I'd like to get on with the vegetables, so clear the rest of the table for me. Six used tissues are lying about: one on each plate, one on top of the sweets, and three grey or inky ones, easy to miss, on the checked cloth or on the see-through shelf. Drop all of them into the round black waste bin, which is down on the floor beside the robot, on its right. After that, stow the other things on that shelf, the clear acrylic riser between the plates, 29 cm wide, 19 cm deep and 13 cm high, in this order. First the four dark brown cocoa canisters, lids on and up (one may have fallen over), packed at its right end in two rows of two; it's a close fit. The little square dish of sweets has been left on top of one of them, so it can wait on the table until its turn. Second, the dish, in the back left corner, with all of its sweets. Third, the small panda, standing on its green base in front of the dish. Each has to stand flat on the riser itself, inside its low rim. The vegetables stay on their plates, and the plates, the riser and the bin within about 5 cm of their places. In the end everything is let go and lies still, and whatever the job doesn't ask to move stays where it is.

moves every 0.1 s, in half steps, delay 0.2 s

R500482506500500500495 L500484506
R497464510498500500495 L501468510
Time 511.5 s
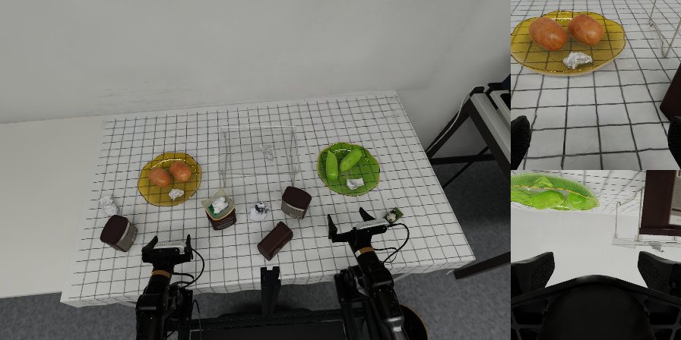C560 R564724340483523596402505482100 L425734324500541591600499500100

R494440526496500500492 L500442526496500500494
R493420542494500498494 L501422540496500500494
R490418557486500497492 L500420550492500499494
R487422567482500497494 L502430554490500499500
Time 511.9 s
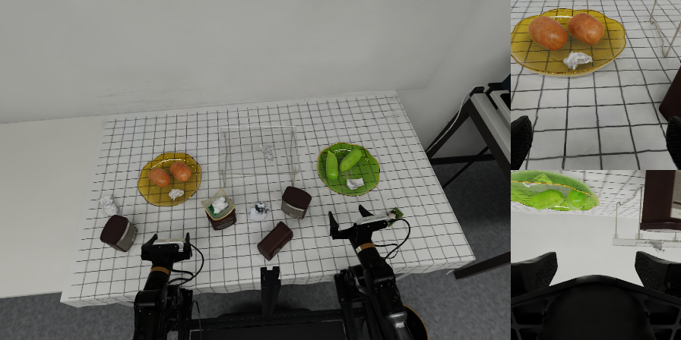C560 R564718343484528595402504482090 L425728326500545589600499501095

R458434575472492494492 L499440562480500500500
R432448579464484493494 L499444570472500500500
R385470555460474501492 L460464575456482505494
R357488529459468509494 L424488574445466510494
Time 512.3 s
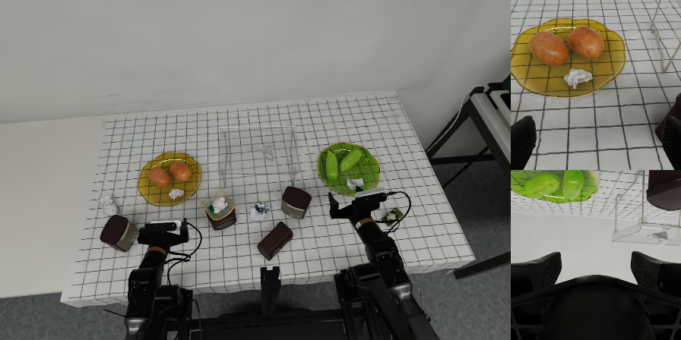C560 R558706354480542589403503477080 L424718336499555583600500501092

R337502504459468515492 L424528578442452498500
R330510487459470515494 L442554582445444488500
R327512475461474513500 L477582589455440481500
R332512471465478507500 L501596594461440479500
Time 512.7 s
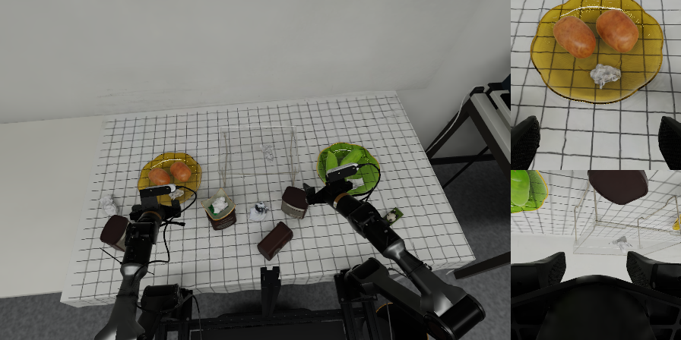C560 R532705357462559571409491460070 L414720349484579560597503522086

R332518467474478502500 L517600592473442484500
R334518467482478497500 L525598588481444487500
R346520470493476491500 L523576566491456491500
R356522473501476486500 L518556550494466496500
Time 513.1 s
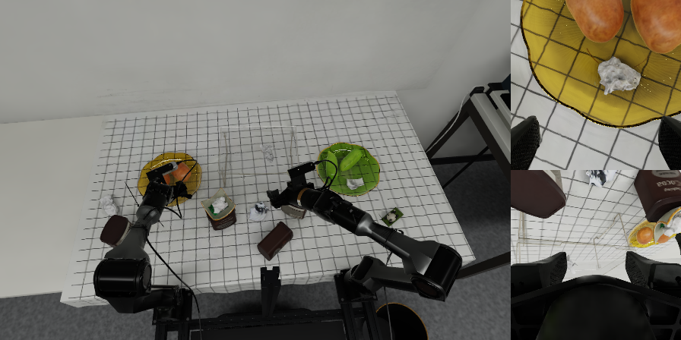C560 R504709352452570553415480451070 L416738364477591535585501552086

R391520482507480486500 L510528527498480498500
R419516488509484487500 L505510514500490500500
R456508497509490493500 L502500506
R482502501506496494500 L502498504
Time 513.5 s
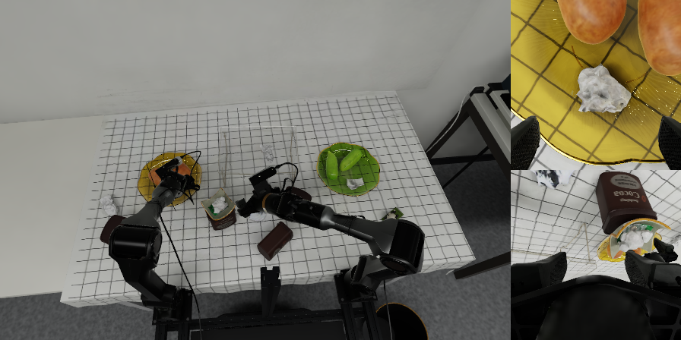C560 R483713348451573548421486440070 L418746370475592530577501564086

R496498504 L502498502
R498496504
R498496504
R498498502
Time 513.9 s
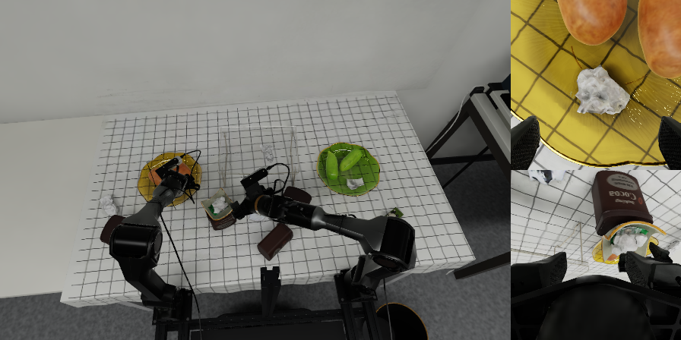C560 R481714348452573548422488439070 L418745370474592530577501564086

hold
hold
hold
hold
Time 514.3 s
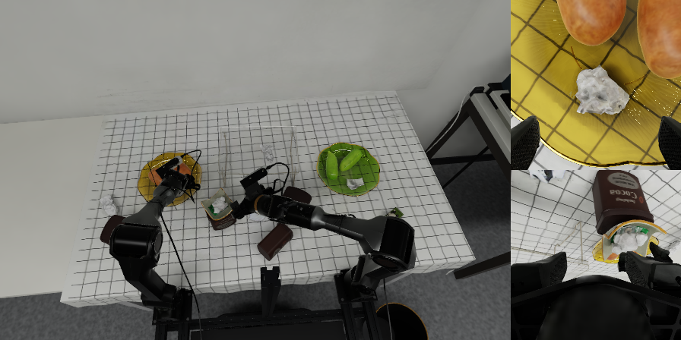C560 R481713348452573549422490438070 L418745370474592529577501564086

R482502497498496494500 L497510508500502500500
R464504493497492486500 L495522514502504500500
R439512487492490473500 L490540521
R423520482489490465500 L488550525504500498500
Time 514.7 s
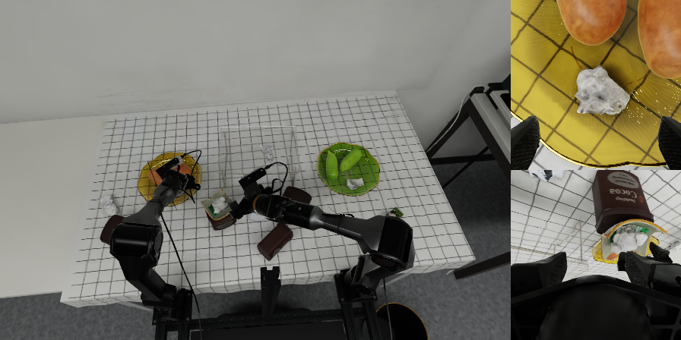C560 R478713349453574548422492438070 L418747370474592529577502564086

R429536485482500467500 L486548521
R443550490480508472500 L487542513
R466554499483510483500 L487534511
R479550508488506493500 L489532509
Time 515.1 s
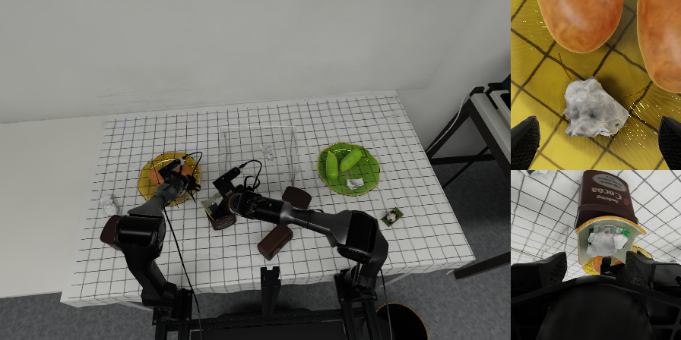C560 R465718347466584542423501436070 L416754374474592530577501564086

R487540511494504500500 L492522505
R489532513 L494514502
R491518511 L496512500500500500474
R495510510 L496514498500500500474
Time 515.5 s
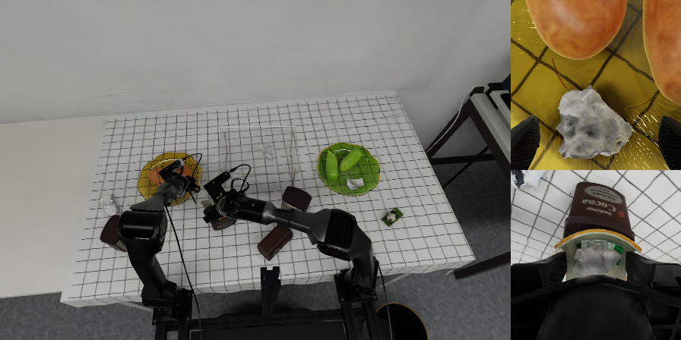C560 R462726347471587540422502438070 L415757375474592530577501564086

R499504508 L496514498500500498488
R502504506 L498510498
R502504506498500502460 L498506498502500498460
R502504506498500502460 L498504496500500498460
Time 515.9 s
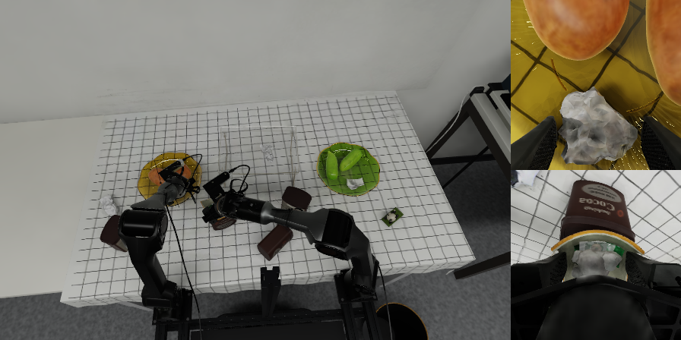C560 R462726348471587540422502438070 L415759376474592530577501564061

R502504504498500500460 L498504496500500498460
R502504500498500500460 L498504496500500500460
R502504498500500500460 L498504496500500500460
R502502498500500500460 L498504496
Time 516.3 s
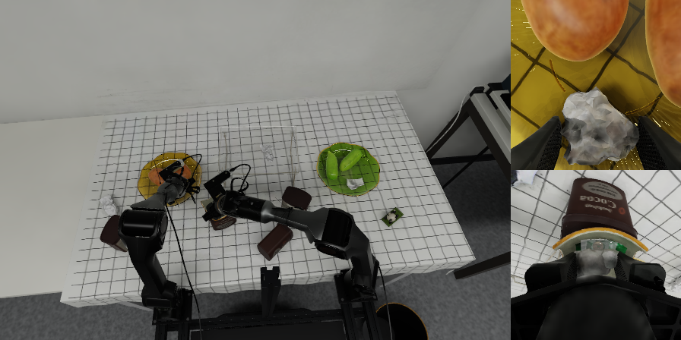C560 R462726349470587539421501439042 L415759376474592531577501564054

R500492498 L498488496
R502482500 L498474496
R502468500 L498462496
R502454500 L500450500
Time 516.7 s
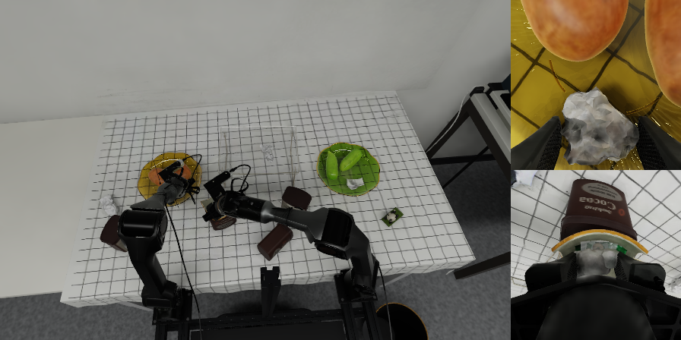C560 R462727349470587539421500439042 L415758376474591531578500563054

R500460500 L500458504
R502472500 L501470508
R502482500 L502480506
R502484500 L501484508
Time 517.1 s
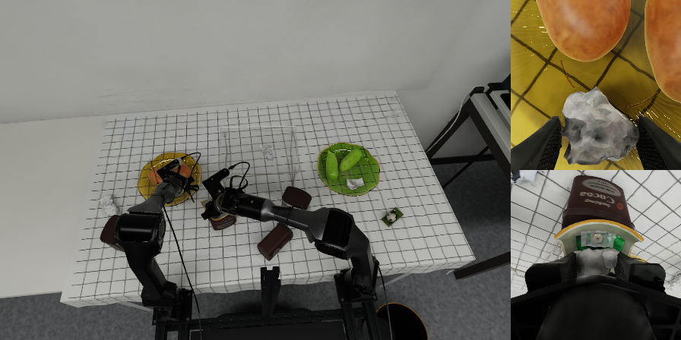C560 R462723349471587539421501439042 L415754374474592529578502563054

R502484500 L501484508
R500484500 L501484508
R500486500 L502486506
R500490500 L502492504
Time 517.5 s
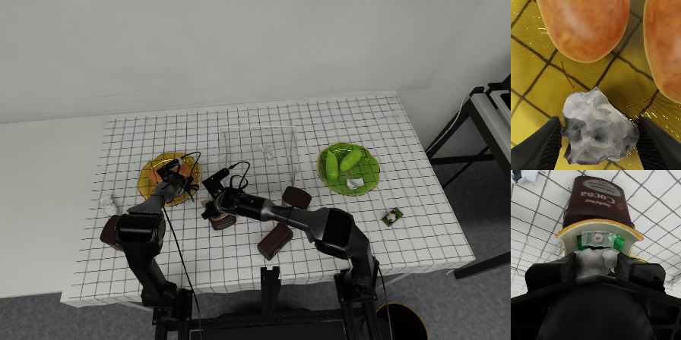C560 R462722349471587539421501439042 L415753375474592530577501563054

R500494500 L500496502
hold
hold
hold
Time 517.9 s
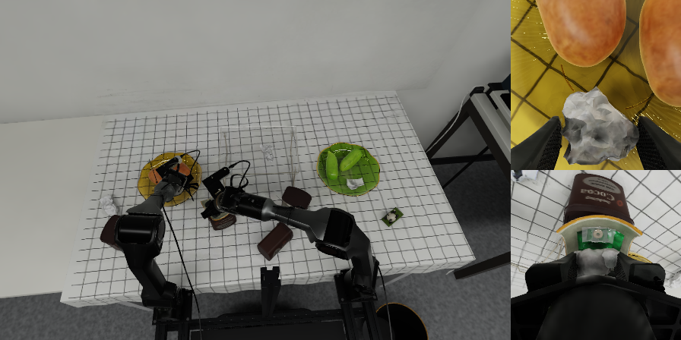C560 R462721349470587539421501439042 L415752375474592530577501564054

hold
R506492502496506504490
R514482507489512509490
R535468519476528522490
R552458528464544531490
R591464537453560533490
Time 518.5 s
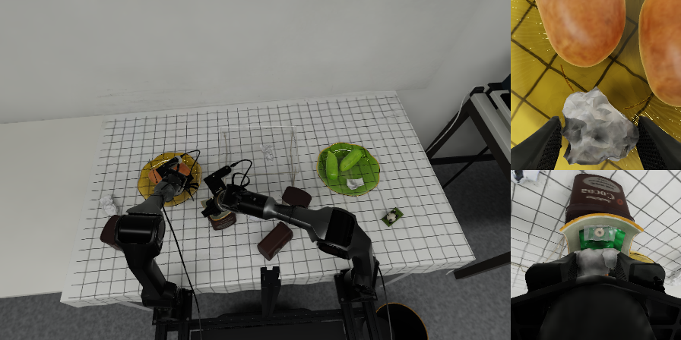C560 R464718350468587537418494443042 L415752375474592530577501564054

R619474541448570530490
R646496537448570520490
R658512534451566510490
R663526524458560503490
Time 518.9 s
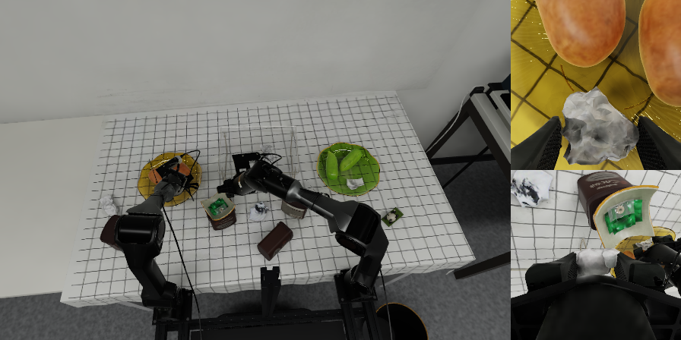C560 R481711358464589527407468480042 L415752375474592530577501564054

R665534519462556499490
R664536510468554496490
R664538506472552496490
R665538497476550496490
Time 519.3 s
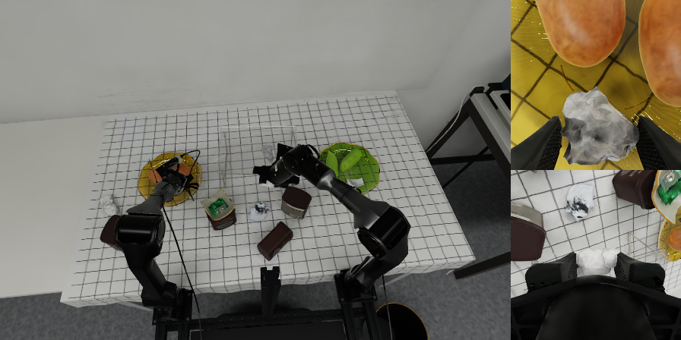C560 R509713363471594520407467518042 L415752375474592530577501564054

R665536489478550496490
R660540474478550498490
R657544462478550500490
R652550447478554502490
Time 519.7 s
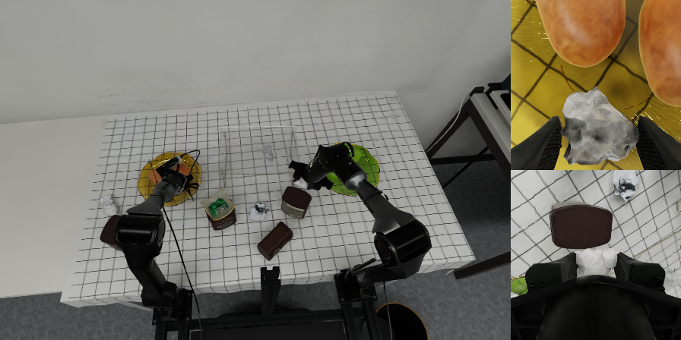C560 R538717363478596517417472548042 L415752375474592530577501564054

R649554437480558502490
R642556427480562502490
R638556420480564500490
R633556412480564496490
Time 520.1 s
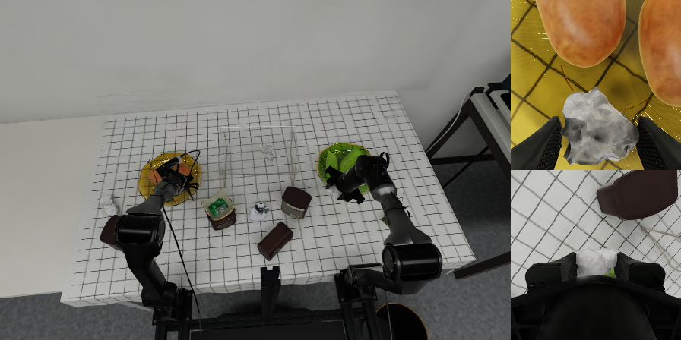C560 R564724354482597515439477576042 L415752375474592530577501564054

R632554406480564494490
R630552396477562490490
R629550389475562490490
R624542379471560490490
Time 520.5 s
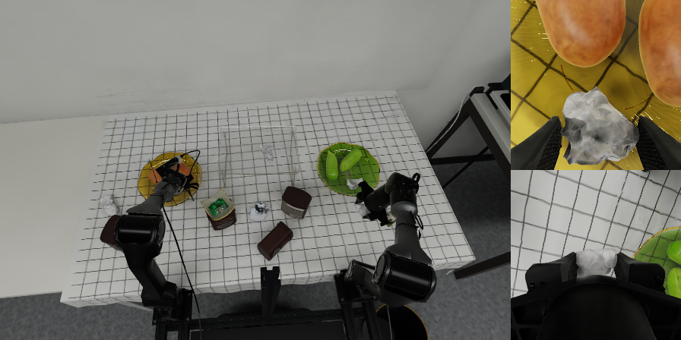C560 R586732340489599512472486595042 L415752375474592530577501564054

R618538373469558492490
R610532366468556494490
R603532361466556497490
R599528357470556500490
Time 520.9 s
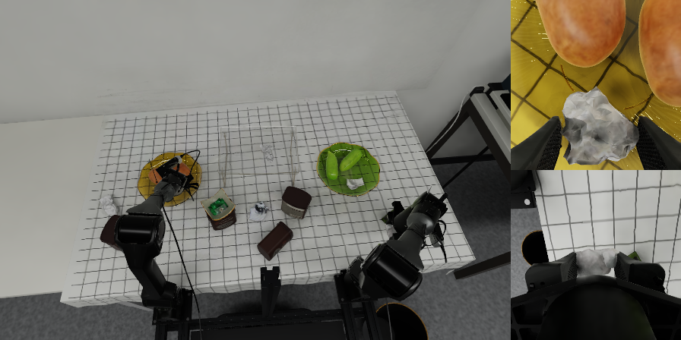C560 R607736321498600501508499600042 L415752375474592530577501564054

R599522357474558498490
R601516359485558493490
R601516359489558489490
R599516357497560486490
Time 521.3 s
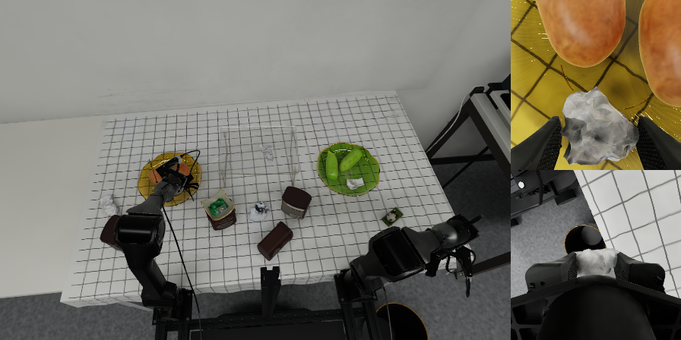C560 R623739298496599488542512590042 L415752375474592530577501564054

R597516357501562482490
R589514364508562477490
R582514376512560475490
R563514409514548477490
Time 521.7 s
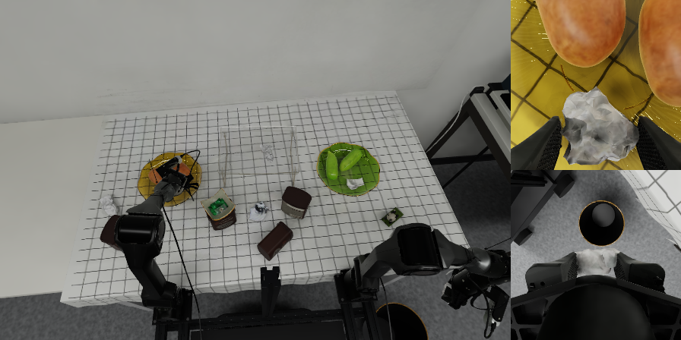C560 R639741274502599488572507569042 L415752375474592530577501564054

R547514435513538481490
R527514466509520491490
R513512487504510496490
R506510498
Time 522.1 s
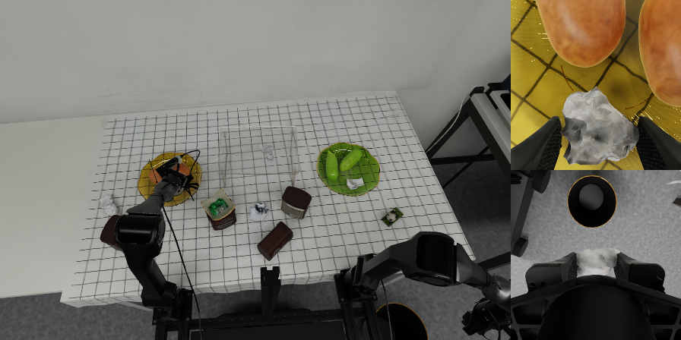C560 R647742261511599494587493549041 L415752375474592530577501564054

R504510500
R504510500
R504510500
R502508500
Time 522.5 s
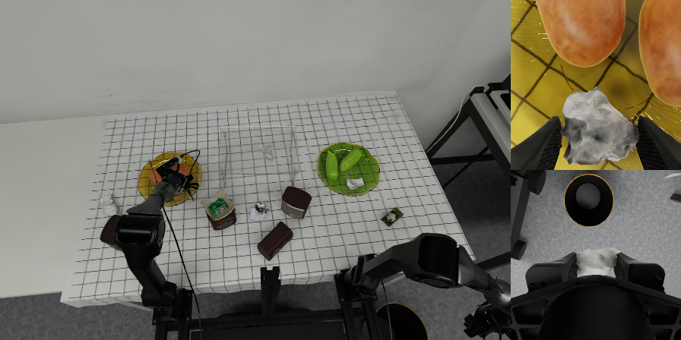C560 R648742261511599494587493549041 L415752375474592530577501564054

R502504500
hold
hold
hold
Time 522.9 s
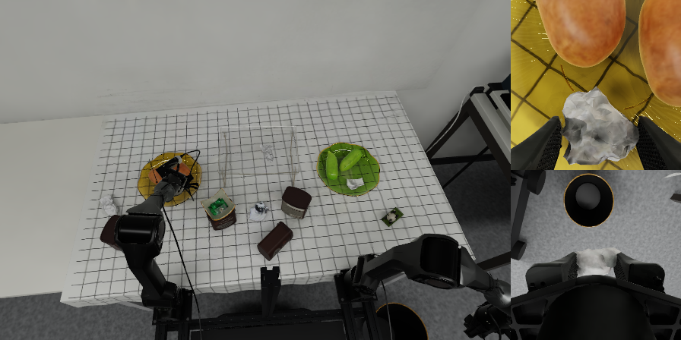C560 R648743261511599494587493549041 L415752375474592530577501564054

hold
R500500500500500500540 L506484500498508502490
R500500500500500500540 L512466503496514506490
R500500500500500500540 L531434508491530509490
R500500500500500500524 L547410512489542511490
R500500500500500500509 L575392518491550507490
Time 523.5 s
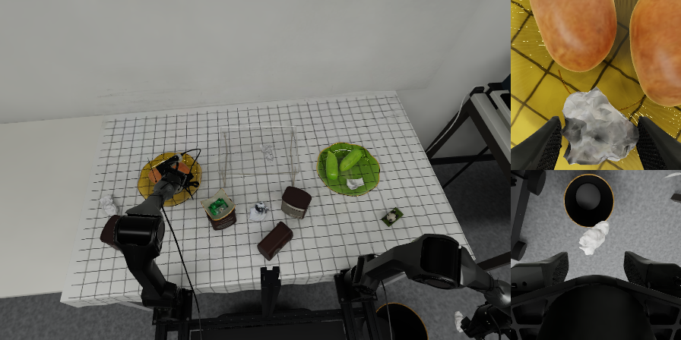C560 R648743261511599494587493549081 L416747377474591531581503558054

L591384523496550502490
R494500520500492504500 L606386526502550496490
R489498537499486508500 L614390527504550494490
R478496579499472516493 L626404528507554490490
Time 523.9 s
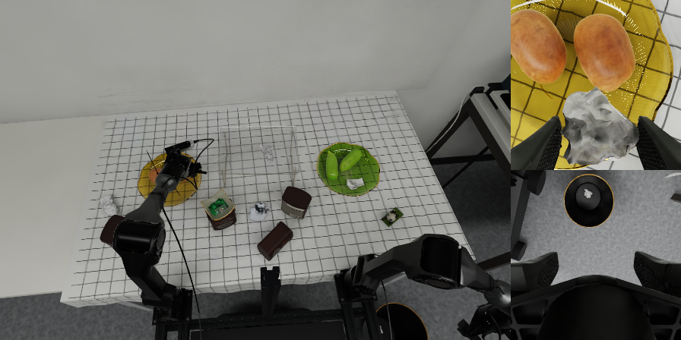C560 R648743261511599494587493549090 L428728382481591536594506534054

R463492612496462522493 L636416528507556488490
R449488641496452526493 L650450528501560490490
R440488652496450526500 L658480528497564492490
R436486656498450520494 L662518528494570500490
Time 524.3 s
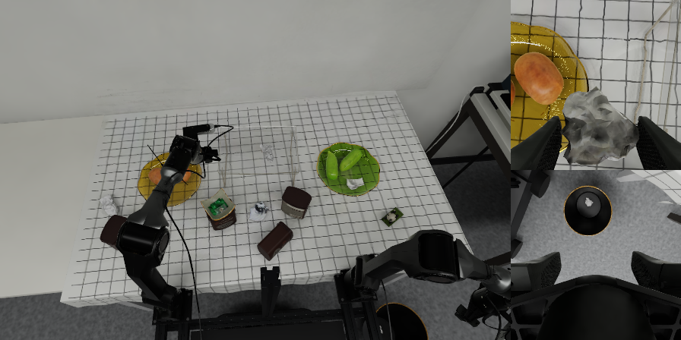C560 R646742278505600495577499564082 L450711389499589545600498505054

R434486655499452516500 L658540530494574504490
R432484653501454510494 L627562524493564510490
R432484655505458508500 L595574517493550512490
R430484655508462505494 L552570508495528508490
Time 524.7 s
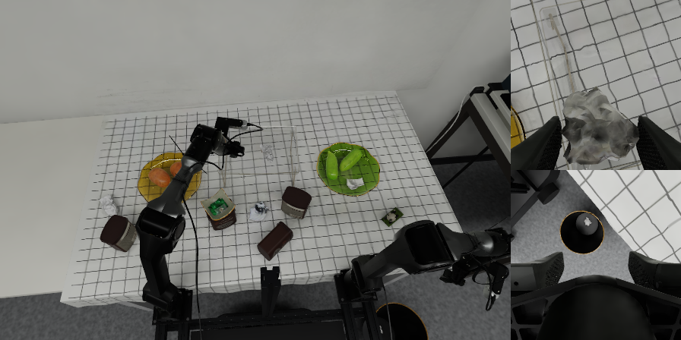C560 R639739304499600495554505584075 L474714395516590540594498466054

R428482655508464501500 L526560502496514504490
R430478655508466497500 L514538501
R430478653509468493500 L510522501
R430482651507466488500 L508514501
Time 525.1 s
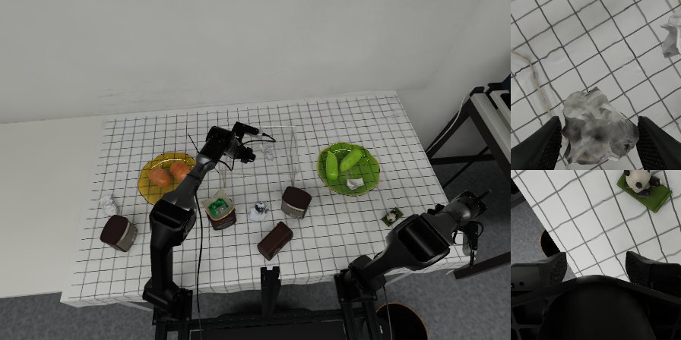C560 R629737331500600499534501594070 L480723395517592536590500456054

R430490651507462485500 L508512501
R432504651502448478500 L508512501500502500540
R436514650498434470500 L508512501500502500540
R450530625489428465500 L506512498500502500533
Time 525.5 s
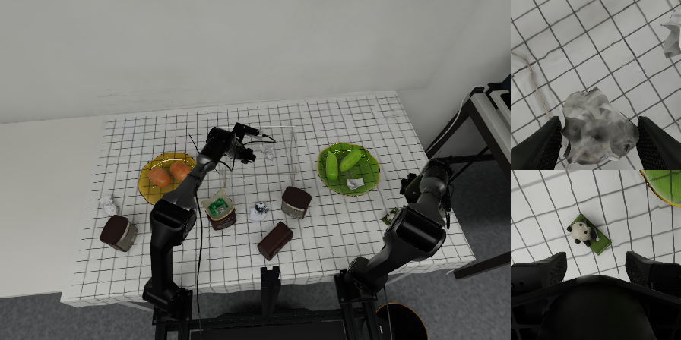C560 R616735357507600504512495599070 L480724396518592536590500456060

R462540601483426463500 L504508498498500500512
R477538568480442468500 L504504498
R489530545484454475500
R498516524489474483500
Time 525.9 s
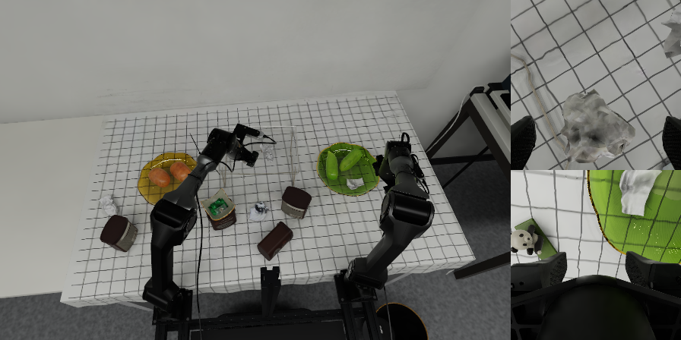C560 R608741376522597503473503596070 L481725395518592535589500455092

R503504510495486490500
R504498502496492494500
R504496500498494496500
R504498500
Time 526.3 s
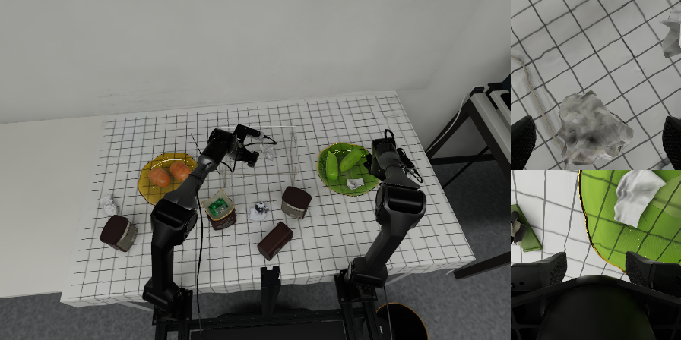C560 R607744379528596502464509593070 L481725396518592536589500455092

R504498498
hold
hold
hold
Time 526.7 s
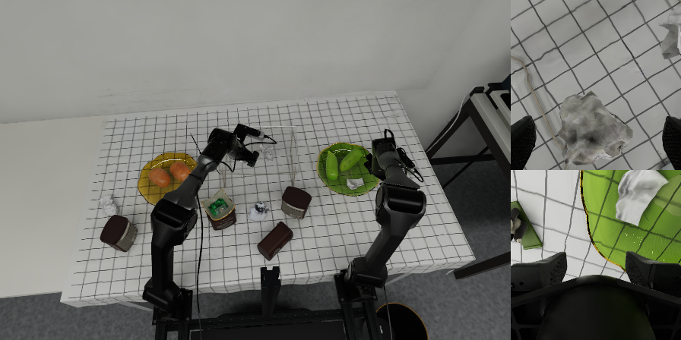C560 R608743379529596502463509592070 L481725395518592535589500455092

hold
hold
R484492501496488498500 L496482494
R470484502490478495500 L493466489
R443482508490474495500 L489444483504500498500
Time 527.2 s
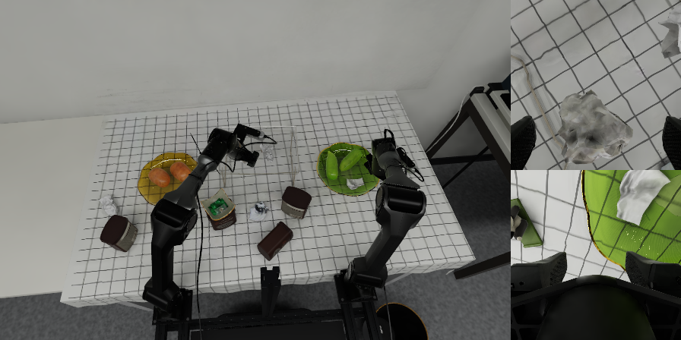C560 R608743379529596502461510592070 L481725395518592535589500455092

R425480512492476497500 L488426479508500497500
R417504516500496502500 L456420473509492493500
R417528516506516504500 L422422468505484490500
R439554511508530507500 L374458466494474496500
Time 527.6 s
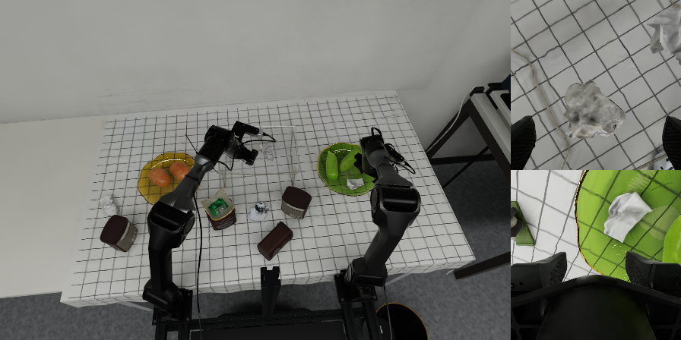C560 R597742382531595503448514584070 L479715392519591537589500455092

R459572507508532505500 L340492468486466503500
R484568503504522504500 L326522467479460508500
R500558498502514502500 L322536466479458510500
R508544499500506500500 L324540467481452511500
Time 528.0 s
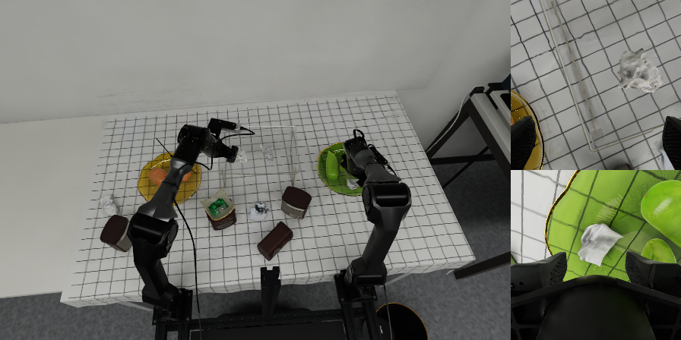C560 R588751384529596503460510591070 L457710387514592536596497471092

R512538497 L322542466483446509500
R510528495 L320544464485440507500
R511516493 L322544462488436505500
R509516493500506502488 L324544463492432501500
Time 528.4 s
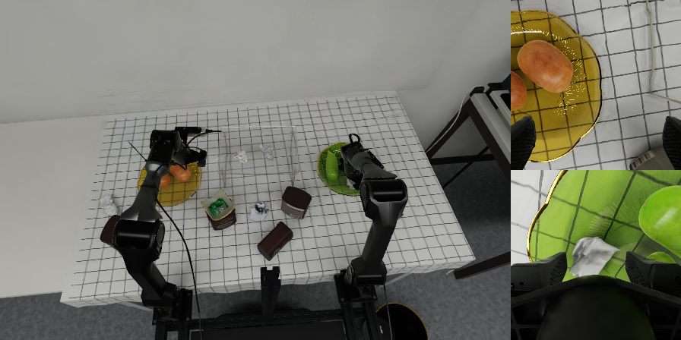C560 R589756385529596503460509591070 L429717382501596528600498501092

R509520493498506502488 L326544465496428500500
R507518492498506500494 L326546467502426498500
R507514492 L326550465504424498500
R505510490498506500460 L328562463506428498500
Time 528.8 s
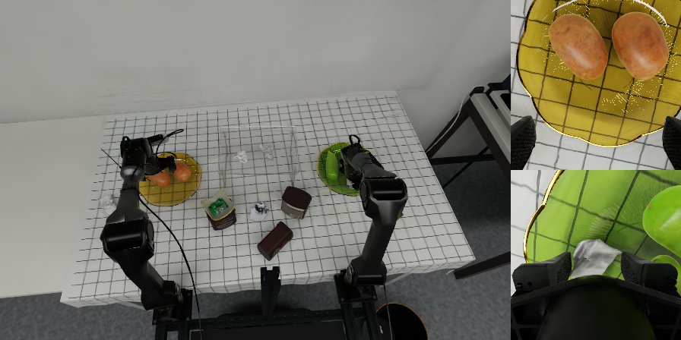C560 R589758385529596503460509591058 L401724375493597522591498540092

R505510490498504500460 L330572461508432499500
R505510490498504502460 L348582462506456502500
R505508490498504502460 L364588466502478506500
R505508490498504502460 L404580475497504510500
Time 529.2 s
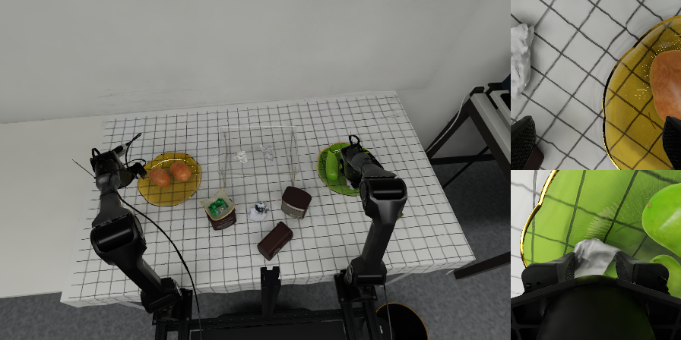C560 R589758385529595504460509591047 L374734369486597521569495572092

R505508490 L435568483495522512500
R503506490 L467542489495520508500
R503506492 L484520495498514506500
R503508492 L492508497
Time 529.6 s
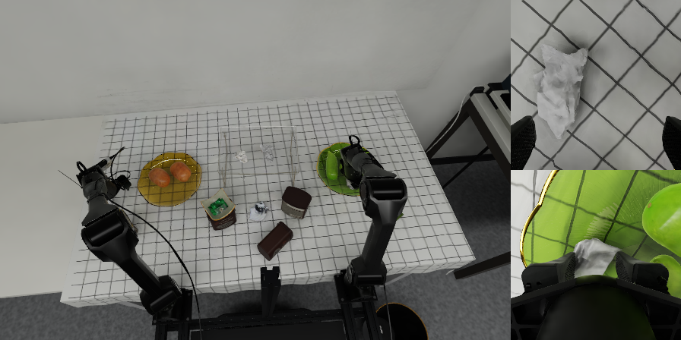C560 R589758385529596504460508591047 L362745366483597519573499568092

R503506492 L492506495
R503492492 L492506495
R503476492 L494506496
R503464492 L494506496
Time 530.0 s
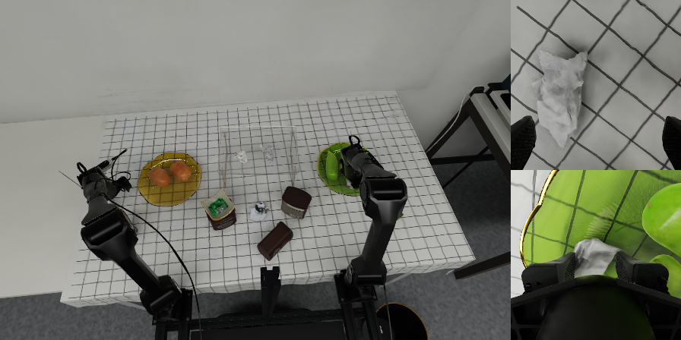C560 R589758385529596504460508591047 L362746366482596520574500567092

R502452494 L496504496
R500456502
R497466508
R497476510
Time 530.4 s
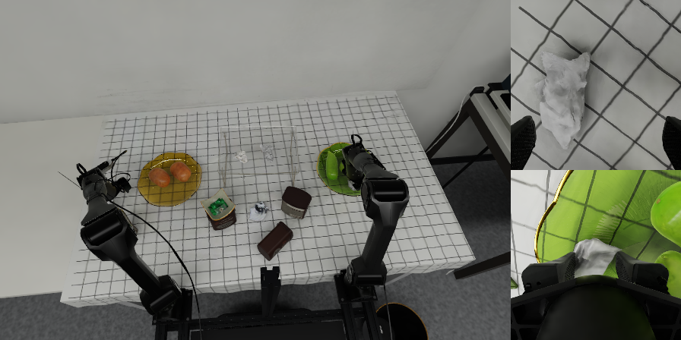C560 R590755383529596501462511592046 L361746365482596520574500567092

R495480510
R495480510
R497480508
R497484508
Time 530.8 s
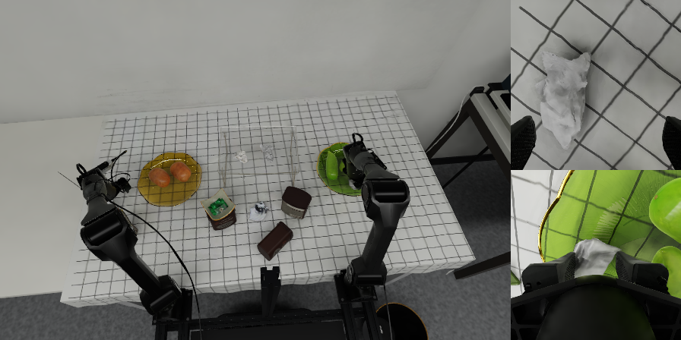C560 R590754383529596501462511592046 L361746365482596520574500567092

R498490504
R498496502
hold
hold
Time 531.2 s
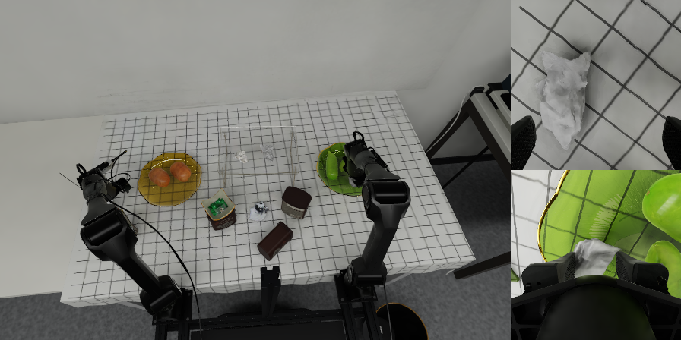C560 R590752384529596502462509592046 L361746365482596520574500567092

hold
R502482496502504502490 L487506491496506504500
R507464490506508506490 L471510482493512508500
R524432470509518515490 L457536479498504504500
R542410449512526521490 L451558482502494496500
R565412415510538523490 L464562493504490494500
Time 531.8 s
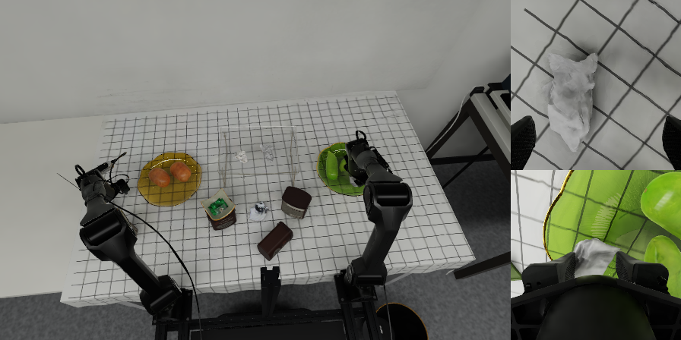C560 R591746383526597504465505594046 L358748363481596519577503564092

R577428388506544525490 L482554505504494496500
R585464364498550524490 L493542512
R585492354492552521490 L495536514
R582514350491554519490 L499522512
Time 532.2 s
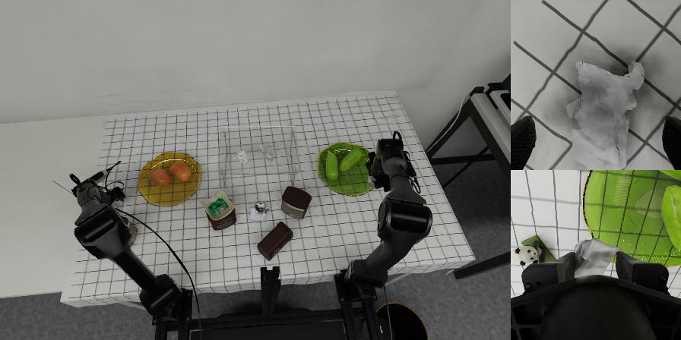C560 R604731368514599506489495599046 L352758362482596519574501567092

R580524350491554515490 L503510508
R576530347489554513490 L506508506500500498474
R572532347489552511490 L506512506500500498474
R566532345487550509490 L506512504500500498487
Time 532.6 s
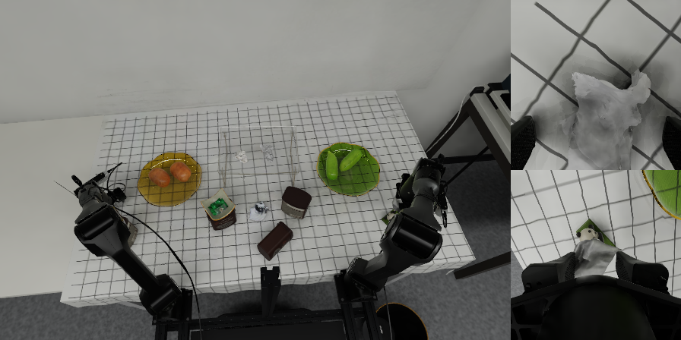C560 R618733343506600499522500598046 L352760363481596520574501567080

R562530342487548509490 L506512502
R558526340489546507490 L504512502498500498460
R557524334488544505490 L504510502498500498460
R555526334490542503490 L506512500498500498460
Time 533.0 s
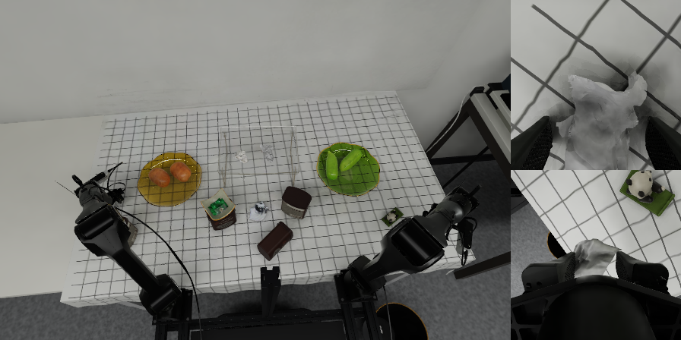C560 R630736318500600493550506586046 L352760363481596520574501567052

R553528332494542500490 L506510498498500498460
R555526334499544492490 L504510498498500498460
R561522334501544484490 L504510498498500498460
R558520346504544478490 L504510498498500498460
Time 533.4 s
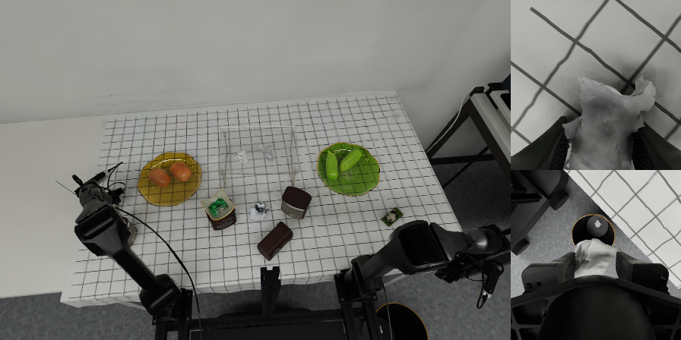C560 R637739290496600491571509570046 L352760364481596521574500567043

R553518356504542474490 L504508498
R543516389506534476490 L504508498
R532514418506528480490 L504508496
R521510456503516488490 L502496496
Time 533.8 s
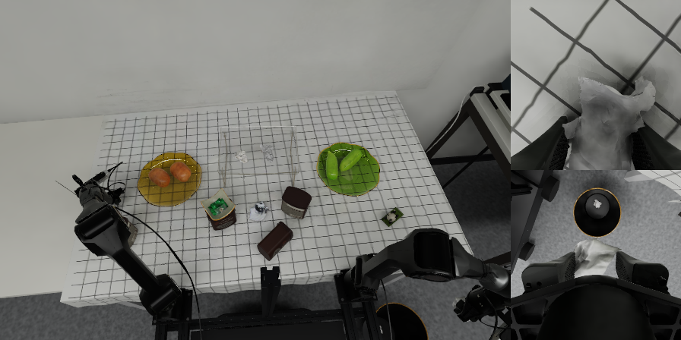C560 R645742266506600493587498550046 L352760364481596521574500567043

R513508481502508494490 L502484498
R509508493500502496540 L504470498
R508508497500500498540 L504456498
R506508496500500498540 L502460500
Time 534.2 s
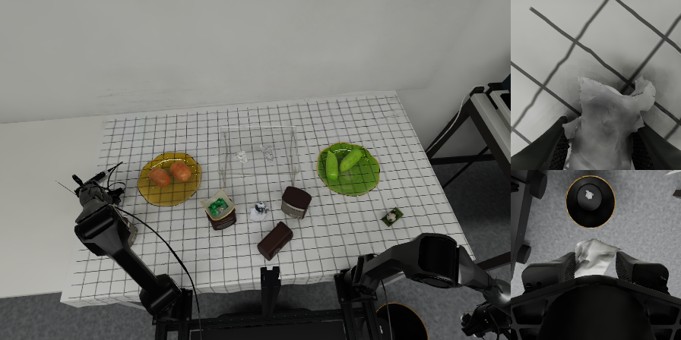C560 R647742261510599494589493544052 L352760363482596520574500567043

R504508496500500500524 L498462504
R504508496500500500509 L495466508
R502504498 L493468508506500504490
L495470508506500504490
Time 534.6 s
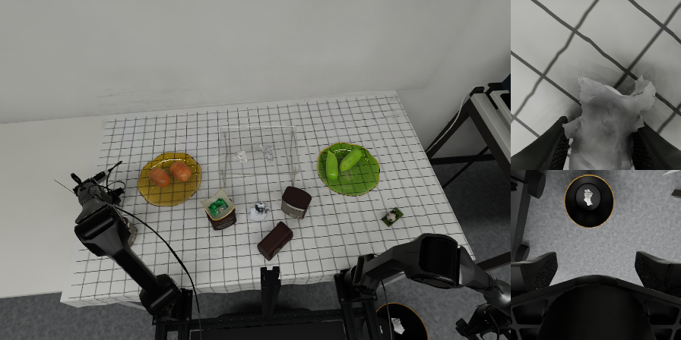C560 R647743261511599494589493544095 L353759362484597517574500567043

L493470508506500504490
L496474506
L498484504
L500494500
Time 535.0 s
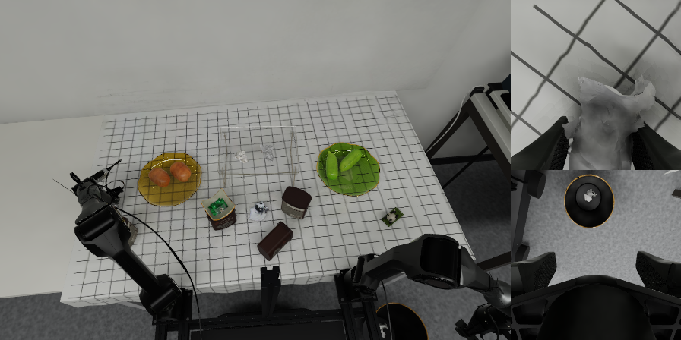C560 R648743261511599494589493544095 L352756363482596519574500567043

hold
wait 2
R489500515496492506500 L508486501498500500490
R478500530493482510500 L518470503498502502490
R453500567486464521500 L550446508496504502490
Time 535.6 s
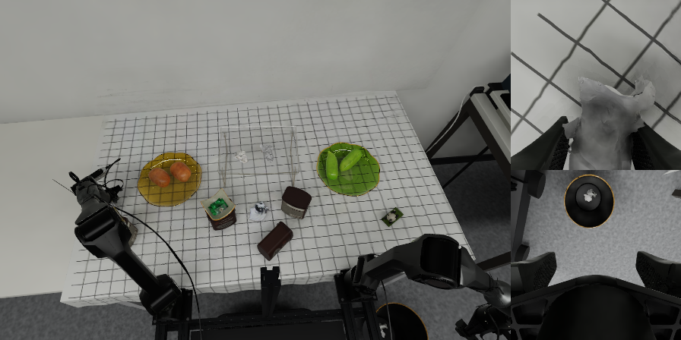C560 R648743261511599494589493545095 L353755363482596520574500567043

R429498595480448529500 L577430514494506504490
R405496619477436532500 L614424507490514501490
R390494626479434533500 L635428494486522499490
R384494628484434525500 L647444471480528496490
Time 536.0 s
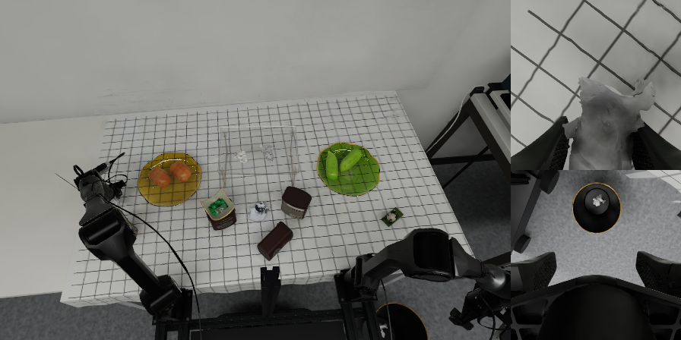C560 R640743275503599488574506567095 L363744365481597518577503564043

R382494627491438519500 L652462449474532494490
R382494625499440514496 L652480431472534494490
R382494623505444508500 L650492423472534494490
R376492623515446507500 L645498415476536494490
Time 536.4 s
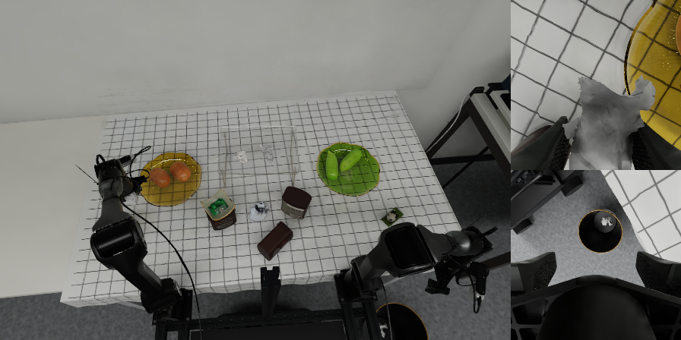C560 R623741298499598482542517589094 L388734360486598511587506549043

R372490621521446508500 L641502410479538492490
R367484616525446510500 L638500404483546491490
R365480610525446512500 L636498400487552489490
R360474600523444514500 L628500399491568489490
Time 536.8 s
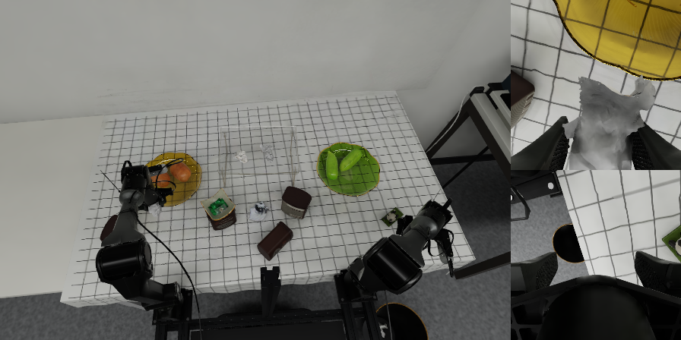C560 R605739320501600494509506599092 L411732347491600504596508527043

R356468593521442514500 L622502401495582488490
R355458587523438512500 L601506409497592490490
R353452585523436510500 L585510416499596490490
R353450581526432506500 L570514425499598492490
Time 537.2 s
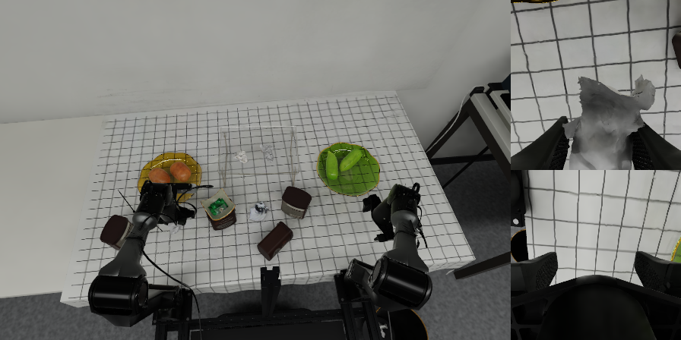C560 R583734337495600507473492596092 L431730331498600505599502484043

R354450577526430502500 L563516431499600492490
R352452575532428496500 L569522435501598490490
R350452575537426491500 L577528436503596486490
R350454573543424485500 L603548444504558478490
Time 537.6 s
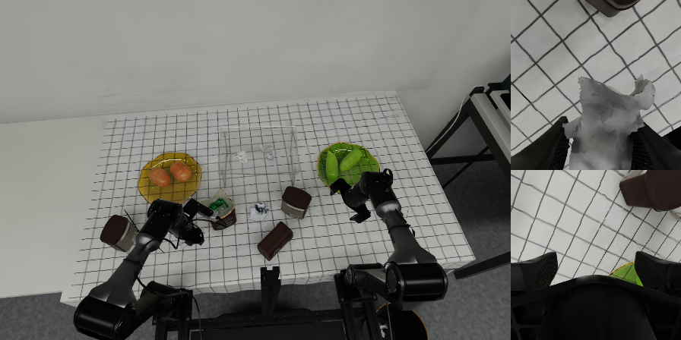C560 R558726351488597519438478575092 L442732320505600504575499434043

R352454573548422480500 L628564456504520472490
R350458571554422474500 L636582476508488473490
R348460571558424470500 L635592494510472477490
R345466566563428469500 L600590506517488487490
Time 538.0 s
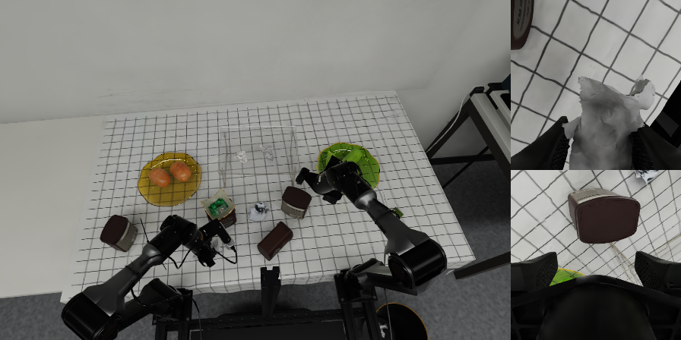C560 R533718362484592536411471534092 L460740312518598505556494417042

R343468564565432469500 L567584511522510496490
R349478557560448478500 L531570510518516501490
R356484551553460486500 L514562505510512503490
R387490538540474495500 L504540502
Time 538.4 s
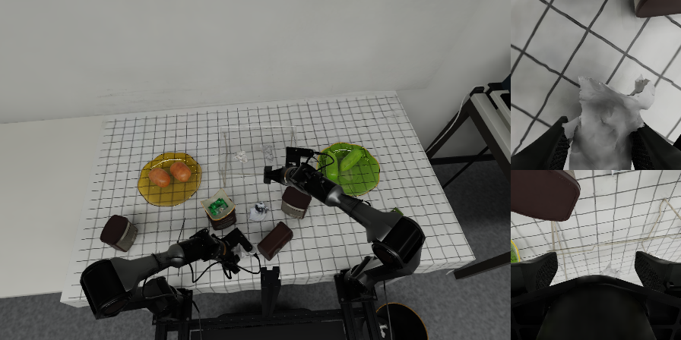C560 R508715373480579558402483488092 L473754313522596514556499417042

R414492526530484500500 L500524500
R451494512516492503500 L500514498
R475492506508496503500 L498512496
R488492501 L498512496500500502540
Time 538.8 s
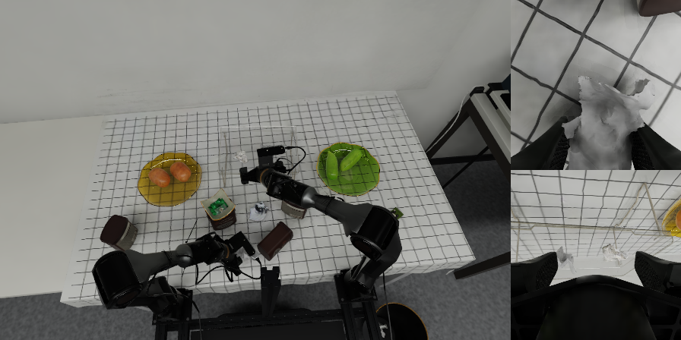C560 R492715378474568568404489475092 L474758313523596515556500417042

R492494499 L498510496500500502540
R494496498 L498508498500500500534
R494496498 L498504500500500500513
R496496498
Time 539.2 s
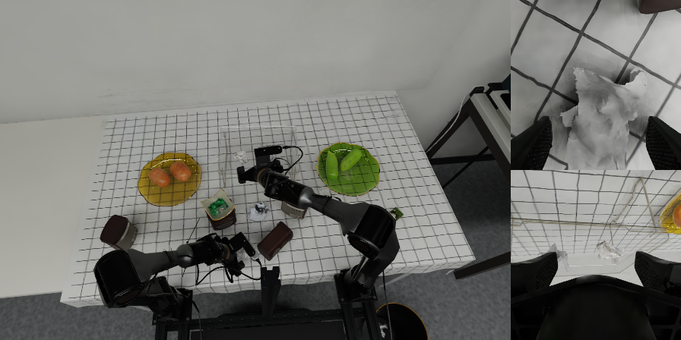C560 R492715379474568569404489474092 L474759313522596515556500417080

R498498498
R496498498
hold
hold
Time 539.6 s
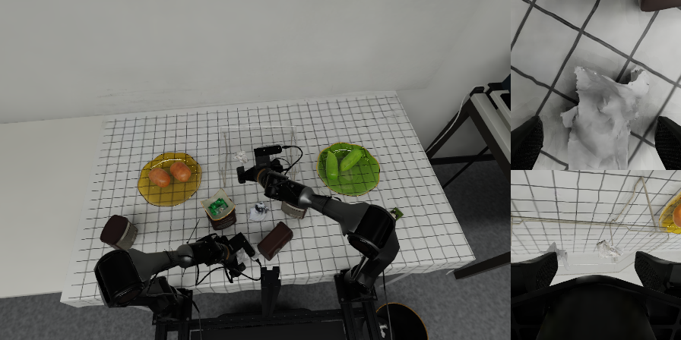C560 R491714379473567569404489474092 L474759313522596515556500417081

hold
hold
R489498509498500496500
R477498516497498492500
R464502531491498485500
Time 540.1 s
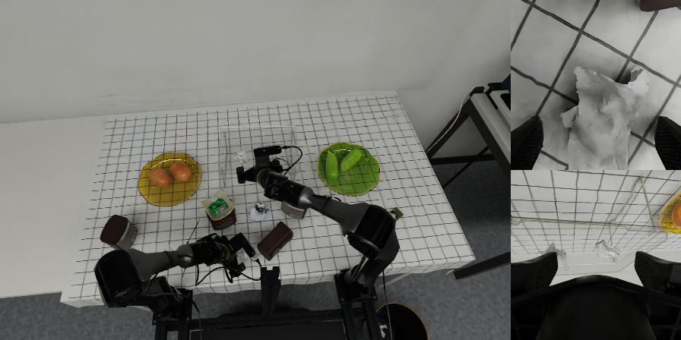C560 R491714379473567569404489474092 L474759313522596515555500417081

R459510539484500479500
R464524547478502476500
R474534550472502476500
R488548551473502480500
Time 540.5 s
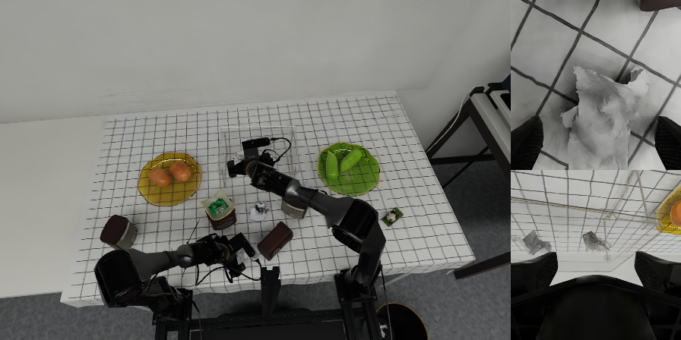C560 R482714386477572566404495473092 L474759313522596515555500417081

R496556548475502484500
R501554536483502491500
R504548528488502495500
R504538522494502498500
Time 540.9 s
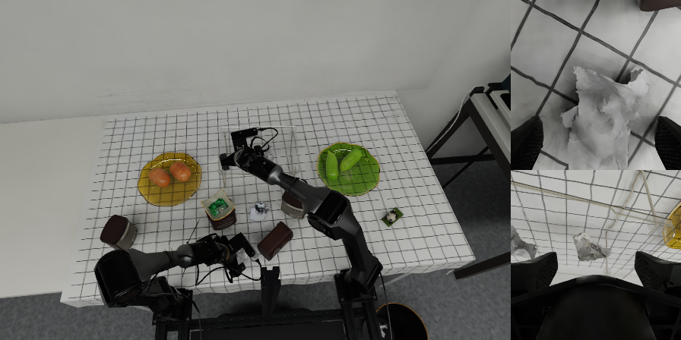C560 R479721394485581557403500474092 L474759313522596515555500417081

R502532520
R501520514
R501508510
R506512506498500500472
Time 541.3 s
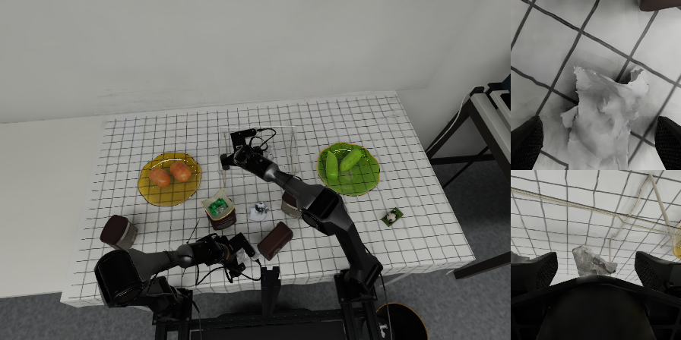C560 R478726397486582556403501474092 L474759313522596515555500417081

R506516504496500500472
R508514505496500500484
R510514503
R510514503496500498460
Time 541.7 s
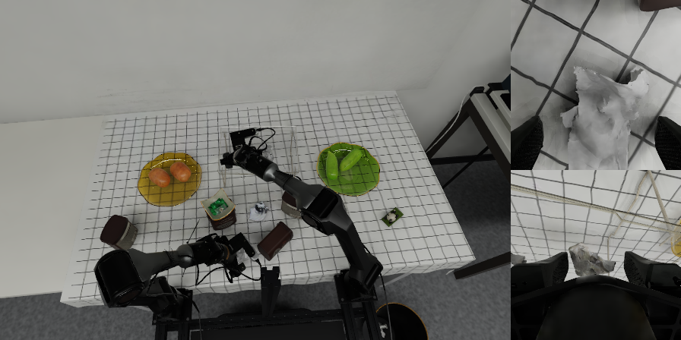C560 R478726397485581556403500474064 L474759313522596515555500417081

R510514503496502498460
R510514501496502498460
R510514501496502498460
R510514501496502498460
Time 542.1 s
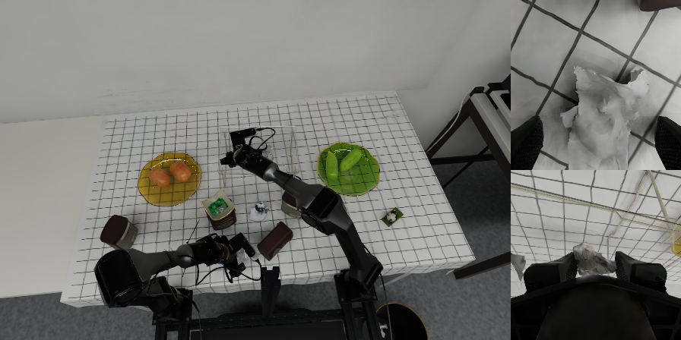C560 R478726397485581556403500474044 L474759313522596515555500417081

R508512501496500498460
R508500501
R508486501
R506472498
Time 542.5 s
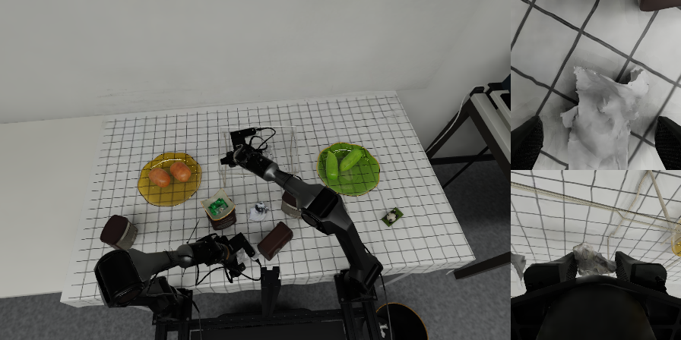C560 R478726398484582556404500473044 L474759313522596515555500417081

R504458498
R498462498
R494468498
R492476499
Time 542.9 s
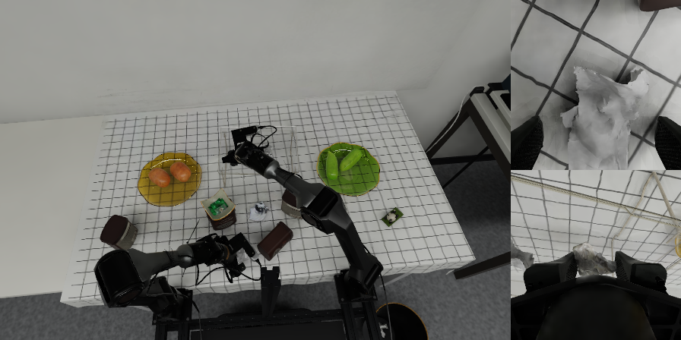C560 R480724398487583554403501475044 L474759313522596515555500417081

R492480499
R492480499
R492480499
R494482498
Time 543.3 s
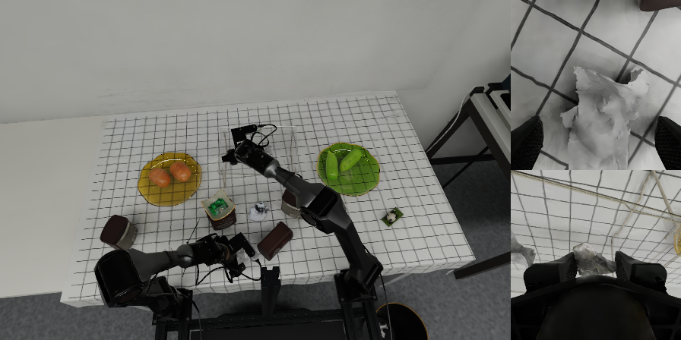C560 R480724398487583554403501475044 L474759313522596515555500417081

R496488498
R496492498
R496492498
R496494498
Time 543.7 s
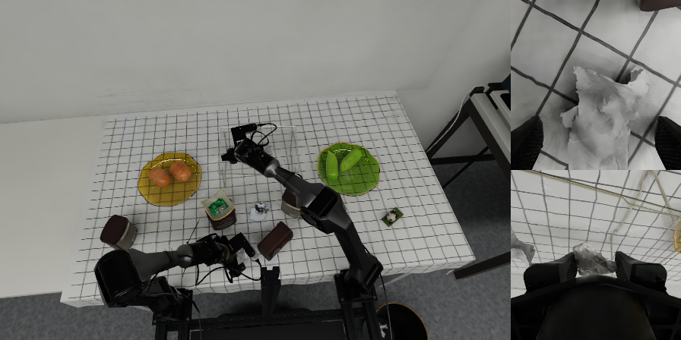C560 R479723398486583554403501475044 L474759313522596515555500417081

R498496498
R498496498
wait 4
R506488496500492496490 L496484498
R511478493502482494490 L494466496
R529456482503456486490 L489444491
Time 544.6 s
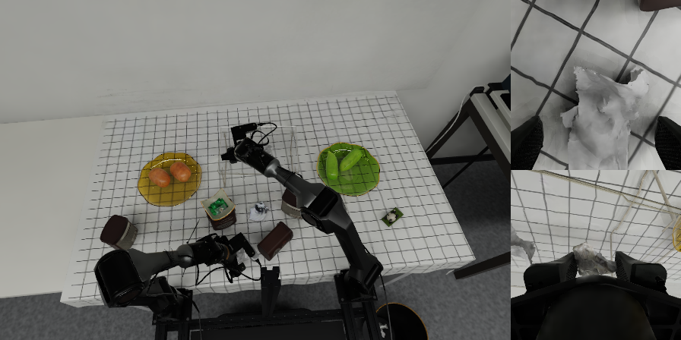C560 R479721398486583554404501474044 L473759313522596515555500417081

R550442474504436480490 L488428493
R593446461495438486490 L485402491502506496500
R626454451484450495490 L481382487503510492500
R649478441471480508490 L474356496513520489500
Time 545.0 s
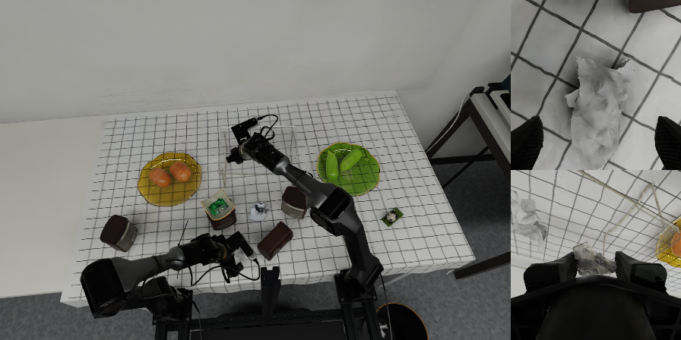C560 R486712392477584548416508446044 L472749311523596515555499417081

R655498436463504515490 L470342504519526487500
R658520430454528521490 L461346535530526496512
R656530428452542524490 L453356563538526505512
R654538427454554525490 L459412587514498507513
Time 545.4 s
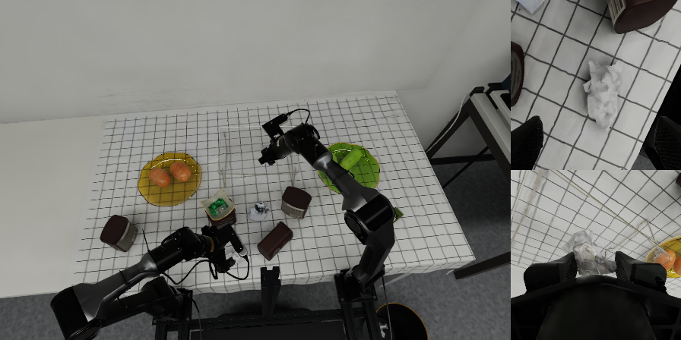C560 R512707382469589532418492444044 L468725313532592521545504411087

R652542427456562525490 L466462600490472505507
R650548425460572521490 L480498577474462500500
R650552425464578519490 L494514552472466496500
R646556423467584514490 L498508522482482497500
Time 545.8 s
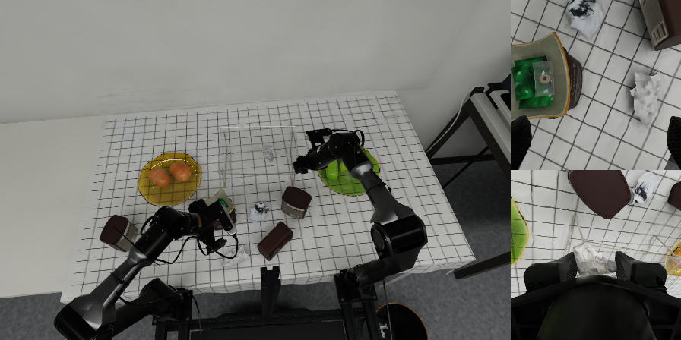C560 R538712370466592522407471477044 L462715328527593525553507415099

R646558421469586512490 L501500508490490497500
R643560417471588506490 L500496502
R641560412474588504490 L500494500
R640560404474588498490 L500494500
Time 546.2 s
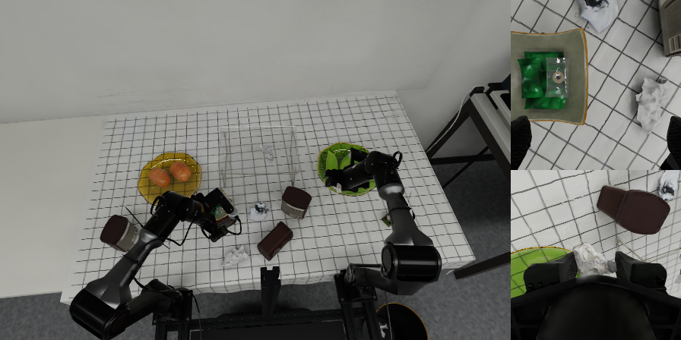C560 R563719358471593523410466526044 L462717331527594520558500419099

R640562400472588494490 L500494500
R637560390469588492490 L500496500
R633556384467588491490
R628550375465588491490
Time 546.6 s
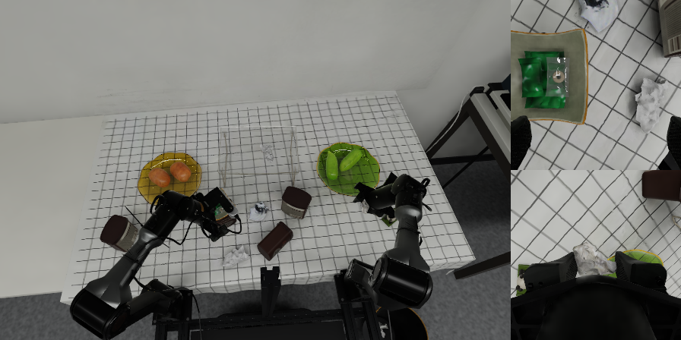C560 R585728343485596522434473570044 L462716331527594519559500419099

R622546369462588493490
R617540362462586495490
R611538356462586499490
R604536351466586501490
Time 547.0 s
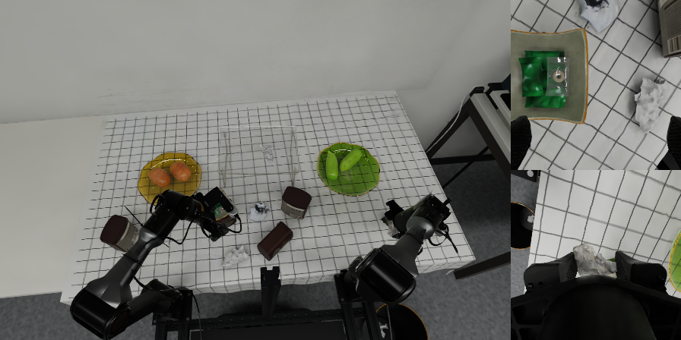C560 R607733323499600509475491596044 L462716331527594519559499420099

R602530349470588502490
R602524349478588496490
R602524349485588493490
R600524349493590487490
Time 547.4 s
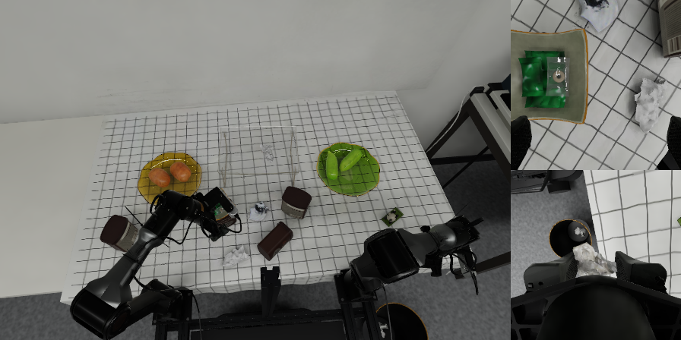C560 R623738300498600493523507597044 L462716331527594519559499420099

R598524347499592484490
R587522356506588478490
R578520366510584477490
R560518400512568479490
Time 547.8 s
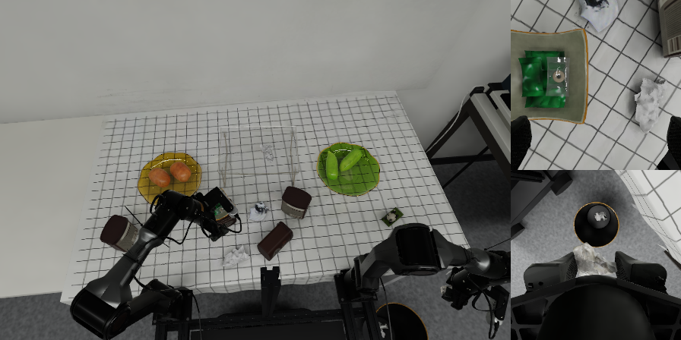C560 R639740275503600491568505573044 L462716331527594519559499420099

R546516427511552483490
R525514460507530490490
R511514481504516496490
R503512492502508500540
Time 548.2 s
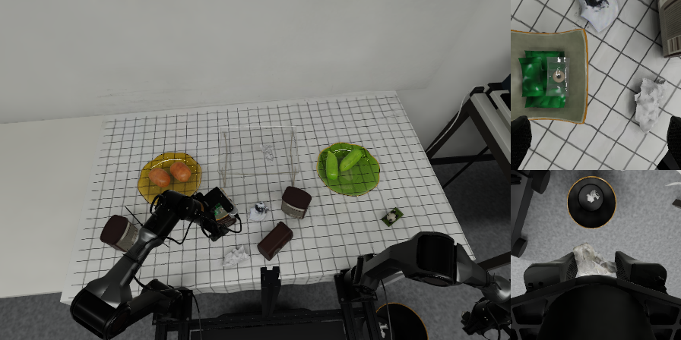C560 R647742262511599494587493550044 L462716331527594519559499420099

R500512496502506500540
R500510496502506500540
R500510496502506500524
R500510496502506502508
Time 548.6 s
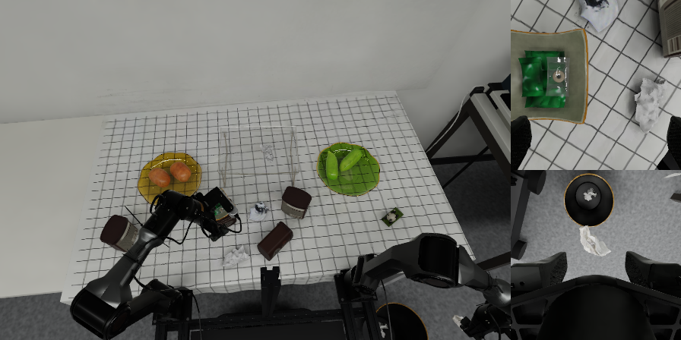C560 R648742261512599494587493548085 L462716331527594519559499420099

R498508498
R500504500
hold
hold
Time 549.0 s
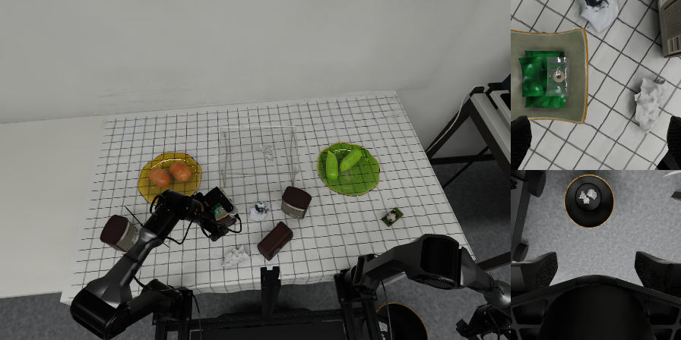C560 R648743261511599494588493546092 L462716331527594519559499420099

hold
hold
hold
hold
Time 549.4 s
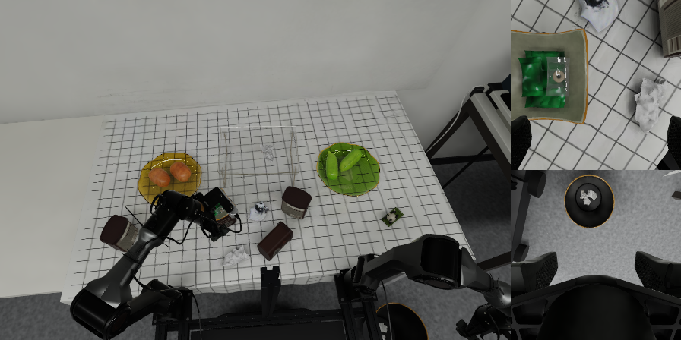C560 R648743261511599494589493546092 L462716331527594519559499420099

R499500518500492502500 L495498518504504502500
R499502538500484506500 L489496535508508505500
R496502578501468512500 L483500565508506503500
R491504612501454518500 L477506587506504500500
R481504641500440522500 L490534577502500498500
R476504657498432524500 L507558561498498496500
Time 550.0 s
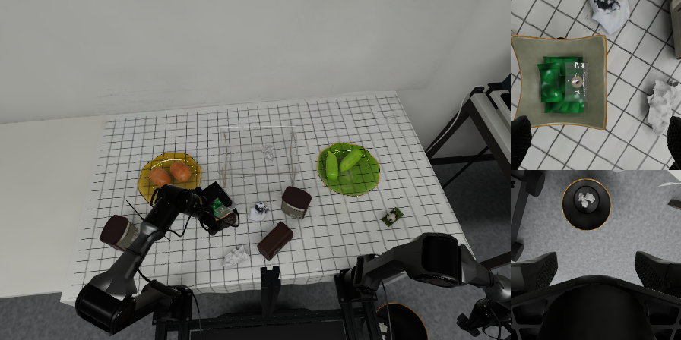C560 R649743271509600496582495556092 L459716339526595520559501419099

R468502660496428522500 L515560537
R464500660496428520500 L516556521
R458496657495426514495 L513546513
R456492655495426510495 L511540509
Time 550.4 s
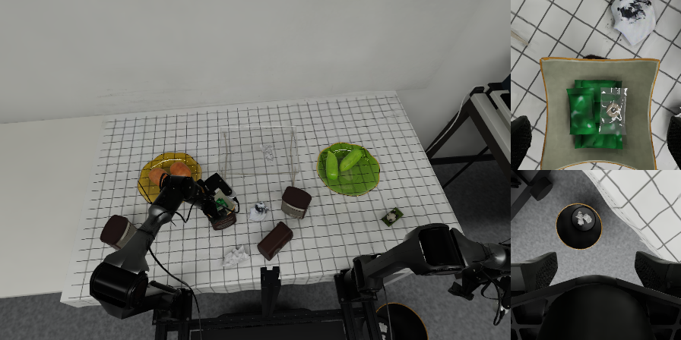C560 R647743298500600498556502583092 L460725347527594519560499420099

R448488653496426506500 L510526505
R442486650496426504500 L508514501
R433482647496426502500 L506506500
R427480643496428498500 L504504498
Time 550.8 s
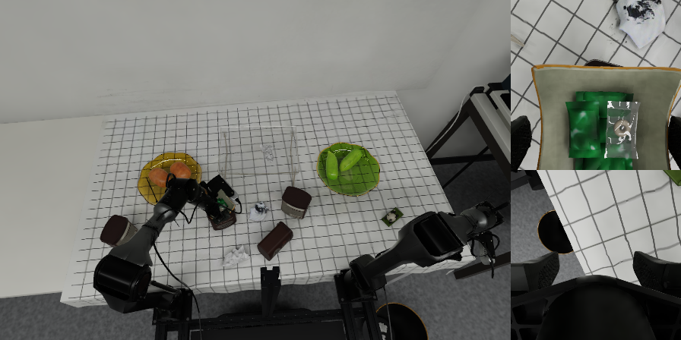C560 R640742324498600496518504598088 L461729348527594519561499420099

R417478636498428496500 L504504498502504500460
R410476632501430492500 L504504498502504500460
R402472623503430490495 L502504498502502500460
R397470617505432488495 L502504498500502500460
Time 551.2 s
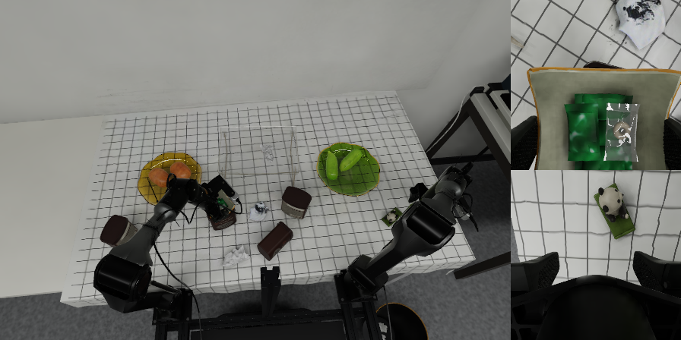C560 R627738349502600498479503598088 L462730348527594520560499420083

R387466608507434488500 L500504498500500500460
R382464601507434488500 L500502498500500500460
R375462591509436487500 L500502496
R369460582509436487500 L498502496
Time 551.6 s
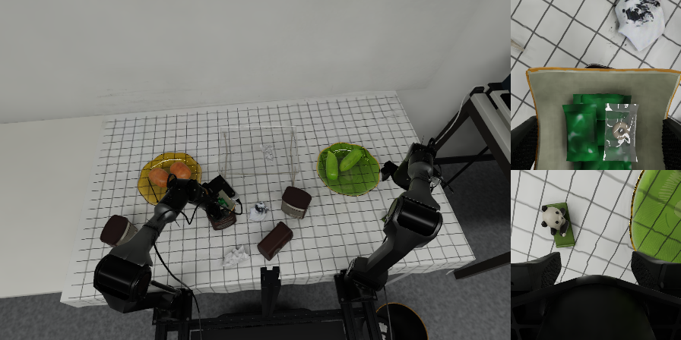C560 R609733370508600506446500584084 L462730349528594520559500420083

R364458572511438487500 L498502498
R361454566513440489500
R358454553515442489500 L500494498
R354454545515444489500 L500484498
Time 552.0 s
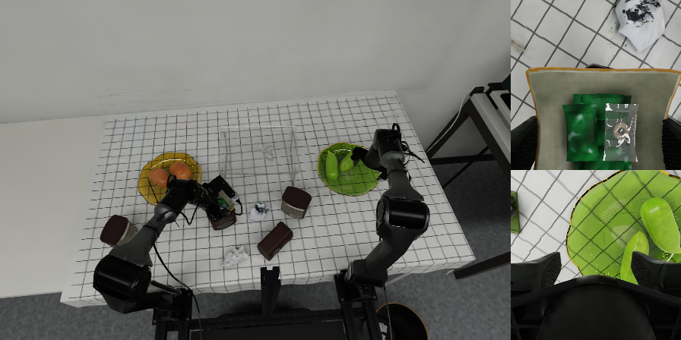C560 R586726384510598517421497561084 L462730349528594521560500420083

R351454537517444491500 L500470498
R349452531517446491500 L500456498
R346454522517448493500 L500458504
R344456516519450493500 L499466508
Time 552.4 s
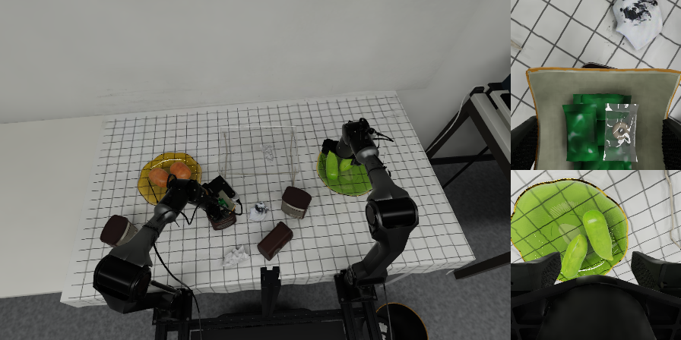C560 R561718391506596529406495534084 L462729347528595517559498419083

R343460508518452495500 L497474510
R343464506519452493500 L497476510
R351470505521454492500 L497476510
R361474503523454492500 L497476510506500500490
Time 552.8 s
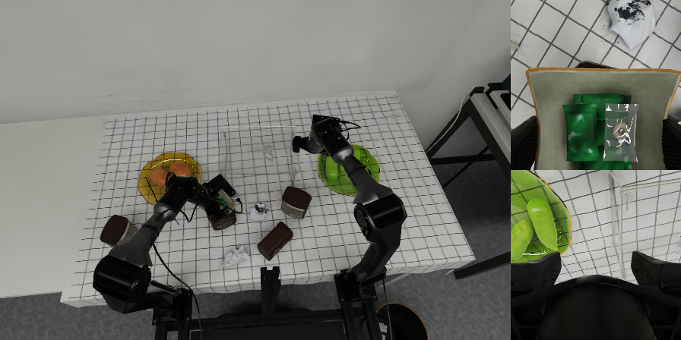C560 R534712394498592538400494508084 L462727347528595517559497419083

R394482502519462491500 L497480508
R421486504517470491500 L498490506
R460490505513482493500 L498496502
R484492505508490495500
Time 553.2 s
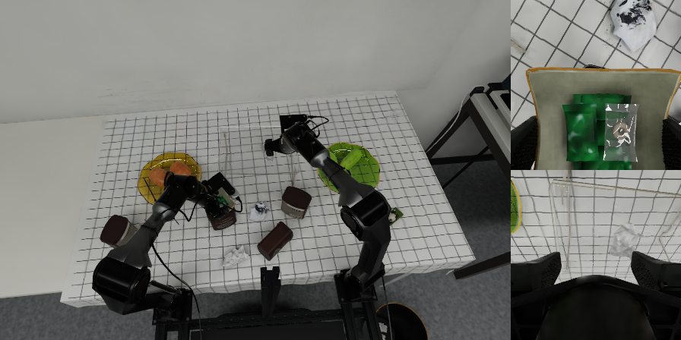C560 R514710393491589545401497486084 L462724348527594519559499419083

R496492504504494496500
R498494502504496496500
R498494502504496496500
R500496500502496496500
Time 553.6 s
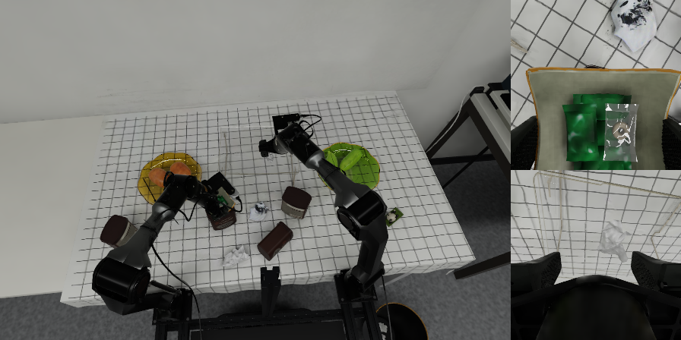C560 R512709394491588547401498483084 L462724348527594519559499419083

hold
hold
hold
hold
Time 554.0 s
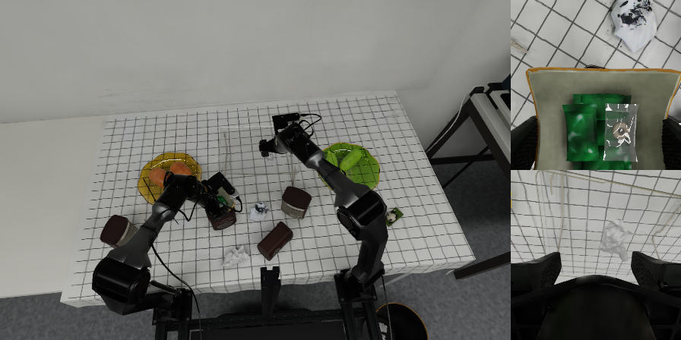C560 R512709394491587548402500482084 L462724348527594519559499419083

R484512501500500502500 L486490495500494500490
R468526502500502506500 L473480490500490500490
R455552513502502504500 L436476473500472500490
R448576524502500500500 L407478461498458500490
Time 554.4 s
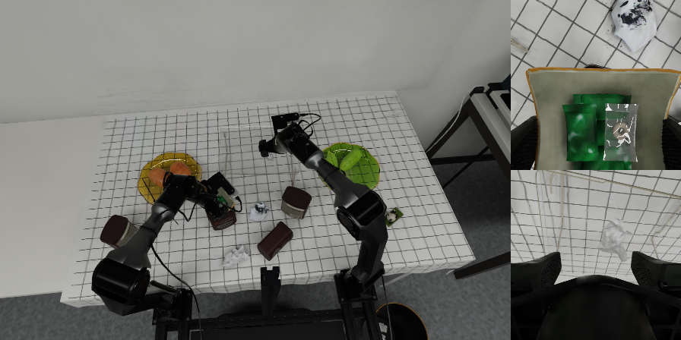C560 R510710394491587548402500481084 L461723347527594520561500420083

R464578527 L386506449498442500490
R480572527 L380530443496434500490
R492554523 L390566445496436500490
R498544522 L401588456498440500490
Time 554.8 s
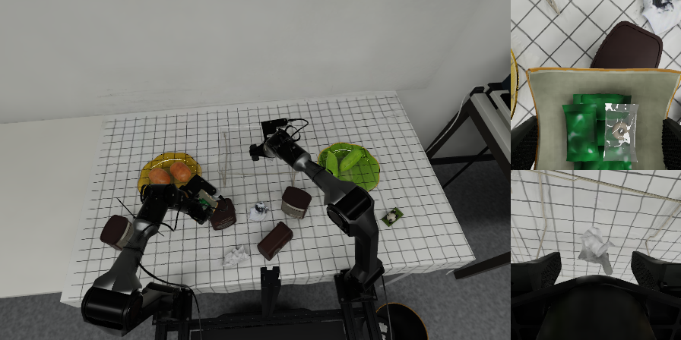C560 R503721398490587549402501479084 L444721340521594527581499441083

R503530514 L418606466502450502490
R507520509 L428616470502458502490
R510514505498506502474 L440616475504468502490
R510516505498506502474 L450616478504474500490
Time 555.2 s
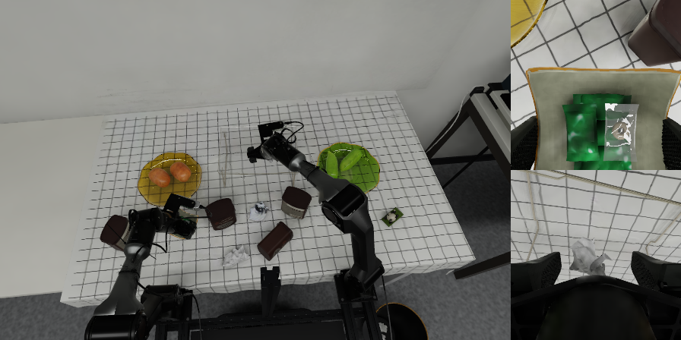C560 R502725400490587549402501478084 L429737332511595530595499468083

R510514503500504502486 L471592488504484500490
R506510502 L484574497504492500490
R504506500500502500460 L494552504
R504506498498502500460 L498542504
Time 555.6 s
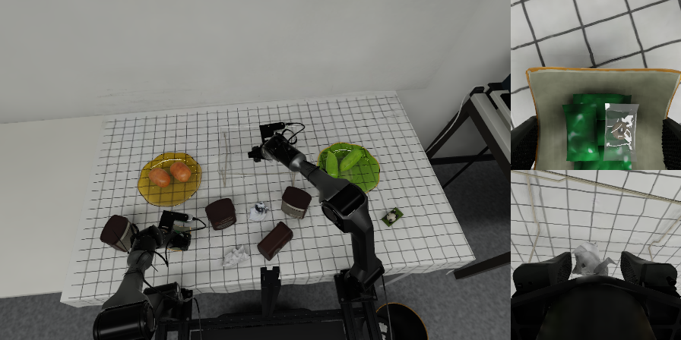C560 R502726401490586550402500480058 L423752328507594532598500479083

R504506496496502500460 L498526502
R504506496496502500463 L498516498
R502506498498502500463 L498510496
R504506498498502500463 L500510496
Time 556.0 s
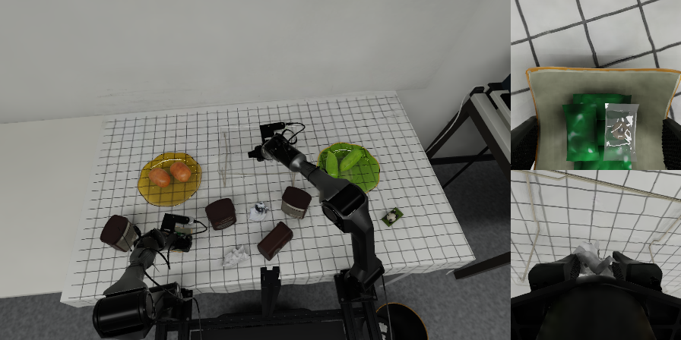C560 R502726401490586550402500480038 L423756329507594534598500479083

R504506498 L498510496498498498515
R502504498 L498510496498498498515
R502504498 L500508496498498500512
R502504498 L500506494
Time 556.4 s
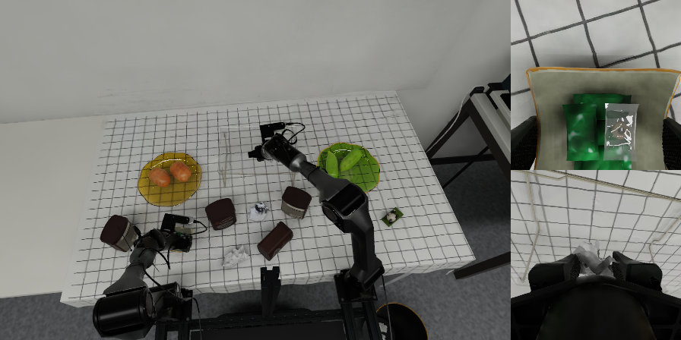C560 R502726401490586550402500480038 L423757329507594534598500479096

R502504498 L500506494
R502504498 L500504496
R502504498
R502504498
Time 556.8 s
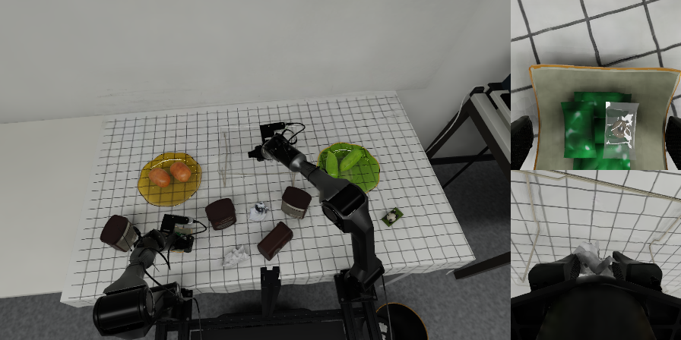C560 R502726401490586550402500481038 L423757329507594533598500481096

R502492498
R502478498
R502464498
R498450500
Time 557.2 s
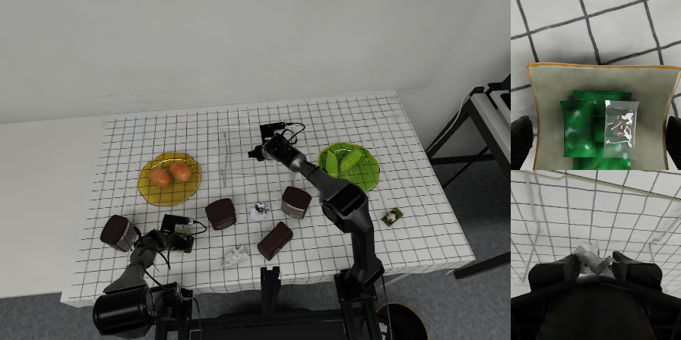C560 R503726401490586549402500481038 L423757329507594533598500480096

R490454503
R487462507506494502490
R485472507506494502490
R488476505506494502490
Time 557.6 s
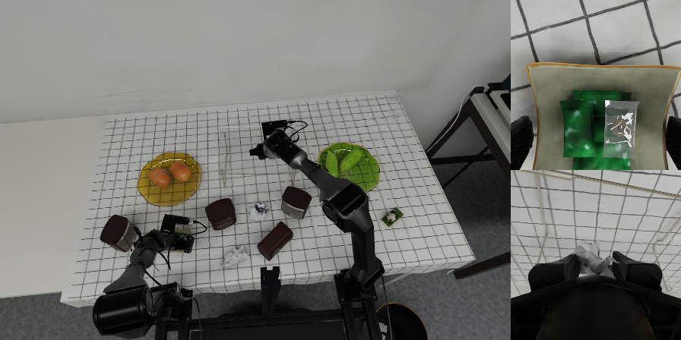C560 R505723400493588547401501484038 L423757329507594533598500480096

R488478505506494502490
R487478507508494503490
R488480505506496502490
R490484503504498502490
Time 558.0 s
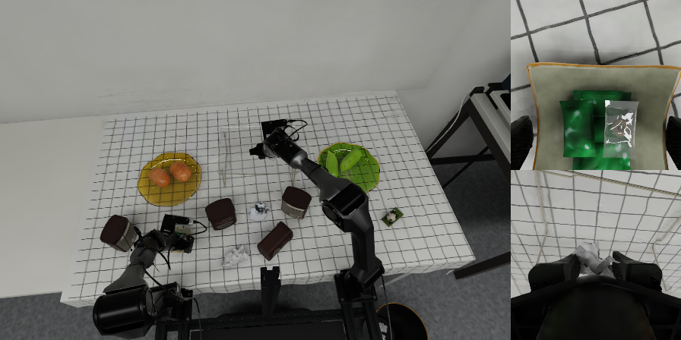C560 R504722400492588547402501482038 L423757329507594533598500480096

R492488501
R494496500
R496500498
hold
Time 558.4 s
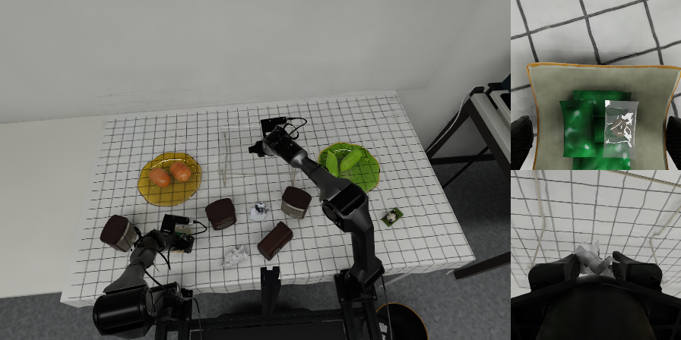C560 R503720401491587549402500482038 L423757328507594533598500480096

hold
R508488495497502508490 L500482496
R517474489493506515490 L499464490
R548458470484514531490 L497444486
R583450458475522542490 L498436480
R619458439467530544490 L490422479500492498500
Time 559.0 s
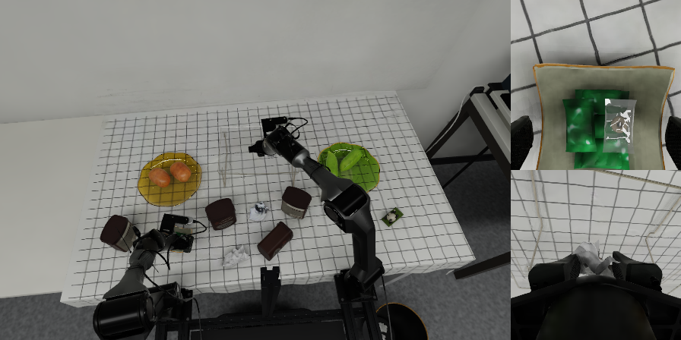C560 R504717399485588546402492484038 L423753328506594534598501479096

R634468426463534539490 L484412479502486498500
R641490414459538533490 L449398488514458501500
R643504409460540529490 L416390498524432506500
R641522408462546525490 L385386507535416511500
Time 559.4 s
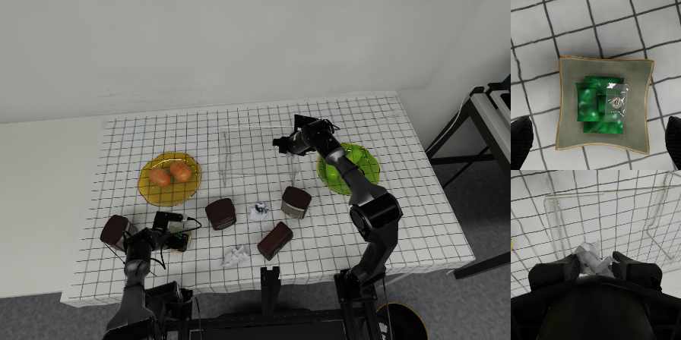C560 R526710389473590534405469506038 L419740325504593536599501488096

R639532408466550523490 L371386512541410513500
R635542408471554518490 L371392512543416513500
R633546408475558516490 L375398515545424513500
R632550406477560510490 L399416512539442513500
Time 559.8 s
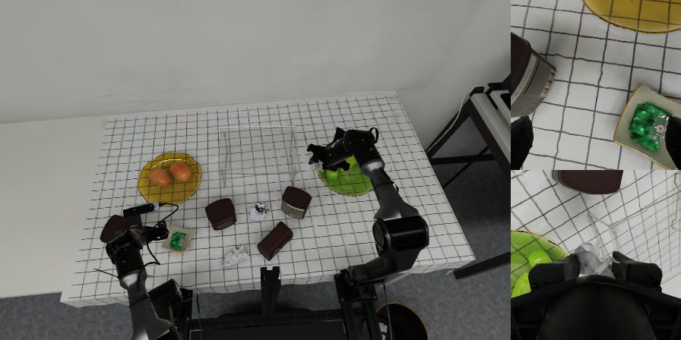C560 R550713375469592526416461538038 L400723327477584549593504536096

R630552404477562508490 L423432508533456511500
R626552401478564502490 L456458505521476508500
R624552397478564498490 L478474502512488505500
R623552391476564494490 L490484501506496504500
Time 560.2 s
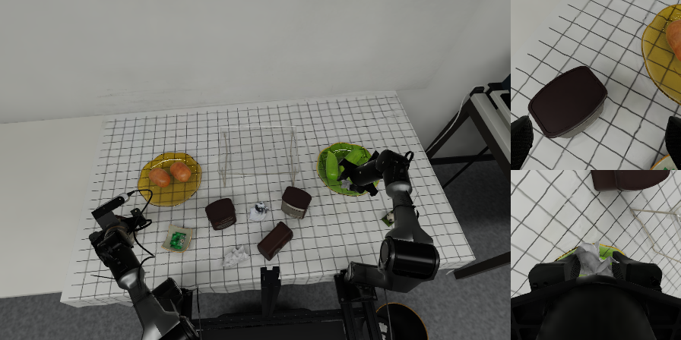C560 R572720360474593526436464568038 L387712329459573554580500560096

R625554385475564490490 L494486502504498504500
R622552379473564490490 L494486502504498504500
R616550374471564490490 L494486502504498502500
R610544368469562492490 L494488502
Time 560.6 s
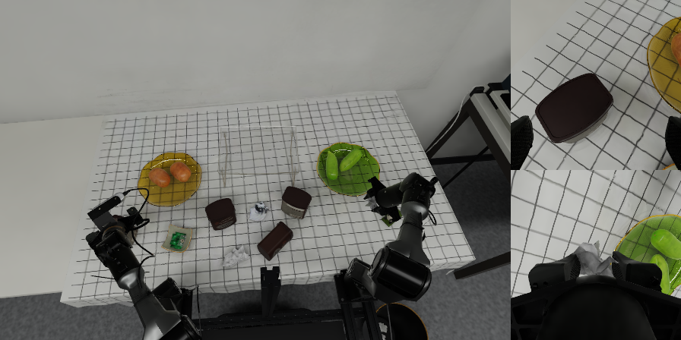C560 R592727343488597522464475590037 L386712329458573554579500562096

R605540364466562493490 L498492502
R599536359466562497490
R593536355466564501490
R590534350470564502490
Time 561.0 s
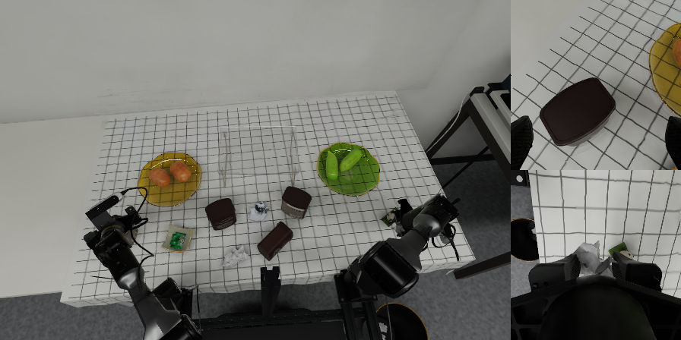C560 R611733323499600509496491599037 L385711329456572555578500562096

R587528352474564500490
R587522352480564496490
R590520350485564493490
R588520350491566489490
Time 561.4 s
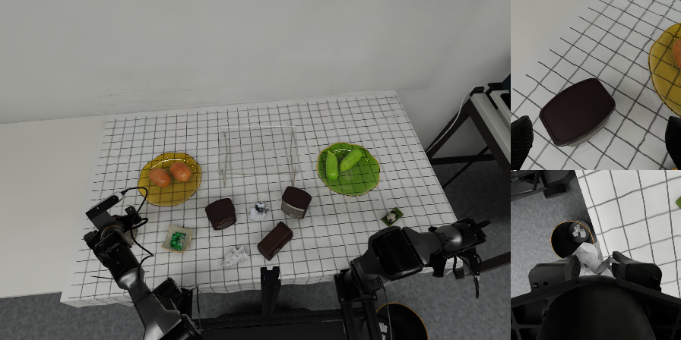C560 R626737299498600495532505595037 L385710329457572555578500562096

R586520350497568484490
R577520359502568480490
R570518367506564478490
R554516400508552481490
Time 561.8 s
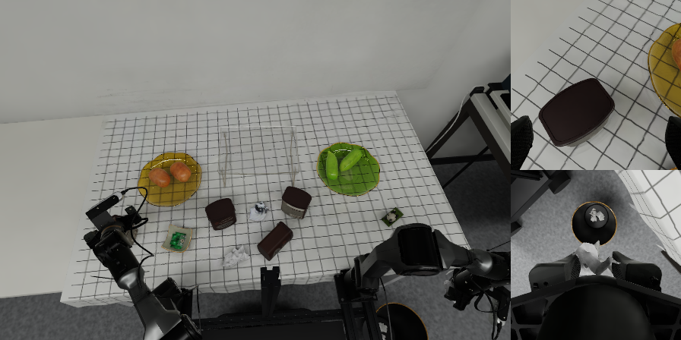C560 R640740276504600492564504576037 L385710329457572555578500562096

R540512427509542483490
R521508461507526490490
R509506483504514496490
R502506494502508498540
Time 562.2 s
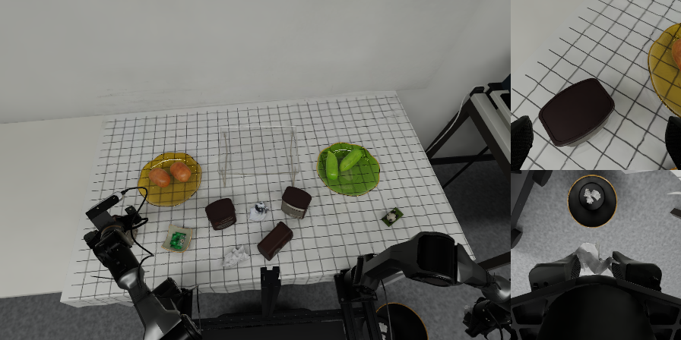C560 R648742262511599493580495560037 L385710329457572555578500562096

R500506496502506500540
R500506496502506500540
R498506496502506500524
R498504498502504500509
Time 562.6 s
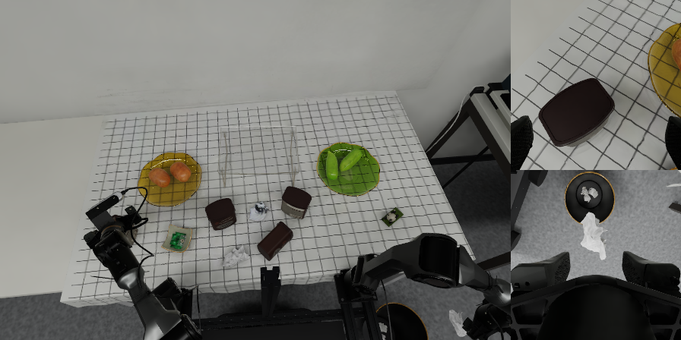C560 R648742261512599494581494558078 L385710329457572555578500562096

hold
hold
hold
hold
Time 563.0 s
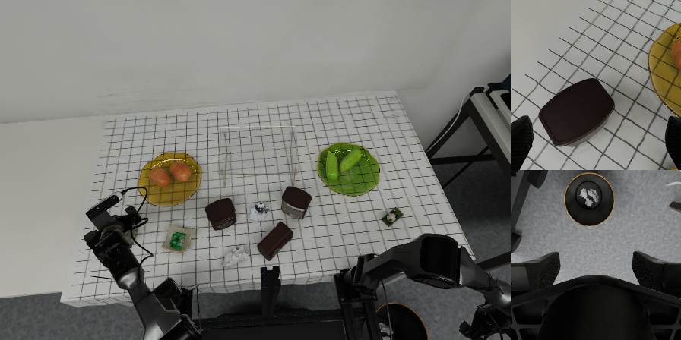C560 R648743261512599494582494557086 L385710329457572555578500562096

hold
hold
hold
hold
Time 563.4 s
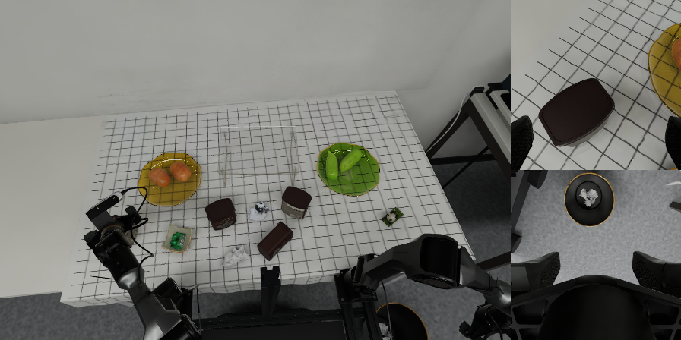C560 R648743261512599494582494557086 L385710329457572555578500562096

R489500515496490506500
R475500532493480510500
R449498568489462519500
R426494597482444527500
R405490619482434531500
R392490628484430529500
R386488630490430523500
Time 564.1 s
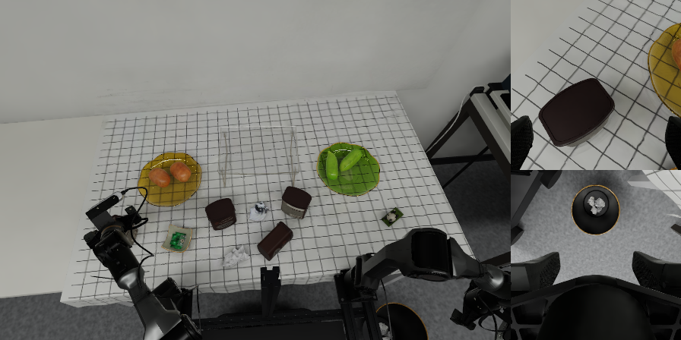C560 R639743276503599490564506576086 L385710329457572555578500562096

R384490628496432520500
R382488625505434514505
R380488625513438511505
R376488627521440510500
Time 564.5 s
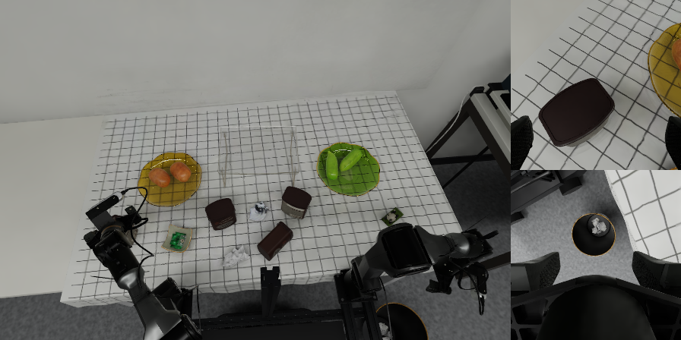C560 R622741298498599487528513595088 L385710329457572555578500562096

R372486627527440508500
R366480620531442512500
R363474614533442515500
R356468603531440518500
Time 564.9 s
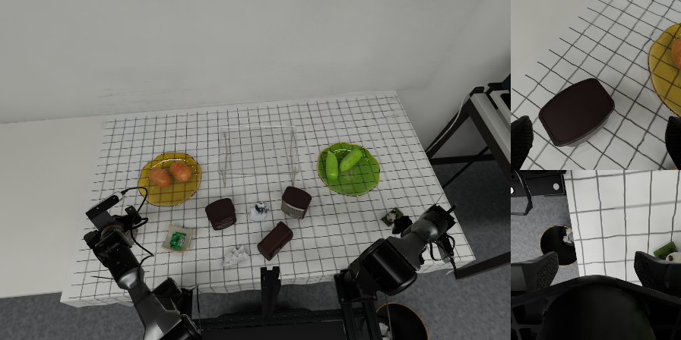C560 R603738320497600501493499600091 L385710329457572555578500562096

R352462597528438522500
R351454589524438522500
R349444585522438522500
R346442577519438519505
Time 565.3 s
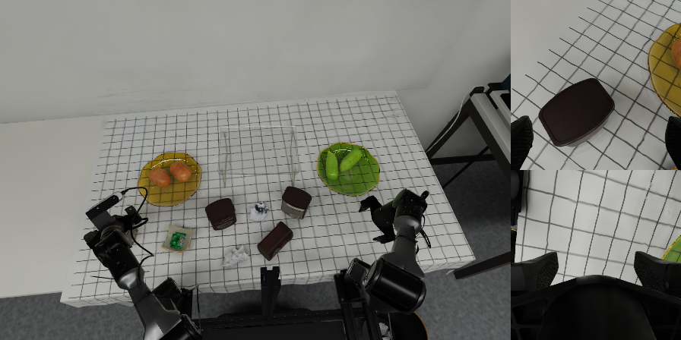C560 R580733337484598515461480590091 L385710329457572555578500562096

R344442568515436519505
R343442562513436513500
R341442558513436509500
R340448552516434503500
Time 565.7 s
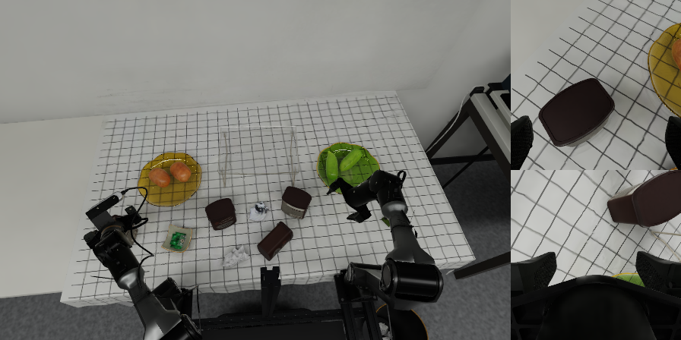C560 R555724351469594516435467568095 L385710329457572555578500562096

R338454548516436501500
R334466542516436495500
R333476539519438491500
R335500536521444484500
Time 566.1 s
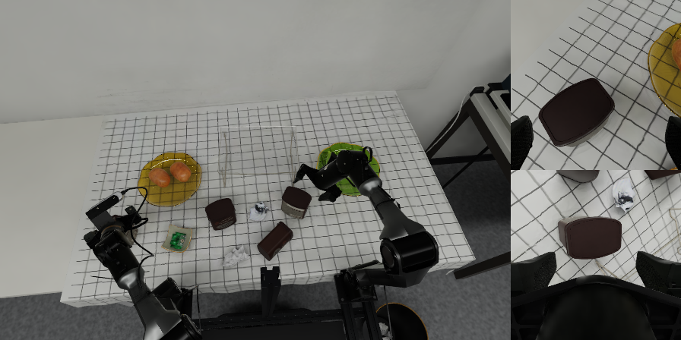C560 R528717360462592511417461539095 L385710329457572555578500562096

R339518534526450478500
R362560526523470468500
R382592519519486461500
R432618501511502455500
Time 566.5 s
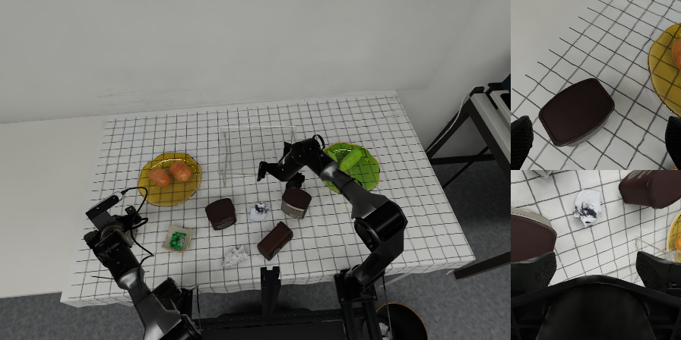C560 R501720366469594511406468508095 L385710329457572555578500562096

R471626484506512452500
R498600476501514460500
R510572479500512468500
R511536485502504480500
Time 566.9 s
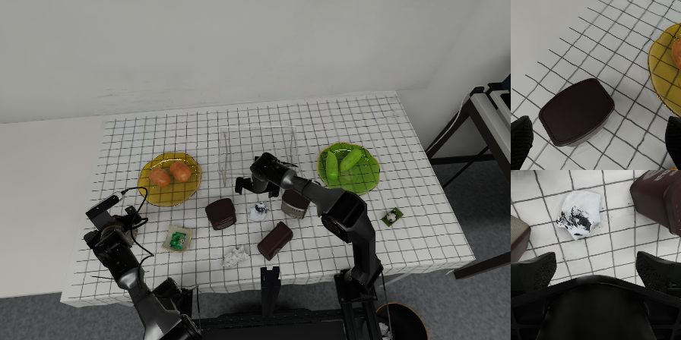C560 R492741364494599513401492511095 L385710329457572555578500562096

R511512491501500488500
R508502495500498494500
R508500495
R506500494
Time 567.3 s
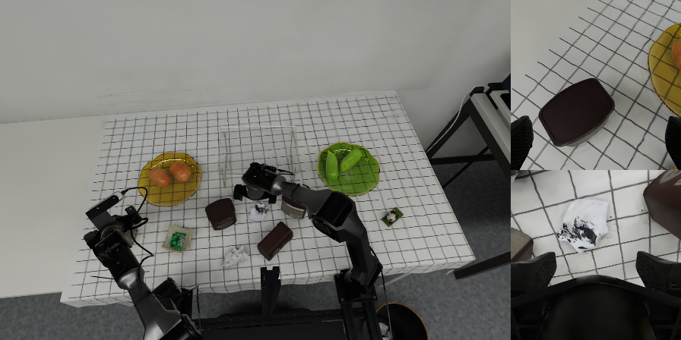C560 R492745363500599514401498514095 L385710329457572555578500562096

R506500496
R506498496
R504498496
hold
hold
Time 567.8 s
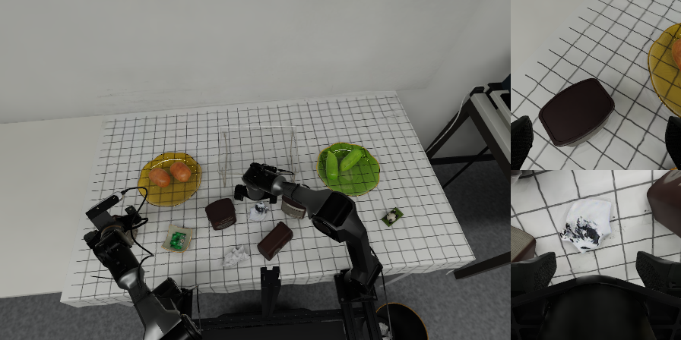C560 R493746362502599514401500514095 L385710329457572555578500562096

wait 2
R498498498506514502500
R496498496510528505500
R504514478508532505500
R509528465502528502500
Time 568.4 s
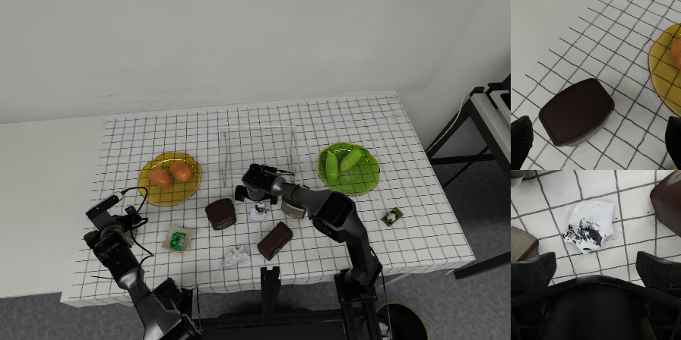C560 R494746361504599515402501519095 L385710329457572555578500562096

R504542468498496500500
R500550478494468500500
R492548495498468502500
R492548503498480504500
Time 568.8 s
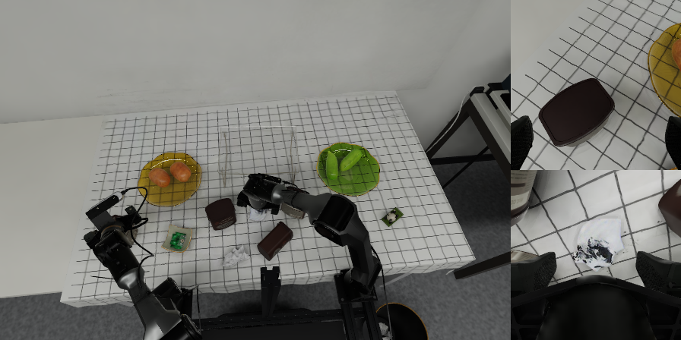C560 R496751356506599515402503522095 L385710329457572555578500562096

R491548507498494504500
R495546508
R497532508
R498518506
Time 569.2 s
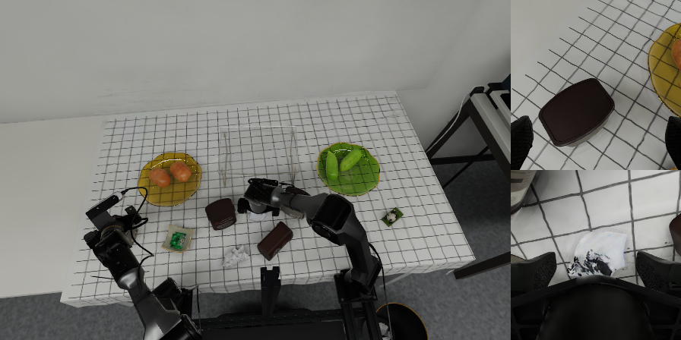C560 R495758355504599514401502513095 L385710329457572555578500562096

R498514506500502502476
R498514506500502502476
R498514506500502502487
R500512504
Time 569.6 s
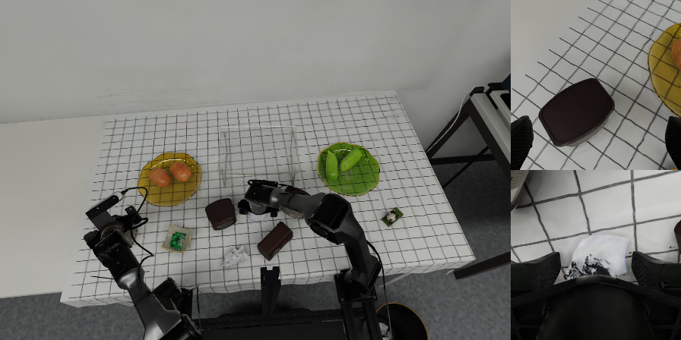C560 R495760356504599514401502512073 L385710329457572555578500562096

R500512504498502502460
R500512504498502502460
R502512502498502502460
R502510502498502500460
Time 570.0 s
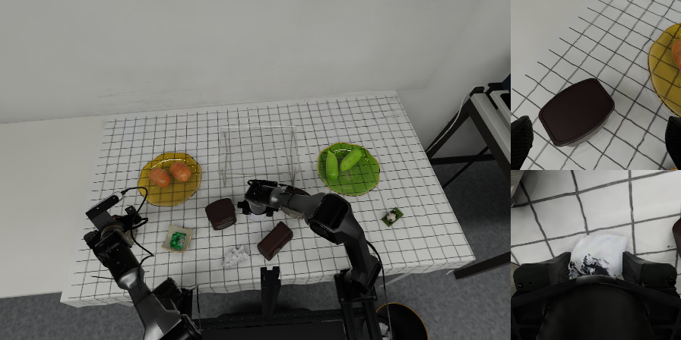C560 R495760356503599515401501512051 L385710329457572555578500562096

R502510502498502500460
R502510502498502500460
R502498502
R502484502
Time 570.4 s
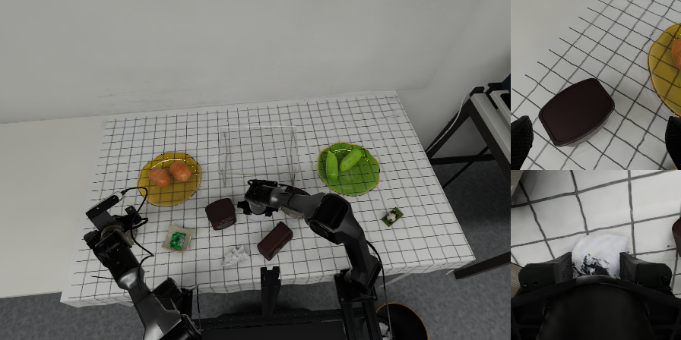C560 R495760356503599514401501513051 L385710329457572555578500562096

R502470502
R500458502
R498462502
R494468502
R494474504
R494478504
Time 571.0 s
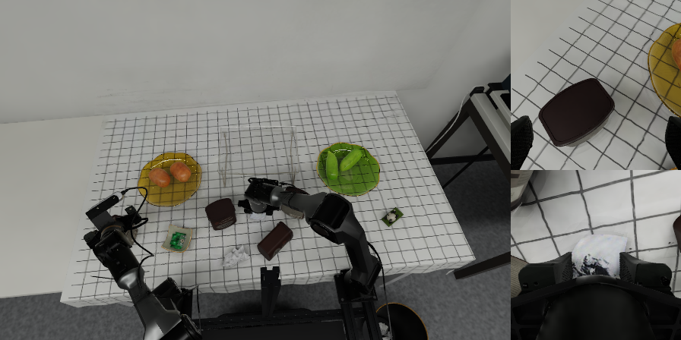C560 R496757356505599513401503513051 L385710329457572555578500562096

R492478503
R494482504
R496490502
R498496500
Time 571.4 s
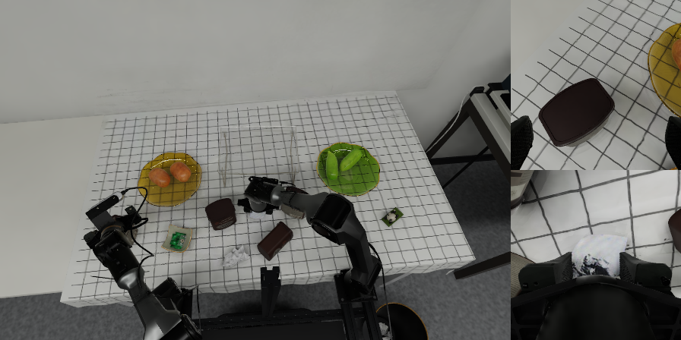C560 R495755356503599514401501513051 L385710329457572555578500562096

hold
hold
R498482502502492502490
R498462504502482504490
R497422510505462508490
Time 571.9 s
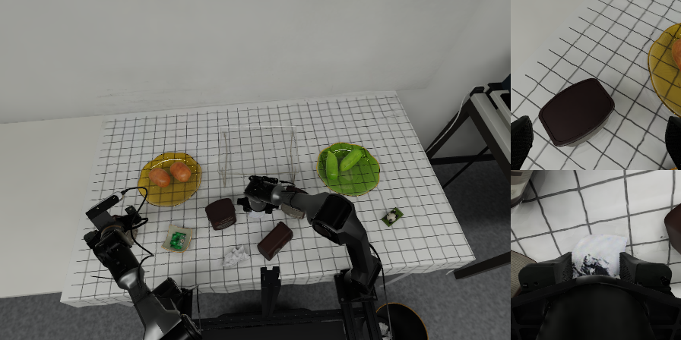C560 R495754356503599514401501513051 L385710329457572555578500562096

R499392514507444511490
R523368520511438513490
R546358524513438513490
R587378519509464515490
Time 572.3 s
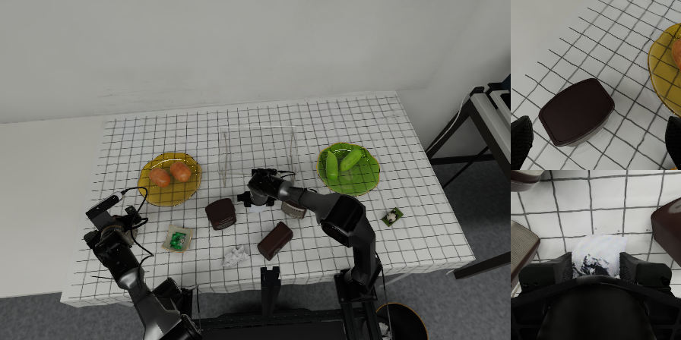C560 R495738359492598517401495487051 L385710329457572555578500562096

R615400513503488514490
R642442503493522515490
R655476494483546517490
R660510486477564516490
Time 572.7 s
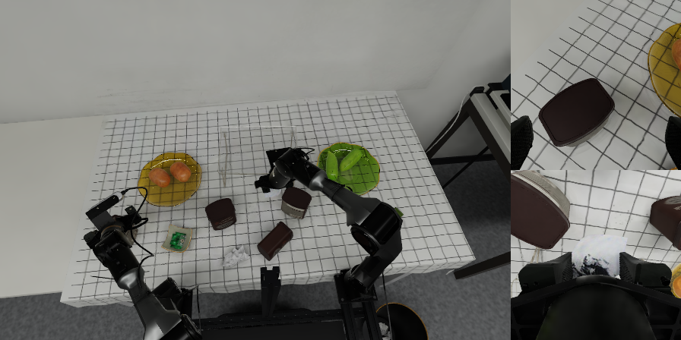C560 R513718362481596519404486477051 L385710329457572555578500562096

R660528480475574514490
R657544472473582512490
R653552468471586510490
R650556459471586508490
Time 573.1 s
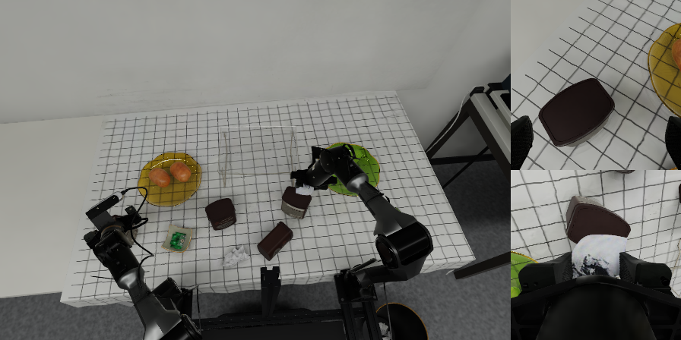C560 R540720360480597515404477517050 L385710329457572555578500562096

R648558451473586506490
R645558441474584502490
R644556433474584500490
R640554424474582496490
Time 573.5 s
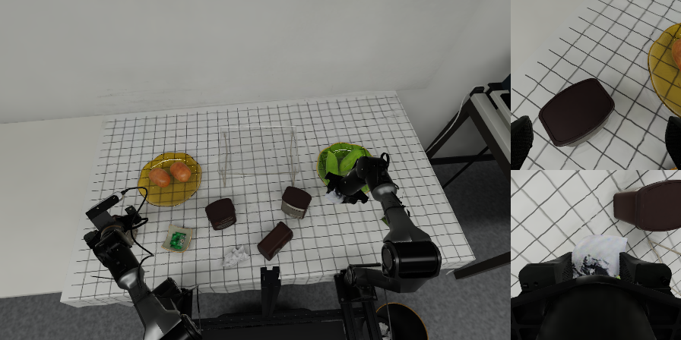C560 R566728353483598510425480564050 L385710329457572555578500562096

R639552416472582494490
R636548404471582492490
R634544396471582492490
R625536383471582492490
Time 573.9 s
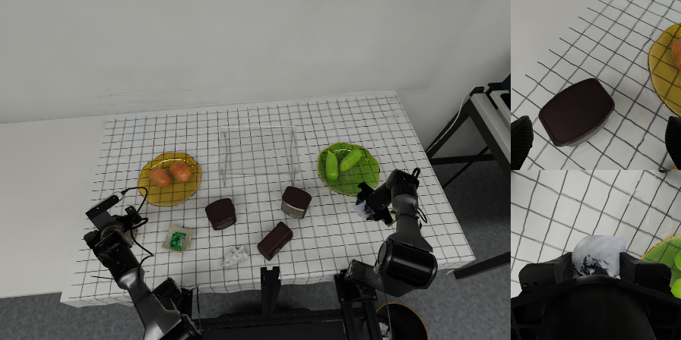C560 R589735341488599505464491593050 L385710329457572555578500562096

R620532375471582492490
R609528366470578494490
R601526359472572496490
R595522355476568496490
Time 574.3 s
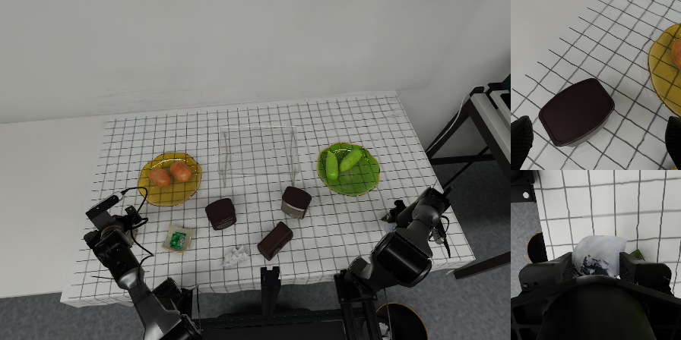C560 R610739323494600496510505599050 L385710329457572555578500562096

R595516355480564496490
R595512357487562491490
R595512355491560487490
R591512355496560480490
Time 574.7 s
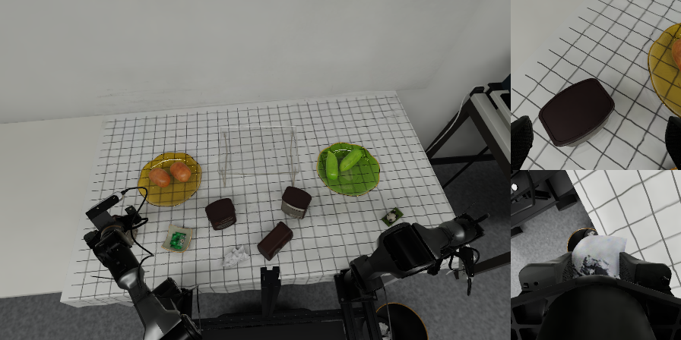C560 R625741299491599489548514587050 L385710329457572555578500562096

R591512353500560476490
R585510360504558470490
R580510370508556469490
R562510402510544473490
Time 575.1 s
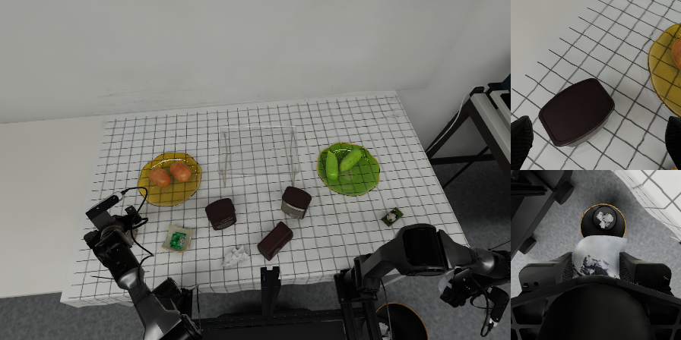C560 R639742275499599490577507563050 L385710329457572555578500562096

R547508431510534479490
R529508464507518488490
R517508485502508494490
R508508497500502498540
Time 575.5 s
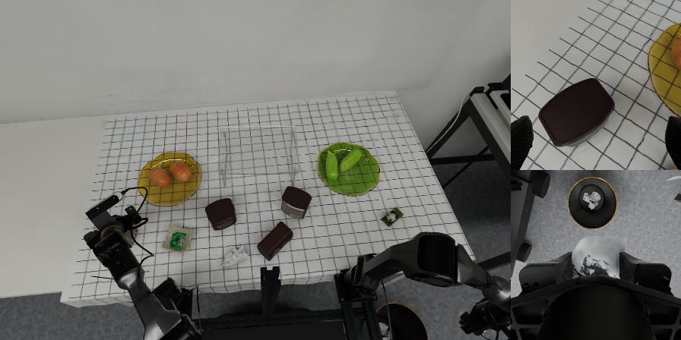C560 R647742261510599494589494545050 L385710329457572555578500562096

R506508498500500498540
R506510498500500498540
R506510498500500500523
R502508498500500500508
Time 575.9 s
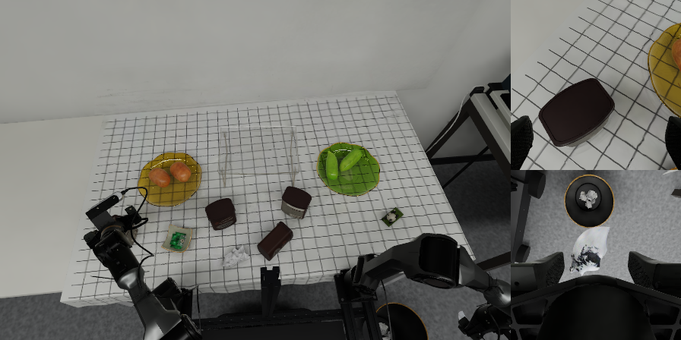C560 R648742261511599494589492544091 L385710329457572555578500562096

R500506500
hold
hold
hold
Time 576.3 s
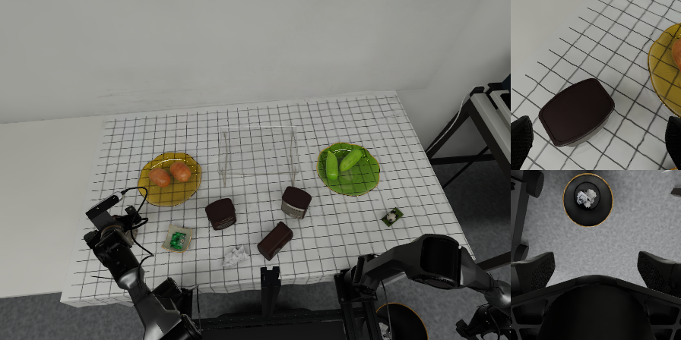C560 R648743261512599494589492544099 L385710329457572555578500562096

hold
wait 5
R491500509498490504500
R485498519493478508500
R469496542487456515500
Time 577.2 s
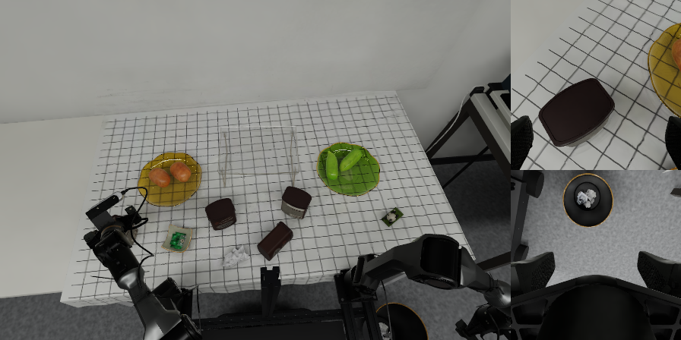C560 R648743261511599494589492544099 L385710329457572555578500562096

R454490557478436520500
R438488572476416526500
R428486579474406528500
R421486584476400528500
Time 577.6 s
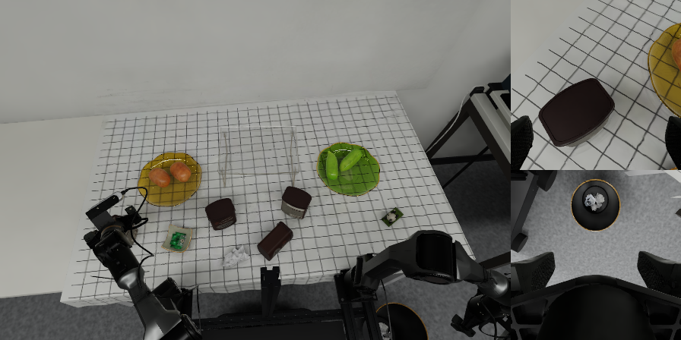C560 R642743269505599489572504569099 L385710329457572555578500562096

R417486586478400526500
R413486590484398523500
R411486589489398519500
R407488593495396516500
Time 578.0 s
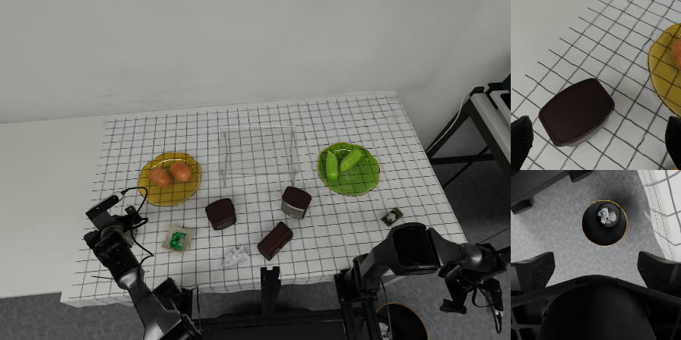C560 R629742285500598480522520595099 L385710329457572555578500562096

R405488593501396514500
R403490595507398511496
R398492599515398511500
R392494598519400509500
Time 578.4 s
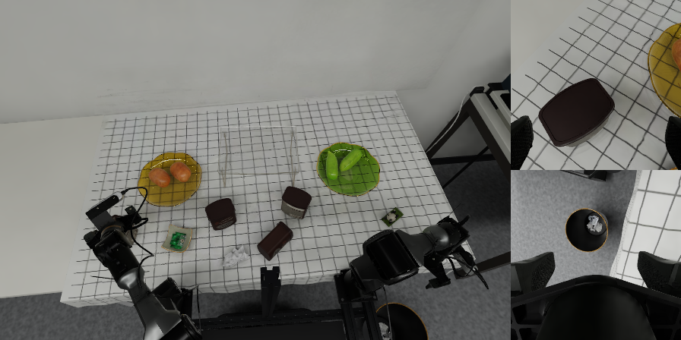C560 R615740301505598481463520591098 L385710329457572555578500562096

R386494596523400510500
R379488589525402512500
R373482583525402514500
R368472574525400516500
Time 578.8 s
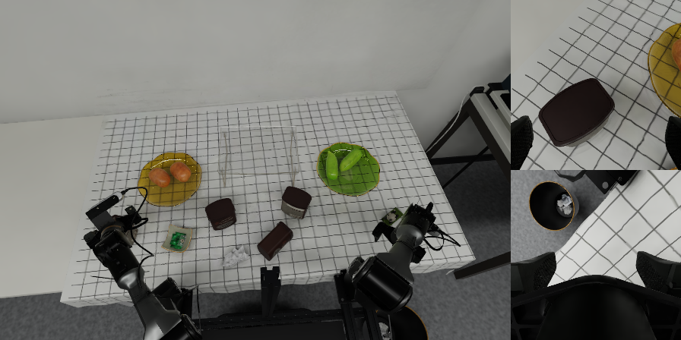C560 R597739318507600497418507557096 L385710329457572555578500562096

R365464566523400516500
R361454558523400516500
R360444551523400516500
R356440541521400514500
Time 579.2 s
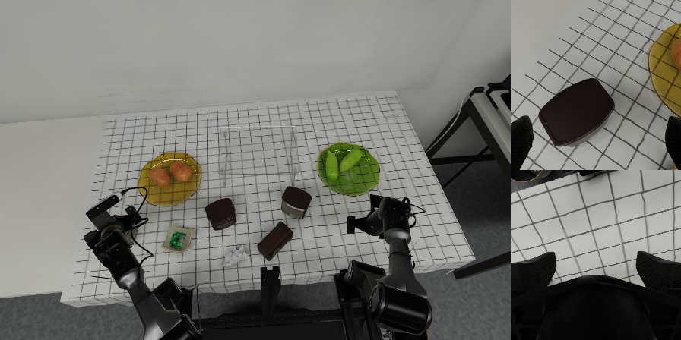C560 R576736329495599511400495504096 L385710329457572555578500562096

R355440531519398511500
R356444519517398507500
R359450511516396503500
R358460499514396499500
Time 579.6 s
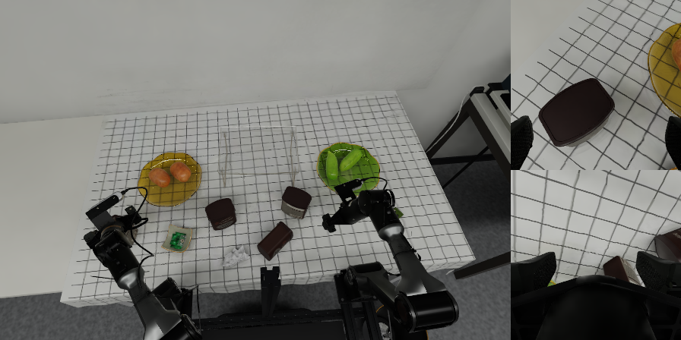C560 R553726335481597516415492448096 L385710329457572555578500562096

R356468491512396497500
R355484479508396495500
R354492473508396495500
R351508457504404496500
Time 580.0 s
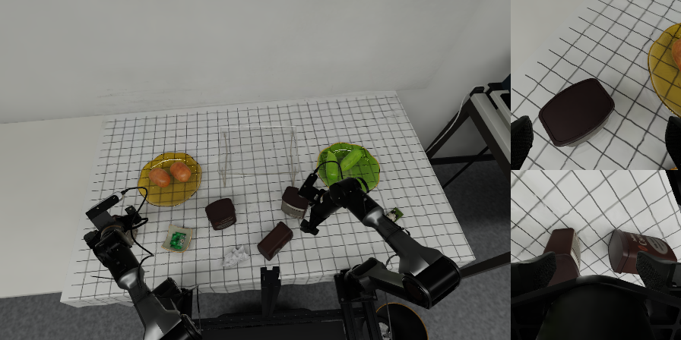C560 R530722335476597507459496409096 L385710329457572555578500562096

R348518442500414496500
R347532428494434496500
R350540418492452495500
R360554409496462494500
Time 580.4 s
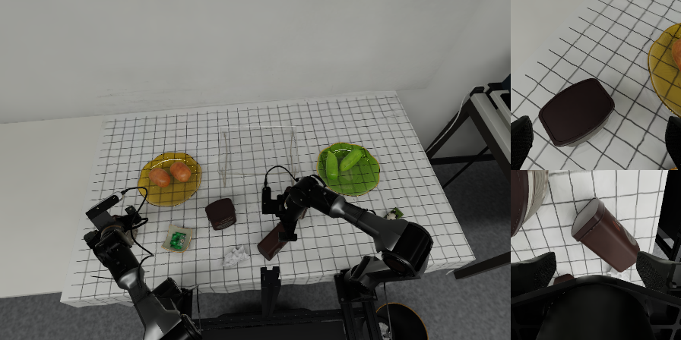C560 R506727327480598494508496400096 L385710329457572555578500562096

R367562402500466494500
R383564403506466496500
R395564410512464499500
R421548432516470501500
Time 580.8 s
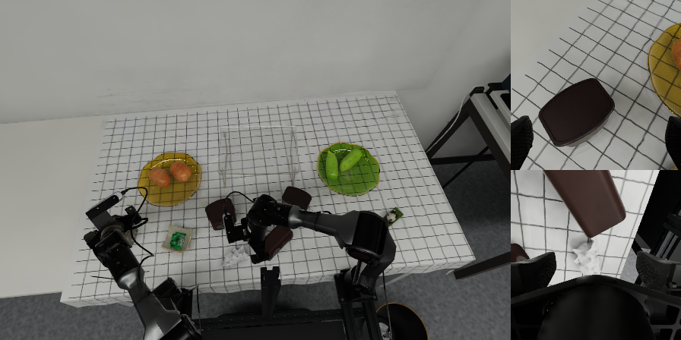C560 R484738311487598488530492405096 L385710329457572555578500562096

R440534449514476503500
R464514473510486503500
R479500490506494504500
R486492499
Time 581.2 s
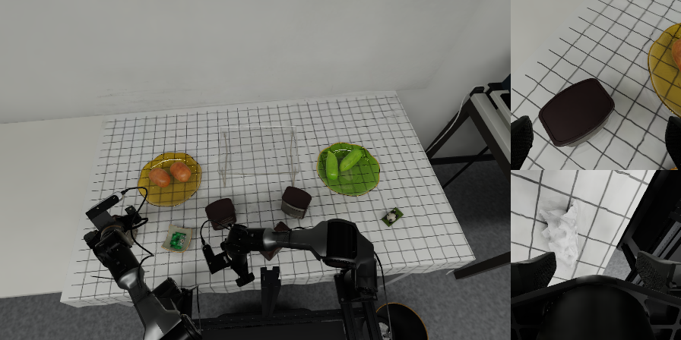C560 R475747301490599492545497411096 L385710329457572555578500562096

R488490499
R490490499
R490490499
R492492499
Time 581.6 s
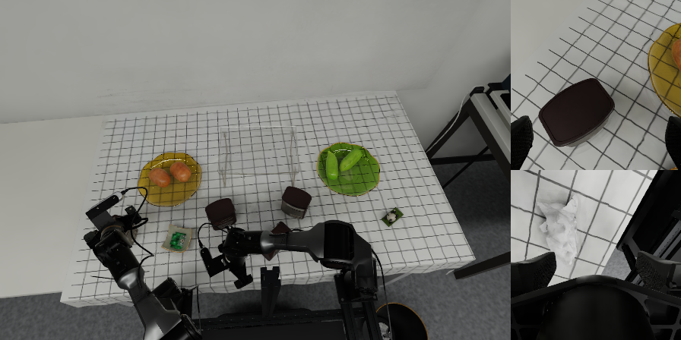C560 R474747301490599493545498411096 L385710329457572555578500562096

R496494500
hold
hold
hold
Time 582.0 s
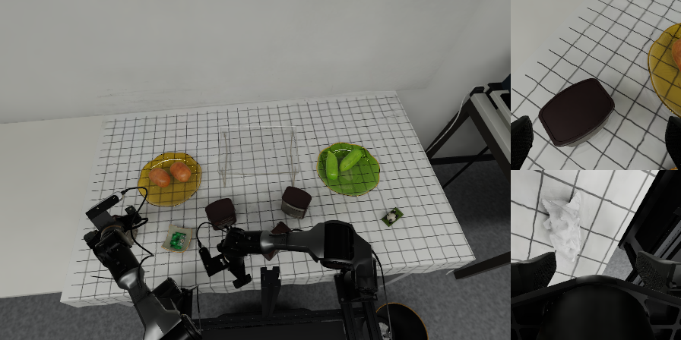C560 R473746301489599493545499411096 L385710329457572555578500562096

R501498516504498500500
R504496532508496501500
R508506559508496501500
R512516583508496501500
R510540577500500500500
R512566557492502497500
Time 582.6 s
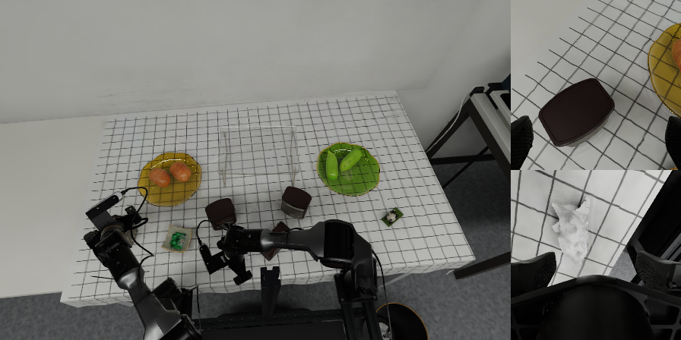C560 R473746308487599497546503411096 L385710329457572555578500562096

R510572529490502495500
R507564509492502495500
R504550498
R502544496
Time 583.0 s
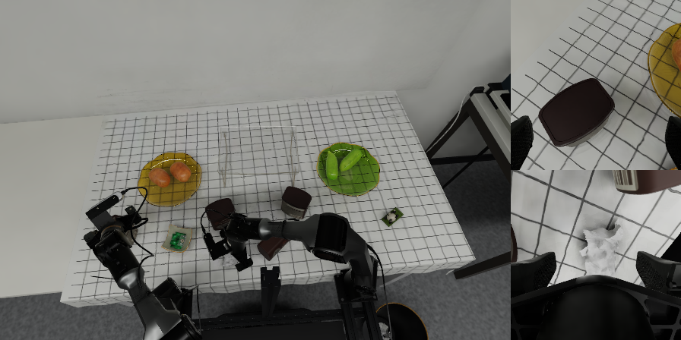C560 R474755315488599495546501411096 L385710329457572555578500562096

R504532496
R506522494
R508518495496498498472
R508518495496498498472
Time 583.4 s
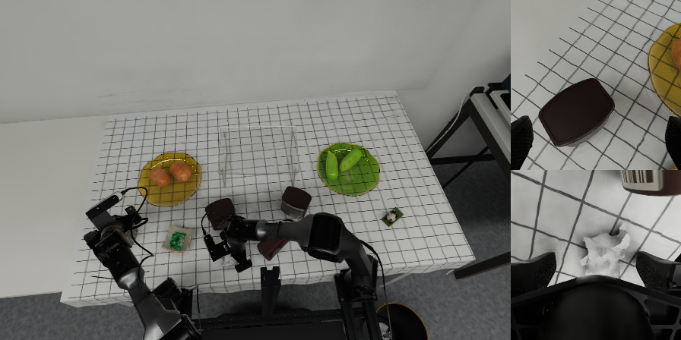C560 R473759315488599496545502411096 L385710329457572555578500562096

R508518495496500498485
R510514495
R510512495496500496460
R510512495496500496460
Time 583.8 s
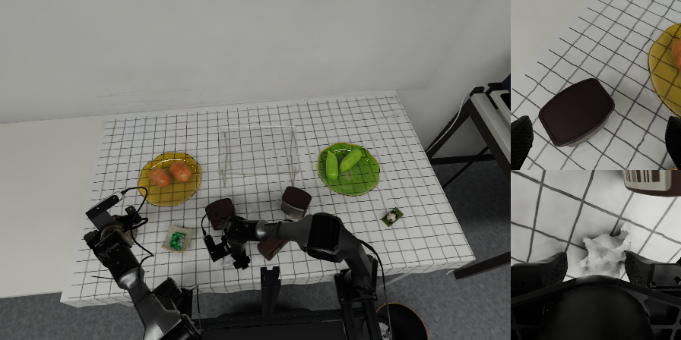C560 R473760315487599495546502411068 L385710329457572555578500562096

R510512495496500496460
R510510495496500496460
R508510497498500498460
R508508497498500498460
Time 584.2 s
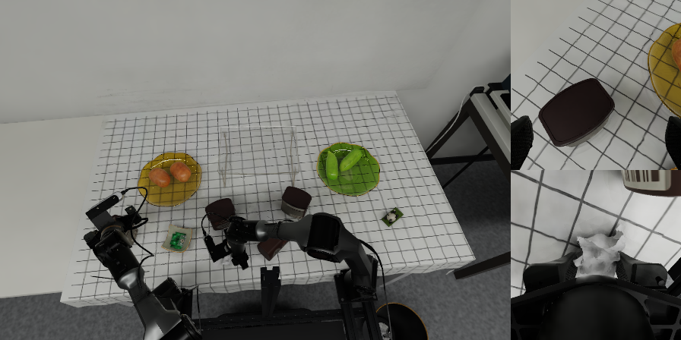C560 R473760315487599495546501411044 L385710329457572555578500562096

R508496499
R508484499
R508470499
R506456498
R502460500
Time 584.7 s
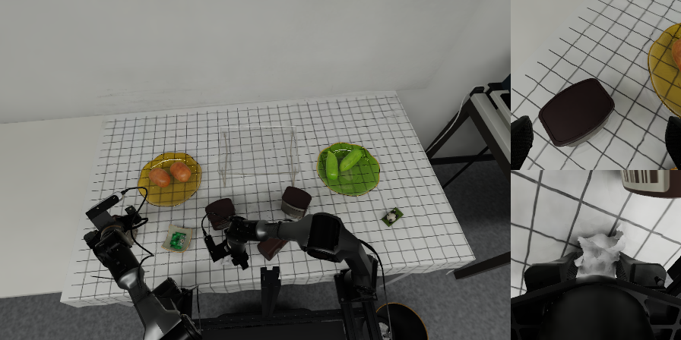C560 R474760315488599494546500411043 L385710329457572555578500562096

R494466504
R492476505
R492480505
R492480505
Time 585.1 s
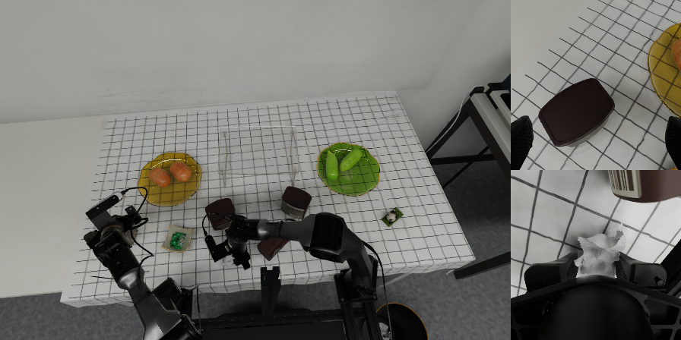C560 R475757314490599493547499412043 L385710329457571555578500562096

R492480505
R494482506
R498490504
R500496504
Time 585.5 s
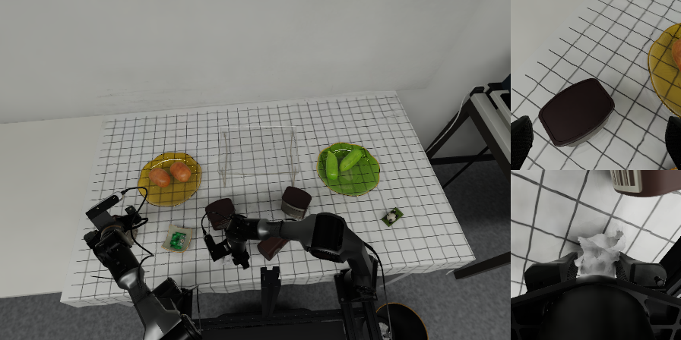C560 R474755314488599493546500411043 L385710329457572555578500562096

hold
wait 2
R501484510502496502490
R503468518504492504490
R511434539507490509490
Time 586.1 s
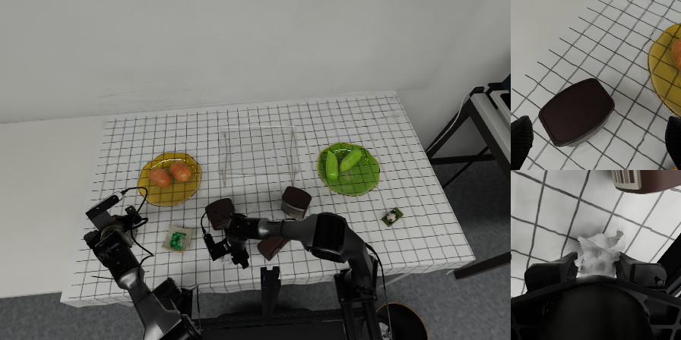C560 R474754315488599493546500411043 L385710329457572555578500562096

R518410558509486511490
R545396574505510510490
R568392583497534510490
R596404584493552508490
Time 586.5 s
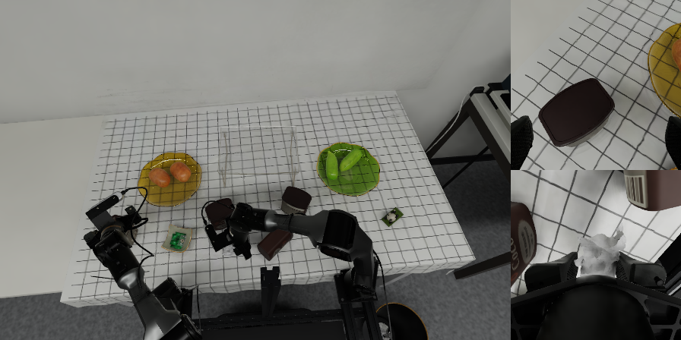C560 R476741323482598496548505412043 L385710329457571555578500562096

R612418581492558505490
R627442570492556505490
R637458567492552505490
R646478555496546504490
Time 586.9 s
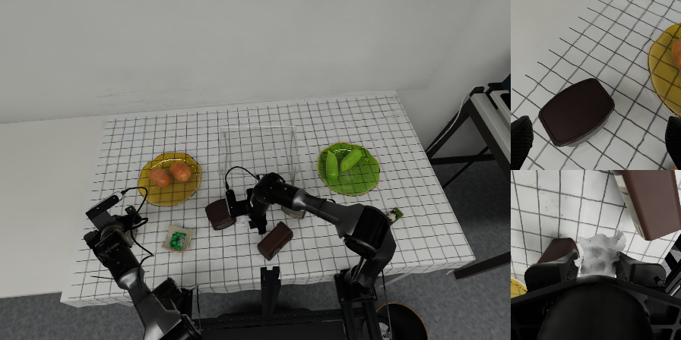C560 R494724339477597502518506402043 L385710329457571555578500562096

R651492546498542502490
R656504530498538500490
R659508518500534500490
R659518498496540500490
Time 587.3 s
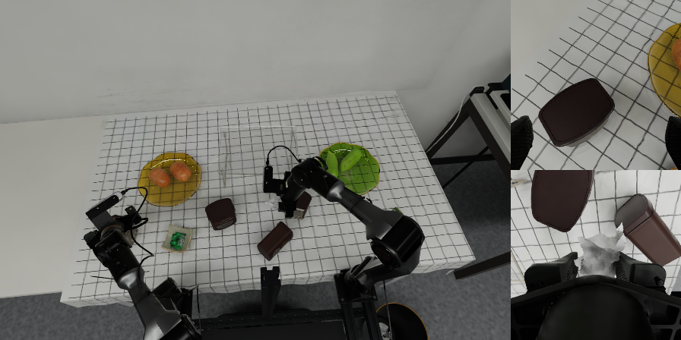C560 R520720348477597509490506401043 L385710329457571555578500562096

R656526482494548502490
R653538466490560501490
R648546455488566501490
R645550445486574499490
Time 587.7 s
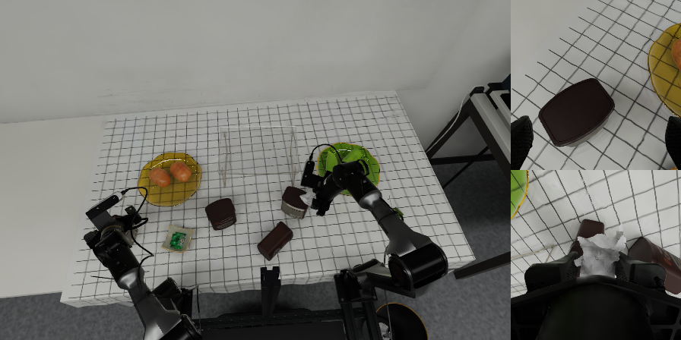C560 R547722348480597514462505408043 L385710329457571555578500562096

R643552439486578497490
R640552430485582493490
R640552422481582489490
R637548412477584486490
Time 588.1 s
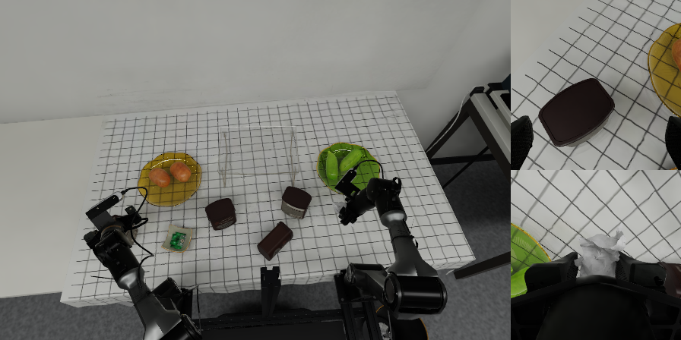C560 R572729339488598515425501434043 L385710329457571555578500562096

R634544404473584486490
R626536393469582488490
R623532387467582491490
R616526378466580497490
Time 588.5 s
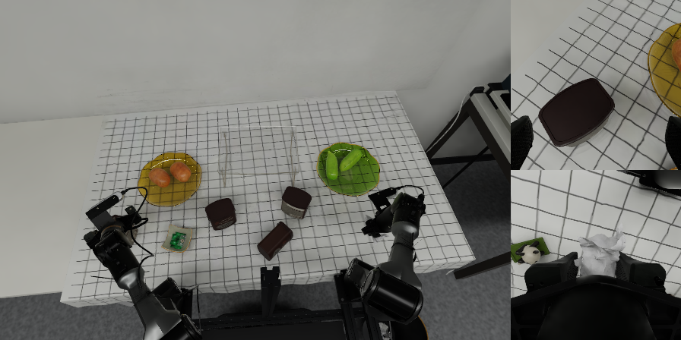C560 R595735324502600506403504477043 L385710329457571555578500562096

R610524372466580501490
R608514372472580502490
R606512370478580502490
R604512370488580497490
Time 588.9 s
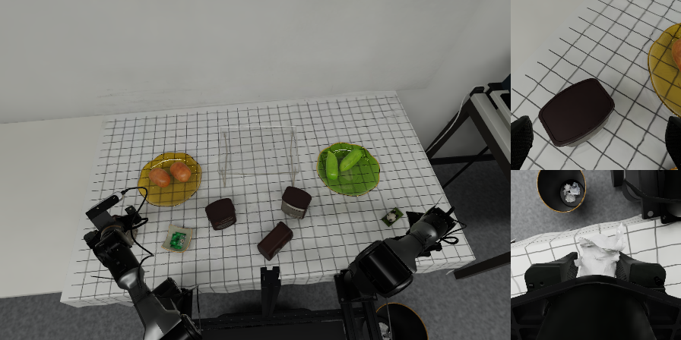C560 R614739304501599486403504525043 L385710329457571555578500562096

R604514370497580490490
R604516372506582480490
R606516372512584473490
R595516385518580469490
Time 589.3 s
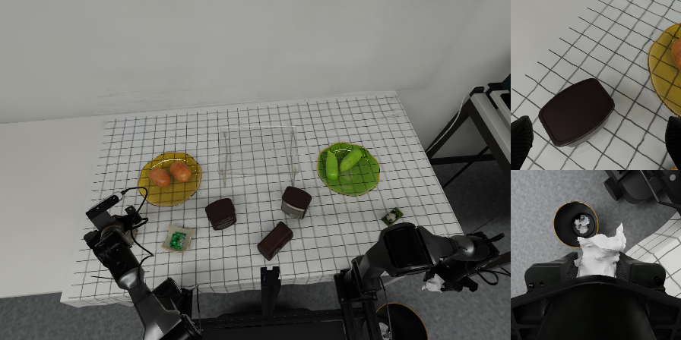C560 R631740282496598483426509567043 L385710329457571555578500562096

R586516400523574468490
R563516431520556473490
R550514452516542479490
R530512478511522487490
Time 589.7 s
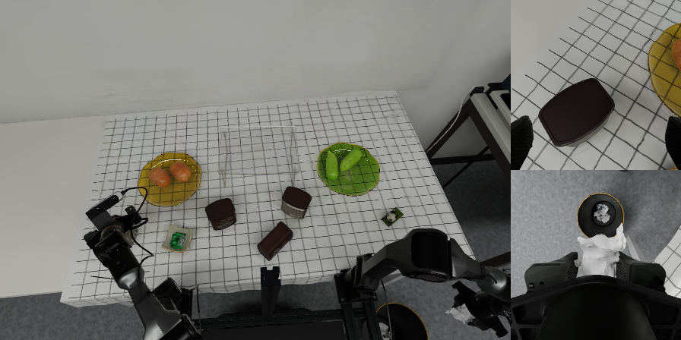C560 R644741264507599491463511592043 L385710329457571555578500562096

R517510493507512492490
R510508501504504496540
R508508503502502498540
R508508503502500500540
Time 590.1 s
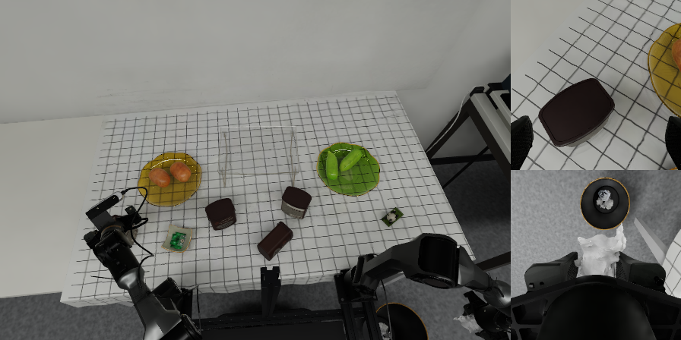C560 R647742261511599494472509596048 L385710329457571555578500562096

R508508503502500500524
R506506502502500500509
R504504502
hold
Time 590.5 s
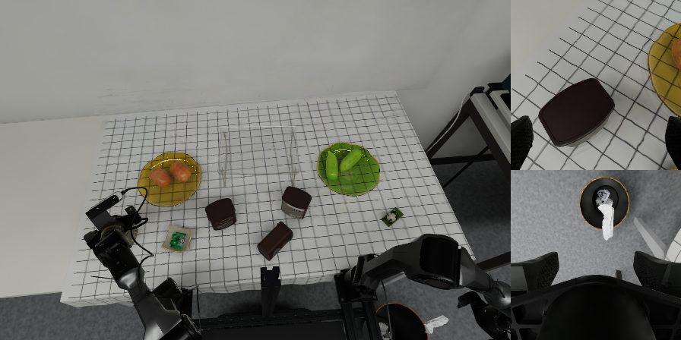C560 R647743261511599495473508596092 L385710329457571555578500562096

hold
hold
hold
hold
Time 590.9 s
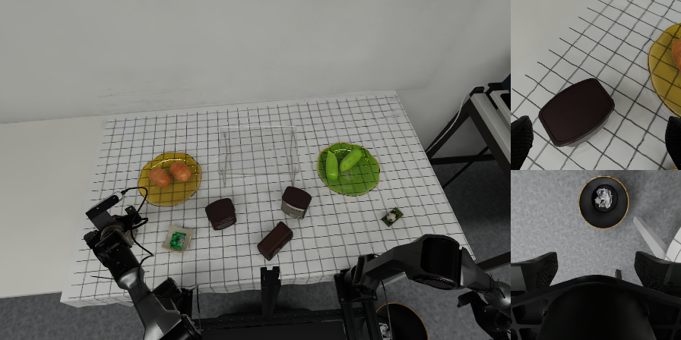C560 R647743261511599495473508596092 L385710329457571555578500562096

hold
hold
hold
hold
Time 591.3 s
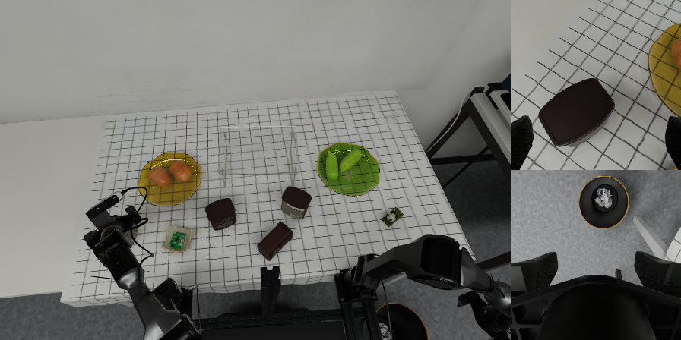C560 R648743261511599495473508596092 L385710329457571555578500562096

hold
R491500513498490504500 L498508498494508504500
R480500527495482508500 L494516498486518505500
R456500557493460517500 L490530495471540508500
R431500583490442527500 L488546495461558507500
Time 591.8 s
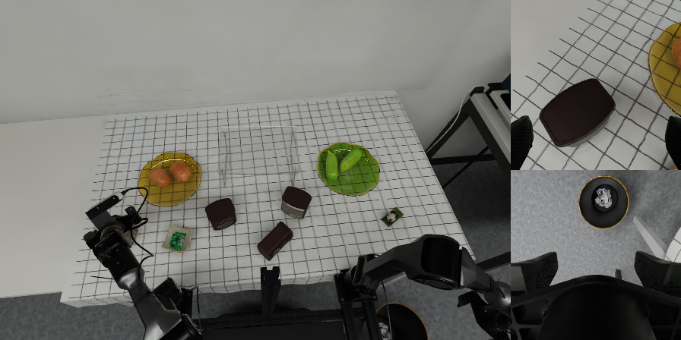C560 R648743262511599495471508595092 L385711329457572555580503559096

R406500605489424533500 L490556495459580509500
R393502616489416537500 L490560495465594509500
R384500622495414534500 L492556495479598510500
R382500621500414528500 L494552498491598509500
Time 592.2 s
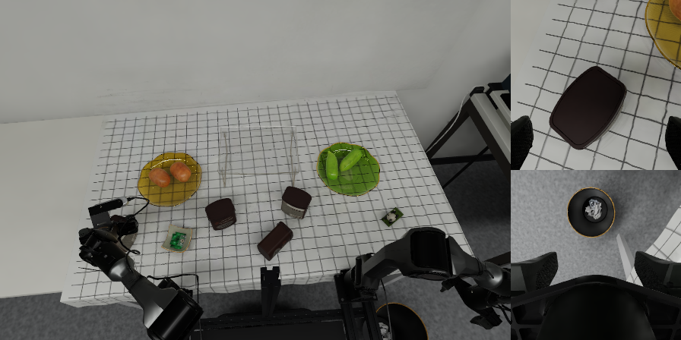C560 R637743279500600493438506578092 L381718327472581551596517524096

R381500619508418523505 L498540500502578506500
R380500621515422519505 L504528502508558505500
R378500623521426516500 L508514503508534499500
R376498621527430512500 L510506503504516496500
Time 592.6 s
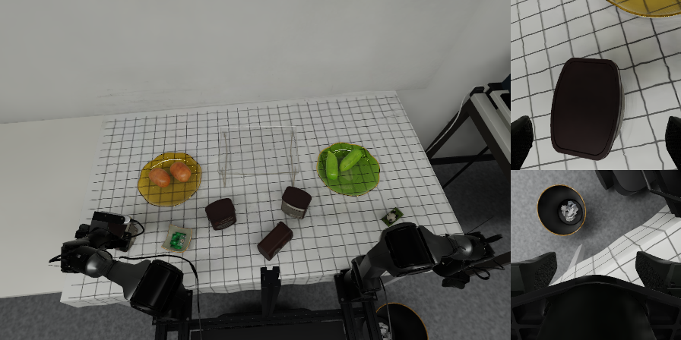C560 R620742300492599493409495540096 L379726326492582556595523479096

R373494615531434512500 L512504503502506494500
R369490610535436515500 L510502503502502494500
R362484604535440519500 L510502503502502494500
R356478597536440523500 L510502503500502494500
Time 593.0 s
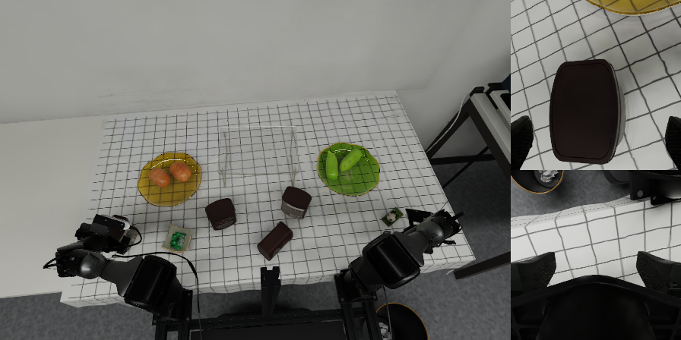C560 R602741320487599507401487501096 L379727326495581558593525473096

R351470585534444527500 L510504503500502494500
R348466577532446529500 L506502502
R347460567532448529500
R347454565534448529500
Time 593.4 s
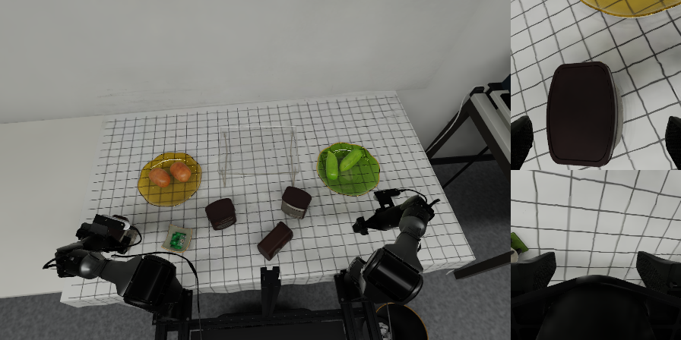C560 R579737337471594519408478467096 L380727327497581558593523473096

R349450565540444523500
R350450567547440520500
R367464558549438510500
R384478551550440500500
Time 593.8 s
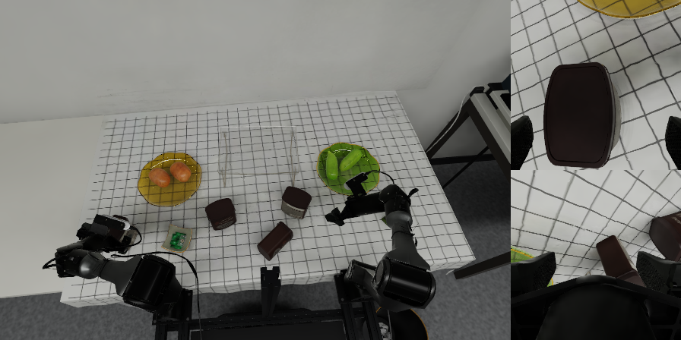C560 R554730347451584525428477435096 L380727327498581558594522473096

R413494537540452495500
R434504527531464492500
R463504515518480495500
R481502507510490499500
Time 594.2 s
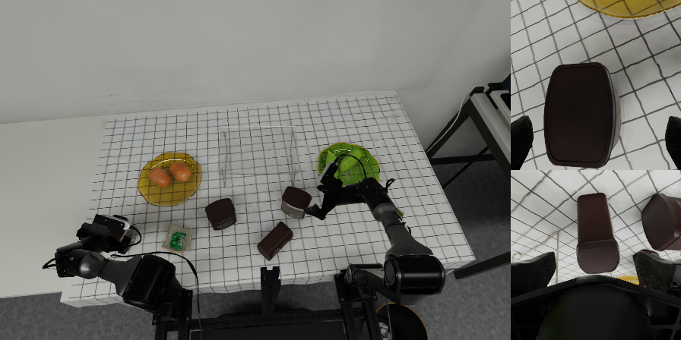C560 R538728354444578528450495413096 L380727327498581558594522473096

R492500501504496500500
R496502500
hold
R498502498
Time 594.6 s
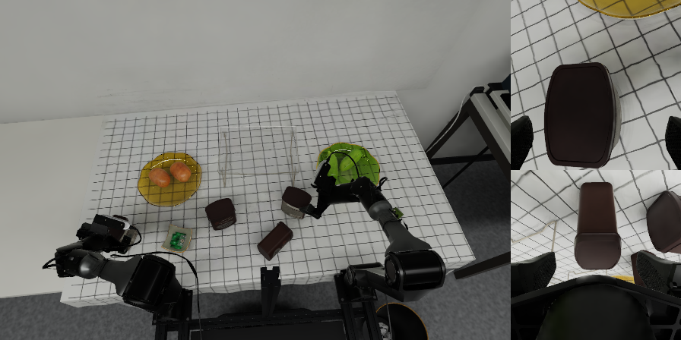C560 R536728355443577529453499412096 L380727327498581558594522473096

R498502496
hold
hold
hold
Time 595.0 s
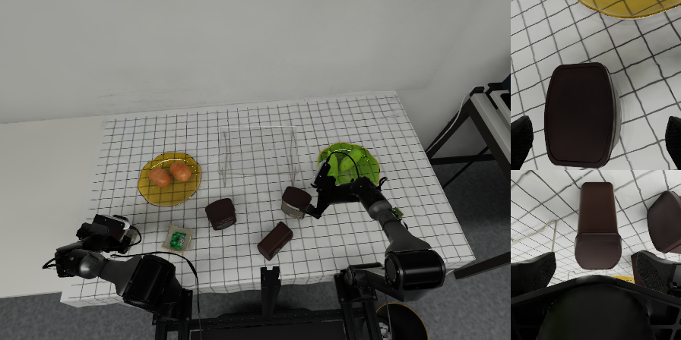C560 R536728355443577529454499411096 L380727327498581558594522473096

hold
R490512501 L484502499488502493500
R480522504 L466504499479502486500
R469536512 L463528507470500476500
R464548519 L471552514464496467500
R468544520 L491562519474496476500
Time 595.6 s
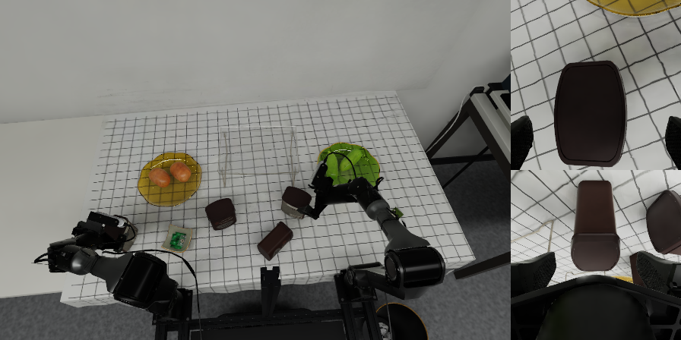C560 R533731356443577528454499411096 L375727328503585552595514472096

R475536518 L503560518485498487500
R481528515 L505550516494500498500
R483526513 L503548514
R489518507 L501532510
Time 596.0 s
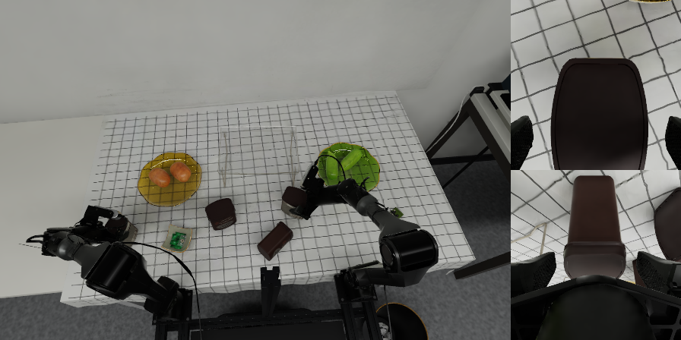C560 R528737358443577529454499411096 L374737331513589543596499473096

R496510504 L502518504
L500508502
L502506500
R500502498498500500460 L502506500500502504460
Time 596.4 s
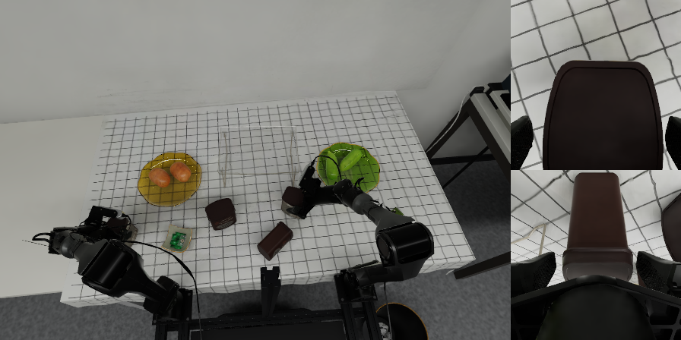C560 R526739360443577530453500411096 L374740333513590543596498474096

R500502498498500500460 L502506498500502504460
R500502498498500500460 L500504498500502502460
R500500500498500500460 L500500500500502502460
R500500500498500500460 L500500500500500502460
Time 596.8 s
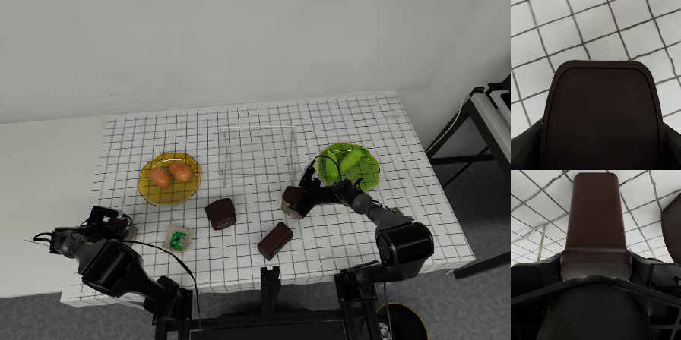C560 R526739360443577529454500411067 L374741333513590542596499473067

R500500500500500500460 L500500500500500502460
R500492500 L500492498
R500482500 L502482498
R500468498 L500468500
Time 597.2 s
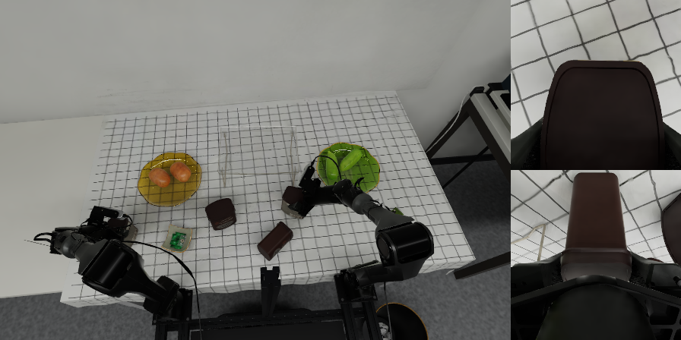C560 R526739360443577529453499412067 L375741333512590542596500473067

R500456498 L500454500
R498458502 L500458502
R495464508506498502490 L498468502
R495472510506498502490 L498480502
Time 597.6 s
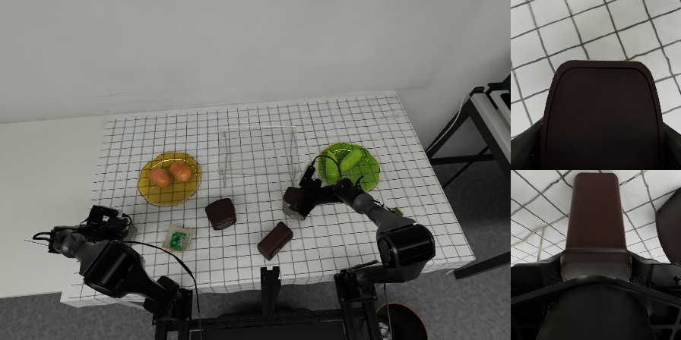C560 R527738358444579527453497412067 L375737332512590542596499473067

R495474508508500503490 L498482502
R495474508508500503490 L496482502
R495476510508500505490 L496482502
R497480510506500502490 L498486502
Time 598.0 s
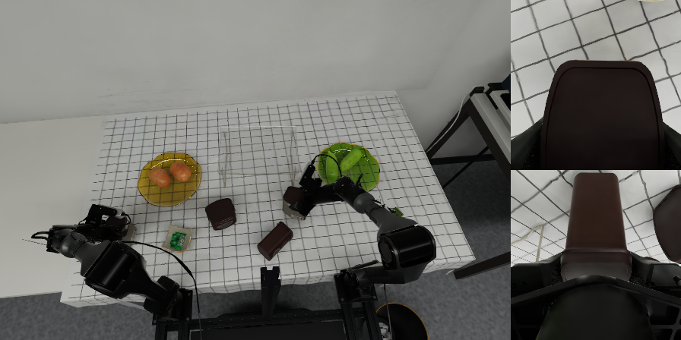C560 R527737358444579527453497412067 L375737332513590542596499473067

R498486506 L498492500
R498490504
R498496500
hold
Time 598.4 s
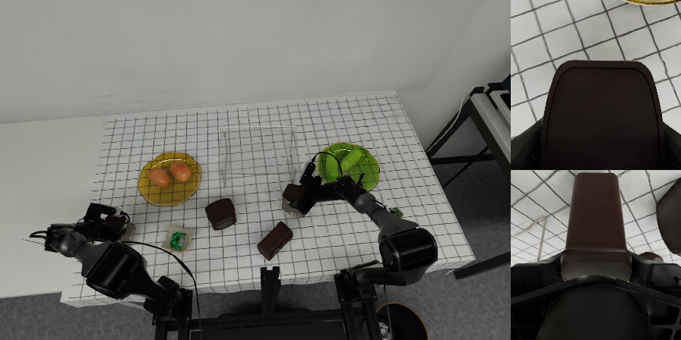C560 R526734359443577529454499411067 L375735333512590542596500473067

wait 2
R498484500498496500490 L510486503498494500490
R496466500498494498490 L522470506496490502490
R490426501496490498490 L557448512496480500490
R486398505494488496490 L587432519496472498490
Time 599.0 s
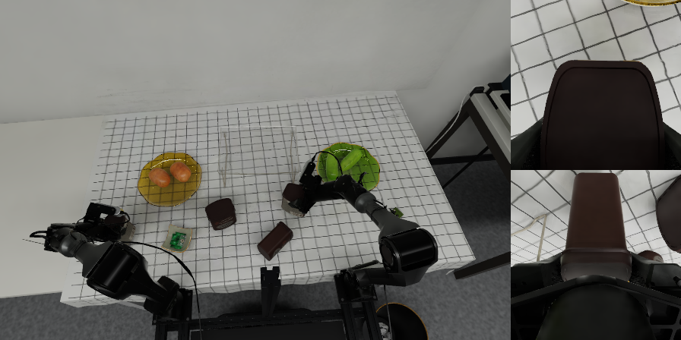C560 R526732360443577527455498411067 L375733333510590542597500475067

R477370506488500495490 L621424517500470494490
R471356506482512497490 L642426511503474490490
R470364524478538498490 L655442494501486488490
R474376546476560498490 L660456482499498490490
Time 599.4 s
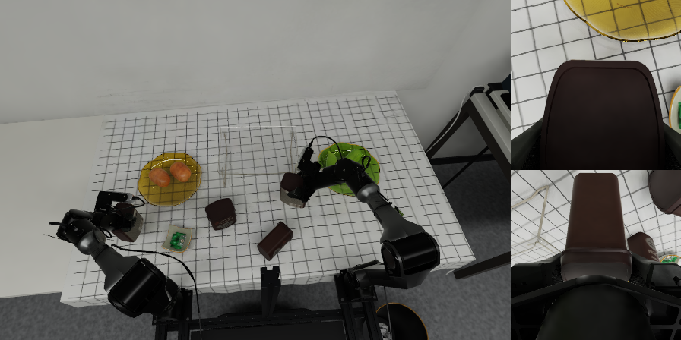C560 R522712361444580522457495410067 L393719336505590543599501488067

R483418595486578495490 L657482462497510492490
R490452634497586490490 L650498449494516494490
R498486656507594490490 L639518438491520489490
R502506663511598493490 L629530434489522487490
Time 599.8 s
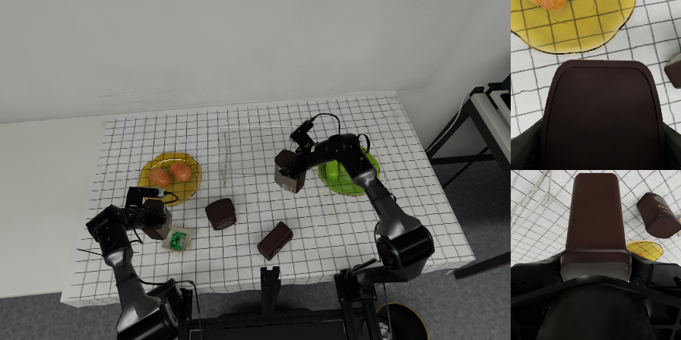C560 R518693373457583534428491432067 L421713331511590542598496483067

R506518657518598497490 L617550435488540493490
R507524651524596500490 L609566438488556499490
R510528631524574500490 L600578451497576508490
R511530615522554500490 L597580465509588511490
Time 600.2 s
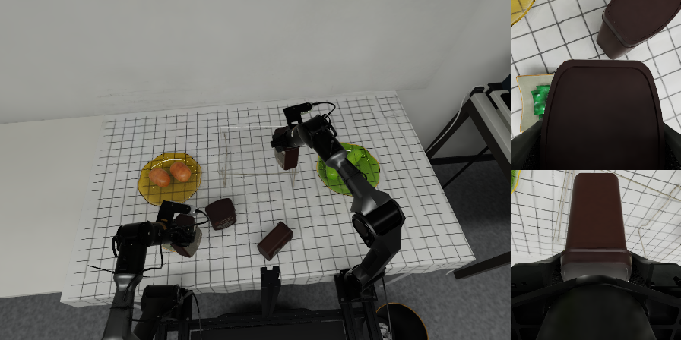C560 R518697397487583554402498479067 L442720319524593529592489462067

R509526587516528499490 L590568479522582506490
R509520569512512499490 L587556487530574500490
R507508545510502499490 L560550499524548498490
R508496531510500499490 L538548507516526497490
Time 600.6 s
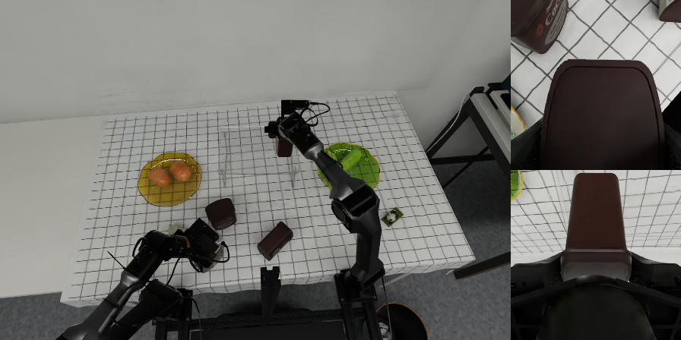C560 R519704410502580560400500503067 L457731311533592522565495424067

R504490522508498499490 L517542511510512499490
R505488518508498499490 L509536511506506498490
R505490518508498499490 L509522511504502498490
R505492516508498499490 L509512509
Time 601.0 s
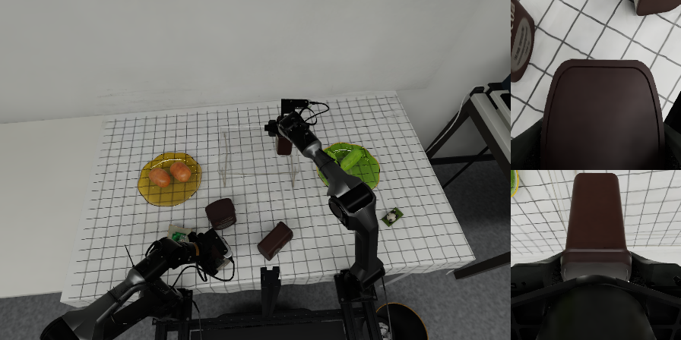C560 R519705412502580560400500503067 L460738311535591523555499417067

R505494514506498498490 L507506511
R503496510 L507504509
R502500504 L505506508504500498522
L505506508504500498522
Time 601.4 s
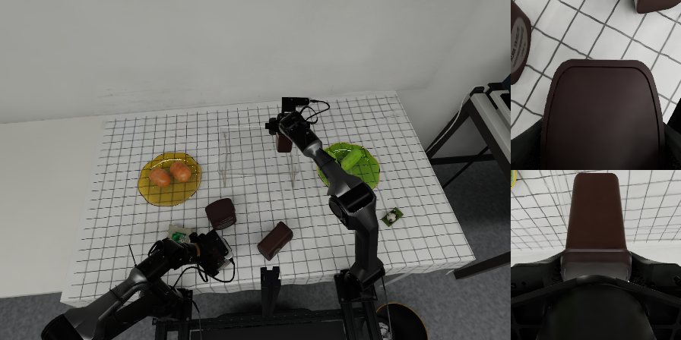C560 R520704414501578563400500503067 L461739311536591523555500416067

L504504506502500498518
L500506500
L496508496
L496508496
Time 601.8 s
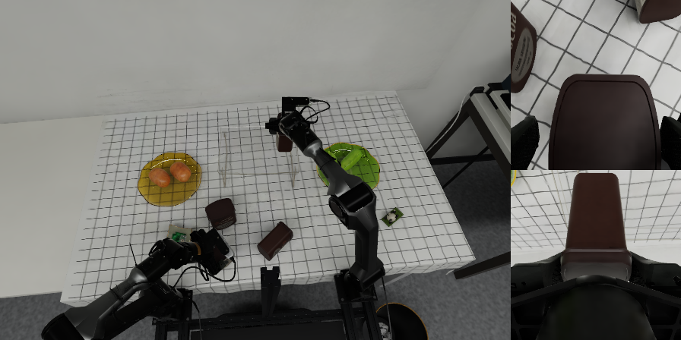C560 R520704414501578563400500502067 L462738313537589525555500417088

L496506496
L498502498
hold
hold
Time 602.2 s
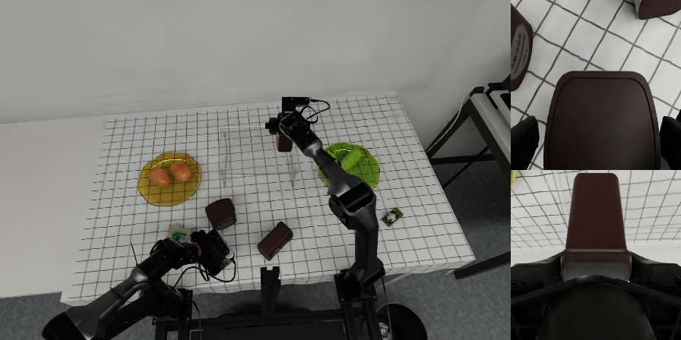C560 R520704414501578563400500502067 L462739312537590524555500416088

hold
R504502506502500500490 L494484496
R507502515 L488466493
R509504519504500500490 L483446489
R511504519 L481434489
R507508515 L479426486
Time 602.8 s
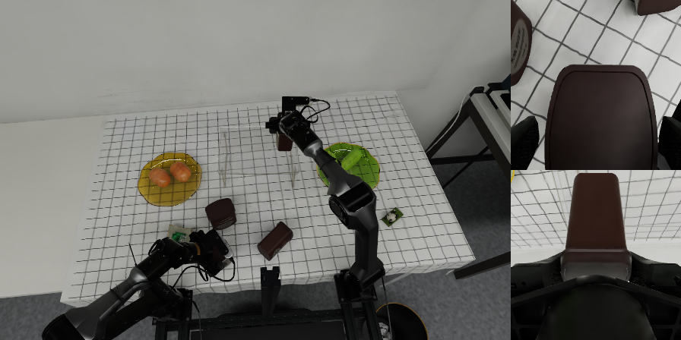C560 R520704416501577564400500502067 L461736311536590523555499417088

R503510508502502498490 L475424484
R502508504 L456426497504480498500
R502508502 L435430507506456496500
R498506500 L406444527510430499500
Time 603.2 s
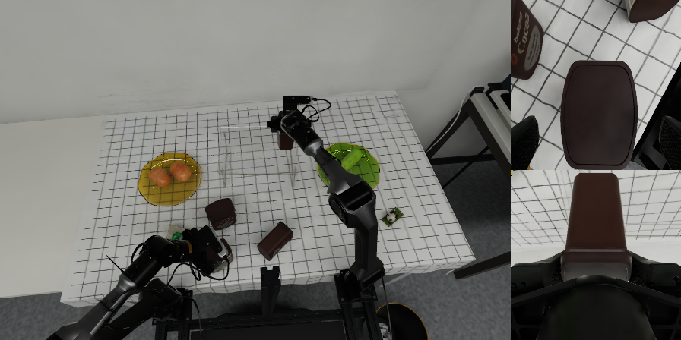C560 R522705418502576565400501502067 L457725310536590524557499418088

R498504500 L385458541514412503500
R498504500500500502514 L364472550517404509500
R498504500500500502512 L356476551517402513500
R498504500500500502510 L348476549519402513507
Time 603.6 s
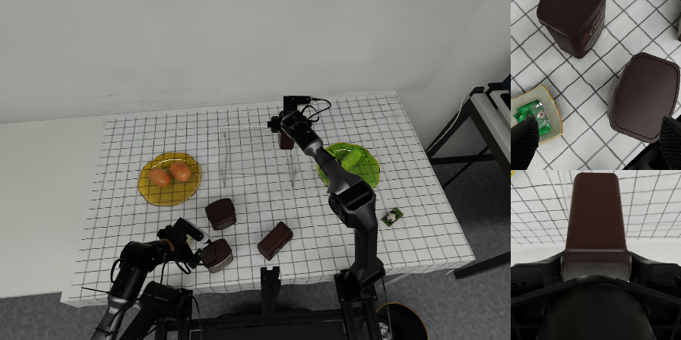C560 R522705418502576565400501502068 L440717316521588543587503451088

R500506496 L342474550523402514507
R502510494 L336472548527402510507
R502510494 L330472543532402506500
R502508494 L337472534534410503500
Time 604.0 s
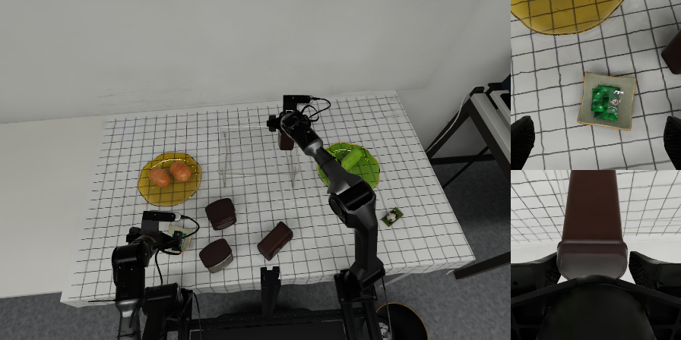C560 R521704418501575566400500502078 L415715323488583554599510506096

R502506496 L350476527534418499500
R502504496 L386480519530438496500
R502504498 L419484516526456496500
L457488511516476497500
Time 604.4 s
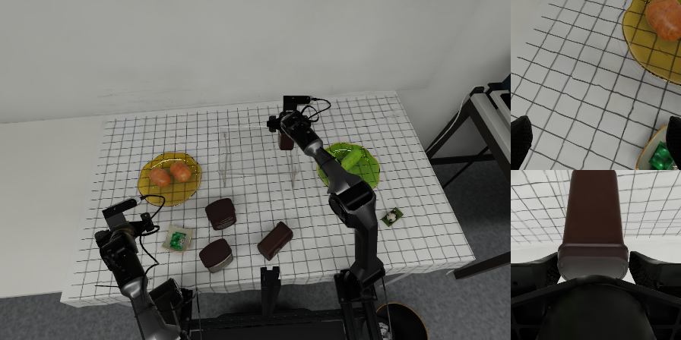C560 R521705418502575566400500502078 L390712327461574554584506553098

L479492506510488499500
L492496503504494500500
L496494502
L496496502
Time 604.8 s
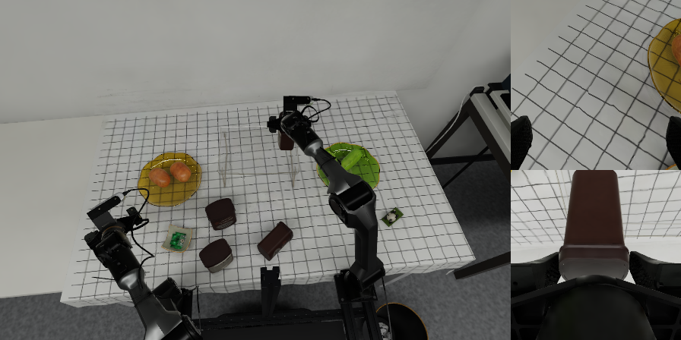C560 R521705418502576565400500502078 L386711328457572555579501561098

L496494502
L496496502
L498496502
hold
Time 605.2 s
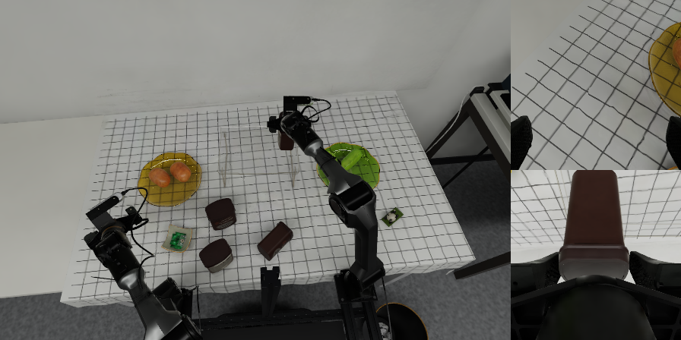C560 R521705418502576565400500502078 L385711328456571555578500563098

hold
hold
hold
R499486490
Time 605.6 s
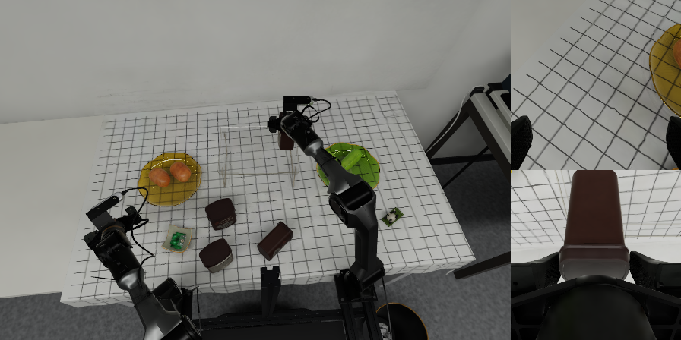C560 R521705418502576565400500502078 L385711329456571555578500562098

R500470480
R498452470
R495438463
R491430459506496502500
R491428457508494503500
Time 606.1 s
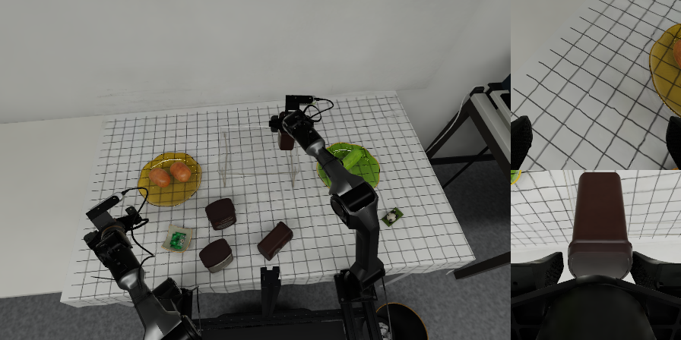C560 R523701415503577564400500504078 L385711329456571555578500562098

R489426457510494503500
R491428455510492503500
R490460425492496523500
R490490395477498542500
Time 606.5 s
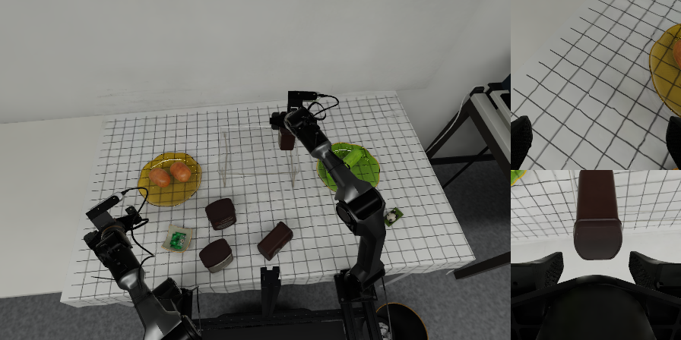C560 R522689408500574567400497503078 L385710329456571555578500562098

R486544371454504551500
R488584365440508552500
R490608369432512545508
R490616371429514539508
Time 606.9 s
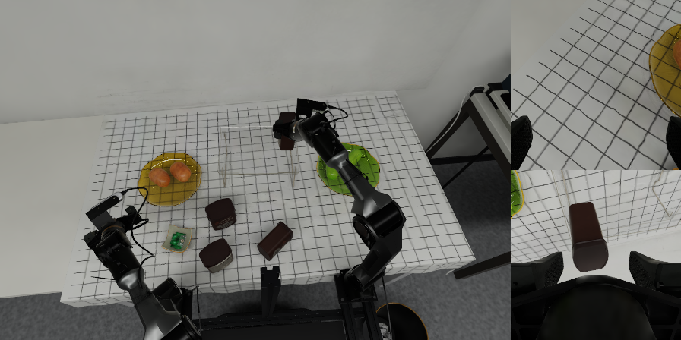C560 R521692389482583552404474507078 L385710329456571555578500562098

R490616373429518535510
R490616373429520533507
R490616373427524531509
R491614375428528529506
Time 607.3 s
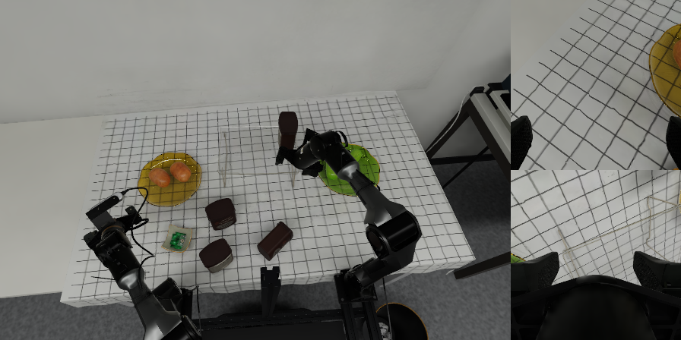C560 R521711367468593519412464530091 L385710329456571555578500562098

R491604385432532525505
R492594395436536521500
R492570423451532516500
R492550443463526511500
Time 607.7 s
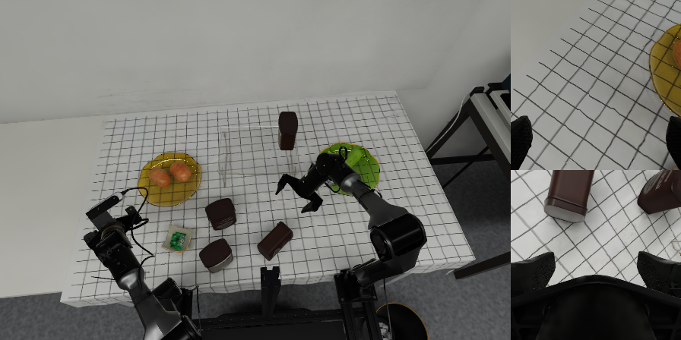C560 R521730347456589487423471557099 L385710329456571555578500562098

R494528471479516506500
R497514490490508503500
R498508498
R498508500
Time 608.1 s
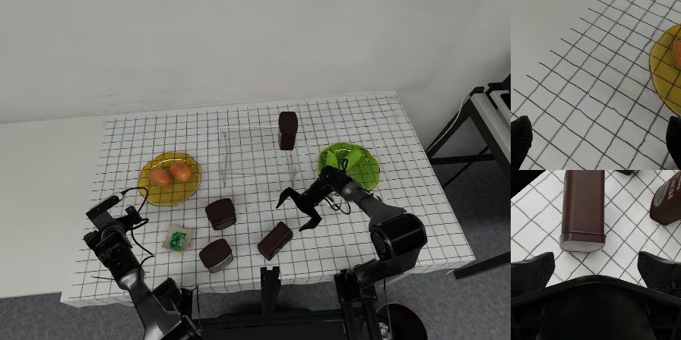C560 R520735340450584480432476569099 L385710329456571555578500562098

R498508500
R498508500
R498506498
R500504498
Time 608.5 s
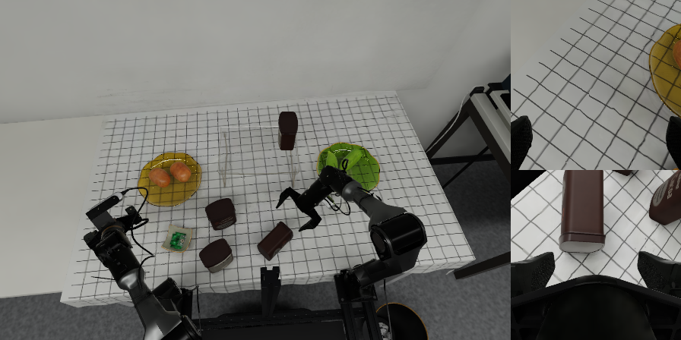C560 R520735340450584480432476570099 L385710329456571555578500562098

hold
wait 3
R499496490501490492500
R498494478501480486500
R483506461486492469500
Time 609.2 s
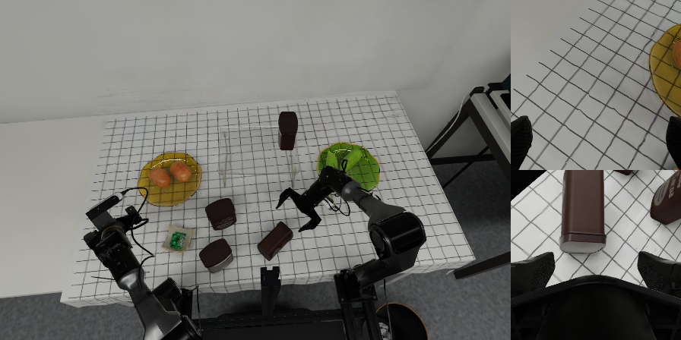C560 R520736340450584479432477570099 L385710329456571555578500562098

R472518448471508454500
R470542452475512462500
R473558462486508477500
R482554477497500492500
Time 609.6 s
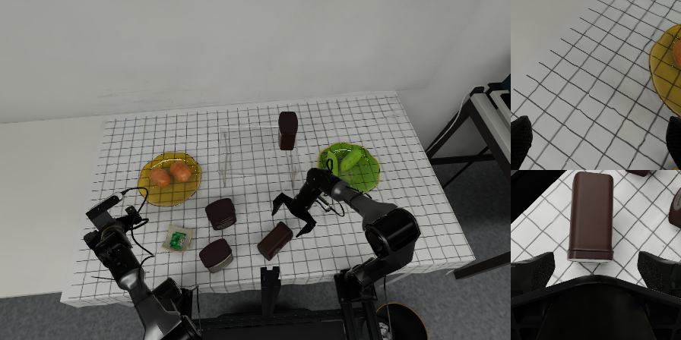C560 R516739332467589469430498571099 L385710329456571555578500562098

R485546483
R487536487
R487530487
R491520489
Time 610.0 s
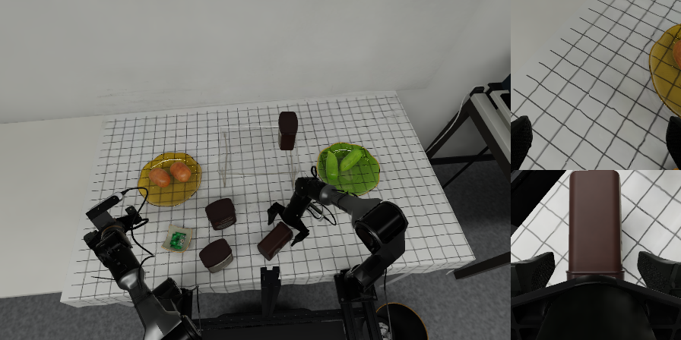C560 R514747330470590468431502573099 L385710329456571555578500562098

R492510493
R496502496
R498500496
R498500496502496500460
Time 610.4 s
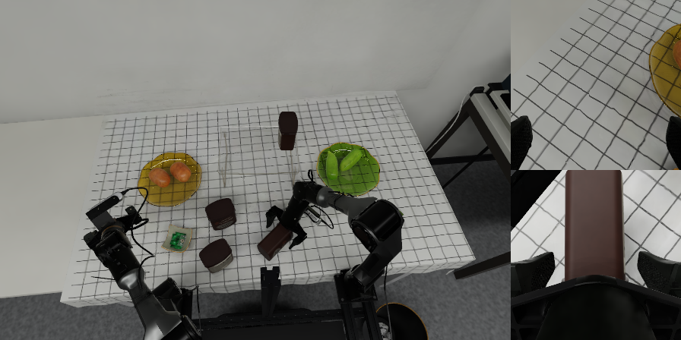C560 R513750329469590469431502573099 L385710329456571555578500562098

R498500496502496500460
R498500498502498500460
R500498498500498500460
R500498498500498500460
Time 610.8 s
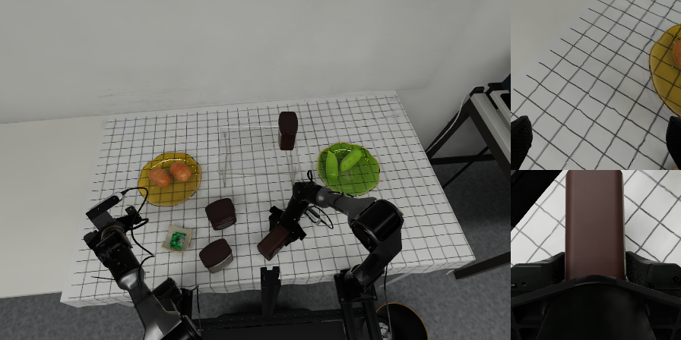C560 R512750329470590469431502572066 L385710329456571555578500562098

R500500498500498500460
hold
R500490500
R500480500
R500468500
R500454500
R498458504
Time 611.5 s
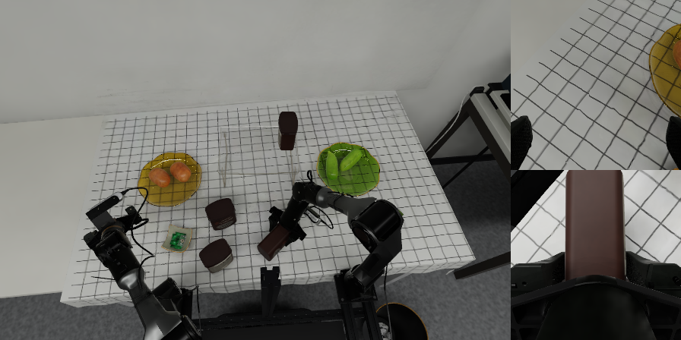C560 R513749328471590468430503571066 L385710329456571555578500562098

R496470504
R496480504
R496484504
R496484504
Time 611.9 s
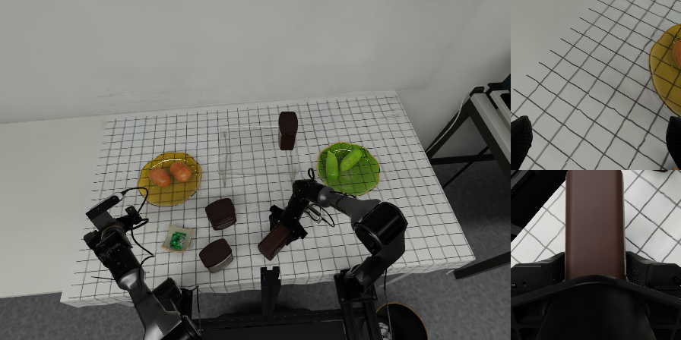C560 R513746328471590468430503571066 L385710329456571555578500562098

R496484504
R498486504
R498492504
hold
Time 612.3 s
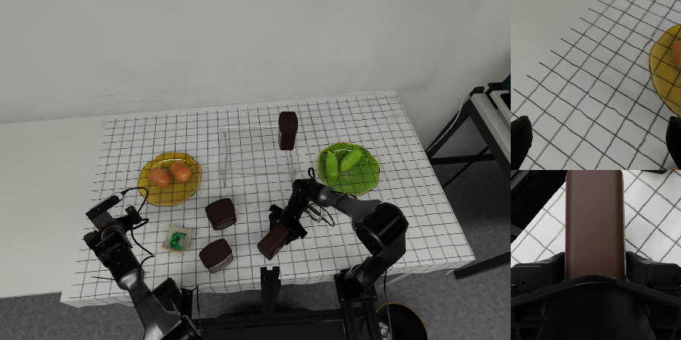C560 R512745328470590468430502571066 L385710329456571555578500562098

hold
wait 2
R500484506508494497490
R499468512515488493490
R497450534533472488490
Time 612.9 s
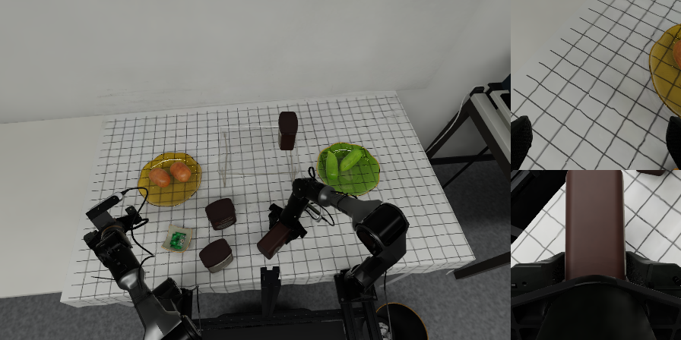C560 R512744329471590469430502571066 L385710329456571555578500562098

R496440550545460485490
R493438562557444486490
R493438568563432489490
R491440567563422491490
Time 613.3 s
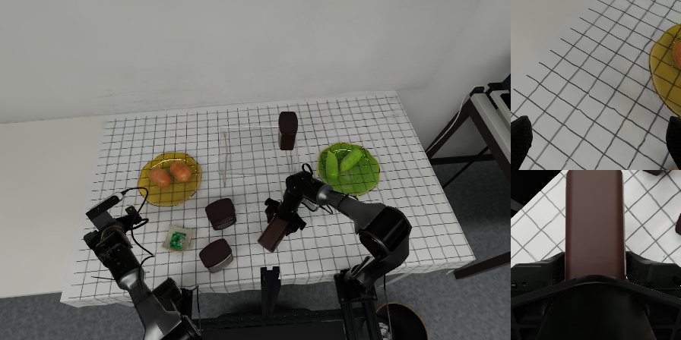C560 R511735335482597484417493555066 L385710329456571555578500562098

R489438569563416491490
R484424575563416489490
R480412581565416487490
R475388594571432485490
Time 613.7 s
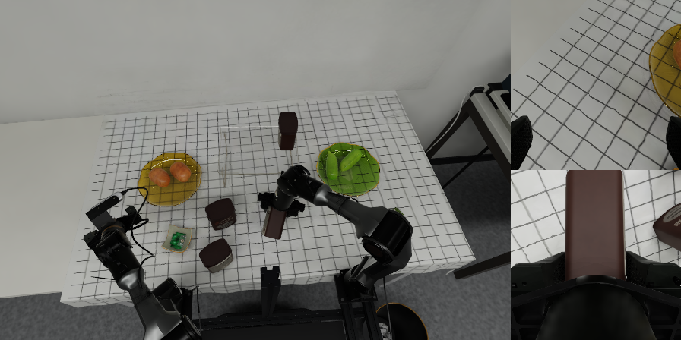C560 R509725345488599510401487510066 L385710329456571555578500562098

R470372604575444488490
R467368620575474496490
R466372634574498504490
R462408654571518509490
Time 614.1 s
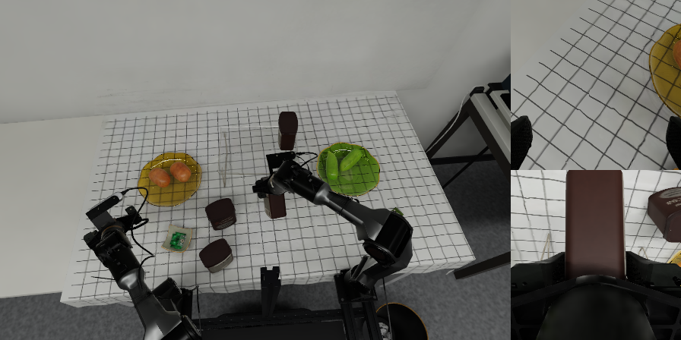C560 R505706360487590541403497475066 L385710329456571555578500562098

R459440669569530511490
R462478680567532509490
R470502682567532509490
R486518663556524506490
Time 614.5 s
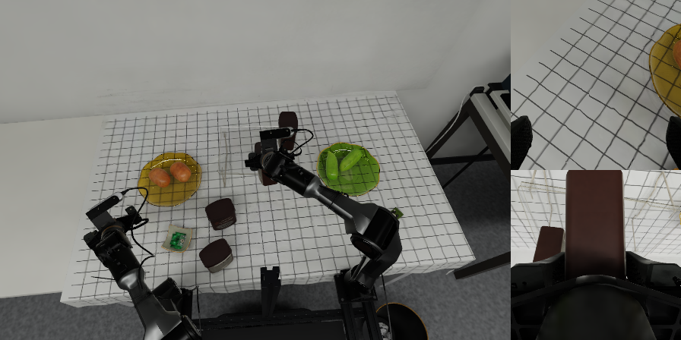C560 R500697384494570571401501490066 L385710329456571555578500562098

R495524642544516503490
R500518604528506502490
R500510576518498501490
R497496546512494501490
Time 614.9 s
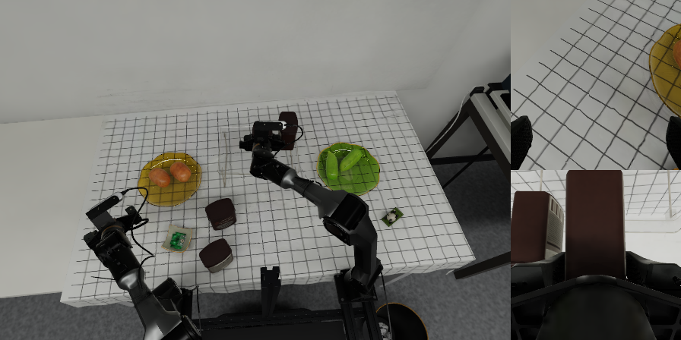C560 R500705407505552585400501505066 L385710329456571555578500562098

R494486526510494501490
R493484515508494501490
R493484514506494500490
R493484512506494500490
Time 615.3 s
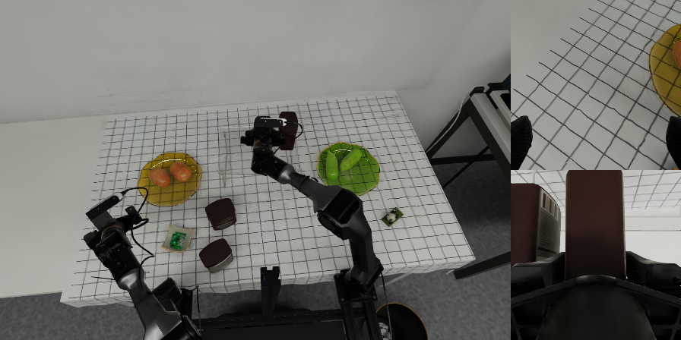C560 R500706411504550587400500505066 L385710329456571555578500562098

R493486512506494500490
R495488510506496500490
R498492506
R498494504
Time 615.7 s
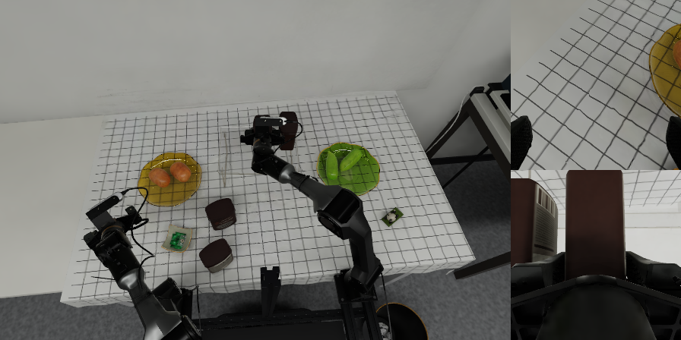C560 R499705412502548588400500503066 L385710329456571555578500562098

hold
hold
hold
hold
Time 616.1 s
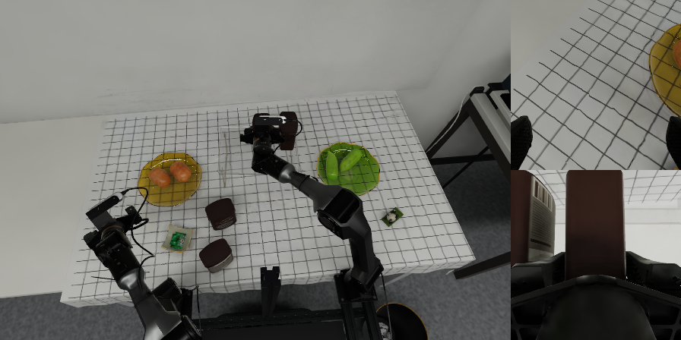C560 R499704413502547588400500502066 L385710329456571555578500562098

R503504510502500500490
R506506521506502500490
R506506523506502500490
R506506521506502500490
R503508514
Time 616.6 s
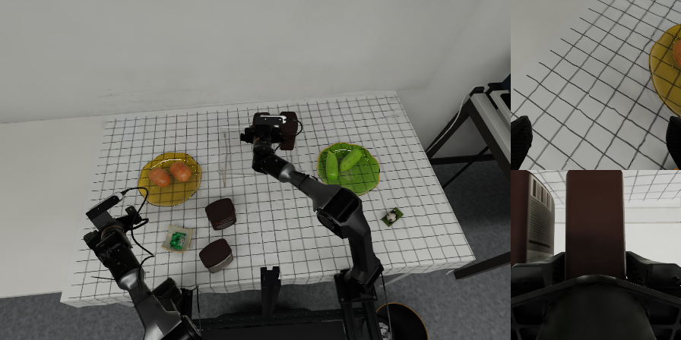C560 R500705415502545589400499503066 L385710329456571555578500562098

R501510508
R500508504
R502506502
R502506500
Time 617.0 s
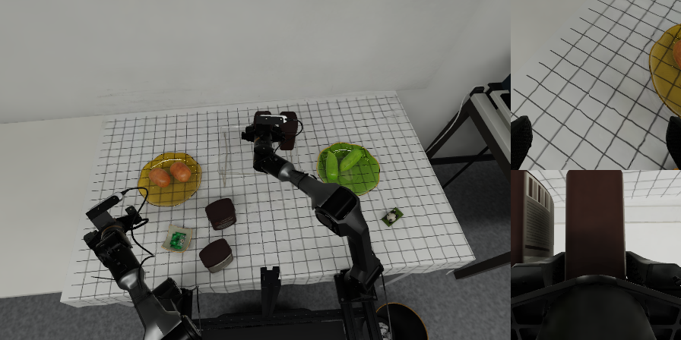C560 R500706417503544590400498504066 L385710329456571555578500562098

R502506500
R502506500500500498514
R502506500500500498508
R502504500500500498506
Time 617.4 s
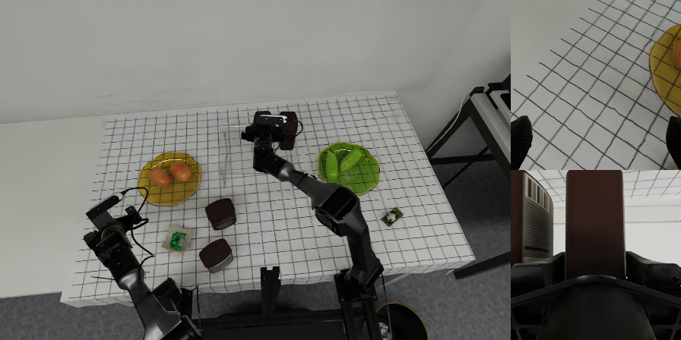C560 R500706417502544590400498504067 L385710329456571555578500562098

R502508498
R502510496
R502510496
R502510496
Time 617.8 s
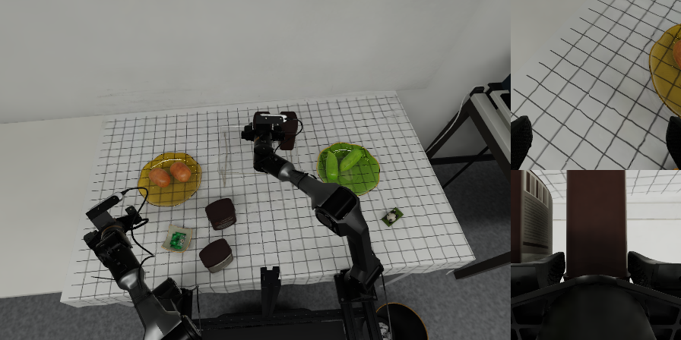C560 R500705418502542591400499503074 L385710329456571555578500562098

R502508496
R500506498
R500504498
hold
hold
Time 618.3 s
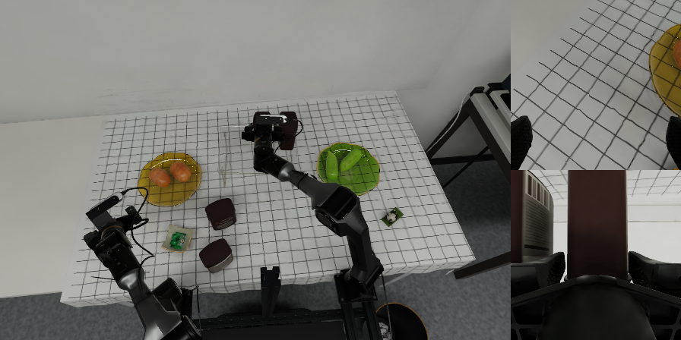C560 R500706417502543590400499503074 L385710329456571555578500562098

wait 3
R499490486
R498478470
R498464454
R498454446
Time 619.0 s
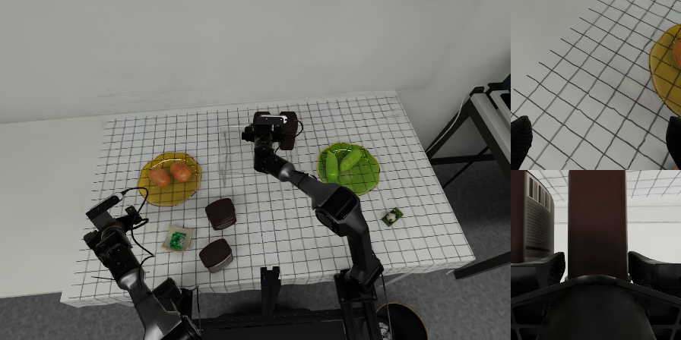C560 R501706416502543590400499503074 L385710329456571555578500562098

R500450442
R500454442
R501454436498500494500
R499454432498498494500
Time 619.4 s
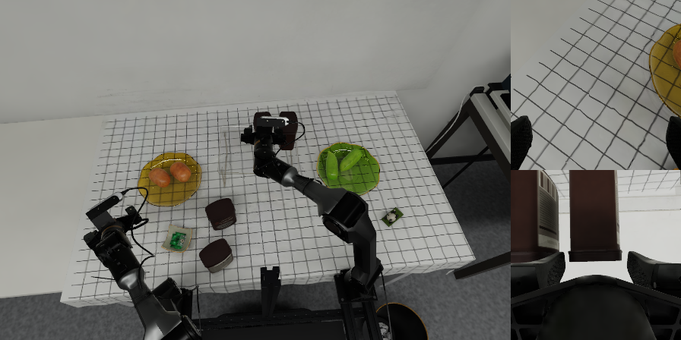C560 R500697407502543590400497503074 L385710329456571555578500562098

R493492429482484473500
R487532429467470453500
R482576426453456436500
R478598422447448432500
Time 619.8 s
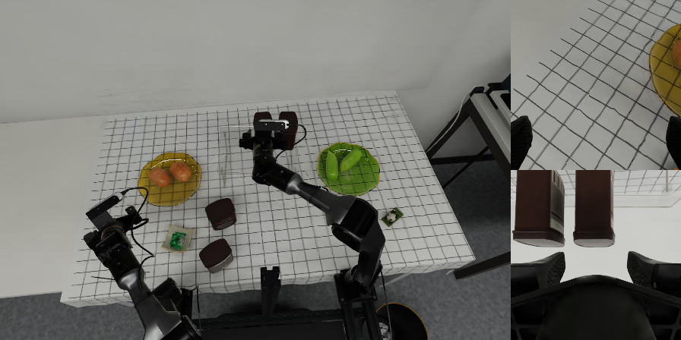C560 R499694396500549587400507496074 L385710329456571555578500562098

R471602410440438441500
R466602399436434451500
R455588384430428473508
R447572374425428490508
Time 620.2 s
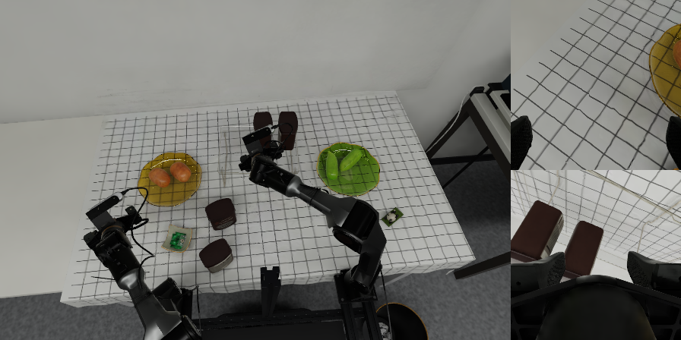C560 R496709383497575566413531461074 L385710329456571555578500562098

R443550381431420505511
R446534398441414512507
R450528424459404517509
R452526442472400520506
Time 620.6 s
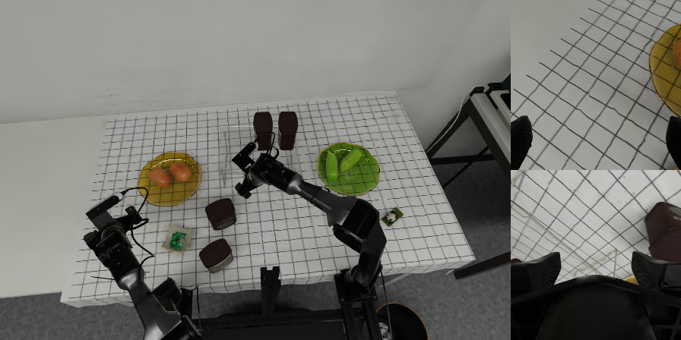C560 R488719363478594526440508421087 L385710329456571555578500562098

R455532462486398525509
R456536473494398530507
R461536481503404534500
R465536487507412537500
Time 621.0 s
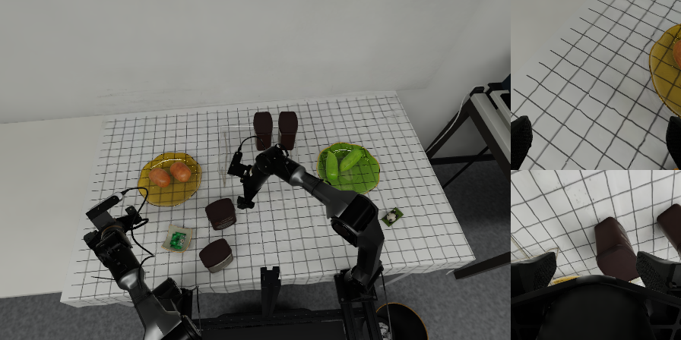C560 R481723355460591496491492401098 L385710329456571555578500562098

R473528492508432533500
R480522496506450527500
R488514497503472514500
R494508498499486508500
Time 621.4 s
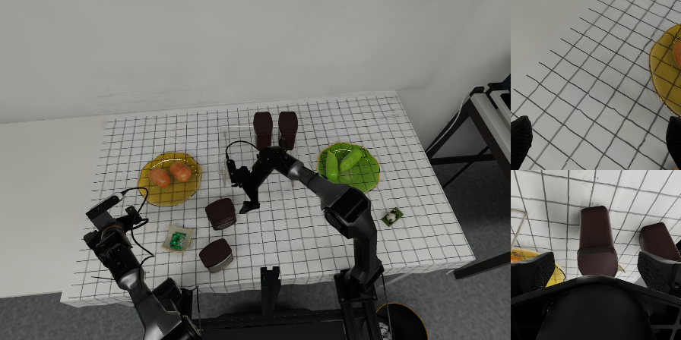C560 R476727354448583480532498405099 L385710329456571555578500562098

R498506496498494502500
R500506498
R500506498
R500506498
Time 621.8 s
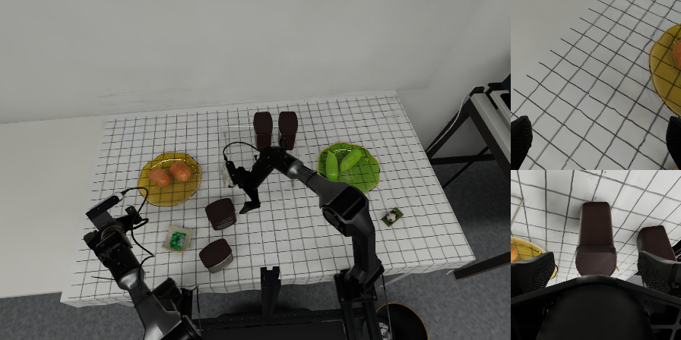C560 R476727354447582479537500407099 L385710329456571555578500562098

R500504500
hold
hold
hold
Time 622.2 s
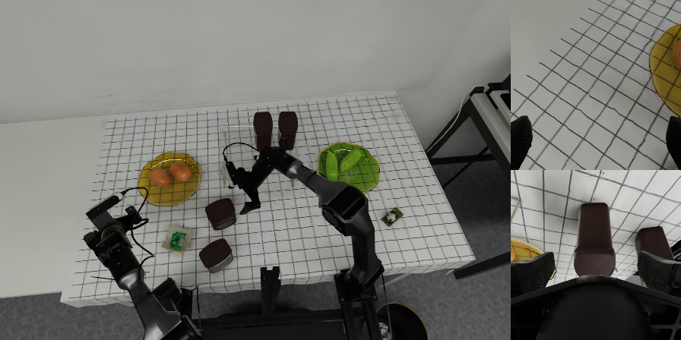C560 R476728354447582477538498408099 L385710329456571555578500562098

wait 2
R478498494504496502500
R459498487508492505500
R438522477504498502500
R422544468498504500500
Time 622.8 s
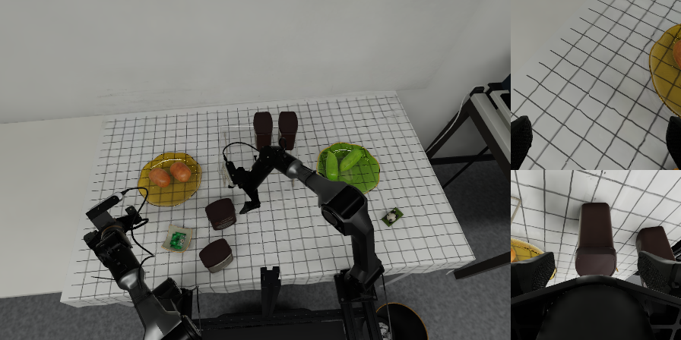C560 R474728354447582477539499408099 L385710329456571555578500562098

R430552473498506500500
R445550480498506500500
R461538487
R469532492
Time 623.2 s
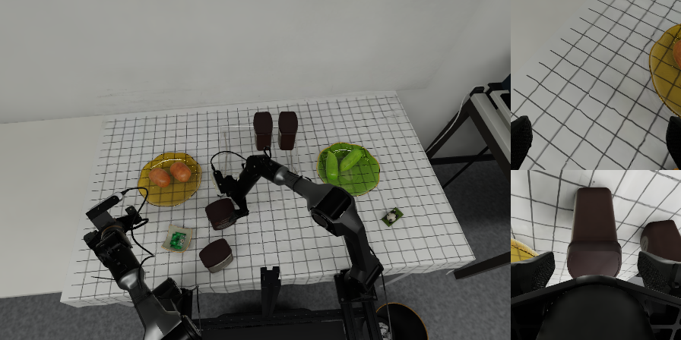C560 R464736348448582476540498408099 L385710329456571555578500562098

R478520494
R486510497
R492502497
R494500498
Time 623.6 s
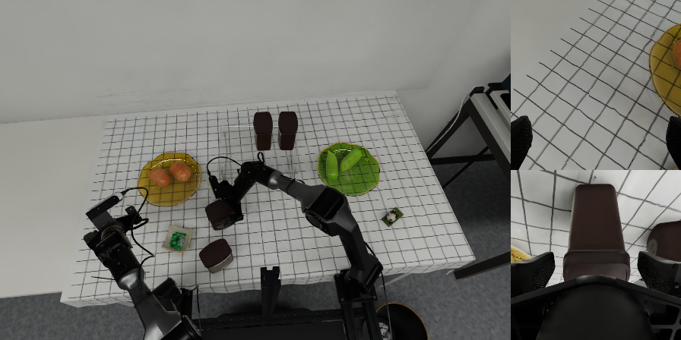C560 R461740348447582476539498408099 L385710329456571555578500562098

R494500498502502502460
R494500496502502502460
R494502496502500500460
R498500496500500500460
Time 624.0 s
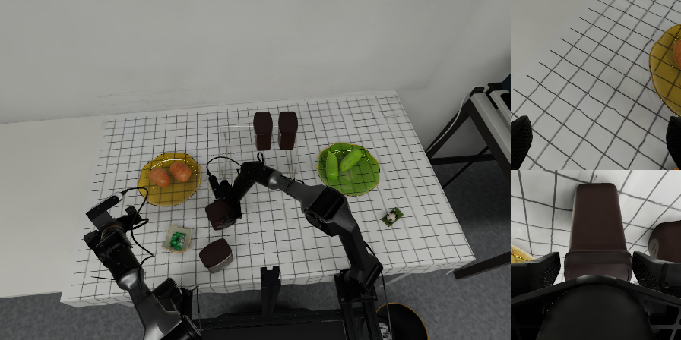C560 R461740348446581477538499407067 L385710329456571555578500562098

R500500498500500500460
R500500498500500500460
R500492498
R502484498
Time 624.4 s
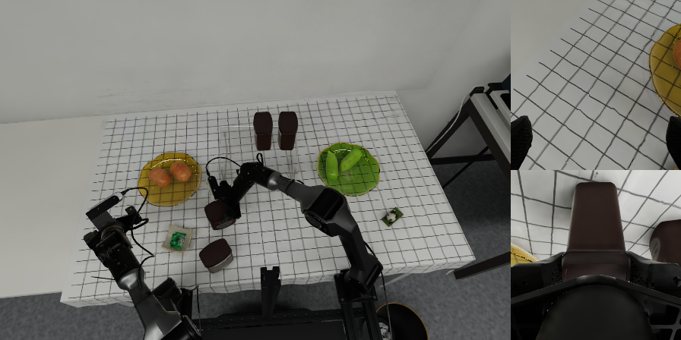C560 R460740348446581477538499407067 L385710329456571555578500562098

R502468498
R500454498
R500456500
R498462502
R496466504
R496470504
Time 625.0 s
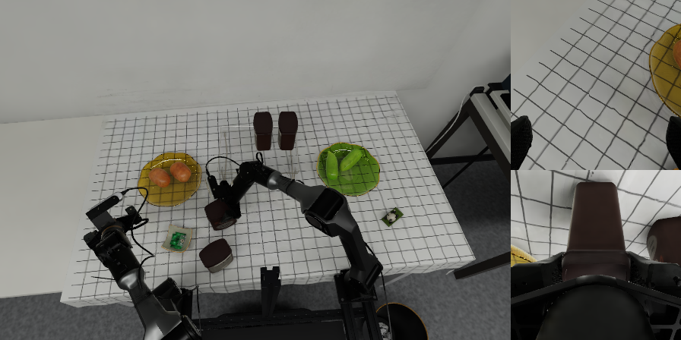C560 R461739347448582476537497407067 L385710329456571555578500562098

R496470506
R496470506
R498474504
R498484502
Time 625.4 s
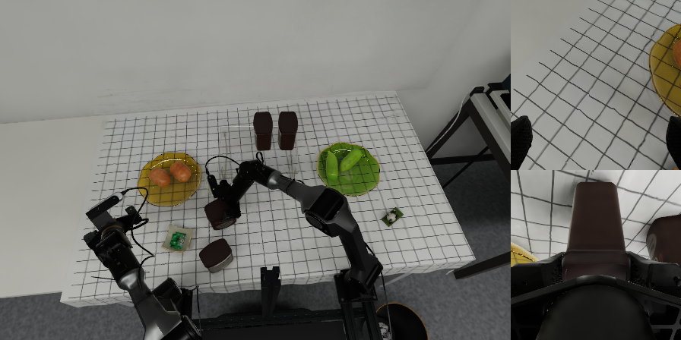C560 R460737348447582477538498407067 L385710329456571555578500562098

R500494500
hold
hold
hold
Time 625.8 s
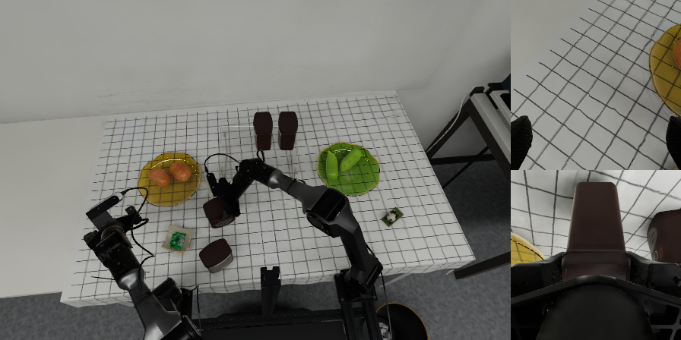C560 R460735348446581477538500408067 L385710329456571555578500562098

R504488502500508500490
R508476507498516500490
R519450513498540502490
R529434520498558502490
R545416536498578506490
R559402547501590510490
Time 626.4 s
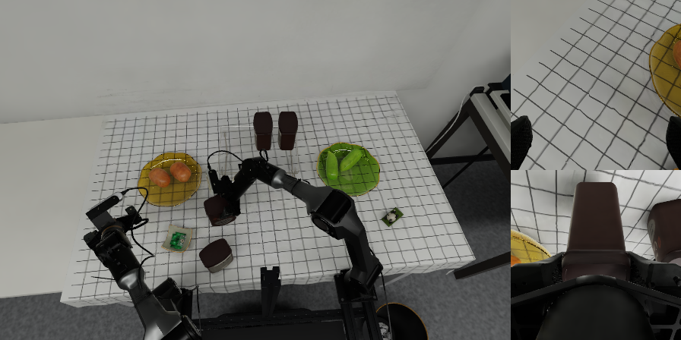C560 R463727348444581485523498403067 L385710329456571555578500562098

R578398552503596514490
R590396557507598517490
R602406556507596519490
R608414554503596518490
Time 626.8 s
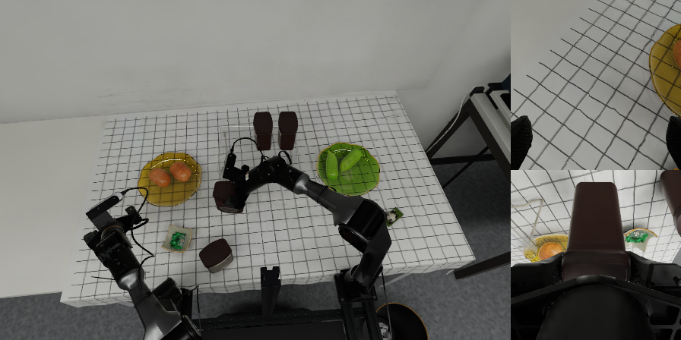C560 R474710354441579517472500404067 L385710329456571555578500562098

R618430561507596517490
R623442568511598513490
R625460574515596509490
R623472576515596507490
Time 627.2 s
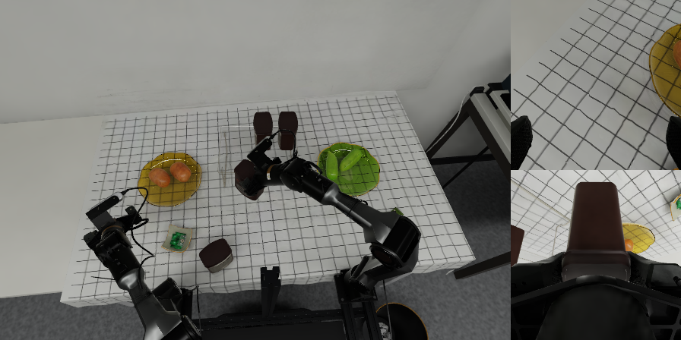C560 R494696363454574549426498433067 L385710329456571555578500562098

R610490577518592505490
R599500576520590506490
R573518574520568502490
R551534572516550499490
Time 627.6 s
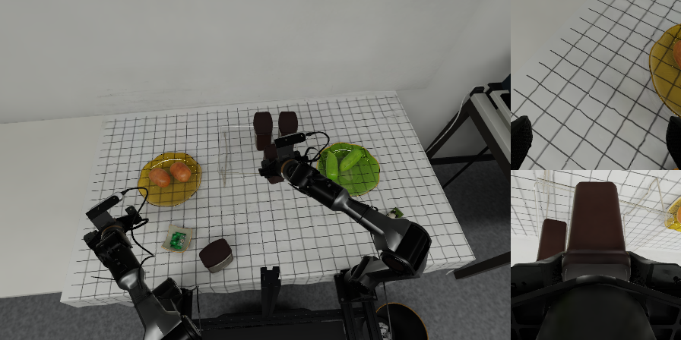C560 R513692374485567573402498482067 L385710329456571555578500562098

R527542562510524495490
R516542555506510494490
R507528539504500494490
R502516524504498494490
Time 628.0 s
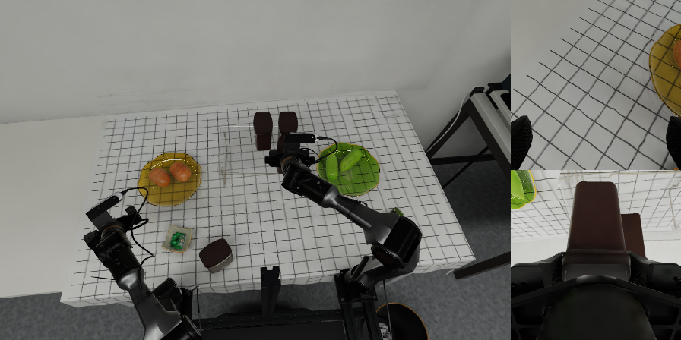C560 R519697382502563577400498504067 L385710329456571555578500562098

R499508516504496494490
R501506514504498494490
R499508514504496494490
R499508514502496494490
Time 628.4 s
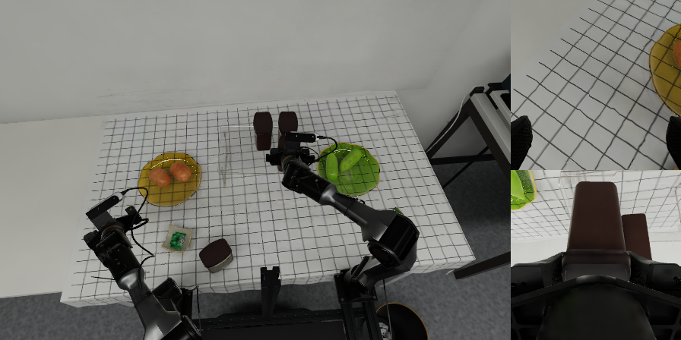C560 R519698384501563578400497504067 L385710329456571555578500562098

R499506512
R502504506
hold
hold
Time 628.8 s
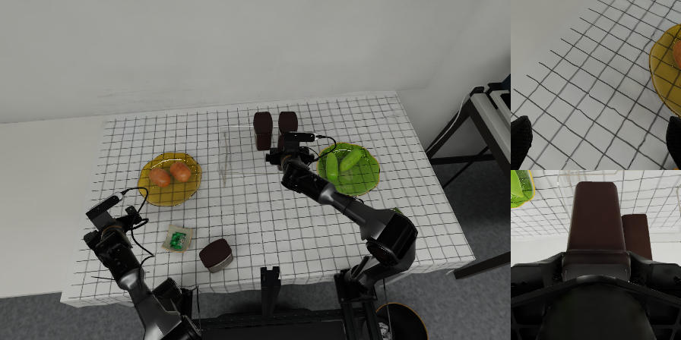C560 R519699385502562578400499503067 L385710329456571555578500562098

hold
hold
hold
R504504506506500500490
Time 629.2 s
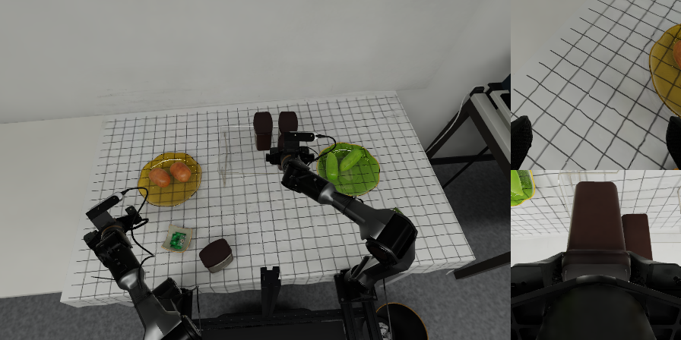C560 R519699385502562579400500502067 L385710329456571555578500562098

R505508512510502501490
R505514512510502501490
R503516510508502503490
R501518510498502504490
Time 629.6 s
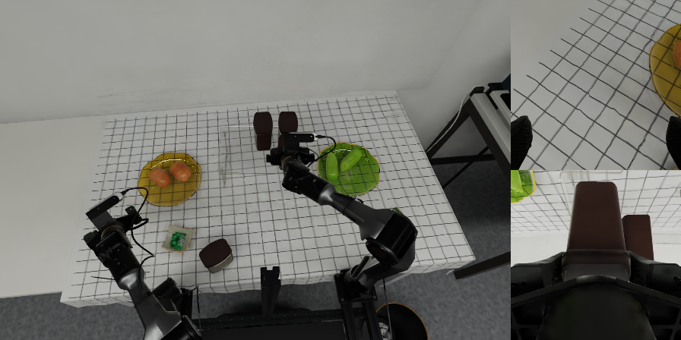C560 R520701387502559581400501502067 L385710329456571555578500562098

R501520510488502503490
R501516514478502502490
R501510518472502502490
R499506516472502502490
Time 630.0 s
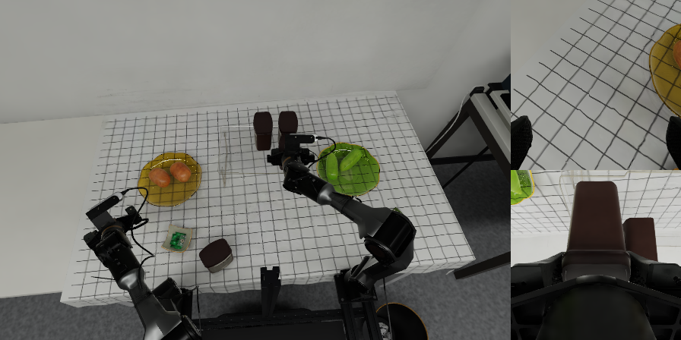C560 R521704388502562578400501502067 L385710329456571555578500562098

R501506514474502502490
R501508512474500502490
R501506512476500502490
R500504506482500503490
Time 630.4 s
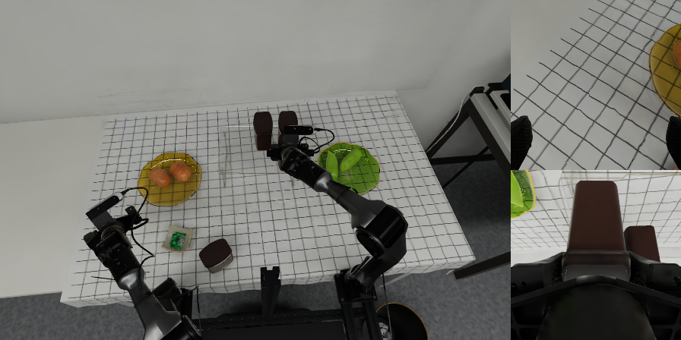C560 R521706391502573568400501502067 L385710329456571555578500562098

R498502500490502503490
R496498498
R494498498
R494498496
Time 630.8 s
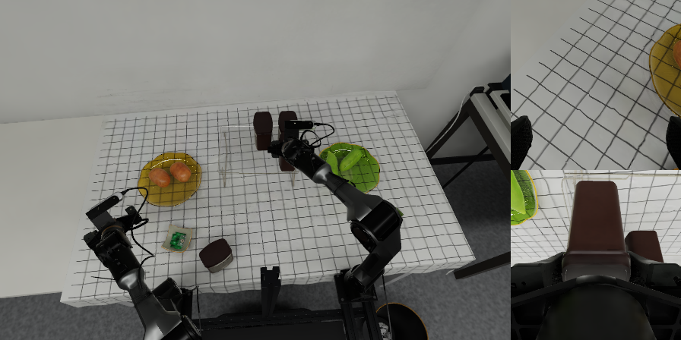C560 R521706393503577563400502502067 L385710329456571555578500562098

R494498496
R494498498
R496498498
hold
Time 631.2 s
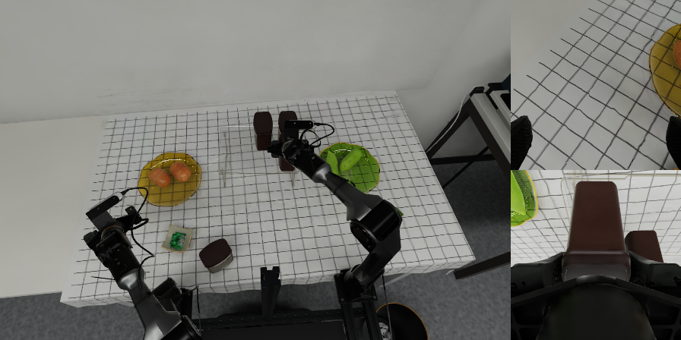C560 R521706393502578563400501502067 L385710329456571555578500562098

hold
hold
R500502498500500500514
R500502498500500500512
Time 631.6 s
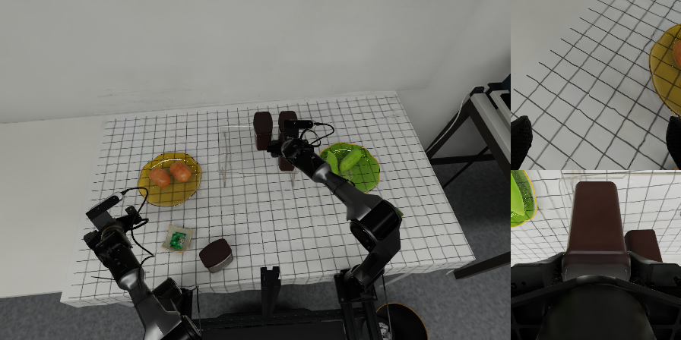C560 R521706392502578563400500503067 L385710329456571555578500562098

R500502498500500500509
hold
hold
hold
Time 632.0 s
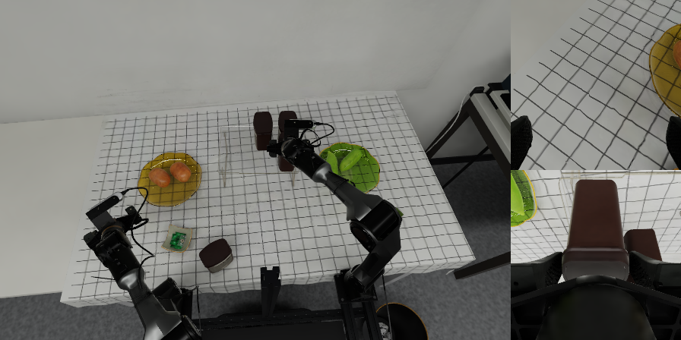C560 R521706393502578563400500503077 L385710329456571555578500562098

R501488490
R500474480
R500456470
R499446464
R499440462500498500500
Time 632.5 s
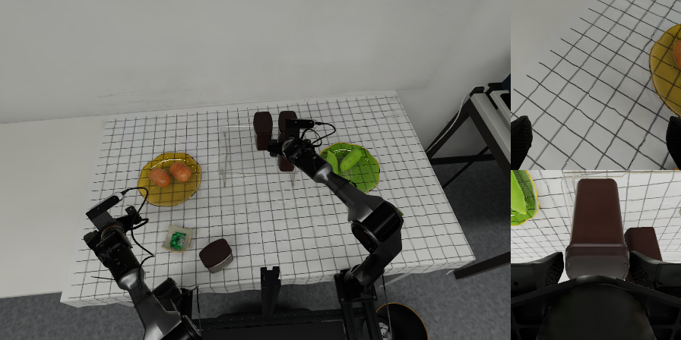C560 R521702391502577563400500503077 L385710329456571555578500562098

R501442460502496502500
R501440458506492504500
R499436456508492507500
R488452451502470494500
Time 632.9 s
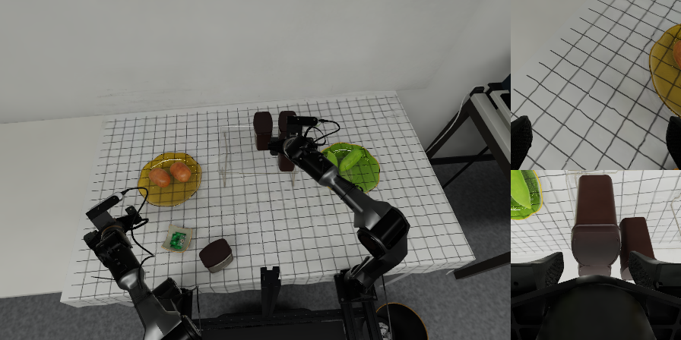C560 R521691385499576565400497502077 L385710329456571555578500562098

R478470444497450482500
R461502435492426471500
R449524426486412467500
R440546419484404467500
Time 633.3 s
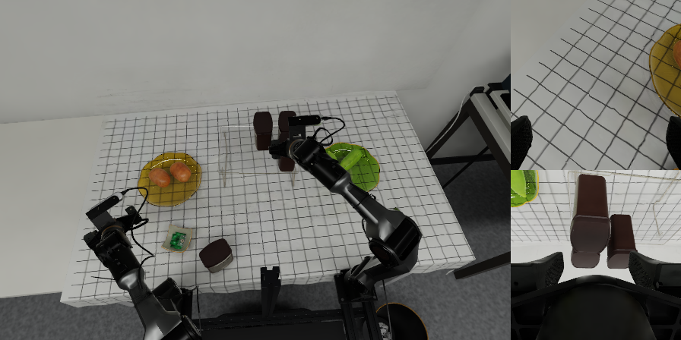C560 R518684377488575565402502480077 L385710329456571555578500562098

R434560417482402467500
R428572412482400473507
R427576410484398477507
R423584406483398483509
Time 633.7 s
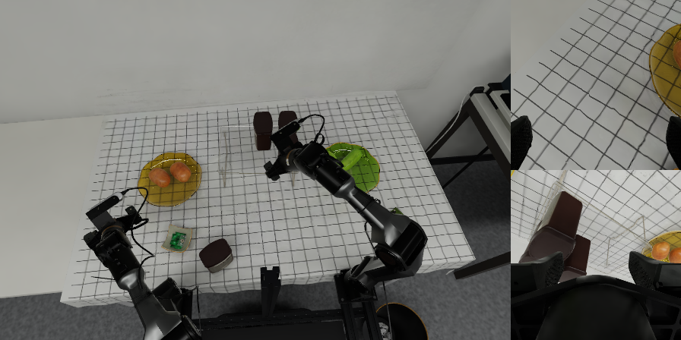C560 R508691364472584547427513433080 L385710329456571555578500562098

R419588406485396489506
R417594405484396497508
R413596403484396503506
R410598397483400515508
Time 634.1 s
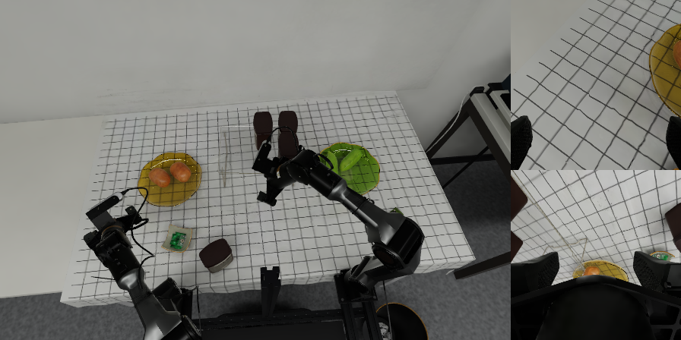C560 R497703349459589518476509403091 L385710329456571555578500562098

R408600391482402523506
R412596395482414531500
R417590399481426535500
R436570423486448531500
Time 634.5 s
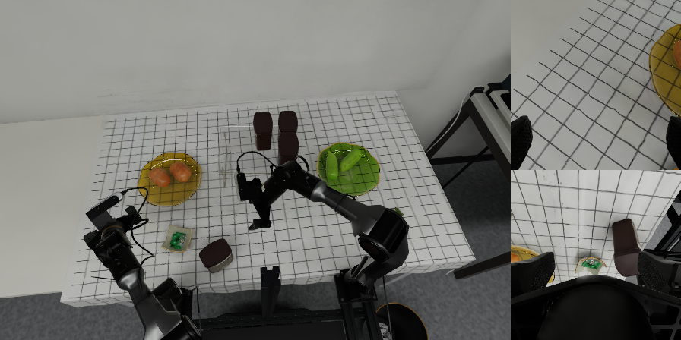C560 R483719332450585483531499405099 L385710329456571555578500562098

R450552440488464527500
R471530466493480515500
R485518483495490508500
R495512492
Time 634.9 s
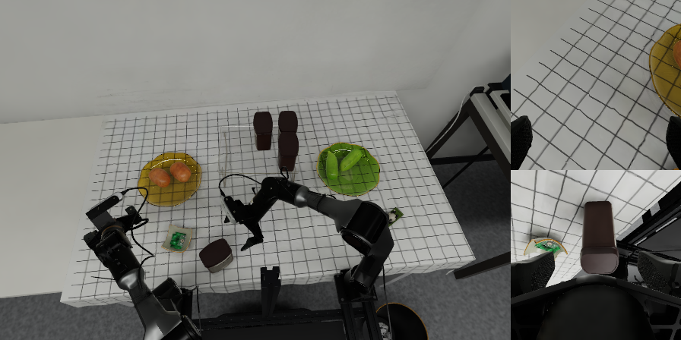C560 R474727321444575464554500416099 L385710329456571555578500562098

R498510494
R498512494
R500512494
R500510496
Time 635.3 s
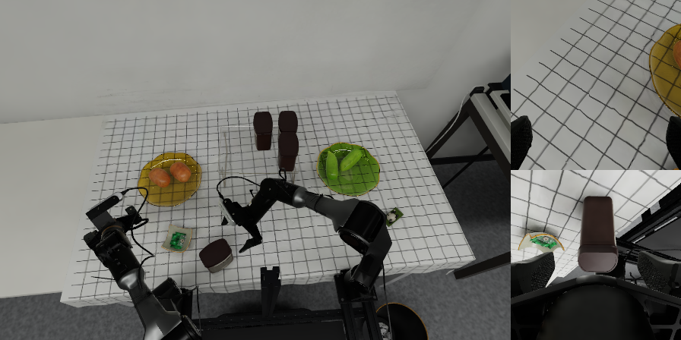C560 R474728321443574464554500416099 L385710329456571555578500562098

R500506498
hold
hold
hold
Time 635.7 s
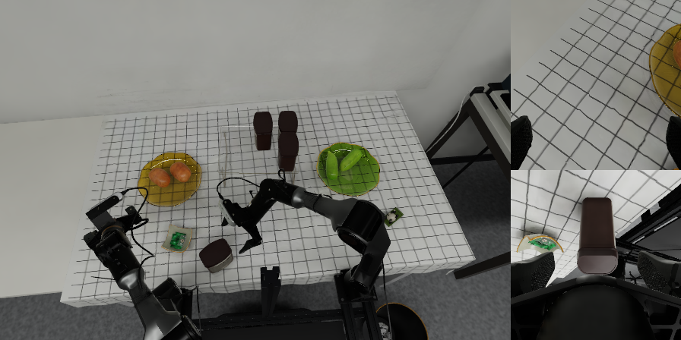C560 R474729321444574463554499416099 L385710329456571555578500562098

hold
R485500487
R468500473498500500500
R445518462
R427534456500500502500
R434540465
R448536476
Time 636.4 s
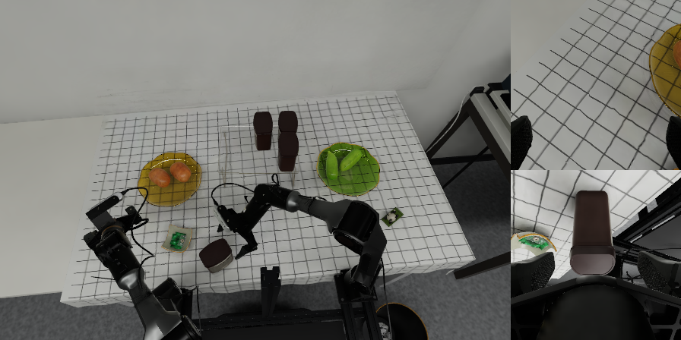C560 R467733314445574461556498417099 L385710329456571555578500562098

R459526485
R467520489
R476508496
R484500501
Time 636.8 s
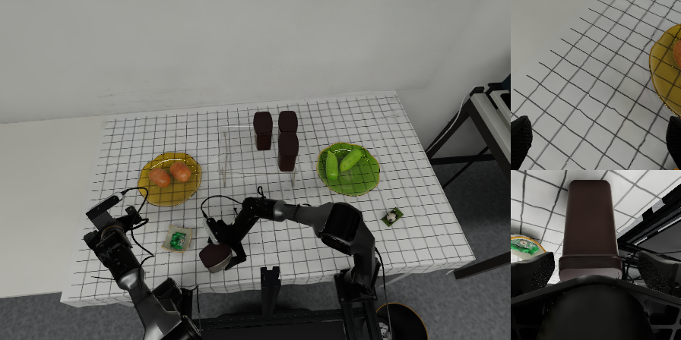C560 R461740310445574461555497417099 L385710329456571555578500562098

R490492503
R490490505
R492490505502500502460
R492490505502500502460
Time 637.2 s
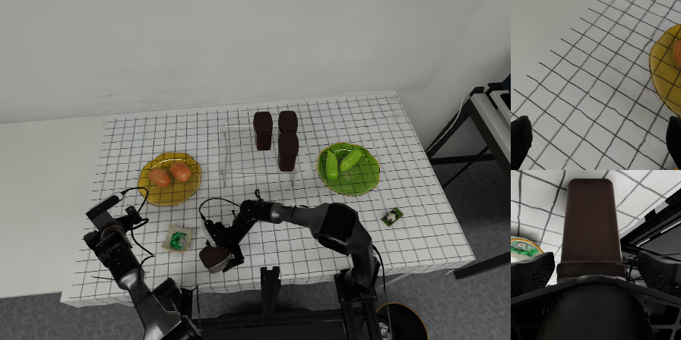C560 R460741310445574461555498417099 L385710329456571555578500562098

R496494504500502502460
R500498500500500500460
R500498500500500500460
R500498500500500500460
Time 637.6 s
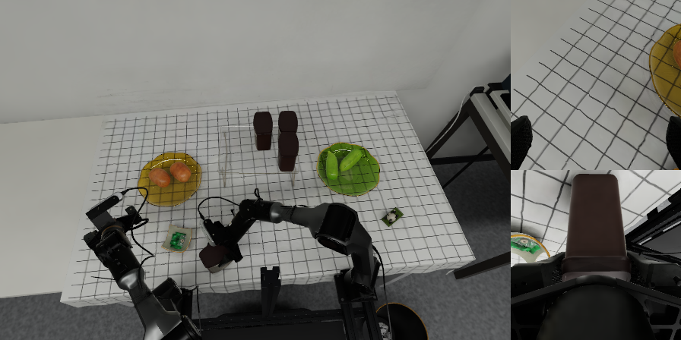C560 R459740310444574462555499417067 L385710329456571555578500562098

R500490500
R500480500
R500468500
R500454498
R498456498
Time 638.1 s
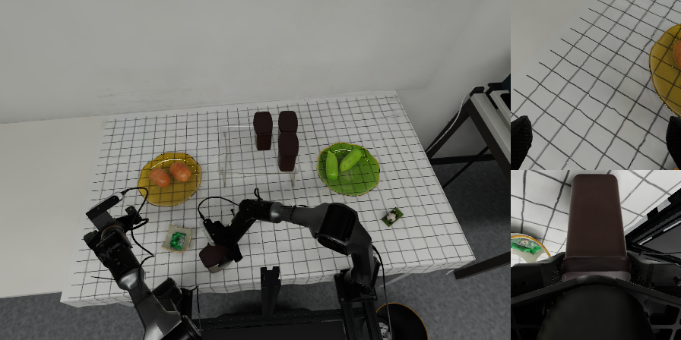C560 R459740310445574462555498416067 L385710329456571555578500562098

R498462496
R498472496
R500478496
R500478498
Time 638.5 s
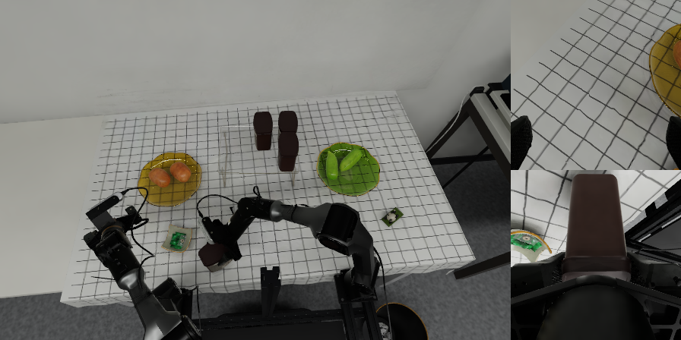C560 R459737310445575462554497416067 L385710329456571555578500562098

R498478498
R498482498
R498488498
R500494500
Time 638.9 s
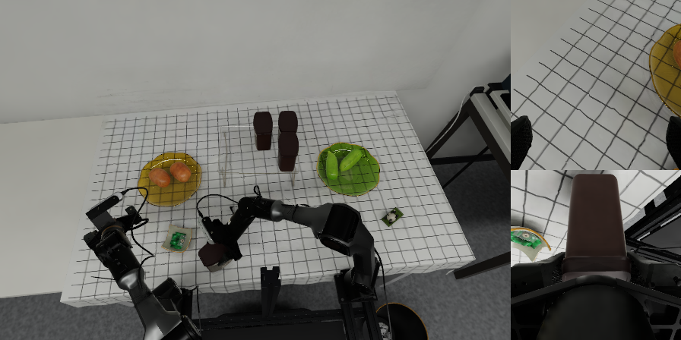C560 R459735310445574462555498417067 L385710329456571555578500562098

hold
hold
hold
R501482508500510500490
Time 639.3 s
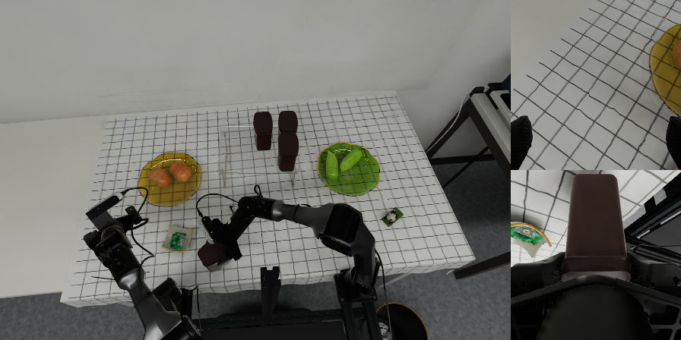C560 R459735310444574462555499417067 L385710329456571555578500562098

R503466516498520500490
R510436547498544500490
R518416576500564498490
R532406611500586500490
R542404636500600500490
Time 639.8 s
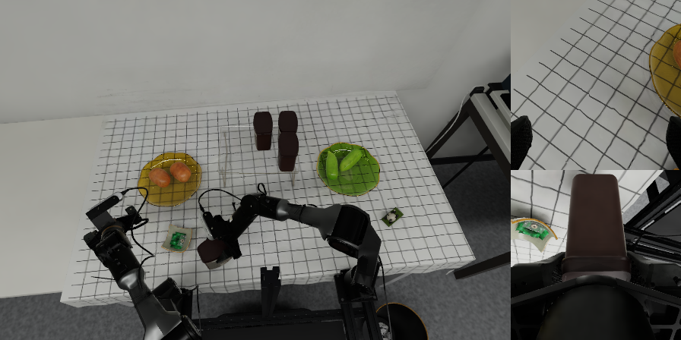C560 R460725313439574471541498409067 L385710329456571555578500562098

R553410650500606502490
R558414657502608504490
R564418659504608506490
R568416662505608508490
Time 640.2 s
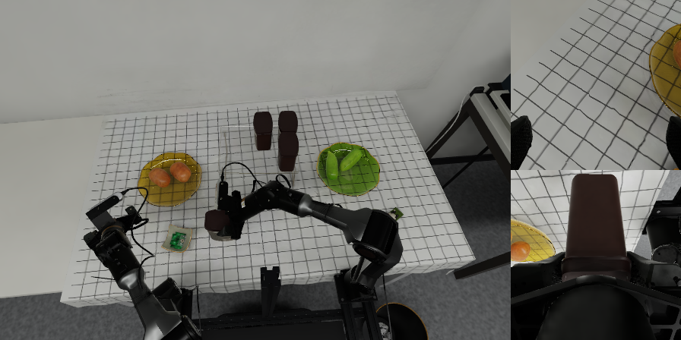C560 R468710333435576506488497401067 L385710329456571555578500562098

R574424658507608511490
R579432650507606509490
R582448641508606507490
R582462635508604507490
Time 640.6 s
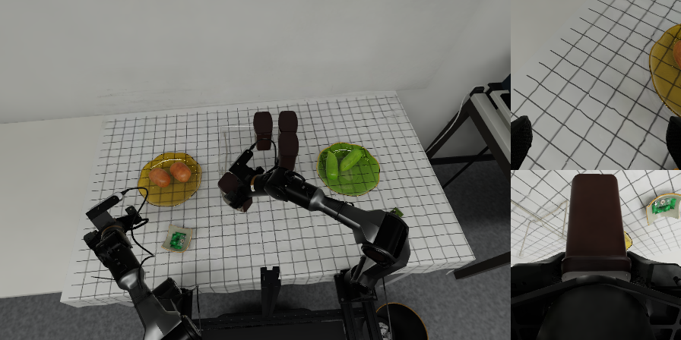C560 R479699357450575544433499426067 L385710329456571555578500562098

R575486624510602505490
R571502618510600503490
R556520605512582501490
R545532596512562499490
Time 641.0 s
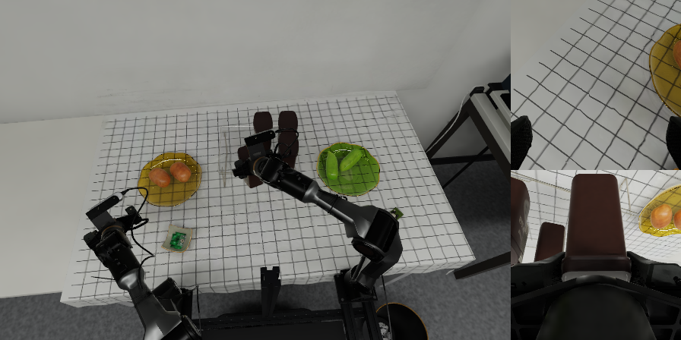C560 R491694375482572567403499475067 L385710329456571555578500562098

R530536579510534499490
R519534566508516499490
R509520545506504498490
R502508530506500496490
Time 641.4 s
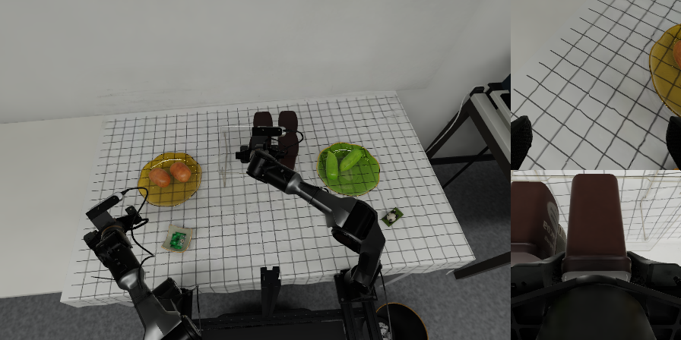C560 R497700387501571571400499502067 L385710329456571555578500562098

R498504520506498496490
R499502518506498496490
R499498518506498496490
R499498518506496496490
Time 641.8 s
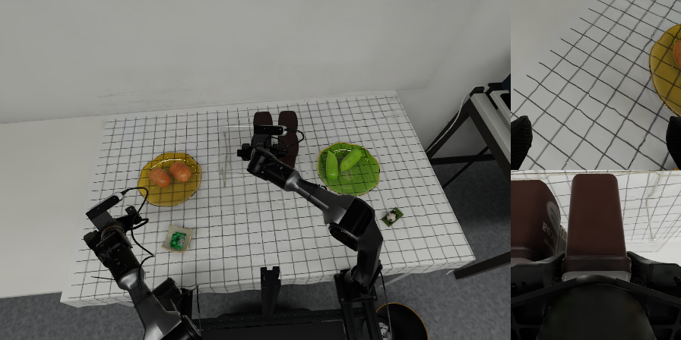C560 R498701388501571571400499503067 L385710329456571555578500562098

R499498514506498498490
R499498510
R500500506
hold
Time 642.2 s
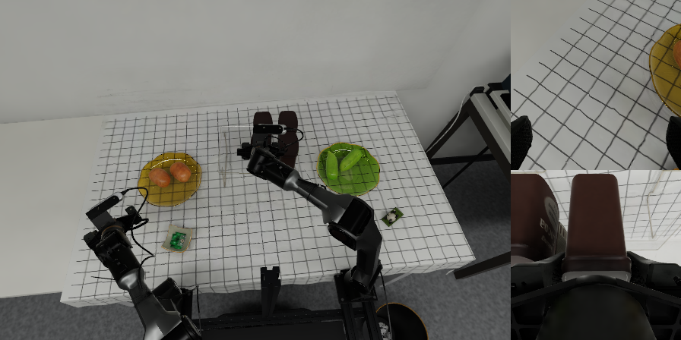C560 R497701390501569573400499502067 L385710329456571555578500562098

hold
hold
hold
hold
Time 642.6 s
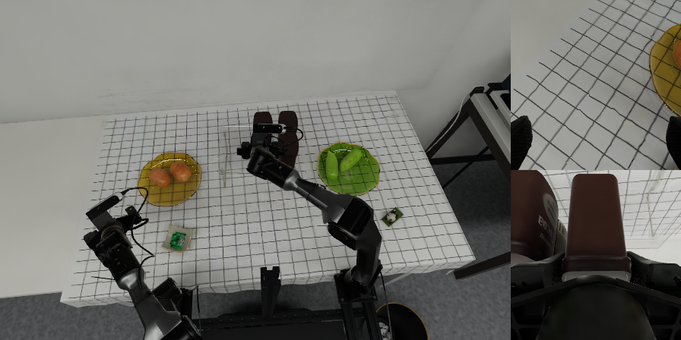C560 R497701391501568573400500502067 L385710329456571555578500562098

R504510504
R507518509496500502490
R507520511
R505518510
R502520506494500502490
R500522504494500502490
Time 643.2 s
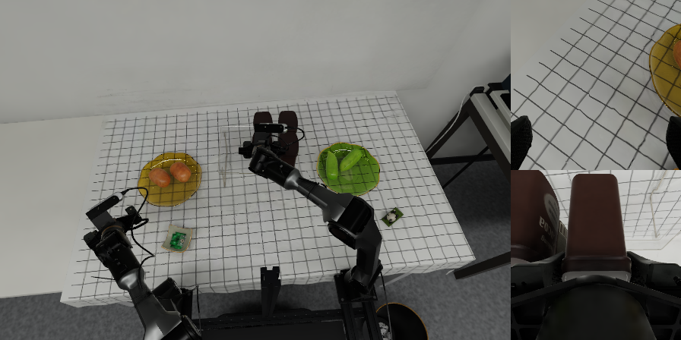C560 R499703393502569573400499503067 L385710329456571555578500562098

R500518502
R498512500
R498506500
R498504500
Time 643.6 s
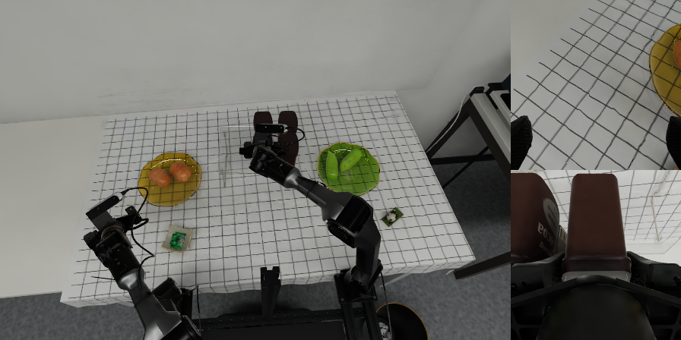C560 R499705393502570571400499503067 L385710329456571555578500562098

R498504500498500500514
R498502500498500500507
R498500498498498502505
R500504498
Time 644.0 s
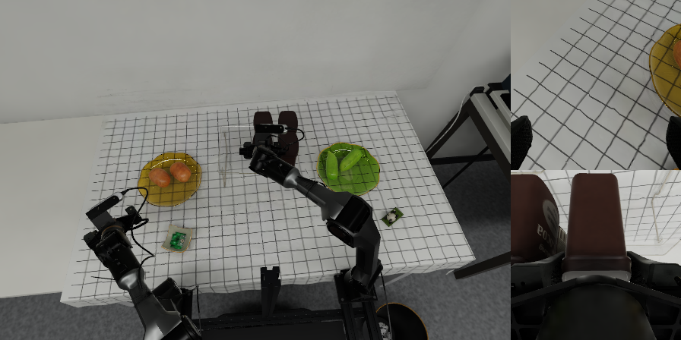C560 R499705394501570571400499503075 L385710329456571555578500562098

R500508496
R502506494
R502506494
R502506496
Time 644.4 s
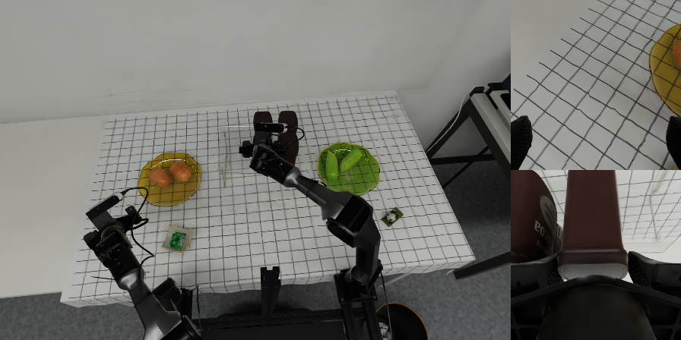C560 R499705394500570571400498502074 L385710329456571555578500562098

R502504496
R502504498
hold
hold
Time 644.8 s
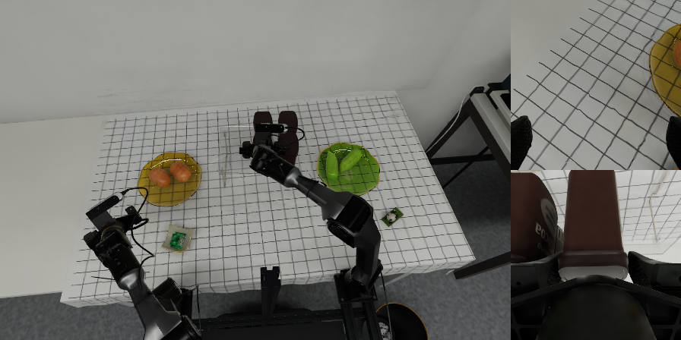C560 R499706393500571571400498502074 L385710329456571555578500562098

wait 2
R501486490 L515500513498510496500
R500472480 L528500528495520492500
R500456468 L560498557489544485500
R499446460 L588498579483562481500
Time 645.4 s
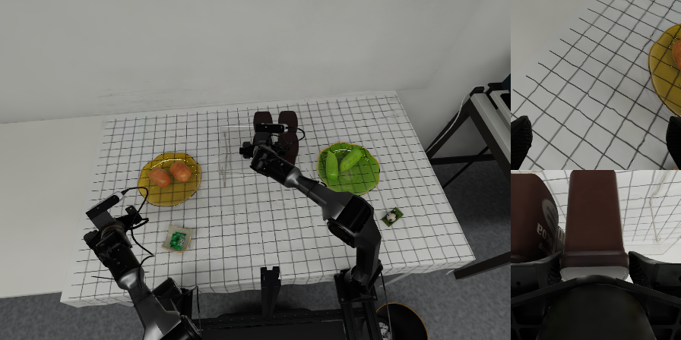C560 R500705393501571571400498503074 L386710330458572556580500560098

R495438456504498502500 L615496599482580479500
R495436456506496504500 L628494606481590481500
R495436456508492507500 L636492609485596485500
R496434454509490509500 L638490609489598487500
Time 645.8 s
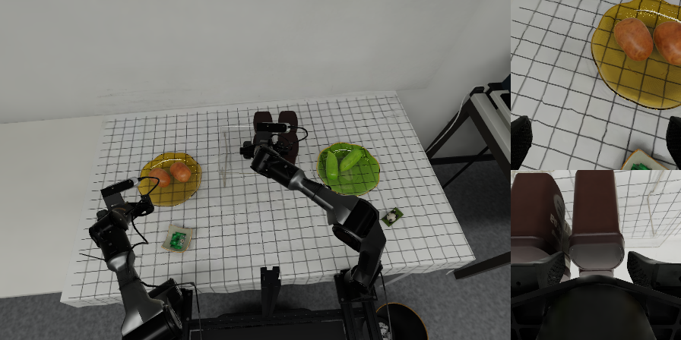C560 R500696387500570571400498502074 L401709346489580559597496524098

R496446454500494526500 L640486607497598492500
R498466452489500541500 L642486605502596494500
R498500452472508558500 L643486601510594499500
R502524454460514571500 L643486601516592501500
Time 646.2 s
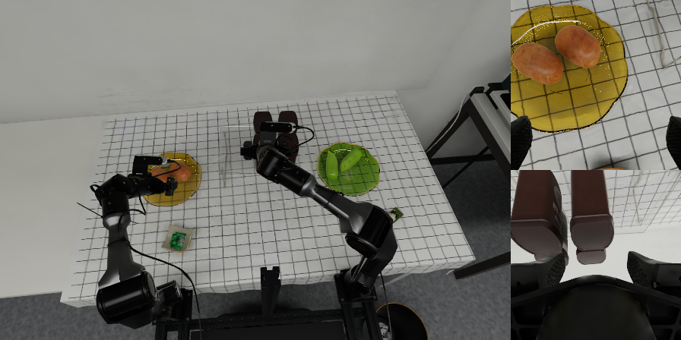C560 R499686379489568572401486498074 L422708365523583551595491470098

R511562455455508565500 L643488599524590504500
R516588453454498557500 L643488599530588506500
R527608466471478532500 L643492595537586511500
R534616477493464515500 L643494593541584513500
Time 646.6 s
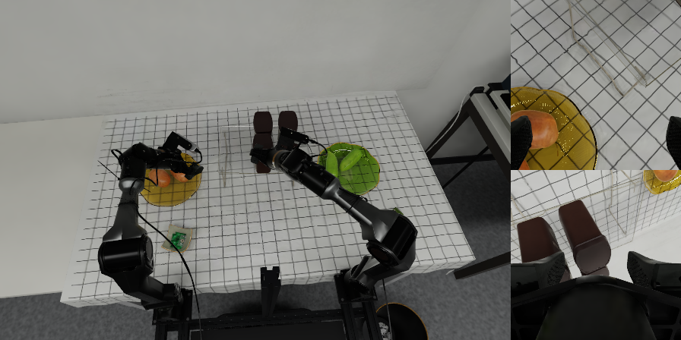C560 R503694371467576556412454511074 L445707384545579543569501427098

R549610490509472515500 L644506585547582520500
R560604497515488519500 L641516577548582524500
R584580502524516522500 L627542550533570521500
R606560508533534519500 L612562529517558517500
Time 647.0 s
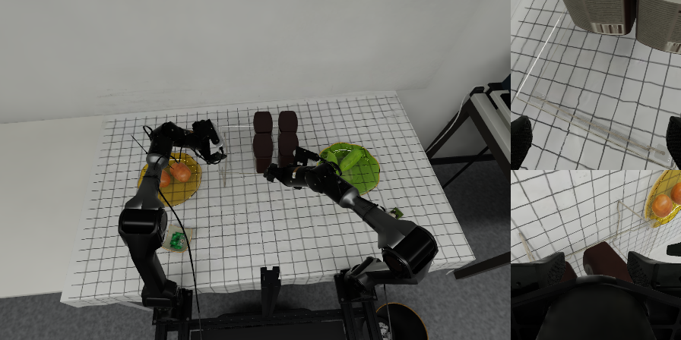C560 R512715366452575546416446500074 L468709401556574538526527407098

R627538514539552511500 L586562507501536512500
R643528519540562503500 L569552495495522508500
R655524516534572501495 L551526490496510502500
R662524508526578498495 L541506491
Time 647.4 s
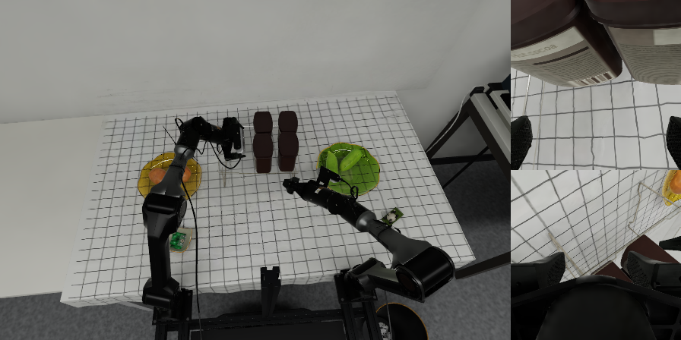C560 R531725365460561568422439509074 L484720405558576528501534406098

R668530501516584495495 L537494495
R673534495508590495500 L536492499
R672538485501588484500 L536494499
R668540475496586474500 L540496495
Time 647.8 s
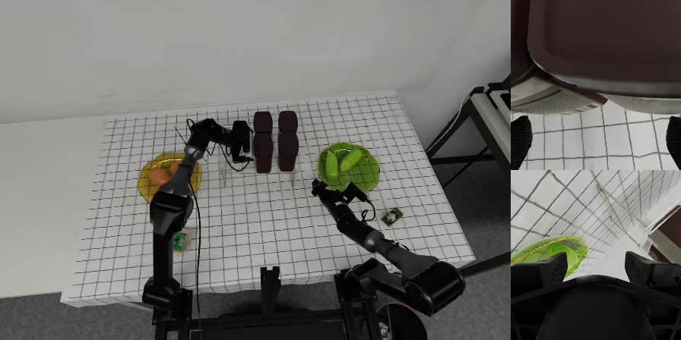C560 R558730366497553585431437536067 L490721404558577526498534406098

R659544462486574453500 L533496494
R652544451479566438500 L523494494
R628536448469544429500 L515494493
R604526450465528427500 L513494493
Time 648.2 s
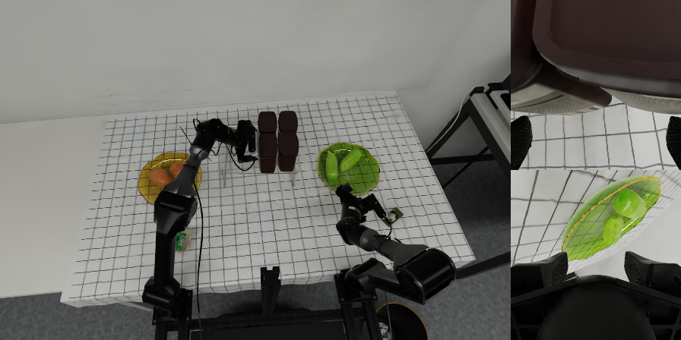C560 R584736361544552573443453567067 L494721405558577527499534406098

R571516461468514441500 L505494492
R552510470473508456500 L496496494
R532506480484504475500 L485496493
R519504489491504485500 L472496494
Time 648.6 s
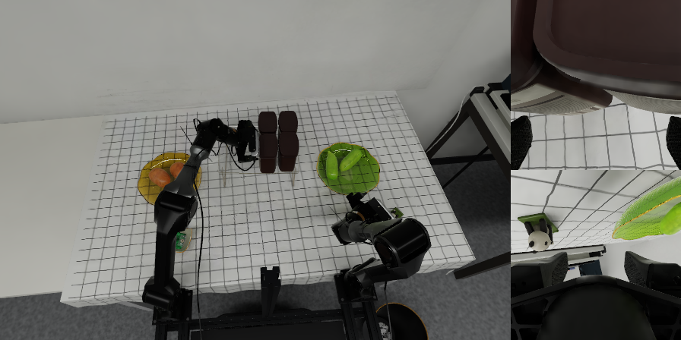C560 R597740355567544559441484579067 L494721405558577527499534406098

R508502495495502492500 L476490494
R506500496496502494500 L482488499
R504500496 L490488499
R504500498 L494490498
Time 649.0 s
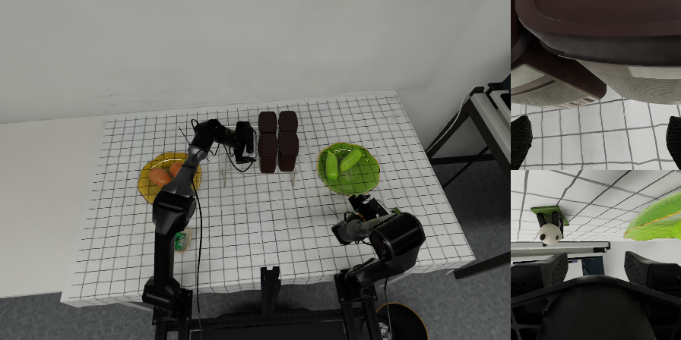C560 R599740354570543557441490580067 L491722404558577526498533406098

L496490496
L496490496
L496490498
L496494500
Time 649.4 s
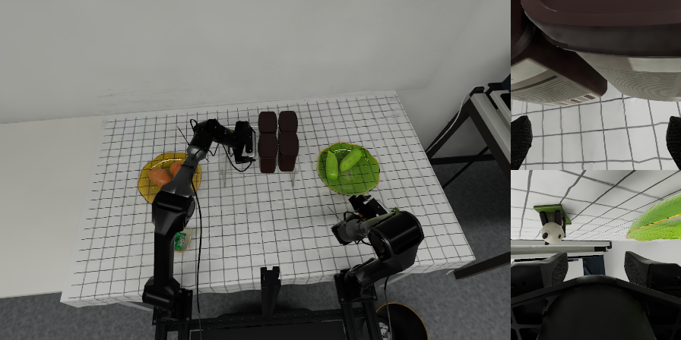C560 R599740353571542556441492580067 L491722404558577526498533406098

L496498500
hold
hold
hold
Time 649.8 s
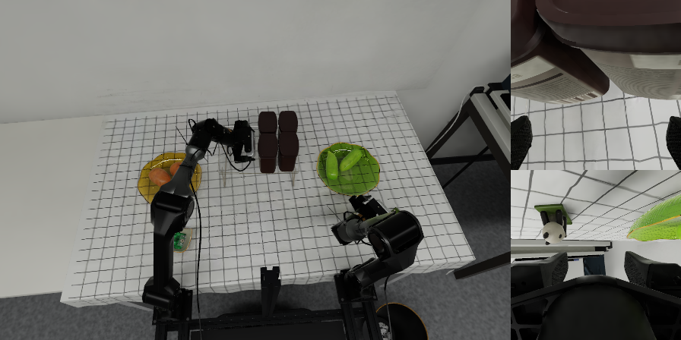C560 R599741353571542556441492580067 L491721404559576527499534406098

hold
L488488493498496498500
L475476490496490496500
L442462472487472489500
L415456453475456482500
L391468428469446482500
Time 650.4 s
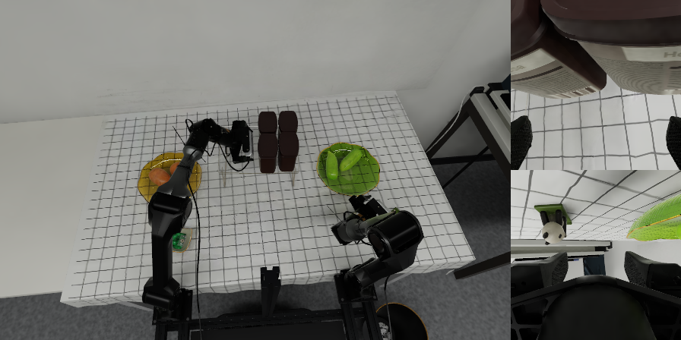C560 R599740353571542556441492580067 L487718401559576527503531405098

L378482414467440483500
L375506400469440490500
L378524394471440492500
L384544391472438494500
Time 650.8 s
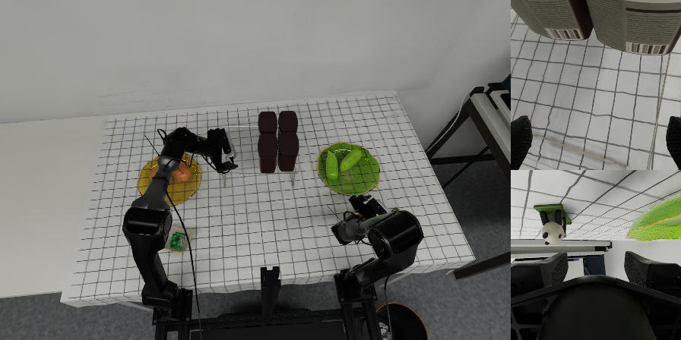C560 R599740353571542556441492580067 L467713386556577530535511407098

L386554391472436494500
L390562391476432494500
L392566389478430496500
L394572390484428501500
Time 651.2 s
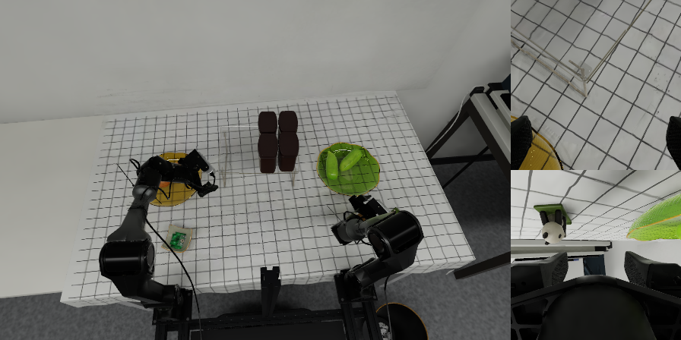C560 R599740353571542556441492580067 L448721365547581535565496424098

L394574390488426505500
L398572396493432514500
L401570400497436518500
L421554426501450518500
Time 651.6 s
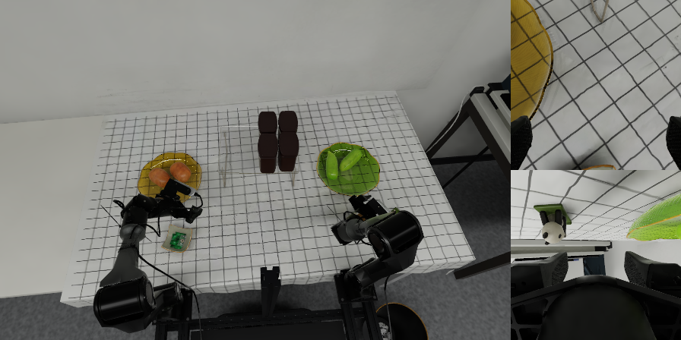C560 R599740353571542556441492580067 L432732345531584544589491456098

L438540445503462516500
L462520473501478510500
L477508490501490508500
L486502501502496506500
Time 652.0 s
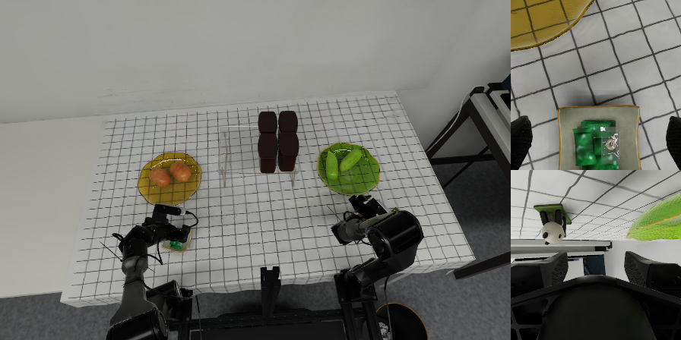C560 R599740353571542556441492580067 L423739334513586549598497478098

L488502503
L490502501
L492502501
L494502502
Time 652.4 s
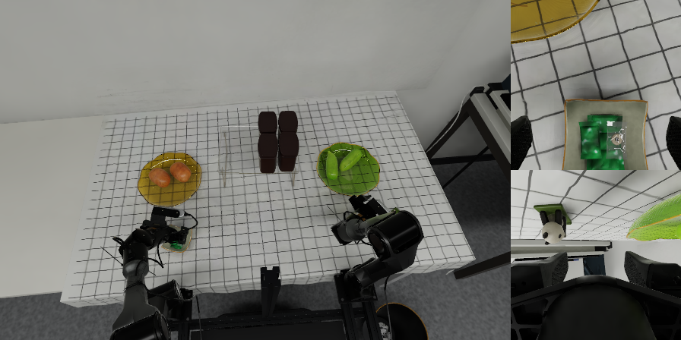C560 R599740353571542556441492580067 L422740334512586550598499479098

L496502502
hold
hold
hold
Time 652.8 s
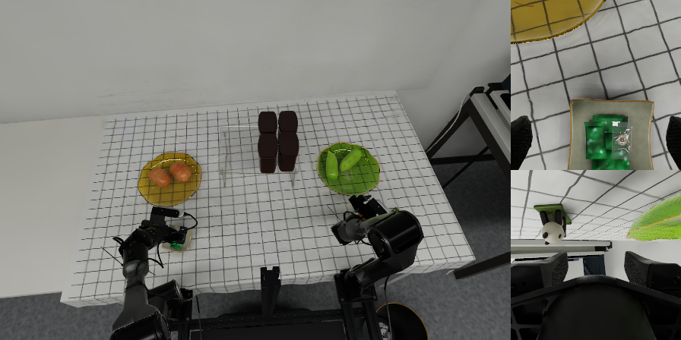C560 R599740353571542556441492580067 L421740334510586551598500480098

hold
L518496505495500492487
L533492511491502485487
L570480523486502477479
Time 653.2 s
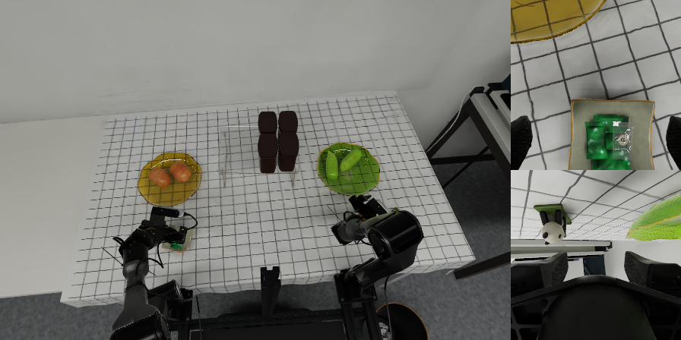C560 R599740353571542556441492580067 L421740334510586550598500481092

L600472534478502468485
L627464540473498466478
L643460543470496468485
L651458542474494476478
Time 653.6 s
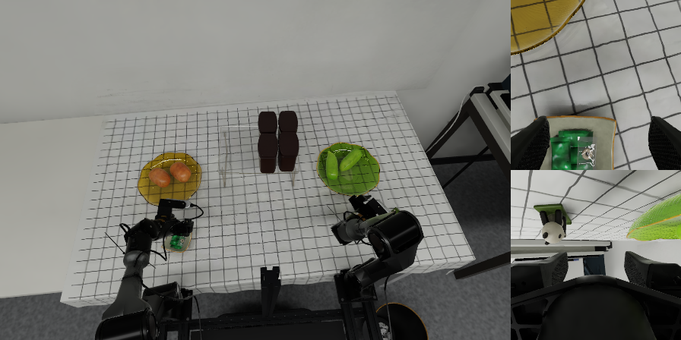C560 R599740353571542556441492580067 L435736339523588542597483480064

L651456542477492482484
L651456540487492491478
L649456539494490498485
L649458541506492502478
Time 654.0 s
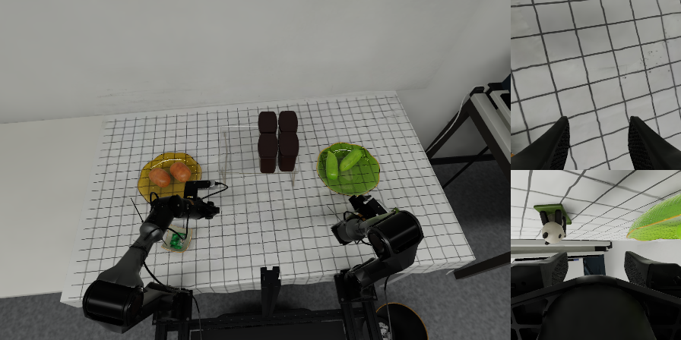C560 R599740353571542556441492580067 L460730347532589531595471486034

L647458547515492507485
L644458553529494512493
L646458559543494515500
L626466564553494520500
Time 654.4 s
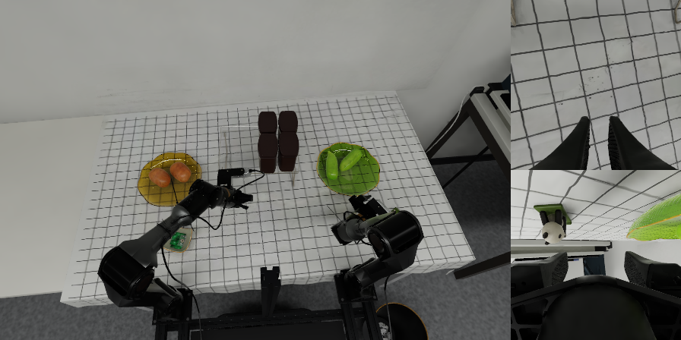C560 R599740353571542556441492580067 L485724354527589537596476488013

L607474566558494525500
L571488568550494524500
L543500567540494523500
L516506559523496514500
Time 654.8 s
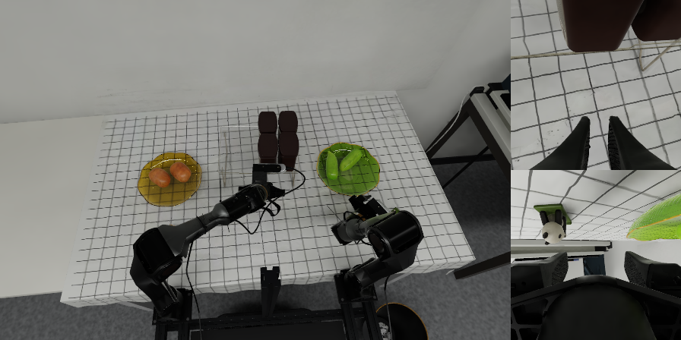C560 R599740353571542556441492580067 L505722364516577562598493484013

L502508554514496507500
L499500534506498502500
L498494522
L501488510
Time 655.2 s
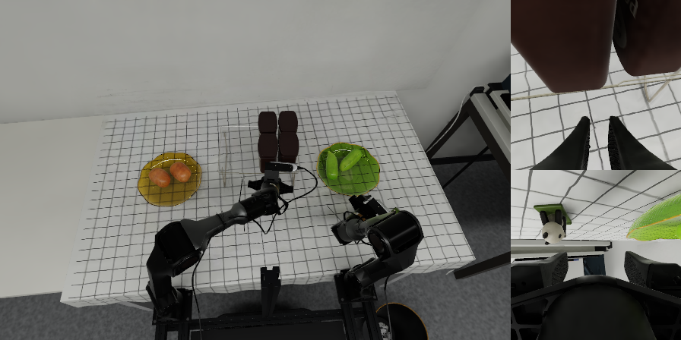C560 R599740353571542556441492580067 L506726372509572568599501485013

L504488506
L502488506
L502488506
L502490506
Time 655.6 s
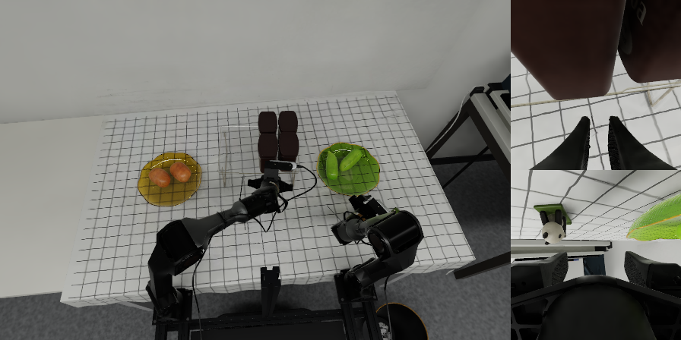C560 R599740353571542556441492580067 L506725373509572569599501486013

L500494504
L500496502
hold
hold
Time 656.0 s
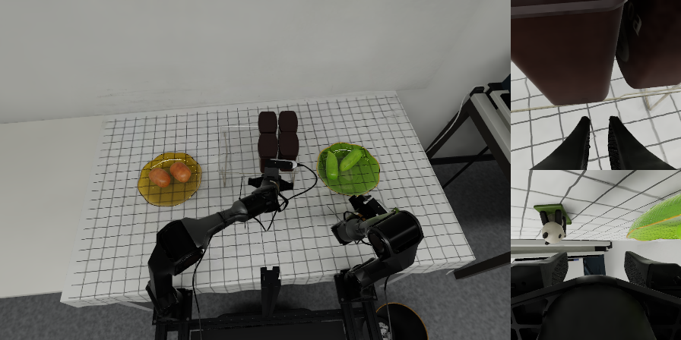C560 R599740353571542556441492580067 L507724373510572569599500486013

L499500508
L499500516
L499500518
L501504516
L503504510
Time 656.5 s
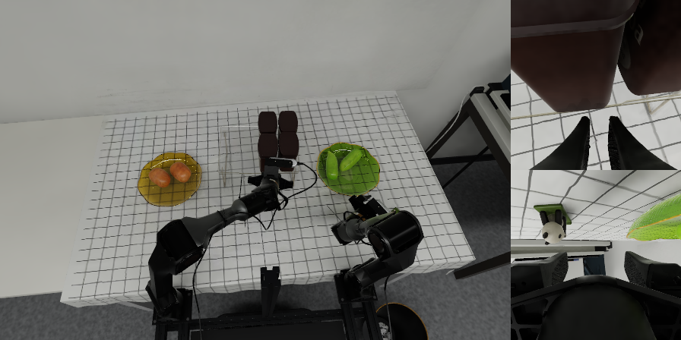C560 R599740353571542556441492580067 L506723375509571570599501485013

L503506508
L504506504
L502506500
L502506500
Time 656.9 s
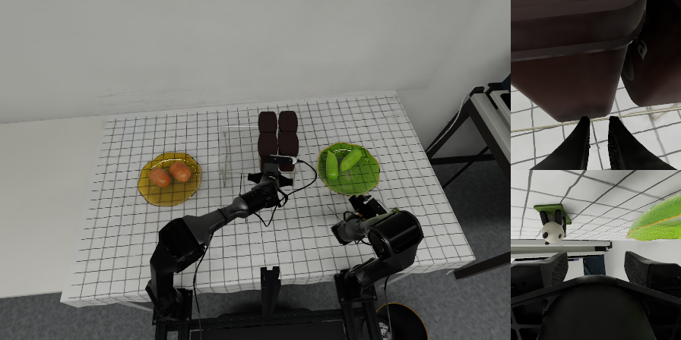C560 R599740353571542556441492580067 L506723377509571570599502485013

L502504500
L502504494
L501504488
L502504480
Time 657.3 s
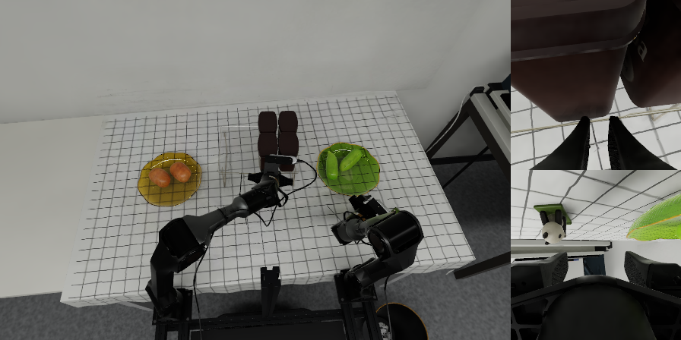C560 R599740353571542556441492580067 L507724377509571570599501485013

L500504474
L500500478
L501496484
L501494490
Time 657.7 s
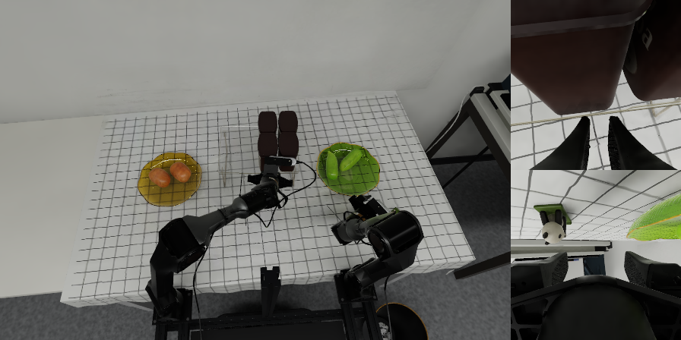C560 R599740353571542556441492580067 L506725375509572569599501486013

L499496492
L499496492
L499496492
L500496494
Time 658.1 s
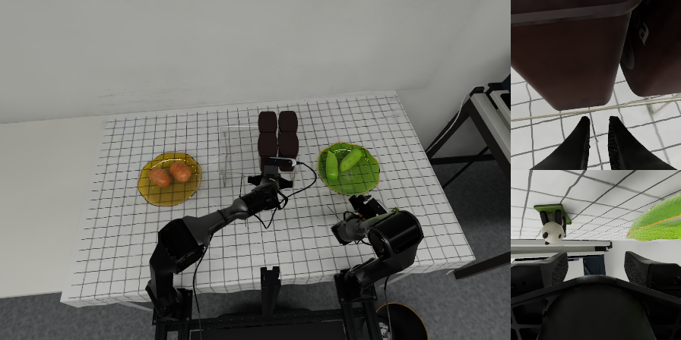C560 R599740353571542556441492580067 L506725375509572569599501486013

L500496496
hold
hold
hold
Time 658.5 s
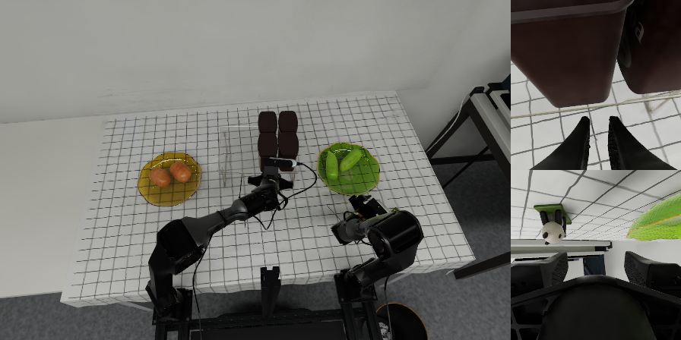C560 R599740353571542556441492580067 L507724374510571569599501485013

hold
L493500485494500498500
L490498471488500493500
L469500454471502484500
L450504440454504474500
L415512433444504468500
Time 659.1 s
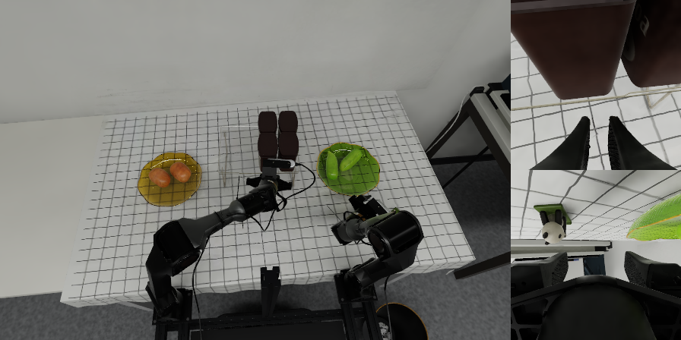C560 R599740353571542556441492580067 L505723370512574566599497485013

L389518431440504465500
L371524432450506470500
L365528436460508473500
L358532437475510480513
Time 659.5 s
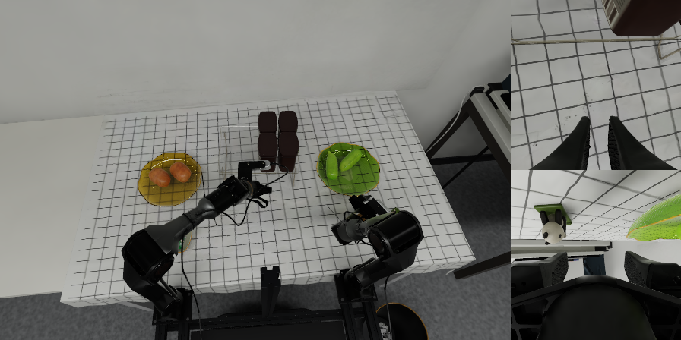C560 R599740353571542556441492580067 L486725359526588539597476490013

L356534437485512483513
L356534441503512490535
L356534443514512495529
L354536445527512508540
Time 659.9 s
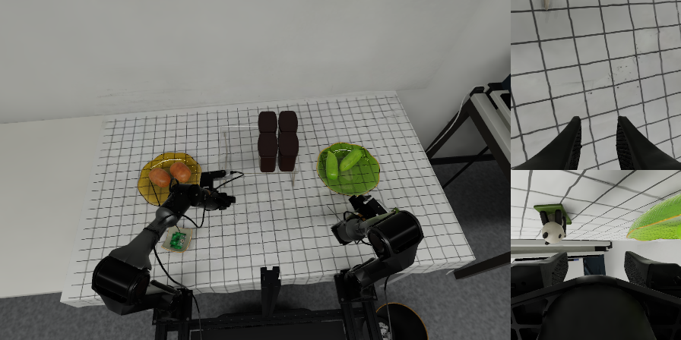C560 R599740353571542556441492580067 L460731348535590528594467489039

L354536447535512519529
L363534451538510531534
L369530458539508541521
L396520472533504539509
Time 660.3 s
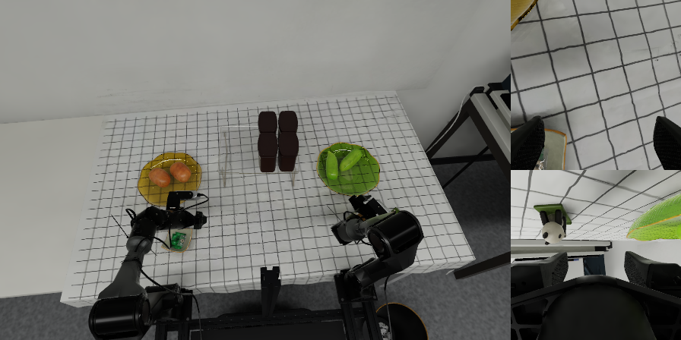C560 R599740353571542556441492580067 L435737337530587540595477479090

L421514482526502532500
L456504495517498517500
L480500502510498507500
L491496507506496500500
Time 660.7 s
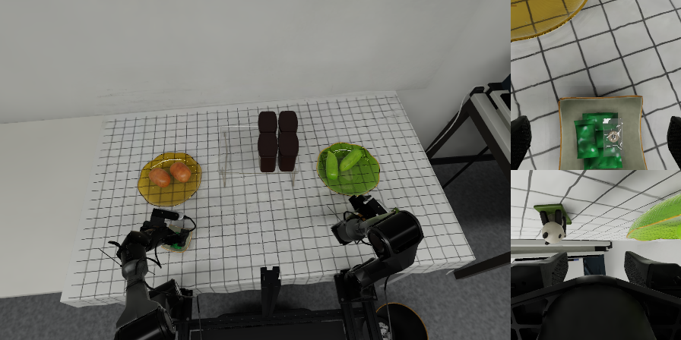C560 R599740353571542556441492580067 L421741332515585551597499474099

L495496508
L495496508
L495498508
L496498506
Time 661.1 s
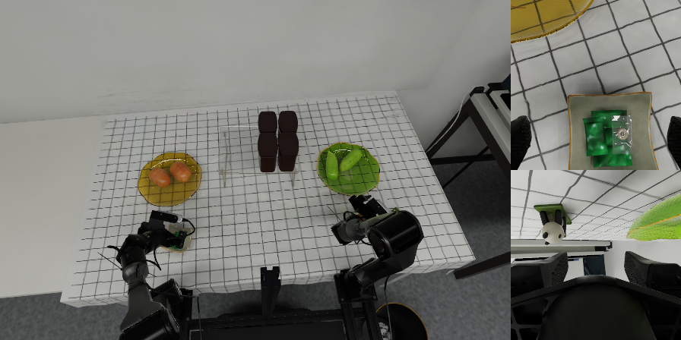C560 R599740353571542556441492580067 L421740332514584553597500474099

hold
hold
hold
hold
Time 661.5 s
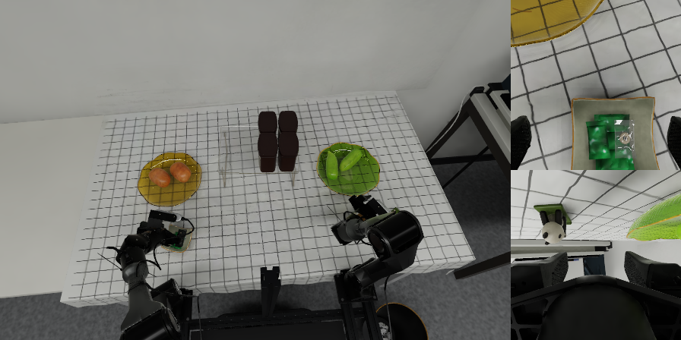C560 R599740353571542556441492580067 L420740333514583554597500476099

L501508484498502502500
L504516468
L510536447498498500500
L517550431500496500500
L521562463
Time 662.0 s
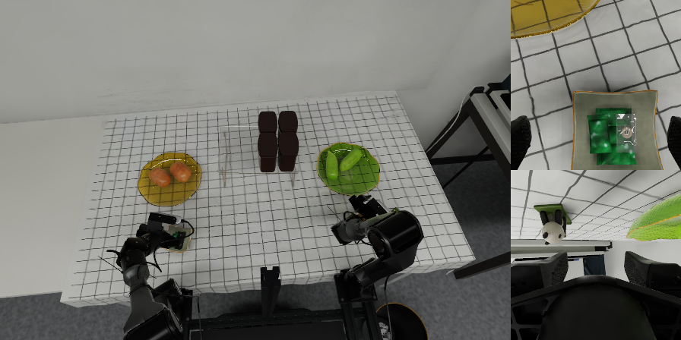C560 R599740353571542556441492580067 L419742329511583554597501478099

L522566504
L512552527
L500538530
L500530524
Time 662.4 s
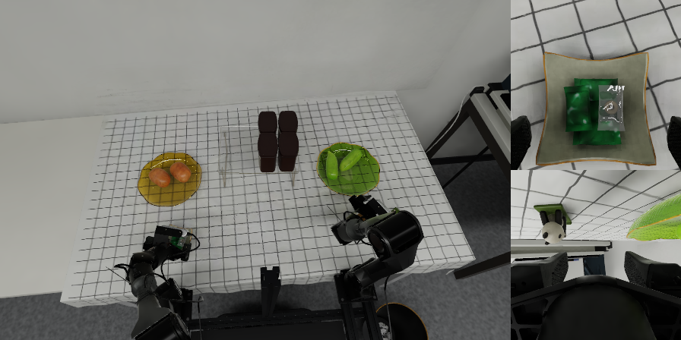C560 R599740353571542556441492580067 L423753326512583555598500478099

L504528520
L505518512
L504508506
L506504500
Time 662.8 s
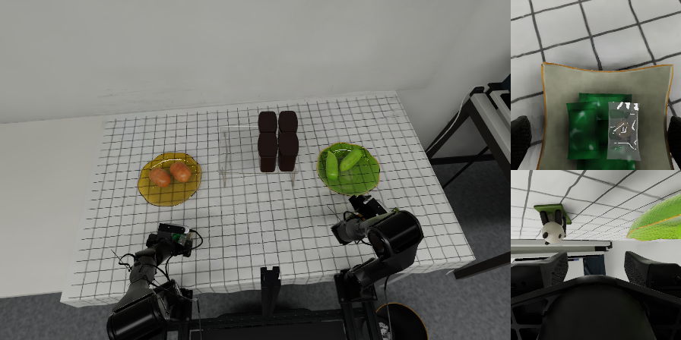C560 R599740353571542556441492580067 L422757330510583555598502480099

L508504499
L508502499498502498460
L506502498498502498460
L504502498498502498460
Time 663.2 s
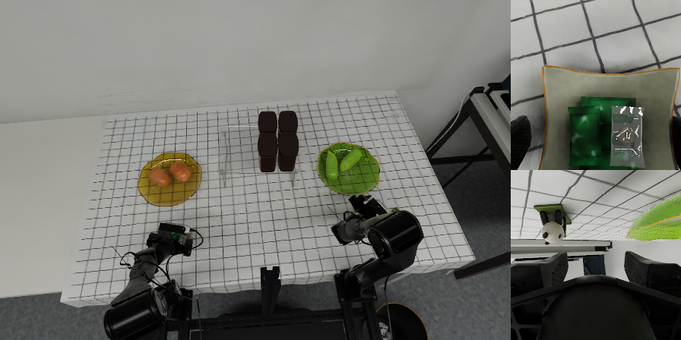C560 R599740353571542556441492580067 L422757330510583556598502480085

L504502498498502498460
L504502498498502498460
L504502498498502498460
L504492498
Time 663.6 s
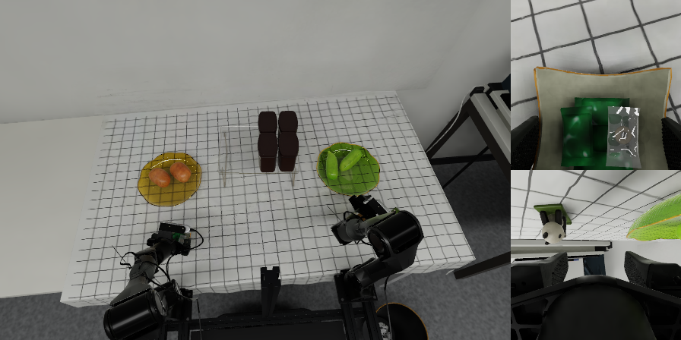C560 R599740353571542556441492580067 L422757330510583555598502480083

L504484498
L504470498
L502458500
L498462506
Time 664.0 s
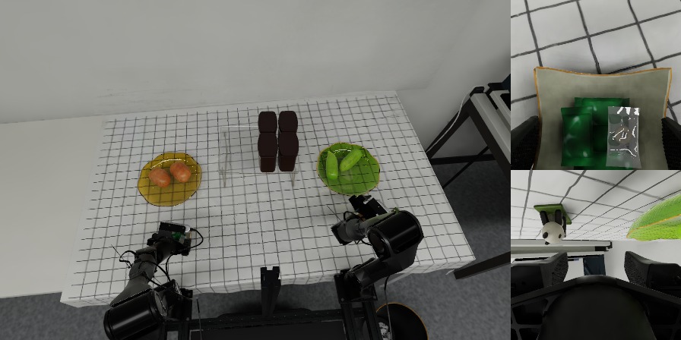C560 R599740353571542556441492580067 L423757329512584552598499479083

L495472508506498502490
L493482510506498502490
L493484512508498503490
L493486514508498503490
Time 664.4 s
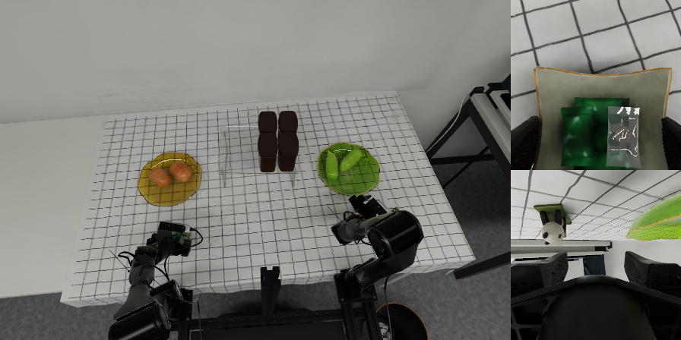C560 R599740353571542556441492580067 L424754328513585551598498478083

L495486514508500503490
L495486512506500502490
L495490510
L498494506
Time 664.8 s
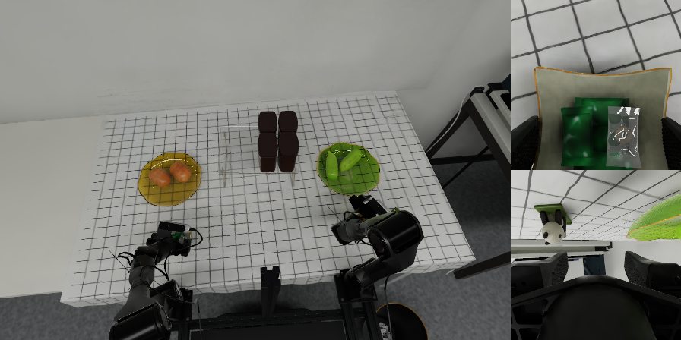C560 R599740353571542556441492580067 L423753329512584553598499478083

hold
hold
L501486508500502500490
L505472516500506500490
L517446541500514500490
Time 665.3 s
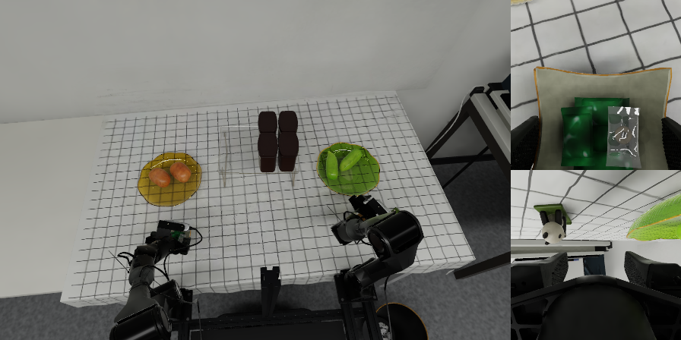C560 R599740353571542556441492580067 L423751330512583554598500478083

L530430558498524500490
L538422577496524500490
L542424583496524500490
L545428588494518500490
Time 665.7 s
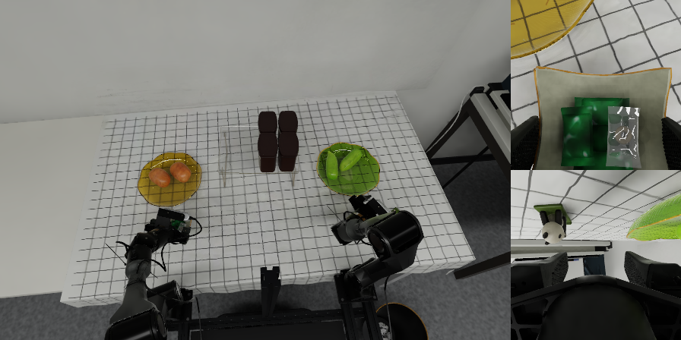C560 R599740353571542556441492581067 L426739340517582555595501468083

L547430590496514500490
L549432594496506500490
L549434596
L553438598496496502490
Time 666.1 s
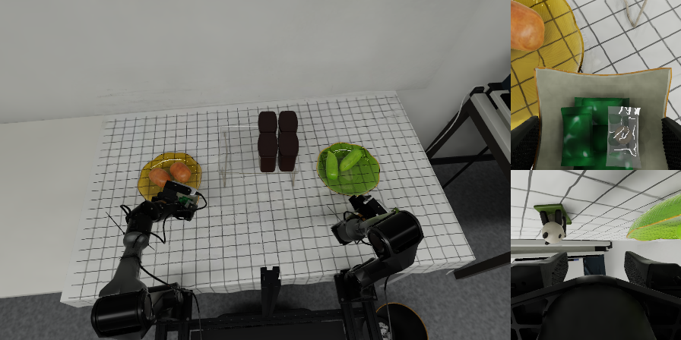C560 R599740353571542556441492581067 L434726356523582552592500460083

L553442598498494502490
L557448599498488502490
L561452601498486502490
L568460603498482502490
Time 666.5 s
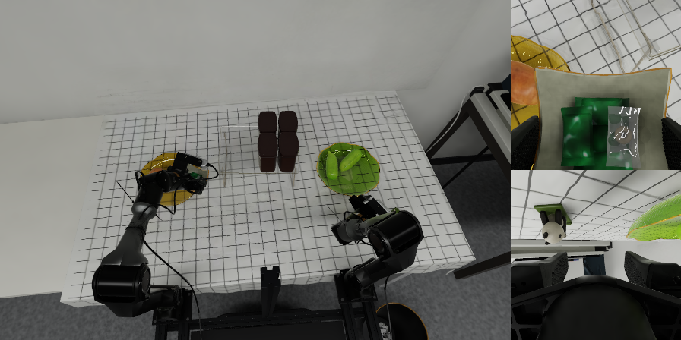C560 R599740353571542556441492581067 L443715373522583552592499462083

L572468606500478500490
L576480606500474500490
L578490604500470502490
L575508600500464502490
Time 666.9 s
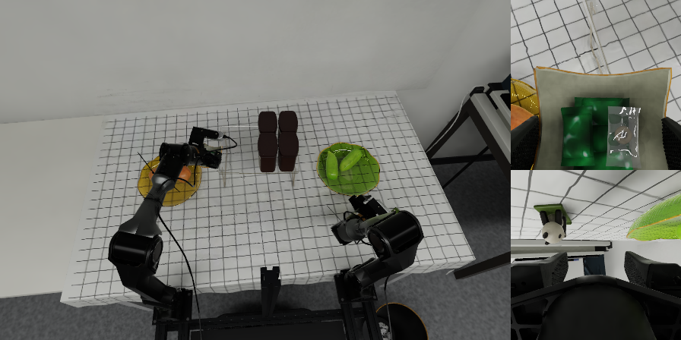C560 R599740353571542556441492581067 L456709391517583553596499472083

L571522598500458502490
L558536585500462502490
L549544574502470502490
L532538555502482502490
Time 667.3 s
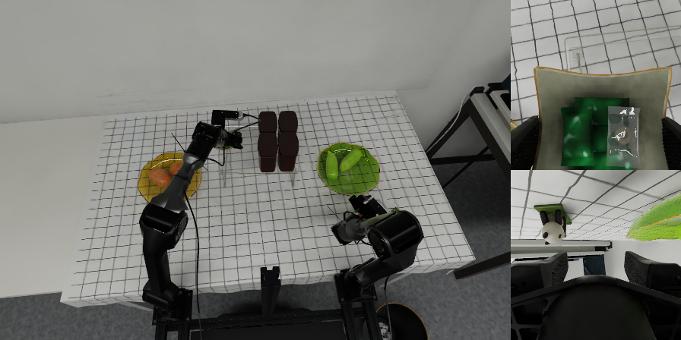C560 R599740353571542556441492581067 L469713408506584554600499492083

L523528544504492502490
L510510525
L505498512
L502494506
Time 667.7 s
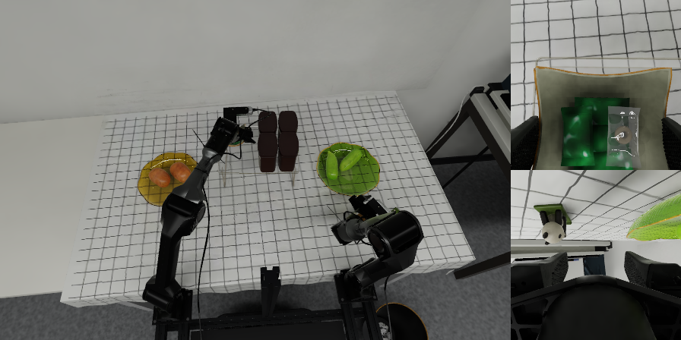C560 R599740353571542556441492581067 L473720415501584554600499499083

L502492504
L502494504
L500494504
L502496504
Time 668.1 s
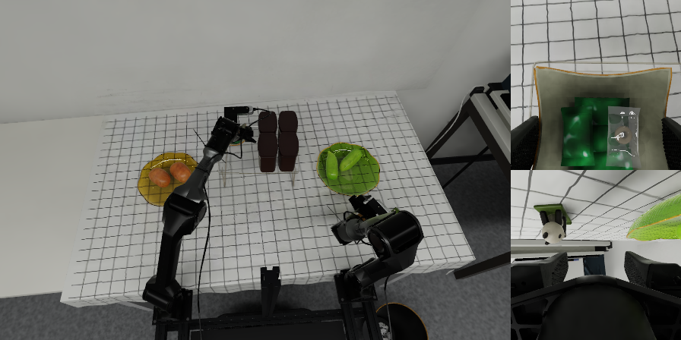C560 R599740353571542556441492581067 L473719415501584554600499499083

L502498502
hold
hold
hold
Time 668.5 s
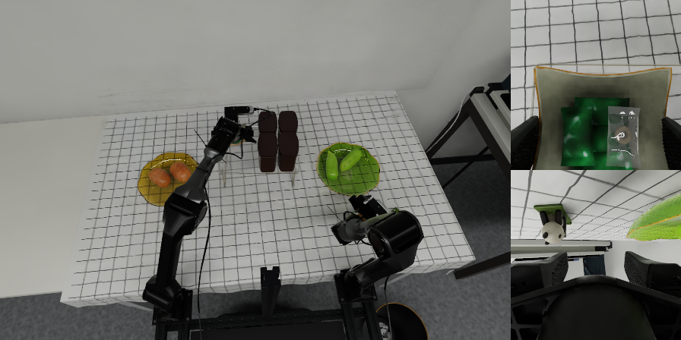C560 R599740353571542556441492581067 L473719416500584555600500499083

hold
L502500504
L504504506
L507510509
L507516509
L506518506
L504518504
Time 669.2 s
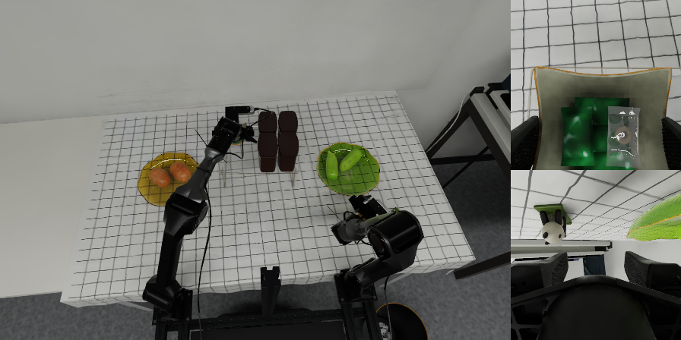C560 R599740353571542556441492581067 L474720417500583555600500499083

L502518502
L500520500
L500514500
L500506498
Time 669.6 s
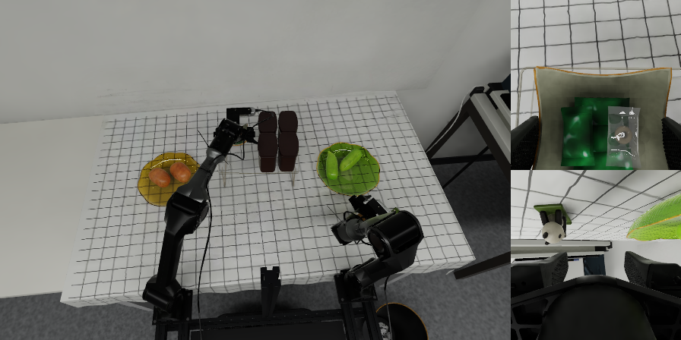C560 R599740353571542556441492581067 L475723417500583555600500499083

hold
hold
L498500498498500500515
L498500498498500500515
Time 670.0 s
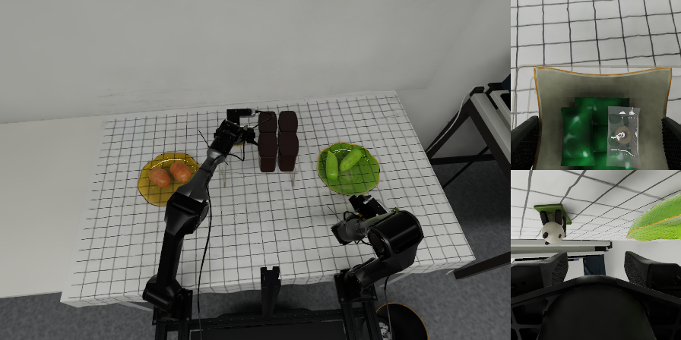C560 R599740353571542556441492581067 L475724417500583555600500499083

L498500498498500500513
hold
hold
hold
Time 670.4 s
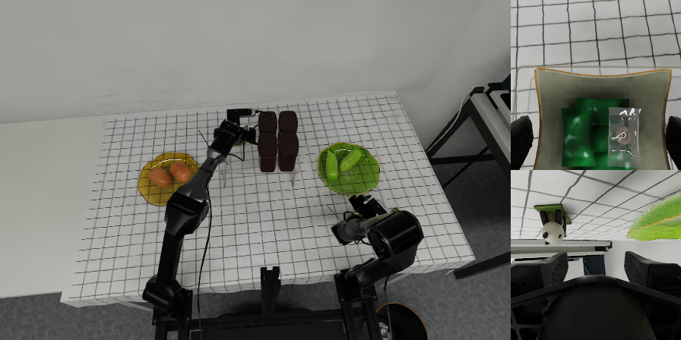C560 R599740353571542556441492581067 L475723418501583556600500499097

hold
L500504498
L500504498
hold
L500504498
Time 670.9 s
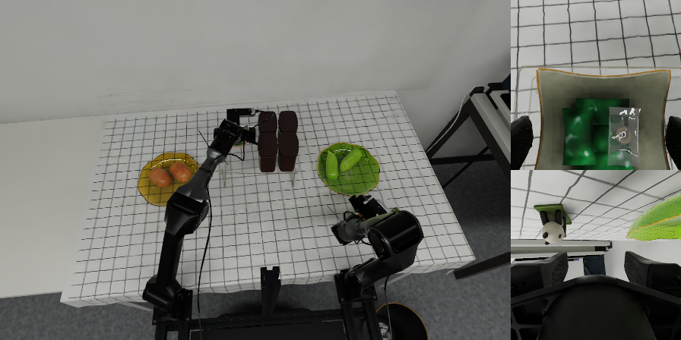C560 R599740353571542556441492581067 L475723417500583556600500499097

L502504498
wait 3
R511502491488496493500 L499488492
R519502483475492488500 L499472484
R539510465455490485500 L498452476
R552518450441488483500 L500436470504502498500
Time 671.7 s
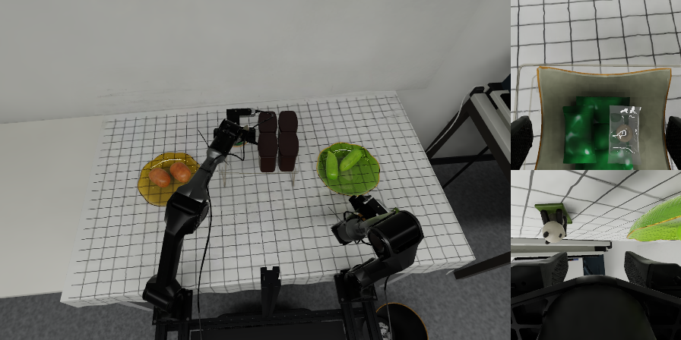C560 R600740353572542555440497580067 L474723417500584555600500500097

R546538449463498513500 L501422464508506495500
R533554456489508541500 L501416458511508491500
R524556480507510545500 L481422438502526476500
R520550502511504535500 L460428423495540463500
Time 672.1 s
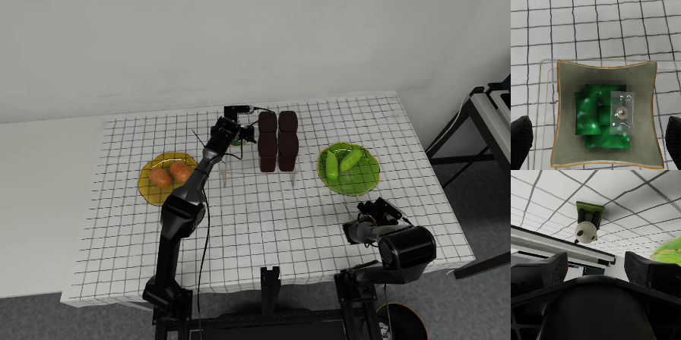C560 R609744345570556544440512579067 L473712411502583556600499498097

R517538515509500519500 L435442405495546458500
R515532517503498510500 L420452396497542456500
R515528515 L418468387505534460500
R517524515 L419476383513528465500
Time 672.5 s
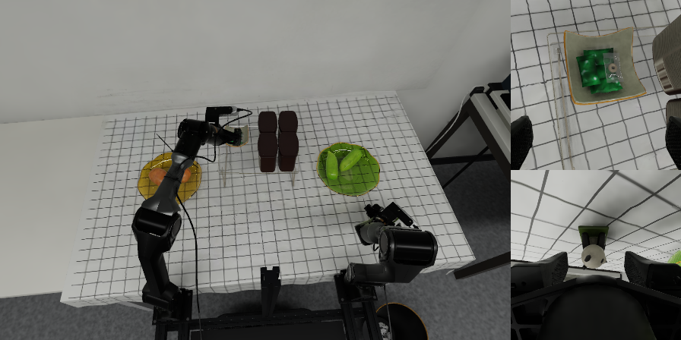C560 R613751346563563545442500581067 L464702395532582548594476477097

R511514513 L417484383524520474500
R507504511 L414486385534514480500
R504498506 L412490385545504493500
R504496502 L413492383554498504500
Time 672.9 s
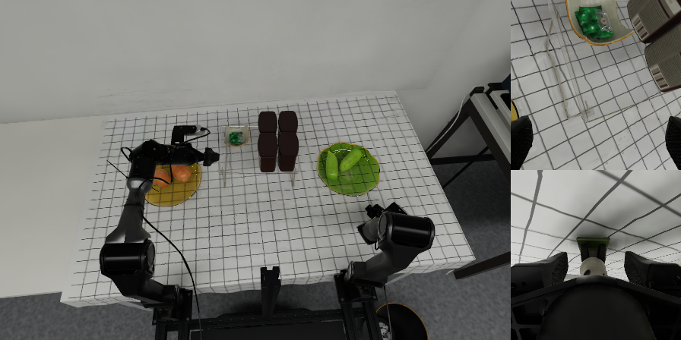C560 R614755347562565545441500581067 L449699375552570549585463463097

R504496502504500498460 L420494392559490521500
R504498502504500498460 L425494404560486533500
R502498502502500500460 L443496429548486532500
R500500498500500500466 L459498453536486527500
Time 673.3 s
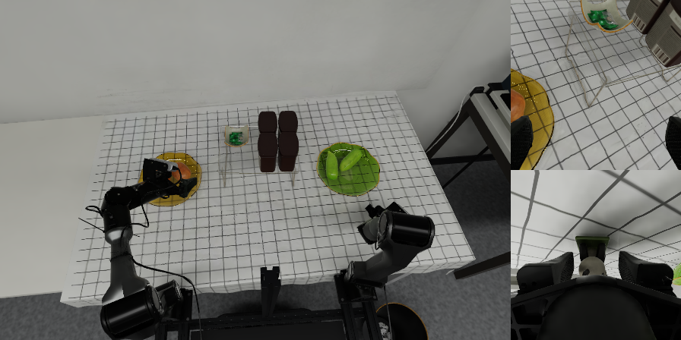C560 R615754348562563546441499581034 L435697355545555570589482458097

R500502498498500500473 L480498476521492516500
R498502498498500500473 L491500491510496507500
R498502498500500500473 L494500500
L496502500
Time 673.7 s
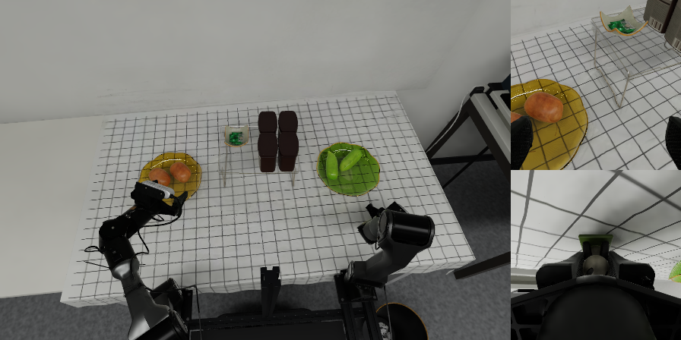C560 R615754348562563546441499581028 L430696349535548580592500460097

hold
hold
R500492498
R500482498
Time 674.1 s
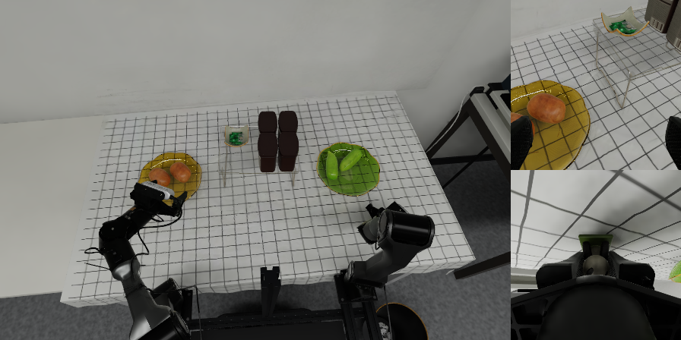C560 R615754348562563546441499581028 L430696349535548581592500460097

R498470498
R498460500
R498470504
R499482508
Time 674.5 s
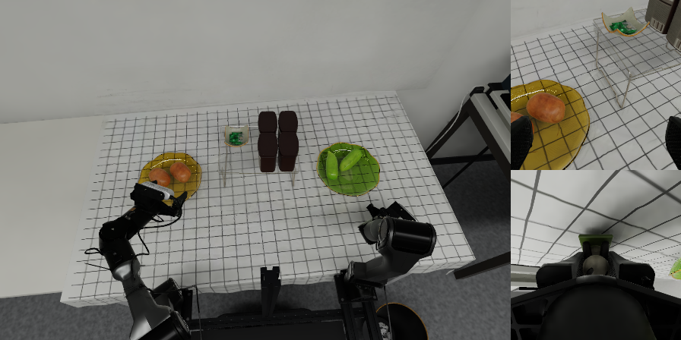C560 R615751347563563546441500581028 L430696349535548581592500461097

R497490508
R497490510
R499490510
R499492510
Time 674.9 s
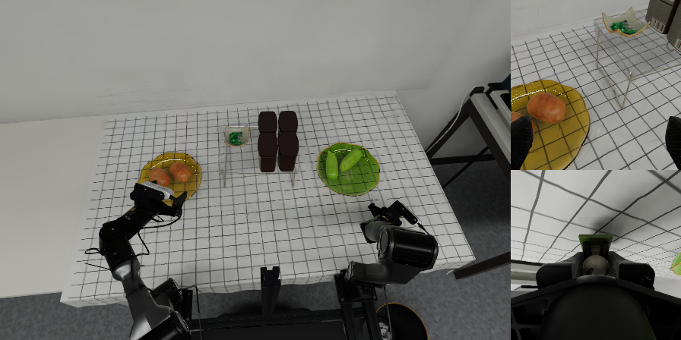C560 R615749346563564545442500581028 L430696349534548581592500461097

R499494508
R498496506
R500498504
hold
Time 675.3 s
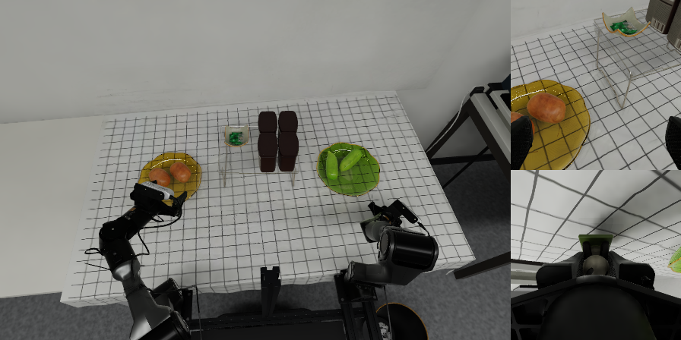C560 R615749348562563546441499581028 L430696349534548581592500461097

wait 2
R493486510502494500490
R487472517506488500490
R465446543514470499490
R445428564522454498490
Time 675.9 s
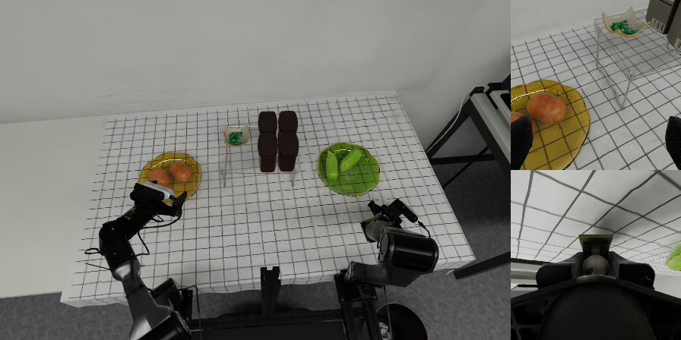C560 R614746349561562549439497579028 L430696349534548581592500461097

R414416580520436496490
R391410586519422493490
R366420572507410488490
R351432555495406486490
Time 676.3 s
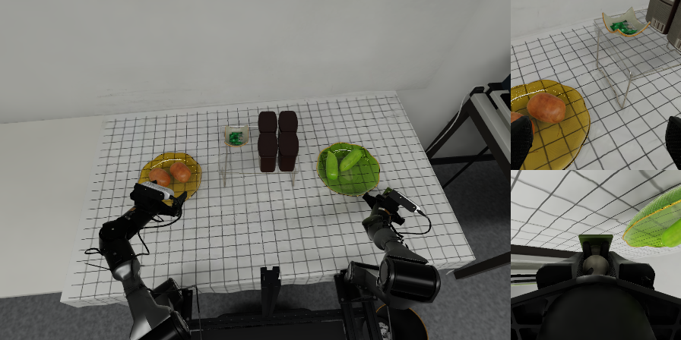C560 R603733361543554572418489557028 L430696349534548581592500461097

R348448526485414485490
R351458507479422488490
R364466490477440492490
R409476485480464494490
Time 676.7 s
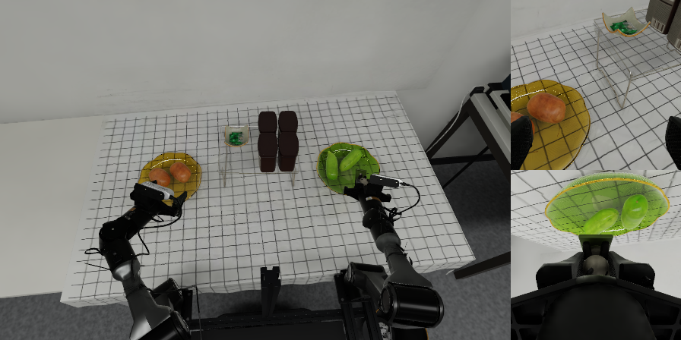C560 R578723368506555583400497509028 L430696349534548581592500461097

R413474479480472494490
R402466470478476494490
R380458463476476496490
R369460456478478502490
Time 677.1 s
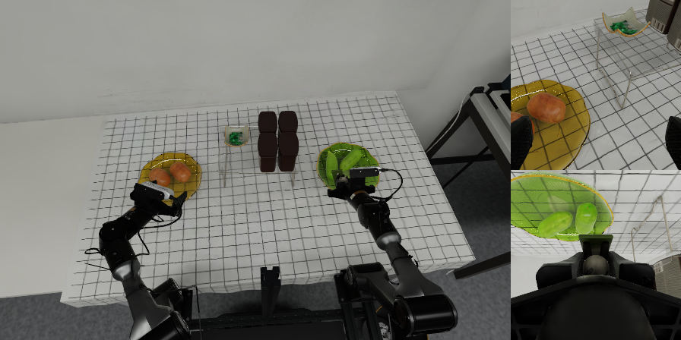C560 R560718365489565575401500485028 L430696349534548581592500461097

R359466455478476504490
R346478464484464503490
R339484476492454501490
R334488487500450500490
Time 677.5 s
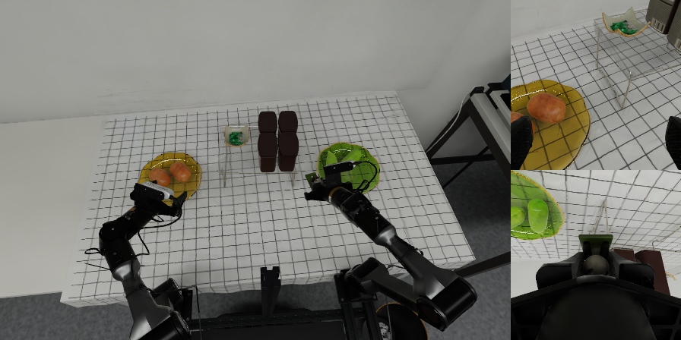C560 R536710358476572565405496469028 L430696349534548581592500461097

R328488495504448502490
R325488513512454501490
R323488529518458499490
R333492557520480500490
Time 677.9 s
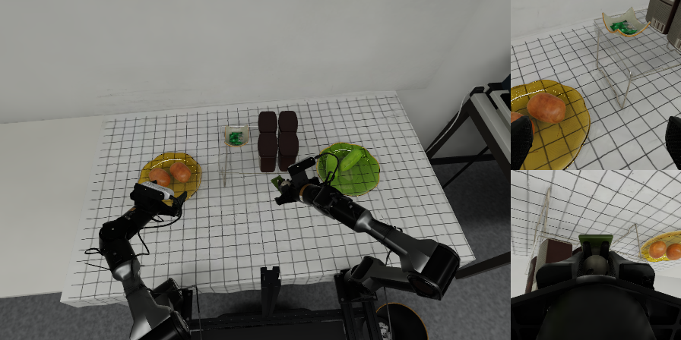C560 R509708357459572556417497444028 L430696349534548581592500461097

R345494580520500502490
R369492586511534509490
R389486582505556514490
R423494564501572512490
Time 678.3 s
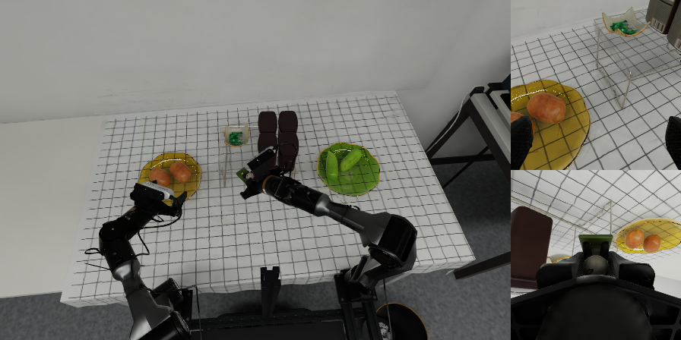C560 R482708368457567561420503440028 L430696349534548581592500461097

R450502550499578508490
R484524549502568502490
R506540555504554498490
R518544554504532498490
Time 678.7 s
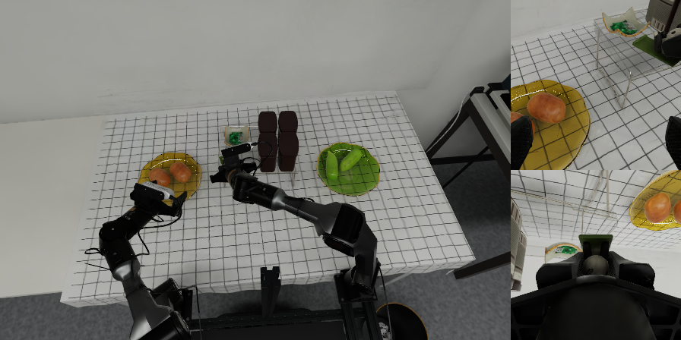C560 R469707377479564574403498474028 L430696349534548581592500461097

R522540552502518498490
R519522540502508498490
R512510525
R505506514
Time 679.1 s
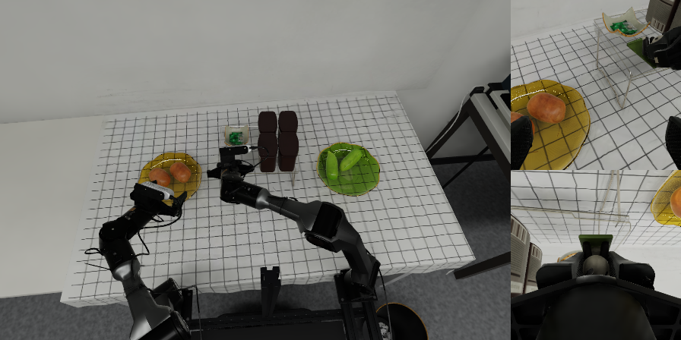C560 R472714384490564576401499488028 L430696349534548581592500461097

R503506508
R503506508
R503506508
R505506508
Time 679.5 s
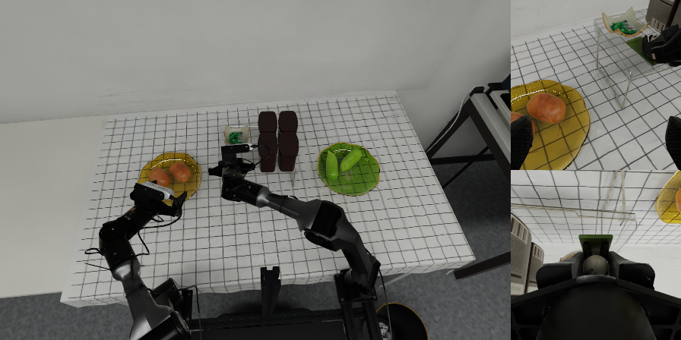C560 R472714384490563577401499487028 L430696349534548581592500461097

R506506506
R504504502
hold
hold
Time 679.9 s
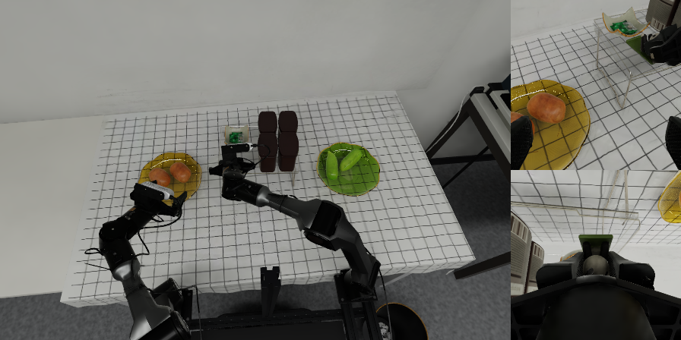C560 R472714385491563577401500488028 L430696349534548581592500461097

hold
R504508506
R507516515
R508520521500498500490
R508520523502496498490
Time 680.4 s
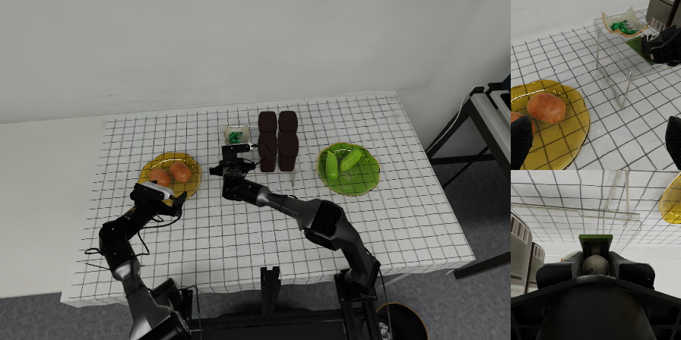C560 R473715386491563577401500488028 L430696349534548581592500461097

R505518516
R503516510
R502516504
R500516502
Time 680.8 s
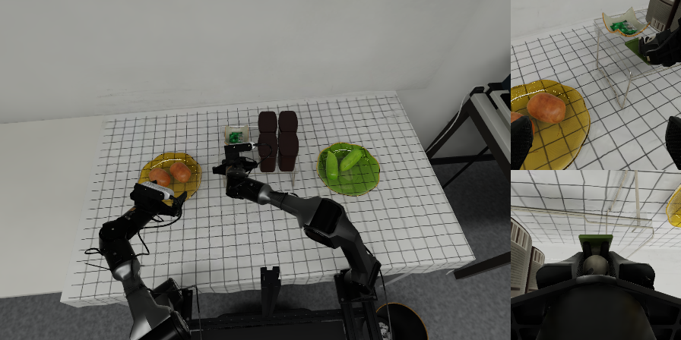C560 R474719389490563577401501486028 L430696349534548581592500461097

R500510502
R500504500
hold
hold
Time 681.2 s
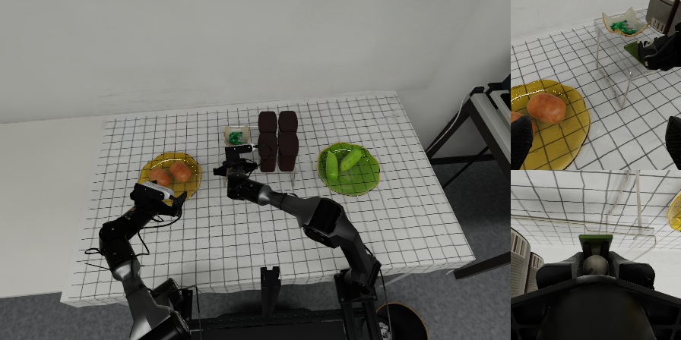C560 R474721389490563577401501486028 L430696349534548581592500461097

R500498500500500502533
R500498500500500502533
R500498500500500500527
R502498500500500500507
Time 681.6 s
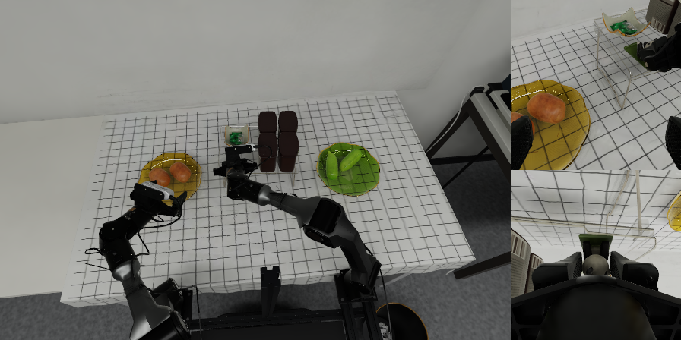C560 R474721389489563577401501486052 L430696349534548581592500461097

hold
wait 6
R501484488
R504472476
R505456462
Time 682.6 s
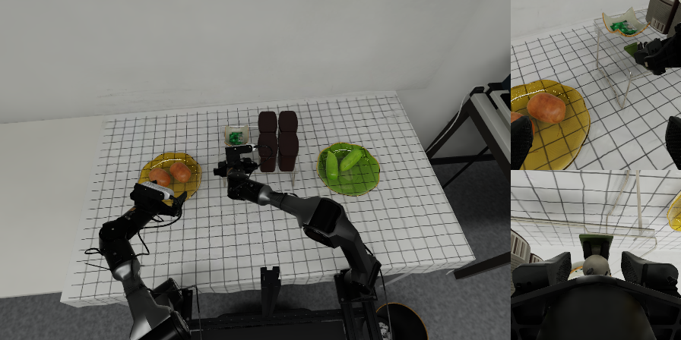C560 R474721389489562577401501486059 L430696349534548581592500461097

R506450452
R507448432485504511500
R512448421472508522500
R541450405451512532500
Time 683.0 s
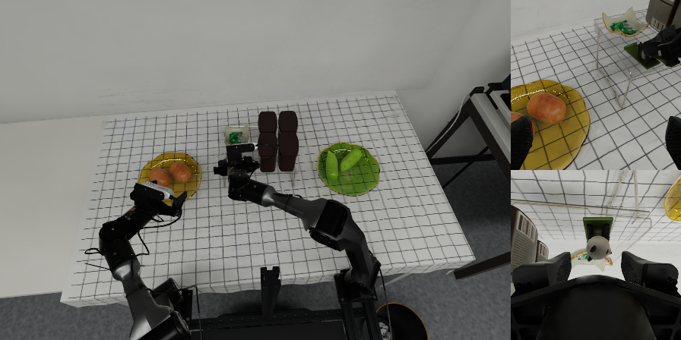C560 R475712384488562578401498487059 L430696349534548581592500461097

R568452393435514535500
R611466408436506521500
R642484427443498506500
R658502448460484497512
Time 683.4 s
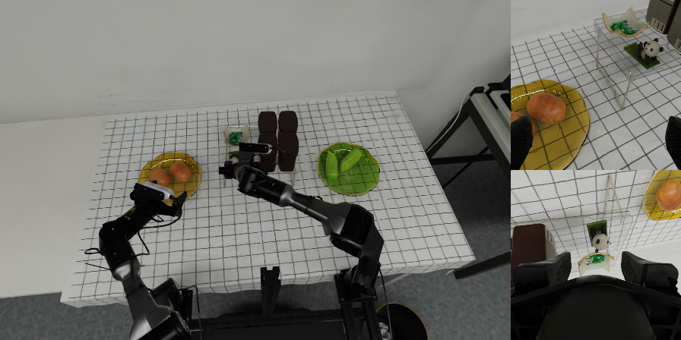C560 R486701369481579559403477499059 L430696349534548581592500461097

R660510458474478496512
R659514466494474498518
R657512472508474499512
R654512480526476496517
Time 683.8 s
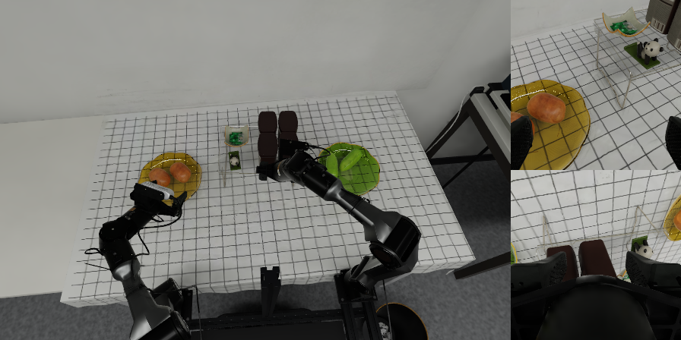C560 R515701362479588543403478497076 L430696349534548581592500461097

R652510483539478493512
R641508487547482486512
R631506490554486478507
R597500495546492479500
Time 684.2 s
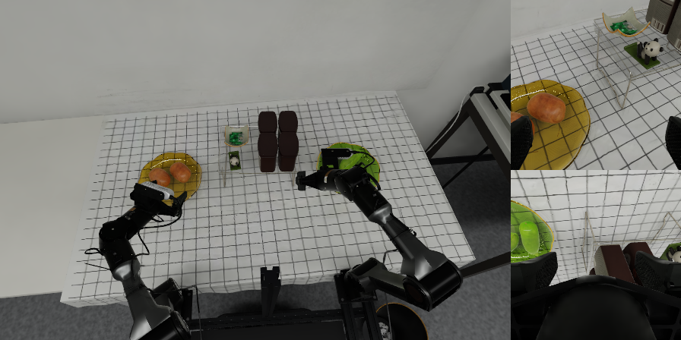C560 R543703358478581555403484484096 L430696349534548581592500461097

R570498497538494481500
R534494503523496490500
R512494505512496495500
R498494506
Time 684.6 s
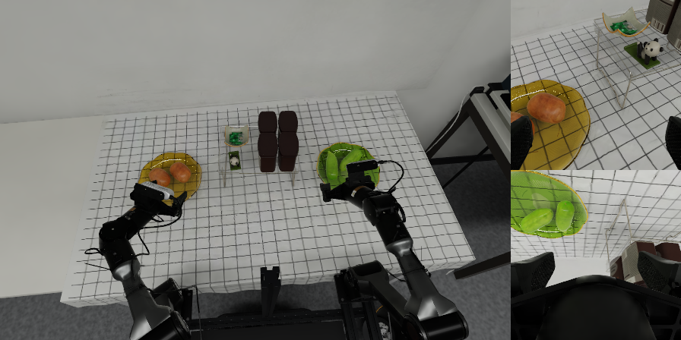C560 R558704356484569570402499479099 L430696349534548581592500461097

R494496506
R494496504
R494496504
R494498504
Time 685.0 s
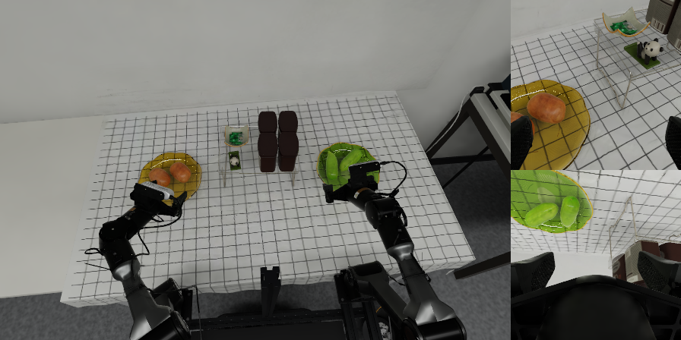C560 R559704357484568571402501478099 L430696349534548581592500461097

R496498502
hold
hold
hold
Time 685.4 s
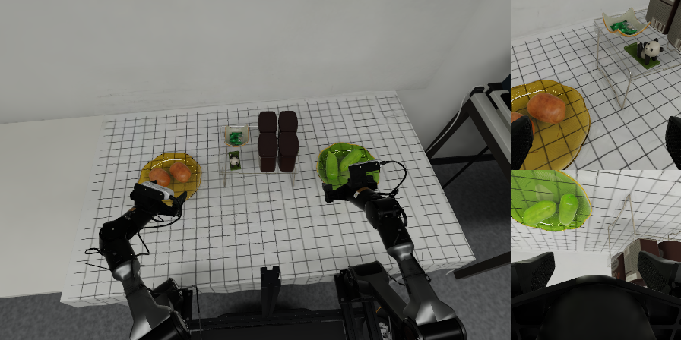C560 R558703357483568572403500478099 L430696349534548581592500461097

hold
hold
hold
hold
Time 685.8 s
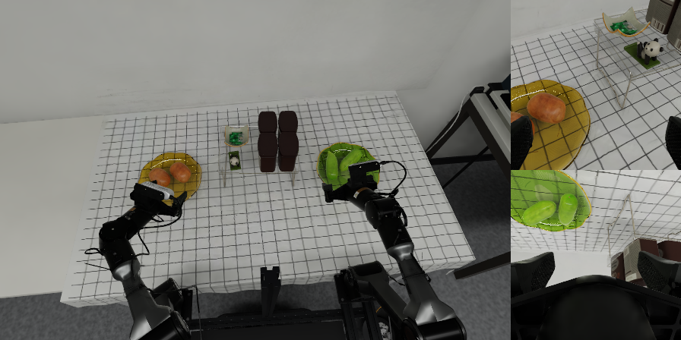C560 R558703357483568572403500478099 L430696349534548581592500461097

hold
hold
hold
hold
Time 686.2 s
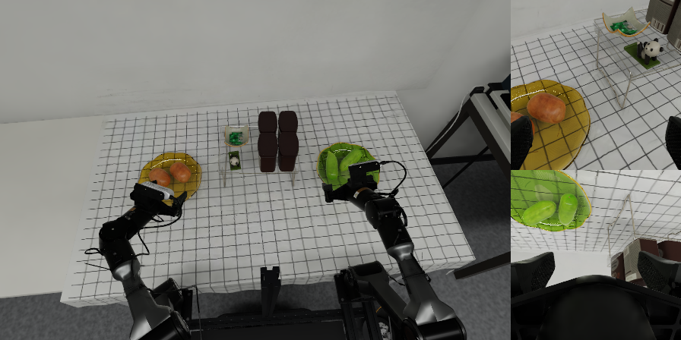C560 R558703357483568572403500478099 L430696349534548581592500461097

hold
hold
hold
hold
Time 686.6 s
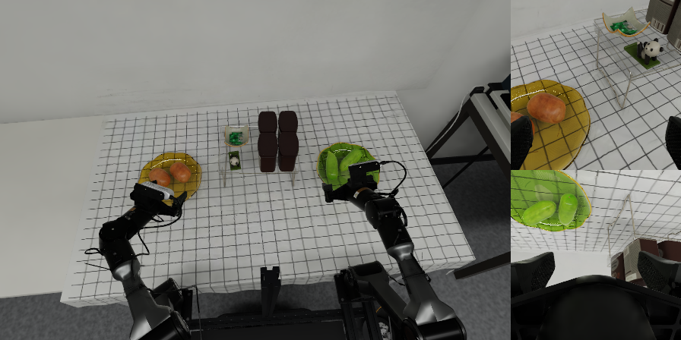C560 R558703357483568572403500478099 L430696349534548581592500461097

done
